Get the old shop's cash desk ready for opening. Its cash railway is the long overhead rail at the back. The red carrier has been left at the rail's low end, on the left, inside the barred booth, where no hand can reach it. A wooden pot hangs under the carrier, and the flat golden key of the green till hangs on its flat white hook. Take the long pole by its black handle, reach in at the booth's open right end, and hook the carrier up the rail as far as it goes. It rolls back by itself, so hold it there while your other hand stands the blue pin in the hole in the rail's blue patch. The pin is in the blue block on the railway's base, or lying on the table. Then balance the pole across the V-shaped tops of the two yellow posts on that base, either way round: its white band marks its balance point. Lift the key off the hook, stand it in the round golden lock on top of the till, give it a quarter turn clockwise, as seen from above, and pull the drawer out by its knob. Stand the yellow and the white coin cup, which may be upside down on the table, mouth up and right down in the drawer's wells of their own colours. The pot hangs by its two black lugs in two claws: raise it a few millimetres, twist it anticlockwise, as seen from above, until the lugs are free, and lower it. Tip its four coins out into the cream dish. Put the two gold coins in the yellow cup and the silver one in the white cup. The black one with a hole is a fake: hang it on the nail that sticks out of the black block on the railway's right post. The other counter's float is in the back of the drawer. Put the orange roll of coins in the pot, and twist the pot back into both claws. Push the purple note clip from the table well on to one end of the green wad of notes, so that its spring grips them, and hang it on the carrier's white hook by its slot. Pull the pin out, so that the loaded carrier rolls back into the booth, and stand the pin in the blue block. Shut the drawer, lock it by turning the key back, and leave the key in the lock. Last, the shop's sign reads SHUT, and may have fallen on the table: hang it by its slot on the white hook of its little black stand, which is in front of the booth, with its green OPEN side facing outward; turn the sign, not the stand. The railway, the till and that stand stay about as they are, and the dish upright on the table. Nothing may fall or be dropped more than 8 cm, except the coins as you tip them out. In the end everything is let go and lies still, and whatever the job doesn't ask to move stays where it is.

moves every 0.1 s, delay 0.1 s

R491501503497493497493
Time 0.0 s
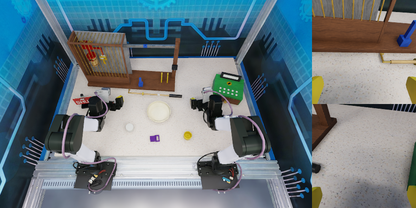C559 R563716395485547587598496519093 L437714393521538590598487483093

R482503505495485495493
R474503509493479493490
R469500512493475492493
R467501511493473492490
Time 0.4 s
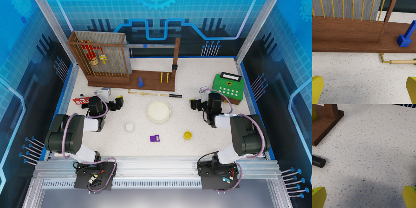C559 R560718396479553582595493529082 L437714393521538590598487483093

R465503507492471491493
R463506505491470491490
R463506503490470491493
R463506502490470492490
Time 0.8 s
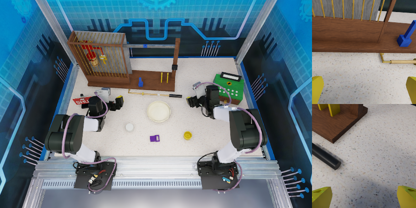C559 R552718399465561572585488551070 L437714393521538590598487483093

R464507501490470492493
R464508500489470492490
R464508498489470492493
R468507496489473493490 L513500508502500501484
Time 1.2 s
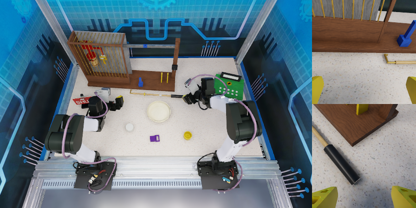C559 R543719403455570556568486572057 L437714393521538590598487483093

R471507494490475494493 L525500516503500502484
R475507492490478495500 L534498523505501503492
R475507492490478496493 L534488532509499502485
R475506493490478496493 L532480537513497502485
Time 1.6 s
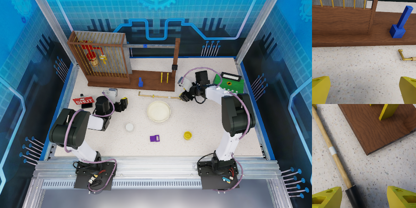C559 R536721404451577541551487585048 L445719395524542588597490479074

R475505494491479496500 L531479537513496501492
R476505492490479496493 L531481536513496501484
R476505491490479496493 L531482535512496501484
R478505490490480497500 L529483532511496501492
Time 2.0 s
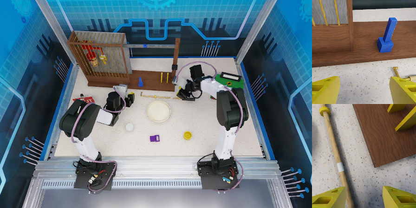C559 R531721406450582528534489593038 L457718404523537590597495477052

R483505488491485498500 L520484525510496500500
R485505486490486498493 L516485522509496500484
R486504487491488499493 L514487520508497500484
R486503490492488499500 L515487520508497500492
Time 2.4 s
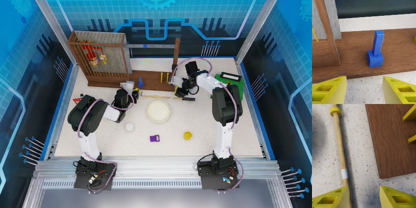C559 R527722407451585518522492597031 L464718410521533592598498478036

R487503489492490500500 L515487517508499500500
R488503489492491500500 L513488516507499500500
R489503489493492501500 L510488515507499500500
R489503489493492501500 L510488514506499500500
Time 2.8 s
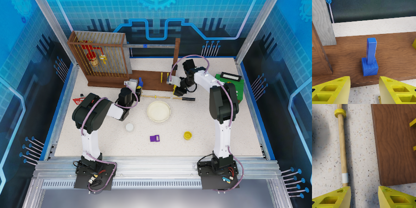C559 R525723407452587512515494599030 L468717413520531593598500479032

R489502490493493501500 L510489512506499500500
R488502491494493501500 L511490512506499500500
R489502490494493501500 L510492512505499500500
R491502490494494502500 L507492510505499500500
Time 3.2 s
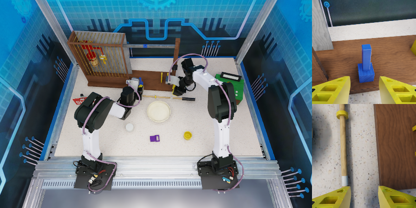C559 R524723407453588510511495599030 L471717415520530593598501479032

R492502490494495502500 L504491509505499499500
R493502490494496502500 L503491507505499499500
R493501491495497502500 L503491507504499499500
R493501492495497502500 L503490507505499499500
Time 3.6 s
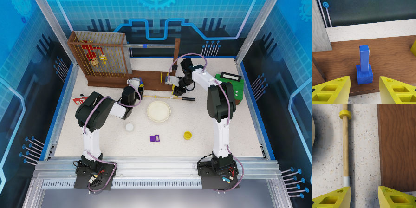C559 R523723407453588508509496600030 L471717416520529594598501479032

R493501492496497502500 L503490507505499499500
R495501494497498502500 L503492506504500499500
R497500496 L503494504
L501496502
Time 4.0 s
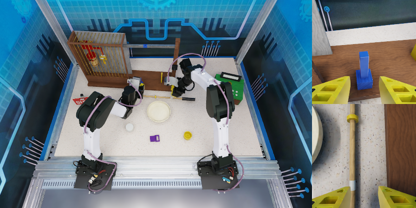C559 R522723405452587504507500600030 L472715417519526595598502480032

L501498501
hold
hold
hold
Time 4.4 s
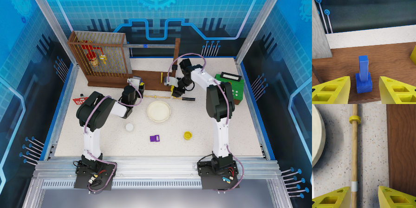C559 R521723404451587503506500600030 L472714418519525595598502480032

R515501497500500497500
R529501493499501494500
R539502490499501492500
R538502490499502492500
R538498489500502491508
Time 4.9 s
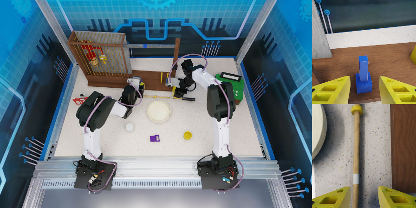C559 R526725403453588500505502600030 L472714418519525595598502480032

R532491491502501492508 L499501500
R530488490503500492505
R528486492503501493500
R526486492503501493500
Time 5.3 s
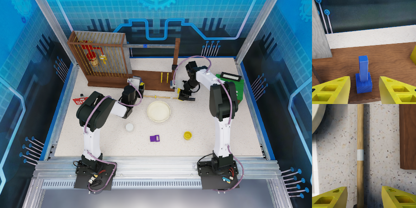C559 R533727401457590499506504600037 L472714418519525595598502480032

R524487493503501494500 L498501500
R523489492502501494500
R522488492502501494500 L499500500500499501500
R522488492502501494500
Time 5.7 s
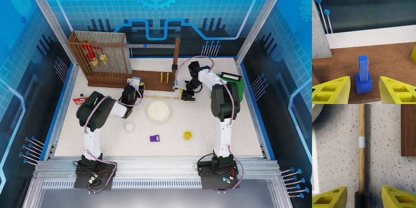C559 R536727401459591499505504600037 L472714418519525595598502480032

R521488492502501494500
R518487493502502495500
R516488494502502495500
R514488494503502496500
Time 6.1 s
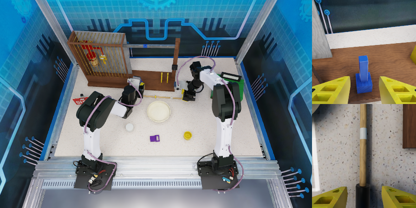C559 R538727400461592499505504600037 L472714418519525595598502480032

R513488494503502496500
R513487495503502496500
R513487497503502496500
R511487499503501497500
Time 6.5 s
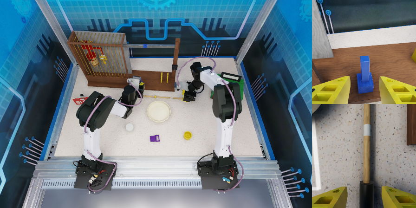C559 R540726399462592499506504600037 L472714418518525595598502481032

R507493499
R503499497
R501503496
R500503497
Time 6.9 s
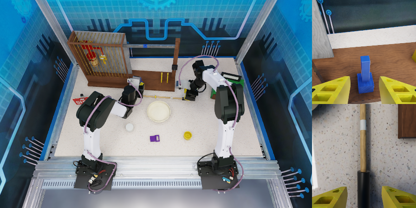C559 R542723399464593502507501600037 L472714418518525595598502481032

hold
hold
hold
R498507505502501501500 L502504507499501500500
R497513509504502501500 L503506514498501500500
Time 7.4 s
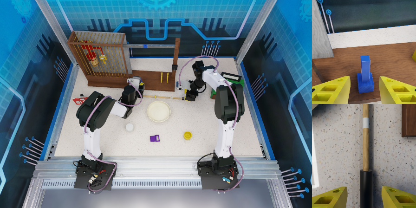C559 R542724399464593501506501600037 L472714418518525595598502481032

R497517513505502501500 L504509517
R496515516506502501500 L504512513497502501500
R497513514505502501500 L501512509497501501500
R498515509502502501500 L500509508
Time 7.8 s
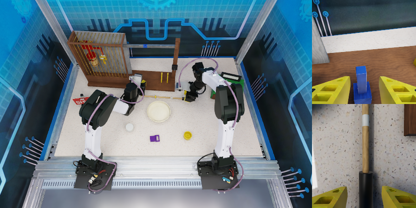C559 R542726399464593503506499600037 L474715422518525595598502481032

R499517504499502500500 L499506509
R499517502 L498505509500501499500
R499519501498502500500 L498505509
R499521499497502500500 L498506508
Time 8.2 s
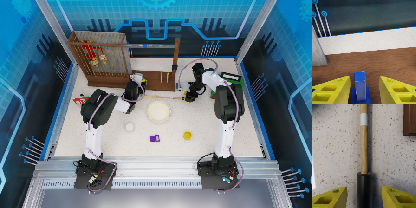C559 R542728399464593503506499600037 L474715425518526595598503481032

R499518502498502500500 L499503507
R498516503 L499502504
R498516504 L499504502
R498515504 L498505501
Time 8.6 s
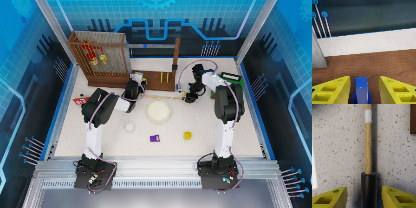C559 R542729398464593502506500600037 L474715427517525595598502481032

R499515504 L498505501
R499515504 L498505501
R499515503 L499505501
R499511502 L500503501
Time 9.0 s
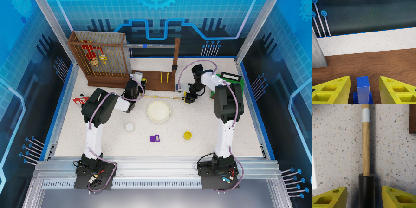C559 R542731399464593502507500600037 L474716427518526595598502481032

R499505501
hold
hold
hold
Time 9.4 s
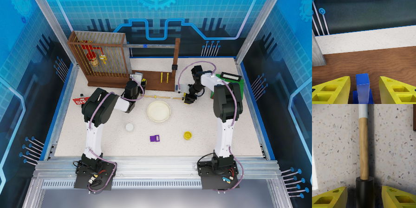C559 R542733399464593502509501600037 L474717427519526595598502480032

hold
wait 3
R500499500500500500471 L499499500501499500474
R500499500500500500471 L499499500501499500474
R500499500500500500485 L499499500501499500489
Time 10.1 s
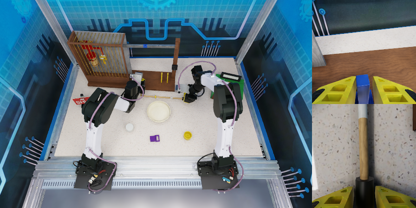C559 R542733399464593502509501600020 L474717427519526595598502480014

R500499500500500500491
R500499501500500500491
R500499501500500500491
hold
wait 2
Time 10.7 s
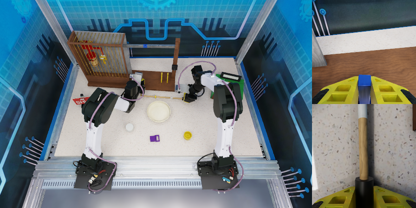C559 R542733399464593502509501600017 L474717427519526595598502480011

hold
L501492499
L501484499
R500488500 L500473500
R499477500 L499462500
R500460502504500500490 L490445494
R501446503508501501490 L482431488
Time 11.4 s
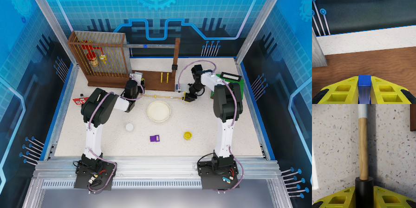C559 R542731400464593502509501600017 L474715427519527594598502480011

R502445504513502501490 L476431482
R501443507518502502490 L469446478
R501449509520502502490 L469470475495501503490
R502460509520503502490 L472484474492502504490
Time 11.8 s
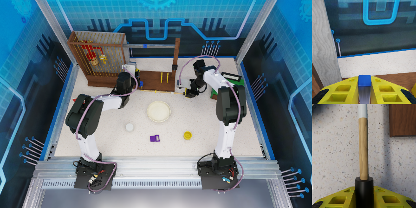C559 R543720401464593510510493599017 L467690424517518597598500483011

R502467511521503501490 L474483473492503504490
R502467514522503501490 L475478473493503503490
R502462518524503502490 L474472472495503502490
R502458521526503502490 L474473471495503502490
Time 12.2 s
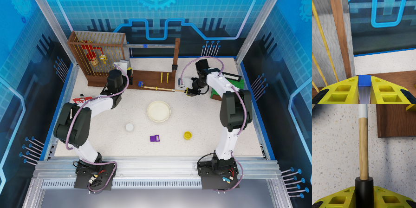C559 R544714402465591523512480597017 L459682419516521596599502483011

R502458522527503502490 L475477471494503502490
R502458522527503502490 L475480471494504502490
R503458523527503503490 L476480471493504502490
R503457523527503503490 L477478471494504502490
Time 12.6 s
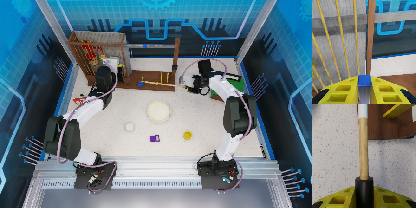C559 R544709405465585539514464592017 L450670413515520597599502484011

R504452525530504503490 L486485477495504501490
R505447528534504503490 L495490484496504501490
R507444531536505503490 L502494489497504501490
R508442534538505503490 L502494491498503501490
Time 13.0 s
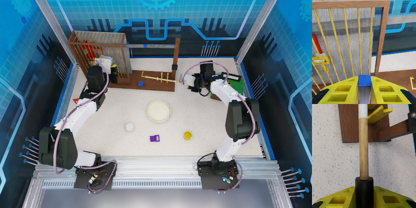C559 R545704409465576554516448584017 L445668409516524596599502483011

R500445538536504503490 L501491492499503500490
R491448541534503503490 L501490492
R480453538527502503490 L501489493
R472464533520501503490 L500489495
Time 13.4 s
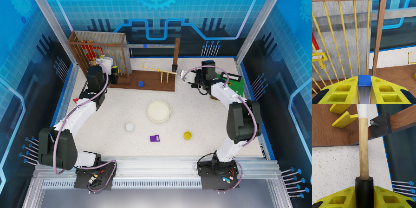C559 R545697418466561571519430569018 L445668408518527595598502481011

R464472529513500503490 L499494498
R463471528511501503490
R463468526510501504490 L499503500
R462470522508502504490 L500502500
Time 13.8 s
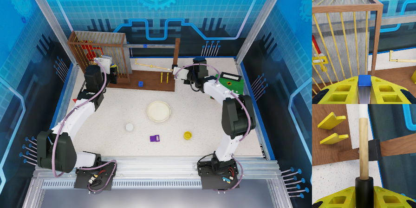C559 R534695424464557574517426565018 L445665407519525595598502480011

R460475517505502503490
R458479513503502502490
R456481509501502502490
R457482507501502501490
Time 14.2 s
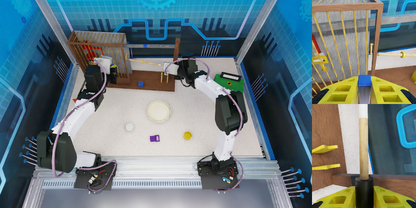C559 R520691428462556574517426565018 L445666407519525595598502480011

R472483505502503502490
R475484505502503502490
R477485506502504502490
R474483508502503502490
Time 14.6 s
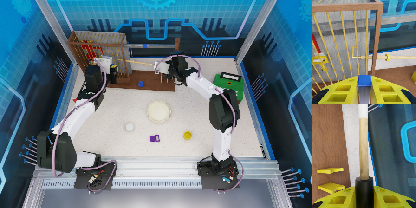C559 R510690428462559572515428567018 L445666407519525595598502480011

R478484505503502502490
R482484504503502502490
R486485505503503502490
R485484507504503503490
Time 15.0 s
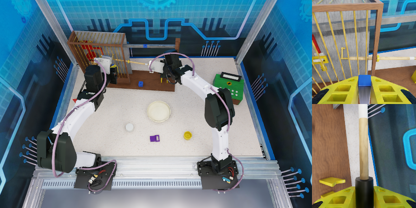C559 R503690428463561570515429569018 L445666407519525595598502480011

R485484506504502503490
R485484505504502503490
R486483505505502503490
R487483506505502503490
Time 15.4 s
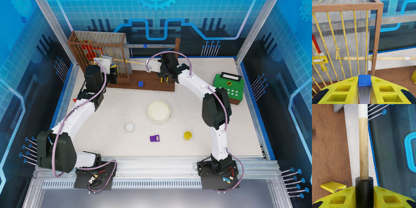C559 R500690428463562570515430570018 L445666407519525595598502480011

R486483506505501503490
R488484506505501503490
R491484506505502503490
R494484505505502503490
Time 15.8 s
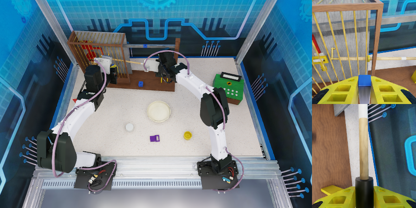C559 R497689428464562569514430570018 L445666407519525595598502480011

R494484506506502503490
R495483506506501504490
R494483506506501504490
R494484506506501504490
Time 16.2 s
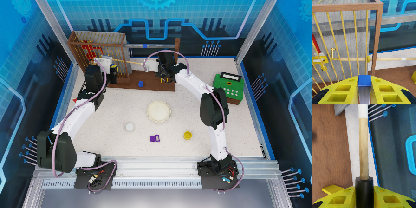C559 R497690428464563569514430570018 L445666407519525595598502480011

R494484506506501503490
R496487505505501503490
R498492504503500502490
R500496502
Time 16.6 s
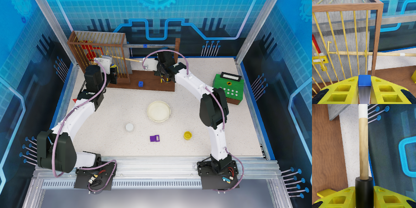C559 R496686429463559572517428567018 L445666407519525595598502480011

hold
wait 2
R495501498501499500490
R488501496502498500490
R482502497503497500490
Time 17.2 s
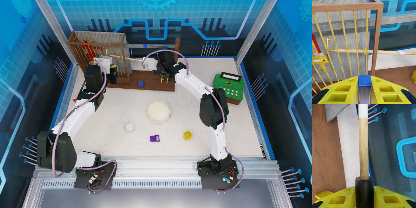C559 R495685430463557573517427566018 L445666407519525595598502480011

R477505497503497499490
R477507501502497499490
R478508505502497499490
R481506507
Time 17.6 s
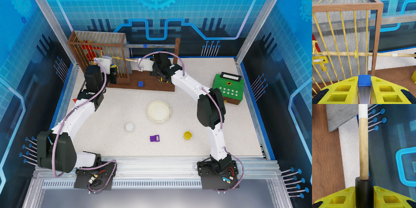C559 R488686429460555573516426565018 L445666407519525595598502480011

R482505507502498500490
R488505511502499500490
R495507515502501500490
R504507515
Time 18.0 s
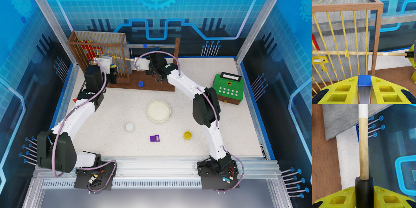C559 R483686432458553574516424563018 L445666407519525595598502480011

R511507513
R517505509
R520504508
R521504506
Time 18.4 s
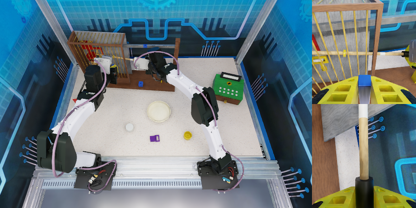C559 R483687434457552574516424563018 L445666407519525595598502480011

R518503504
R515501499
R514496497
R517495497
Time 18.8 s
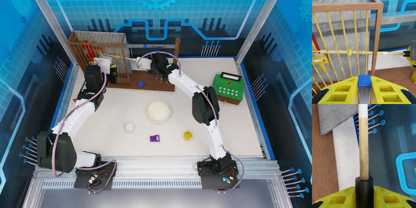C559 R486690436458552574517424563018 L445666407519525595598502480011

R519491496
R518489496
R517489496
R515489496
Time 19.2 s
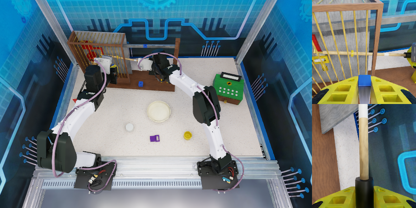C559 R487691436458552574517424563018 L445666407519525595598502480011

R514489496
R515489496
R515489496
R512489496
R507491497
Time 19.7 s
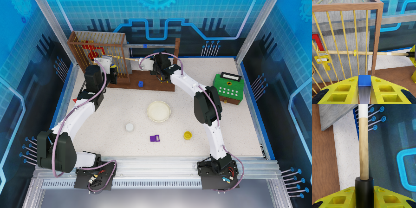C559 R489690436459552574517424563018 L445666407519525595598502480011

R503494498
R501497498
R499501498
R499503498
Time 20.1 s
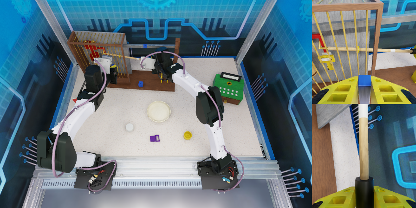C559 R491687436459552575517423562018 L445666407519525595598502480011

R499503499
R499503499
R499502499
R499502499
R499502499
R499502499
R499502499
R499501499
R513501495
R528500492498500500490
R531497493
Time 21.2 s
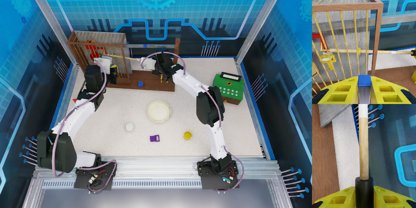C559 R493689434460554574517425564018 L445666407519525595598502480011

R535490496501500500490
R535492495501499500490
R529493496
R531491497501497500490
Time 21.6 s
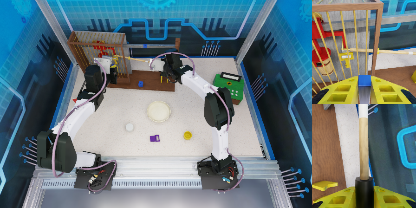C559 R506689431462557573519428566018 L445666407519525595598502480011

R533491497501497499490
R530491496501497499490
R533489495501497498490
R535490494501498498490
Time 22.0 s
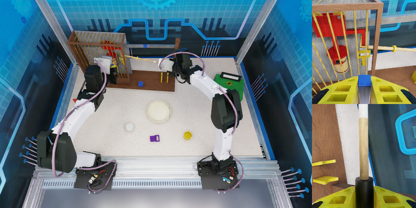C559 R517687429463558572519429567018 L445666407519525595598502480011

R531492495500497498490
R534493494499497498490
R536493494499497498490
R532495493499497498490
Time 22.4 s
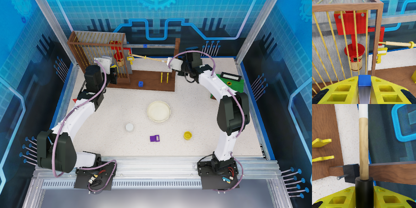C559 R528685428465560572519429568018 L445666407519525595598502480011

R533495493499497498490 L510490497
R533495493499497498490 L521479494
R531496493499497498490 L526472493
R533496493498497498490 L527464501
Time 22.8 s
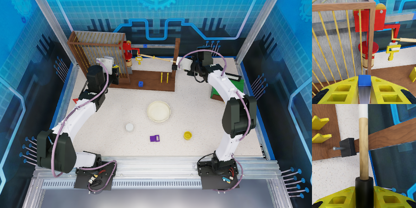C559 R541683426466561571519430569018 L449665406520526594598503478011

R534495492498497497490 L524463510501497499490
R533496493498497498490 L521470515499496499490
R533496493498497497490 L523479520497496500490
R532496494498497497490 L523483522495496500490
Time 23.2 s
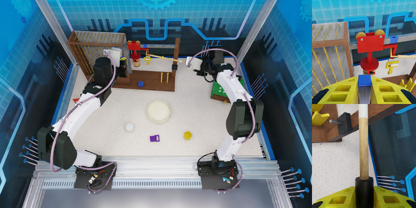C559 R553681424468563570519432570018 L460653409522522595597503477011

R530496495498497497490 L522482522496496500490
R529494497498497498490 L522481523497497499490
R528490499499496498490 L522482524497497499490
R525488500500496498490 L521483524497497499490
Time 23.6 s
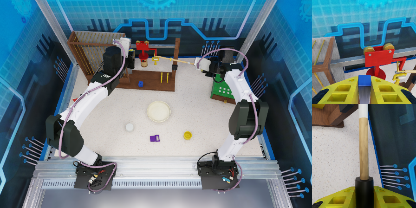C559 R563682422470567568519434573018 L469647417521523595597503478011

R522489501500496498490 L522486526497497500490
R519492502500496499490 L521487528496497500490
R516493503500496499490 L520489528496498500490
R514496504500496500490 L519491528496498500490
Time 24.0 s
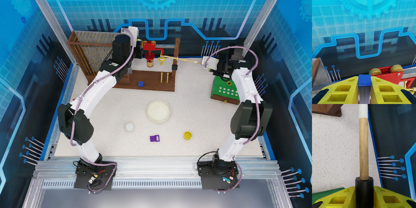C559 R572678421472568568518434573018 L477641427521522595598503478011

R512498505500496500490 L517495525496498500490
R510500506500496500490 L515496522496498500490
R508501506500496500490 L513499517495498501490
R504503507500496501490 L507502510495498501490
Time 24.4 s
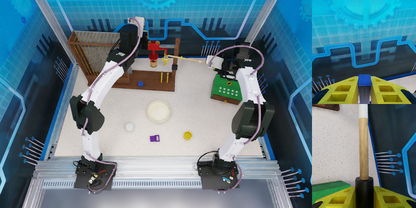C559 R577676420473568568518434573018 L483637436521521596598502478011

R506503507500496501490 L503508504495498501490
R508503507500496501490 L499513499495498501490
R510503507499496500490 L499514499496499500490
R509504508499496500490 L500515499496499500490
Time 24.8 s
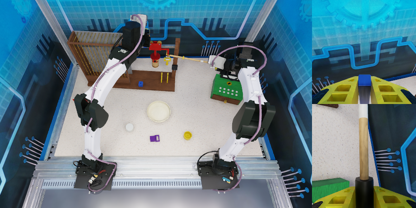C559 R579676420474568569518433573018 L485637438520522595598503479011

R505505509499496501490 L500514499497499500490
R504509508498496501490 L499506498
R504510507498497501490 L499503498
R504510507498497501490 L499499497501499498490
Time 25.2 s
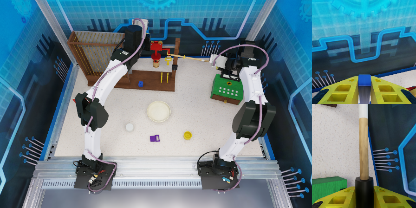C559 R580674420473567569517433572018 L485645439519528594598504479011

R504510507498497501490 L498491496503499497490
R504510507498497501490 L498489496503499497490
R504509506498498501490 L499489496502499497490
R503507503 L499489496502499497490
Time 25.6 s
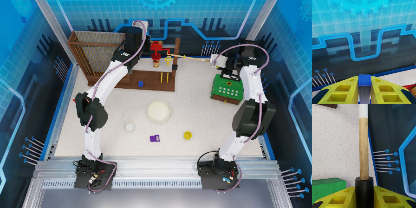C559 R580675422471567568516433573018 L485646439519527594598504479011

R503505501 L499489496502499497490
R503504500 L499489496502499497490
R503504500 L499490496502499498490
R503504499 L499490497
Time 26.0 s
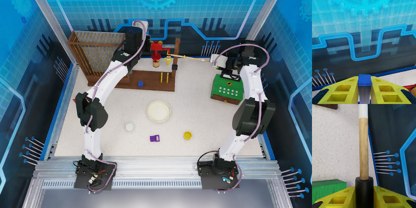C559 R580676422470567568516434573018 L485646439519527594598503480011

R503504499 L499490497
R503504499 L499490497
R503503499 L499492497
R503503499 L498493498
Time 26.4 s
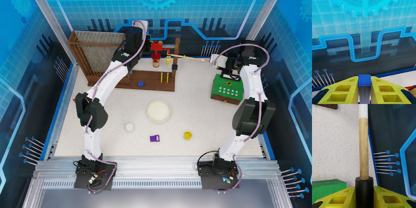C559 R580676422470567568516434573018 L485645439519526595598502480011

R502503499 L498496499
R502503499
R502502499
R502502499
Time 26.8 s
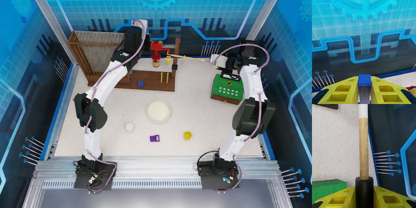C559 R580676422470567567516434573018 L485644438519525595598502480011

R501502500
R502502500
R502502500
R501502500
R501501500
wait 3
L500503501
L500505501499500501490
L500507502
L500510503498500501490
L500512503
L501514503
L501517503
L501520502
L501520502
L501517501501501500490
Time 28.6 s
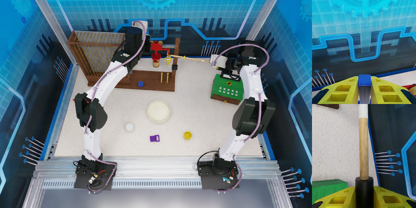C559 R580677422470568567516434574018 L485646438518526595598503480011

L501514500
L501509500503501499490
L501502500503501498490
hold
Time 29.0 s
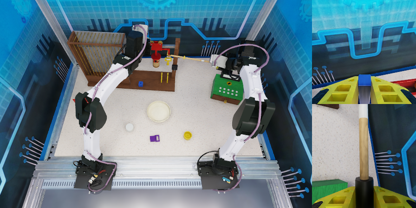C559 R580677422470568567516434574018 L485650439518526595598503481011

hold
hold
L501501499501501499521
L501501500501501500521
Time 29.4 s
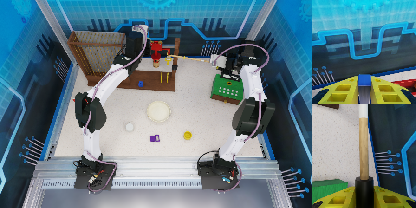C559 R580677422470568567516434574018 L485650439518525595598502481013

L501501500500501500517
hold
hold
hold
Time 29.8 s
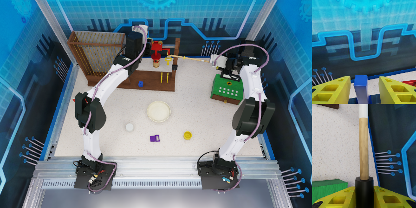C559 R580677422470568567516434574018 L485650439519524595598502480031

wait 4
R496500502501499499490 L496499485
R492500505501497499490 L492496471
R492500505 L494494473
R489499506501496501490 L492490471
R486499506501496502490 L491497469
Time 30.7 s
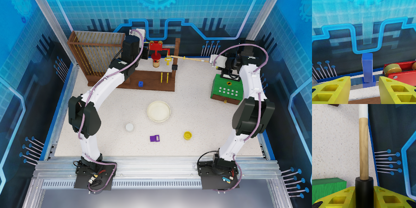C559 R581677423471569567514434574018 L481650431519526595598503480031

R484498507501496502490 L491508467
R481496508502495503490 L490508466
R478496509503494503490 L489505466503499499500
R476496510503494504490 L487504466503499498500
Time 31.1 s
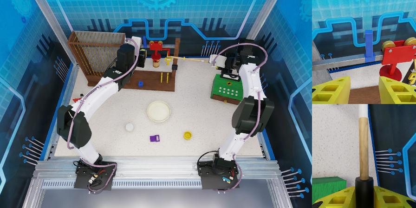C559 R581678424472570566513435575018 L478653419520528594598503478031

R474496511503493504490 L492499479503498498500
R469495513503492504490 L497495493503497498500
R467495513503492504490 L501497503502497499500
R466494513504492505490 L502502504
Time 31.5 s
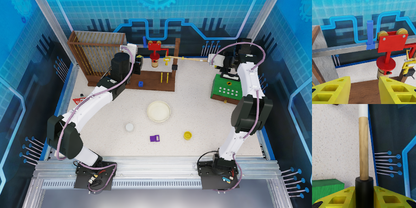C559 R578678426472570566511434575018 L475652411521525594597502478031

R472495509503493505490 L501503504
R476495507503494505490 L501503504
R476495499502494506490 L501503504
R476494493502494506490 L502503504
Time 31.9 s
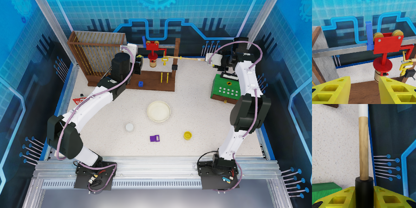C559 R577678427471570566509434575018 L475652411520525595598503479031

R475494489502494506490 L502504504
R475494489502494506490 L502505504
R475490487503493505490 L502504504
R475487485503492505490 L501501502
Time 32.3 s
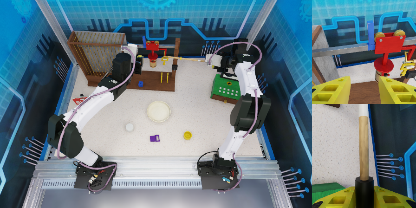C559 R577679426472571565512435575018 L475653411518525595598503480031

R474488483503492505490 L501498501
R473488482503491505490 L500496500
R472489481503490505490 L500496500
R471489482503489505490 L500496500
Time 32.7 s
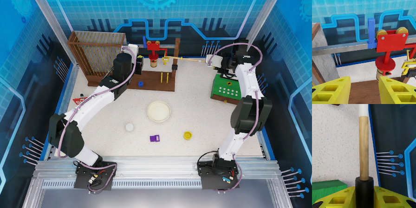C559 R577679424474571566513435575018 L475654412518526595598503480031

R470490484502488506490 L500496500
R469491486502488506490 L500496500
R469492487502488506490
R469492487502488506490
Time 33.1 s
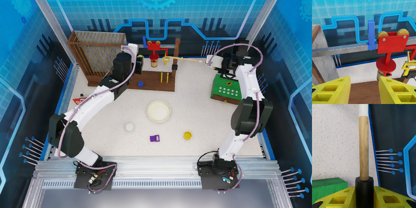C559 R578678423476571567513434574017 L475653412518525595598502480031

R469492487502487506490
R469491487502487506490
R470492489501488506490
R473492492501488506490
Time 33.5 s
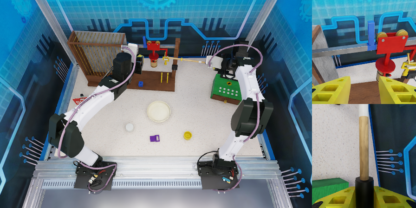C559 R577678422476570567513434574017 L475653412518525595598502480031

R475494493501489507490
R478494493501489506490
R479495493501490506490
R480496495501490506490
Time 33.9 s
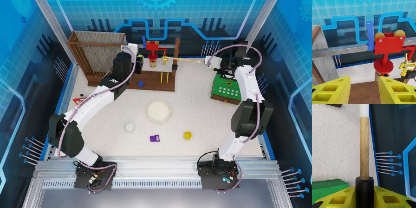C559 R576677421475570567512434574017 L475653412518525595598502480031

R480497495500490506490
R481497496500490506490
R482497496501491506490
R484497497501492505490
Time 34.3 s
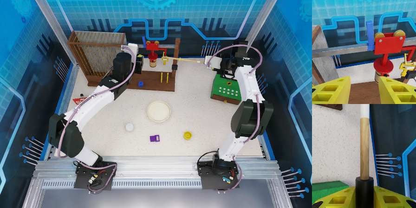C559 R573677420471570566509434574018 L475653412518525595598502480031

R496496502501500504490
R517493509502509502490
R523493511502512500490
R521493511502512500490
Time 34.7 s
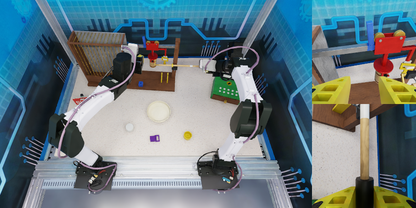C559 R565678417459569559501435576018 L475653412518525595598502480031

R516493510502510500490
R510494509502508500490
R507494508502505499490
R505495506502503499490
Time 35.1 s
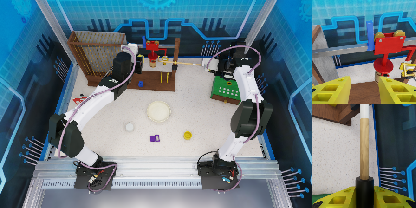C559 R569677419463569562507435576018 L475653412518525595598502480031

R503496504
R501499502
hold
hold
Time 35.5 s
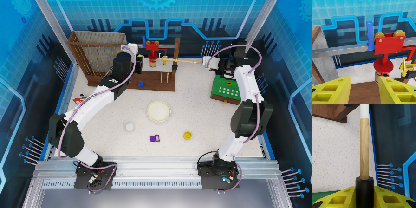C559 R570676420465568564509434575018 L475653412518525595598502480031

hold
R500502489507501500490
R500503478514503500490
R498501478519506498490
R498489490524507496490
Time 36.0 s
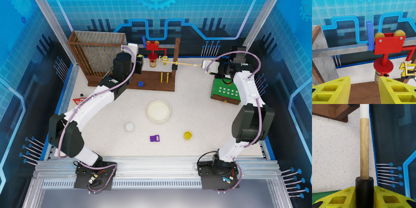C559 R570679415466565568510430571018 L475653412518525595598502480031

R498480506528509495490
R495484510527509494490
R481493513522508496490
R471499516519507497490
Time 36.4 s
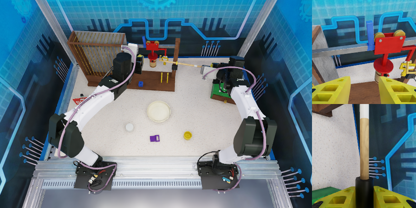C559 R569676414475549584511416553018 L475653412518525595598502480031

R472500514515506498490
R471508510510505499490
R472518509506504500490
R467529507502502501490
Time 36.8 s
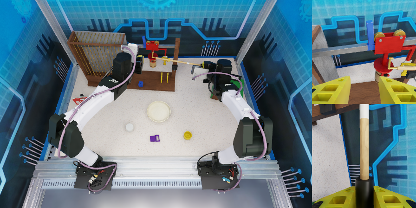C559 R559674417477536590510409539018 L475653412518525595598502480031

R464539505499499501490
R464542503497498501490
R463540501497497501490
R474531500
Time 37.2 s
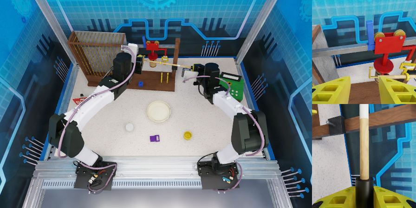C559 R547681418474536590509408539018 L475653412518525595598502480031

R475533500496498500490
R474538501495497500490
R467545502494496499490
R466550505492495499490 L497504498499500500500
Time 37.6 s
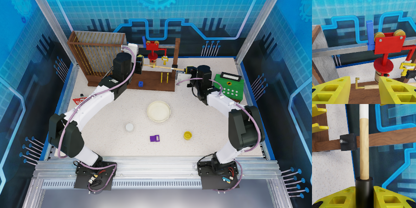C559 R539687418470537588508409541017 L475653412518525595598502480031

R470549509492495499490 L494507496498500500500
R478539512495497499490 L493509495
R487527520498498500490 L485519488493501501500
R494520525500500500490 L476530482489501502500
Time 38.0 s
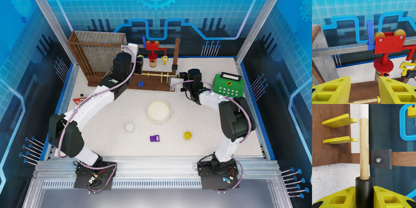C559 R531702420468546582504414550018 L475653412519526595598503480031

R497515525 L474532482488500503500
R498514524 L474536480487500503500
R501513524502500500490 L475541479486501503500
R500512522 L477540480486501502500
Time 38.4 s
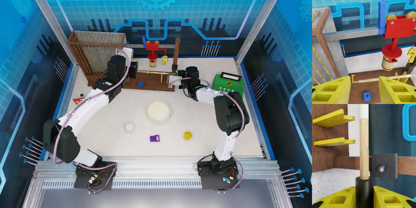C559 R530704427468546583505413550018 L468659407517534592598504480031

R499513518502499500490 L475541479486501502500
R498515515502499499490 L475540477486502502500
R497514513 L478538478486502502500
R497518508 L477539478486502502500
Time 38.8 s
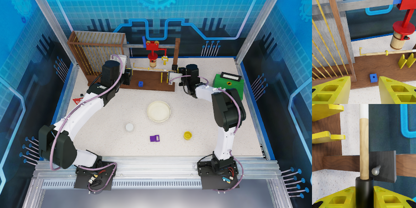C559 R531705433470544585506412548018 L460668402516545588598503481031

R498521504500498499490 L479538478486502502500
R498523502 L478540477486502503500
R498522501499498498490 L485531482490502503500
R499524500498498498490 L488527483491503503500
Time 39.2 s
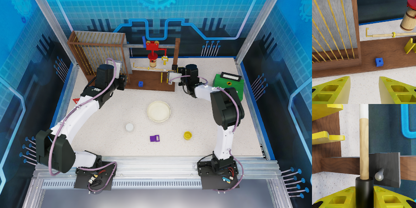C559 R531706434469543585507412547018 L453676397515554583598502481031

R500525500498499498490 L489525484492503502500
R500526499497499497490 L488525485492502502500
R500524498497499497490 L489524485492502502500
R500523498497499498490 L491522486493502502500
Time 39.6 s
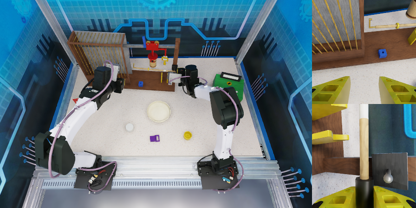C559 R531708434469544584507412548018 L450680395515559580598502480031

R500524498497498498490 L492521487494502502500
R500525498497498497490 L492520487494502502500
R499525497497498497490 L492520487494502502500
R499524497497498497490 L491520488494502502500
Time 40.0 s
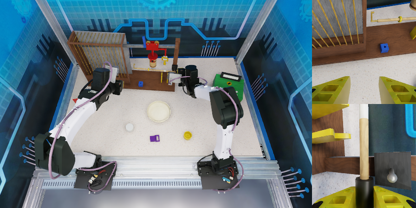C559 R531709434469544584506413548018 L448682393515562577598502480031

R499523497497498498490 L493518488495502501500
R499523497497498498490 L495516490495502501500
R498523497497498498490 L497514491496501501500
R499523497497498498490 L498513491496501501500
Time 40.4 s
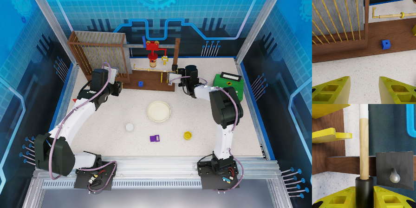C559 R531709434469545584506413548018 L447684392515563576598502479031

R499522497498498498490 L498512492497501501500
R499519496498498498490 L498512492497501501500
R499513496 L498511493497501501500
R499507497 L498506496
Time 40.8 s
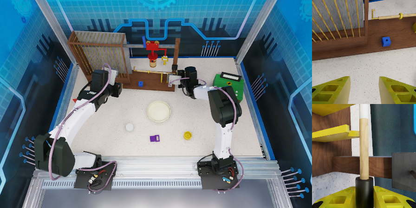C559 R531713434469546583505413550018 L447686391515565575598502479031

R499505498 L499502498
R500504498
R500504498
R500504498
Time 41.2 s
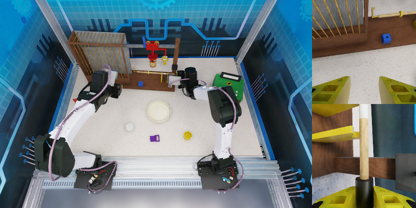C559 R531714434468546583504413549017 L446687390515566574598503478031

R500503499
R500503499
R500503499
R500503499
R500503499
R501503499
R500503499
R500503499
R501503499
R500503499
R500503499499501500521
R500502499499501500521
R501502499499501500516
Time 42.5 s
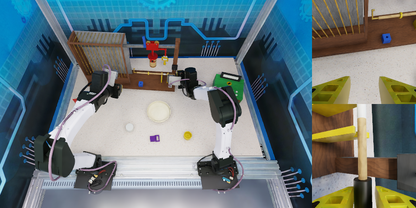C559 R531715433468546583504413550029 L446687390515566574598503478031

R502498500
R502496501
R501496501
R500496501
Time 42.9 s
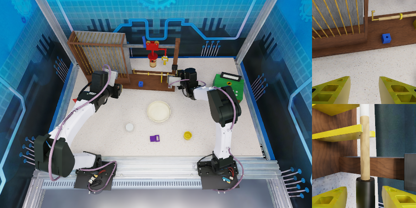C559 R531716433469547582504414551038 L446687390515566574598503478031

R500496501
R500495501
R500495501
R500495501
R500495501
R500495501
R500495501
R500495501
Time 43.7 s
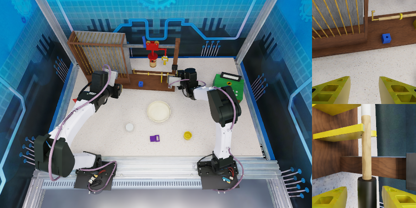C559 R531716433469548582504414551038 L446687390515566574598503478031

R500496501
R500496501
R500496501
R500496501
R500496501
R504489488
R507482476501501502500
R507482476
R504477475500505508500
R501478475499510513500
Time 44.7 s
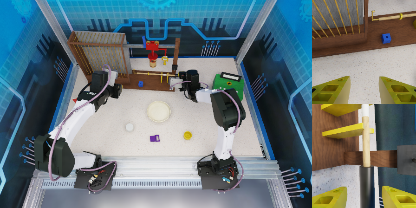C559 R533712428469547583506414551038 L446687390515566574598503478031

R499483471496513516500
R495481473497515519500
R494480478497516520500
R496482480496517521500
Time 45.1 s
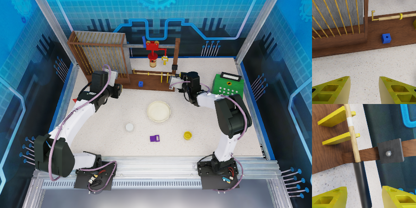C559 R532705420472544585524417551038 L446687390515566574598503478031

R496483483495518521506
R495483484494518521506
R494483486494518521500
R492482489494518520500
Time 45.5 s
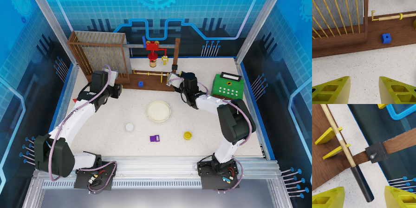C559 R529699415478542588548427548043 L446687390515566574598503478031

R491477493495519521500
R489470497497519521500
R489467499498519522500
R489468499498519521500
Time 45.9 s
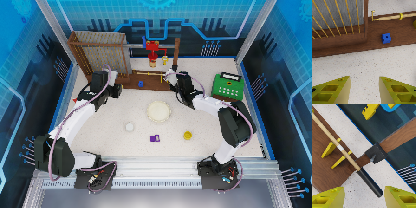C559 R525694413484544588568441542043 L446687390515566574598503478031

R490471500497519521505
R489473501496519521505
R489478504496519520500
R488485506494519519500
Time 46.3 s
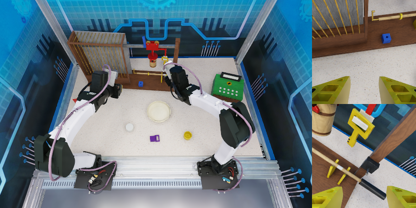C559 R520682414490542590586458530048 L446687390515566574598503478031

R487496509493519518500
R486505511491518517500
R487509512490518517505
R486507513491518517505
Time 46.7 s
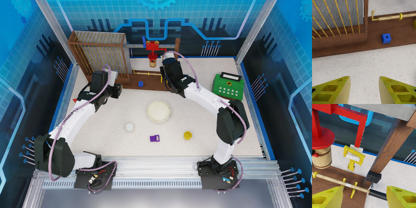C559 R515673418495543590597479515049 L446687390515566574598503478031

R486504513491518517500
R485505513491518516500
R491512507492513510500
R497519501493508503500
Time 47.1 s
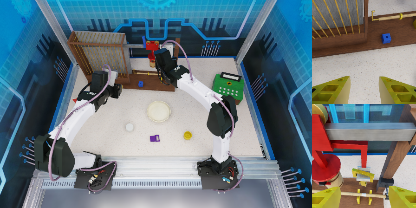C559 R510667423500546589600501500052 L446687390515566574598503478031

R501525497493505498500
R500521499495503497500
R498519500496502496500
R497517501497501496500
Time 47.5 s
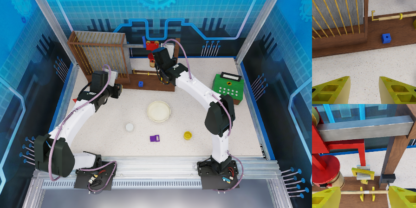C559 R510669423503549587600505494052 L446687390515566574598503478031

R497515501497500496500
R498508501498500498500
hold
R500496501
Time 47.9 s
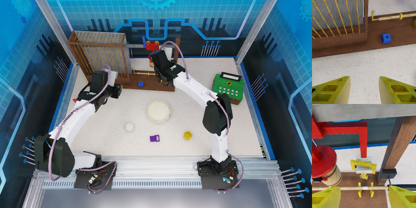C559 R509674423505552585600501494052 L446687390515566574598503478031

R500496501
hold
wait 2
R508504499499507499500
R517510497497514497500
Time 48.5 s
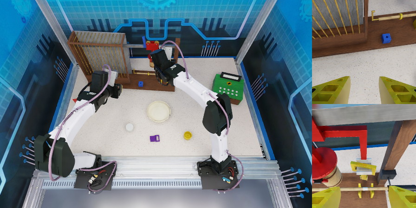C559 R510673423505551586600501493052 L446687390515566574598503478031

R517514499497518496500
R515518500496519495500
R508517503496516496500
R503514505497513497500
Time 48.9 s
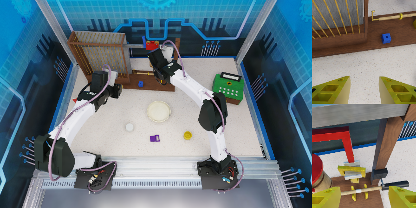C559 R512675425519552583598500478052 L446687390515566574598503478032

R495506508499507500500
R491502508501502501500
R491501506501499501500
R497504507
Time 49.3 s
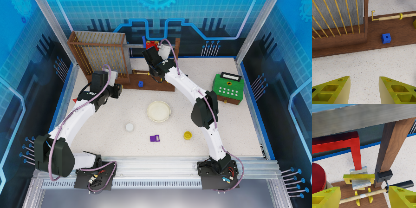C559 R510675428524551582596501472052 L446687390515566574598503478032

R501507510
R502508509
R502509511
R502508512
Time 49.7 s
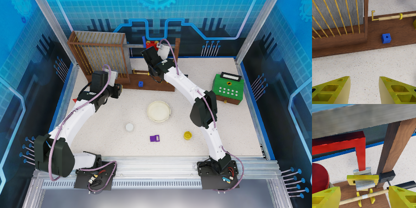C559 R509676429523551583596501472052 L446687390515566574598503478032

R503508513
R504507514
R504507514
R503507514
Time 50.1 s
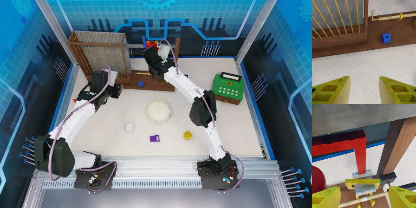C559 R510677431524551582596501471052 L446687390515566574598503478032

R501506512
R500505510
R500505509
R500506509
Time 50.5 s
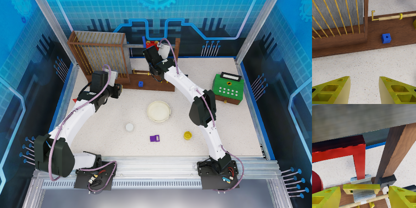C559 R510678432525551582596500472052 L446687390515566574598503478032

R500506509
R500506509
R500506508
R499506508
R499506508
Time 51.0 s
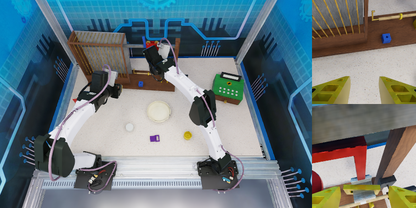C559 R510677432524551583596499472052 L446687390515566574598503478032

R500506508
R500506508
R500506508
R499506508
R496496514508500504500
R493486521515500506500
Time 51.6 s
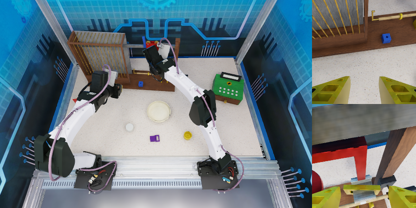C559 R510677432524551583596498473052 L446687390515566574598503478032

R493483523519501507500
R492481524523501509500
R493484523524501510500
R493486523524501511500
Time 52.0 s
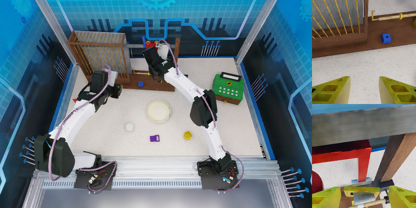C559 R510676432526545585596494474052 L446687390515566574598503478032

R494493522520500511500
R495498520517500511500
R495500520514499512500
R495504519511498512500
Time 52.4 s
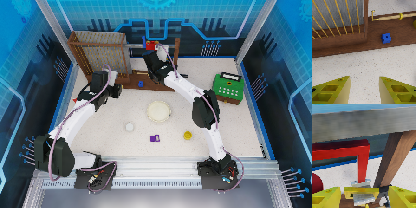C559 R510676432528537589596494472052 L446687390515566574598503478032

R496507518508498511500
R496510518506498511500
R497513517505497510500
R497515516504497510500
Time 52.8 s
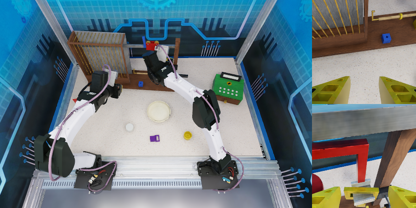C559 R510676432529535589596494471052 L446687390515566574598503478032

R498517515503497509500
R498517515502497509500
R497517515502497509500
R497517515502497509500
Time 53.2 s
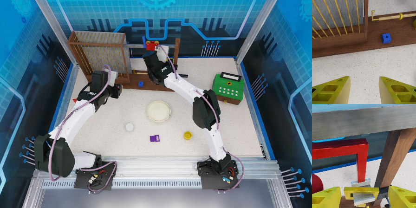C559 R510676432529535589596495471052 L446687390515566574598503478032

R498517515502497509500
R498517515502497509500
R497517515502497509500
R497517515502497509500
R498517515502497509500
R497517515502497509500
R497517515502497509500
R498517515502497509500
R498517515502497509500
R497517515502497509500
R500500500500500500500
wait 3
R496501502500497503500
R492501503500494505500
R491502504500492506500
R491502504499491507500
R491503503499489508500
R490504503499488509500
R492505501499489509500
R494504500498490507500
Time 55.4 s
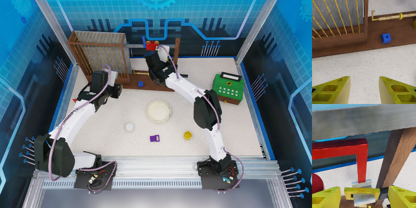C559 R510676432525536590597498475052 L446687390515566574598503478032

R496505498498493505500
R499505497498495503500
R500505498498496502500
R500506500498496502500
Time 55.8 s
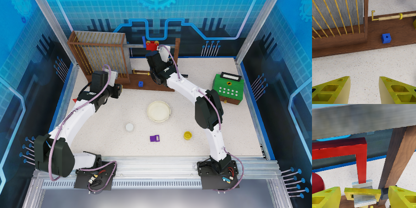C559 R510676433521537591597500477052 L446687390515566574598503478032

R500506501498496502496
R500507503498496502500
R501508504498496502500
R503508504498497501500
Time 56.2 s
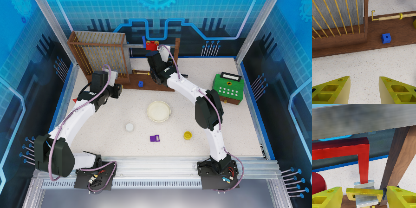C559 R510677433520537591598501478048 L446687390515566574598503478032

R503508504498497501500
R503508504498497501500
R503508504498497501500
R503508504498497501500
R503508504498497501500
R503508504498497501500
R503508504498497501500
R503508504498497501500
R503508504498497501500
R503508504498497501500
R503508504498497501500
R503508504498497501500
R503508504498497501500
R503508504498497501493
R503508504498497501493
R503508503
R501508500
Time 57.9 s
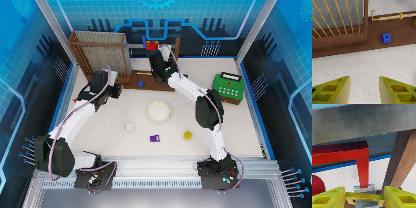C559 R511677435517538591598503480042 L446687390515566574598503478032

R497505496
R497502496
R498500497
R500499497
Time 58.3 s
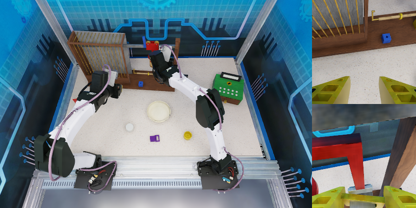C559 R511679435516539591598503481041 L446687390515566574598503478032

R500500498
R499501498
R500501498
R500501498
R500501498
R500501498
R500501498
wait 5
R500498500
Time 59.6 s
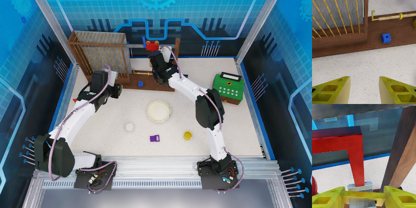C559 R511680435517539590598502481041 L446687390515566574598503478032

R500497500
R500496500
R500496501
R500496501
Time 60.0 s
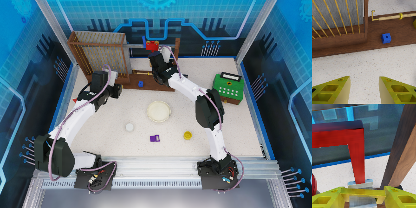C559 R511680434517540590598501481041 L446687390515566574598503478032

R500495501
R500495501
R500495501501500501486
R500495501501500501486
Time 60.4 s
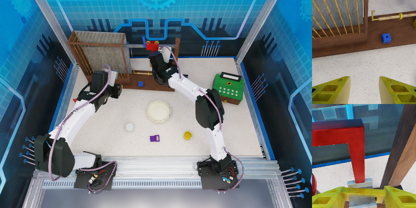C559 R511681434517540590598501481040 L446687390515566574598503478032

R500495501501500501490
R500495501501500501490
R500496501501500501490
R500496501
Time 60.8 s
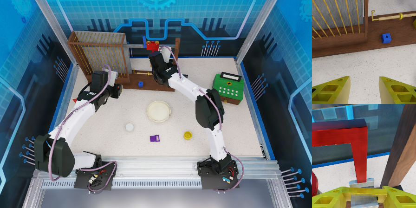C559 R511680434517540590598501481038 L446687390515566574598503478032

R500496501
R500497501
R500497501
hold
hold
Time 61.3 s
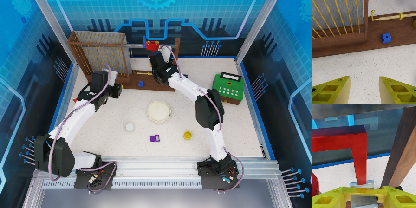C559 R511680434517540590598501481038 L446687390515566574598503478032

R499497500
R497494500502500501490
R497495500
R498496500
R498496500
R498496500
R498496500
R498496500
R498496500
R498496500
R499497500
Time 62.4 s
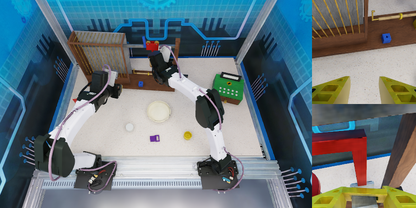C559 R511679434517539590598502481038 L446687390515566574598503478032

R499497501
R500498501
hold
R500498497
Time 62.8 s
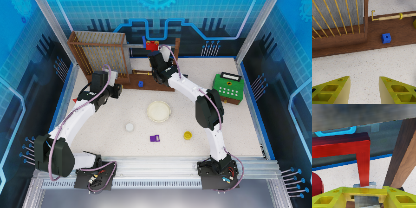C559 R510679434516539591598502481038 L446687390515566574598503478032

R500497494500499500490
R499497491
R499497489
R499497488499498499490
R499497486
R499497484498497499490
R499497484498497499490
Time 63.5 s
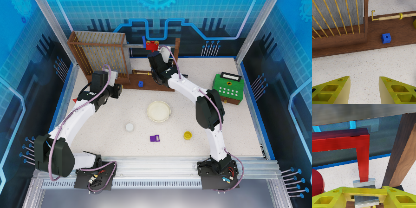C559 R510679433517539591598502481038 L446687390515566574598503478032

R499497487
R500498490
R500497491
R500497491
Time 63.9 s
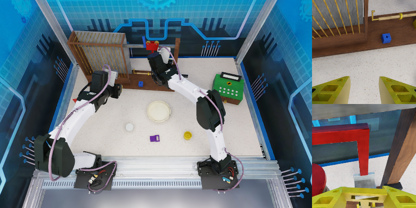C559 R510679432516539591598501482038 L446687390515566574598503478032

R500497492
R500497493
R501498497
R502502499
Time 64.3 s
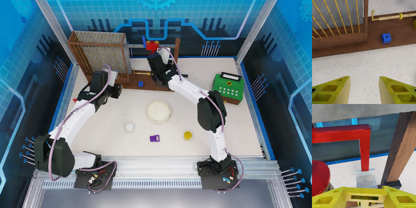C559 R509677430515538591599502483038 L446687390515566574598503478032

R501507500
R501510501
R501508501
R501507501
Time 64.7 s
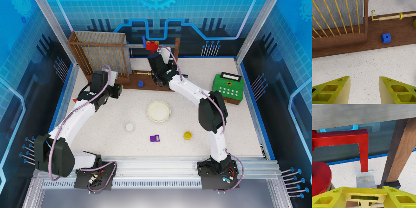C559 R509676429514539591599502484038 L446687390515566574598503478032

R502506501
R502506501
R501505501
R500504501
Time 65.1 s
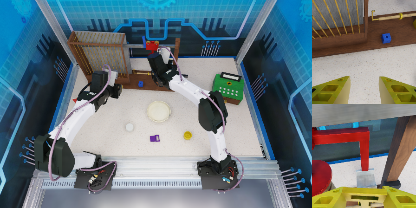C559 R509677429514539591599502484038 L446687390515566574598503478032

R500504501
R500503501
R499503501
R499503501
R512507494500498500490
R524511486500496500490
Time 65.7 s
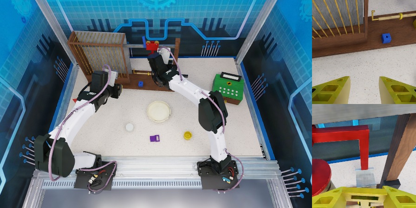C559 R509678429514540591599501484038 L446687390515566574598503478032

R523505487501496501490
R513478497508491508490
R500457506514486515490
R496455505514480517490
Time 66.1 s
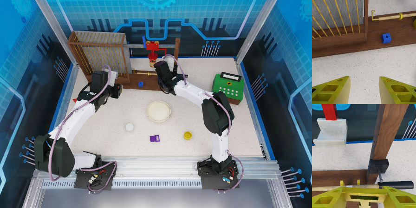C559 R516689424511546588599495490038 L446687390515566574598503478032

R494458506514478517490
R499464504513476515490
R504469500512474513490
R515474496510476509490
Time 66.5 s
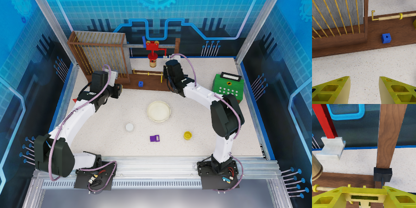C559 R519686425489543590599508508038 L446687390515566574598503478032

R522475495510478507490
R524475493510480505490
R525477492510481504490
R526479492510481503490
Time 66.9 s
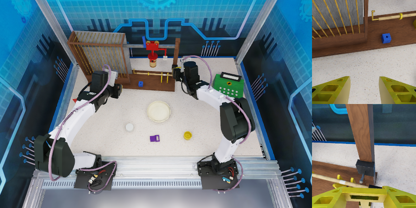C559 R531688423474544586597512523038 L446687390515566574598503478032

R527481492509482503490
R515477494510485503490
R515478493509486503490
R518480492509486503490
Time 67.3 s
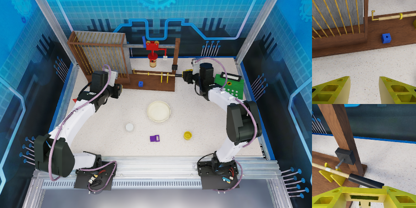C559 R543691421465545582593513533038 L446687390515566574598503478032

R526483491508485503490
R521481494509489502490
R520483493508489502490
R519486491507487502490
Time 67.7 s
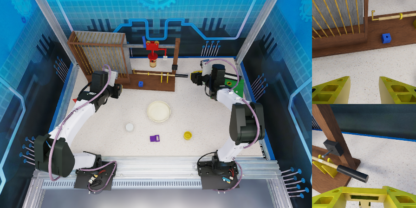C559 R553693420458545579591515539038 L446687390515566574598503478032

R525489489506486503490
R522489491505490502490
R519495489502490503490
R519501488500489504490
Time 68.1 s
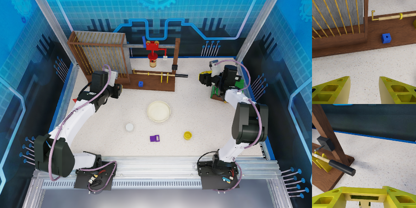C559 R564693419453542578588516545038 L446687390515566574598503478032

R526505487498488505490
R522504491498491504490
R521505494499491504490
R522503497500491504490
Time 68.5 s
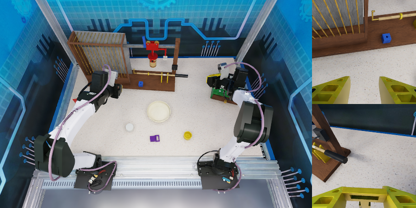C559 R574695415449543574586520548038 L446687390515566574598503478032

R530501499501491504490
R526498500501493503490
R524496503503494500490
R524494505505494498490
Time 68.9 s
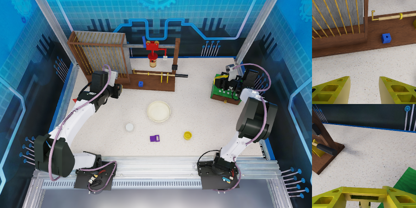C559 R585697415447543573584522549038 L446687390515566574598503478032

R532494509507494497490
R526495506506496498490
R527496507507496497490
R526495508508496496490
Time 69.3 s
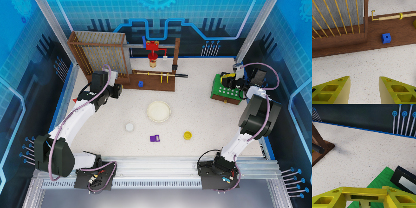C559 R595697417449543574585515550038 L446687390515566574598503478032

R531494513510496494490
R535498512510497493490
R531500511509497493490
R522501510508496494490
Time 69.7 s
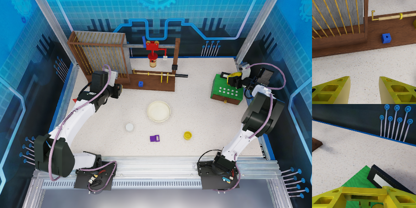C559 R606698420452541578586505550038 L446687390515566574598503478032

R511503508507496497490
R503505506505495499490
R500506504505496500490
R499508503504496501490
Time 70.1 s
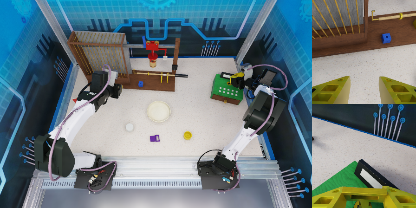C559 R610700421454541578586500551038 L446687390515566574598503478032

R499506503503496501490
R497509501502496502490
R497511499501497503490
R496512499500497504490
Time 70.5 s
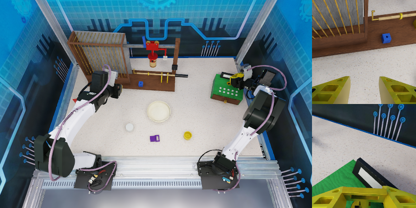C559 R610702422454541578586499551038 L446687390515566574598503478032

R496513498500497504490
R496512498500497504490
R496510498500497504490
R497507499501497504490
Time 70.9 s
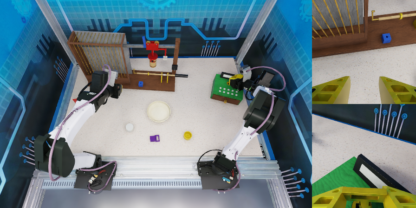C559 R610704421453542578586500551038 L446687390515566574598503478032

R497506500501497503490
R497506500501497503490
R497505500501497503490
R497504499501497503490
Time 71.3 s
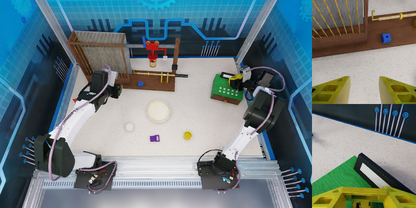C559 R610705421452542577585501552038 L446687390515566574598503478032

R498501499501498502490
hold
hold
hold
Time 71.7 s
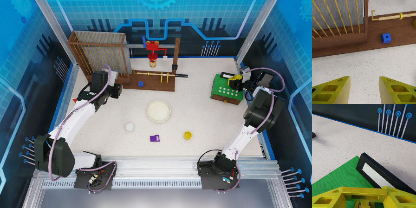C559 R609705421450540577584502554038 L446687390515566574598503478032

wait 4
R500504501
R500507501499500501490
R500509501
R499510501
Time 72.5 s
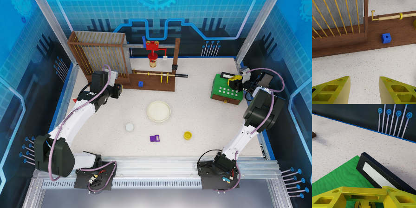C559 R609707421450540577584503554038 L446687390515566574598503478032

R499507501
R500506501
R499507501
R499508501501500499490
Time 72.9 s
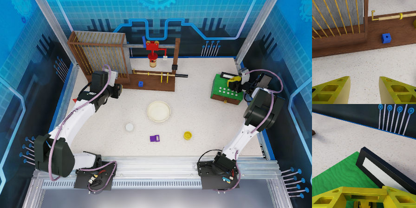C559 R609709421449540576584503554038 L446687390515566574598503478032

R499506501
R499503501
hold
hold
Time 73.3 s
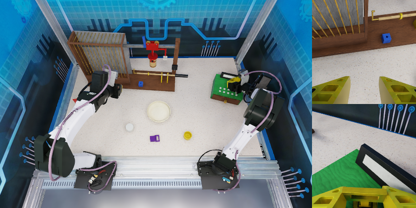C559 R609711421450540577584502554038 L446687390515566574598503478032

hold
R499501501500508500490
R499500502500515500490
R501500501499523501490
R503500502497528501490
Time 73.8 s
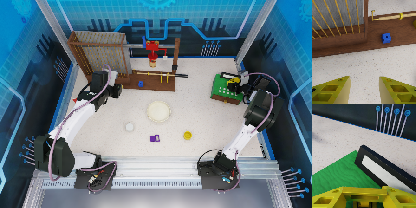C559 R609711421454536581587499550038 L446687390515566574598503478032

R504500503496531503490
R505500503496531503490
R505500503496532504490
R505500502496532504490
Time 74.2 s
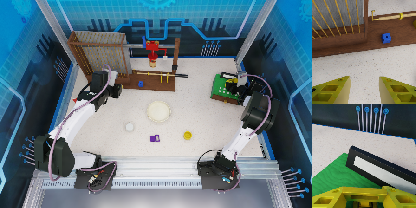C559 R609711421475536590596499527038 L446687390515566574598503478032

R505499502497533503490
R506500501497533503490
R506500500498533503490
R506500500498532503490
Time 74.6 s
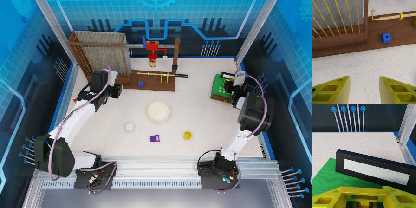C559 R610711422499538593600500501038 L446687390515566574598503478032

R506500500499532502490
R506500499499533502490
R505500499500533502490
R505500498500532502490
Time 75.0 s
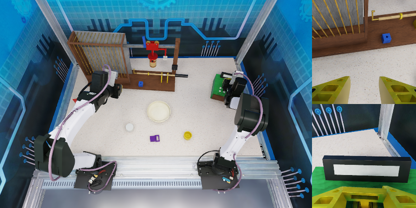C559 R611711422524539589596500473038 L446687390515566574598503478032

R506500498500532502490
R506500498500532503490
R506500498500532503490
R505500497500532502490
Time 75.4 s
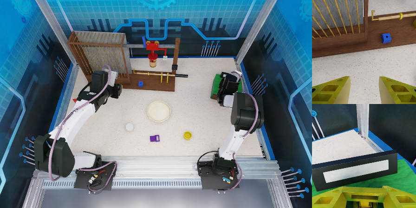C559 R611711422548539579586501448038 L446687390515566574598503478032

R505500497500531502490
R505500496500531502490
R504500496500531502490
R504500496501531501490
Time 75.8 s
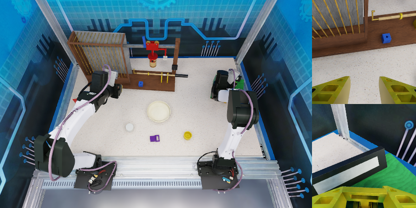C559 R612711422567539563568501427038 L446687390515566574598503478032

R504500495501531501490
R504500495502530501490
R503500495502522501490
R503500496503514501490
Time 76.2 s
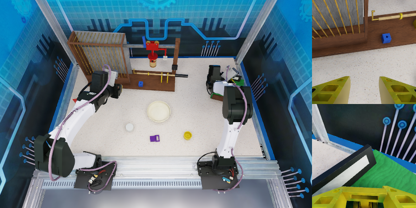C559 R612711422582540542546498411038 L446687390515566574598503478032

R501500497504508501490
R501500498504506501490
R501500498504506500490
R501500498504506500490
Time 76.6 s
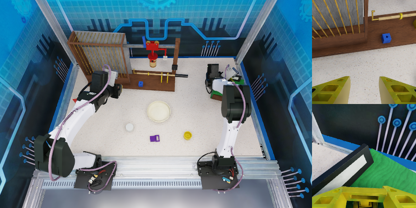C559 R612711422583541538542498409038 L446687390515566574598503478032

R501500498503505500490
R501500498503504500490
R502500498503504500490
R502500498503503500490
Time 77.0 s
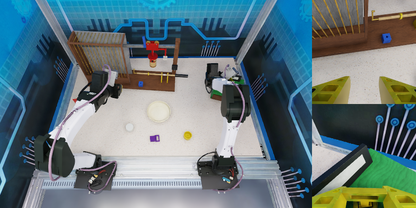C559 R612711421584540536540500408038 L446687390515566574598503478032

hold
hold
hold
hold
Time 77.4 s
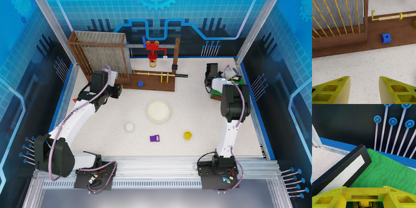C559 R613711421585540535538502407038 L446687390515566574598503478032

R500500500499500499519
R500500500499500499519
R500499500498499499513
R500493500498498498500
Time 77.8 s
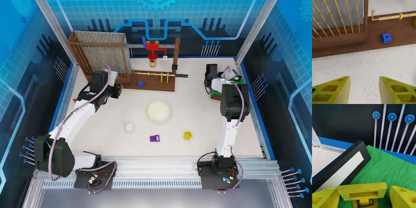C559 R613713421585540535536504407055 L446687390515566574598503478032

R500491500498498498500
R500491500498498498500
R500492500498498498500
R500492500
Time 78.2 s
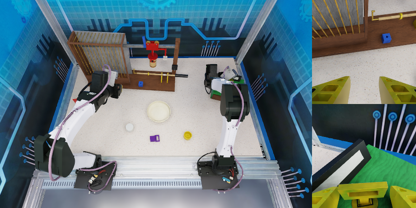C559 R613713421585540535537502407055 L446687390515566574598503478032

R500492500
R500493499
R500493499
R500493499
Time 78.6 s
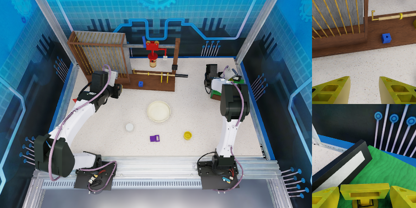C559 R613713421585540535538500408055 L446687390515566574598503478032

R500494499
R500496500
hold
hold
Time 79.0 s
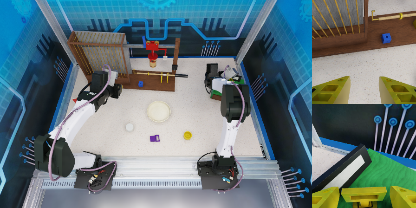C559 R613711421585540536538501408055 L446687390515566574598503478032

hold
R496487498
R491473496
R492472495
R488465491499497502500
R485464487497493504500
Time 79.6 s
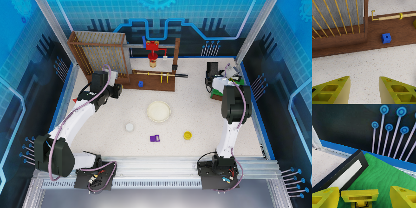C559 R612705420585539535538501408055 L446687390515566574598503478032

R486476480494488506496 L504511489494503502505
R487493475490483509500 L508521478488505505505
R489511480487484508500 L508522477487505505500
R489522485486481509500 L510527471484506507506
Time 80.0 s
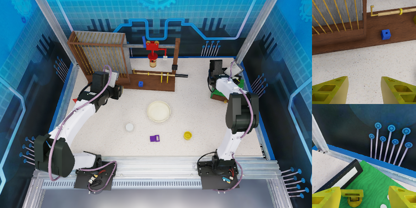C559 R609694413580542542545502411052 L447689388515569571597503476036

R489525485486479510500 L509531468481507509506
R492521488489482509500 L506527472484506508500
R492515491492481509493 L505530470482506509505
R489516492492479510493 L505531468481506510505
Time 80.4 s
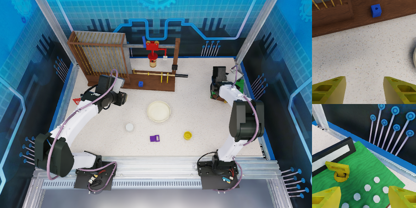C559 R607700405570553547558494419050 L451696380516579559595504469043

R490517492493481509500 L505527472483505509500
R489518492493480510500 L505528470482506509506
R488519492493478511500 L504528468481506510506
R489516494494481509500 L503523473484505509500
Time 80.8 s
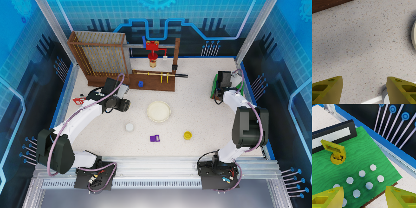C559 R606704400559562552570492429046 L454703372514588545593504462050

R488517494494480510493 L504525469483506509506
R486519494493478511493 L504526467482506510506
R487518495494481510500 L503522472484505509500
R487519495494480510500 L502524470483505510505
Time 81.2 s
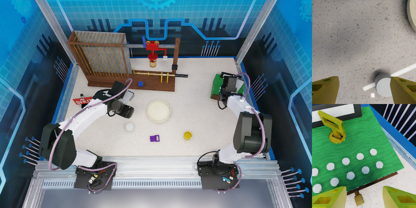C559 R606709395546570554580493441039 L457710364511595530589504455057

R486519495494480510500 L500521471483504509505
R487520494494480510500 L501520471483503509500
R487514497496484508500 L500514476487502507500
R486512499497486507493 L499511479488501506506
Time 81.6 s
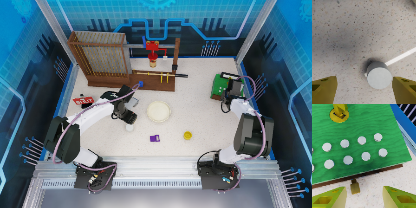C559 R605714392534577555588495453039 L459717358506598517586504449062

R487511499497487507493 L499509481489501505506
R489512497497488507500 L499511480489501506500
R491511497497489507500 L499510481489501506500
R490511497497490507500 L499508482490500505500
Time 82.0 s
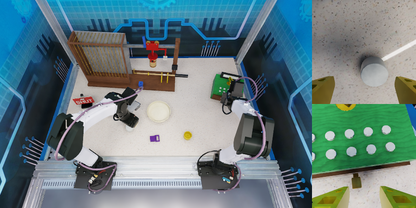C559 R604717390527579555592496460033 L460720354503599511584504446067

R490510498497490507500 L498507483490500505500
R490511497497491507500 L498506483490500504500
R490512496496491507500 L498506482490500504500
R489512496496492507500 L498505484491500504500
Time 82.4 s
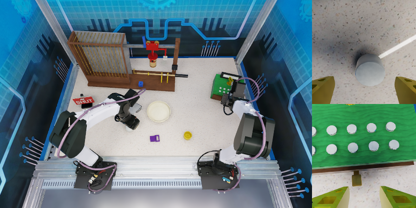C559 R604717390523580555594497465033 L461722352501600507583503445067

R490511497497493506500 L498503485492499504500
R490510497497495506500 L497502486492499503500
R491510498498496506500 L497501487493499503500
R492509498498496505500 L497501488493499503500
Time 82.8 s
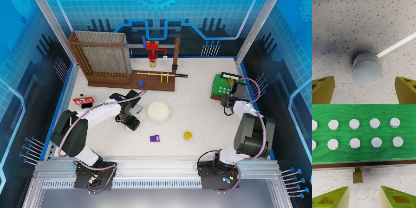C559 R603718389521581555595498468033 L461723351500600506583503444067

R492508498498496505500 L497501488493499503500
R493507499498497505500 L497501490494499502500
R495506499498498504500 L497500492495499501500
R497505499498499502500 L498500495497499501500
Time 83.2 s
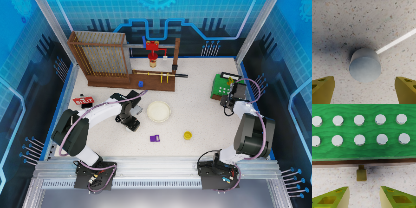C559 R602719389517582555596501471033 L461723349498600501583502444067

R498505500 L499500498
R500504500
R500503500
hold
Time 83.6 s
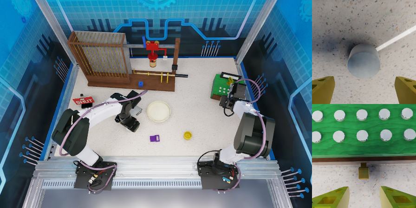C559 R601720389515583554596502471033 L461723348498600499583501445067

hold
hold
R501505506
R502509509
R503510512
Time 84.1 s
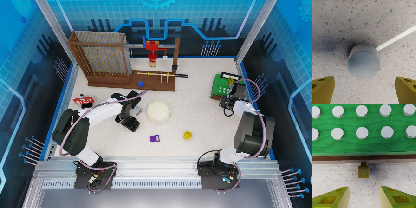C559 R601722388514584552596502471033 L461723348498600499583501445067

R505504515504500499500
R506498518506500498500
R506496519507500498500
R505495519507499498500
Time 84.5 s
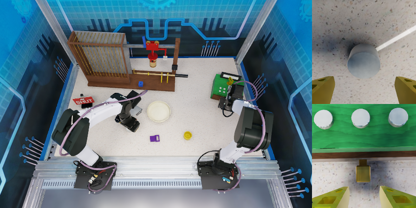C559 R601728389514586549596501471033 L461723348498600499583501445067

R505495519507500498500
R504495519507500498500
R504493517506500498500
R504490516506500498500
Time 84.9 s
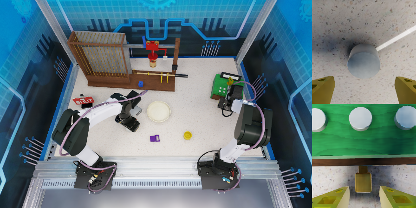C559 R602730390514586549596501471033 L461723348498600499583501445067

R504488514506500498500
R504487515507500498500
R504488514506500498500
R504488514506500498500
R504489512505500499500
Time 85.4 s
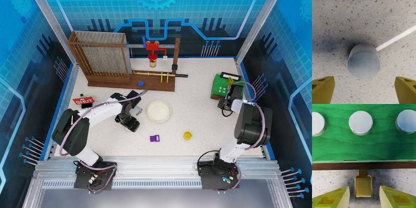C559 R602730391514585550596501471033 L461723348498600499583501445067

R503493508504500499500
R501497504
hold
hold
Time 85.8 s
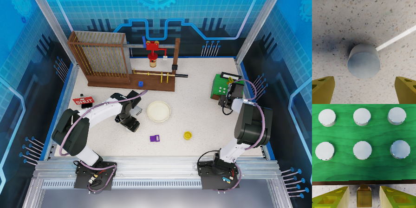C559 R603727394515583554596501471033 L461723348498600499583501445067

hold
hold
R499501499
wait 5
R500501499499500500474
R500501499499500500474
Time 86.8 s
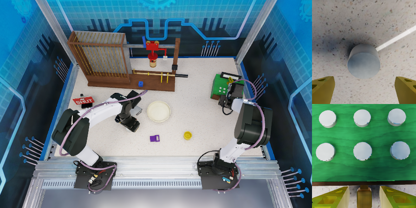C559 R603727394515583554596501471025 L461723348498600499583501445067

R500501499499500500489
R500501499499500500494
R500501499500500500494
R500501499500500500494
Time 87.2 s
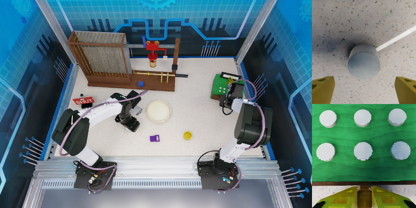C559 R603727394515583554596501472014 L461723348498600499583501445067

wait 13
R497501492
R495501484
R491502470
R487502458
R485502452497501501490
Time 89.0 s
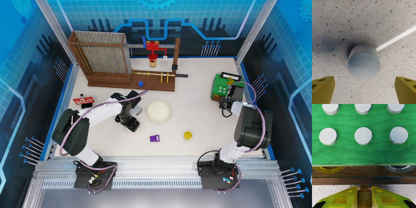C559 R601727390515581556596501472014 L461723348498600499583501445067

R485502452497501501490
R486502453496501501490
R487502455496501501490
R489501464496501501490
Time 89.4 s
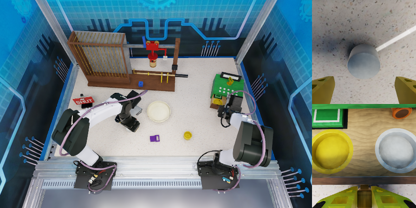C559 R598727377515581557596501472014 L461723348498600499583501445067

R491501469496501501490
R492501472496501501490
R492501473496501501490
R493501475496501501490
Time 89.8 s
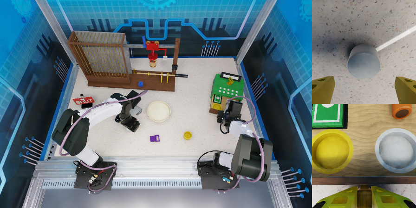C559 R595727369515581557596501472014 L461723348498600499583501445067

R494501481496501501490
R495501483496501501490
R495501483496501501490
R495501482496501501490
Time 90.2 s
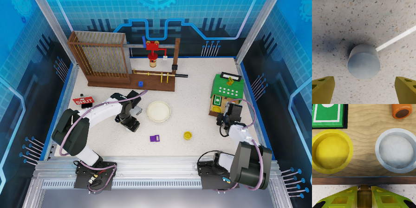C559 R594727366515581557596501472014 L461723348498600499583501445067

R495501481496501501490
R495501482496501501490
R495501485497501501490
R496501488497501501490
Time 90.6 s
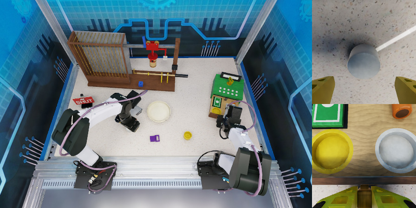C559 R594727363515581557596501472014 L461723348498600499583501445067

R497501490497501501490
R497501491497501501490
R497501491497501501490
R497501491497501501490
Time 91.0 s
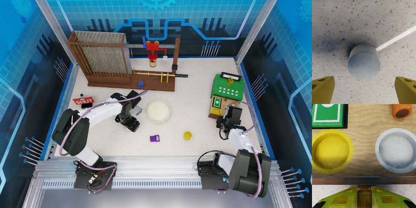C559 R593727362515581557596501472014 L461723348498600499583501445067

R498501492497501501490
R498501494497501501490
R498501494497501501490
R498501494497501501490
R498501494497501501490
R498501494497501501490
R498501494497501501490
R498501494497501501490
R498501494497501501490
R498501494497501501490
R498501493497501501490
R498501493497501501519
R498501493497501501519
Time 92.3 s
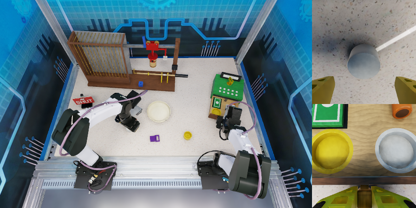C559 R593727361515581556596501472016 L461723348498600499583501445067

R498500494497501501515
R501498500
R502497503
R502495506
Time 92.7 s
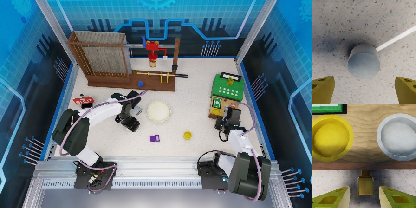C559 R592729358514584552596501472032 L461723348498600499583501445067

R502495506
R502495506
R502495506
R502495506
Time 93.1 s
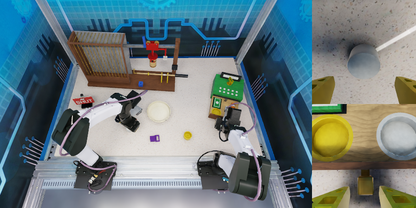C559 R592728358514584552596502472032 L461723348498600499583501445067

R502496505
R502497504
R501499503
R501499502
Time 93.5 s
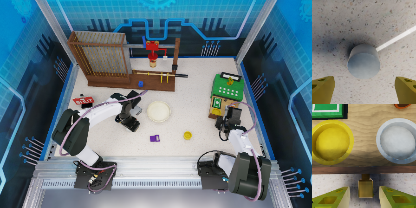C559 R592728359514583553596502472032 L461723348498600499583501445067

hold
hold
hold
hold
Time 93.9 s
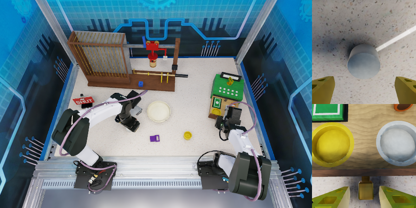C559 R592727360514583554596502472032 L461723348498600499583501445067

hold
L504506507503500498500
L508512513505500497500
L510516516506500496500
L508515512505500497500
L501515503501500499500
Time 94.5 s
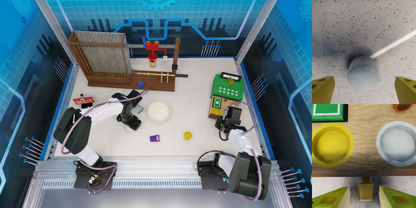C559 R592727360514583554596502472032 L463725352501600504583501445067

L496515495498500501500
L493516490496500502500
L492515488496501503500
L491514488496501503500
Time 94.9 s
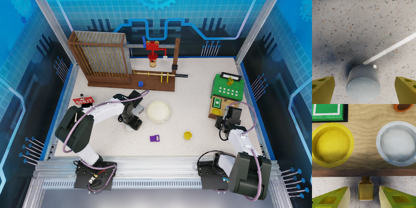C559 R592727360514583554596502472032 L464728353501600504583501445067

L492514489496501503500
L491514488495501503500
L492513489496500503500
L493510490497500502500
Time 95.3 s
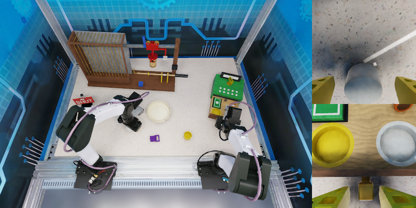C559 R592727360514583554596502472032 L463730351500600502583501445067

L494508492497500502500
L495507493497500502500
L495507493498500502500
L495506493
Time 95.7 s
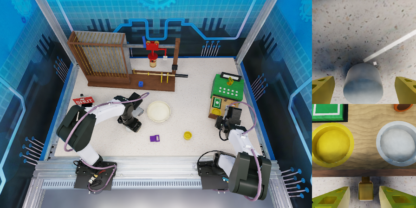C559 R592727360514583554596502472032 L462731351499600501583501445067

L495505494
L497503496
hold
hold
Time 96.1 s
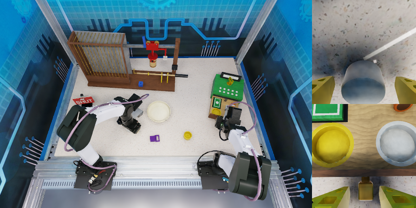C559 R592727360514583554596502472032 L461732349498600500583501445067

hold
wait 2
L500500500500500500468
L500500500500500500468
L500500500500500500484
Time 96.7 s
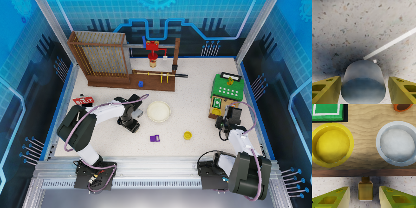C559 R592727360514583554596502472032 L461732349498600499583501445048

L500500500500500500493
L500500500500500500493
L500500500500500500493
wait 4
R498485499502500502500
R495470499503500505500
R495472499503499505500
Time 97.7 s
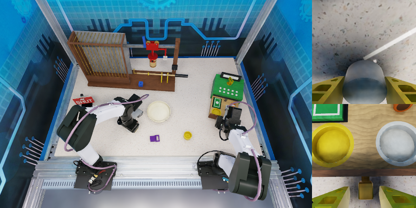C559 R592726360514583554596502472032 L461732349498600499583501445043

R487478496505499510500 L504485500501502496490
R478492489504497517500 L508471500503504493490
R476497488504497517500 L509467500504504493490
R473496490506497520505 L516465499506507487490
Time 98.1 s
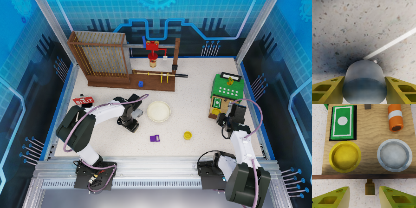C559 R591717361510579561596509472032 L461730349499600501583501444043

R468498489507496523505 L522468499507509483490
R463499487507494527505 L527471498509512479490
R460499486507493529500 L530474498510513478490
R458498487505491530500 L531478497510514477490
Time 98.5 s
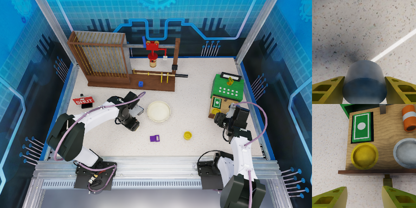C559 R585712360496572569593528476038 L465723349512599508579495438043

R456498487504489531500 L534477500511514475490
R455497487502487531505 L535476501512515474490
R455496486501486531505 L537474502513515473490
R455494486501486531505 L538472503514515473490
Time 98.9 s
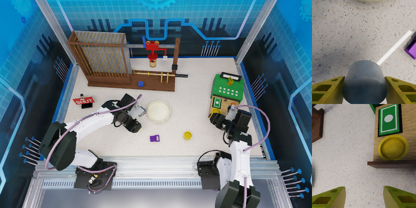C559 R576709358475564572585551485042 L472719347532594513569486429043

R455493485500485531500 L538470503515515472504
R455493484500484530500 L539469503515515472490
R455492484499483530500 L539467503516515472493
R456491484499483530505 L539465503516516471493
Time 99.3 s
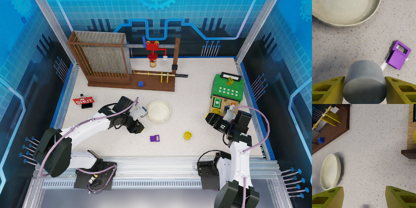C559 R567706356452554569571570495045 L479716347551584517558480421043

R457488485499482530505 L539463503516516471493
R457485486500481529505 L539461502517516470490
R457484487500481528500 L538460502518516470490
R458484486499480528500 L538458501518516470490
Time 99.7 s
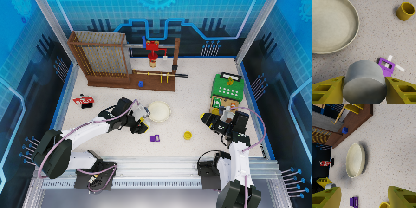C559 R557702354432541561553585502051 L487713347569570517545478413043

R460483486499480527500 L538456501519516469490
R462482486498480526506 L537456500519516469490
R462481486497479525506 L536459499518516470490
R463480486497477523506 L534460498517516471490
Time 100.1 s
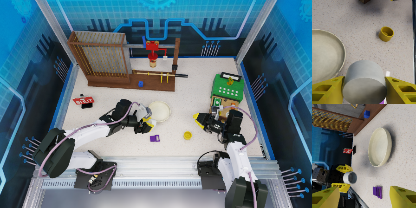C559 R546699352416525548532595506056 L495708347585551516529481406043

R464479486497477521500 L533458498516516471490
R475482487499482515500 L525461498514513476504
R478482485500483512500 L522461497514512477500
R480483485500483510500 L520463495513511478490
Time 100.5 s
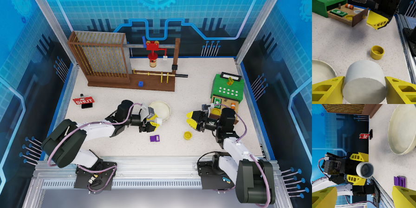C559 R537696351406512532513599502060 L503704347594533511516486402043

R479487483498481509500 L519467494512511479490
R485492485498485506500 L514472494509509484490
R488491486500487505505 L511472495509508485490
R489489486502488505505 L510473495509508486490
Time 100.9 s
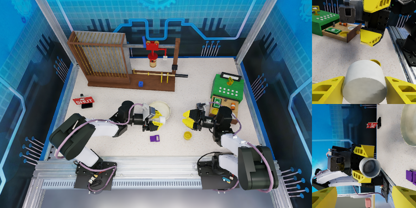C559 R532693350402506521506600499061 L508700347598520506508491401043

R488491487500487504500 L511477495508507487490
R489492487500488504500 L510478494508507487490
R489490487501488504500 L510476495508507487490
R490490489501488504500 L509476495509507487490
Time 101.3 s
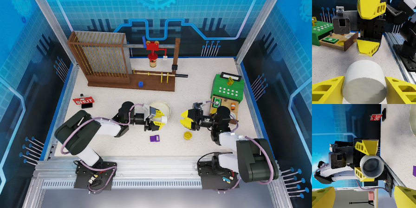C559 R529692348401503513502600498065 L510698347599512503503494400043

R492491489501490503500 L508477496508506489490
R495491491502492502500 L507478496507505491490
R497493490503493502500 L505478497506504492490
R497496491502494501500 L504481498505504493490
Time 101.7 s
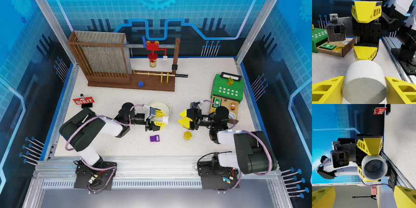C559 R527690348400500508500600497065 L512697346600507500500497400043

R497498491501494501500 L504482499505503494490
R498498491501495500500 L504484499505503495490
R499499493501496500500 L504486500504502495490
R499500495 L503489500503502496490
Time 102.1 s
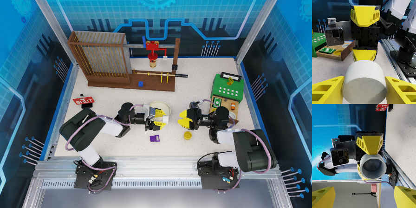C559 R526689347400499505499600498065 L512694346600504499499499400043

R499500497 L502493501502501498490
L501497501
hold
hold
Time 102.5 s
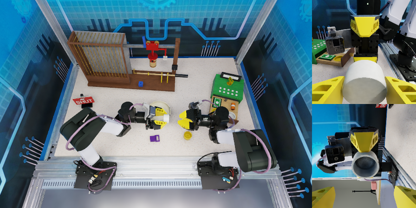C559 R526689346400499503499600498065 L513692346600501497497502400043

hold
R490500501
R480501501
R482501503
R483501510500505500500
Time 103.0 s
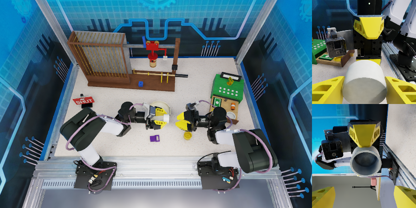C559 R522689343400499498499600499065 L513692346600501497497502400043

R485503514499507500500
R483504513498506500500
R488504514498506500500
R490502514500507500500
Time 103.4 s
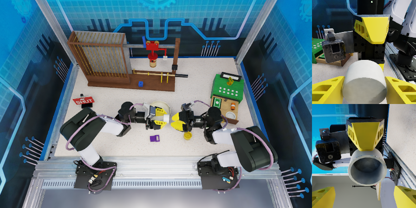C559 R517689342400499497499600498065 L513692346600502497497501400043

R491501513501506500500
R491501512501506500500
R491502512500505500500
R491502512500505500500
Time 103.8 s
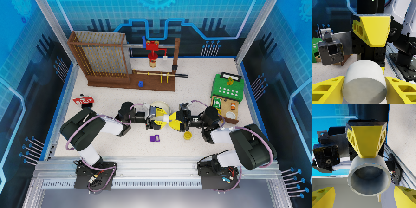C559 R514689343400499498499600498065 L513692346600502497497501400043

R491502512500505500500
R494501511501505500500
R497502511501505500500
R498502510501505500500
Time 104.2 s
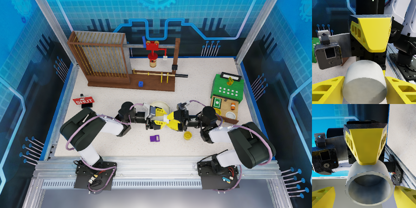C559 R512689343400499499499600498065 L513692346600502497497501400043

R499502509501505500500
R499502509501504500500
R499502509501504500500
R499501507501503500500
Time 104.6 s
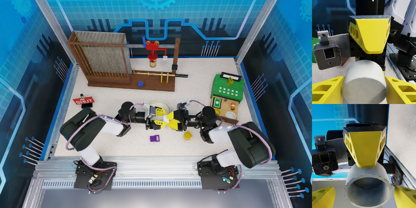C559 R511690344400499500499600497065 L513692346600502497497501400043

R500499505502502500500
R500498503
R500498501
hold
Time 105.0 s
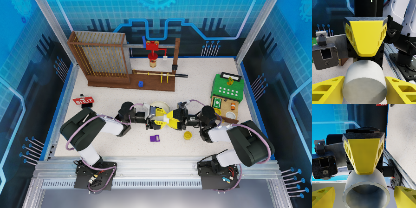C559 R511690346400499503499600498065 L513692346600502497497501400043

hold
hold
R500500500500500500471
R500500500500500500471
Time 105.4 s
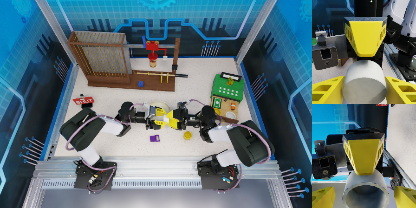C559 R511690346400499503499600499058 L513692346600502497497501400043

R500500500500500500485
R500500500500500500493
R500500500500500500493
R500500500500500500493
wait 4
L500501500500500500519
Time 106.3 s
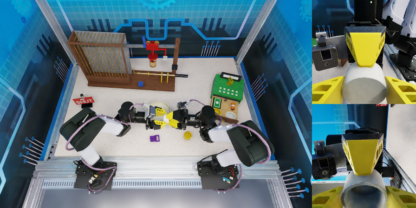C559 R511690346400499503499600499043 L513692346600502497497502400043

L500501499500500500519
L500501500500500500513
hold
hold
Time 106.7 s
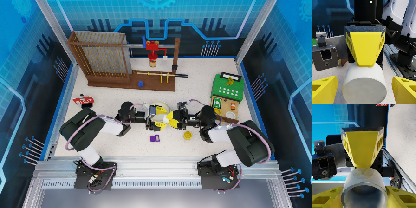C559 R511690346400499503499600499043 L513692346600502497497502400061

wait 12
R513499504501507496490
R527498508503513492490
R537498510504519489504
R541508510501521486500
R541522509494520482490
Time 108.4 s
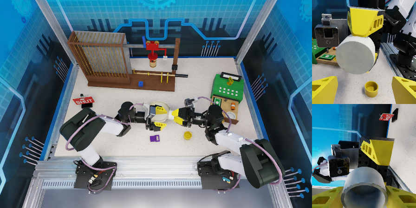C559 R519683348401501516503599511043 L513692346600501497497502400061

R542529510491519481490
R543527510490518479504
R543526507491516478500
R543526504490513477490
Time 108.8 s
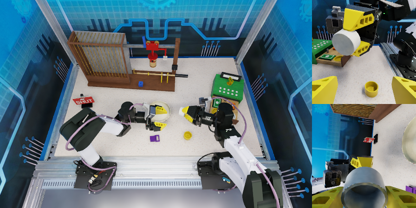C559 R532685354409516539521597509043 L513692346600501497497502400061

R543527501490512477490
R538526497490509479490 L485501501
R532526495490506481490 L470502502
R528524494490505483490 L457502501
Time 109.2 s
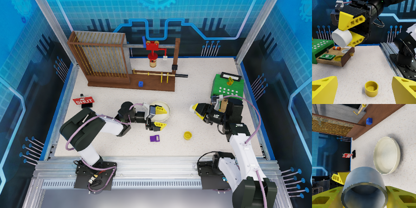C559 R546688359423536552543590502043 L511692346600502498498501400061

R528521496490504484490 L452497497
R528518496491505485490 L453491493502504498500
R527515497492504485490 L455491491502505498500
R528516497492504485490 L459494500501502499500
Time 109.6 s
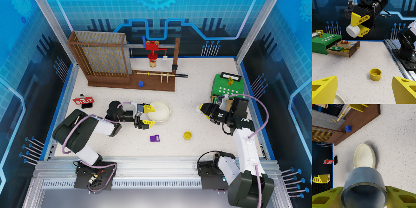C559 R556692361434551555558581493043 L497693350600502502502501400061

R529515498492505484490 L463496509500498500500
R527514498492505485490 L470496513499497501500
R528514498492504485490 L482496521499493501500
R530515498491504485490 L493497529499490501500
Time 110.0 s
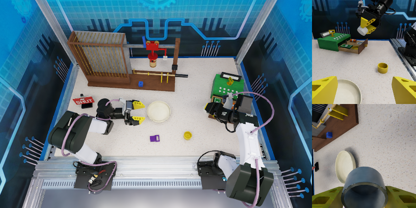C559 R565696363447564556570570487043 L485693355600502508508502400061

R529514498491504486490 L500496534499488501500
R529514498490504486490 L501499543498484501500
R530514498490504485504 L502503549495481502500
R529514498490504486490 L502504548495481502500
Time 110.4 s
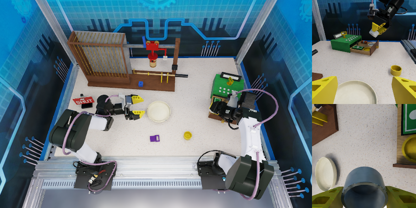C559 R574699365461574555580557480043 L485691364598501518518504402061

R530515498489503486493 L502504549495481502500
R531516498488503486493 L502504550496480502500
R530515498488502487493 L502505547496481502500
R530516497486501487490 L502504548496480502500
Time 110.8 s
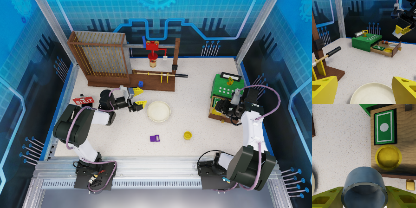C559 R584702368476583551587542474043 L485691379594502535535503406061

R530517496485500487490 L501503550496480502500
R528517495485500489490 L501503547496481502500
R528518494483499489490 L501504548496480502500
R528518493482499490490 L501505549496479502500
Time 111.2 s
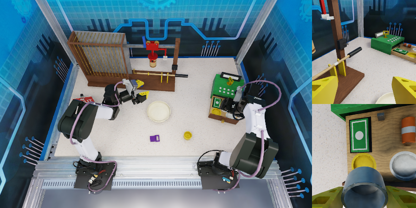C559 R593706370488590542592526471043 L486690393586503551551503414061

R525517493483499491490 L501505547496480502500
R524521491482499491490 L499504548497480502500
R523523490482498492490 L498503547497480502500
R522524490483498492490 L499503545497481502500
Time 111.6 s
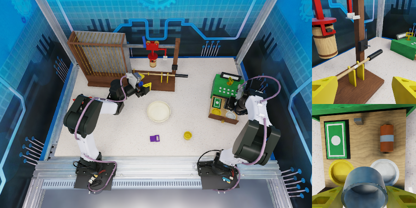C559 R601710373498595531595512471043 L487691406576504565565502424061

R515519488486499495490 L498504532497486502500
R508516488490500497504 L498504527497487501500
R504513490493501499490 L498504524497489501500
R502514491494501500493 L500503524497490501500
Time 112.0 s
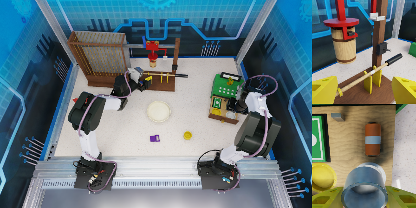C559 R606715372504597522596503472043 L487691416566505575575502434061

R501516491495501501493 L500502521497491501500
R500517491495501502493 L499502517497492501500
R499518489494502502490 L499503515498493501500
R498519487493502503490 L500503514498494501500
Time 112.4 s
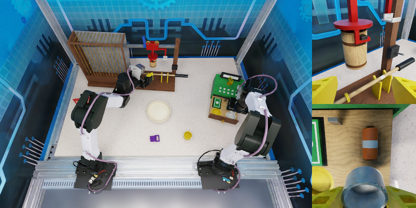C559 R607716374505597523596501473043 L487691422560506580580503440061

R498520486493502503490 L501503514498495501500
R497520486493502503490 L501502513498495501500
R497519486494502503490 L501501511498496500500
R497517486494502503490 L501502507498497500500
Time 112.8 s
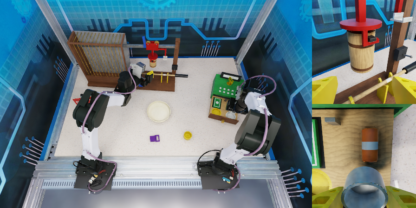C559 R607718374505597523596501473043 L487691425557507582582503443061

R497515486494502503490 L501502505498498500500
R497514486494502503490 L501502504
R497514485493502503490 L502501503
R497512487494502503490 L502501503
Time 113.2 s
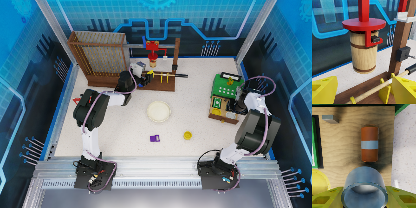C559 R607719373505597522596501472043 L487691426555507583583503444061

R498508490495501502490 L501501503
R498504493497501501490 L501501502
R498502494
R498502495498500501504
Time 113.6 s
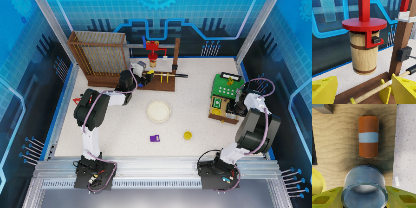C559 R607721371504598519596501472043 L487691427555508583583502445061

R498501497498500501490
R499500498499500500493
R500499499500500500493
R500499500500500500493
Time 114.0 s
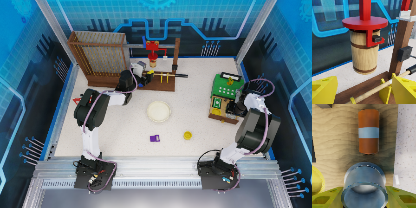C559 R606722370504598518596501472043 L487692427555508583584502445061

hold
R500502501
R500504501499500501490
R500506501498500501490
R500508500497500501490
R500505499
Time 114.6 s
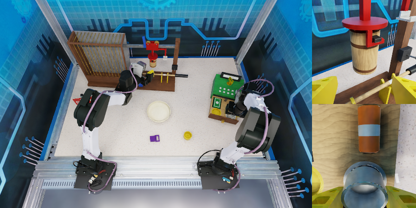C559 R606723370503599516596502471043 L487692427555508583584502445061

R500503497499501500490
R499502495
R498502493
R499502495497501501490
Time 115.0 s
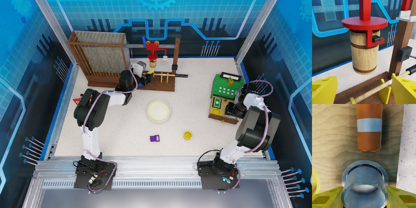C559 R606725369502599514596502471043 L487692427555508583584502445061

R499503497494500502490
R499504498491500503490
R499505499489500504490
R498502498491500503504
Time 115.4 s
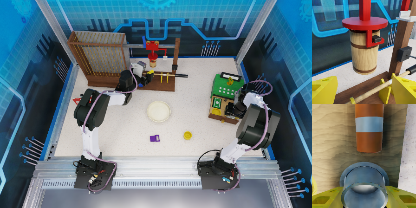C559 R606726369501600510596502471043 L487692427555508583584502445061

R498501498494500501490
R498501497496500501493
R499501497497500500493
R499501497497500500493
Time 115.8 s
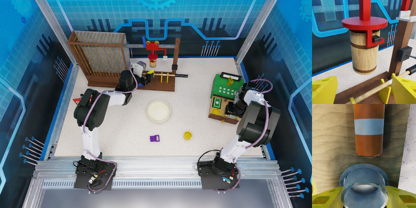C559 R606726369500600506596502471043 L487692427555508583584502445061

R498501497497500500490
R499501497497500500490
R499501498
R499501498
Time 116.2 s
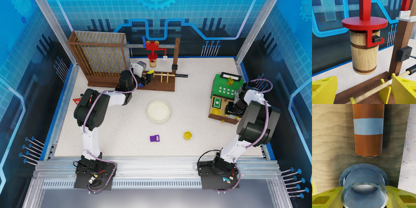C559 R606726369499600505596502471043 L487692427555508583584502445061

R499501497
R499500498
R499500498
R499500498
R499500498499500501517
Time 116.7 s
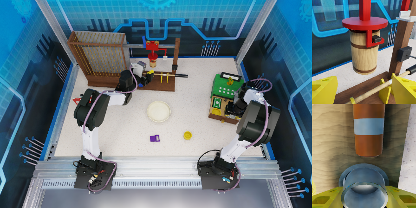C559 R606726369500600504596501471043 L487692427555508583584502445061

R499500498499500501517
R500500499500500501512
R501498506503500500500
R502497508504500499500
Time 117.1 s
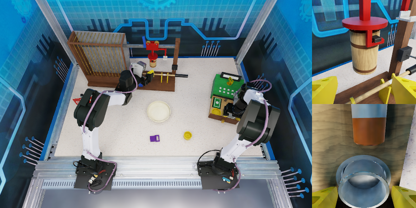C559 R605727366499600499596501471059 L487692427555508583584502445061

R502497508504500499500
R502497508504500499500
R502498508504500499500
R502498508504500499500
R502498506504500500500
R501498505
R500498503
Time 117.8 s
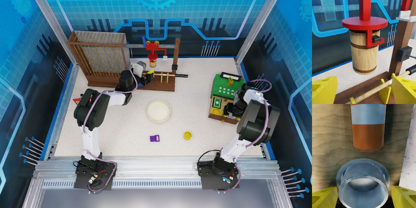C559 R606727367499600501596501471059 L487692427555508583584502445061

R499498501
R499498500
R499498500
R499498500
R499498500
R499498500
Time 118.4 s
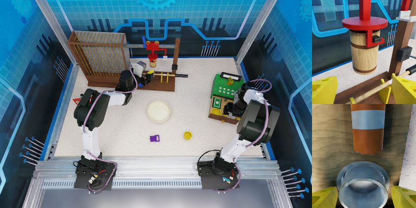C559 R606727368500600502596501471059 L487692427555508583584502445061

R499498500
hold
hold
hold
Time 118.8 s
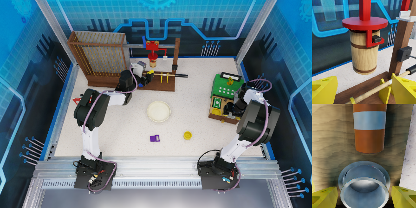C559 R606727368499600502596501471059 L487692427555508583584502445061

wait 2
R500492500
R500483500
R500474500
R500469499
R490463492498503501500
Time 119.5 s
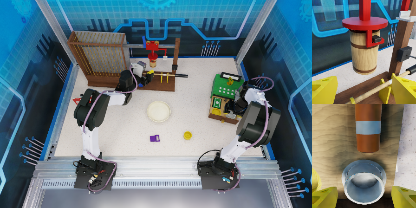C559 R606722370500600505596501471059 L487692427555508583584502445061

R479459485496505501500
R467472478495509502500
R458488475494511502500
R457503472493514503500
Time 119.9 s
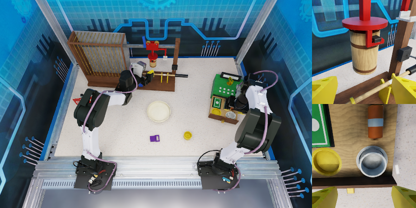C559 R601710369501600509595502469059 L487692427555508583584502445061

R458514468491516503500
R459515469492518502500
R461513473494518501500
R462512474495519500505
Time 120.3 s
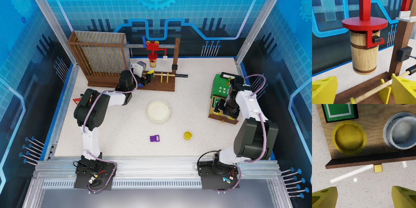C559 R586712362499600506591504459059 L487692427555508583584502445061

R463512475495519500505
R463513476495520500500
R464513477496520500500
R465513478496520499500
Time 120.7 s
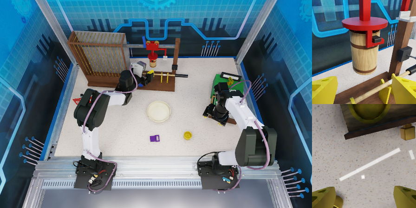C559 R572714355497600503586504449063 L487692427555508583584502445061

R465513479497520499500
R465512480497521499500
R465513480497521498500
R468512482498520498500
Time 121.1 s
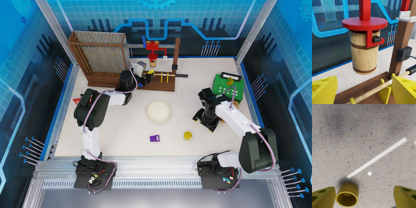C559 R559716348496600501579504438063 L487692427555508583584502445061

R479510487498517498500
R485510489498516498505
R487510490498514497505
R486511488497512497500
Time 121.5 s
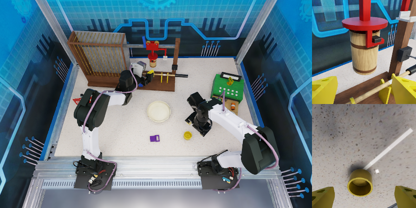C559 R550717345495600502570505429067 L487692427555508583584502445061

R489512489497510497500
R494513491496510496500
R496513492496508496500
R496513492496507495500
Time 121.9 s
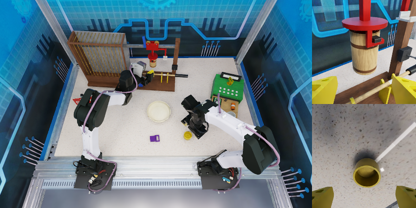C559 R545718342494600503565506424068 L487692427555508583584502445061

R496512492496506495500
R497512492496505495500
R498512493496505495500
R500511494497504495500
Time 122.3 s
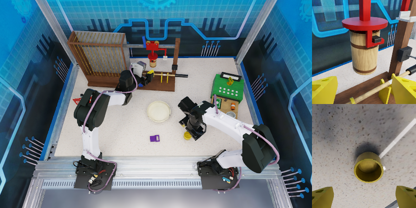C559 R542718341494600502562506422068 L487692427555508583584502445061

R502511495497503495500
R504510496497503495500
R505510497497502495500
R505510496497502495500
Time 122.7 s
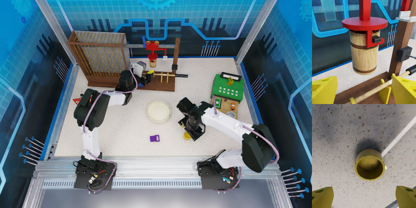C559 R541719341494600502561506421068 L487692427555508583584502445061

R505510496497501495500
R505509497497501495500
R505506498498501496500
R505503499
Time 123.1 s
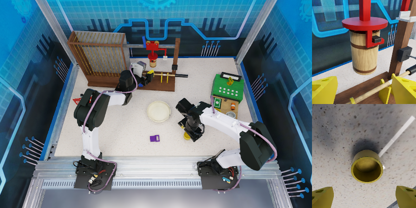C559 R541721340496600500560502420068 L487692427555508583584502445061

R504501500
R503500500
R502500500
hold
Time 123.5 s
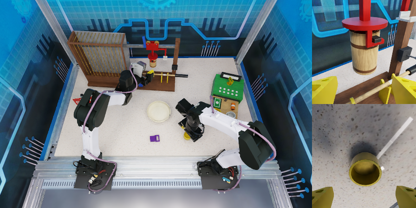C559 R542721340498600500560501420068 L487692427555508583584502445061

hold
hold
R497507506503500502500
R494513512505500504500
R491516516507500506500
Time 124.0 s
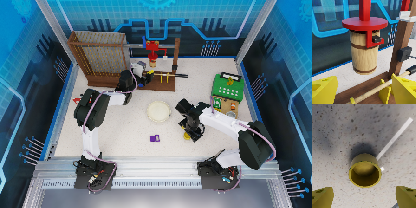C559 R542722340498600500560501420068 L487692427555508583584502445061

R490510517506500505500
R493508511504499504500
R498507506502500502500
R501508501500500500500
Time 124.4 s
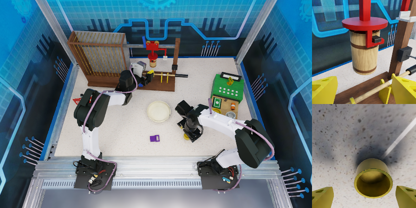C559 R541726342496600503560505420068 L487692427555508583584502445061

R503508500499500499500
R502507500499500499500
R503507499499499499500
R503507499499499499500
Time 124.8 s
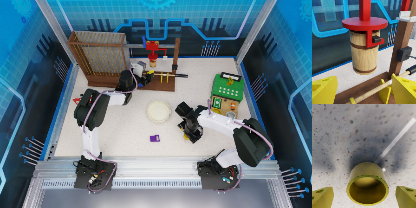C559 R542728340498600501560502420068 L487692427555508583584502445061

R502506500
R501504502
R500502503
R499501504
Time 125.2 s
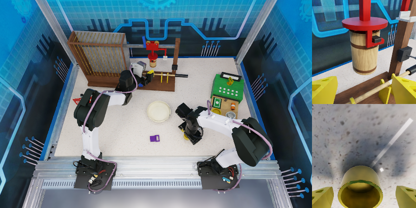C559 R543730339499600499560500420068 L487692427555508583584502445061

R499501503
R499501504
R499501503
R500500503
R500500502
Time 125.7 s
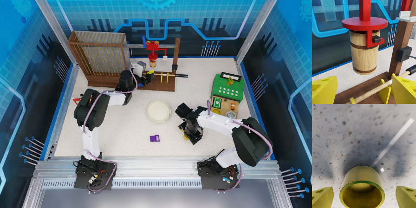C559 R543730339499600500560501420068 L487692427555508583584502445061

hold
hold
hold
hold
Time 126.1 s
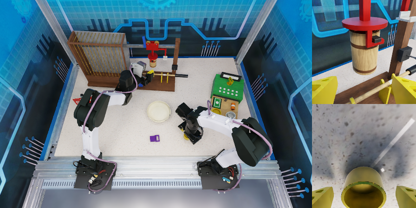C559 R543730340498600500560501420068 L487692427555508583584502445061

R500500500499500500468
R500500500499500500468
R500500500499501500483
R499499500499500500493
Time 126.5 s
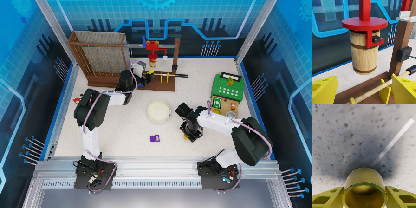C559 R543730340499600500560501420043 L487692427555508583584502445061

R499499500500500500493
R499499500500501500493
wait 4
R507481504500498499490
R514464508500495498490
R523458516502491498504
R529461519505486497500
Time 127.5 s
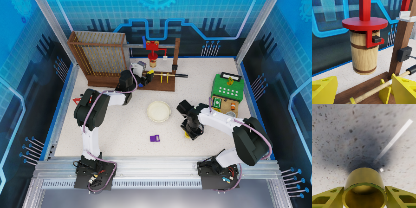C559 R545726343499600500560501420043 L487692427555508583584502445061

R533469516505484496500
R532475519506482496490
R531477525507480497490
R529477529509480498504
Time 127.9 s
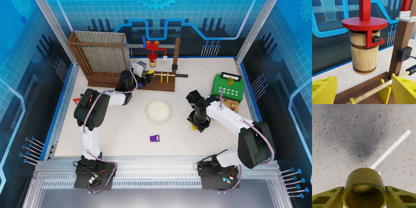C559 R554718350501600503567502426043 L487692427555508583584502445061

R529478532510479498500
R528480534511479498490
R527482535512479497490
R527485538513480497504
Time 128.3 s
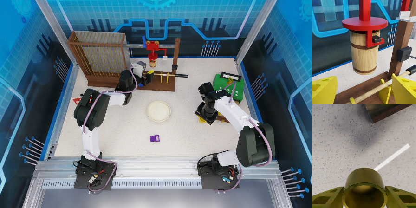C559 R563713359500600509577506436043 L487692427555508583584502445061

R527487541513480496500
R527488544513481496490
R528490545514480495490
R529491545514480495504
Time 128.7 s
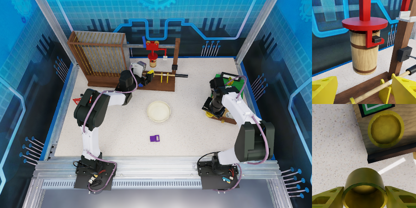C559 R573712368502599515585507448043 L487692427555508583584502445061

R527492542513481495500
R525499536511482495490
R523504530508483495490
R521507524507485496504
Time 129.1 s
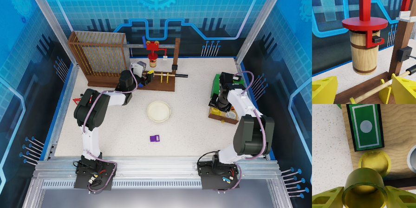C559 R583713375504598520591504460043 L487692427555508583584502445061

R512503520506488497500
R504502513505491499490
R499504508504493500490
R498506504502495501504
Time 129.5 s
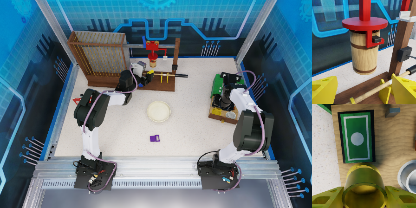C559 R588716378506598520595501468043 L487692427555508583584502445061

R498509501501496501500
R498510499500497502490
R498510499
R498510499501498502504
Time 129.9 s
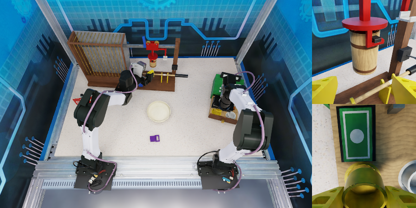C559 R588718377506598518595500470043 L487692427555508583584502445061

R497510499501498502500
R497508500501498502490
R497506503502498502490
R498504504503498501504
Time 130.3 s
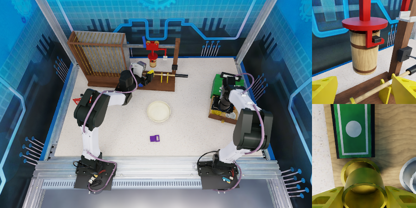C559 R588721375505599515595500470043 L487692427555508583584502445061

R498503504503498501500
R498502504503498501490
R497502505503498502490
R497502505503498502504
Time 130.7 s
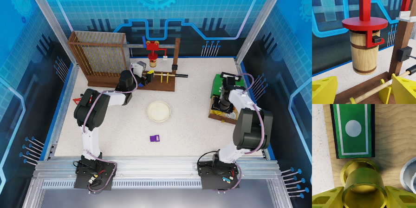C559 R588721375505599515595500470043 L487692427555508583584502445061

R498502504503498502500
R498501503502499501490
R499500502
R499499502501500501504
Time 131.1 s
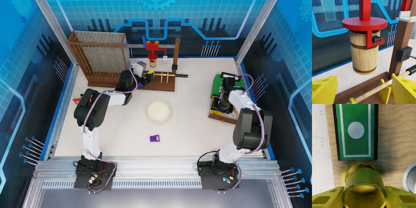C559 R587722375504598517596501471043 L487692427555508583584502445061

hold
hold
R500499500500500500490
hold
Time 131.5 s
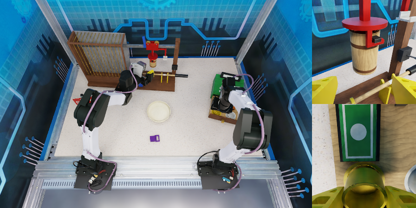C559 R587722376503598518596502471043 L487692427555508583584502445061

R501499500500500500504
R500503501498500500500
R500507502497500500490
R499508499497499500490
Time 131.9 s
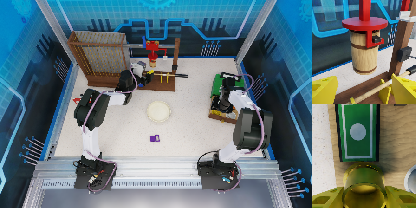C559 R587722376503599517596502471043 L487692427555508583584502445061

R498504498498499500504
R497501496
R496501493499499500490
R497503494496499501490
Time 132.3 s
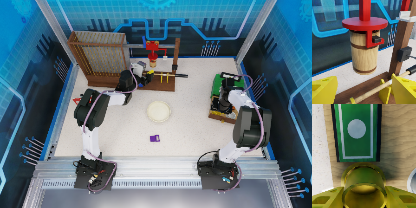C559 R587724375503599515596501471043 L487692427555508583584502445061

R499504496493500502504
R499505498489500503500
R500505500487500503490
R499502498490500503490
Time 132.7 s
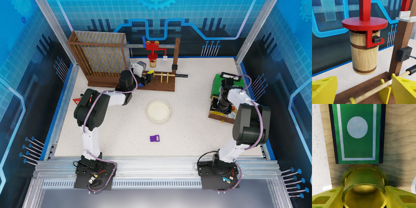C559 R587726375501600510596502471043 L487692427555508583584502445061

R499501495493500502504
R499501494496500501500
R499501495496500501500
R499501495496500501490
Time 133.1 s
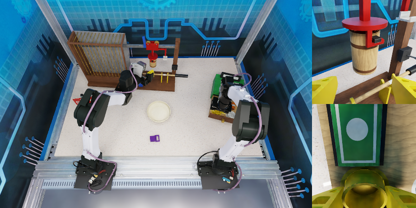C559 R587726376500600506596502471043 L487692427555508583584502445061

R499500495496500501490
R499500495496500501504
R499500495497500500500
R499500495
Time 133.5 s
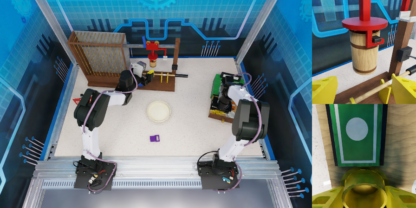C559 R587726376500600505596502471043 L487692427555508583584502445061

R499500496498500500490
R499500497
R499500497499500500504
hold
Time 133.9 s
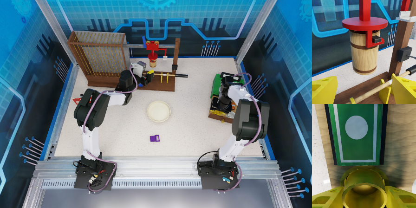C559 R587726375499600504596502471043 L487692427555508583584502445061

hold
R500500499499500500517
R500500499499500500517
R500500500500500500511
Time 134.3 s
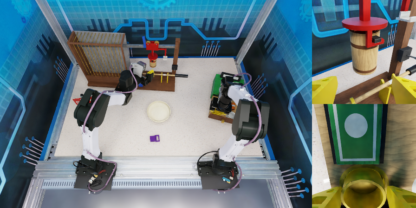C559 R587726374499600502596501471053 L487692427555508583584502445061

R501499505
R501499506
R501499506
R501499506
R501499506
R501499506
R501499505
R500499504
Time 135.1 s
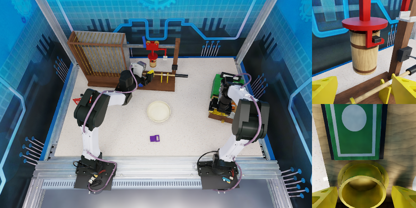C559 R586726374499600501596501471059 L487692427555508583584502445061

R500499502
hold
hold
hold
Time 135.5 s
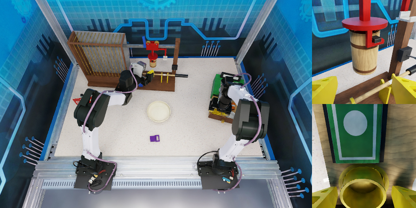C559 R587726374499600502596501471059 L487692427555508583584502445061

hold
R500490500
R500482500
R500473501
R499469496
R494462491498497500500
R489455487497493500500
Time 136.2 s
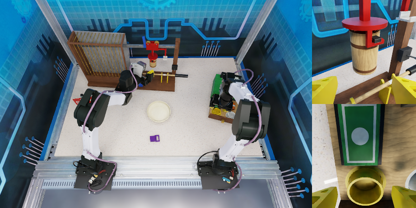C559 R587721378499600505596502471059 L487692427555508583584502445061

R490463487498494500500
R482478485497488500495
R476492482495483499495
R470500483495478499492
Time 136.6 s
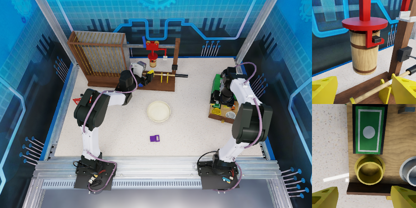C559 R584712378499600505598502478056 L487692427555508583584502445061

R469503484496477499495
R471506483496477499493
R472507483496477499495
R472507485497476499493
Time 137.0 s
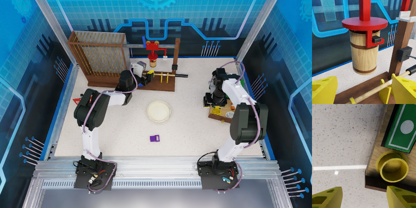C559 R574713375499600502600501501047 L487692427555508583584502445061

R472508487498476499500
R474509488498477499494
R478508490499480499500
R482508492499483499500
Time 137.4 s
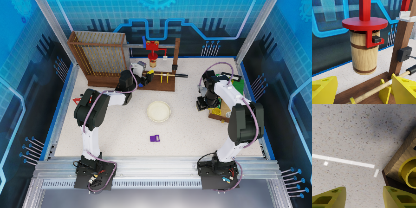C559 R564715373499600500597501525039 L487692427555508583584502445061

R489507492499489499500
R491507492498490499495
R493508492498491499495
R492508492497491499500
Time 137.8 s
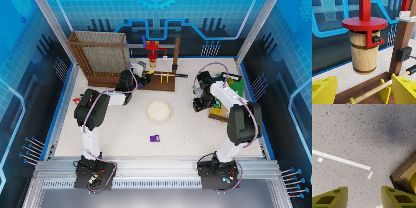C559 R560716372499600501593501536035 L487692427555508583584502445061

R491509491497491498500
R491510491497492498500
R492511491497492498500
R495511492497493498500
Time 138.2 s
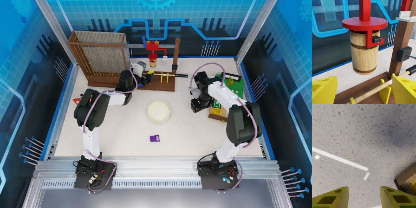C559 R557716372499600501590501543034 L487692427555508583584502445061

R498511492496495498500
R500510492496497498500
R501510492496498498500
R501509492496498498500
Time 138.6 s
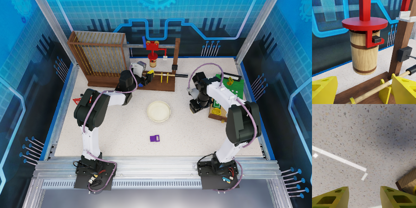C559 R556716372499600501589501546034 L487692427555508583584502445061

R501509492496498498500
R501508493497499498500
R501505495
R501502498
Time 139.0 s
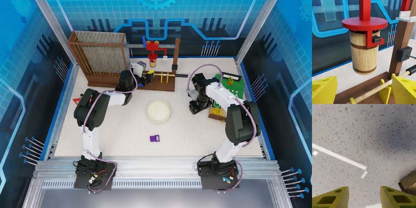C559 R555718370499600499588501547034 L487692427555508583584502445061

hold
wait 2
L506500508
L511501515
L511501516
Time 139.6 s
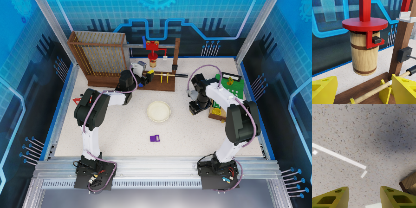C559 R556718370500600499588501548034 L488691428555507583584502445061

L511505515
L509508514497499501500
L508509515497499501500
L506510511497499502500
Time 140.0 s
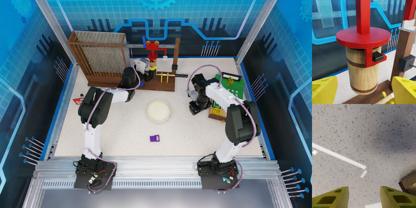C559 R556718370500600499588500548034 L491690432555505583583502444061

L505510509497499502500
L505509509497499502500
L506508510497499501500
L506509510497499501500
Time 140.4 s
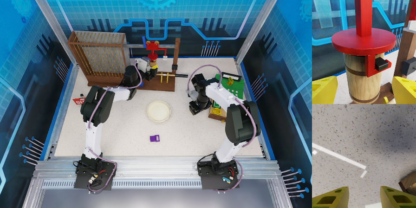C559 R556718370500600499588500548034 L493690435555505583583502444061

L506510510497499502500
L504510507496499502500
L502509505496499502500
L501508503497499501500
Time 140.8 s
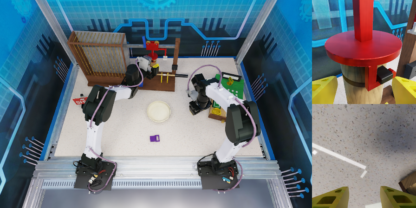C559 R556718370500600499588500548034 L494690437555505583583502444061

L501507502497499501500
L501507502
L501507502
L501506502
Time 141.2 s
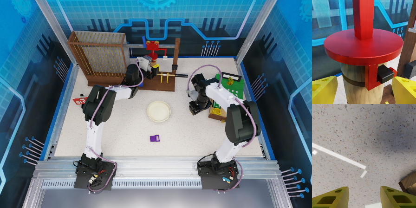C559 R556718370500600499588500548034 L495691437555506583583502445061

L500505502
L499504501
hold
hold
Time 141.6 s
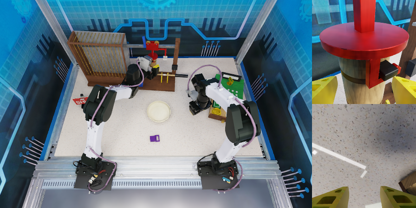C559 R556718370500600499588500548034 L495693438555508583584502445061

hold
L500499500500500500468
L500499500500500500468
L500499500500500500483
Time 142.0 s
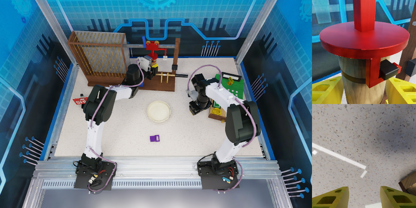C559 R556718370500600499588500548034 L495693438555508583584502445043

L500499500500500500490
L500499500501500500490
L500499500500500500490
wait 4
L500497500
L500494500
L500492500
L500489500
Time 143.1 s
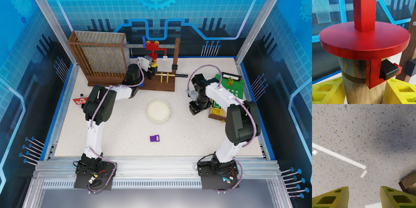C559 R556718370500600499588500548034 L495693438555509583584502445039

L500490499
L499490499
L498490499
L498490499
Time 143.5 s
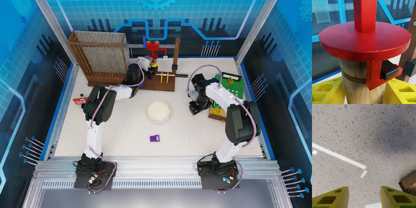C559 R556718370500600499588500548034 L495693438555509583583502445039

L498490499500493499490
L498490499500487499490
L496490500500480499490
L494490501500477499490
L490491501500475499490
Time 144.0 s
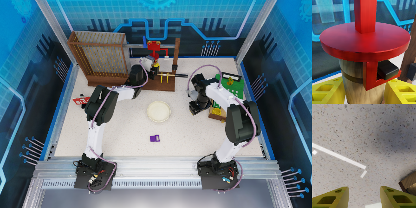C559 R556718370500600499588500548034 L497692438546509588588502453039

L487493502500474499490
L486493502500474499490
L488493502500474499490
L489493502500474498490
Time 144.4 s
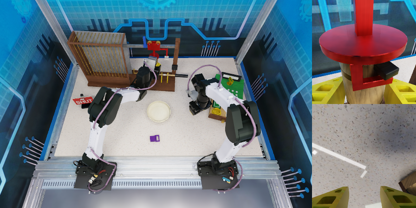C559 R556718370500600499588500548034 L496692438525510596597503475039

L490495502501474498490
L490495502502474498490
L490495502502474498490
L489495502502474498490
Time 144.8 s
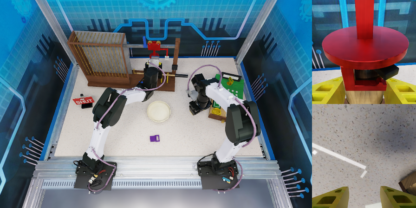C559 R556718370500600499588500548034 L495691438502511599600503497039

L488495502502474498490
L487495501502474498490
L487496500502474498490
L487495500502480498490
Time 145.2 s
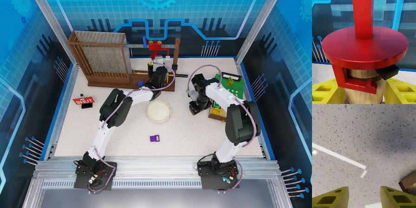C559 R556718370500600499588500548034 L496691438480511597598504519039

L487495500502487498490
L488501500502492498490
L491507501503495498490
L493512501503496498490
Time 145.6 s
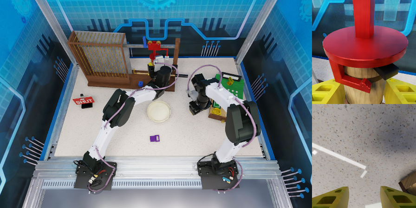C559 R556718370500600499588500548034 L495691438470511595595504530039

L494515501503497498490
L495518501502497499490
L495517501
L495518500
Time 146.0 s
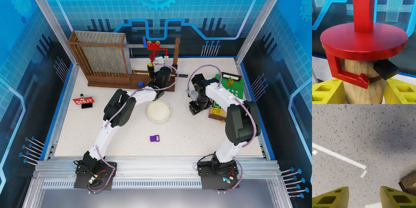C559 R556718370500600499588500548034 L494693438468509594595502532039

L495517500
L495517500
L495520500
L495520499
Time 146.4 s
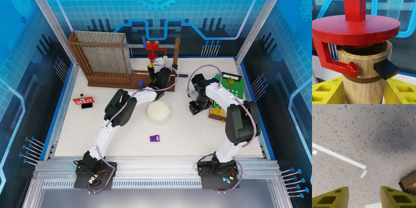C559 R556718370500600499588500548034 L494694438468508594595501532039

L495518499
L495515499
L495514499
L495514499
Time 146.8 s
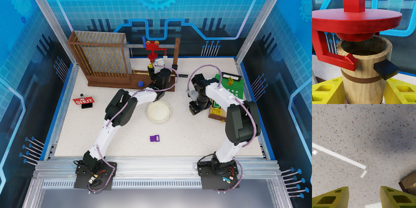C559 R556718370500600499588500548034 L494695439468508594595501532039

L494515499
L495514499
L496510499
L497504500
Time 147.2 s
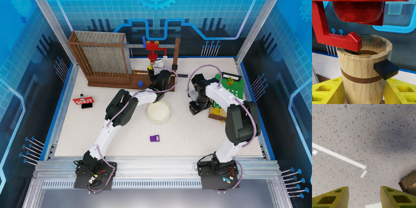C559 R556718370500600499588500548034 L494699438467509594594501533039

L498499501
L498497501
L498498501
L499499501
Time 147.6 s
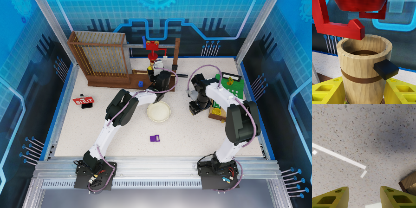C559 R556718370500600499588500548034 L493699438467508594594501533039

L500499500
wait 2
L504498485499501500490
L509498471498501499490
L513495458498502498490
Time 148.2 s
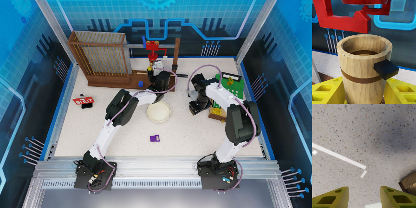C559 R556718370500600499588500548034 L492702437466510594594504534039

L514477466502502495490
L514463464502505489490
L508461463500507484490
L503469465497507485490
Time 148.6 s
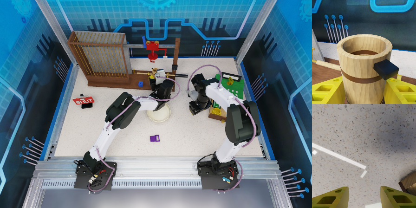C559 R556718370500600499588500548034 L496706425469514594595505530039

L506478463493510483490
L510489460489512481490
L514498452484512481490
L516500450481510480490
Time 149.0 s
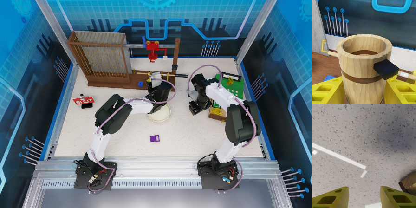C559 R556718370500600499588500548034 L495702415478524595597493524039

L515502451479507480490
L512507450477504481490
L509511449475502482490
L508513448474501483490
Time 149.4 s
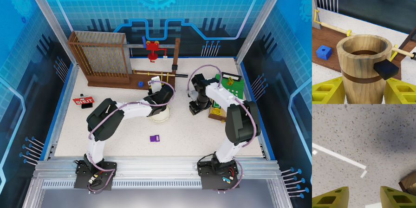C559 R556718370500600499588500548034 L500704402490543590596479520039

L508509449474500483490
L509504450475498483490
L511499451475497482490
L513496451476497482490
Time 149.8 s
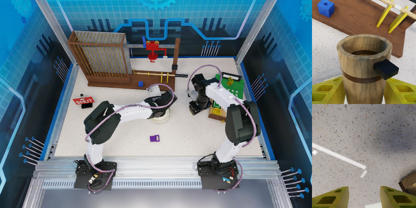C559 R556718370500600499588500548034 L503712388497564576592473526039

L513495451475496482490
L513495452476496483490
L510490465482497487490
L509490468483496489490
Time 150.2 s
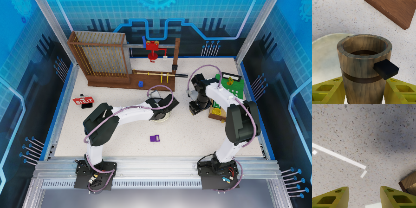C559 R556718370500600499588500548034 L507717376505580560587467536039

L510488471484496489490
L511488472485496490490
L509488475488498492490
L509490479489497494490
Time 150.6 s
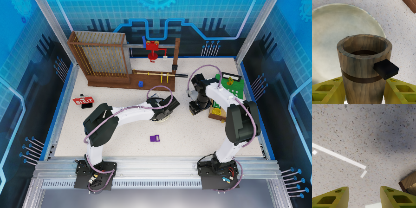C559 R556718370500600499588500548034 L510719370510586549582465544039

L508491482490497496490
L509492485490497497490
L508497485490497498490
L506503484489497500490
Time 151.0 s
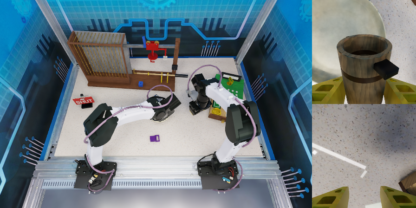C559 R556718370500600499588500548034 L513717368514589544579463549039

L504507483489497501490
L504505483489497502490
L503501485492498501490
L502498487494499501490
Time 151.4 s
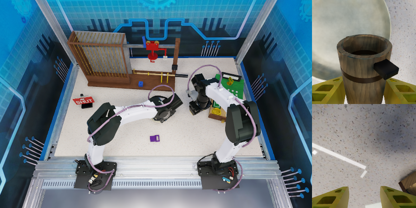C559 R556718370500600499588500548034 L514719366514591539577465554039

L499497488495500502490
L499497489495500502490
L499497489495501502490
L500497489496501502490
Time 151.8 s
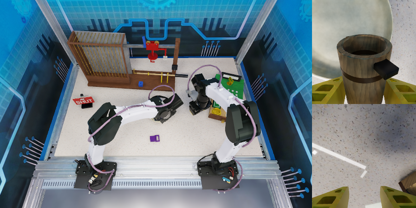C559 R556718370500600499588500548034 L515719366514592537576466555039

L499498491497501502490
L498500493497500502490
L497500496
L498500499
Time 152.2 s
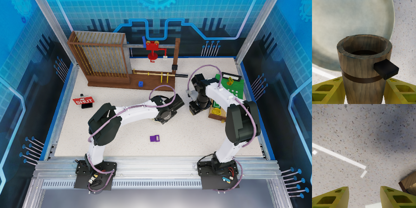C559 R556718370500600499588500548034 L515719363513593535577468556039

hold
hold
hold
hold
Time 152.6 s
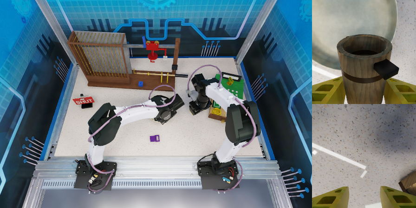C559 R556718370500600499588500548034 L515719363513593534577469556039

L501500502495500494490
L500500502489500489490
L500500502485501485490
L499499503483500483490
L501498500483502482490
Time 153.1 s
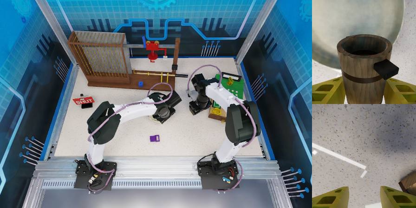C559 R556718370500600499588500548034 L514719364520595524573470561039

L504497496483503481490
L504495495483504481490
L504494495484504480490
L503493496485504481490
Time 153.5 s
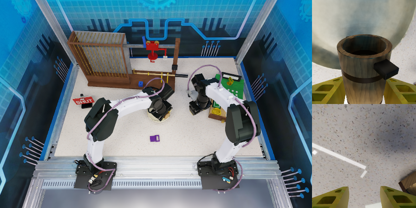C559 R556718370500600499588500548034 L514719365534594508567470568039

L503493495485504481490
L504492495486504482490
L503494495486504482490
L503495495486505482490
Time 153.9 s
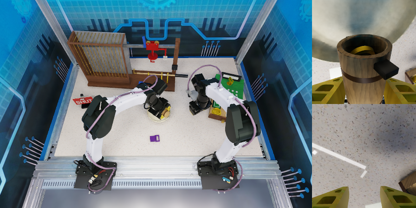C559 R556718370500600499588500548034 L513717366548588495562471573039

L502496495485505482490
L502498495485504483490
L502496495485504483490
L503495494489504486490
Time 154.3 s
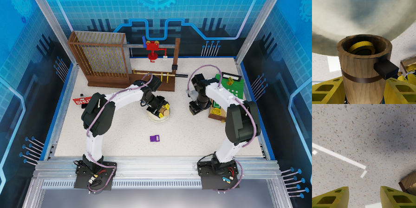C559 R556718370500600499588500548034 L513715366559579483558473577039

L504495494493504489490
L504495494497504492490
L503496495498503494490
L502498497499503495490
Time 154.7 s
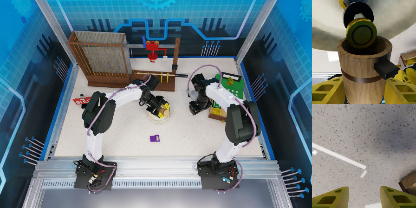C559 R556718370500600499588500548034 L513715365564573477557475579039

L502498497500503495490
L501499498500502496490
hold
L498502499
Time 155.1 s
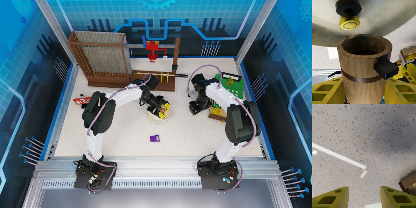C559 R556718370500600499588500548034 L514714365566571476557473577039

L498503499
L499502499
hold
hold
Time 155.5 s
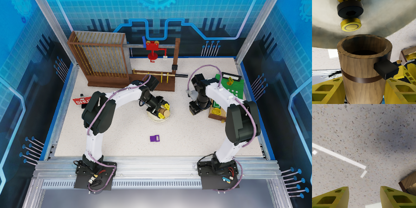C559 R556718370500600499588500548034 L514714365567570475557473577039

hold
L499485500
L498470500501500501490
L490464503508501504490
L483458508516502506490
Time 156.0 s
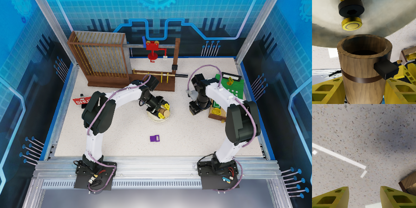C559 R556718370500600499588500548034 L514713365566571475558473577039

L475463510523503509490
L471469513527503511490
L469476515529503512490
L467484515528503514490
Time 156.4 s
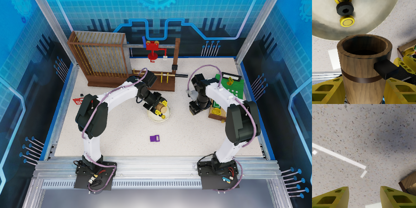C559 R556718370500600499588500548034 L509705367562577486562463569039

L464489513528503515490
L464491514528503515490
L465489516529503515490
L467485520531503513490
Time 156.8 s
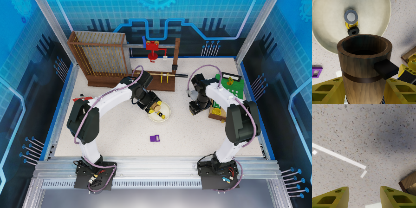C559 R556718370500600499588500548034 L500704368551586501570457557039

L468482523533503512490
L468481524533503512490
L469480525534502512490
L470479526534502512490
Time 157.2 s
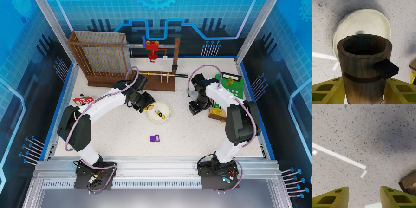C559 R556718370500600499588500548034 L491704370542589519578454543039

L470478527535502512490
L471476528535502512490
L471474529535502511490
L471473529536502511490
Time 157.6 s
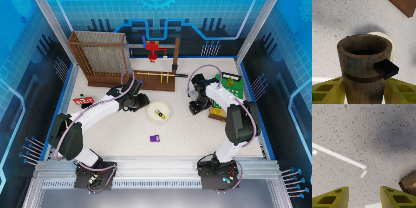C559 R556718370500600499588500548034 L482704373534586538585454526039

L471471529536501511490
L471470528536501511490
L472467529537501511490
L472466529537501510490
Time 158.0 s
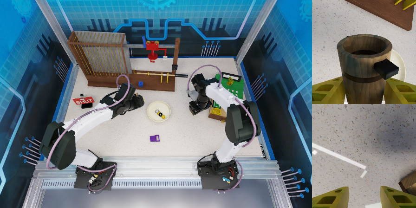C559 R556718370500600499588500548034 L474703376528577557591459510039

R486494501500496500500 L475464528535501509490
R473488502500491500500 L477463526533500508490
R463483503500489501500 L481462525531500507490
R458484504499488500500 L481463523531500506490
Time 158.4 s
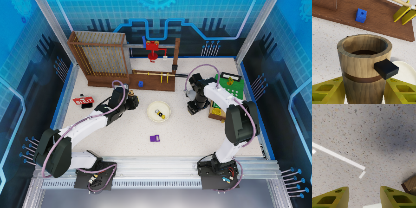C559 R551716370500600500585500552034 L466703380525565572595468497039

R459491501497488499500 L480463522530500506490
R460496499495489498500 L480463520529499506490
R460499498496489498500 L481461519530499505490
R459500500496489498500 L482459519530500505490
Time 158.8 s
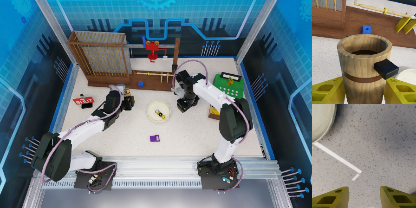C559 R537712372499600502577500564034 L460702383523554581597476489039

R460501500497489498500 L482460518530500505490
R459504501497488498500 L483458517530501504490
R461507500497488498500 L485458516530502504490
R463508500497489498500 L487459514529502504490
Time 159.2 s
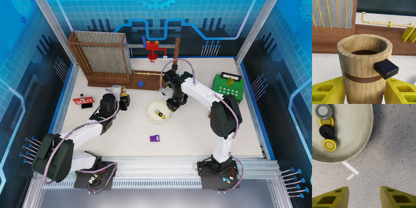C559 R523712373499600501568500573034 L454701386520541589598486484039

R474508499497491498500 L492461512524502502490
R479509499497492498500 L494465511522502502490
R483510499497492498500 L494469510519501502490
R482511499498492498500 L493473508518501502490
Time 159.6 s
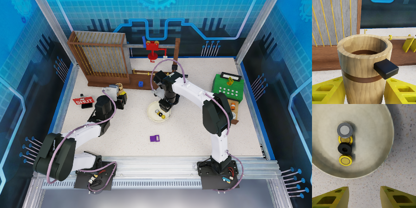C559 R514714373499600501562500578034 L450696389522528594598494479039

R483511498498492498500 L494474507516500501490
R485509498498493498500 L495474506515500500490
R487508501499494498500 L495475506514500500490
R488508501499494498500 L495476506514499500490
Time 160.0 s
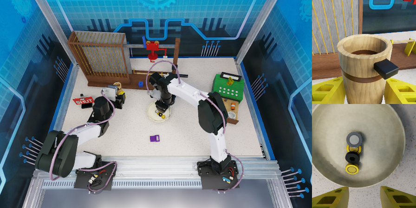C559 R510716373499600500558500581034 L449695390523521595597498477039

R489508500498494498500 L495478505513499500490
R489509499498494498500 L495478505512499500490
R490508499498494498500 L495478504512499500490
R493507498498495498500 L496478504511499499490
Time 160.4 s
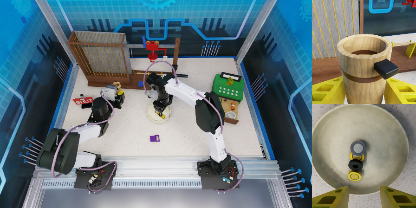C559 R507717374499600500556500583034 L448694390524517596597501476039

R495506498498496498500 L497480503509499499490
R497505498498496498500 L497481503508498499490
R497505498498497498500 L497481503508498498490
R497505498498497498500 L497481503508498498490
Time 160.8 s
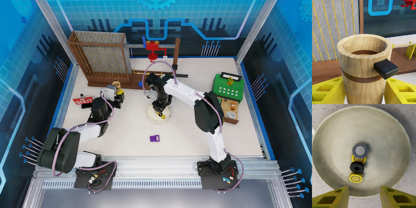C559 R506717374499600501555500583034 L448694391524515596597502475039

R497505498498497498500 L497483503507498498490
R498505497498497498500 L497488502505498499490
R500503497 L497492502503498499490
L498495501
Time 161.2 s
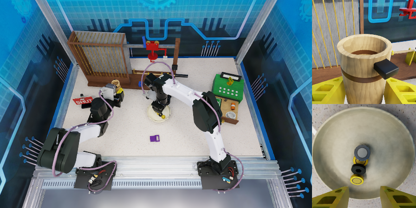C559 R505718373500600499553501585034 L448690391524510596597502475039

L498497501
L498498501
L499499501
hold
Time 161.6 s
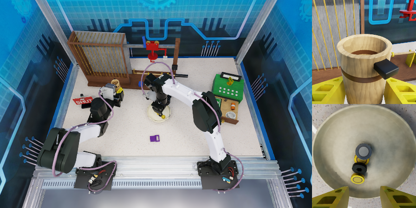C559 R505718373501600499553501585034 L447690391524509597597502476039

hold
hold
hold
hold
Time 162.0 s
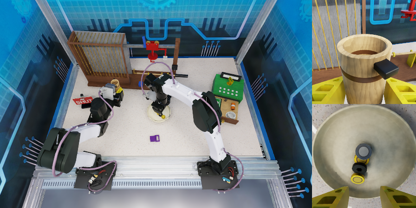C559 R505718373501600499553501585034 L447690391523509597597502477039

R491507508501507502500
R483513513502512503500
R483513513503512503500
R482515513503514504500
R481512513504514505500
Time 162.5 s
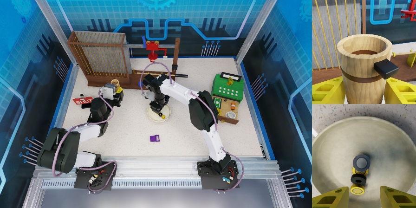C559 R503722375501600498558501581034 L447690391523509597597502477039

R481511514504513505500
R486512510503510504500
R490511506502507503500
R494510504501505502500
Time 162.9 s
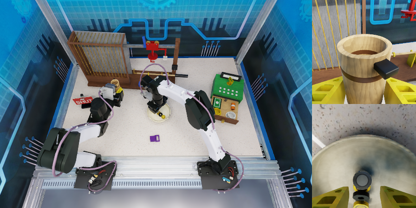C559 R500726377500600499565501576034 L447690391523509597597502477039

R495509502501504502500
R498511500500504501500
R499511499500503500500
R501514496499503499500
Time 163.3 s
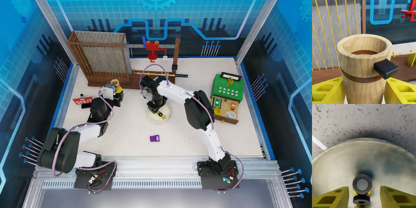C559 R499727377500600499567501575034 L447690391523509597597502477039

R501514496499503499500
R501513496
R500510498
R500509499
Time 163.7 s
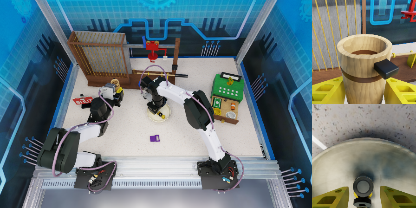C559 R499728377500600499567501574034 L447689392523509597597502477039

R500508499
R500508499
R500507499
R499504500
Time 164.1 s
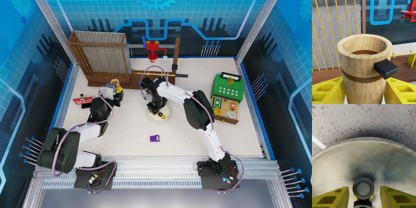C559 R500730376501600498568501573034 L447689392523509597597502477039

R499502501
hold
hold
hold
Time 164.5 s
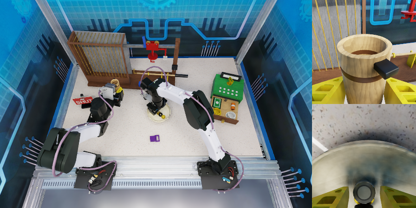C559 R499730377500600499569501573034 L447689392523509597597502477039

hold
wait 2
R501500499499500500483
R501500499499500500483
R501500499499500500492
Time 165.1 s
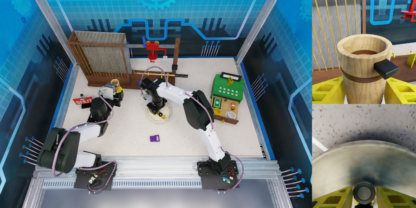C559 R499730377500600499569501573024 L447689392523509597597502477039

R501500499499500500495
R501499500500500500495
R501500499499500500495
R501500499500500500505
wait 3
R501490500
R501481500
R505464499500501500500
R509446500500502500500
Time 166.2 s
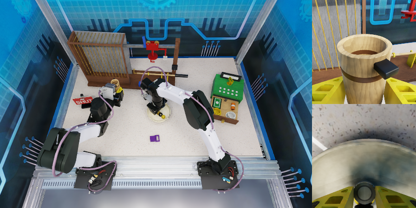C559 R500730376501600498569501573023 L447689391523509597597502477039

R520445501501506501500
R532449500502509502500
R543456498502512502500
R548463497502513502500
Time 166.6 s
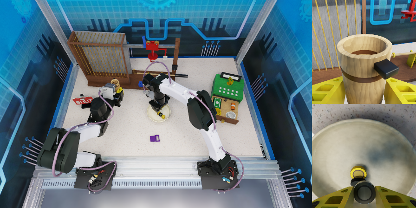C559 R505722376503600496572501570023 L447689391523509597597502477039

R546470497503512502500
R543475497504512502500
R541477500505512503500
R540477503506512504500
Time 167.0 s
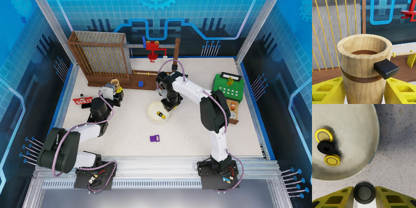C559 R522718373505600493580501560023 L447689391523509597597502477039

R539477505507511505500
R539478506508511505500
R539479505508510504500
R539480505508510504500
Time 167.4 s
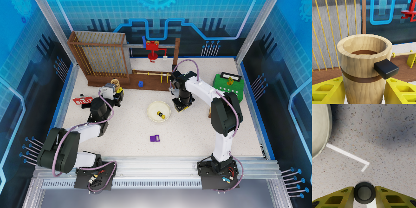C559 R536716372504600492587501549023 L447689391523509597597502477039

R539481505508509503500
R540482505508508503500
R540483504508508503500
R541484504508508502500
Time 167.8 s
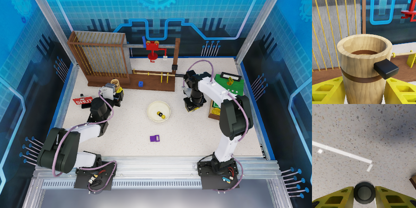C559 R551716371502600492593501536023 L447689391523509597597502477039

R542484504508507502500
R541484504508507502500
R542485504507507501500
R542486504507507501500
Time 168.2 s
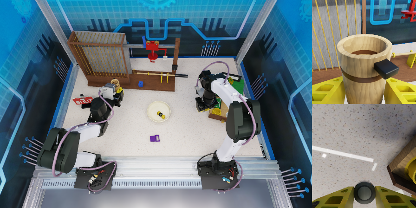C559 R565715371501600492597501524023 L447689392523509597597502477039

R542487503507506501500
R543488502507506500500
R543488502508506500500
R542489504508506500500
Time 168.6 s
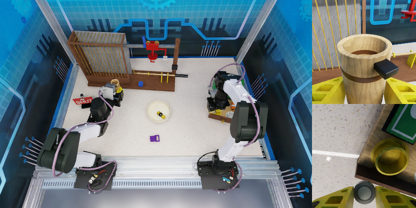C559 R580716370500600491599501513023 L447689392523509597597502477039

R543490504508506499500
R543492504508506499500
R541494504507506499500
R529494504506503499500
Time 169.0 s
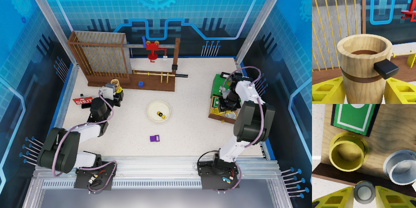C559 R594716369499600493600501501023 L447689392523509597597502477039

R524498505505502499500
R521501506505501499500
R521503506504501499500
R520504505504502499500
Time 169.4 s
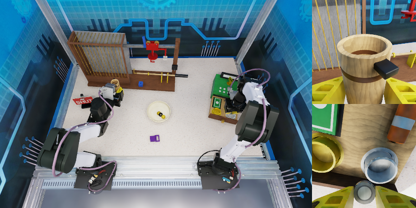C559 R601717368499600495600501496023 L447689392523509597597502477039

R516503506503501499500
R511504506504499499500
R507505507503499499500
R505505506503499499500
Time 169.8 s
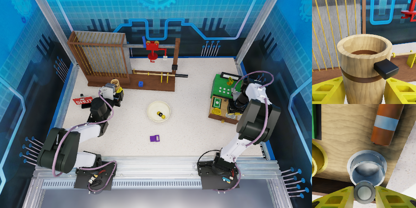C559 R605719368499600496600501493023 L447689392523509597597502477039

R505505507503499499500
R505506506504499499500
R505504507504499499500
R504501507504499499500
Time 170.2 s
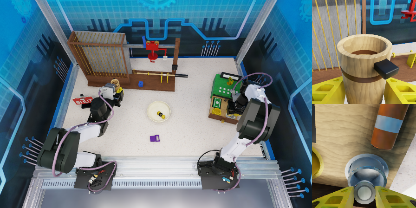C559 R605722368499600495600501493023 L447689392523509597597502477039

R505498508504499499500
R504497507503499499500
R504497505503499499500
R504496505503499499500
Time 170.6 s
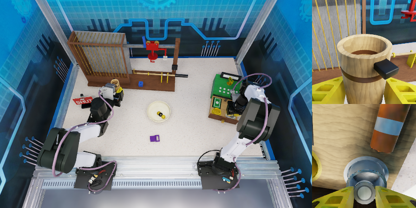C559 R606723368499600496600501493023 L447689392523509597597502477039

R503496505
R503496504
R502497504
R501497503
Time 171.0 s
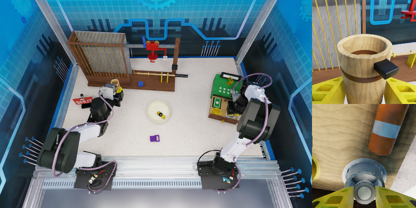C559 R606723369499600497600501494023 L447689392523509597597502477039

R501497503
R500497502
R500497502
R500497502
R500497502
R500497502
R500497502
R500497502
R500497502
R500497502
R500498501
R500498501
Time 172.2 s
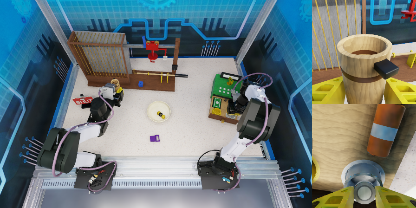C559 R606723369500600498600500494023 L447689392523509597597502477039

hold
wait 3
R499499500500500500514
R499499499500500500511
R500499499500500500506
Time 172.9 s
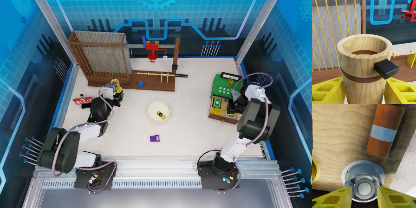C559 R607723370500600498600500494031 L447689392523509597597502477039

hold
hold
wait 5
R494480499
R489460499
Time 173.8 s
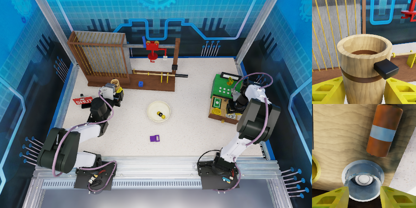C559 R607722370500600499600500494034 L447689392523509597597502477039

R475459499
R461471496
R453489489495500503500
R453501488493502503500
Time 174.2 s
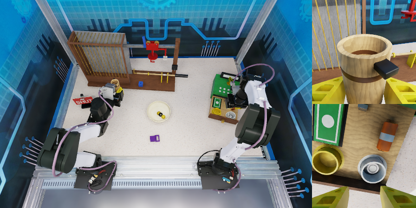C559 R600709373501600504600499497034 L447689392523509597597502477039

R455505489494503502500
R455507489494504502500
R454509487494504501500
R455510488495505501500
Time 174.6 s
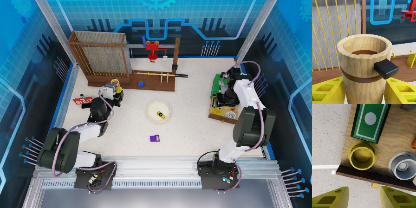C559 R585708373500600503600500500034 L447689392523509597597502477039

R456510488495505501500
R457510489496505500500
R458510490496505500500
R458511491496505500500
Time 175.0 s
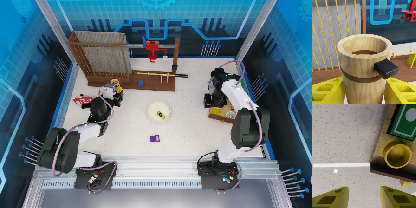C559 R570709371499600502600501500034 L447689392523509597597502477039

R459512492496506499500
R459514494496506499500
R459515496496505499500
R458517499497505499500
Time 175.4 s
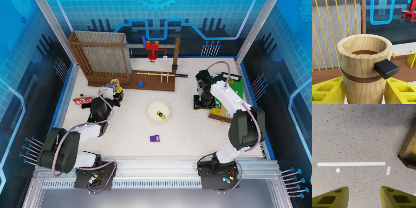C559 R556709369498600501600502500034 L447689392523509597597502477039

R457516503497505499500
R457515504498505499500
R456516505499505499500
R456518504499505499500
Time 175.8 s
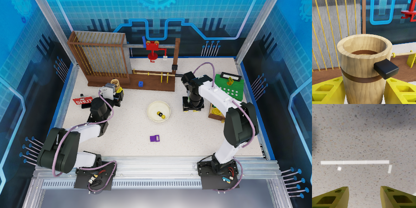C559 R542711368498600500600502500034 L447689392523509597597502477039

R457519503498504498500
R456520504498504498500
R457521504499504498500
R460522503499504498500
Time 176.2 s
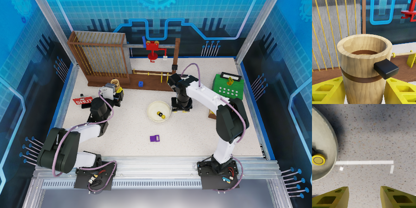C559 R528713368498600500600502500034 L447689392523509597597502477039

R472520502499504498500
R476519503499504498500
R479519503499504498500
R478519503499503498500
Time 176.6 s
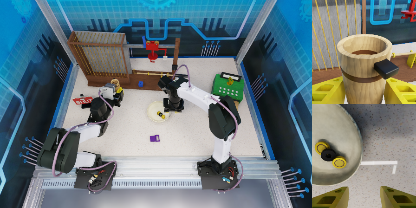C559 R519715368497600500600503499034 L447689392523509597597502477039

R480520501498502497500
R484519501498502497500
R487518501498502497500
R489518499498502497500
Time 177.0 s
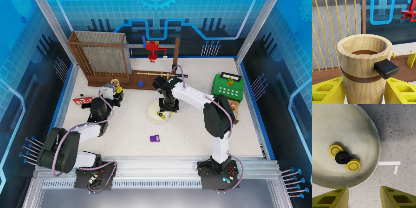C559 R514716368497600500600503498034 L447689392523509597597502477039

R489518499498501497500
R488518499498501497500
R489518500498501497500
R492518499498501497500
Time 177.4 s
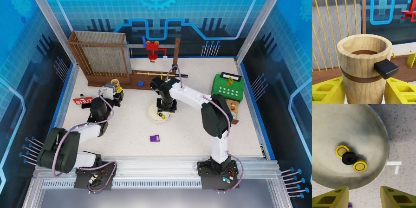C559 R511717368497600500600503498034 L447689392523509597597502477039

R496517499498501497500
R497517499498501497500
R497517499498501497500
R497517499498501497500
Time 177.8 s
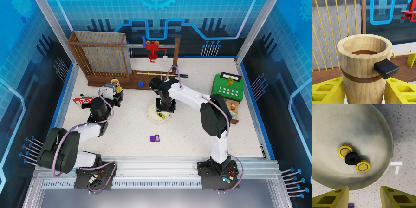C559 R510717368497600500600503498034 L447689392523509597597502477039

R497515499498501497500
R498509500
R499503501
R500499502
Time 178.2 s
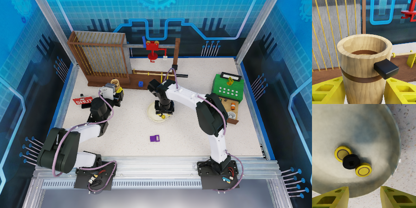C559 R509722368499600498600501497034 L447689392523509597597502477039

R500498502
hold
hold
hold
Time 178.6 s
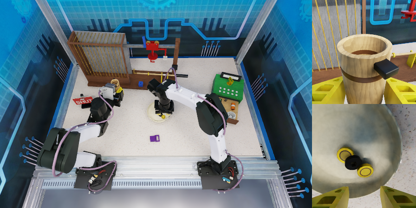C559 R509721368499600498600501497034 L447689392523509597597502477039

R502501499
R502501499
R502501499
R502501499
hold
R505502495497494498500
R508503491493488496500
R509504490491482495500
R510504490490478495500
R508503492490476496500
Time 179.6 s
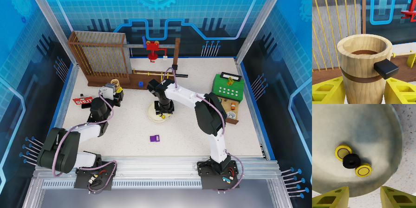C559 R509722367501600495600499506034 L447689392523509597597502477039

R507502493491476496500
R505502496492476497500
R505504496492475498500
R503505499493475499500
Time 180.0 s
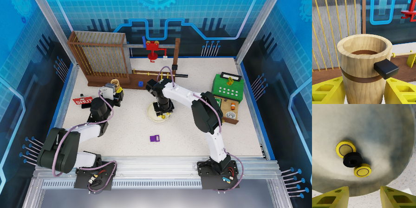C559 R509724367506599491596497528034 L447689392523509597597502477039

R500506502494475500500
R498508504496476501500
R497509504497478501500
R499507502497484501500
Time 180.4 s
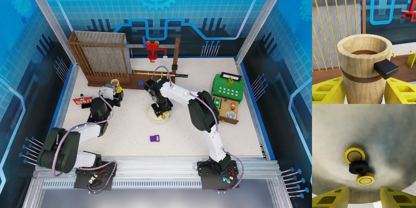C559 R508726368508599490588498548034 L447689392523509597597502477039

R499507501497488501500
R500508500497492500500
R501509499497493500500
R501508500498495500500
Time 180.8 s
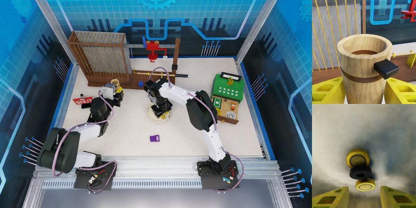C559 R508728368509599488582499557034 L447689392523509597597502477039

R502507499498496500500
R504508497497497499500
R505510495496498499500
R505509495496498498500
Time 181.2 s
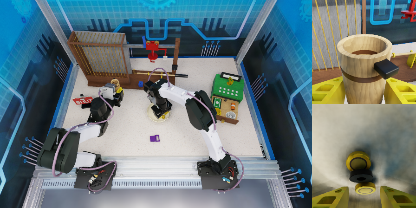C559 R508729368510599488581499559034 L447689392523509597597502477039

R505508495497498499500
R505507495497498499500
R505506496497498499500
R505506495497498499500
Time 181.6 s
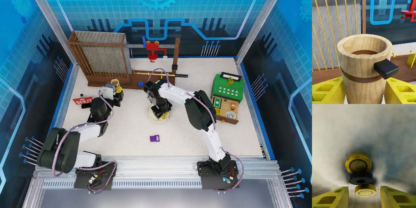C559 R508730368510599487581499559034 L447689392523509597597502477039

R505506495497499499500
R505506496497499499500
R503504498
R501502499
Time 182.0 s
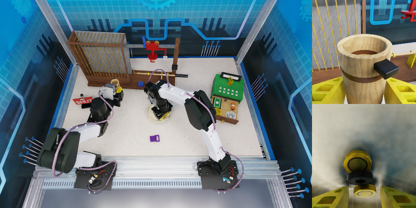C559 R509731367511598486580499560034 L447689392523509597597502477039

hold
hold
hold
R501500499500500500483
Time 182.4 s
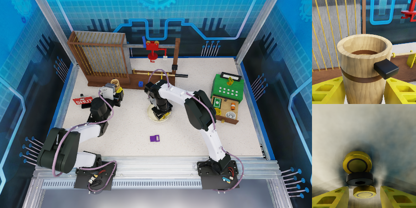C559 R509731367511598485580500560034 L447689392523509597597502477039

R501500499500500500483
R501500499500500500491
R501500500500500500495
R500500499500500500495
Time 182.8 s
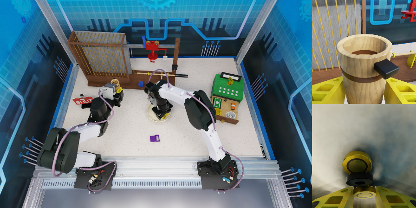C559 R509731367511598485580500560023 L447689392523509597597502477039

R500500499500500500495
R501500500500500500505
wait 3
R501491499
R501482499
R507466500500502500500
R514451500501504500500
R526447502502509501500
R534447504505512502500
R539452504506514502500
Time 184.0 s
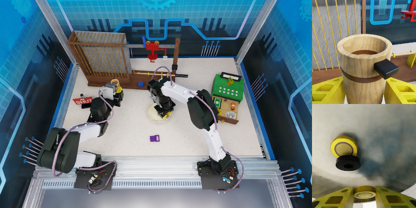C559 R514726368511598483582500557023 L447689392523509597597502477039

R543463501505516501500
R543471501505516501500
R542475502506516501500
R540475506508516501500
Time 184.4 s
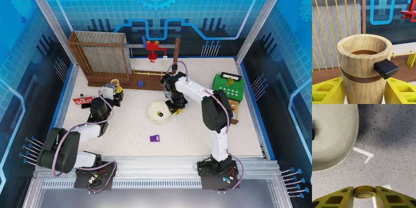C559 R529719368509598482590500544023 L447689392523509597597502477039

R538476509509516502500
R538478511510516502500
R539480511510516502500
R539481512511515501500
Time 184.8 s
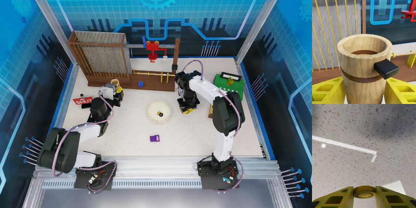C559 R543716368506598482596500528023 L447689392523509597597502477039

R539481512511515501500
R539483513511515501500
R541484513512515500500
R541485513511514500500
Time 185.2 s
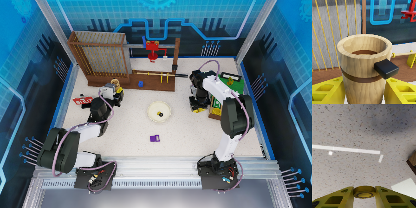C559 R557716370502599484599500511023 L447689392523509597597502477039

R542487513511513500500
R542488514512513499500
R542490514511512499500
R540491514511511498500
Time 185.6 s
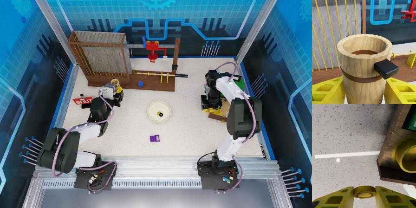C559 R571716371499599487600501493023 L447689392523509597597502477039

R537492515512510498500
R532493514511509498500
R527492513510507498500
R520489514510504498500
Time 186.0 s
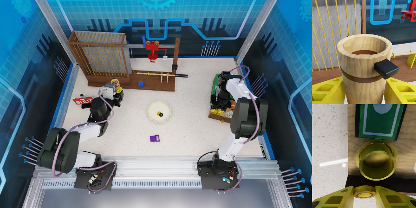C559 R583719372497599490598501480023 L447689392523509597597502477039

R512488513509502497500
R506487511508500497500
R503487510507499497500
R503487510507499497500
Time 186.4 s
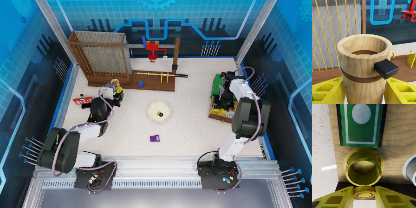C559 R586719373497600493597501477023 L447689392523509597597502477039

R503492509507499498500
R502496509507499498500
R502499508506500498500
R502496508506500498500
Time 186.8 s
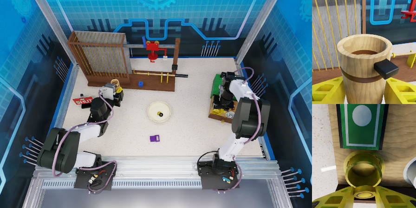C559 R586720373497600494597501477023 L447689392523509597597502477039

R502496509506500498500
R502497509505500498500
R502499508505500498500
R502500508505500498500
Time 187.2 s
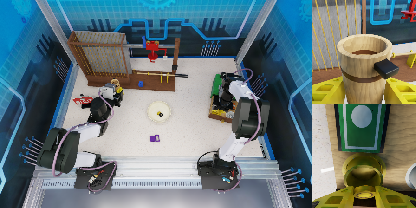C559 R586722374497600495597502477023 L447689392523509597597502477039

R502500507504500498500
R502497508504500498500
R502495508504500498500
R502495508504500498500
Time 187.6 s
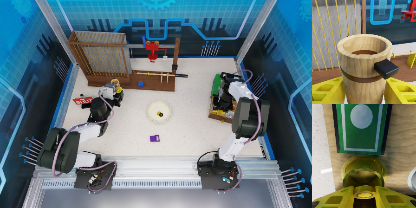C559 R586723373497600495597502477023 L447689392523509597597502477039

R502495507504500498500
R502495506503500498500
R502495505
R502495503
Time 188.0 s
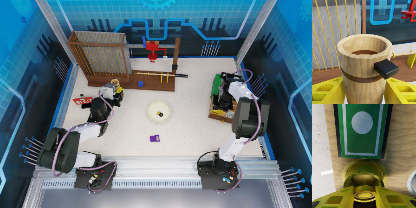C559 R586723375498600497597502477023 L447689392523509597597502477039

R502495503
R501495503
R501496503
R500496503
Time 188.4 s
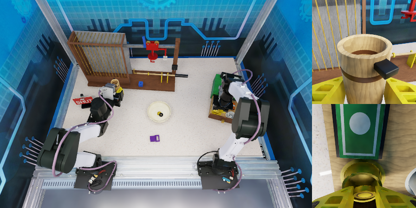C559 R587723375499600497597501477023 L447689392523509597597502477039

R500497503
R500498503
R500498503
R500499502
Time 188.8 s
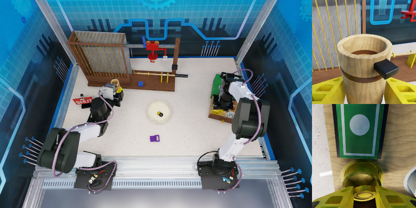C559 R587723375499600498597501477023 L447689392523509597597502477039

hold
hold
hold
R500500500500500501514
R500500500500500501511
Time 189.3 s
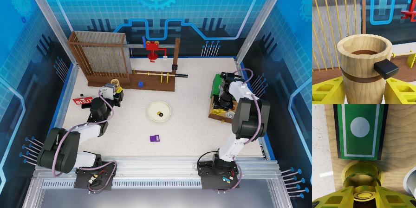C559 R587722375499600499597501477025 L447689392523509597597502477039

R499500500500500501506
hold
hold
hold
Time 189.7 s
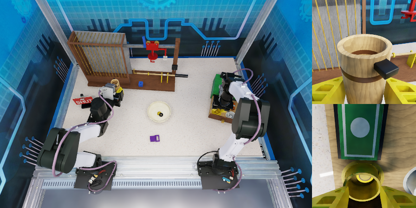C559 R587722375499600499597501477034 L447689392523509597597502477039

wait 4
R489483499501497500500
R478466499502494500500
R465465497504490501500
R457473493503488502500
R454488487501488502500
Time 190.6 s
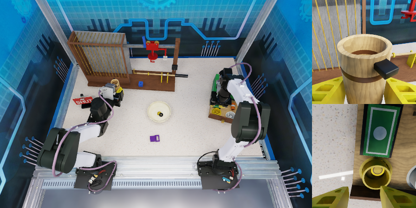C559 R580713378499600507599501485034 L447689392523509597597502477039

R469499487498492502500
R468502487499492502500
R465503487500492502500
R457504487501489502500
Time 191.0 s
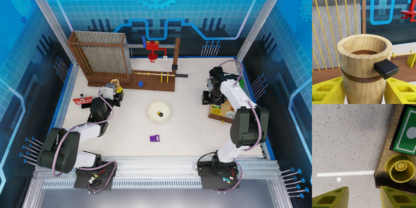C559 R569709377498599510600503497034 L447689392523509597597502477039

R468505490500492502500
R469506493501493502500
R466507495503492502500
R457507494504489502500
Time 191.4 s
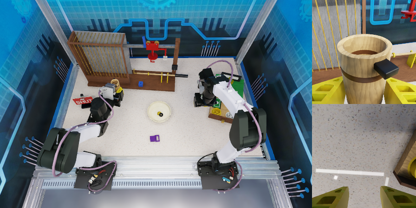C559 R558709375495599512600504509034 L447689392523509597597502477039

R468507495503492501500
R470507497504493501500
R468508498505492501500
R459508497505489501500
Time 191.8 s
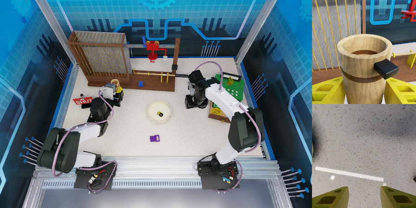C559 R546709374492599515598505520034 L447689392523509597597502477039

R469508497504492501500
R471510499504493500500
R468512501505492500500
R460513500505489500500
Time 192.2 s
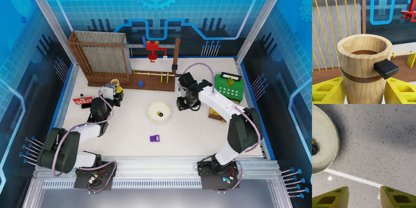C559 R534708372487597519595506532034 L447689392523509597597502477039

R469514501504492499500
R470516504504492499500
R467516506505492499500
R461516505506490499500
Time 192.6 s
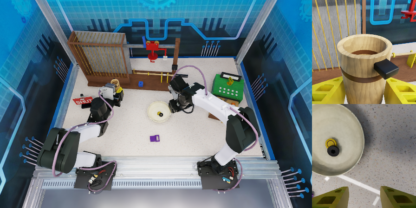C559 R524709370483596521590507543034 L447689392523509597597502477039

R466514506506491499500
R473514509506493499500
R478516511506494499500
R480518510506493499500
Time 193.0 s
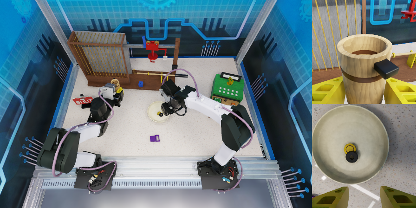C559 R514711369480595523586506551034 L447689392523509597597502477039

R481518508506493499500
R484517507505494498500
R487519505504494497500
R490521504503495497500
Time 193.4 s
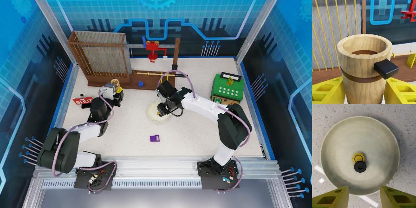C559 R509712370477594526583505555034 L447689392523509597597502477039

R491520504503495497500
R491520504503495497500
R492522502502495496500
R495521502501496496500
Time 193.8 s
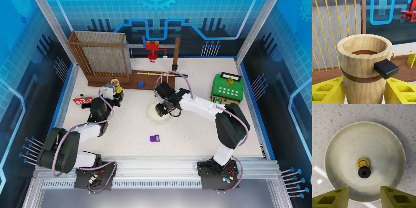C559 R506713371475593527581505558034 L447689392523509597597502477039

R498519501501497496500
R499518502501498496500
R499518501501498496500
R500518501501499496500
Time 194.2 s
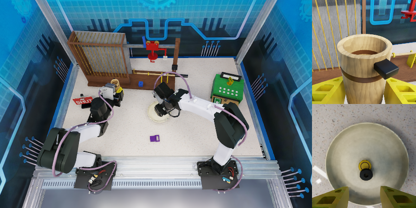C559 R505714371475593527580504560034 L447689392523509597597502477039

R501516500500499497500
R502511500
R501505500
hold
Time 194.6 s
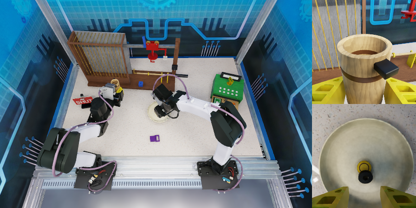C559 R505718371477593527579502561034 L447689392523509597597502477039

hold
hold
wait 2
R496509505503498503500
R491515510505496505500
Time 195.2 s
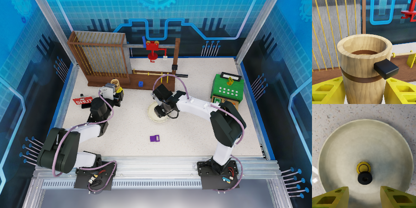C559 R505719371477593528579501561034 L447689392523509597597502477039

R491515511505496505500
R493512508503497504500
R496509504501498503500
R499509501500498502500
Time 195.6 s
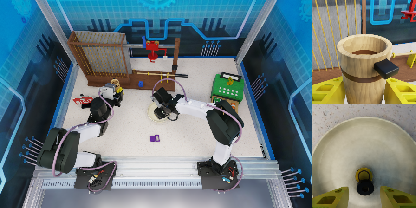C559 R504724372475592530577500563034 L447689392523509597597502477039

R501510499498499501500
R501509498
R501508499498499500500
R501508500
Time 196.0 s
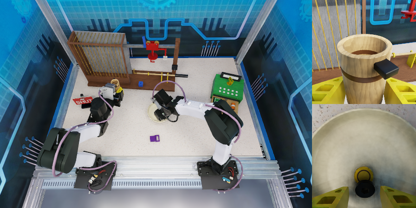C559 R505727371476592529577500564034 L447689392523509597597502477039

R501508500497500500500
R501509499497500500500
R500506499
R500503500
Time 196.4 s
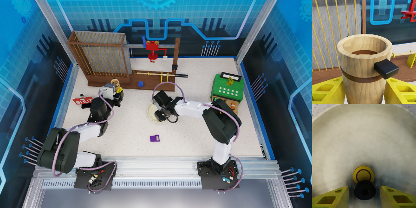C559 R505730371477593528576499565034 L447689392523509597597502477039

hold
hold
hold
R500501500498500501483
R500501500498500501483
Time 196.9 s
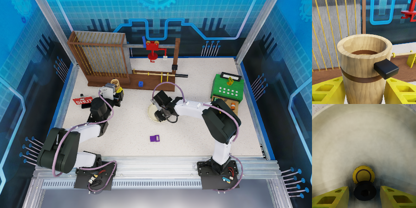C559 R505730371477593528576499565030 L447689392523509597597502477039

R500501500499500501491
R500500500499500501495
R500500500499500500495
R500500500499500500495
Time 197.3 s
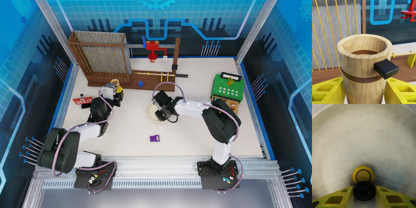C559 R505731371476593527576500564023 L447689392523509597597502477039

R500500500500500500505
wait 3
R500491500
R500482500
R502467503502499498500
R503452507506498496500
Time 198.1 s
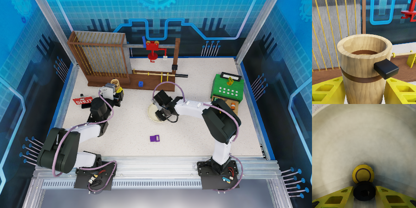C559 R506730371477594526576501565023 L447689392523509597597502477039

R506451516512496492500
R510454521518495489500
R515460524521495486500
R517463525523495484500
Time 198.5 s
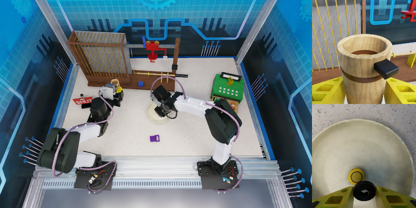C559 R506723375482593531573491568023 L447689392523509597597502477039

R516460529525494484500
R513457531527494485500
R511454533528493486500
R509452535530494487500
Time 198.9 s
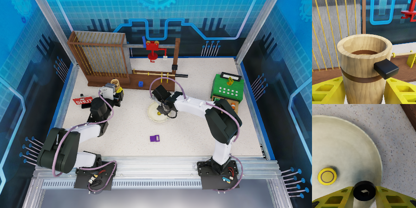C559 R512721380495589544564469570023 L447689392523509597597502477039

R509451535530494487500
R510453534530494487500
R513455532529494486500
R514456531529495486500
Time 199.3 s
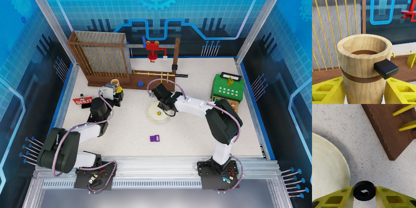C559 R513716389501578562551446567023 L447689392523509597597502477039

R513454532529495486500
R514451533530496487500
R514449534531496488500
R514449533531496488500
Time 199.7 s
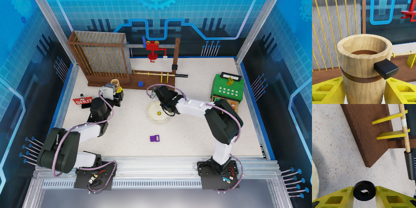C559 R517713396506565576535427559023 L447689392523509597597502477039

R513447532531496488500
R512446531531496489500
R511447530531496489500
R511450529531496488500
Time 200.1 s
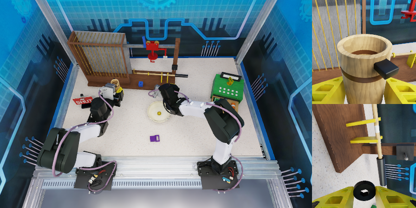C559 R520708405506546588518412545023 L447689392523509597597502477039

R511457532530496488500
R511466533528496488500
R508473523521497492500
R503478518516498497500
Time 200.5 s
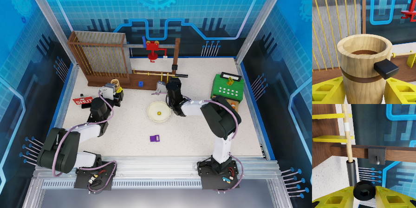C559 R525703415507526596503403525023 L447689392523509597597502477039

R497480515513498501500
R496486515510498503500
R498487516508499504500
R497480516509499505500
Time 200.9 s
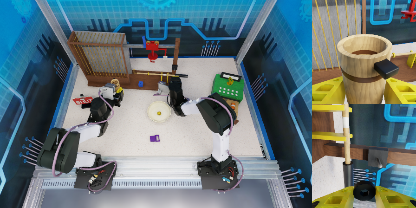C559 R526705419506521598497402521023 L447689392523509597597502477039

R495474516510499506500
R494474515509499506500
R495477514508499506500
R497478514508500506500
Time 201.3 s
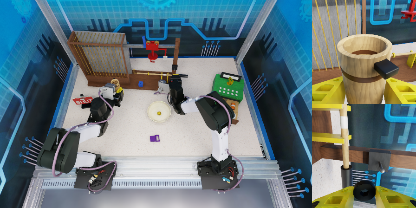C559 R526705422506519598497402519023 L447689392523509597597502477039

R497480512507500505500
R496480510507500505500
R496479507507499505500
R495479506507499505500
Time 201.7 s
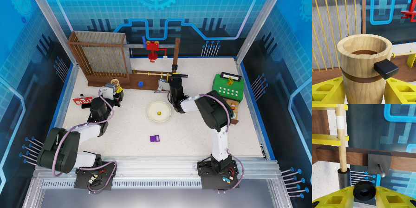C559 R527705424506519598497402519023 L447689392523509597597502477039

R496479505507500505500
R496479505507500505500
R497481504506500504500
R498486503505500503500
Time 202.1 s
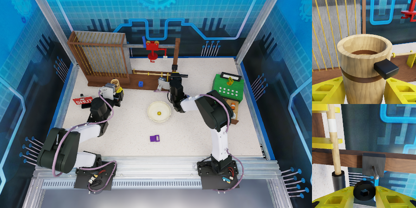C559 R526703425505516599499401516023 L447689392523509597597502477039

R499491501503500502500
R499495500
R500497500
hold
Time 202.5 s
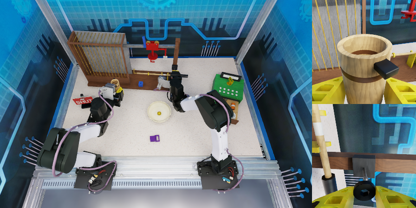C559 R525700426505513599501401513023 L447689392523509597597502477039

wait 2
R500499503
R500499506500501501500
R500500507
R501505507
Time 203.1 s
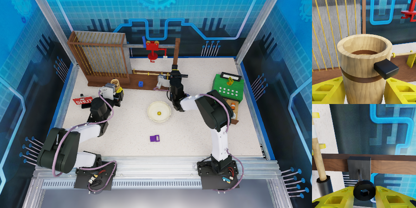C559 R525698427505511599502401511023 L447689392523509597597502477039

R503511506
R504515505497501499500
R503514504497501499500
R501511503
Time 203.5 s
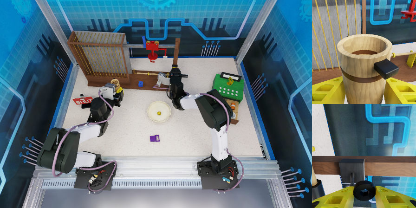C559 R525697429505510599503401510023 L447689392523509597597502477039

R502510502
R503512502497501499500
R503515501497501499500
R501517502497501498500
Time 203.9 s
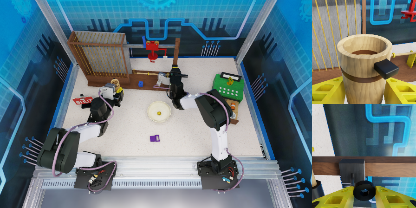C559 R525697429506510599503401510023 L447689392523509597597502477039

R502514502497501499500
R503509502
R503509503
R503509504
R503509505
R503510506
R503510506
R503510506
R503510506
R503510506
R503510506
R503510506
R503510506
R503510506
R503510506
R503510506
R503510506
R503510506
R503510506
R502507504498501500500
R500504502499500500500
R500502499
R499500496
R499500492499499500500
R499499488
R500497482498499499500
R499494475
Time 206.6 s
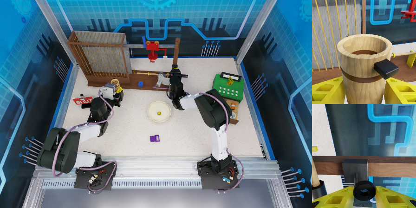C559 R525699429506511599503401511023 L447689392523509597597502477039

R498487471499500500500
R497482469499501500500
R499484470498503500500
R503490469497504499500
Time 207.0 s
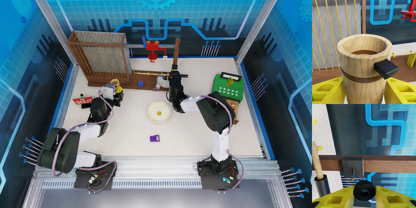C559 R523695423503510599503401510023 L447689392523509597597502477039

R507506482496505498500
R510518494496505498500
R511520499495504498500
R510524504496504498500
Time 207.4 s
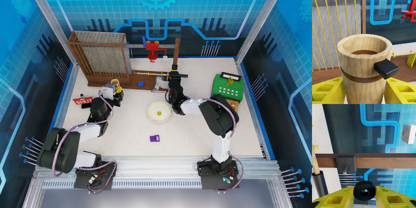C559 R522692419504509600503400509023 L447689392523509597597502477039

R509526508496503498500
R509526510496503498500
R507517508497502499500
R504507508
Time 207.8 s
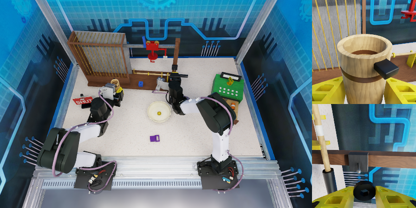C559 R524698421506512599501401512023 L447689392523509597597502477039

R502505508
R502508510
R502511510
R502511510
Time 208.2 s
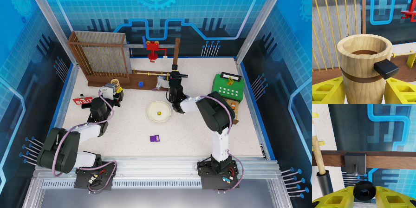C559 R525697424507511599502401511023 L447689392523509597597502477039

R501510507
R501510504
R500511502
R500512501
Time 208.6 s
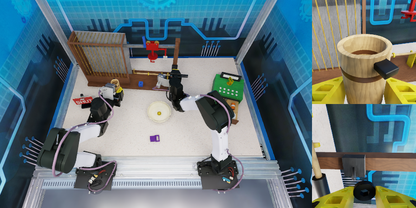C559 R525697426507511599503401511023 L447689392523509597597502477039

R501512501
R501510500
R501507500
R501505500
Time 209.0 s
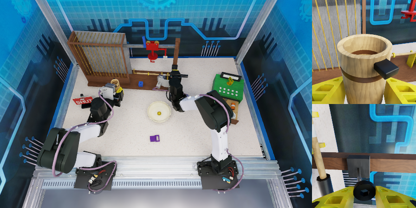C559 R525699426507512599502401512023 L447689392523509597597502477039

R501505499
R501504499
R500503499
R500503499
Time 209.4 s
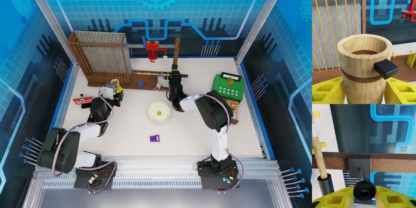C559 R525699426507512599502401512023 L447689392523509597597502477039

R500502499
hold
hold
hold
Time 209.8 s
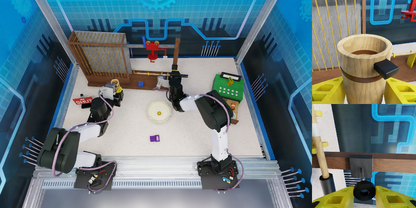C559 R525700426507513599502401513023 L447689392523509597597502477039

hold
R501502503
R501504506500501500500
R501504508
R501501510501502501500
R501496509
R501493508503501501500
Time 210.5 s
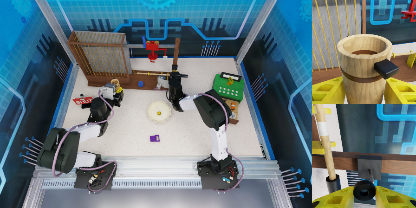C559 R525702427508515599501401515023 L447689392523509597597502477039

R501492506503501501500
R500492505503501501500
R501493505
R502494504502501501500
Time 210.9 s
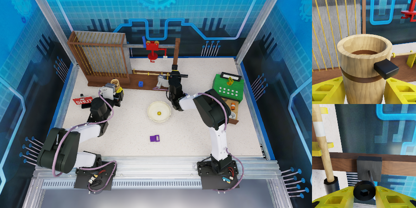C559 R526703428508514599502401514023 L447689392523509597597502477039

R501496504
R499497504
R499495504
R500493505
R500493506503501501500
R500493507503501501500
R500493508503501501500
R500494509503501501500
R500494509503501501500
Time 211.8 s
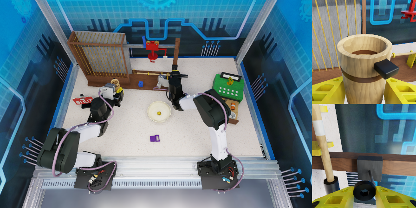C559 R526703428509514599502401514023 L447689392523509597597502477039

R500494509503501501500
R500494509
R500494509
R500494509
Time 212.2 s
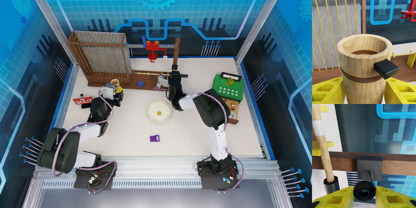C559 R526703428509514599502401514023 L447689392523509597597502477039

R500494509
R500493509
R500493509
R500493509
R500494509
R500494509
R500494509
R500494509
R500496506502500501500
R499498502501499500500
R499499499
R499500495500498500500
R498499490
R498498486499497499500
R498489481
R497477479502499501500
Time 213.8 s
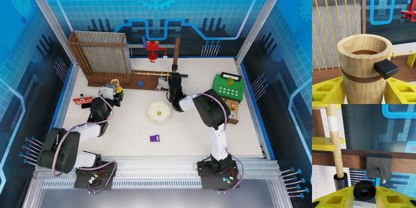C559 R527706427509517598500402517023 L447689392523509597597502477039

R494464477504499503500
R492457477506499504500
R494459476506500503500
R498464476504502502500
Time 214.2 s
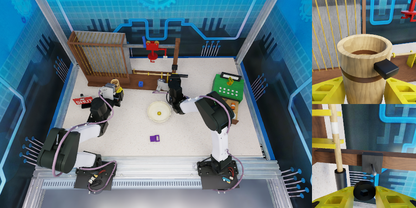C559 R524702421506517598500401517023 L447689392523509597597502477039

R503479486503503501500
R506491496502503501500
R508499505502503501500
R508503508502503501500
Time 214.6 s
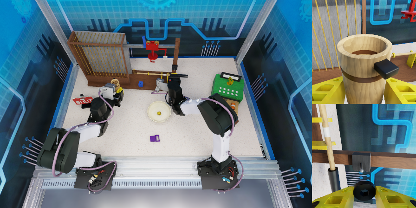C559 R523698419505515599501401515023 L447689392523509597597502477039

R507505511502503501500
R504501510503502502500
R501491511505501503500
R499485512506501504500
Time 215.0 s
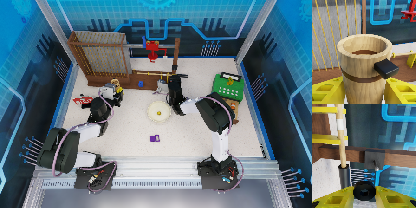C559 R525704420507519598498402519023 L447689392523509597597502477039

R499484513507501504500
R500486513506500503500
R500489513505500503500
R499488511505500502500
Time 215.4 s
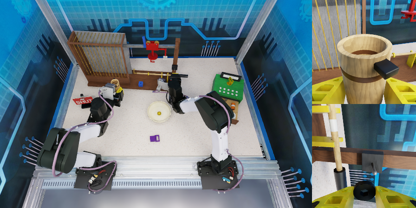C559 R526703423508517598500402517023 L447689392523509597597502477039

R498487509505500502500
R498488505504499502500
R498488504504499502500
R498488504504499502500
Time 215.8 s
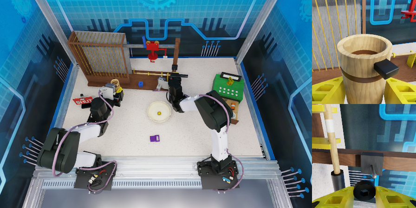C559 R526703425508517598500401517023 L447689392523509597597502477039

R499488504504500502500
R499489504504500502500
R499491503503500501500
R499495501
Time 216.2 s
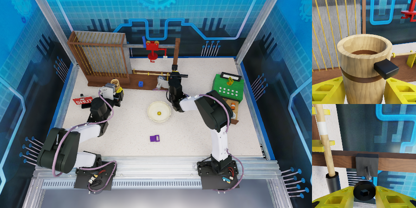C559 R525701425508515599502401515023 L447689392523509597597502477039

R500498500
hold
hold
hold
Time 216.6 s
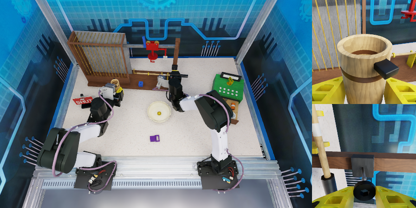C559 R525700426507514599502401514023 L447689392523509597597502477039

R500500503501500500500
R501500507
R501500508501501500500
R501501508
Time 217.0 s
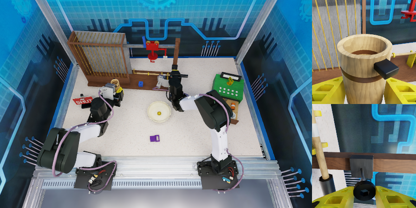C559 R525700427508513599502401513023 L447689392523509597597502477039

R500502506
R500503505500501500500
R500501504
R500500503
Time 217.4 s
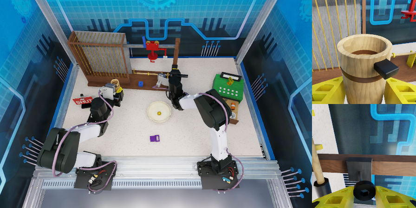C559 R525699429508512599503401512023 L447689392523509597597502477039

R502501502
R503505501
R502507501
R501508501
R502506502
R503505502
R503504503
R503504504499501500500
R503505505
R503505507
R503505507
R503505507
R502505506
R502505507
R503505507
R503505507
R503505507
R503505507
R503505507
R502505506
R502505506
R503505507
R503505507
R501503503
R499501500
R499500496499500500500
R499500491499499500500
R498498485
R498496480498498499500
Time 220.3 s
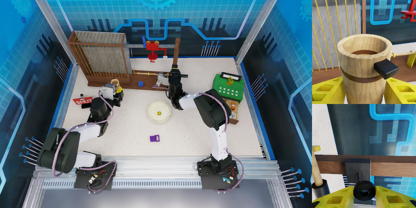C559 R525699429508512599503401512023 L447689392523509597597502477039

R499490474
R496479470
R495472468
R496475468
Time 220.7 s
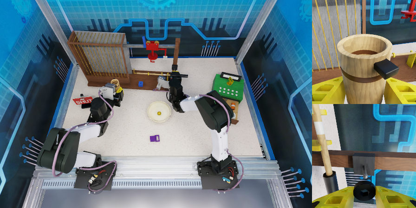C559 R525699424506513599502401513023 L447689392523509597597502477039

R502491478
R506505489497503499500
R508515499496503498500
R509518504496503498500
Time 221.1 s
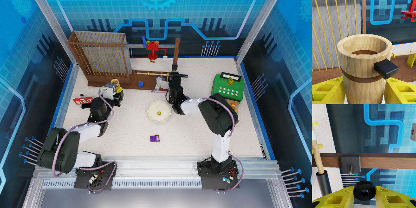C559 R523694420504511599503401511023 L447689392523509597597502477039

R507520506496503498500
R506518506497503499500
R504510507
R502503508
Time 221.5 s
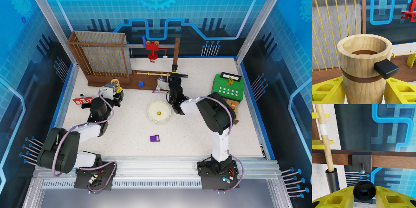C559 R524699421506514599501401514023 L447689392523509597597502477039

R502500509
R503501510
R502503509
R501504508
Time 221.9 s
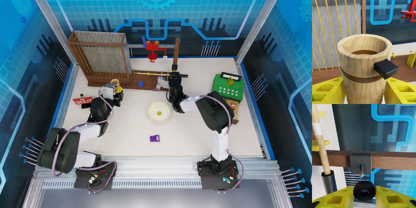C559 R525699424507513599502401513023 L447689392523509597597502477039

R500504505
R499504502
R499504500
R499504500
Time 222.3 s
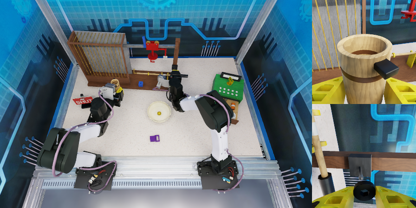C559 R525699426507513599502401513023 L447689392523509597597502477039

R499504500
R499504500
R499503500
R499503500
R499502500
hold
R500502500
hold
R500502500
R500502500
hold
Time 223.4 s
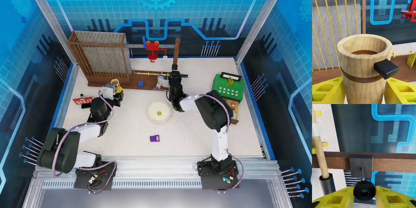C559 R525700426507513599502401513023 L447689392523509597597502477039

hold
hold
hold
hold
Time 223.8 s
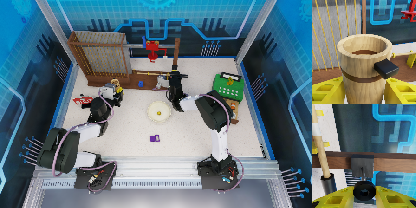C559 R525700426507514599502401514023 L447689392523509597597502477039

hold
R500501503
R500502506
R501501508
R502501508500501500500
R503500506
R503501505
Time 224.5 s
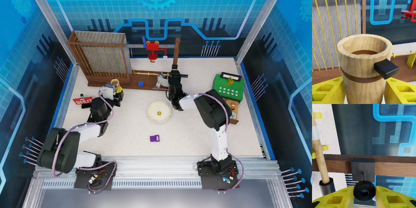C559 R525700428507514599502401513023 L447689392523509597597502477039

R503500503501501500500
R503498503
R503499502
R504499502501501500500
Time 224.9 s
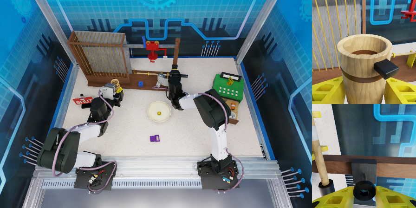C559 R525701429508514599502401514023 L447689392523509597597502477039

R503502502
R502503502
R502500502
R503499502
R503499502
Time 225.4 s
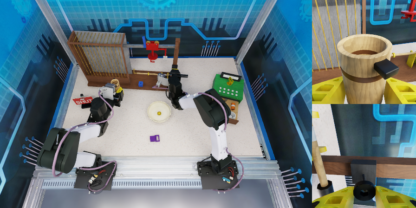C559 R525701429508513599503401513023 L447689392523509597597502477039

R503499503
R503500504
R503501504501501500500
R503501503
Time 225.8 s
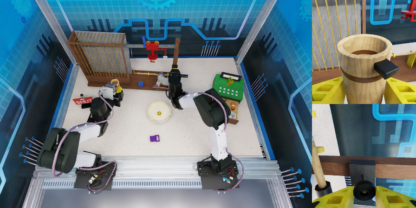C559 R525701430508513599503401513023 L447689392523509597597502477039

R502500502
R502500501
R502499501
R502500501
R502499500
R502499500
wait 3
R501500502
R500501503
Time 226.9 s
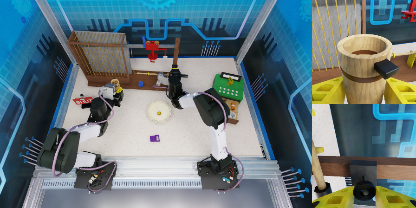C559 R526701431508513599503401513023 L447689392523509597597502477039

R499502505
R499502506
R498501505
R498500502
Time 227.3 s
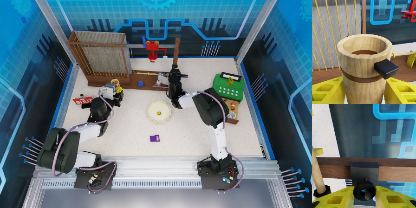C559 R526702432509512599504401512023 L447689392523509597597502477039

R498500501
R498499500
hold
R498499500
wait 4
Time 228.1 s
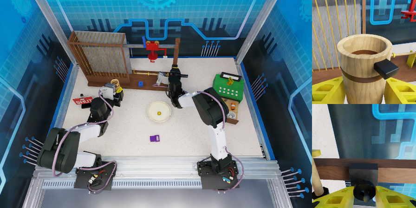C559 R526701433509512599504401511023 L447689392523509597597502477039

hold
hold
hold
hold
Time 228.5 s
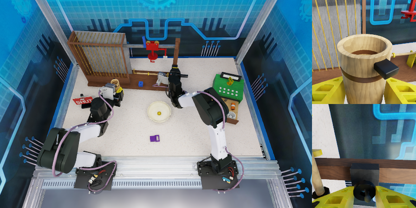C559 R526702433509512599503401512023 L447689392523509597597502477039

R500500500500501500518
R500500500500501500518
R501500500500501500511
hold
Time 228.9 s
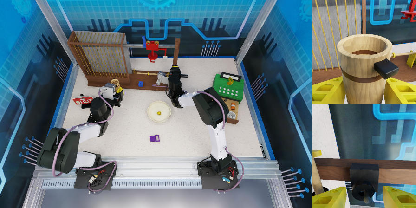C559 R525702433509512599503401512040 L447689392523509597597502477039

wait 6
R499500490
R498499481
R498489471
R497475465
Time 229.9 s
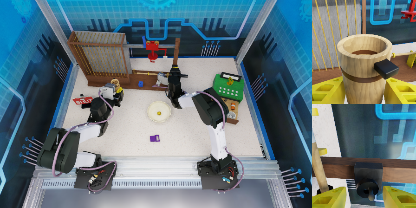C559 R525704431510514599502401514040 L447689392523509597597502477039

R495464461496500503500
R492464459491500504500
R492480461484500505500
R493502462478501503500
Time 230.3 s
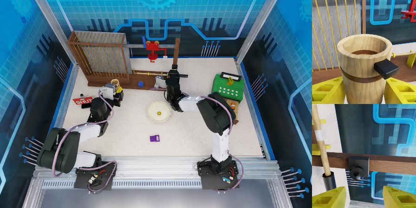C559 R522696421507519598502402519040 L447689392523509597597502477039

R494520465473501502500
R494523466471501501500
R493516466472501503500
R491510465474501504500
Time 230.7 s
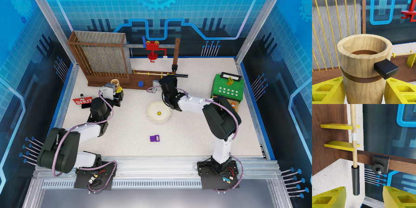C559 R519702412508543590501410543040 L447689392523509597597502477039

R490508463474500505500
R490510461473499505500
R490513460472499505500
R490516460471500504500
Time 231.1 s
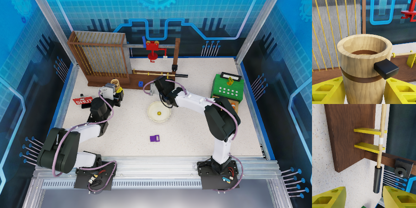C559 R515705404507563577502423563040 L447689392523509597597502477039

R489520459470500503496
R489526458469499502500
R491533456467499501500
R492533454466499500500
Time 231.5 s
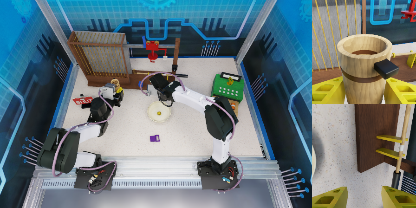C559 R511707397504580560505439579037 L447689392523509597597502477039

R491530454467499500500
R490527454467499501500
R494520461474499500500
R496518463476499500500
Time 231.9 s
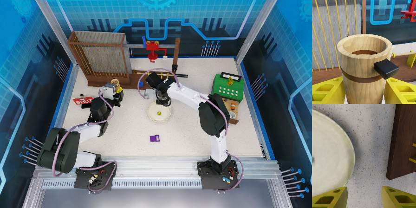C559 R507714389503592538504462592037 L447689392523509597597502477039

R496516464477500500500
R495515465478500500500
R497512470482500500500
R498511471483500499500
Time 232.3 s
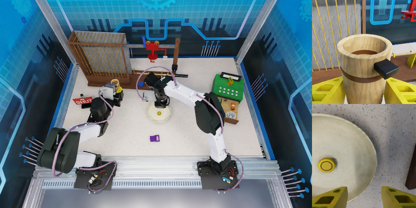C559 R505717383501597523504477597037 L447689392523509597597502477039

R499509473484500499500
R498509475485500499500
R499509474485500499500
R499509474485500499500
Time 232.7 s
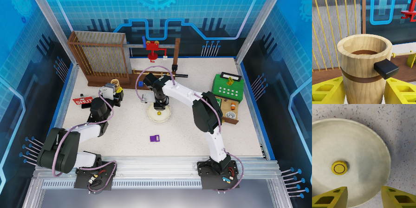C559 R504719380500599514504486599037 L447689392523509597597502477039

R499508474485500499500
R499507475486500498500
R501506477488500498500
R502504480490500498500
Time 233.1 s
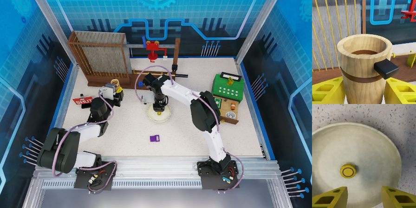C559 R502721378500600508503492600037 L447689392523509597597502477039

R503503481491500498500
R503503482492500498500
R503503483492500498500
R503503485493500498500
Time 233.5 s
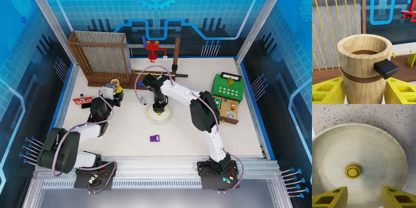C559 R502721376500600504503496600037 L447689392523509597597502477039

R503502490495500498500
R502501494
R501500498
hold
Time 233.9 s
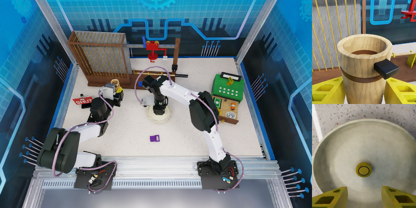C559 R503722373502600499503501600037 L447689392523509597597502477039

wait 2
R495508505502501502500
R492514508504502504500
R489519510505502505500
R491518508504502504500
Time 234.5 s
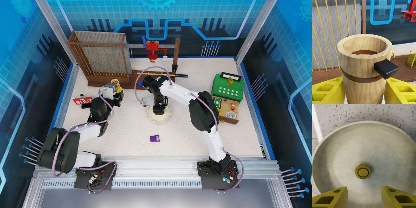C559 R502723374501600500504500600037 L447689392523509597597502477039

R495518504502501502500
R498518501
R501518499500500500500
R501517498
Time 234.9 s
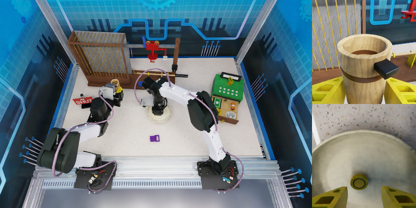C559 R501726374499600502505499600037 L447689392523509597597502477039

R501515499499500499500
R503515497
R504515496499500499500
R504513496
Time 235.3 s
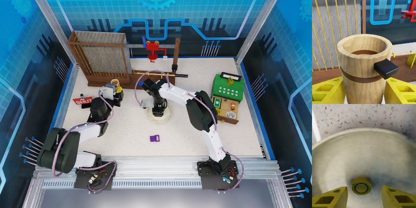C559 R502729374501600500505500600037 L447689392523509597597502477039

R502510498
R500508500
R499506501
R500506501
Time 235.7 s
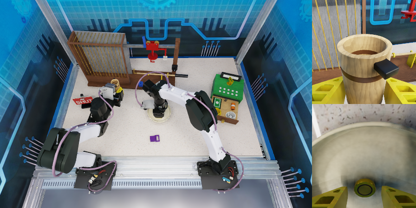C559 R503730373502600499505501600037 L447689392523509597597502477039

R500506500
R500506500
R500505500
R499502501
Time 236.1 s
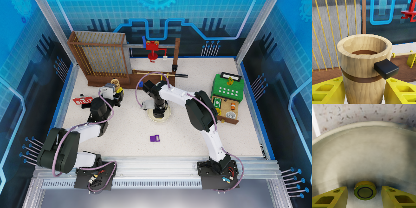C559 R503732373501600499505501600037 L447689392523509597597502477039

hold
hold
R500501500500500499480
R500501500500500499481
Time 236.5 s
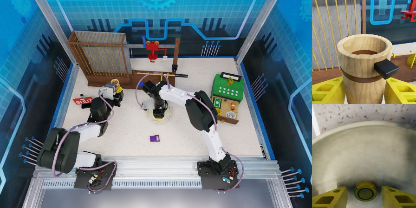C559 R503732373501600500505500600032 L447689392523509597597502477039

R501500500499500499490
R501500500499500499495
R501500500499500499495
R501500500499500499495
R501500500499500499505
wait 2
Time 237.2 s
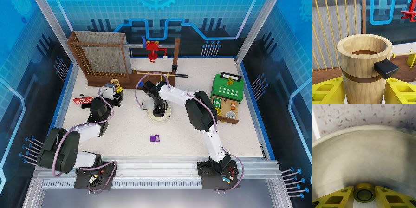C559 R502732373501600500505500600023 L447689392523509597597502477039

hold
hold
hold
R501490500
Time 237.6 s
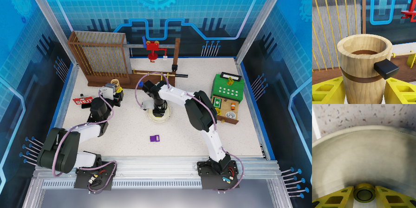C559 R502732373501600499505501600023 L447689392523509597597502477039

R502480500
R511465500500504500500
R521453500501507501500
R534454499501512501500
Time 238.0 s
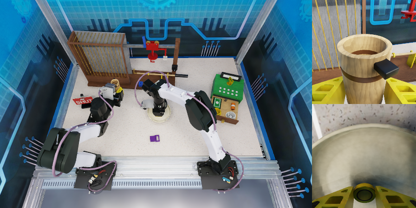C559 R503729373503600498506502600023 L447689392523509597597502477039

R543453502503516502500
R548457501504518503500
R536469497503513502500
R535477496502513502500
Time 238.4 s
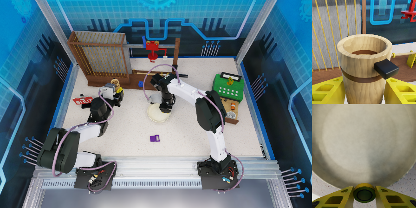C559 R515720374503600497520502598023 L447689392523509597597502477039

R538480497502514502500
R544479496503516502500
R535477500504513503500
R533477501505513503500
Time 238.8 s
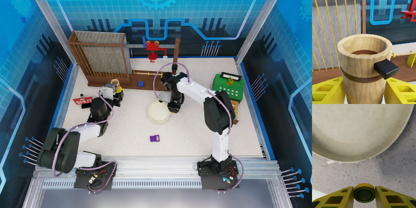C559 R527718373504600495534504594023 L447689392523509597597502477039

R535480499505514502500
R543483497504516502500
R535483499504513502500
R535483501505513502500
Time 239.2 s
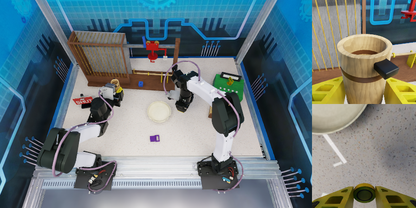C559 R538716374503600494547503588023 L447689392523509597597502477039

R536484499505513502500
R543485497505515502500
R534485499506513502500
R533486499506513502500
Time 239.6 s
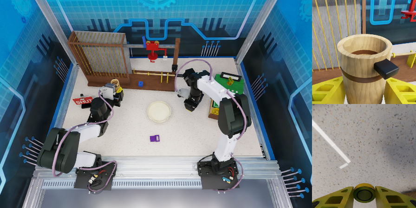C559 R550715374503600494559504580023 L447689392523509597597502477039

R535488499506513502500
R541489499506515501500
R533489501506512501500
R532490502507512501500
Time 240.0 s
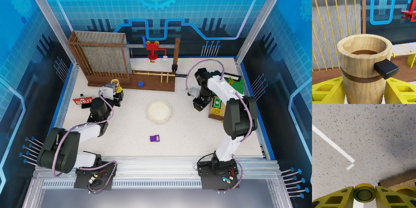C559 R561715374502600493571504571023 L447689392523509597597502477039

R534492501507512501500
R542494501507515500500
R533492502507512500500
R531494503508511500500
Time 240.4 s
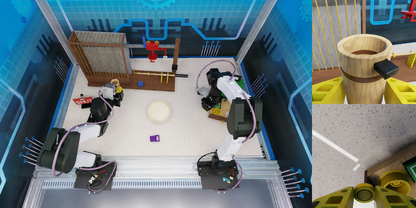C559 R573716374501600491580505560023 L447689392523509597597502477039

R530495503508510500500
R532497502508511499500
R530496503508510499500
R522496503507507499500
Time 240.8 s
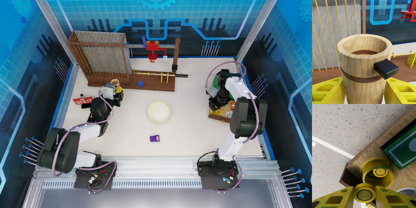C559 R582717374500600492587504549023 L447689392523509597597502477039

R512494503507503499500
R507494503506501499500
R503493502506500499500
R503493502506500499500
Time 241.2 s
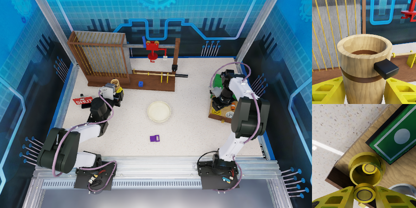C559 R586718374500600493589503545023 L447689392523509597597502477039

R503498502506500499500
R503502502506500499500
R503504502505500499500
R503500504506500499500
R503500505505500499500
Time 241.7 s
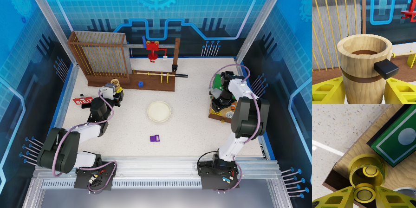C559 R586720374500600494589503545023 L447689392523509597597502477039

R503501504505500499500
R503503503504500499500
R503506501504500499500
R503504502504500499500
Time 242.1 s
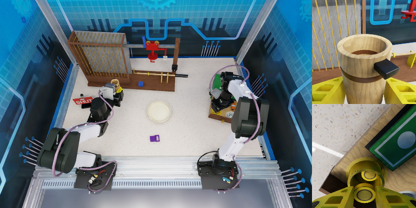C559 R586721374500600495589502545023 L447689392523509597597502477039

R503502502503500499500
R503498503504500499500
R503498503503500499500
R503498502503500500500
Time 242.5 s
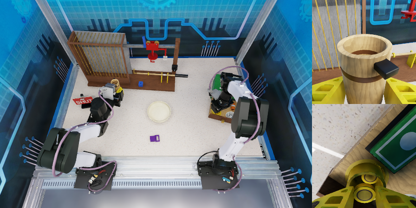C559 R586723374500600496589502545023 L447689392523509597597502477039

R503498502
R503498501
R501497501
R500497501
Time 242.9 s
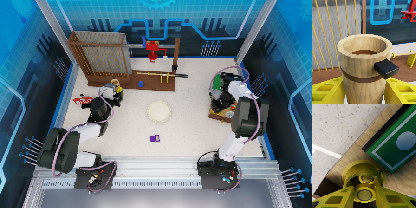C559 R587723375500600496589502545023 L447689392523509597597502477039

R500496501
R500496501
R500497500
hold
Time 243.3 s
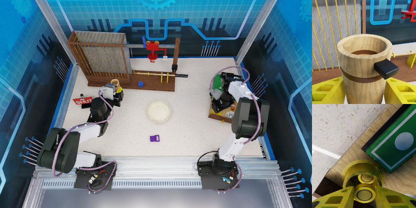C559 R587722375500600498589501545023 L447689392523509597597502477039

hold
hold
hold
R499500500500500500514
R499500500500500500511
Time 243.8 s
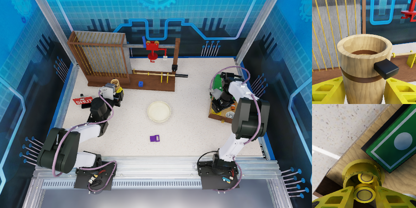C559 R587722375500600498589501546025 L447689392523509597597502477039

R500500500500500500506
hold
hold
hold
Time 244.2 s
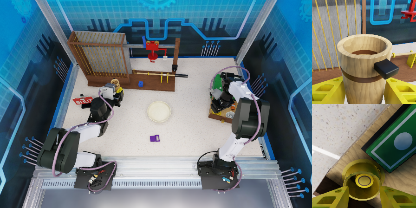C559 R587722375500600498589501546034 L447689392523509597597502477039

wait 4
R503487500503504500500
R506473501506507500500
R512473502511512501500
R516479502513516501500
R518490502514519502500
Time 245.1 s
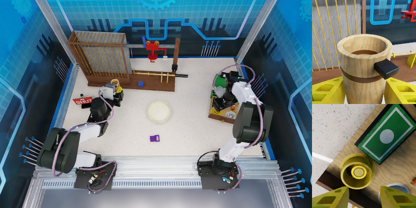C559 R589716375500600507591497540034 L447689392523509597597502477039

R518499504514520503500
R518501510516520503500
R520498514519520502500
R520496517521520501500
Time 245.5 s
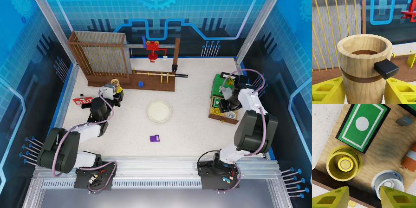C559 R595715373500598518597496522034 L447689392523509597597502477039

R521495518521520501500
R522494519522520501500
R523493519522520502500
R517493518517515501500
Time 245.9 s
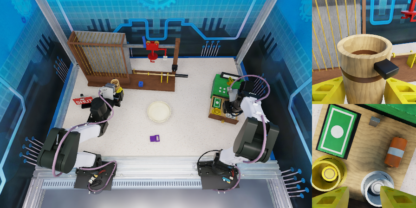C559 R600716374504594534600495503034 L447689392523509597597502477039

R516491519517514501500
R515491519517513500500
R516493515516514500500
R514491514513510500500
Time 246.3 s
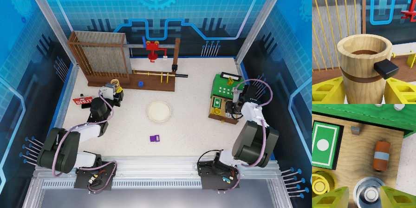C559 R604716375508590544599497489034 L447689392523509597597502477039

R513490515513510500500
R514490515513510500500
R514492513513510500500
R515492513513511500500
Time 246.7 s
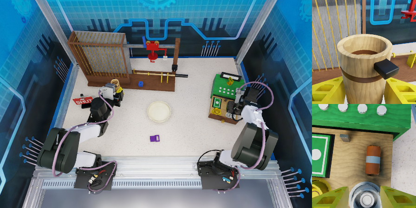C559 R607716376511586550598498481034 L447689392523509597597502477039

R513491513512509500500
R510490513510506499500
R508490513508504499500
R506490511507503499500
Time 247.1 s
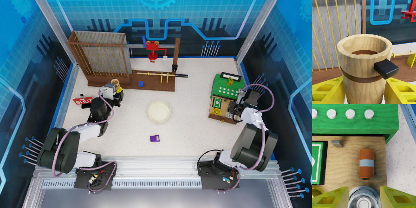C559 R609716377514583554597500474034 L447689392523509597597502477039

R505492510506503499500
R505492509506503499500
R505494508505502499500
R503496505503501499500
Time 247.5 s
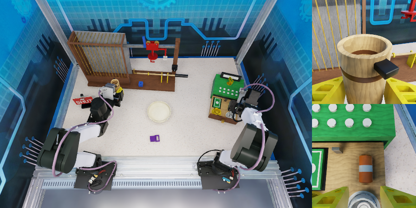C559 R610714379515581556596501473034 L447689392523509597597502477039

R502498503
hold
hold
hold
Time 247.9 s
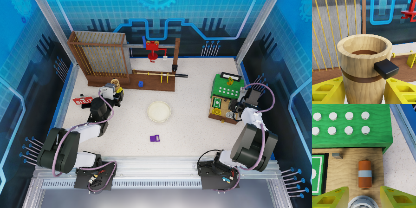C559 R610713380516580558596501472034 L447689392523509597597502477039

hold
R505503509504500497500
R509505519509501495500
R508515517507501496500
R505522511502500499500
R502522505
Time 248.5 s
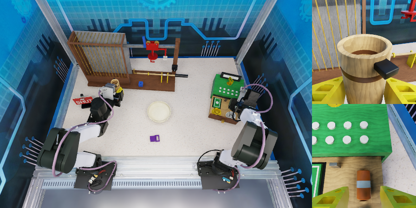C559 R612715383518575563596501472034 L447689392523509597597502477039

R500519502498500500500
R499518500497500501500
R498518498496500501500
R497518497495500502500
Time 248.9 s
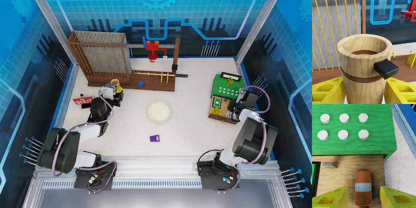C559 R612719384518576563596501472034 L447689392523509597597502477039

R497518496495500502500
R497518496494500502500
R497519495494500502500
R497517496495500502500
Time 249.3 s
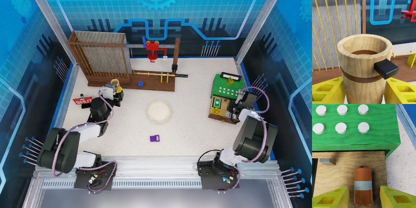C559 R612721383517577561596501472034 L447689392523509597597502477039

R497515496495500501500
R497513497496500501500
R498511497496500501500
R499511497496500501500
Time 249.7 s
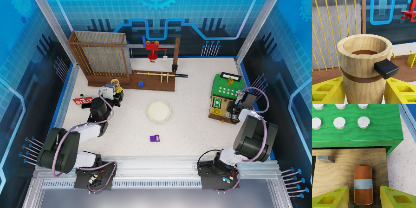C559 R612723383517578560596501471034 L447689392523509597597502477039

R498511497496500501500
R498509497497500501500
R499506498
R499503498
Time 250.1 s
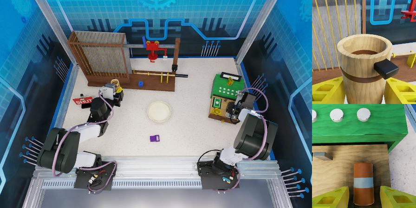C559 R611725382516579559596502471034 L447689392523509597597502477039

R500502499
hold
hold
R499501499500500500480
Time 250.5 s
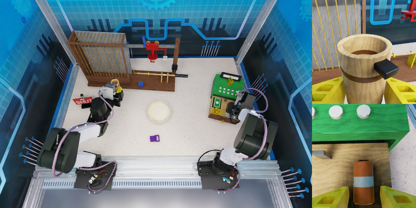C559 R611725382516580558596502471034 L447689392523509597597502477039

R499501500500500500480
R499500500500500500490
R500500500500500500493
R500500500500500500493
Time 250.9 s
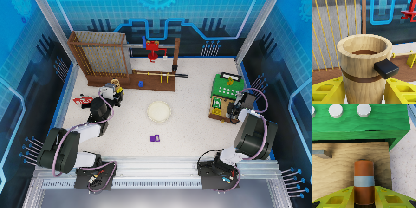C559 R611725382516580558596502471021 L447689392523509597597502477039

R500500500500500500494
R500500500500500500504
R500500500500500500490
hold
R500500500500500500504
R500491497
R500483494
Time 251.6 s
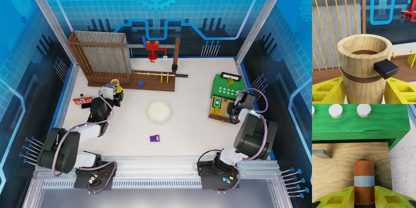C559 R611725382516580558596502471021 L447689392523509597597502477039

R499471489
R498459485
R494454488498501504500 L515497499503503501490
R492454493497502509500 L530495499506507503490
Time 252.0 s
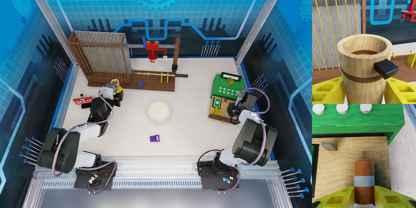C559 R610721379515581557596502471021 L447689391523509597597502477039

R489460495495502512500 L540492499509510504490
R482466492493502516500 L542490501511510504490
R478469490493502518500 L541484503513509504490
R477469491493502519500 L540478504515508503490
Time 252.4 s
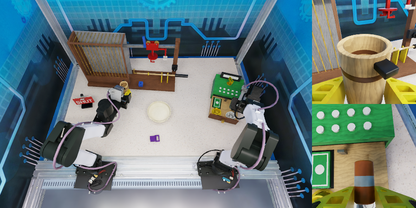C559 R608710379510585552594509468021 L460692390534507594594506465039

R475470492493502519500 L541476504516508503490
R474472492492502520500 L541478504516508503490
R473476492492502520500 L541482503515508503490
R471478491491502521500 L541484503515509503490
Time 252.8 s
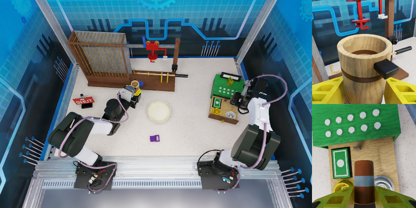C559 R604701378500588548591520464021 L474689390545499589588514455039

R468477490490502522500 L542485502515509503490
R469476491491502521500 L542486502515510502490
R467475491491502521500 L544487500514510502490
R466476490491502522500 L546489499514511503490
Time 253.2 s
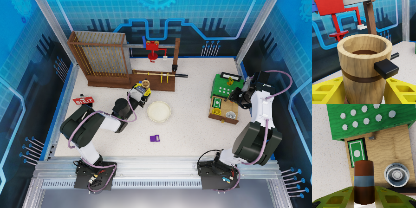C559 R598695378487590541586531459021 L487687392554492584583522449039

R466476490491502522500 L546490498514512503490
R465476490491502522500 L547492498514513504490
R464475489491502522500 L548495497513513504490
R464475489491502521500 L547496496513513504490
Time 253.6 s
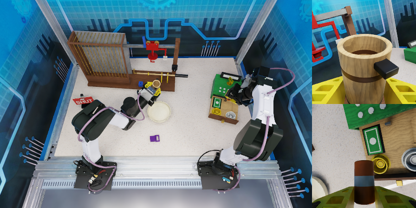C559 R591690377474590535579541454021 L501686392563485576576530443039

R463475489491503522500 L548498495513513504490
R462475489490503522500 L548500496513513505490
R462475489490503522500 L547501496512513505490
R461474489490503522500 L548502495512513505490
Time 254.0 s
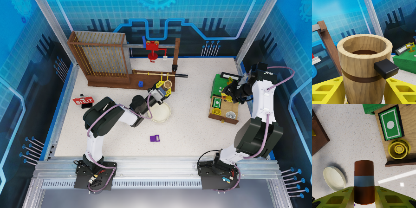C559 R583685376461587530570549448021 L516685392572479566568539438039

R459473489490503523500 L548505495511513505490
R459473489491503522500 L548508495510513506490
R456473489491503522500 L548512495510513507490
R453474489490503522500 L549516496510513508490
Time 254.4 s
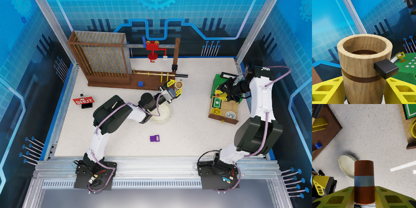C559 R573680376448582525560556443021 L530682392580472554560549436039

R453474489491503521500 L547520497508513509490
R465477490493503517500 L534522497504510509490
R469481491495503513500 L527526497503508509490
R472484491497503510500 L523527498503507508490
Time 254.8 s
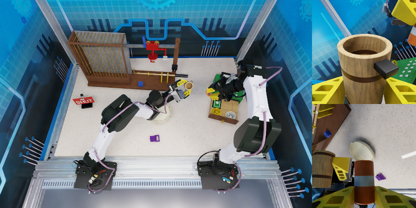C559 R562678374438576520551558437021 L542682391586470542551557436039

R471486491499501508500 L524528499503507507490
R475487491501501507500 L522529498501507507490
R480486492502501506500 L519527498501506507490
R483486493502501506500 L516523498501505506490
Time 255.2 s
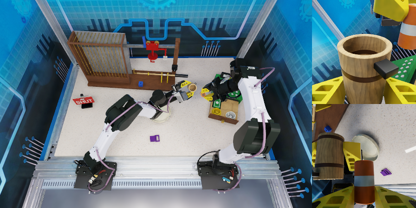C559 R555678373436575518549557434021 L547685391589471536546561436039

R485486493502501506500 L515522499500505506490
R485487493502500505500 L514522499500504506490
R486487492502500505500 L515523499500504506490
R486487492503499505500 L514524499499504505490
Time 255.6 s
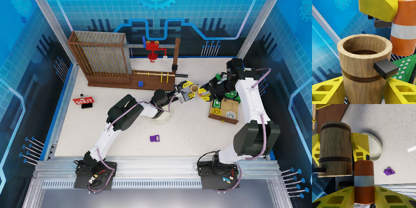C559 R552678373435574518547557433021 L550686391590471533544564437039

R490487492503500504500 L512523499498503505490
R492486493503499504500 L510523499498503505490
R493485494504499504500 L509523498498503505490
R494485495504499504500 L509523498498503506490
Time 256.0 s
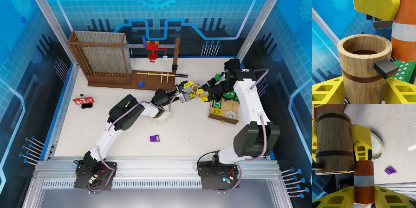C559 R550678373435574518546557432021 L551686391590471532543565437039

R494485495504499504500 L508523498497503506490
R494485495505498504500 L508523498497503506490
R494486495504498504500 L508523497497503506490
R494488496504498504500 L507523497497502506490
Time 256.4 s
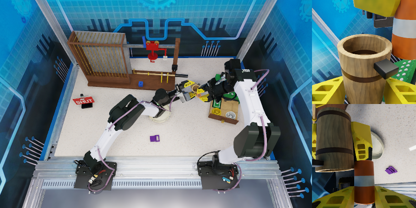C559 R550677372435574519546557432021 L551686392590470531543565438039

R495490498503498504500 L506524497496502506490
R495491500503498504500 L505522496497502506490
R499496500 L501510498498501502490
R502502501 L495488503501498497490
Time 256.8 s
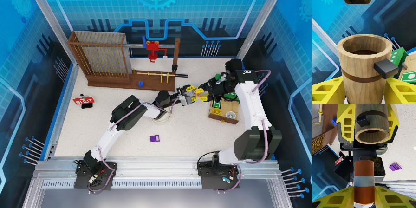C559 R548674371431570520544562435021 L555696389594480528535565433039

R503504502 L492479505503497495490
R503504502 L493479505503497495490
R503504502 L493479504503497495490
R503504501 L494479504503498495490
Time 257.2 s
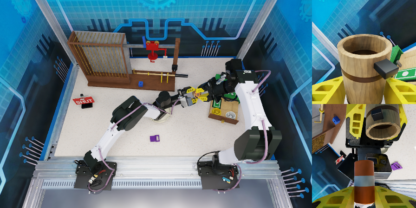C559 R548674371431569520544562435021 L555698389594481527533565432039

R503504501 L494480504503498495490
R503504501 L495481504502498495490
R503504501 L496483503502498496490
R503504501 L498487501
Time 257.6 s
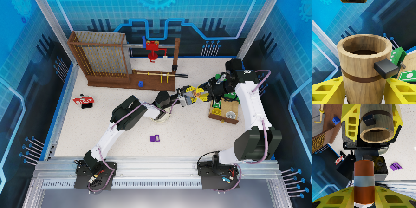C559 R548674371431570520544562436021 L554695389593478528536566434039

R502503501 L500493500
R501502500
L501505500
R501501498499500500490 L501505500
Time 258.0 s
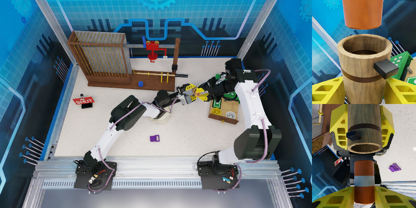C559 R548674372432571520545561435021 L553691390592475529538566435039

L501505500
R500500498499500500504 L501505500
L501505500
L501505500
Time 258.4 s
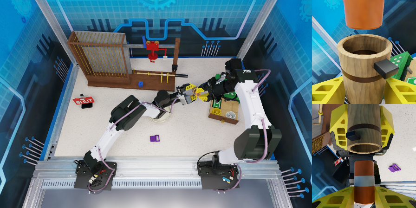C559 R548674372432571520545561435021 L553691390592475529538566435039

R500500500500500500490 L501505500
L501505500
R500500500500500500504 L501505500
R503503505 L501505500
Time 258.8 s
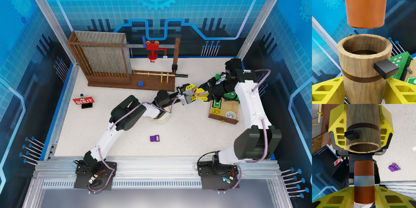C559 R548674372432571520545561435021 L553691390592475529538566435039

R505505509500499501500 L501504500
R505506509500499501490 L501504500
R504507508 L501504500
R501505507501499501504 L501504500
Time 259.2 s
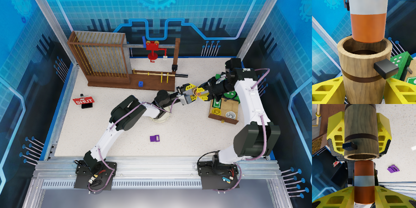C559 R550676373432571518546560434021 L553691390592475529538566435039

R500504507 L501504500
R501506509 L501504500
R501505510502500502490 L501504500
R501505511503500502490 L501503500
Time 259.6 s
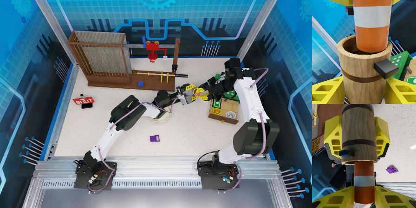C559 R550678374432572517546559434021 L553692390592475529538566435039

R501504511503500502504
R500503509503500502500
R500502506503500502500
R500501505503500502490
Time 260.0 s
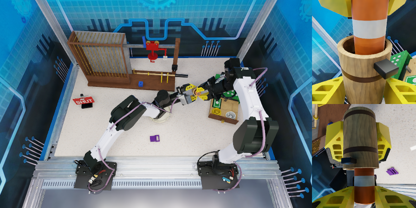C559 R550679376433572517546559434021 L553692390593476529538565435039

R499501505
R499501504502500502504
R499501503
R499502501
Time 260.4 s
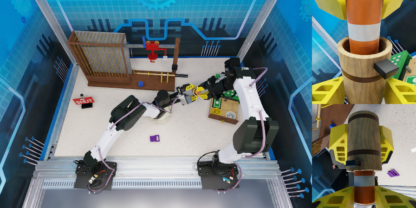C559 R550679377433571519546561435021 L553692390593476529538565435039

R499502500499500502490
R499502499
R499501499499500501504
hold
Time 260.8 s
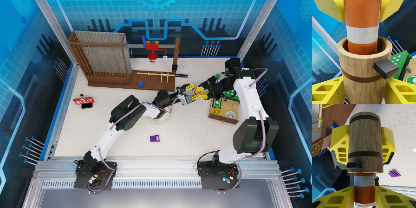C559 R550679377431570519545562436021 L553692390593476529538565435039

hold
R500501500500500500514
R500500500500500500513
R500501500500500499509
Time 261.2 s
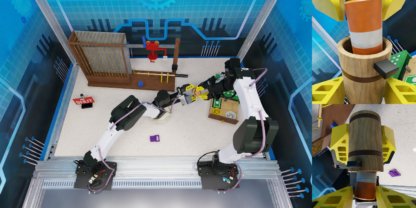C559 R550679377431570519545562435029 L553692390593476529538565434039

L500498500
L500497499
L500497499
L500497500
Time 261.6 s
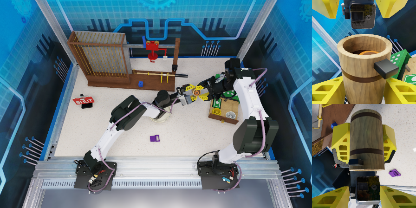C559 R550679377431570519545562435033 L553693390593476529538565434039

L499497500
L499497500
L500497499
L500498499
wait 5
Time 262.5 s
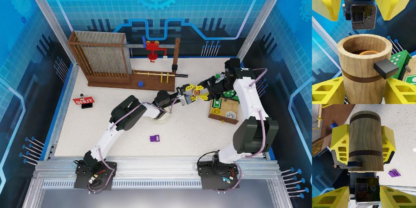C559 R550679377431570519545562435033 L553692390593476529538565435039

hold
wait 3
L495492503494494499490
L491485506489489498490
L483484511485483496490
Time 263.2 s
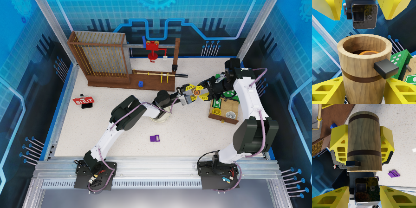C559 R550679377432571519545561435033 L553693391592476532539564434039

L479478513484480494490
L475477516484478493490
L472482519484477492490
L469490520483476493490
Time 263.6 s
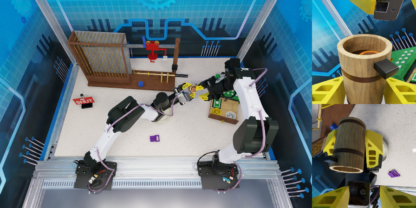C559 R550679377432571519545561435033 L547691393584478550554554435039

L468494520483475493490
L467496520483475493490
L467494519484475492490
L466494519485475491490
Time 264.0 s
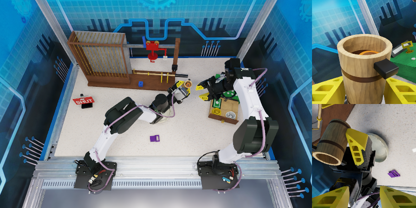C559 R550679377432571519545561435033 L539692399568482571571541442039

L464494518485475491490
L464496517485476491490
L464498516485476492490
L464499516486475492490
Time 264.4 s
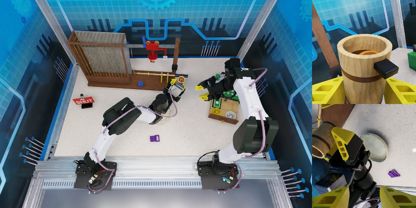C559 R550679377432571519545561435033 L530693405548488587586528457039

L464501515486475492490
L463503514487474494490
L463501513489473495490
R499496496 L462498512491473495490
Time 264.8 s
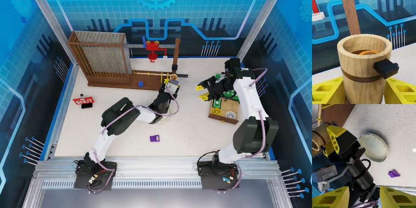C559 R550679377432571519545561435033 L520698409525498597595519476039

R499493493 L462494512493472495490
R499488486 L461494511494472495490
R500483480500499499500 L461495510495471496490
R510491481500496493500 L463502509495472498490
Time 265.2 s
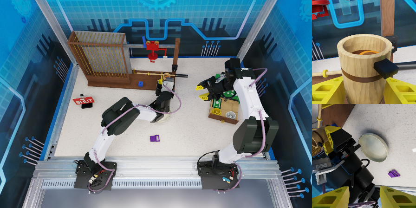C559 R550679377432571519545561435033 L510700412500505600599515499039

R520500485499493487500 L464509510494472499490
R527513494500489483506 L473512516495479497490
R532524502499488481506 L481517521496484496490
R528527502498489483500 L487521520496490497490
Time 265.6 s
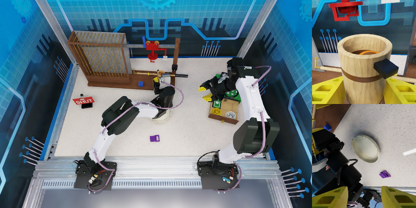C559 R555680375438577516555557439037 L503697415478506597597508521039

R529528503498489483500 L488521522496493498490
R530526505499488482500 L489516525497495498490
R527522505499489484500 L490511524498496499490
R529525507499489483507 L489511525497498501490
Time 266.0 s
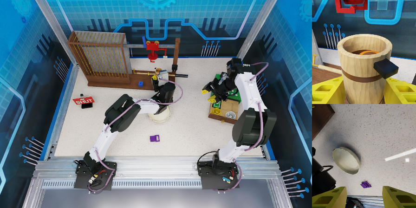C559 R562690378450586510568546443039 L501700422472507596596502528039

R531526508499488482507 L490513524496499503490
R529522509500489484500 L494514521495500503490
R531524512501489483500 L494514522495501504490
R533526514502488482500 L493514523495501504490
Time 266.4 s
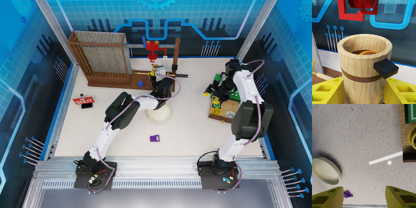C559 R569699380462592503579534449045 L497699428469507595595500531039

R530522513501489484500 L493514521495501504490
R532525514501489483506 L491514521495500505490
R531524514501489483506 L491513520495499505490
R531522514501490483500 L492511519495499505490
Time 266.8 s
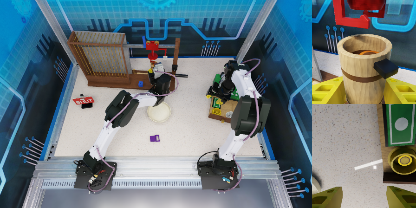C559 R576707383475597500587523457049 L494699434467507594594499533039

R524515510500492487500 L494512514495500505490
R522513508500493489500 L496511509495500505490
R520511507500494490500 L499510506495501505490
R519511507500494490500 L500509505496501504490
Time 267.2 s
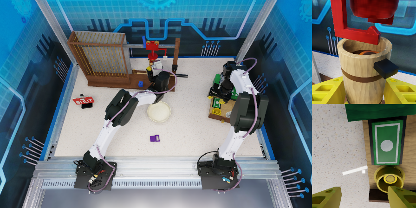C559 R581712386485599500592514463051 L492698437466507594594498535039

R518512505499495491500 L500508505496501504490
R516511504499495492500 L500508505496501504490
R515510503499496493500 L500507505496501504490
R514510502498496493500 L500506505496501504490
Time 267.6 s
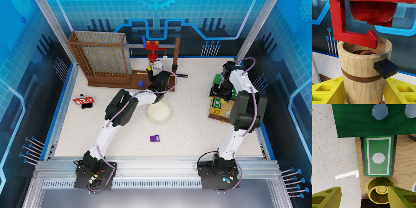C559 R585715389492600501594508467051 L492698437466506594594498535039

R513510501497496493500 L499506505496501504490
R513511500497496494500 L499506505496501504490
R511508499498497495500 L499506505496501504490
R509505499498498496500 L499506505496501504490
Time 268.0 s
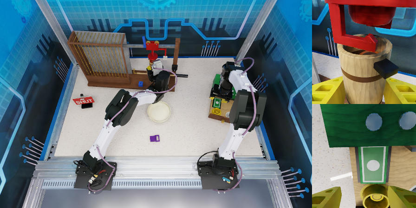C559 R587717390495600500595504469051 L492697437466506594594498535039

R508504497498498497500 L499506505496501504490
R507504496497498497500 L499506505496501504490
R507504496497498497500 L499507504497501504490
R506504496497499497500 L499507503497501503490
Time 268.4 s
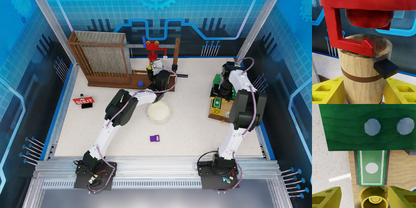C559 R587717390497600501595504470051 L492697438466507594594499534039

R505504496497499498500 L500507501498501502490
R503503497 L501506500
R502501497 L501504500
R500500498
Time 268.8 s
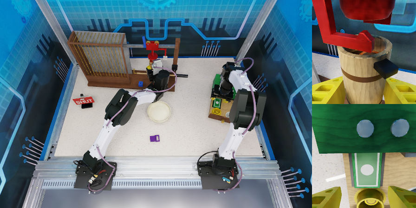C559 R589718390499600500596501471051 L492699439467508594594502533039

R500499498
R499499498
hold
hold
hold
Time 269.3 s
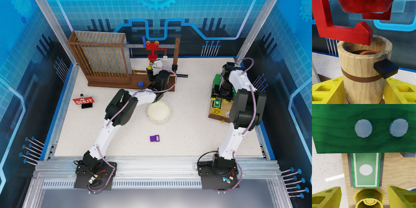C559 R589718390499600499596501471051 L492699439467508594594502533039

hold
hold
hold
hold
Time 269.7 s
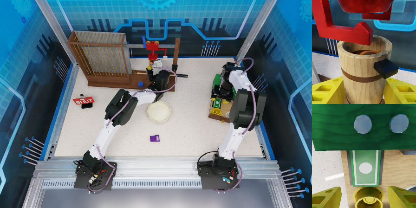C559 R589718389499600498596501471051 L492699439467508594594502533039

hold
L501496499
L501494498
L502490498502500499490
L503488498
L503484498503500498490
L503480499503500497490
L503477499504500496490
L503473499505500496490
L503472499505500496490
L502469499505500495490
L502470499505500496490
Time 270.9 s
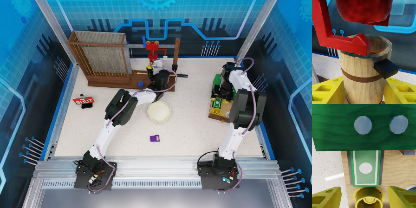C559 R589718389499600498596501471051 L492698439467508594594501533039

L502473499505500496490
L502474498504500496490
L502475498504500496490
L502475498504500496490
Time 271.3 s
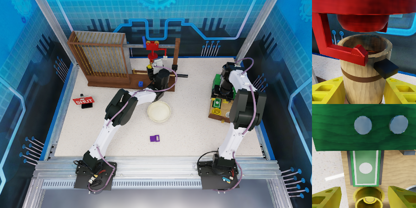C559 R589718389499600498596501471051 L493697439467507594594500533039

L501476498504500497490
L500477498504500497490
L500479498503500497490
L499480498503500497490
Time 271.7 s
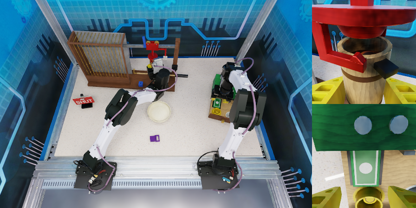C559 R589718389499600498596501471051 L493696440467507594594500533039

L499481498503500497490
L499481499504500497490
L499481499504500496490
L500482499505500496490
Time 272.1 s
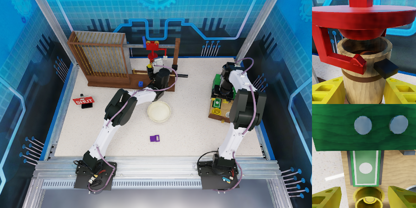C559 R589718389499600498596501471051 L493696439467508594594502533039

L500482499505500496490
L500483499505500496490
L500483499505500496490
L500483499505500496490
L499484500505500496490
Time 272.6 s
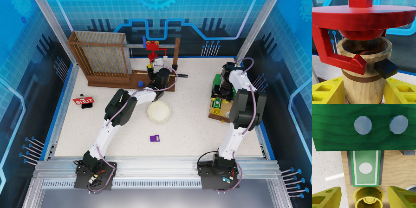C559 R589718389499600498596501471051 L493696439467508594594502533039

L499484500505499496490
L499484500505499496490
L499485500505499496490
L499485500505499496490
L499485500505499496490
L499485500505499496490
L499486500504499496490
L499486500504499496490
L499486500504499496490
L499486500504499496490
L499486500504499496490
L499486500504499496490
L499486500504499496490
L499487500504499496490
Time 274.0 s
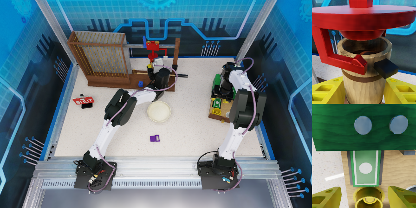C559 R589718389499600498596501471051 L493696439468509594595503532039

L499487500505499496490
L499487500505499496490
L499487500505499496490
L499487500505499496490
L499487500505499496490
L499488500505499496490
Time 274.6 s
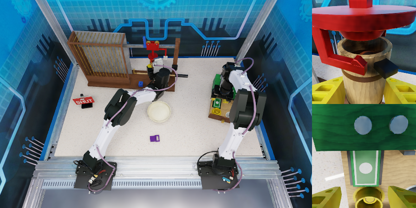C559 R589718389499600498596501471051 L493696439467509594595503532039

L499488500505499496490
L500488500505499496490
L500493500504500497490
L500499500503500497490
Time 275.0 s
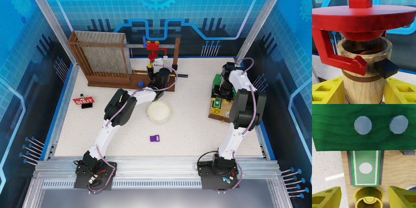C559 R589718389499600498596501471051 L493696439467509594595503532039

L500503499503500498490
L500507498502500499490
L500507496
L499506495
L499505494
L500504494
L501501496
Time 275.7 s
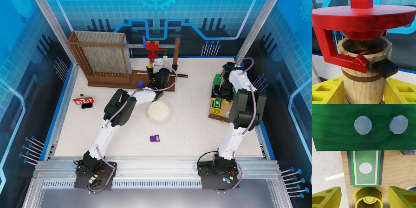C559 R589718389499600498596501471051 L493694438468508594595502532040

L500517499499500501490
L500513500
L500510501501500499490
L500506501
L501503502502500498490
L501499502503500497490
L501496503504500497490
L501496503503500497490
L501496503503500497490
L501496503503500497490
L501496503503500497490
L501496503503500497490
L502496502503500497490
L502496502503500497490
L502496502503500497490
L502496502504500497490
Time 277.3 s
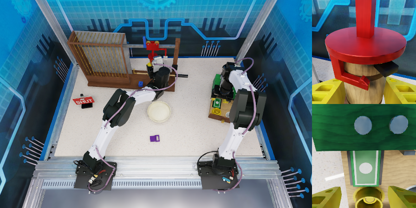C559 R589718389499600498596501471051 L493691438468507594595501532039

L502495502504500497490
L502495502504500497490
L502495502504500497490
L501495502504500497490
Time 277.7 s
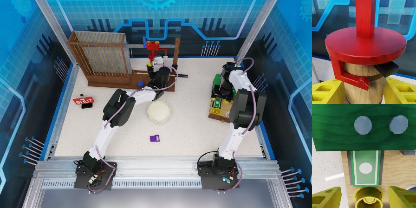C559 R589718389499600498596501471051 L493691438468508594595501532039

L501495502504500497490
L501495502504500496490
L502495501505500496490
L501495501505500496490
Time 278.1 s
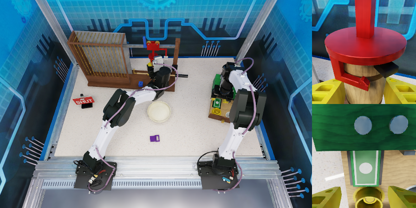C559 R589718389499600498596501471051 L493691438468508594595501532039

L501495501505500496490
L501495501505500496490
L501494502503504498490
L499494502502508500490
L500494502501513500490
L501494502501518501490
L500495501501523501490
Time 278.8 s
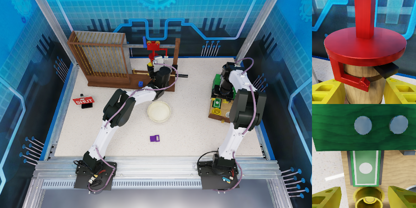C559 R589718389499600498596501471051 L494691438470508595595501530039

L498495501501525501490
L499495501501527501490
L502495500502529501490
L504495500502530501490
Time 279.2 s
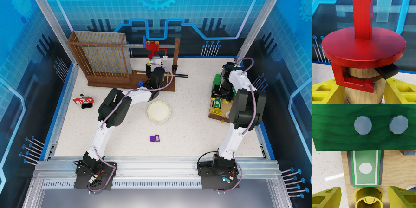C559 R589718389499600498596501471051 L493691438485510598599502515039

L504495499503531501490
L504496499503531501490
L502496499503531501490
L499497499504531500490
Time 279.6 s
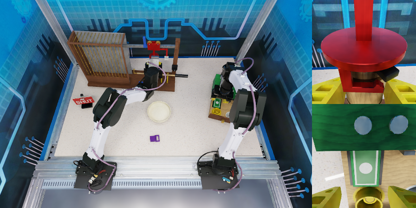C559 R589718389499600498596501471051 L496691438506512599600502493039

L496497498504530500490
L492498498505529499490
L490499498505527499490
L489499498505527499490
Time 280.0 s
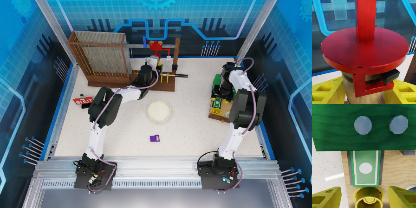C559 R589718389499600498596501471051 L499691438532513594595502468039

L489499498505526498490
L488501498505520498490
L488504498505513497490
L488507498505507497490
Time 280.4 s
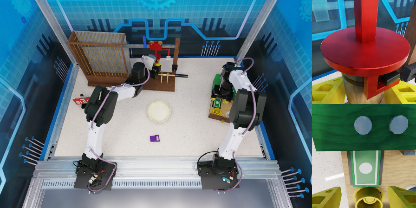C559 R589718389499600498596501471051 L499691438550514585586501449039

L488509498505504497490
L488509498505503497490
L488509499505503497490
L488508499505503497490
L488509498505503497490
L488509498505503497490
L488509499505503497490
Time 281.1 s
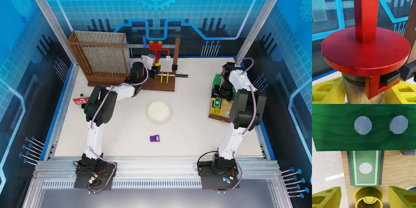C559 R589718389499600498596501471051 L499691438552514584585501447039

L490508498505503497490
L494507498504502498490
L496507497504501498490
L497507497504501498490
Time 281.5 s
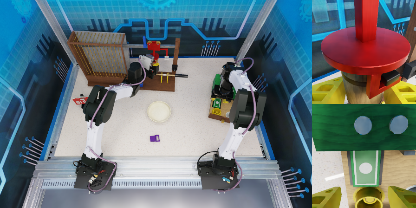C559 R589718389499600498596501471051 L496691438554512584584501446039

L498506497504501498490
L502505497503502498490
L504504497502502499490
L504504497502502499490
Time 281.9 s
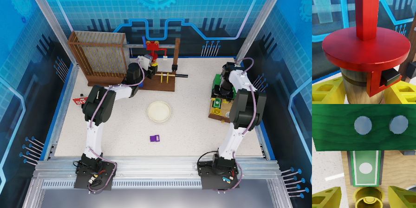C559 R589718389499600498596501471051 L495691438553510584585501447039

L504504497502502499490
L503504498
L503503498
L503504498
L503504498
L503504498
L503504498
L503504498502501499523
L503504498502501499523
L504510498499501500515
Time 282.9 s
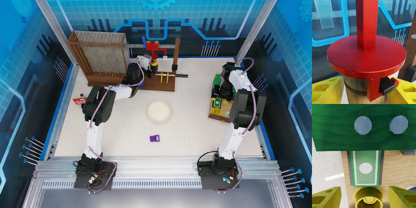C559 R589718389499600498596501471051 L494686438553502585585502447053

L506533497489502505500
L507539497487502506500
L507539497487502506500
L506538497487502506500
L505538498487501506500
L503537499487501506500
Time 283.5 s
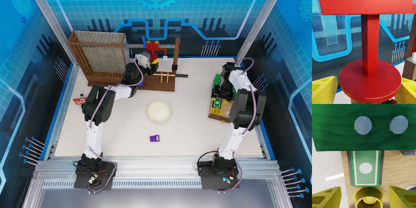C559 R589718389499600498596501471051 L494682439553495585585503447061

L503536499488501505500
L503532499490501505500
L502526499492501504500
L502521499493501503500
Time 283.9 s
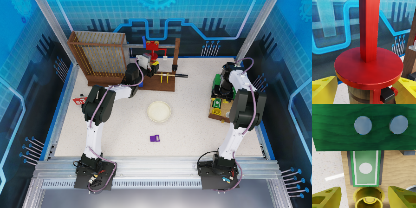C559 R589718389499600498596501471051 L494687438553502585585502447061

L501515500496500502500
L500508500
hold
L500498500
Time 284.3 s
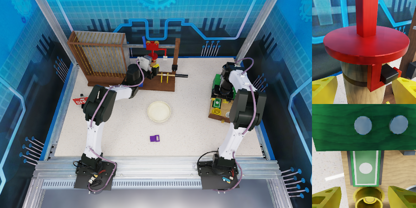C559 R589718389499600498596501471051 L495692438554508584584501446061

L499496501
L499496501
L499496501
L500496501
L500496501
L499496501
L499496501
L500496501
L491496488
L483496476
L481493475
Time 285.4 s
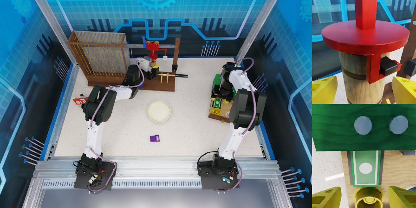C559 R589718389499600498596501471051 L494695436554510584584501446061

L485475469503502501500
L488456466506504502500
L489454466506504502500
L496464463502507507500
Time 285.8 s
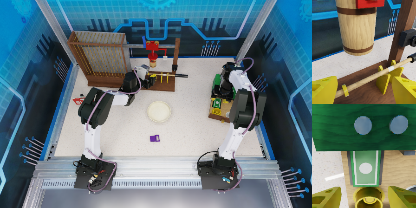C559 R589718389499600498596501471051 L490699426554517583584501445061

L503481459496509513500
L504494466494508513500
L506500462492509515500
L506505458490510517500
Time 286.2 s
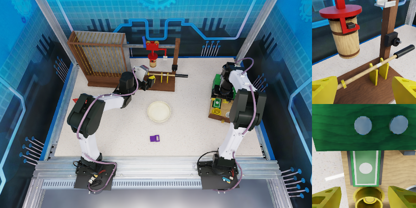C559 R589718389499600498596501471051 L489693416557522580580507441061

L503506464491509514500
L503504461491510515500
L503507457490510517500
L501506463492508515500
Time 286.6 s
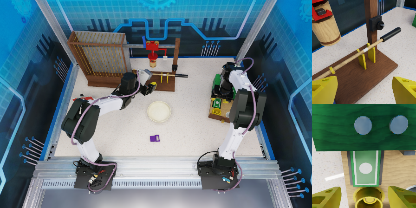C559 R589718389499600498596501471051 L491696407558537572574512434061

L502507458491509516500
L499510457490509518500
L497508465492507515500
L497506462492507516500
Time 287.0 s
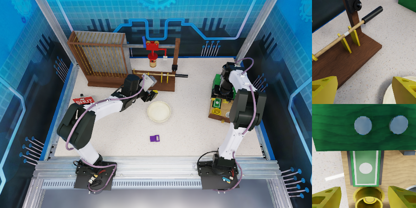C559 R589718389499600498596501471051 L494700396559552562565515426061

L497506460492507517500
L496500468494506514500
L498498466494507514500
L497498465493507516500
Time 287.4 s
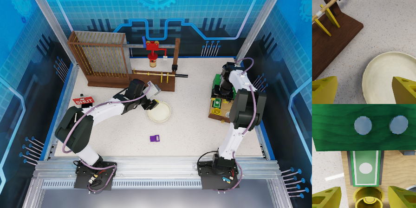C559 R589718389499600498596501471051 L496706384555566551556516419061

L497492473496505513500
L498493468495507514500
L496495464494507515500
L495493472495505512500
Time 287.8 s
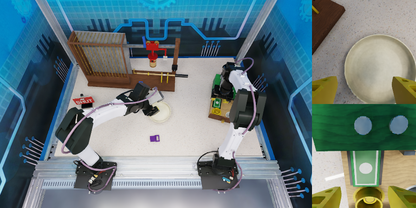C559 R589718389499600498596501471051 L497710375548577541548517414061

L496495468494506514500
L495498465493507516500
L494496473495505513500
L494503468493507516500
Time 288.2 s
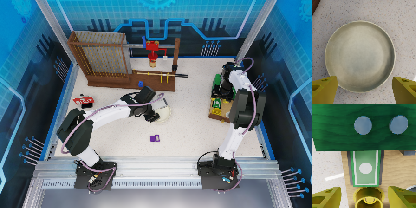C559 R589718389499600498596501471051 L498711365541585533539516409061

L492509464491507519500
L492507472492505516500
L492512468491506518495
L490515464489507520495
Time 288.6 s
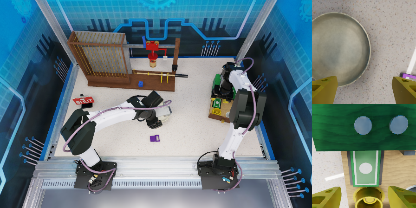C559 R589718389499600498596501471051 L500714356532592524529514405060

L490510473492505516500
L490511471491505517500
L489510472491505516500
L490510473491504516500
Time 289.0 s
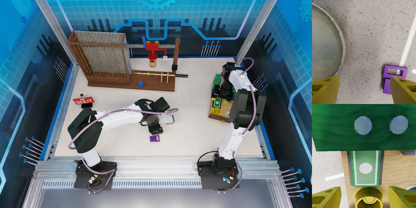C559 R589718389499600498596501471051 L501719347521597515520510403057

L489506478493503513500
L488503481494502513500
R501500500 L488501484495501512500
L489501485495501511500
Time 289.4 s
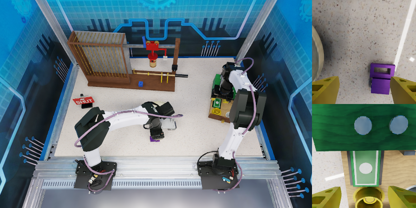C559 R589718389499600498596501471051 L502723342513599509514507401057

L488502484495501511500
L488501486495500511500
R501500499 L488500487495500510500
L488499488495500510500
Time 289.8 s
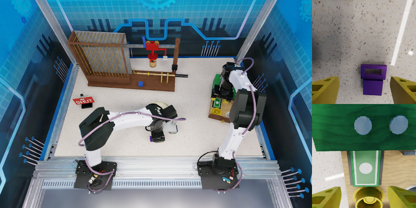C559 R589718389499600498596501471051 L502725339508600505511504401057

L487499487495500510500
L488497489496500509500
L488496491497500508500
L487495494497499507500
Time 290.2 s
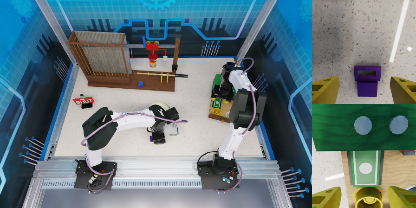C559 R589718389499600498596501471051 L502726336504600503510503401057

L487494495498499506500
L488494495498499506500
L488495495498499506500
L489495495498499506500
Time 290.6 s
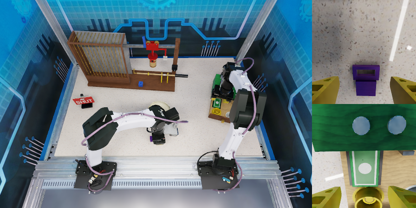C559 R589718389499600498596501471051 L502726336503600503510502400057

L490496496498499505500
L491498496498499504500
L493500497499500503500
L496500499
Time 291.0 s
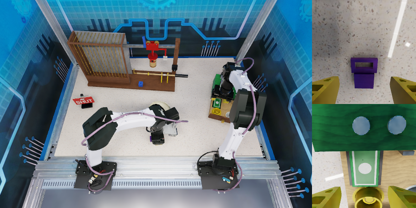C559 R589718389499600498596501471051 L500725335500600501510501401057

hold
hold
hold
hold
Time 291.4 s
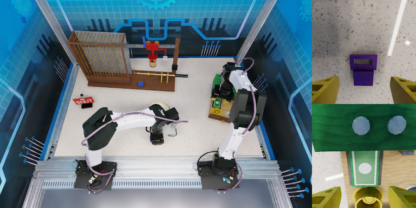C559 R589718389499600498596501471051 L499725335498600501510501401057

R501507504502500500500 L505507503501500498500
R502513508504500499500 L509513505502500496500
R502516510505500499500 L512518507502500495500
R502514512505500499500 L512520507502500495500
R501512508503500500500 L505521504501500498500
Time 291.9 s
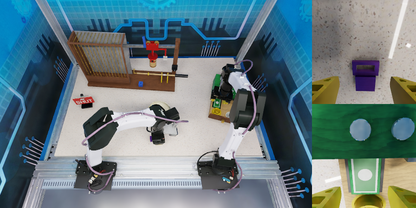C559 R589722390499600500596501471051 L501726336501600502511502401057

R501511504 L500519501500500500500
R500512498498500500500 L497517499
R499512496497500500500 L495517498499500502500
R499511496497500500500 L494517498
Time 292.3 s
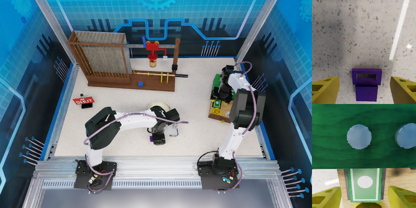C559 R589724390499600502596501471051 L501729336501600502511502401057

R499513494496500501500 L494517498498500502500
R499512495496500501500 L494515498
R499510498497500501500 L496513499
R499509499 L498511499
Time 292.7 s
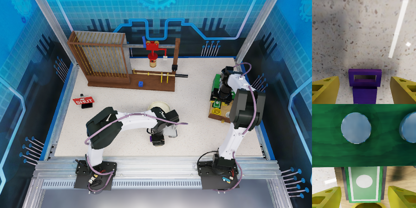C559 R589725389499600501596501471051 L500731336499600501510501401057

R500509499 L498510499
R500509499 L498510499
R500509499 L498510499
R500507499 L499508499
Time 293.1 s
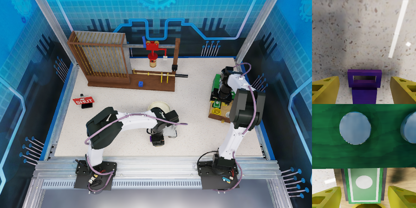C559 R589726389499600500596501471051 L500732335499600501510501401057

R500504500 L500505500
hold
hold
hold
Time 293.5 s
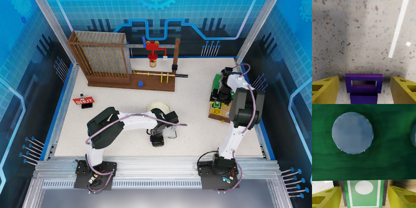C559 R589727389499600499596501471051 L500734335499600501510501401057

hold
R500499500500500500478 L500499500500501501470
R500499500500500500478 L500499500500501501470
R500499500500500500488 L500499500500501501485
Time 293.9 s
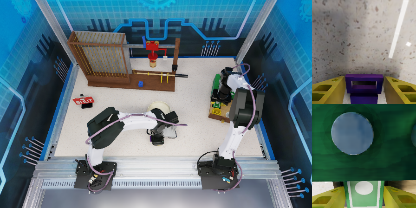C559 R589727389499600499596501471040 L500734335499600501510501401040

R500499500500500500491 L500499500500500501491
R500499500500500500491 L500499500500500500490
R500499500500500500491 L500499500500500500490
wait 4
R499493498
R498486495
R497479493
R497471491
R496461488 L500486500
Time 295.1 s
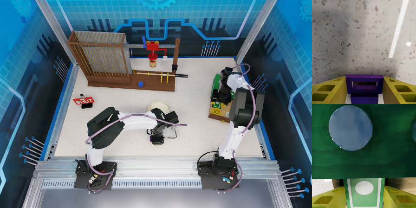C559 R589727388499600497596500471039 L500734335499600501510501401037

R495453488 L500473500
R490446486507497502490 L507457505497500494490
R484446482510495505490 L515444510495500488490
R479453482514493509490 L520441514493500482490
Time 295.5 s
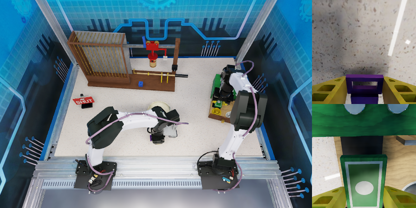C559 R589718386498600499596501471039 L501729336498600500510500400037

R475464481515492512490 L523441514491500478490
R477479484511492511490 L518454507492501481490
R478482490513492512490 L519456504491502480490
R477480493517491513490 L522454504490503479490
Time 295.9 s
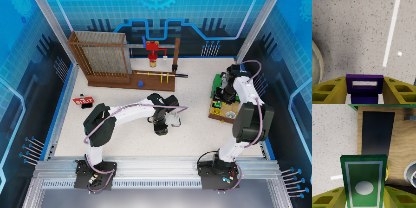C559 R583708380489599509597512478039 L506717342514599494511492401037

R480480496517493511490 L522456505492502480490
R479475498520492512490 L525454508492502478490
R477474500521491513490 L524456507490503478490
R480479499518492511490 L521461505491502480490
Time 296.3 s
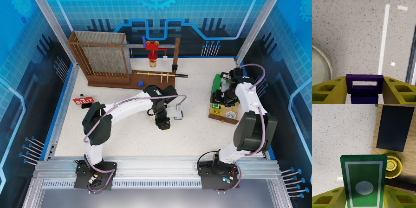C559 R579705376478596519596525486039 L512707345529595487508484402037

R478476499520491512490 L524461508490502479490
R476475499521490513490 L525464507488503479490
R478477499519491512490 L523469506490503481490
R477474499521491512490 L523465507489503480490
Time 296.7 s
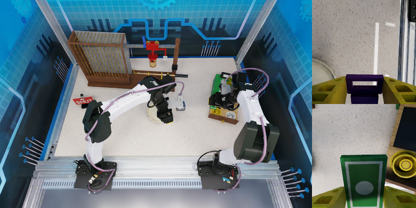C559 R574701373467590529593536496039 L518697349545587480504476403037

R476473498522490513490 L525461508489503478490
R479476498520491512490 L524464507490503480490
R477473498521491512490 L524462508490502479490
R475472498522490513490 L524460508489503478490
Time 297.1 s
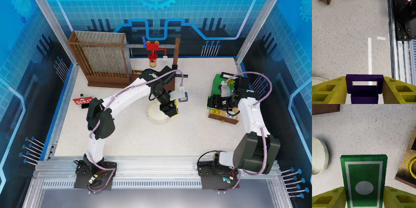C559 R569698371456582537589545507039 L524688353558577474499469405037

R478475498520491512490 L522464507490502480490
R477472497522490513490 L522461509489502479490
R476471497523489513490 L523458510488502478490
R478473496521490512490 L522461509489502480490
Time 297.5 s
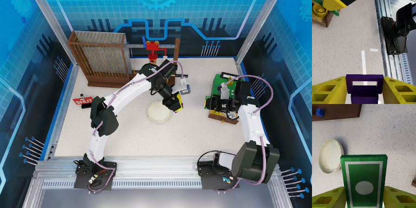C559 R564694369445571544583553518039 L530680356569565468492463407037

R477470496522490512490 L521459509488502479490
R477469495524489513490 L522455510488502477490
R479472495521490512490 L520459510490502479490
R478470494522490513490 L522455513491502477490
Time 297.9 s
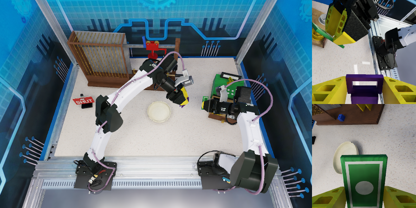C559 R559690366435558549575558531039 L536672360577551463486456411037

R476468494523489514490 L524452515490503475490
R478471493521490512490 L521456513492503477490
R477468492522490513490 L521453515492503476490
R477467492522489513490 L520451515493503476490
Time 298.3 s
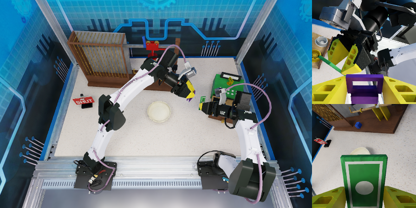C559 R555686364427544552567560544039 L542663363585535460480451415037

R478469490520489513490 L518455514494504478490
R475466489522488514490 L517464511493504478490
R473464486524487515490 L516469509492504477490
R474465486523487513490 L509480503495504481490
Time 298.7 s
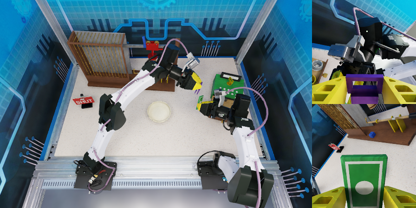C559 R550683362420528553558560555039 L549655368589516458472448419037

R479465488521489511490 L502474496500504483490
R485467491519491508490 L496474491505504485490
R487471489516492506490 L493474488507504488490
R487474488515493505490 L492477486507504490490
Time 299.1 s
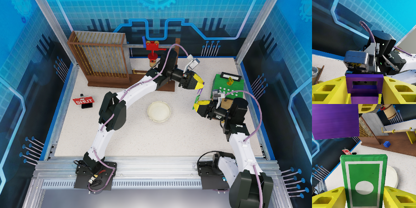C559 R545678361415514550548559565039 L552658370590506458468443424037

R487476487514493505490 L491477485507503491490
R487479487513493505490 L490477485507503491490
R490482489512494503490 L490472486508503491490
R492482490511495502490 L490467487508503491490
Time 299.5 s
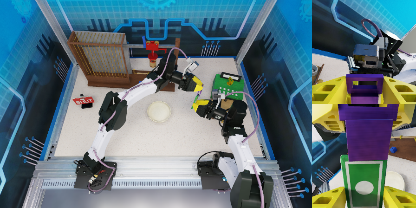C559 R543676360413507548543557570039 L552661370590505457467443425037

R494483491510496501490 L491467488508503492490
R494486491509496501490 L491470488507503492490
R494488492508496500490 L491472488507503493490
R494488492508496500490 L491472488507503493490
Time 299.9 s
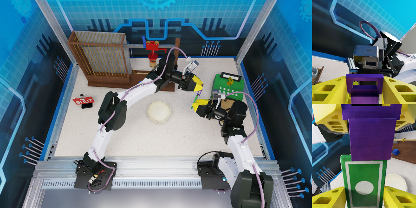C559 R543674359412504548542556572039 L551660369590504457466445424037

R495489493507497500490 L492475490506502494490
R497492494505498500490 L494480493505501495490
R499496496503499500490 L497489496503500497490
hold
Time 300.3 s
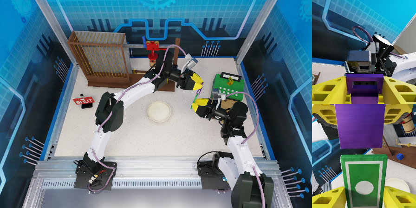C559 R542671358411501545540551577039 L549652366589501455461452422037

R500502500 L502506502
R500502501 L502507502
R500502501 L502505502
R501502501 L502505502
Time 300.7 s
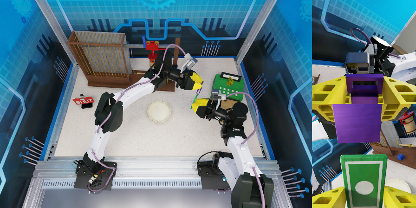C559 R541671357411501545539550577039 L549652366589501455461452421037

R501502501 L502504502
L502504502
L502504502
L502504502
L502504501
L501506500
L501509499
L500511498
L499509498
L498504498
L497501497503500497490
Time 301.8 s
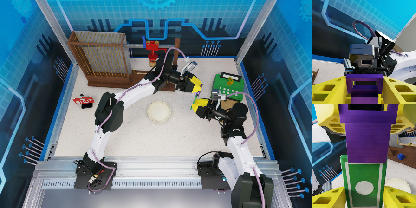C559 R541672357411501545539551577039 L549656365589502455462449423037

L497501496503500498490
R500497501 L497501495
R500496501 L497501494
R500496501 L496499493503500498490
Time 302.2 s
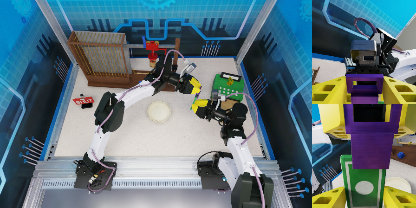C559 R541672357411502545539552576039 L548659365589502455463448423037

R500496501 L496498492503501497490
R500496501 L496500491503501498490
R500496501 L496502491503502498490
R501496502 L496504490
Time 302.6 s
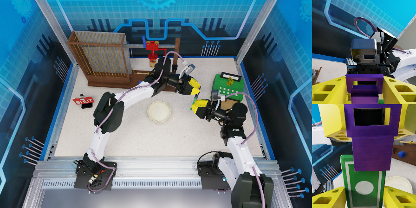C559 R541673357410502544538552576039 L548660365590501457463450421037

R501495502 L497504491
R501496503 L498504492
R501495502 L498504492500503501490
R501495503 L498504492500503501490
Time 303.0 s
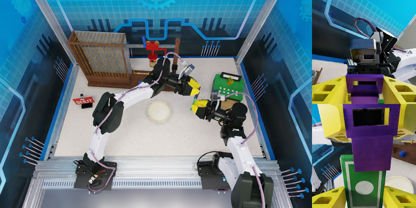C559 R541673356410502543537553576039 L548660365591501458463452421037

R501496503 L498504492500503501490
R501496503 L498504492500503501490
R502496503 L498504492500503501490
R502496503 L499504493500504501490
R501496503 L499503493500504501490
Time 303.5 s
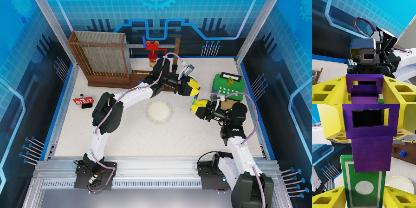C559 R541672357410502543538552577039 L547661364590501457463452420037

R500499499 L500499497
L500499497
L500499498
L500499498
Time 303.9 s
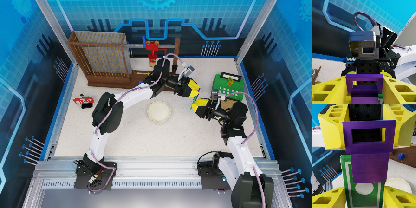C559 R541672357410501544539551577039 L547661364590501456462452421037

L500499498
L500499498
L500499498
L500499498
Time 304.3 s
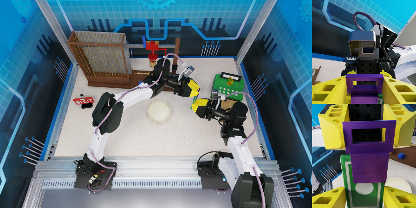C559 R541672357410501544539551577039 L547661364590502456462452421037

L500499498
hold
hold
hold
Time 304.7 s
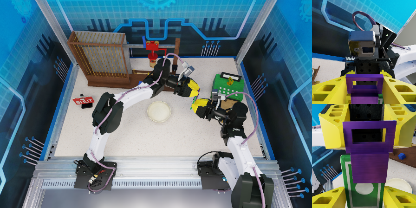C559 R541671357410501544538551577039 L547661363589502455462452421037

L501500500500500500517
L501500500500500500517
L501499501500499499512
R499503499 L500498510501495499500
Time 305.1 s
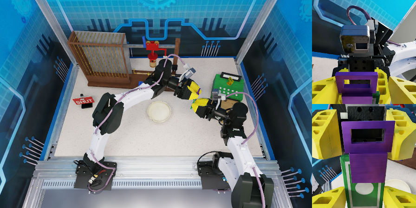C559 R541671357411501545539550577039 L547661360587502451458450424053

R499504499 L499498513501494498500
R499503499 L500498512501494498500
R499503499 L501498510501495498500
R499504499 L501499509501495499500
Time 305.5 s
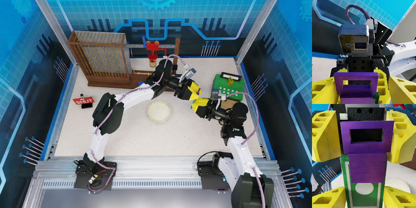C559 R541671357411500545539550577039 L547661359587502451458451424053

R499504499 L500500508500496499500
R499504499 L500501507500497500500
R499504499 L500502505
R499503499 L500503503
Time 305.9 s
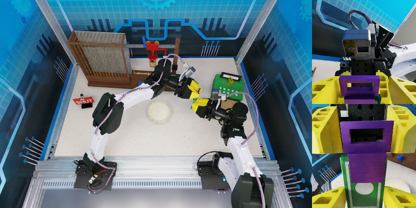C559 R541671357411500545539550577039 L547660361588501453459452422053

R499503499 L500503500
R500503499 L500503500
R500502499 L500503500
R500502499 L500503499
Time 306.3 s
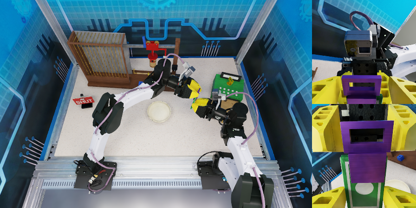C559 R541671357411501545539550577039 L547660362589501454460452422053

R500502499 L500503499
L500503500
L500503500
L500502500
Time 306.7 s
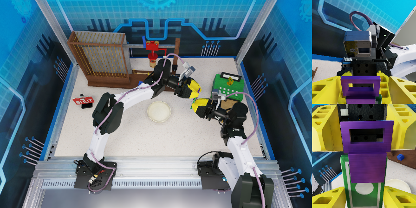C559 R541671357411501545539550577039 L547660362589501454460452422053

L500502499
hold
hold
hold
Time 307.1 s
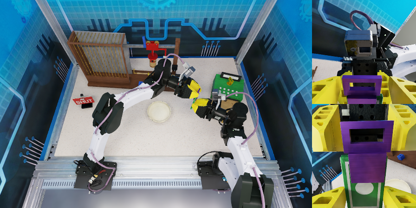C559 R541671357411501545539550577039 L547661362589502454460452422053

L487501507
L474501514
L463500520
L459489522503495500500
L460477519507492500500
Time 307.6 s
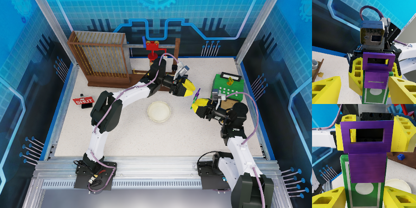C559 R541671357411501545539550577039 L541666369591503458466447423053

L470469508508493499500
L475463506510490500500
L479466509509485502500
L479471515508480504500
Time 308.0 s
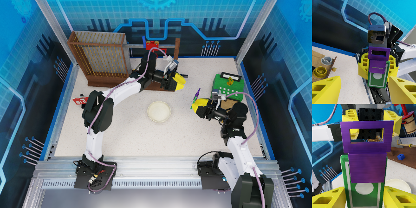C559 R541671357411501545539550577039 L531662375594507467475450417053

L477471520508477505500
R493503514501507497490 L477473522509476506495
R486506527503514495490 L477475523509476506495
R488504526504513495490 L483480515507483504500
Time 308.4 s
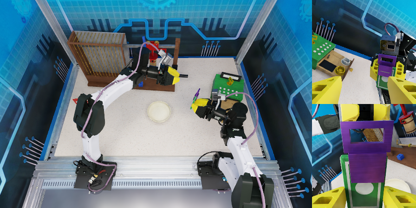C559 R540672358411502545540550577039 L525657382598514489497454411050

R490502536505519494490 L482479516507482504500
R492499544508524492490 L480477518508481504500
R492493535509520493490 L483476512508485503500
R494486540512522493490 L481472514509483503500
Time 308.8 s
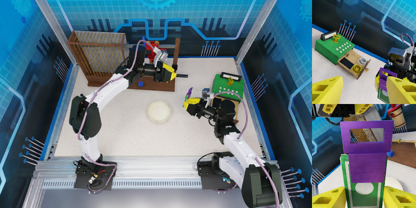C559 R533680365417510554551550570039 L520657389597522507516457411049

R494481546515525493490 L479471517510481503500
R494478539514520495490 L483472513509485501500
R493477541516522495490 L480469516510483502495
R493472545518525494490 L477468518511481502495
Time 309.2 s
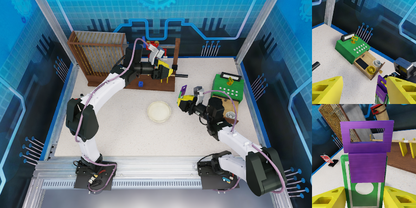C559 R529685374427518566566543561039 L516657394593527523533462414048

R492469538517520496490 L481469513510485501500
R493469540517522496490 L479465515511483501500
R493469544518524496490 L477464518512481502500
R492469537517520498490 L481465514511485501500
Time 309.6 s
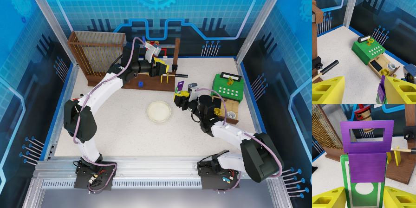C559 R525688383441521578579533551039 L511657400587532538548467419044

R492471538517521498490 L479462516512483501500
R493469541518524497490 L476458519513481501500
R492467535516519499490 L480456514513485500500
R491470535516520499490 L478452516514483500495
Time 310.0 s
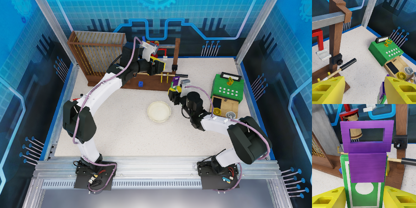C559 R520690393456520587589522540039 L506658406577537552563473427044

R491471538516523498490 L476451519515481501495
R490473532514519499490 L480452514514484499500
R489476532513520498490 L478452517515482500500
R491477534514523498490 L475455519515480501500
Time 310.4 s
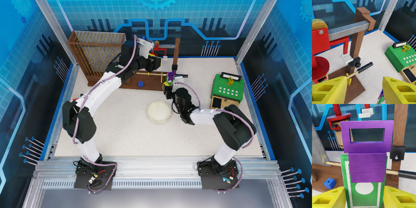C559 R516691402471517594595512528039 L501657412566539565575480436040

R491476530513519500490 L480454514514484500500
R490482529512519498490 L480456516514483500500
R492482529512521497490 L479459518514482500500
R491481528511518499490 L483462516513485500500
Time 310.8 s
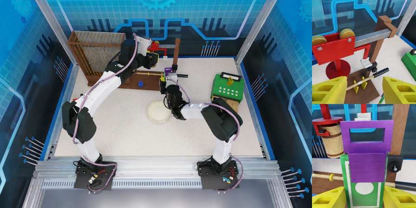C559 R512691412487512598599504513039 L495655417552538577585488448040

R493487524510515500490 L484465517513485500500
R498489520508513501490 L485468518513485500500
R498490521508511501490 L486471518512485500500
R498490516507509502490 L491472517511488499500
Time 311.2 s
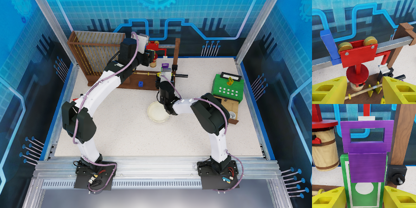C559 R509692420499508600600499501039 L488653421538537585592495460040

R500490513507507503490 L493471516512489498494
R500490511506505503490 L494471515512491498494
R501490510506504504490 L495470514512491497500
R502490511506504504490 L497469514512492497500
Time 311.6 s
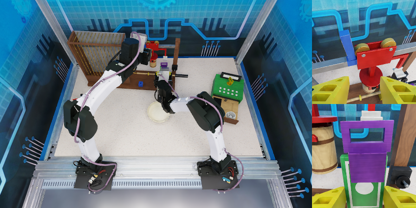C559 R508694423502507600600497498039 L485654424528537589595500470034

R502490511506504504490 L498469513512492496500
R501491512506503504490 L497468513512492496500
R500491510506503504490 L497468512512493496500
R500489508506503504490 L500467510512495496500
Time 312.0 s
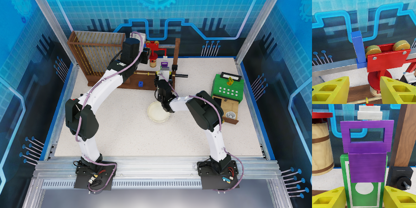C559 R509695425503506600600497497039 L482655427521536591597503477034

R499488507506502504490 L502468508511497495500
R499486506506502504490 L504468506511498495500
R498486505506502504490 L505468506511499494500
R498487505505502504490 L506468506510499494500
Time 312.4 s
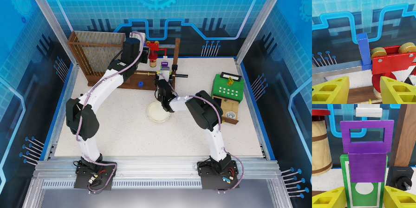C559 R509695426504506600600497496039 L481655428518535592598505479034

R498487505505502504490 L505469505510499494500
R499489504505502504490 L504472504509499495500
R501494502503502502490 L503481502506500496500
R501498500 L503489501504500498500
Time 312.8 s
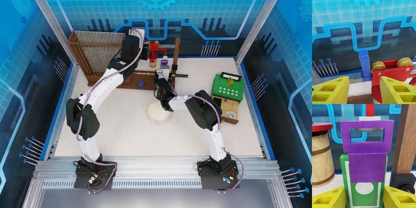C559 R508692427504502600600500496039 L481649429518528594598503481034

L502494500
L502499500
hold
hold
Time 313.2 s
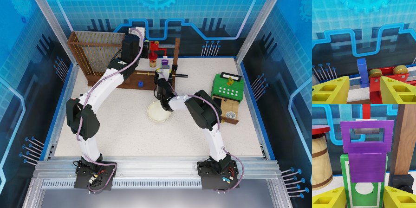C559 R509692427506501600600501494039 L482646429518525595598502481034

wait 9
R501501503
R501502506500501501490
R500503508
R501504509
R503503507
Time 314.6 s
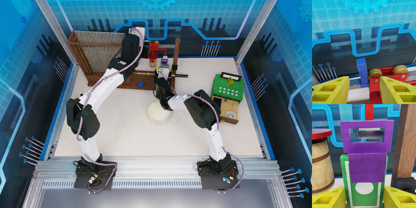C559 R508691428506500600600502494039 L482646429518525595598502481034

R504502505500501500490
R503501504
R502501504
R503502505500500500490
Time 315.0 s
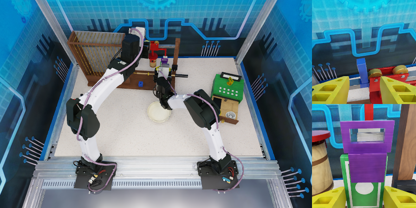C559 R508691429506500600600502494039 L482646429518525595598502481034

R503502506
R503502505
R504502505
R504502505
R504502505
R504502505
R504502504
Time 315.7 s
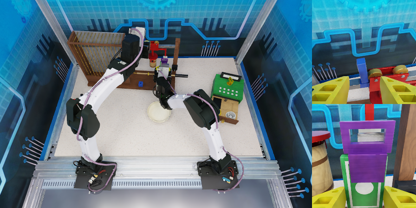C559 R508691430507499600600503493039 L482647429518525595598502481034

R504502504
R504502504
R504502504
R504502504
R503502504
R504502504
R503502504
R503502501
R502503498
R502503495498499499490
R502503492
R502504491496499499490
R502505489493499499490
R502505488491499499490
R502504486490498499490
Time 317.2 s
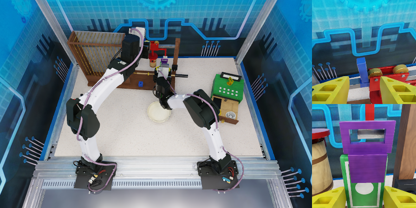C559 R508692430507501600600502493039 L482647429518525595598502481034

R502502487491498499490
R502502488493499499490
R501500489495499500490
R501500489496499500490
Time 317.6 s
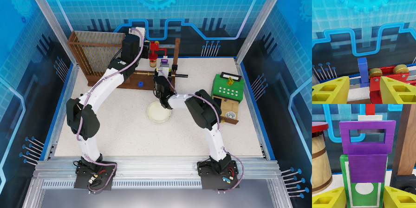C559 R508693429507506600600501493039 L482647429518525595598502481034

R501499489496499500490
R501498489497499500490
R500496491
R499491494
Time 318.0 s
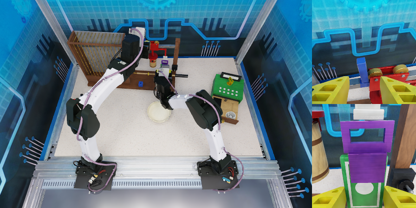C559 R509695428507510599600498493039 L482647429518525595598502481034

R498489497502499503490
R498491498502499502490
R497495499
R498499499
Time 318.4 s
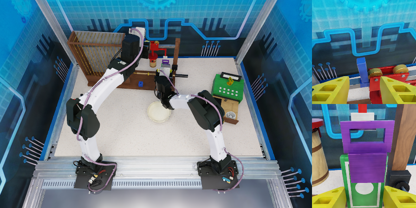C559 R510693427507510599600500493039 L482647429518525595598502481034

R498500499
R498500499
R498499500
R498499500
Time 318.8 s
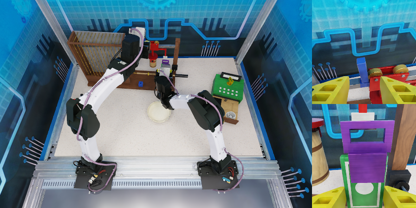C559 R510693427507510599600500493039 L482647429518525595598502481034

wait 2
R500499503
R500499505502500501490
R500498507
R500499510
R500499510501501501490
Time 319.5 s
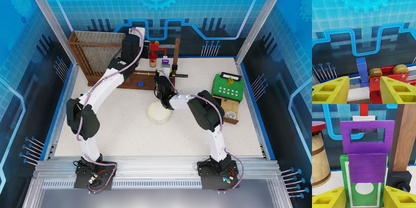C559 R509692427506509599600501494039 L482647429518525595598502481034

R500498510
R499498510
R499500509501501501490
R500502510
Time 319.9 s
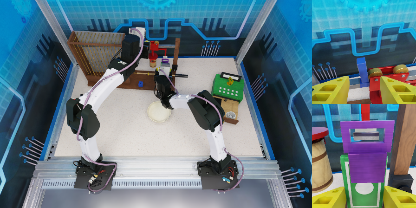C559 R509690427506508600600502494039 L482647429518525595598502481034

R500504511
R501504511
R500506510
R501508510
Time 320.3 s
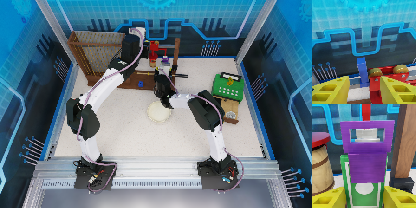C559 R509689428506507600600503494039 L482647429518525595598502481034

R501508509
R501508509
R501509508
R502509506
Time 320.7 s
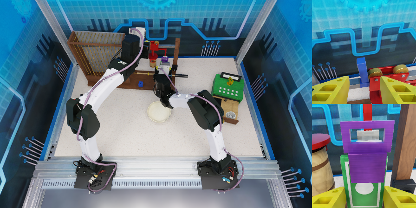C559 R508689429506506600600503494039 L482647429518525595598502481034

R502508504
R502508504
R502508504
R502508504
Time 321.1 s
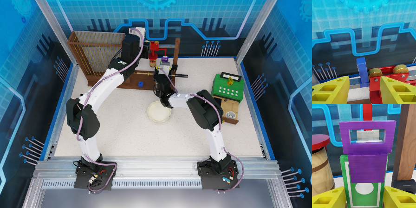C559 R508689429506505600600504494039 L482647429518525595598502481034

R502508504498501498490
R502508503498501498490
R502508503498501498490
R502508503498501498490
R502508503498501498490
R502508503498501498490
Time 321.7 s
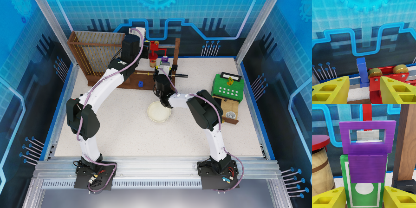C559 R508689429506505600600505494039 L482647429518525595598502481034

R502507503497501497490
R502507503497501497490
R502506500497500497490
R501505497497500497490
R501504495497499497490
R501503492497499497490
R501506491495499497490
R501509489493499496490
R501509489493499496490
R502508489493499496490
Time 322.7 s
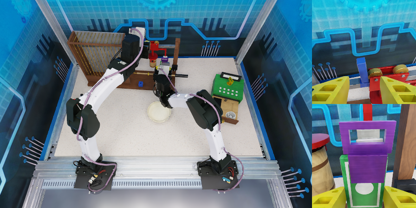C559 R508690429506506600600504493039 L482647429518525595598502481034

R502505489495499497490
R502503489496499497490
R502501490496499498490
R502498490497499499490
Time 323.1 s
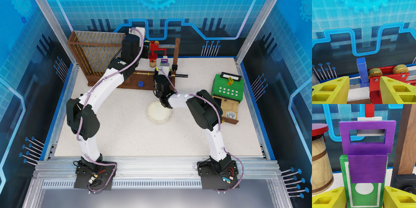C559 R508692429506509599600502493039 L482647429518525595598502481034

R502495492
R501490495
R500490497
R499495498
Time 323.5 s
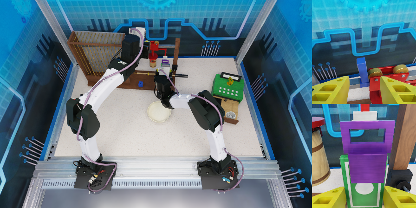C559 R509692427506511599600500494039 L482647429518525595598502481034

hold
R499501499
hold
hold
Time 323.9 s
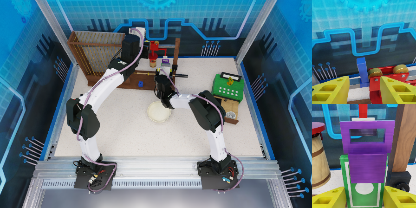C559 R509692427506511599600501494039 L482647429518525595598502481034

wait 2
R500499502
R501499505501501500490
R501498507
R501497509502501501490
R500496510
R500495510
R499494510503501501490
R500495510502501501490
R500496511
R500498512
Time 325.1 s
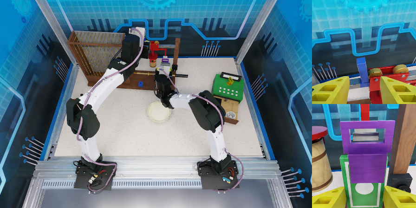C559 R509690427506510599600502494039 L482647429518525595598502481034

R499499511
R500502510
R501504510
R501504510
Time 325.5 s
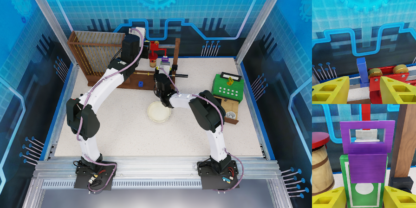C559 R509689427506509599600503494039 L482647429518525595598502481034

R501504510
R501504509
R501504507
R501503504
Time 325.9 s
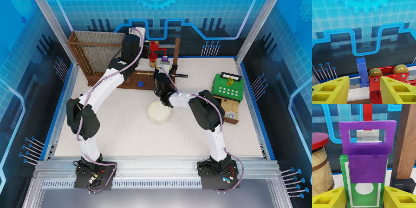C559 R508689429506509599600503494039 L482647429518525595598502481034

R501503504
R501503504
R501503504
R501503504
R501503504
R501503504
R501503504
R501503504
R501503504
R501503501
R502503499
R502503496
R502503493
R502505493499499499490
R502507492
R502509491498499498490
R502510491497499498490
R502509491497500498490
R502508491
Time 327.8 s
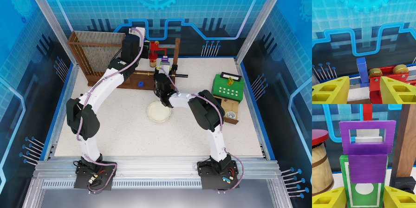C559 R508690428506510599600502494039 L482647429518525595598502481034

R502508492
R503507492
R503508492
R502508492
R503504493
R502498496
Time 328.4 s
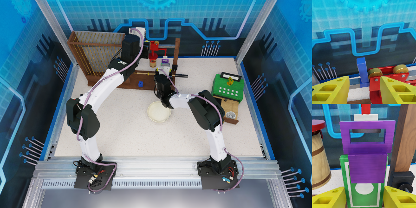C559 R509693428506512599600500494039 L482647429518525595598502481034

R501494497
R500492498
R500492498
R499494498
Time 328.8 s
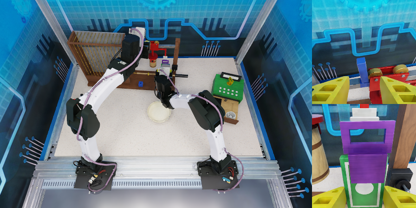C559 R510693427506512599600500494039 L482647429518525595598502481034

R499498499
hold
R499502499
R499502499
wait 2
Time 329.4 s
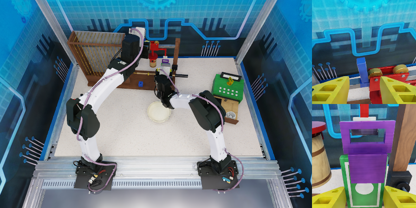C559 R509692427506512599600501494039 L482647429518525595598502481034

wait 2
R502501503
R503500506501501501490
R503500508
R503499510
R502498510
R501497510502501501490
R501496510
R501495511502501502490
R501496512
R501498513
R502500512
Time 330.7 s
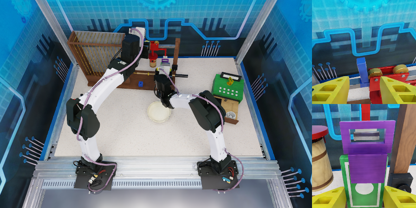C559 R509690427506511599600502494039 L482647429518525595598502481034

R502502511
R502504511
R502504511
R502504510
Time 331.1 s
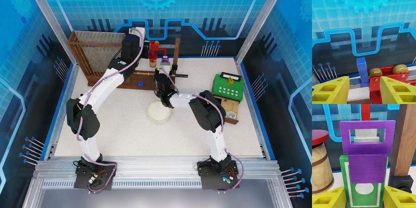C559 R509689427506510599600503494039 L482647429518525595598502481034

R502506509
R501506506
R501506505
R502505505
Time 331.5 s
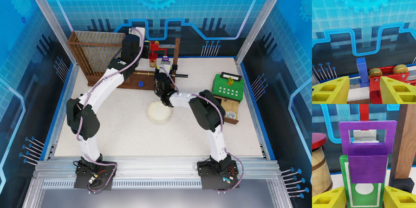C559 R509689429506510599600503493039 L482647429518525595598502481034

R502505505
R502505504
R502505504
R502505504
R502505504
R502505504
R502505504
R502505504
R501505501
R500504499
R500503496
R499503494499499498490
R499505493498499498490
R499507492498499498490
R499509492497499497490
R499511491497499497490
R500511491497499497490
R500511491497499497490
R500510492497499497490
R500509492497499497490
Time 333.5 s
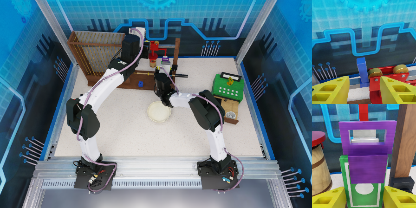C559 R509690429506510599600503493039 L482647429518525595598502481034

R500508492497499497490
R501505494498499498490
R499500495
R498494497
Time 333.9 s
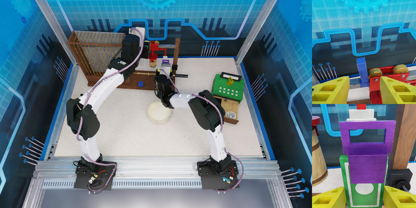C559 R510694427507513599600501493039 L482647429518525595598502481034

R498492498
R498492498
R498492498
R499492499
R499493499
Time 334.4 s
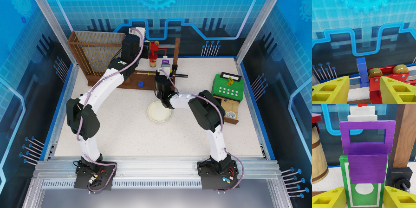C559 R510693427506513599600501494039 L482647429518525595598502481034

R500496500
hold
hold
hold
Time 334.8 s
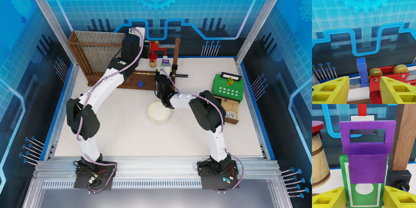C559 R510692427506512599600501494039 L482647429518525595598502481034

R500500501503500499490
R500499502506500499490
R500499502506500500490
R500501502504500500490
R500505502
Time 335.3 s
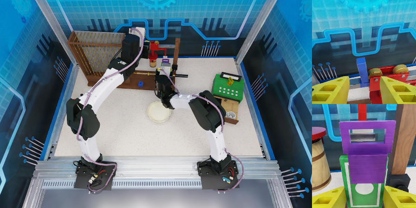C559 R510690427506509599600501494039 L482647429518525595598502481034

R500508502
R500509502
R500509502
R500511502
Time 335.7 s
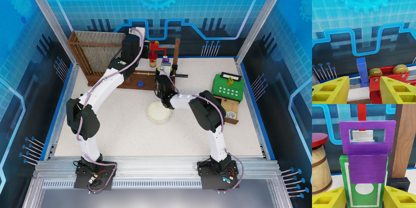C559 R510688427506506600600502494039 L482647429518525595598502481034

R500512502
R500512502
R500508501
R501503501
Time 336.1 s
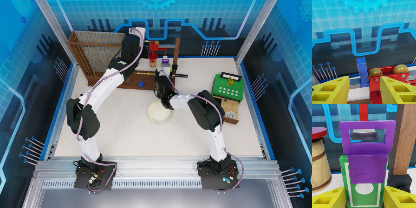C559 R509691427506507600600501494039 L482647429518525595598502481034

hold
R502500503500501500490
R503500506
R502500508501501501490
R500498510
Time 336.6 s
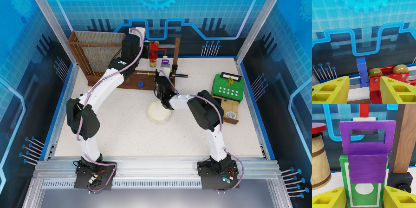C559 R509692427506508600600501494039 L482647429518525595598502481034

R501493510502501502490
R501486510504502503490
R501482509504501503490
R500482508504501503490
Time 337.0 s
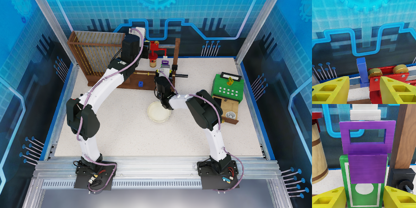C559 R509694428506509599600500494039 L482647429518525595598502481034

R501485508504501503490
R501486510503501503490
R501487509503501503490
R501487508503501503490
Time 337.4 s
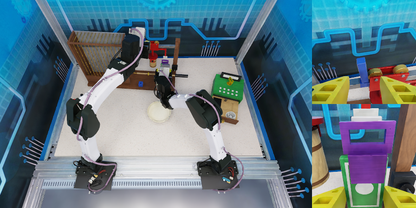C559 R509694429506508599600501493039 L482647429518525595598502481034

R502488507503501502490
R502488507503501502490
R502488507503501502490
R501488507503501502490
R501488506503501502490
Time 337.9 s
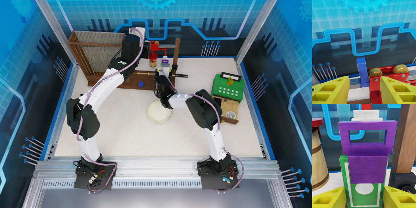C559 R509693429507507600600501493039 L482647429518525595598502481034

R501488506502501502490
R501489505502501502490
R503492503
R503499501
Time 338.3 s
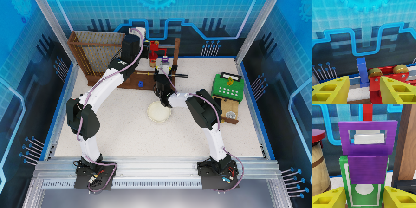C559 R509691431507505600600503492039 L482647429518525595598502481034

hold
R497499497
R497499497
R497499497
R498500498
hold
R499500498
hold
R499500498
hold
R500501500
R500501502
R500502504
R501503505500501500490
R501505505
R501508505499501499490
R501508505
R501508505
R500508505
R500508505
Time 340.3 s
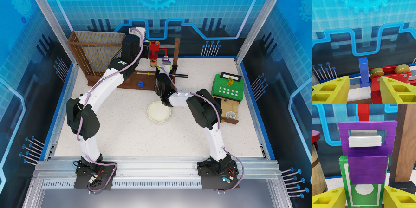C559 R510691432508505600600503491039 L482647429518525595598502481034

R500507504
R501507502
R501505501
R501503500
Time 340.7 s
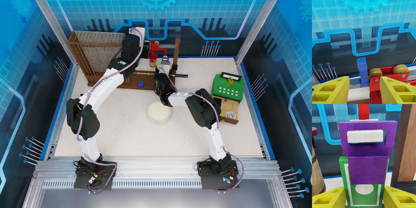C559 R510692433508506599600502491039 L482647429518525595598502481034

hold
hold
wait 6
R501501500500500500514
R500502500500500500514
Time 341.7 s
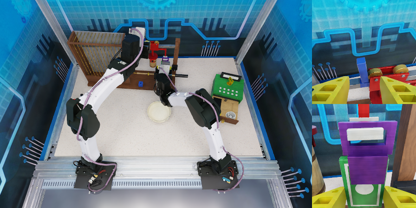C559 R510692433508506599600502491040 L482647429518525595598502481034

R501501500500500500510
hold
hold
hold
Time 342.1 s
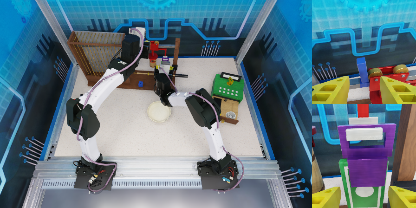C559 R510692433509506599600502491052 L482647429518525595598502481034

hold
hold
hold
hold
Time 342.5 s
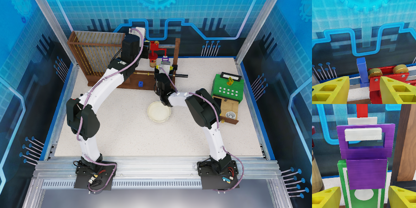C559 R510692433509506599600502491052 L482647429518525595598502481034

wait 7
R498500489
R496499479
R496489467500499501500
R495471460501500502500
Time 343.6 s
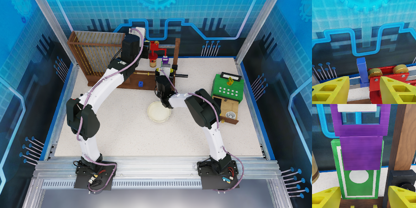C559 R511698430509509599600499491052 L482647429518525595598502481034

R495450457504500505500
R510448462503503508500
R525463466498504507500
R536485468493505505500
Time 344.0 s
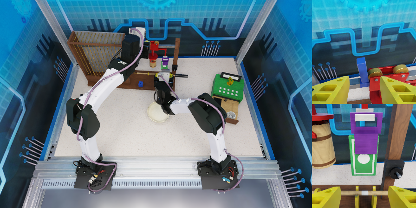C559 R510692418506510599600500494052 L482647429518525595598502481034

R528494477493504503500
R530498479492505503500
R533499478491505504500
R540500473490505504500
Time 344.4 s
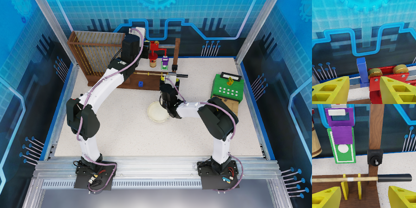C559 R518694410508519598600501491052 L482647429518525595598502481034

R530494479493504504500
R528495480493503505494
R528500477491502505494
R535505472488501504500
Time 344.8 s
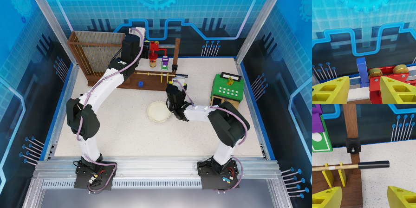C559 R529696404512527595599502487048 L482647429518525595598502481034

R527500479491501504500
R526500478491501504500
R527505476490501504500
R534508470488501504500
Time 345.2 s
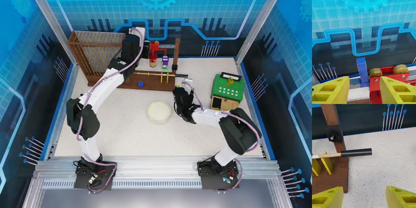C559 R538699398514537592599502484046 L482647429518525595598502481034

R526503477491501503500
R525503477491501503495
R527507475490500503495
R535510470488501503500
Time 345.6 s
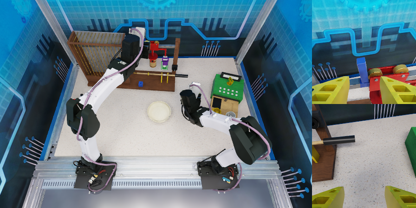C559 R547702392515546588598503482043 L482647429518525595598502481034

R526505476491501503500
R523505476491500504500
R525508474489500504500
R534511469488501503500
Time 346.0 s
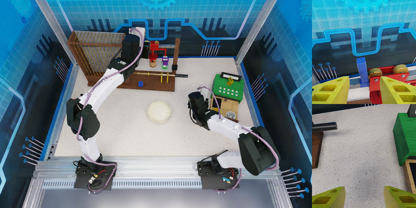C559 R557705386516554583598503479042 L482647429518525595598502481034

R525507474490500503500
R522509473490499502500
R524511472488498502500
R531512468487499502500
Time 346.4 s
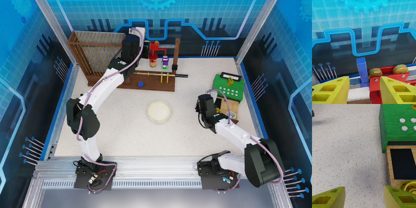C559 R567708380517562577597505475042 L482647429518525595598502481034

R522508474490498501500
R519509473489497501493
R521512472488496501493
R528512469487497501500
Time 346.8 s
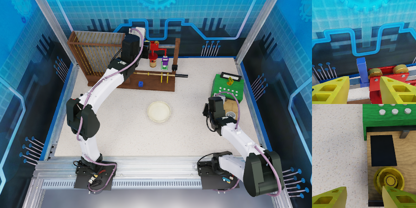C559 R577712374518570570596504472037 L482647429518525595598502481034

R520510473489497501500
R513508476490495501500 L500500499
R510508478491494501500
R511506479493495501500
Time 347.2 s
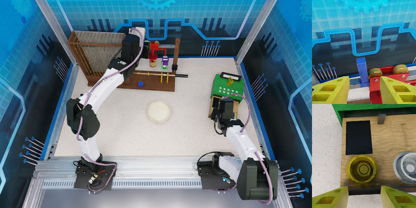C559 R586715367518576562595502469035 L482647429518525595598502481034

R508504481494495501500
R504503484495495501500
R502502487496495501500
R501501488496496501500
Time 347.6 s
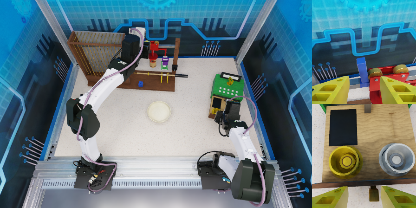C559 R591717364518580557595501469035 L482647429518525595598502481034

R501500488497496501500
R502500489497497501500 L499500499
R502499489497497501500
R500499491498497501500
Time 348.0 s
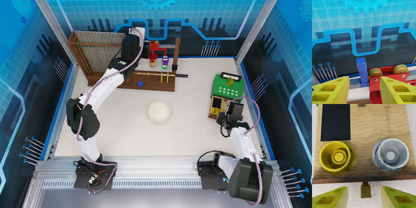C559 R593719362517582555595501469035 L482647429518525595598502481034

R497498492498497500500
R496497494499497500500
R495497495499497500500
R495496495500497500500
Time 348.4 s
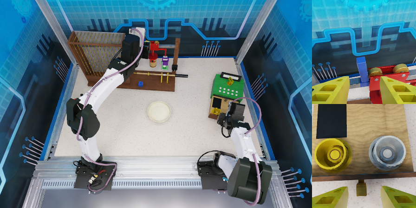C559 R594719361517583554595501469035 L482647429518526595598502481034

R495496495500497501500 L499498499
R496496496 L499498499
R497498497 L500498499
R499500498 L500497499
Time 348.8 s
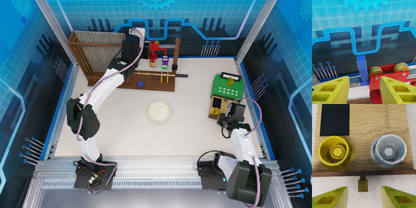C559 R593718360516583554596501471035 L482648429518526595598503481034

R500499500 L500496499
L500496499
L500496499
R501498501 L500496499
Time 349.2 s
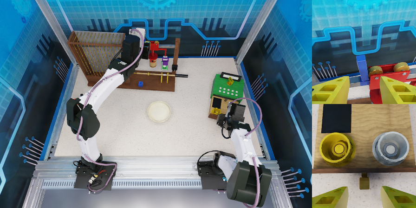C559 R593718359515583554596501472035 L482648429518526595598503481034

R501498501 L499496499
R501499501 L499496499
L500496499
L500497499
L501498507
L502499513
L503500518
L506503520
L506515522
L505524523495501502500
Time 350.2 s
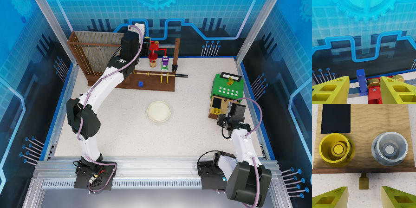C559 R593718359515583554596501472035 L483642431519521596598501481034

L504526522495500502500
L504524521495501502500
L504523520496501502500
L504522518496501502500
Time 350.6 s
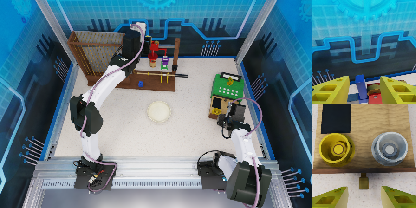C559 R593718359515583554596501472035 L484643434518521596598501481034

L503522516495501502500
L503521514495501502500
L503520512496501502500
L503522512495501502500
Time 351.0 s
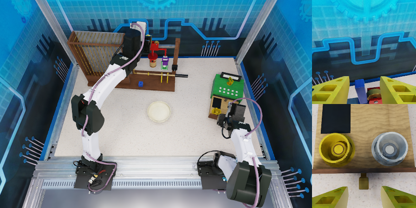C559 R593718359515583554596501472035 L484643435518521596598501481034

L503523512495501502500
L502521510496501502500
L501515506497500502500
L501505502
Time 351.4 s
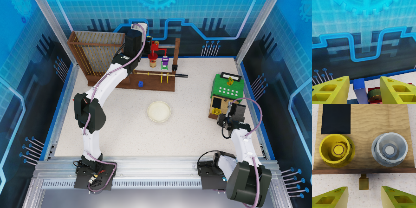C559 R593718359515583554596501472035 L484648438518525595598502481034

L500499500
L500497499
L500497499
L500498500
L501498500
L500498500
L500498500
L500498500
L500498500
L500498500
L500498500500500500472
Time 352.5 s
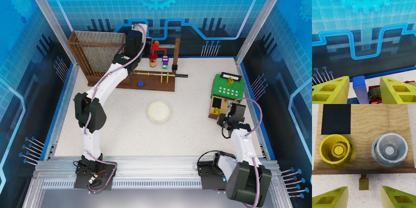C559 R593718359515583554596501472035 L484649438518526595598502481034

L500498500500500500472
L500498500500500500488
L500500500500500500495
L500500500500500500495
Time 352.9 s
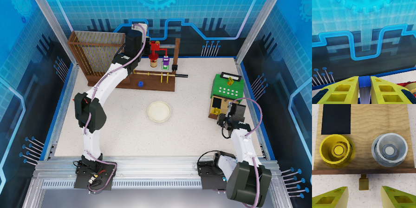C559 R593718359515583554596501472035 L484649438518525595598502481012

L500501500500500500495
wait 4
L501494500
L501487499
L501480499
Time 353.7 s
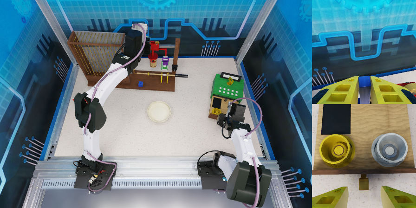C559 R593718359515583554596501472035 L484648438519525595598502480012

L501477499
L501476492
L500479486496501502490
L499491472495501502490
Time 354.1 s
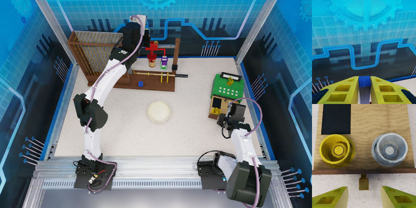C559 R593718359515583554596501472035 L484636438519520596598501480012

L497500462494500503490
L497506454494500503490
L494506452
L491507455
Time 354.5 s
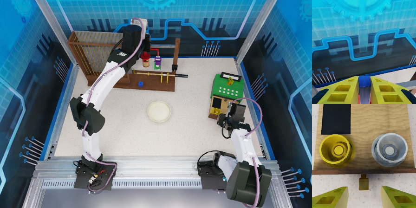C559 R593718359515583554596501472035 L485639429520528594598503478012

L490510464503497497490
L493516479505497496490
L495520489506497495490
L495524493506497495490
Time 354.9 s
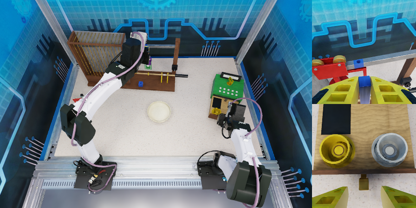C559 R593718359515583554596501472035 L484649419519531593597506478012

L495523495506498494490
L494518496507498494490
L493514497508498493490
L491513499508498493490
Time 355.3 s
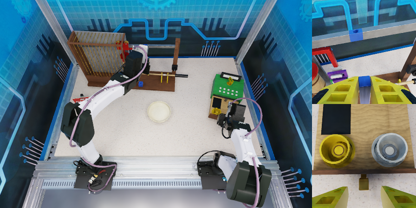C559 R593718359515583554596501472035 L483665419518534592597507478012

L490516501508499493490
L488518504507499494490
L486524506506499494490
L489530507505500495490
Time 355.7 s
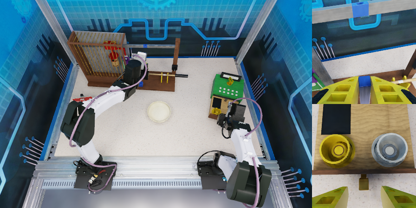C559 R593718359515583554596501472035 L481674420518530594598505480012

L491538508504500496490
L493545508502501497490
L492545507502501498490
L491541507503501497490
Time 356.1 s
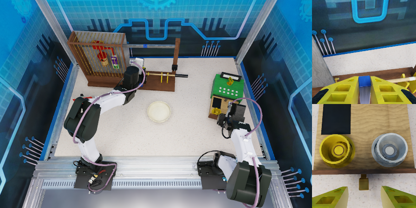C559 R593718359515583554596501472035 L477687422517528594598504481012

L492536506503501497490
L494531505503502498490
L495525503503502498490
L496521502503502498490
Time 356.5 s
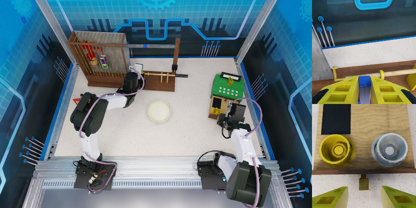C559 R593718359515583554596501472035 L475699425517528594598503481012

L497515500502501498490
L497514499
L497514498
L497516497
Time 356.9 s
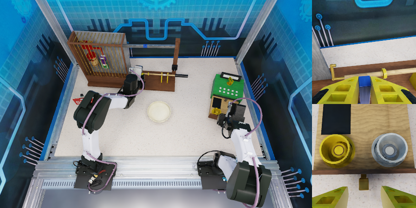C559 R593718359515583554596501472035 L475703426518526595598502481012

L497519497
L496520497
L496519497
L496518497
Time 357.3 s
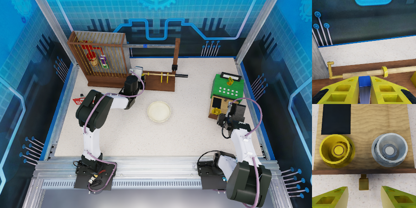C559 R593718359515583554596501472035 L475705427518525595598502481012

L496515496
L497512496
L496510496
L496510496
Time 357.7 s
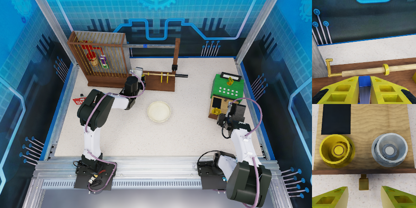C559 R593718359515583554596501472035 L475707427518525595598502481012

L496510495
L496511495
L497510496
L499506498
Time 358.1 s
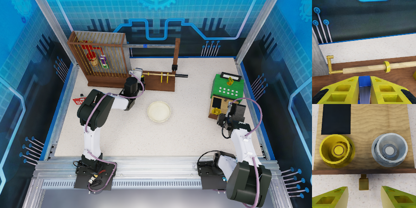C559 R593718359515583554596501472035 L474709426518525595598502481012

hold
hold
hold
hold
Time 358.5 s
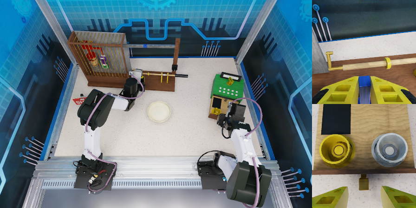C559 R593718359515583554596501472035 L474710426519526595598502480012

hold
L500502500
L500505501
L500508502499500501490
L499510503
L499510502
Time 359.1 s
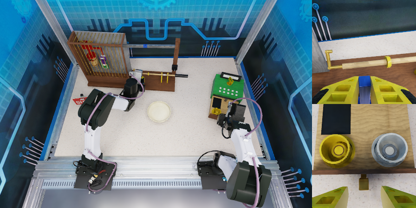C559 R593718359515583554596501472035 L474711426518526595598502480012

L500511502
L501508501
L501507501
L501506500502500499490
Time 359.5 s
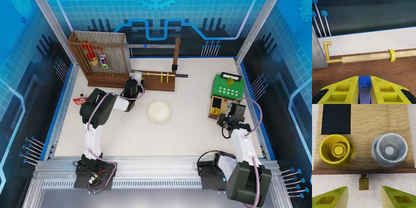C559 R593718359515583554596501472035 L474714426518527594598502480012

L500506500
L500505500
L501502500
L501503500
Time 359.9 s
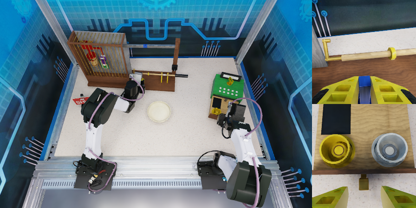C559 R593718359515583554596501472035 L474715427518525595598502481012

L501503500
L500503500
L500502500
L501502500
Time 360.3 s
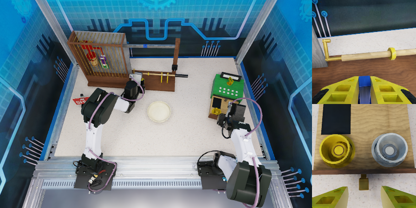C559 R593718359515583554596501472035 L474715427518525595598502481012

L501502500
L500502500
L500502500
L500502500
L500502500
L500502500
L500502500500500501521
L500502500500500501521
L500502500500500500516
L501495501
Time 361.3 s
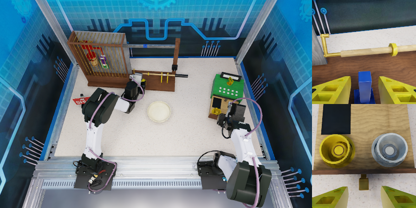C559 R593718359515583554596501472035 L474718426518526595598502481031

L501493501
L501493501
L501493501
L501493501
L501493501
L501493501
L501493501
L500494501
L500494501
L500494501
L500494501
L501494501
L501494501
L500494501
L500494501
L501494501
L500495501
L500495500
L500497500
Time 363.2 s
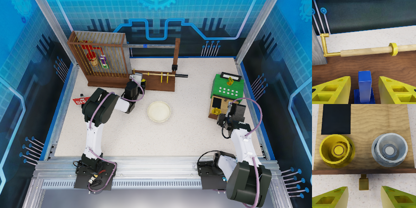C559 R593718359515583554596501472035 L474717426518526595598502481031

hold
hold
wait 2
L497497486499501501500
L493493472498501502500
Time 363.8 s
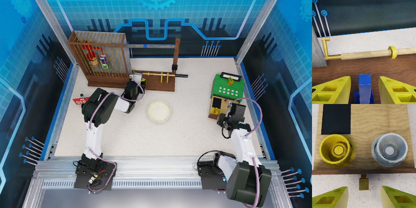C559 R593718359515583554596501472035 L474716427518525595598502481031

L493494471498501502500
L485491476494505506500
L478492480490509511500
L481503482488509511500
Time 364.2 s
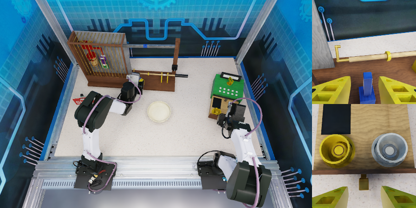C559 R593718359515583554596501472035 L471708420520523595598503478031

L472511482484510514500
L470525479480513517500
L464533474475516520500
L460531471475518520500
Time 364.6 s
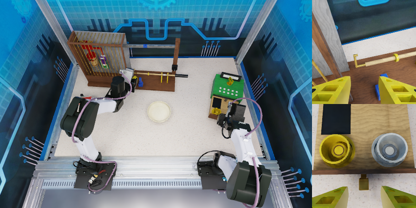C559 R593718359515583554596501472035 L461700418524530592595512471031

L462530469474519520500
L465528469474521519500
L481525475479517513500
L481521474480517512500
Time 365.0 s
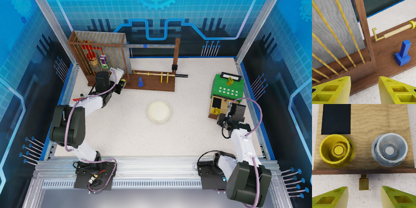C559 R593718359515583554596501472035 L446701413527549583588523458031

L478520471479518512500
L482517476482514509500
L475513475483514510500
L475514471481516511500
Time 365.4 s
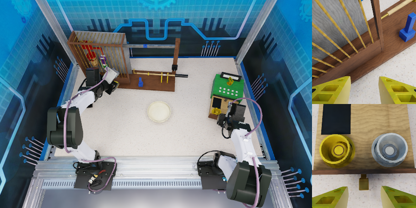C559 R593718359515583554596501472035 L437702409529562573579527446031

L482514474483514508500
L476514472481514509500
L475519468478516510500
L481520471480514507500
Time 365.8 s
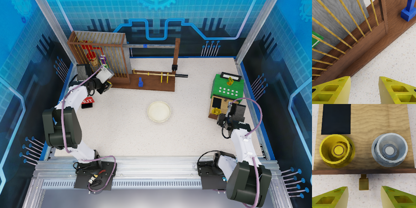C559 R593718359515583554596501472035 L428698406528570565570532436031

L477524470478514508500
L476531465474515508500
L483530470476513505500
L477527468476513506500
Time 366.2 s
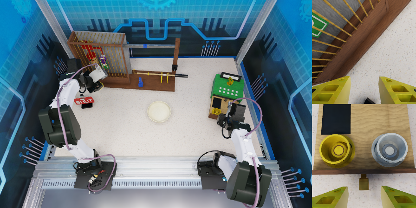C559 R593718359515583554596501472035 L418696403525579556558534426031

L474526465474514508500
L479526469477511506500
L475526466475511508500
L473527461473513509500
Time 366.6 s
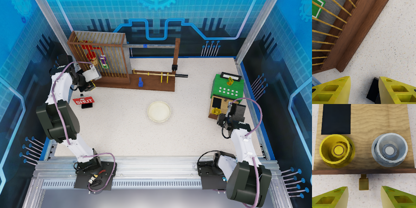C559 R593718359515583554596501472035 L408696400521586546547533418031

L479525467476510506500
L474525465475511507500
L473525462473512508500
L479523466475510505500
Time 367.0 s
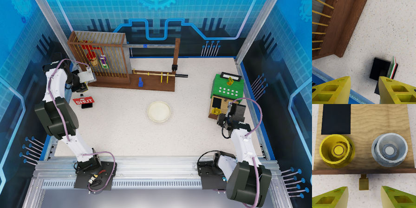C559 R593718359515583554596501472035 L399696397513592536535530411031

R500507501 L479524464475510505500
R500512502 L481525463475510504500
R500516503 L481524465475510504500
R501510505 L487523468477507502500
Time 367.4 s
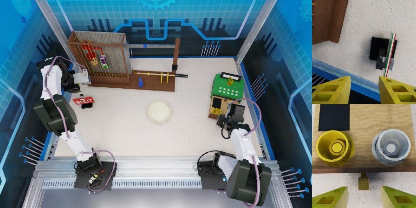C559 R593721359514584553596501471035 L390696394505596527524525406031

R501505507 L491526469478506501500
R501503508503500499500 L495527470479506500500
R501504506 L495528472479505500500
R500505505 L494528473480504499500
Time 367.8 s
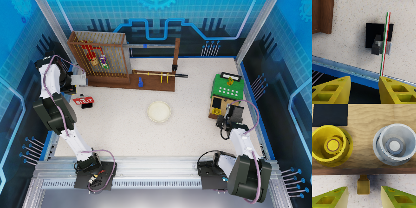C559 R593724359514584552596501471035 L386697391500598520517520403031

R500504504 L495527474481503499500
R500504505 L495526474481503498500
R501504504 L496526474481503498500
R501503504 L498526475481503498500
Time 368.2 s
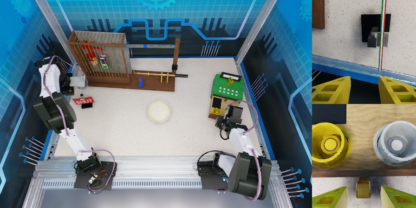C559 R593726360514584552596501471035 L383699390496599516513517402031

R501501504 L500524475482502497500
R500500504 L503521476483501496500
R500499503 L504521476484500495500
R499500502 L505520477484500495500
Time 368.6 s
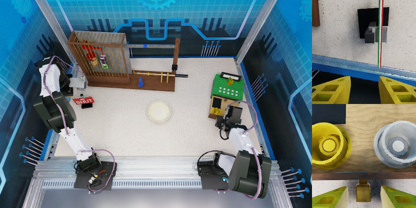C559 R593727360515584553596501471035 L381700390494599514510515402031

L505521477484500494500
L505518478486499495500
L505511480489499496500
L505503484492500497500
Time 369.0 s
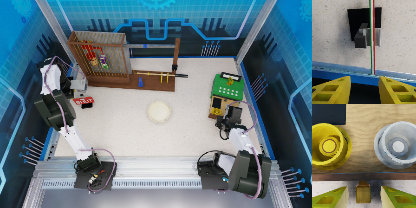C559 R593727361515583554596501472035 L381704387496600506511507401031

L505501488494500497500
L504501492496500498500
L502501496
hold
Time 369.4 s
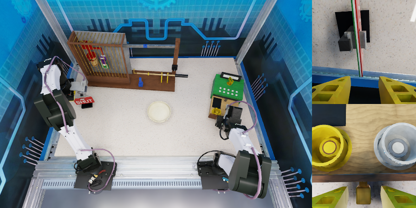C559 R593727361515583554596502471035 L382705384498600500511501401031

hold
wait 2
R502500506
R504500512
R508499525
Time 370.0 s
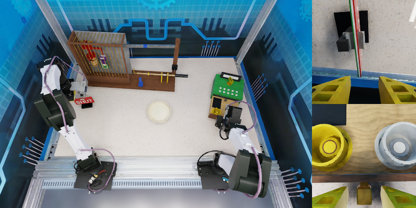C559 R593728361514584553596502471035 L382705383498600500511500401031

R512492537502500498500
R516485550505500497500
R518481556507500497500
R519481559509500497500
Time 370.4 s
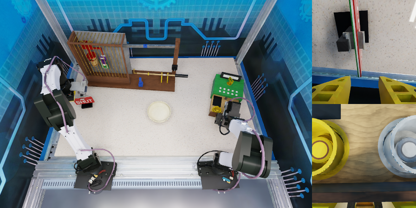C559 R595732367513587547596501471035 L382705383498600500511500401031

R519481559509499497500
R516481545509499497500
R515481542508499497500
R514483539507499498500
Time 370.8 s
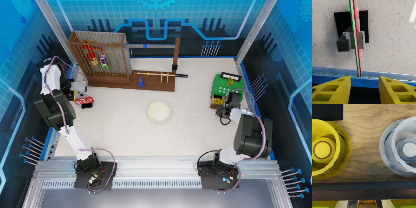C559 R598731379514586548596501471035 L382705383498600500511500401031

R514485540506499498500
R512485531506499498500
R511486527506499498500
R511486526506499498500
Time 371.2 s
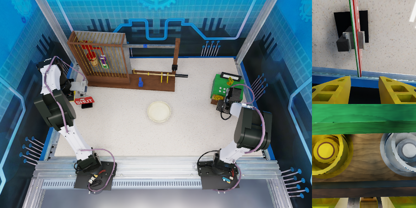C559 R600731386514586549596501471035 L382705383498600500511500401031

R512486528506499498500
R511486525505499498500
R511486523505499498500
R510487523505499498500
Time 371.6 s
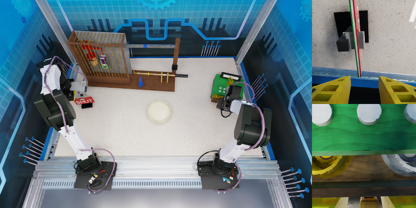C559 R601730390514586550596501471035 L382705383498600500511500401031

R511487522505499498500
R511488522505499498500
R510488519505499499500
R509488517504499499500
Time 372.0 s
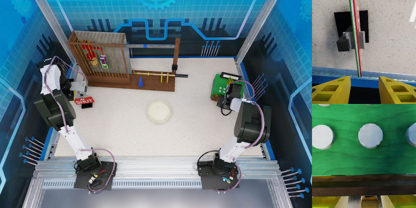C559 R601730393514585550596501471035 L382705383498600500511500401031

R508488515504499499500
R508488514504499498500
R508488513504499499500
R508488513504499499500
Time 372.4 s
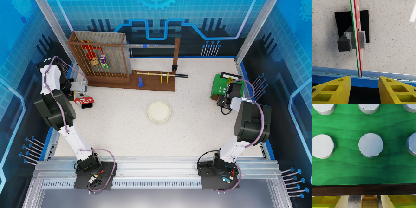C559 R602730394515585551596501471035 L382705384498600500511501401031

R507490511504499499500
R504493508503499499500
R504493508503500499500
R504493508503500499500
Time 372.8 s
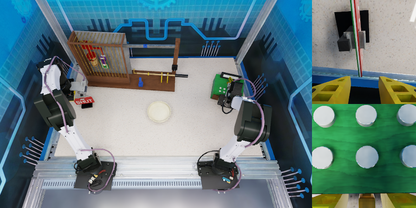C559 R602729395514585551596501472035 L382705384498600500511501401031

R504493508504500499500
R504493508504500498500
R504493508504500498500
R504493508504500498500
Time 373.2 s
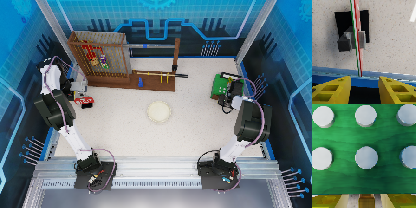C559 R602729395513585550596502472035 L382705384498600500511501401031

R504493507504500498500
R504493507504500498500
R504494507504500498500
R503494507504500498500
R503493507504500498500 L502498501500492500500
R504493507504500498500 L504497501500484500500
R503494507504500498500 L505495502500477500500
R503493507504500498500 L506493502500473500500
R504493507504500498500 L507491502500472500500
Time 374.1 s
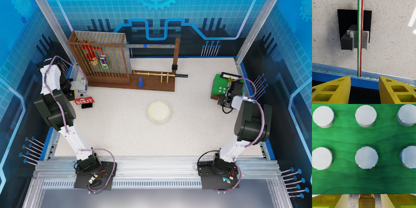C559 R602729395513585550596502472035 L382705383498600500524500403031

R504493507504500498500 L507489502500471500500
R503493507504500498500 L508488502500470500500
R504493507504501498500 L509486502500470500500
R504493507504501498500 L510486502500470500500
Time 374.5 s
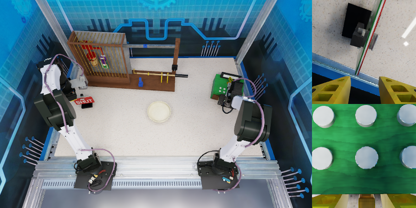C559 R602729395513585550596502472035 L383704383498600500549501413031

R504493507504501498500 L510486502500470500500
R503493507504501498500 L510487502500470500500
R504493507504501498500 L510487502500470500500
R504493507504501498500 L510488502500470500500
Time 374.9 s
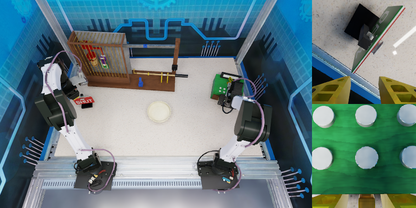C559 R602729395513585550596502472035 L385703384498600499571501429031

R504494507504501498500 L510488502500470500500
R503493508504501498500 L510489502500470500500
R504493507504501498500 L510489503501470500500
R504493507504501498500 L510489503501470500500
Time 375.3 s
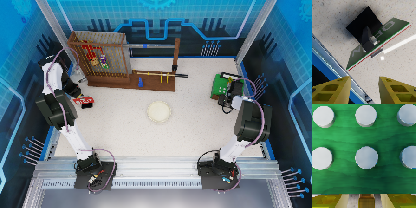C559 R602729395513585550596502472035 L387702384498600498587501451031

R504493507504501498500 L510488503501469500500
R504493507504501498500 L510488503501469500500
R503493507504500498500 L511488504501470500500
R503494507504501498500 L511489504501470500500
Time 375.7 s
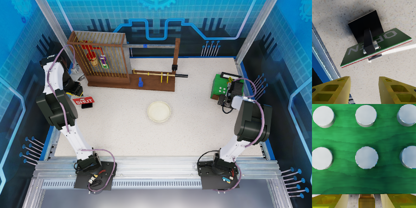C559 R602729395513585550596502472035 L389702384499600498597501477031

R504493507504501498500 L511489504501470500500
R504493507504501498500 L511490504501470500500
R504493507504501498500 L511490504501470501500
R504493507504501498500 L511490505501470501500
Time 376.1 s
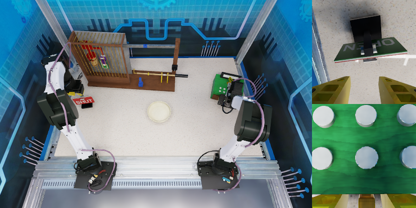C559 R602729395513585550596502472035 L391701384499600497600501505031

R504493508504501498500 L511491504501469501500
R503493507504500498500 L510491504501469501500
R504494507504501498500 L509491504501469501500
R503493507504501498500 L509492504501470501500
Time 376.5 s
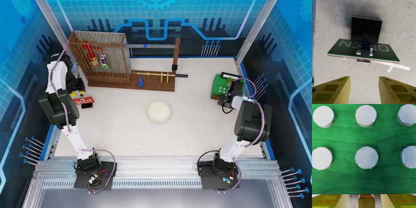C559 R602729395513585550596502472035 L394701385500600497595501532031

R504493507504501498500 L509493504501470501500
R501486498504500498500 L509493504501470501500
R498478490504500498500 L509494504501470501500
R496464485503503498500 L509495503501472501500
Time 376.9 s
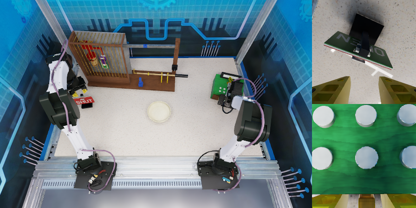C559 R602729395513585550596502472035 L396701386500600497582502557031

R493452481503505499500 L508496503501473501500
R491455479500506500500 L508496503501477501500
R491468481494512504500 L507497503501476501500
R489488477487518508500 L508498503501474501500
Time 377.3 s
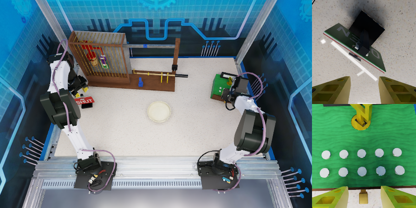C559 R604711397519577561595502469035 L397701387501600497567502575031

R488502481482522510507 L508500503501472501500
R491508486480525511507 L508501503501471501500
R495513492478526511507 L507502504502471501500
R497517493477527511500 L507501505502470502500
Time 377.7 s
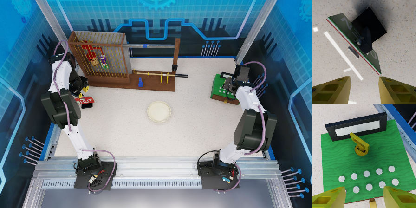C559 R605699404524578558588507453042 L399702387502600496546503589031

R498519492477527511506 L507500505503470502500
R497518492477527511505 L507499506503470502500
R497521490477526510506 L506499505503471502500
R496524485477524509500 L505497505503474502500
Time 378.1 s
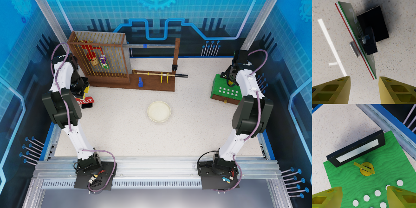C559 R608695416529582548574512434049 L400705388503600495520504598031

R494527479477520508500 L505497505503478502500
R491529470478515506500 L504495504503485502500
R490528470479512505500 L504495504503487502500
R490527471479511505500 L504494503503489502500
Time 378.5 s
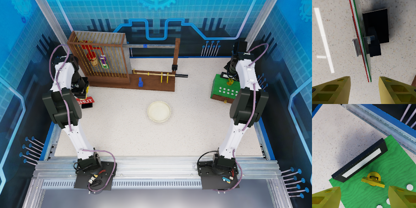C559 R610695422531586540561514422052 L401706388503600496501504600031

R490524477480510504500 L504494503502489502500
R490525476480509504500 L505494503502491502500
R490526473480508503500 L504493503503491502500
R490526472480508503500 L504494503503492502500
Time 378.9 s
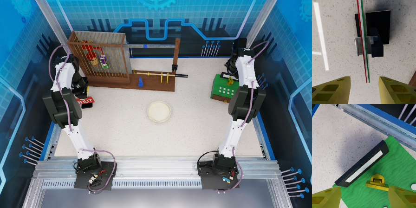C559 R611695425532588536554515417052 L401707389503600496492504600031

R490525473480508503500 L504494503502492502500
R489525472480506503500 L504493503502493502500
R488525469480505503500 L503492503503495502500
R487526466480503502500 L503492503503497502500
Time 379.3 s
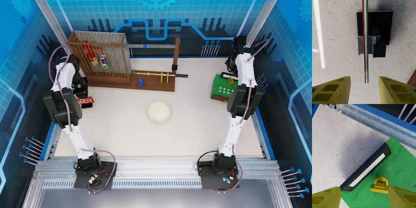C559 R611695427532589534550514415052 L401707389503600496486504599031

R487524467481503502500 L503492502503498502500
R488524468482502501500 L503492502502498502500
R488523469482502501500 L503492502502499502500
R489523471483501501500 L502492502502499502500
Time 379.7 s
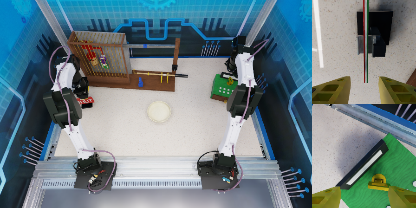C559 R611695426532590531548512413052 L402707389503600497484504599031

R492521473485501502500 L501492501
R496518476487501502500 L499492501
R499511481490501501500 L498493501
R500506487494501501500 L498493501
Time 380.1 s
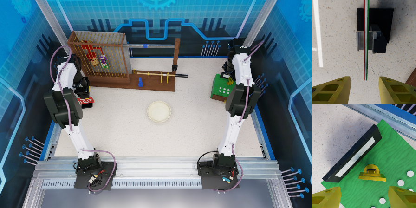C559 R608700421532592522548504412052 L403707389503600497483504599031

R500502491496500500500 L498493501
R500501495 L498494501
R501498498 L498496501
R501497500 L498498501
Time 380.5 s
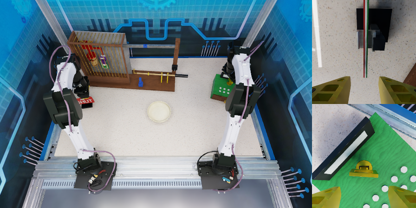C559 R608701419531593517547500412052 L403706389503600498483502599031

R501497501
R501497501
R501497501
R500497501
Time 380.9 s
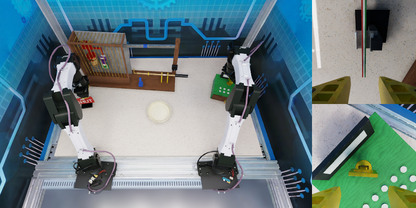C559 R608702419531593517547500412052 L402705390502600499483501599031

R500497501
R500497501
R500497501
R500497501
R503504502
R506510504
R507514504
R508513507
R508510508
R508509509503500500500
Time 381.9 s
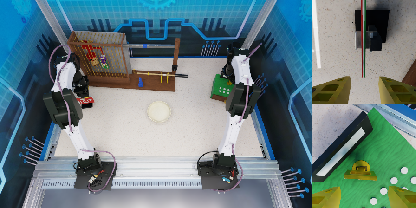C559 R609705418531594515548498412052 L402705390502600499483501599031

R507510509
R506512508
R506514508
R506516507
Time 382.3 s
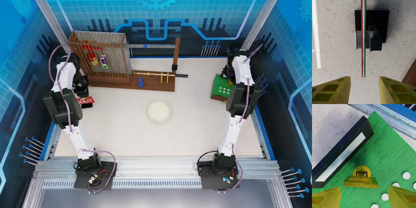C559 R610706419532593516547499412052 L402705390502600499483501599031

R505513508
R504512507
R503510507
R503510506
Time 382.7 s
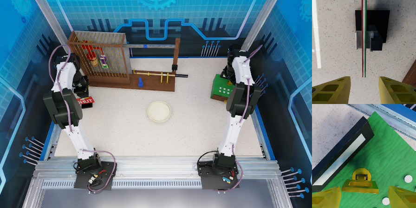C559 R611707419532593517547500412052 L402705390502600499483502599031

R503510506
R502510504
R501508503
R500504502
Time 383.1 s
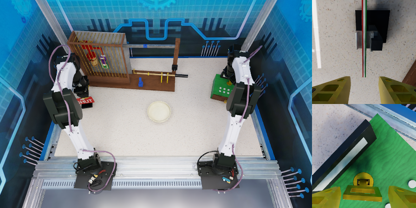C559 R612709420532593517547500412052 L402705390502600499483502599031

hold
hold
R499499500
R498498500
R499499500
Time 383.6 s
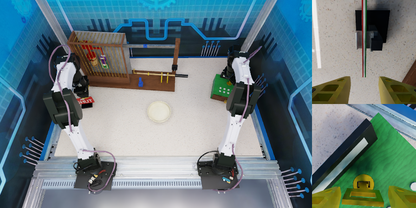C559 R612710421532593517548500412052 L402705390502600499483502599031

R499499500
hold
hold
hold
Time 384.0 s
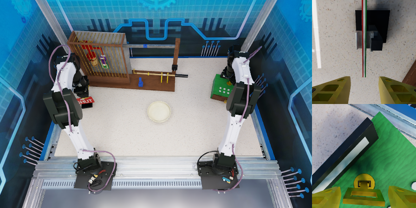C559 R612710421531593517548500412052 L402705390502600499483502599031

hold
R500498500500500500475
R500498500500500500475
R500498500500500500487
R500498500500500500490
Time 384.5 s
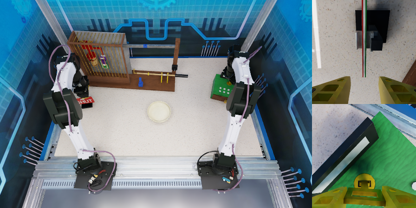C559 R612710421531593518548501412037 L402705390502600499483502599031

R500498500500500500490
R500498500500500500490
hold
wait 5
R500500500500493500490
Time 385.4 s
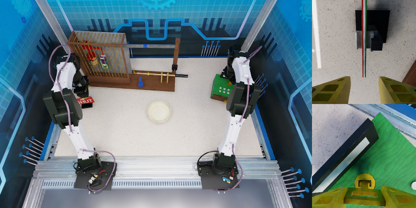C559 R612710421531593518548501412037 L402705390502600499483502599031

R500501500500485499490
R500501500500478499490
R499498500501475499490
R499498500501473500490
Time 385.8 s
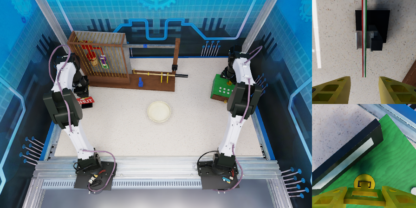C559 R612710421529593521559500419037 L402705390502600499483502599031

R499498500501472500490
R499498501501471500490
R499498501501471499490
R498498501502471499490
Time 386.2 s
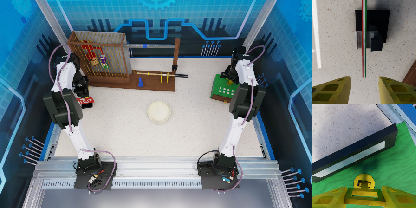C559 R611710421521594527578500437037 L402705390502600499483502599031

R498498500502471499490
R498498500502471499490
R498498500502471499490
R498498500502471499490
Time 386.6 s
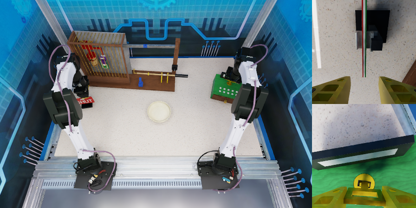C559 R611710421513594531592501460037 L402705390502600499483502599031

R498498500503471499490
R498499500503471499490
R498499499503471499490
R498499499502471498490
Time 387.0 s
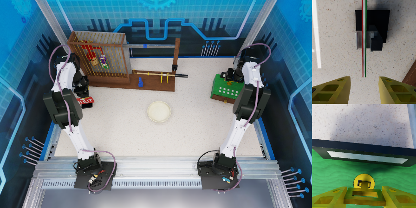C559 R611710421503594534599502486037 L402705390502600499483502599031

R498499499502471498490
R498499499501471499490
R499499499501471499490
R498500499500471500490
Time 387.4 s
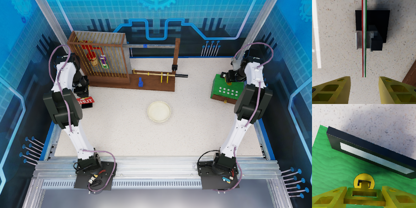C559 R610710421495594535599501513037 L402705390502600499483502599031

R498500499501471500490
R498500498501472500490
R498500498501472500490
R498500498501471500490
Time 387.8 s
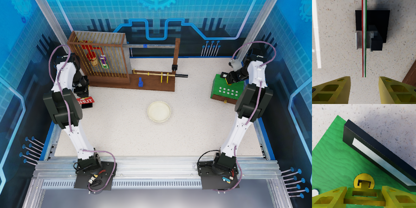C559 R610710421485594532592501539037 L402705390502600499483502599031

R498500498501471500490
R498500498501479500490
R499500498501487501490
R499500498501493501490
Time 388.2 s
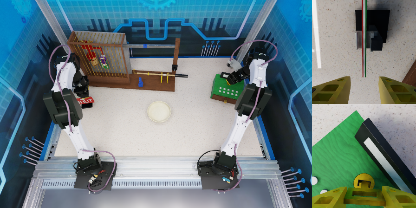C559 R609710420479594527580501560037 L402705390502600499483502599031

R500500499501496502490
hold
hold
hold
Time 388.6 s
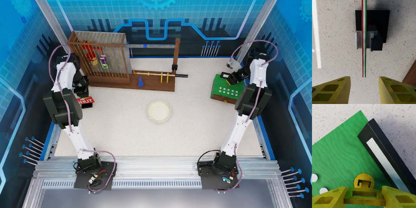C559 R609710420477594527577501563037 L402705390502600499483502599031

hold
hold
hold
hold
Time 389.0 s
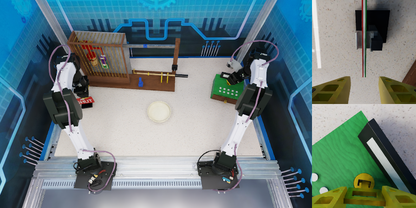C559 R610710420476593527577501564037 L402705390502600499483502599031

hold
R500500500500500500519
R500500500500500500519
R499500500500500500514
R497501500
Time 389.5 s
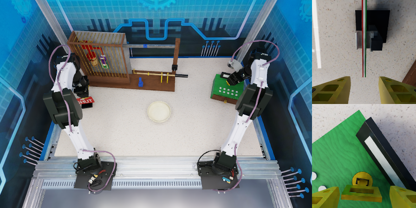C559 R610709420477593528577501563055 L402705390502600499483502599031

R496501500
R496501501
R496501500
R497501500
R498501500
R498501500
R498501500
R498501500
R498501500
R498501500
R498501500
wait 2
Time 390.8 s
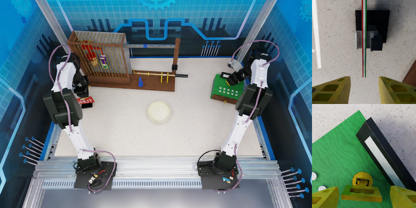C559 R610709420476593528577501563056 L402705390502600499483502599031

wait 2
R501491498500501500500 L500509499
R502480497501501499500 L500517499
R502480497 L500517499
R503474498 L500518501502500500500
R503474497502501499500 L500516503503500500500
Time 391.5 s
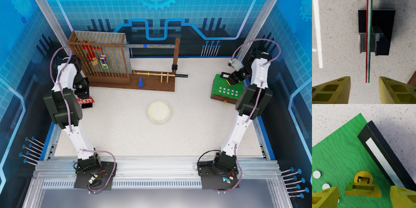C559 R610707420477593528577501563056 L403708389502600497483503599031

R504473496 L500516503503500500500
R503482496 L500511504503500501500
R503485495 L500508504503500501500
R503489496500501500500 L499508503
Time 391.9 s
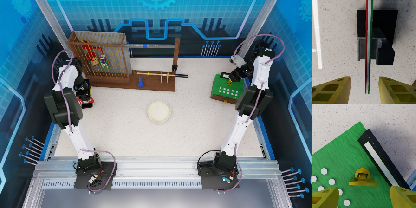C559 R610699420478593530577498563056 L402712389502600497483503599031

R504491496 L500509501
R504490496 L500509501
R505487497 L500509501
R504488497 L500509501
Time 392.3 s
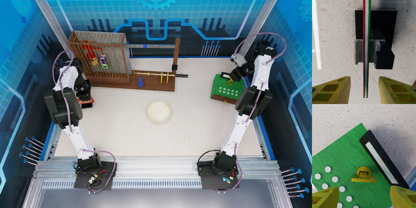C559 R610697420478593530577498563056 L402713389502600498483502599031

R504491496 L500509501
R503496496 L500508500
R504498496 L500506501
R503499496 L500506500
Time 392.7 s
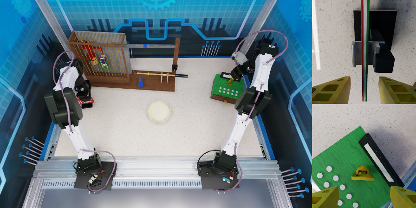C559 R610694420478592531577497563056 L402714389502600498483502599031

R504499497 L500506500
R505499499 L500505500
R505498499 L500504500
R505498499
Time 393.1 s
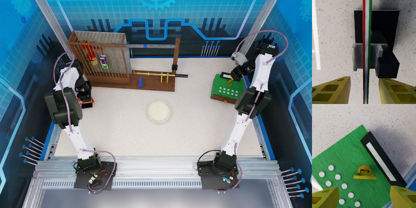C559 R610694419477593530577498563056 L402716389502600498483502599031

R504499499
R503499499
L500498500
L500498499
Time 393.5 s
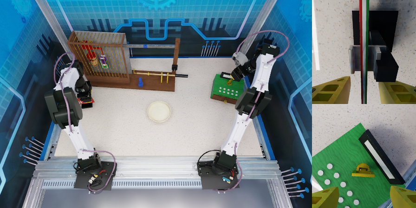C559 R611694419478593530578498563056 L402716390502600499483501599031

L500498499
L500498499
L500498500
L500498500
L500498500
L500498500
L500498500501500500468
L500498500501500500468
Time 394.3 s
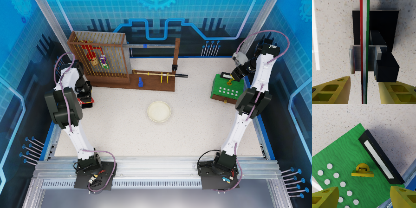C559 R611694419478593530578498563056 L402716390502600499483501599021

L500498500501500500489
hold
hold
hold
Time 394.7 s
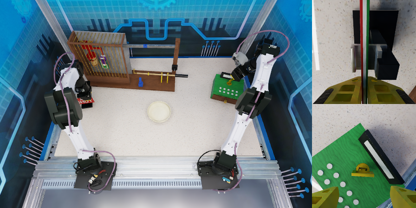C559 R611694419478593530578498563056 L402716389501600499483501599004

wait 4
L500498500
L500496499
L500496499
L500497499
L500498499
hold
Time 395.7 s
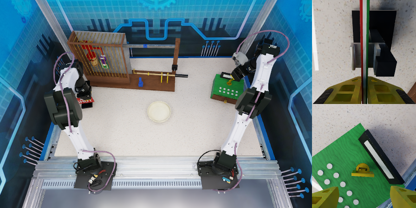C559 R611694419478593530578498563056 L402715390501600500483500599005

hold
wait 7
L501499497
L501499495499500500496
L501499493
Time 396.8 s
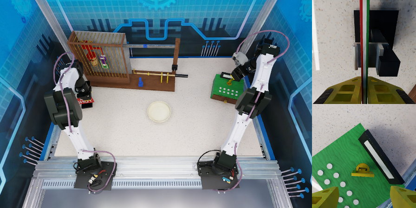C559 R611694419478593530578498563056 L403715389501600499483501599005

L501500490
L502502488498500499496
L503502487
L502503490
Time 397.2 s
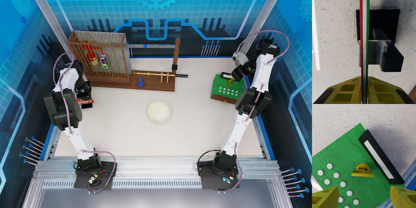C559 R611694419478593530578498563056 L403714388501600499483501599005

L502503492
L502502494
L501503495
L501503495
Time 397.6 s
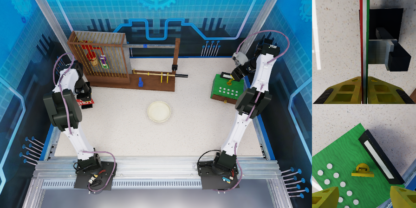C559 R611694419478593530578498563056 L403714387502600499483501599005

L501503495
L501502497
L501502499
L500502499
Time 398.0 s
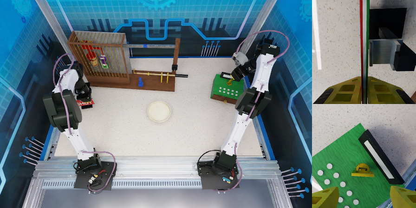C559 R611694419478593530578498563056 L403714385502600498483502599005

L500502500
hold
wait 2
L501500489501503500496
L503500477502506501496
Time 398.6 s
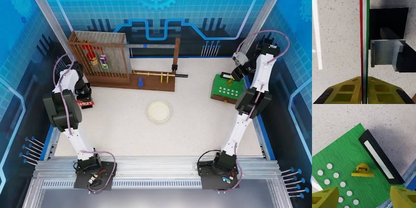C559 R611694419478593530578498563056 L404715385502600498484503599005

L503498473502514501496
L500495481504520501496
L497496490505524501496
L496501490503526501496
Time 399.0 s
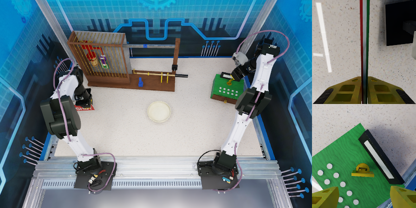C559 R611694419478593530578498563056 L406714375502600497498503600005

L497502489502527501496
L497501489503527501496
L496499490503528501496
L495498490503528501496
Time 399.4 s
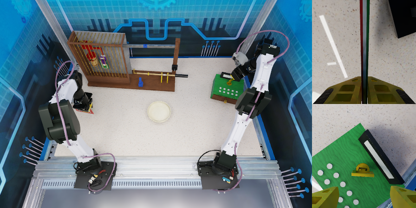C559 R611694419478593530578498563056 L406714369502600496523503597005

L494499492503529501496
L493500491502529501496
L493501493502529501496
L492500494502529501496
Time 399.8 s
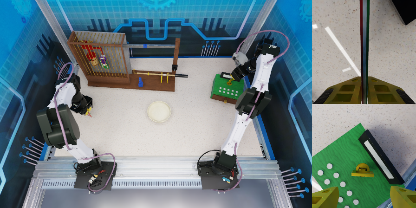C559 R611694419478593530578498563056 L405714364501600497549502587005

L492500495503529501496
L492500496503528501496
L491500497503529501496
L491500498502529501496
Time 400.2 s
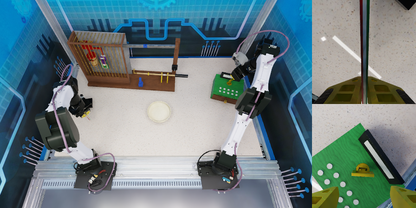C559 R611694419478593530578498563056 L404714360501600497571502571005

L491501498502529501496
L491501498502529501496
L491501498502529501496
L490500500503529501496
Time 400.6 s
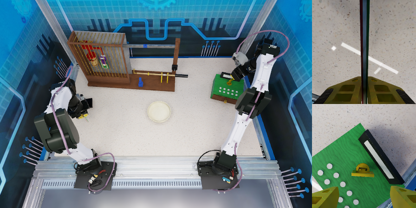C559 R611694419478593530578498563056 L402714358500600497588501548005

L490500501503529501496
L489500502502529501496
L489500504502529501496
L489500506502529501496
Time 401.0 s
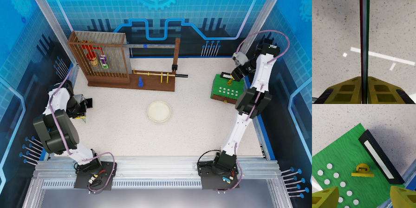C559 R611694419478593530578498563056 L399713356500600497597501523005

L488500507502529501496
L487500509502529501496
L487500511502529501496
L486500513502529501496
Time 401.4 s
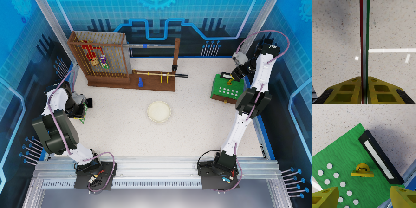C559 R611694419478593530578498563056 L397713355500600497600500495005

L486500515502529501496
L485501516502529501496
L485501517501529501496
L485502518501529501496
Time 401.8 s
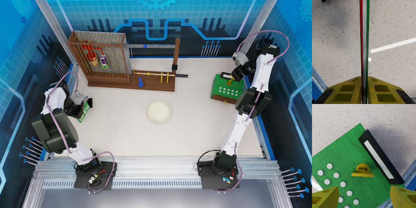C559 R611694419478593530578498563056 L394713357499600499595501467005

L485502519501529501496
L485502518501528501496
L485502520501528501496
L486502521500528501496
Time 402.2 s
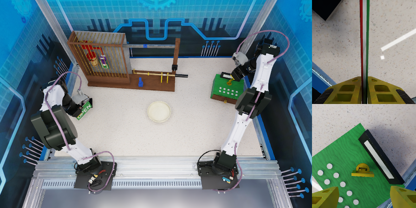C559 R611694419478593530578498563056 L391713360498600500582501443005

L487503522500529500496
L488504521499529500496
L489505521499529500496
L490505521499528500496
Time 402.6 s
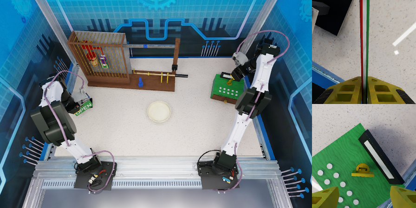C559 R611694419478593530578498563056 L387712366498600502563503422005

L492506521498527500496
L493507520498525500496
L495508518497521499496
L496508514497518499496
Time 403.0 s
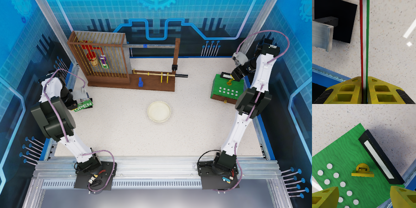C559 R611694419478593530578498563056 L384713372497600503542504409005

L497508512497514499496
L498508511497513499496
L499508512497512499496
L499508512497511499496
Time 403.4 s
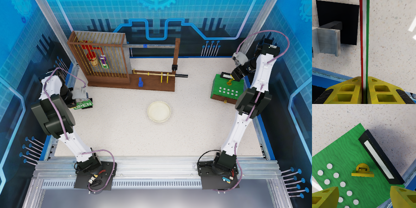C559 R611694419478593530578498563056 L382713375497600504529504404005

L500508511497510499496
L500507507497507499496
L501507505497504499496
L501507503497502499496
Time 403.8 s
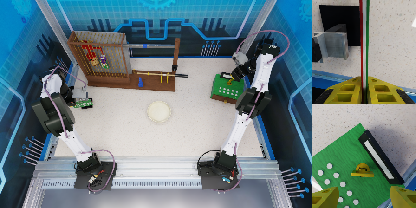C559 R611694419478593530578498563056 L382714378497600504521505402005

L501507504497502499496
L501507504497501499496
L501507504497501499496
L501507502497501499496
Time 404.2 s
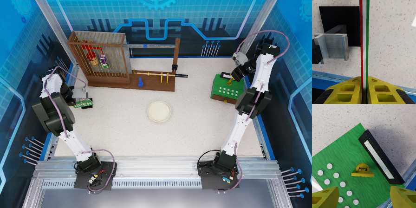C559 R611694419478593530578498563056 L382714378497600503520504402005

L501504500
hold
hold
hold
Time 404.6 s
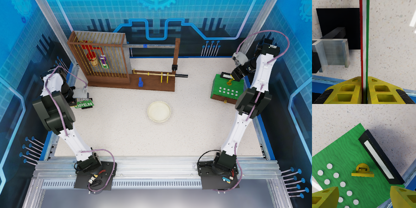C559 R611694419478593530578498563056 L382715379498600501519502402005

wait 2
L502501501500499500496
L503501502
L503501502
L502501501
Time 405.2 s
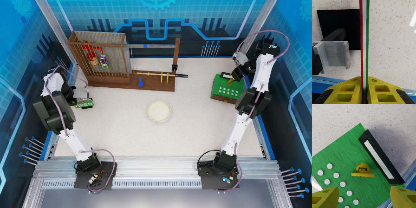C559 R611694419478593530578498563056 L383715379498600501518502402005

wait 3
L499500503
L499500505
L499500507
L499500507501499500496
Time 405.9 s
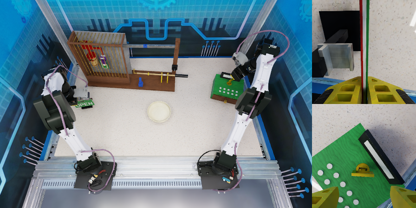C559 R611694419478593530578498563056 L383715380498600501518502402005

L499498505
L499497503502499500496
L500496503
L500496502
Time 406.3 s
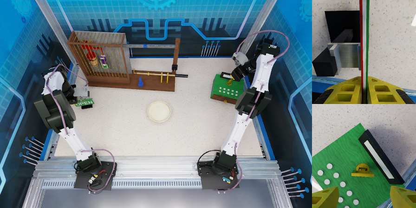C559 R611694419478593530578498563056 L382715381498600502518502402005

L500496503
L499497505502499501496
L500498504
L500499502
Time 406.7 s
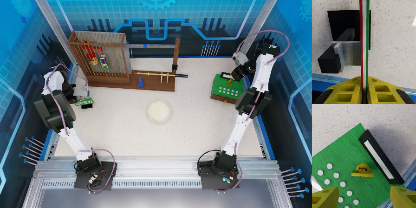C559 R611694419478593530578498563056 L382715382497600503518503402005

L500499502
L499499502
L499499502
L499499502
L499499502
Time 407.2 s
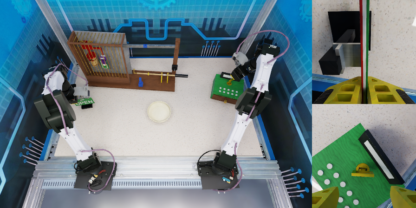C559 R611694419478593530578498563056 L383715382497600503519503402005

L499499502
L499499502
L499499502
L499499502
L499499502
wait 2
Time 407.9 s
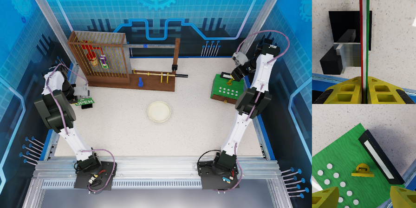C559 R611694419478593530578498563056 L383715382497600503519503402005

hold
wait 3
L499500503
L498500506
L498500506
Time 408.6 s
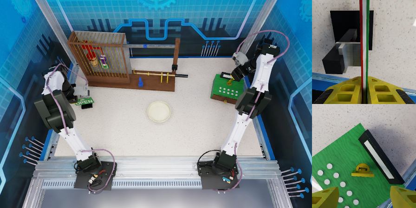C559 R611694419478593530578498563056 L382714383497600504519504402005

L499503504
L501505502
L501506502
L501507502498500498496
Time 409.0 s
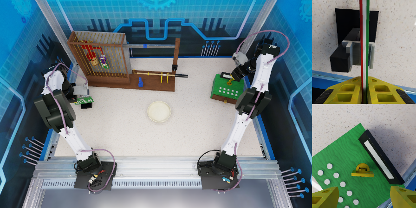C559 R611694419478593530578498563056 L382714384496600504519505402005

L501507502
L501507502
L502506500
L502505499
L502505500
L502505500
L502504500
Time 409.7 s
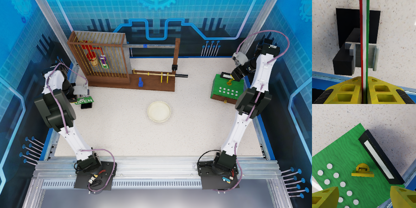C559 R611694419478593530578498563056 L381715384496600504519504402005

L502503499
L502501499
L502500499
L502500499
L502500499
L502500499
L502500499
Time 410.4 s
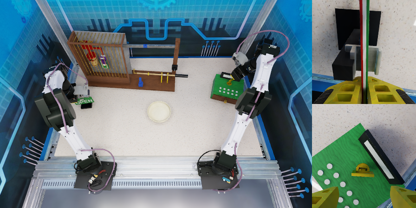C559 R611694419478593530578498563056 L381716385497600503519504402005

L502500498
L501500498
L501500498
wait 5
L501500499500500500528
L501500499500500500528
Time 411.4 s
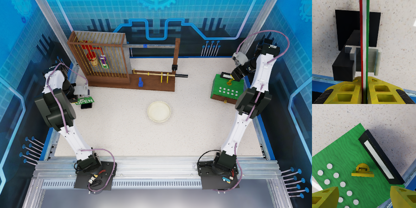C559 R611694419478593530578498563056 L382716384497600503519503402009

L501500499500500500519
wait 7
L500491499
L499481500
L500461499
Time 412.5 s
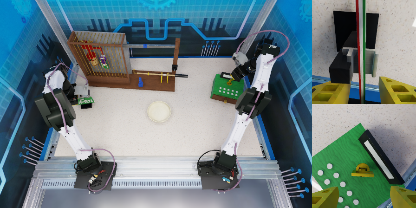C559 R611694419478593530578498563056 L382716384498600502519502402031

L499441501
L499450501
L501469496
L503489491497500499500
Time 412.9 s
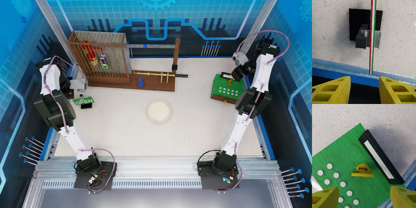C559 R611694419478593530578498563056 L381703386497600505519505402031

L502493493
L500492498
L500493499
L499492500
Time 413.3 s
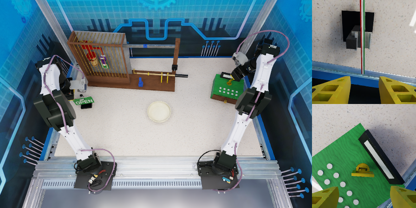C559 R611694419478593530578498563056 L382703384498600501519502402031

L498493502
L498493502
L499495501
L499497500
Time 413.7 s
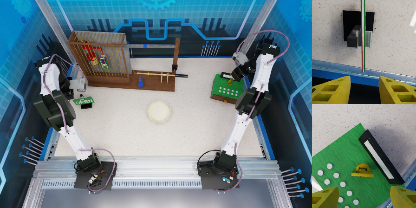C559 R611694419478593530578498563056 L382702384498600502519502402031

L499498500
L499498500
L499498500
hold
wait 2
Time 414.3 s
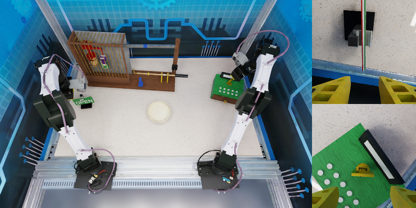C559 R611694419478593530578498563056 L382701384498600503519503402031

hold
hold
hold
hold
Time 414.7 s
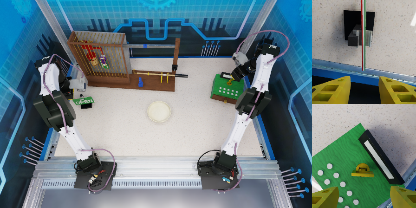C559 R611694419478593530578498563056 L382701384498600503519503402031

hold
hold
hold
hold
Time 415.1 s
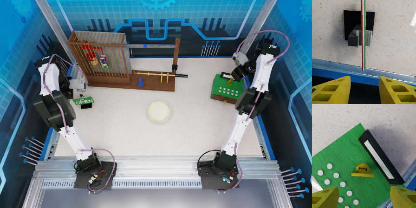C559 R611694419478593530578498563056 L382701384498600503519503402031

hold
hold
hold
hold
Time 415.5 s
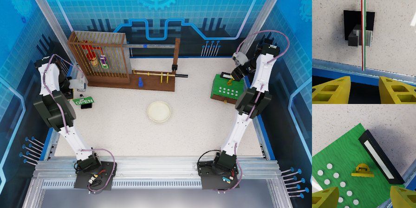C559 R611694419478593530578498563056 L382701384498600503519503402031

done
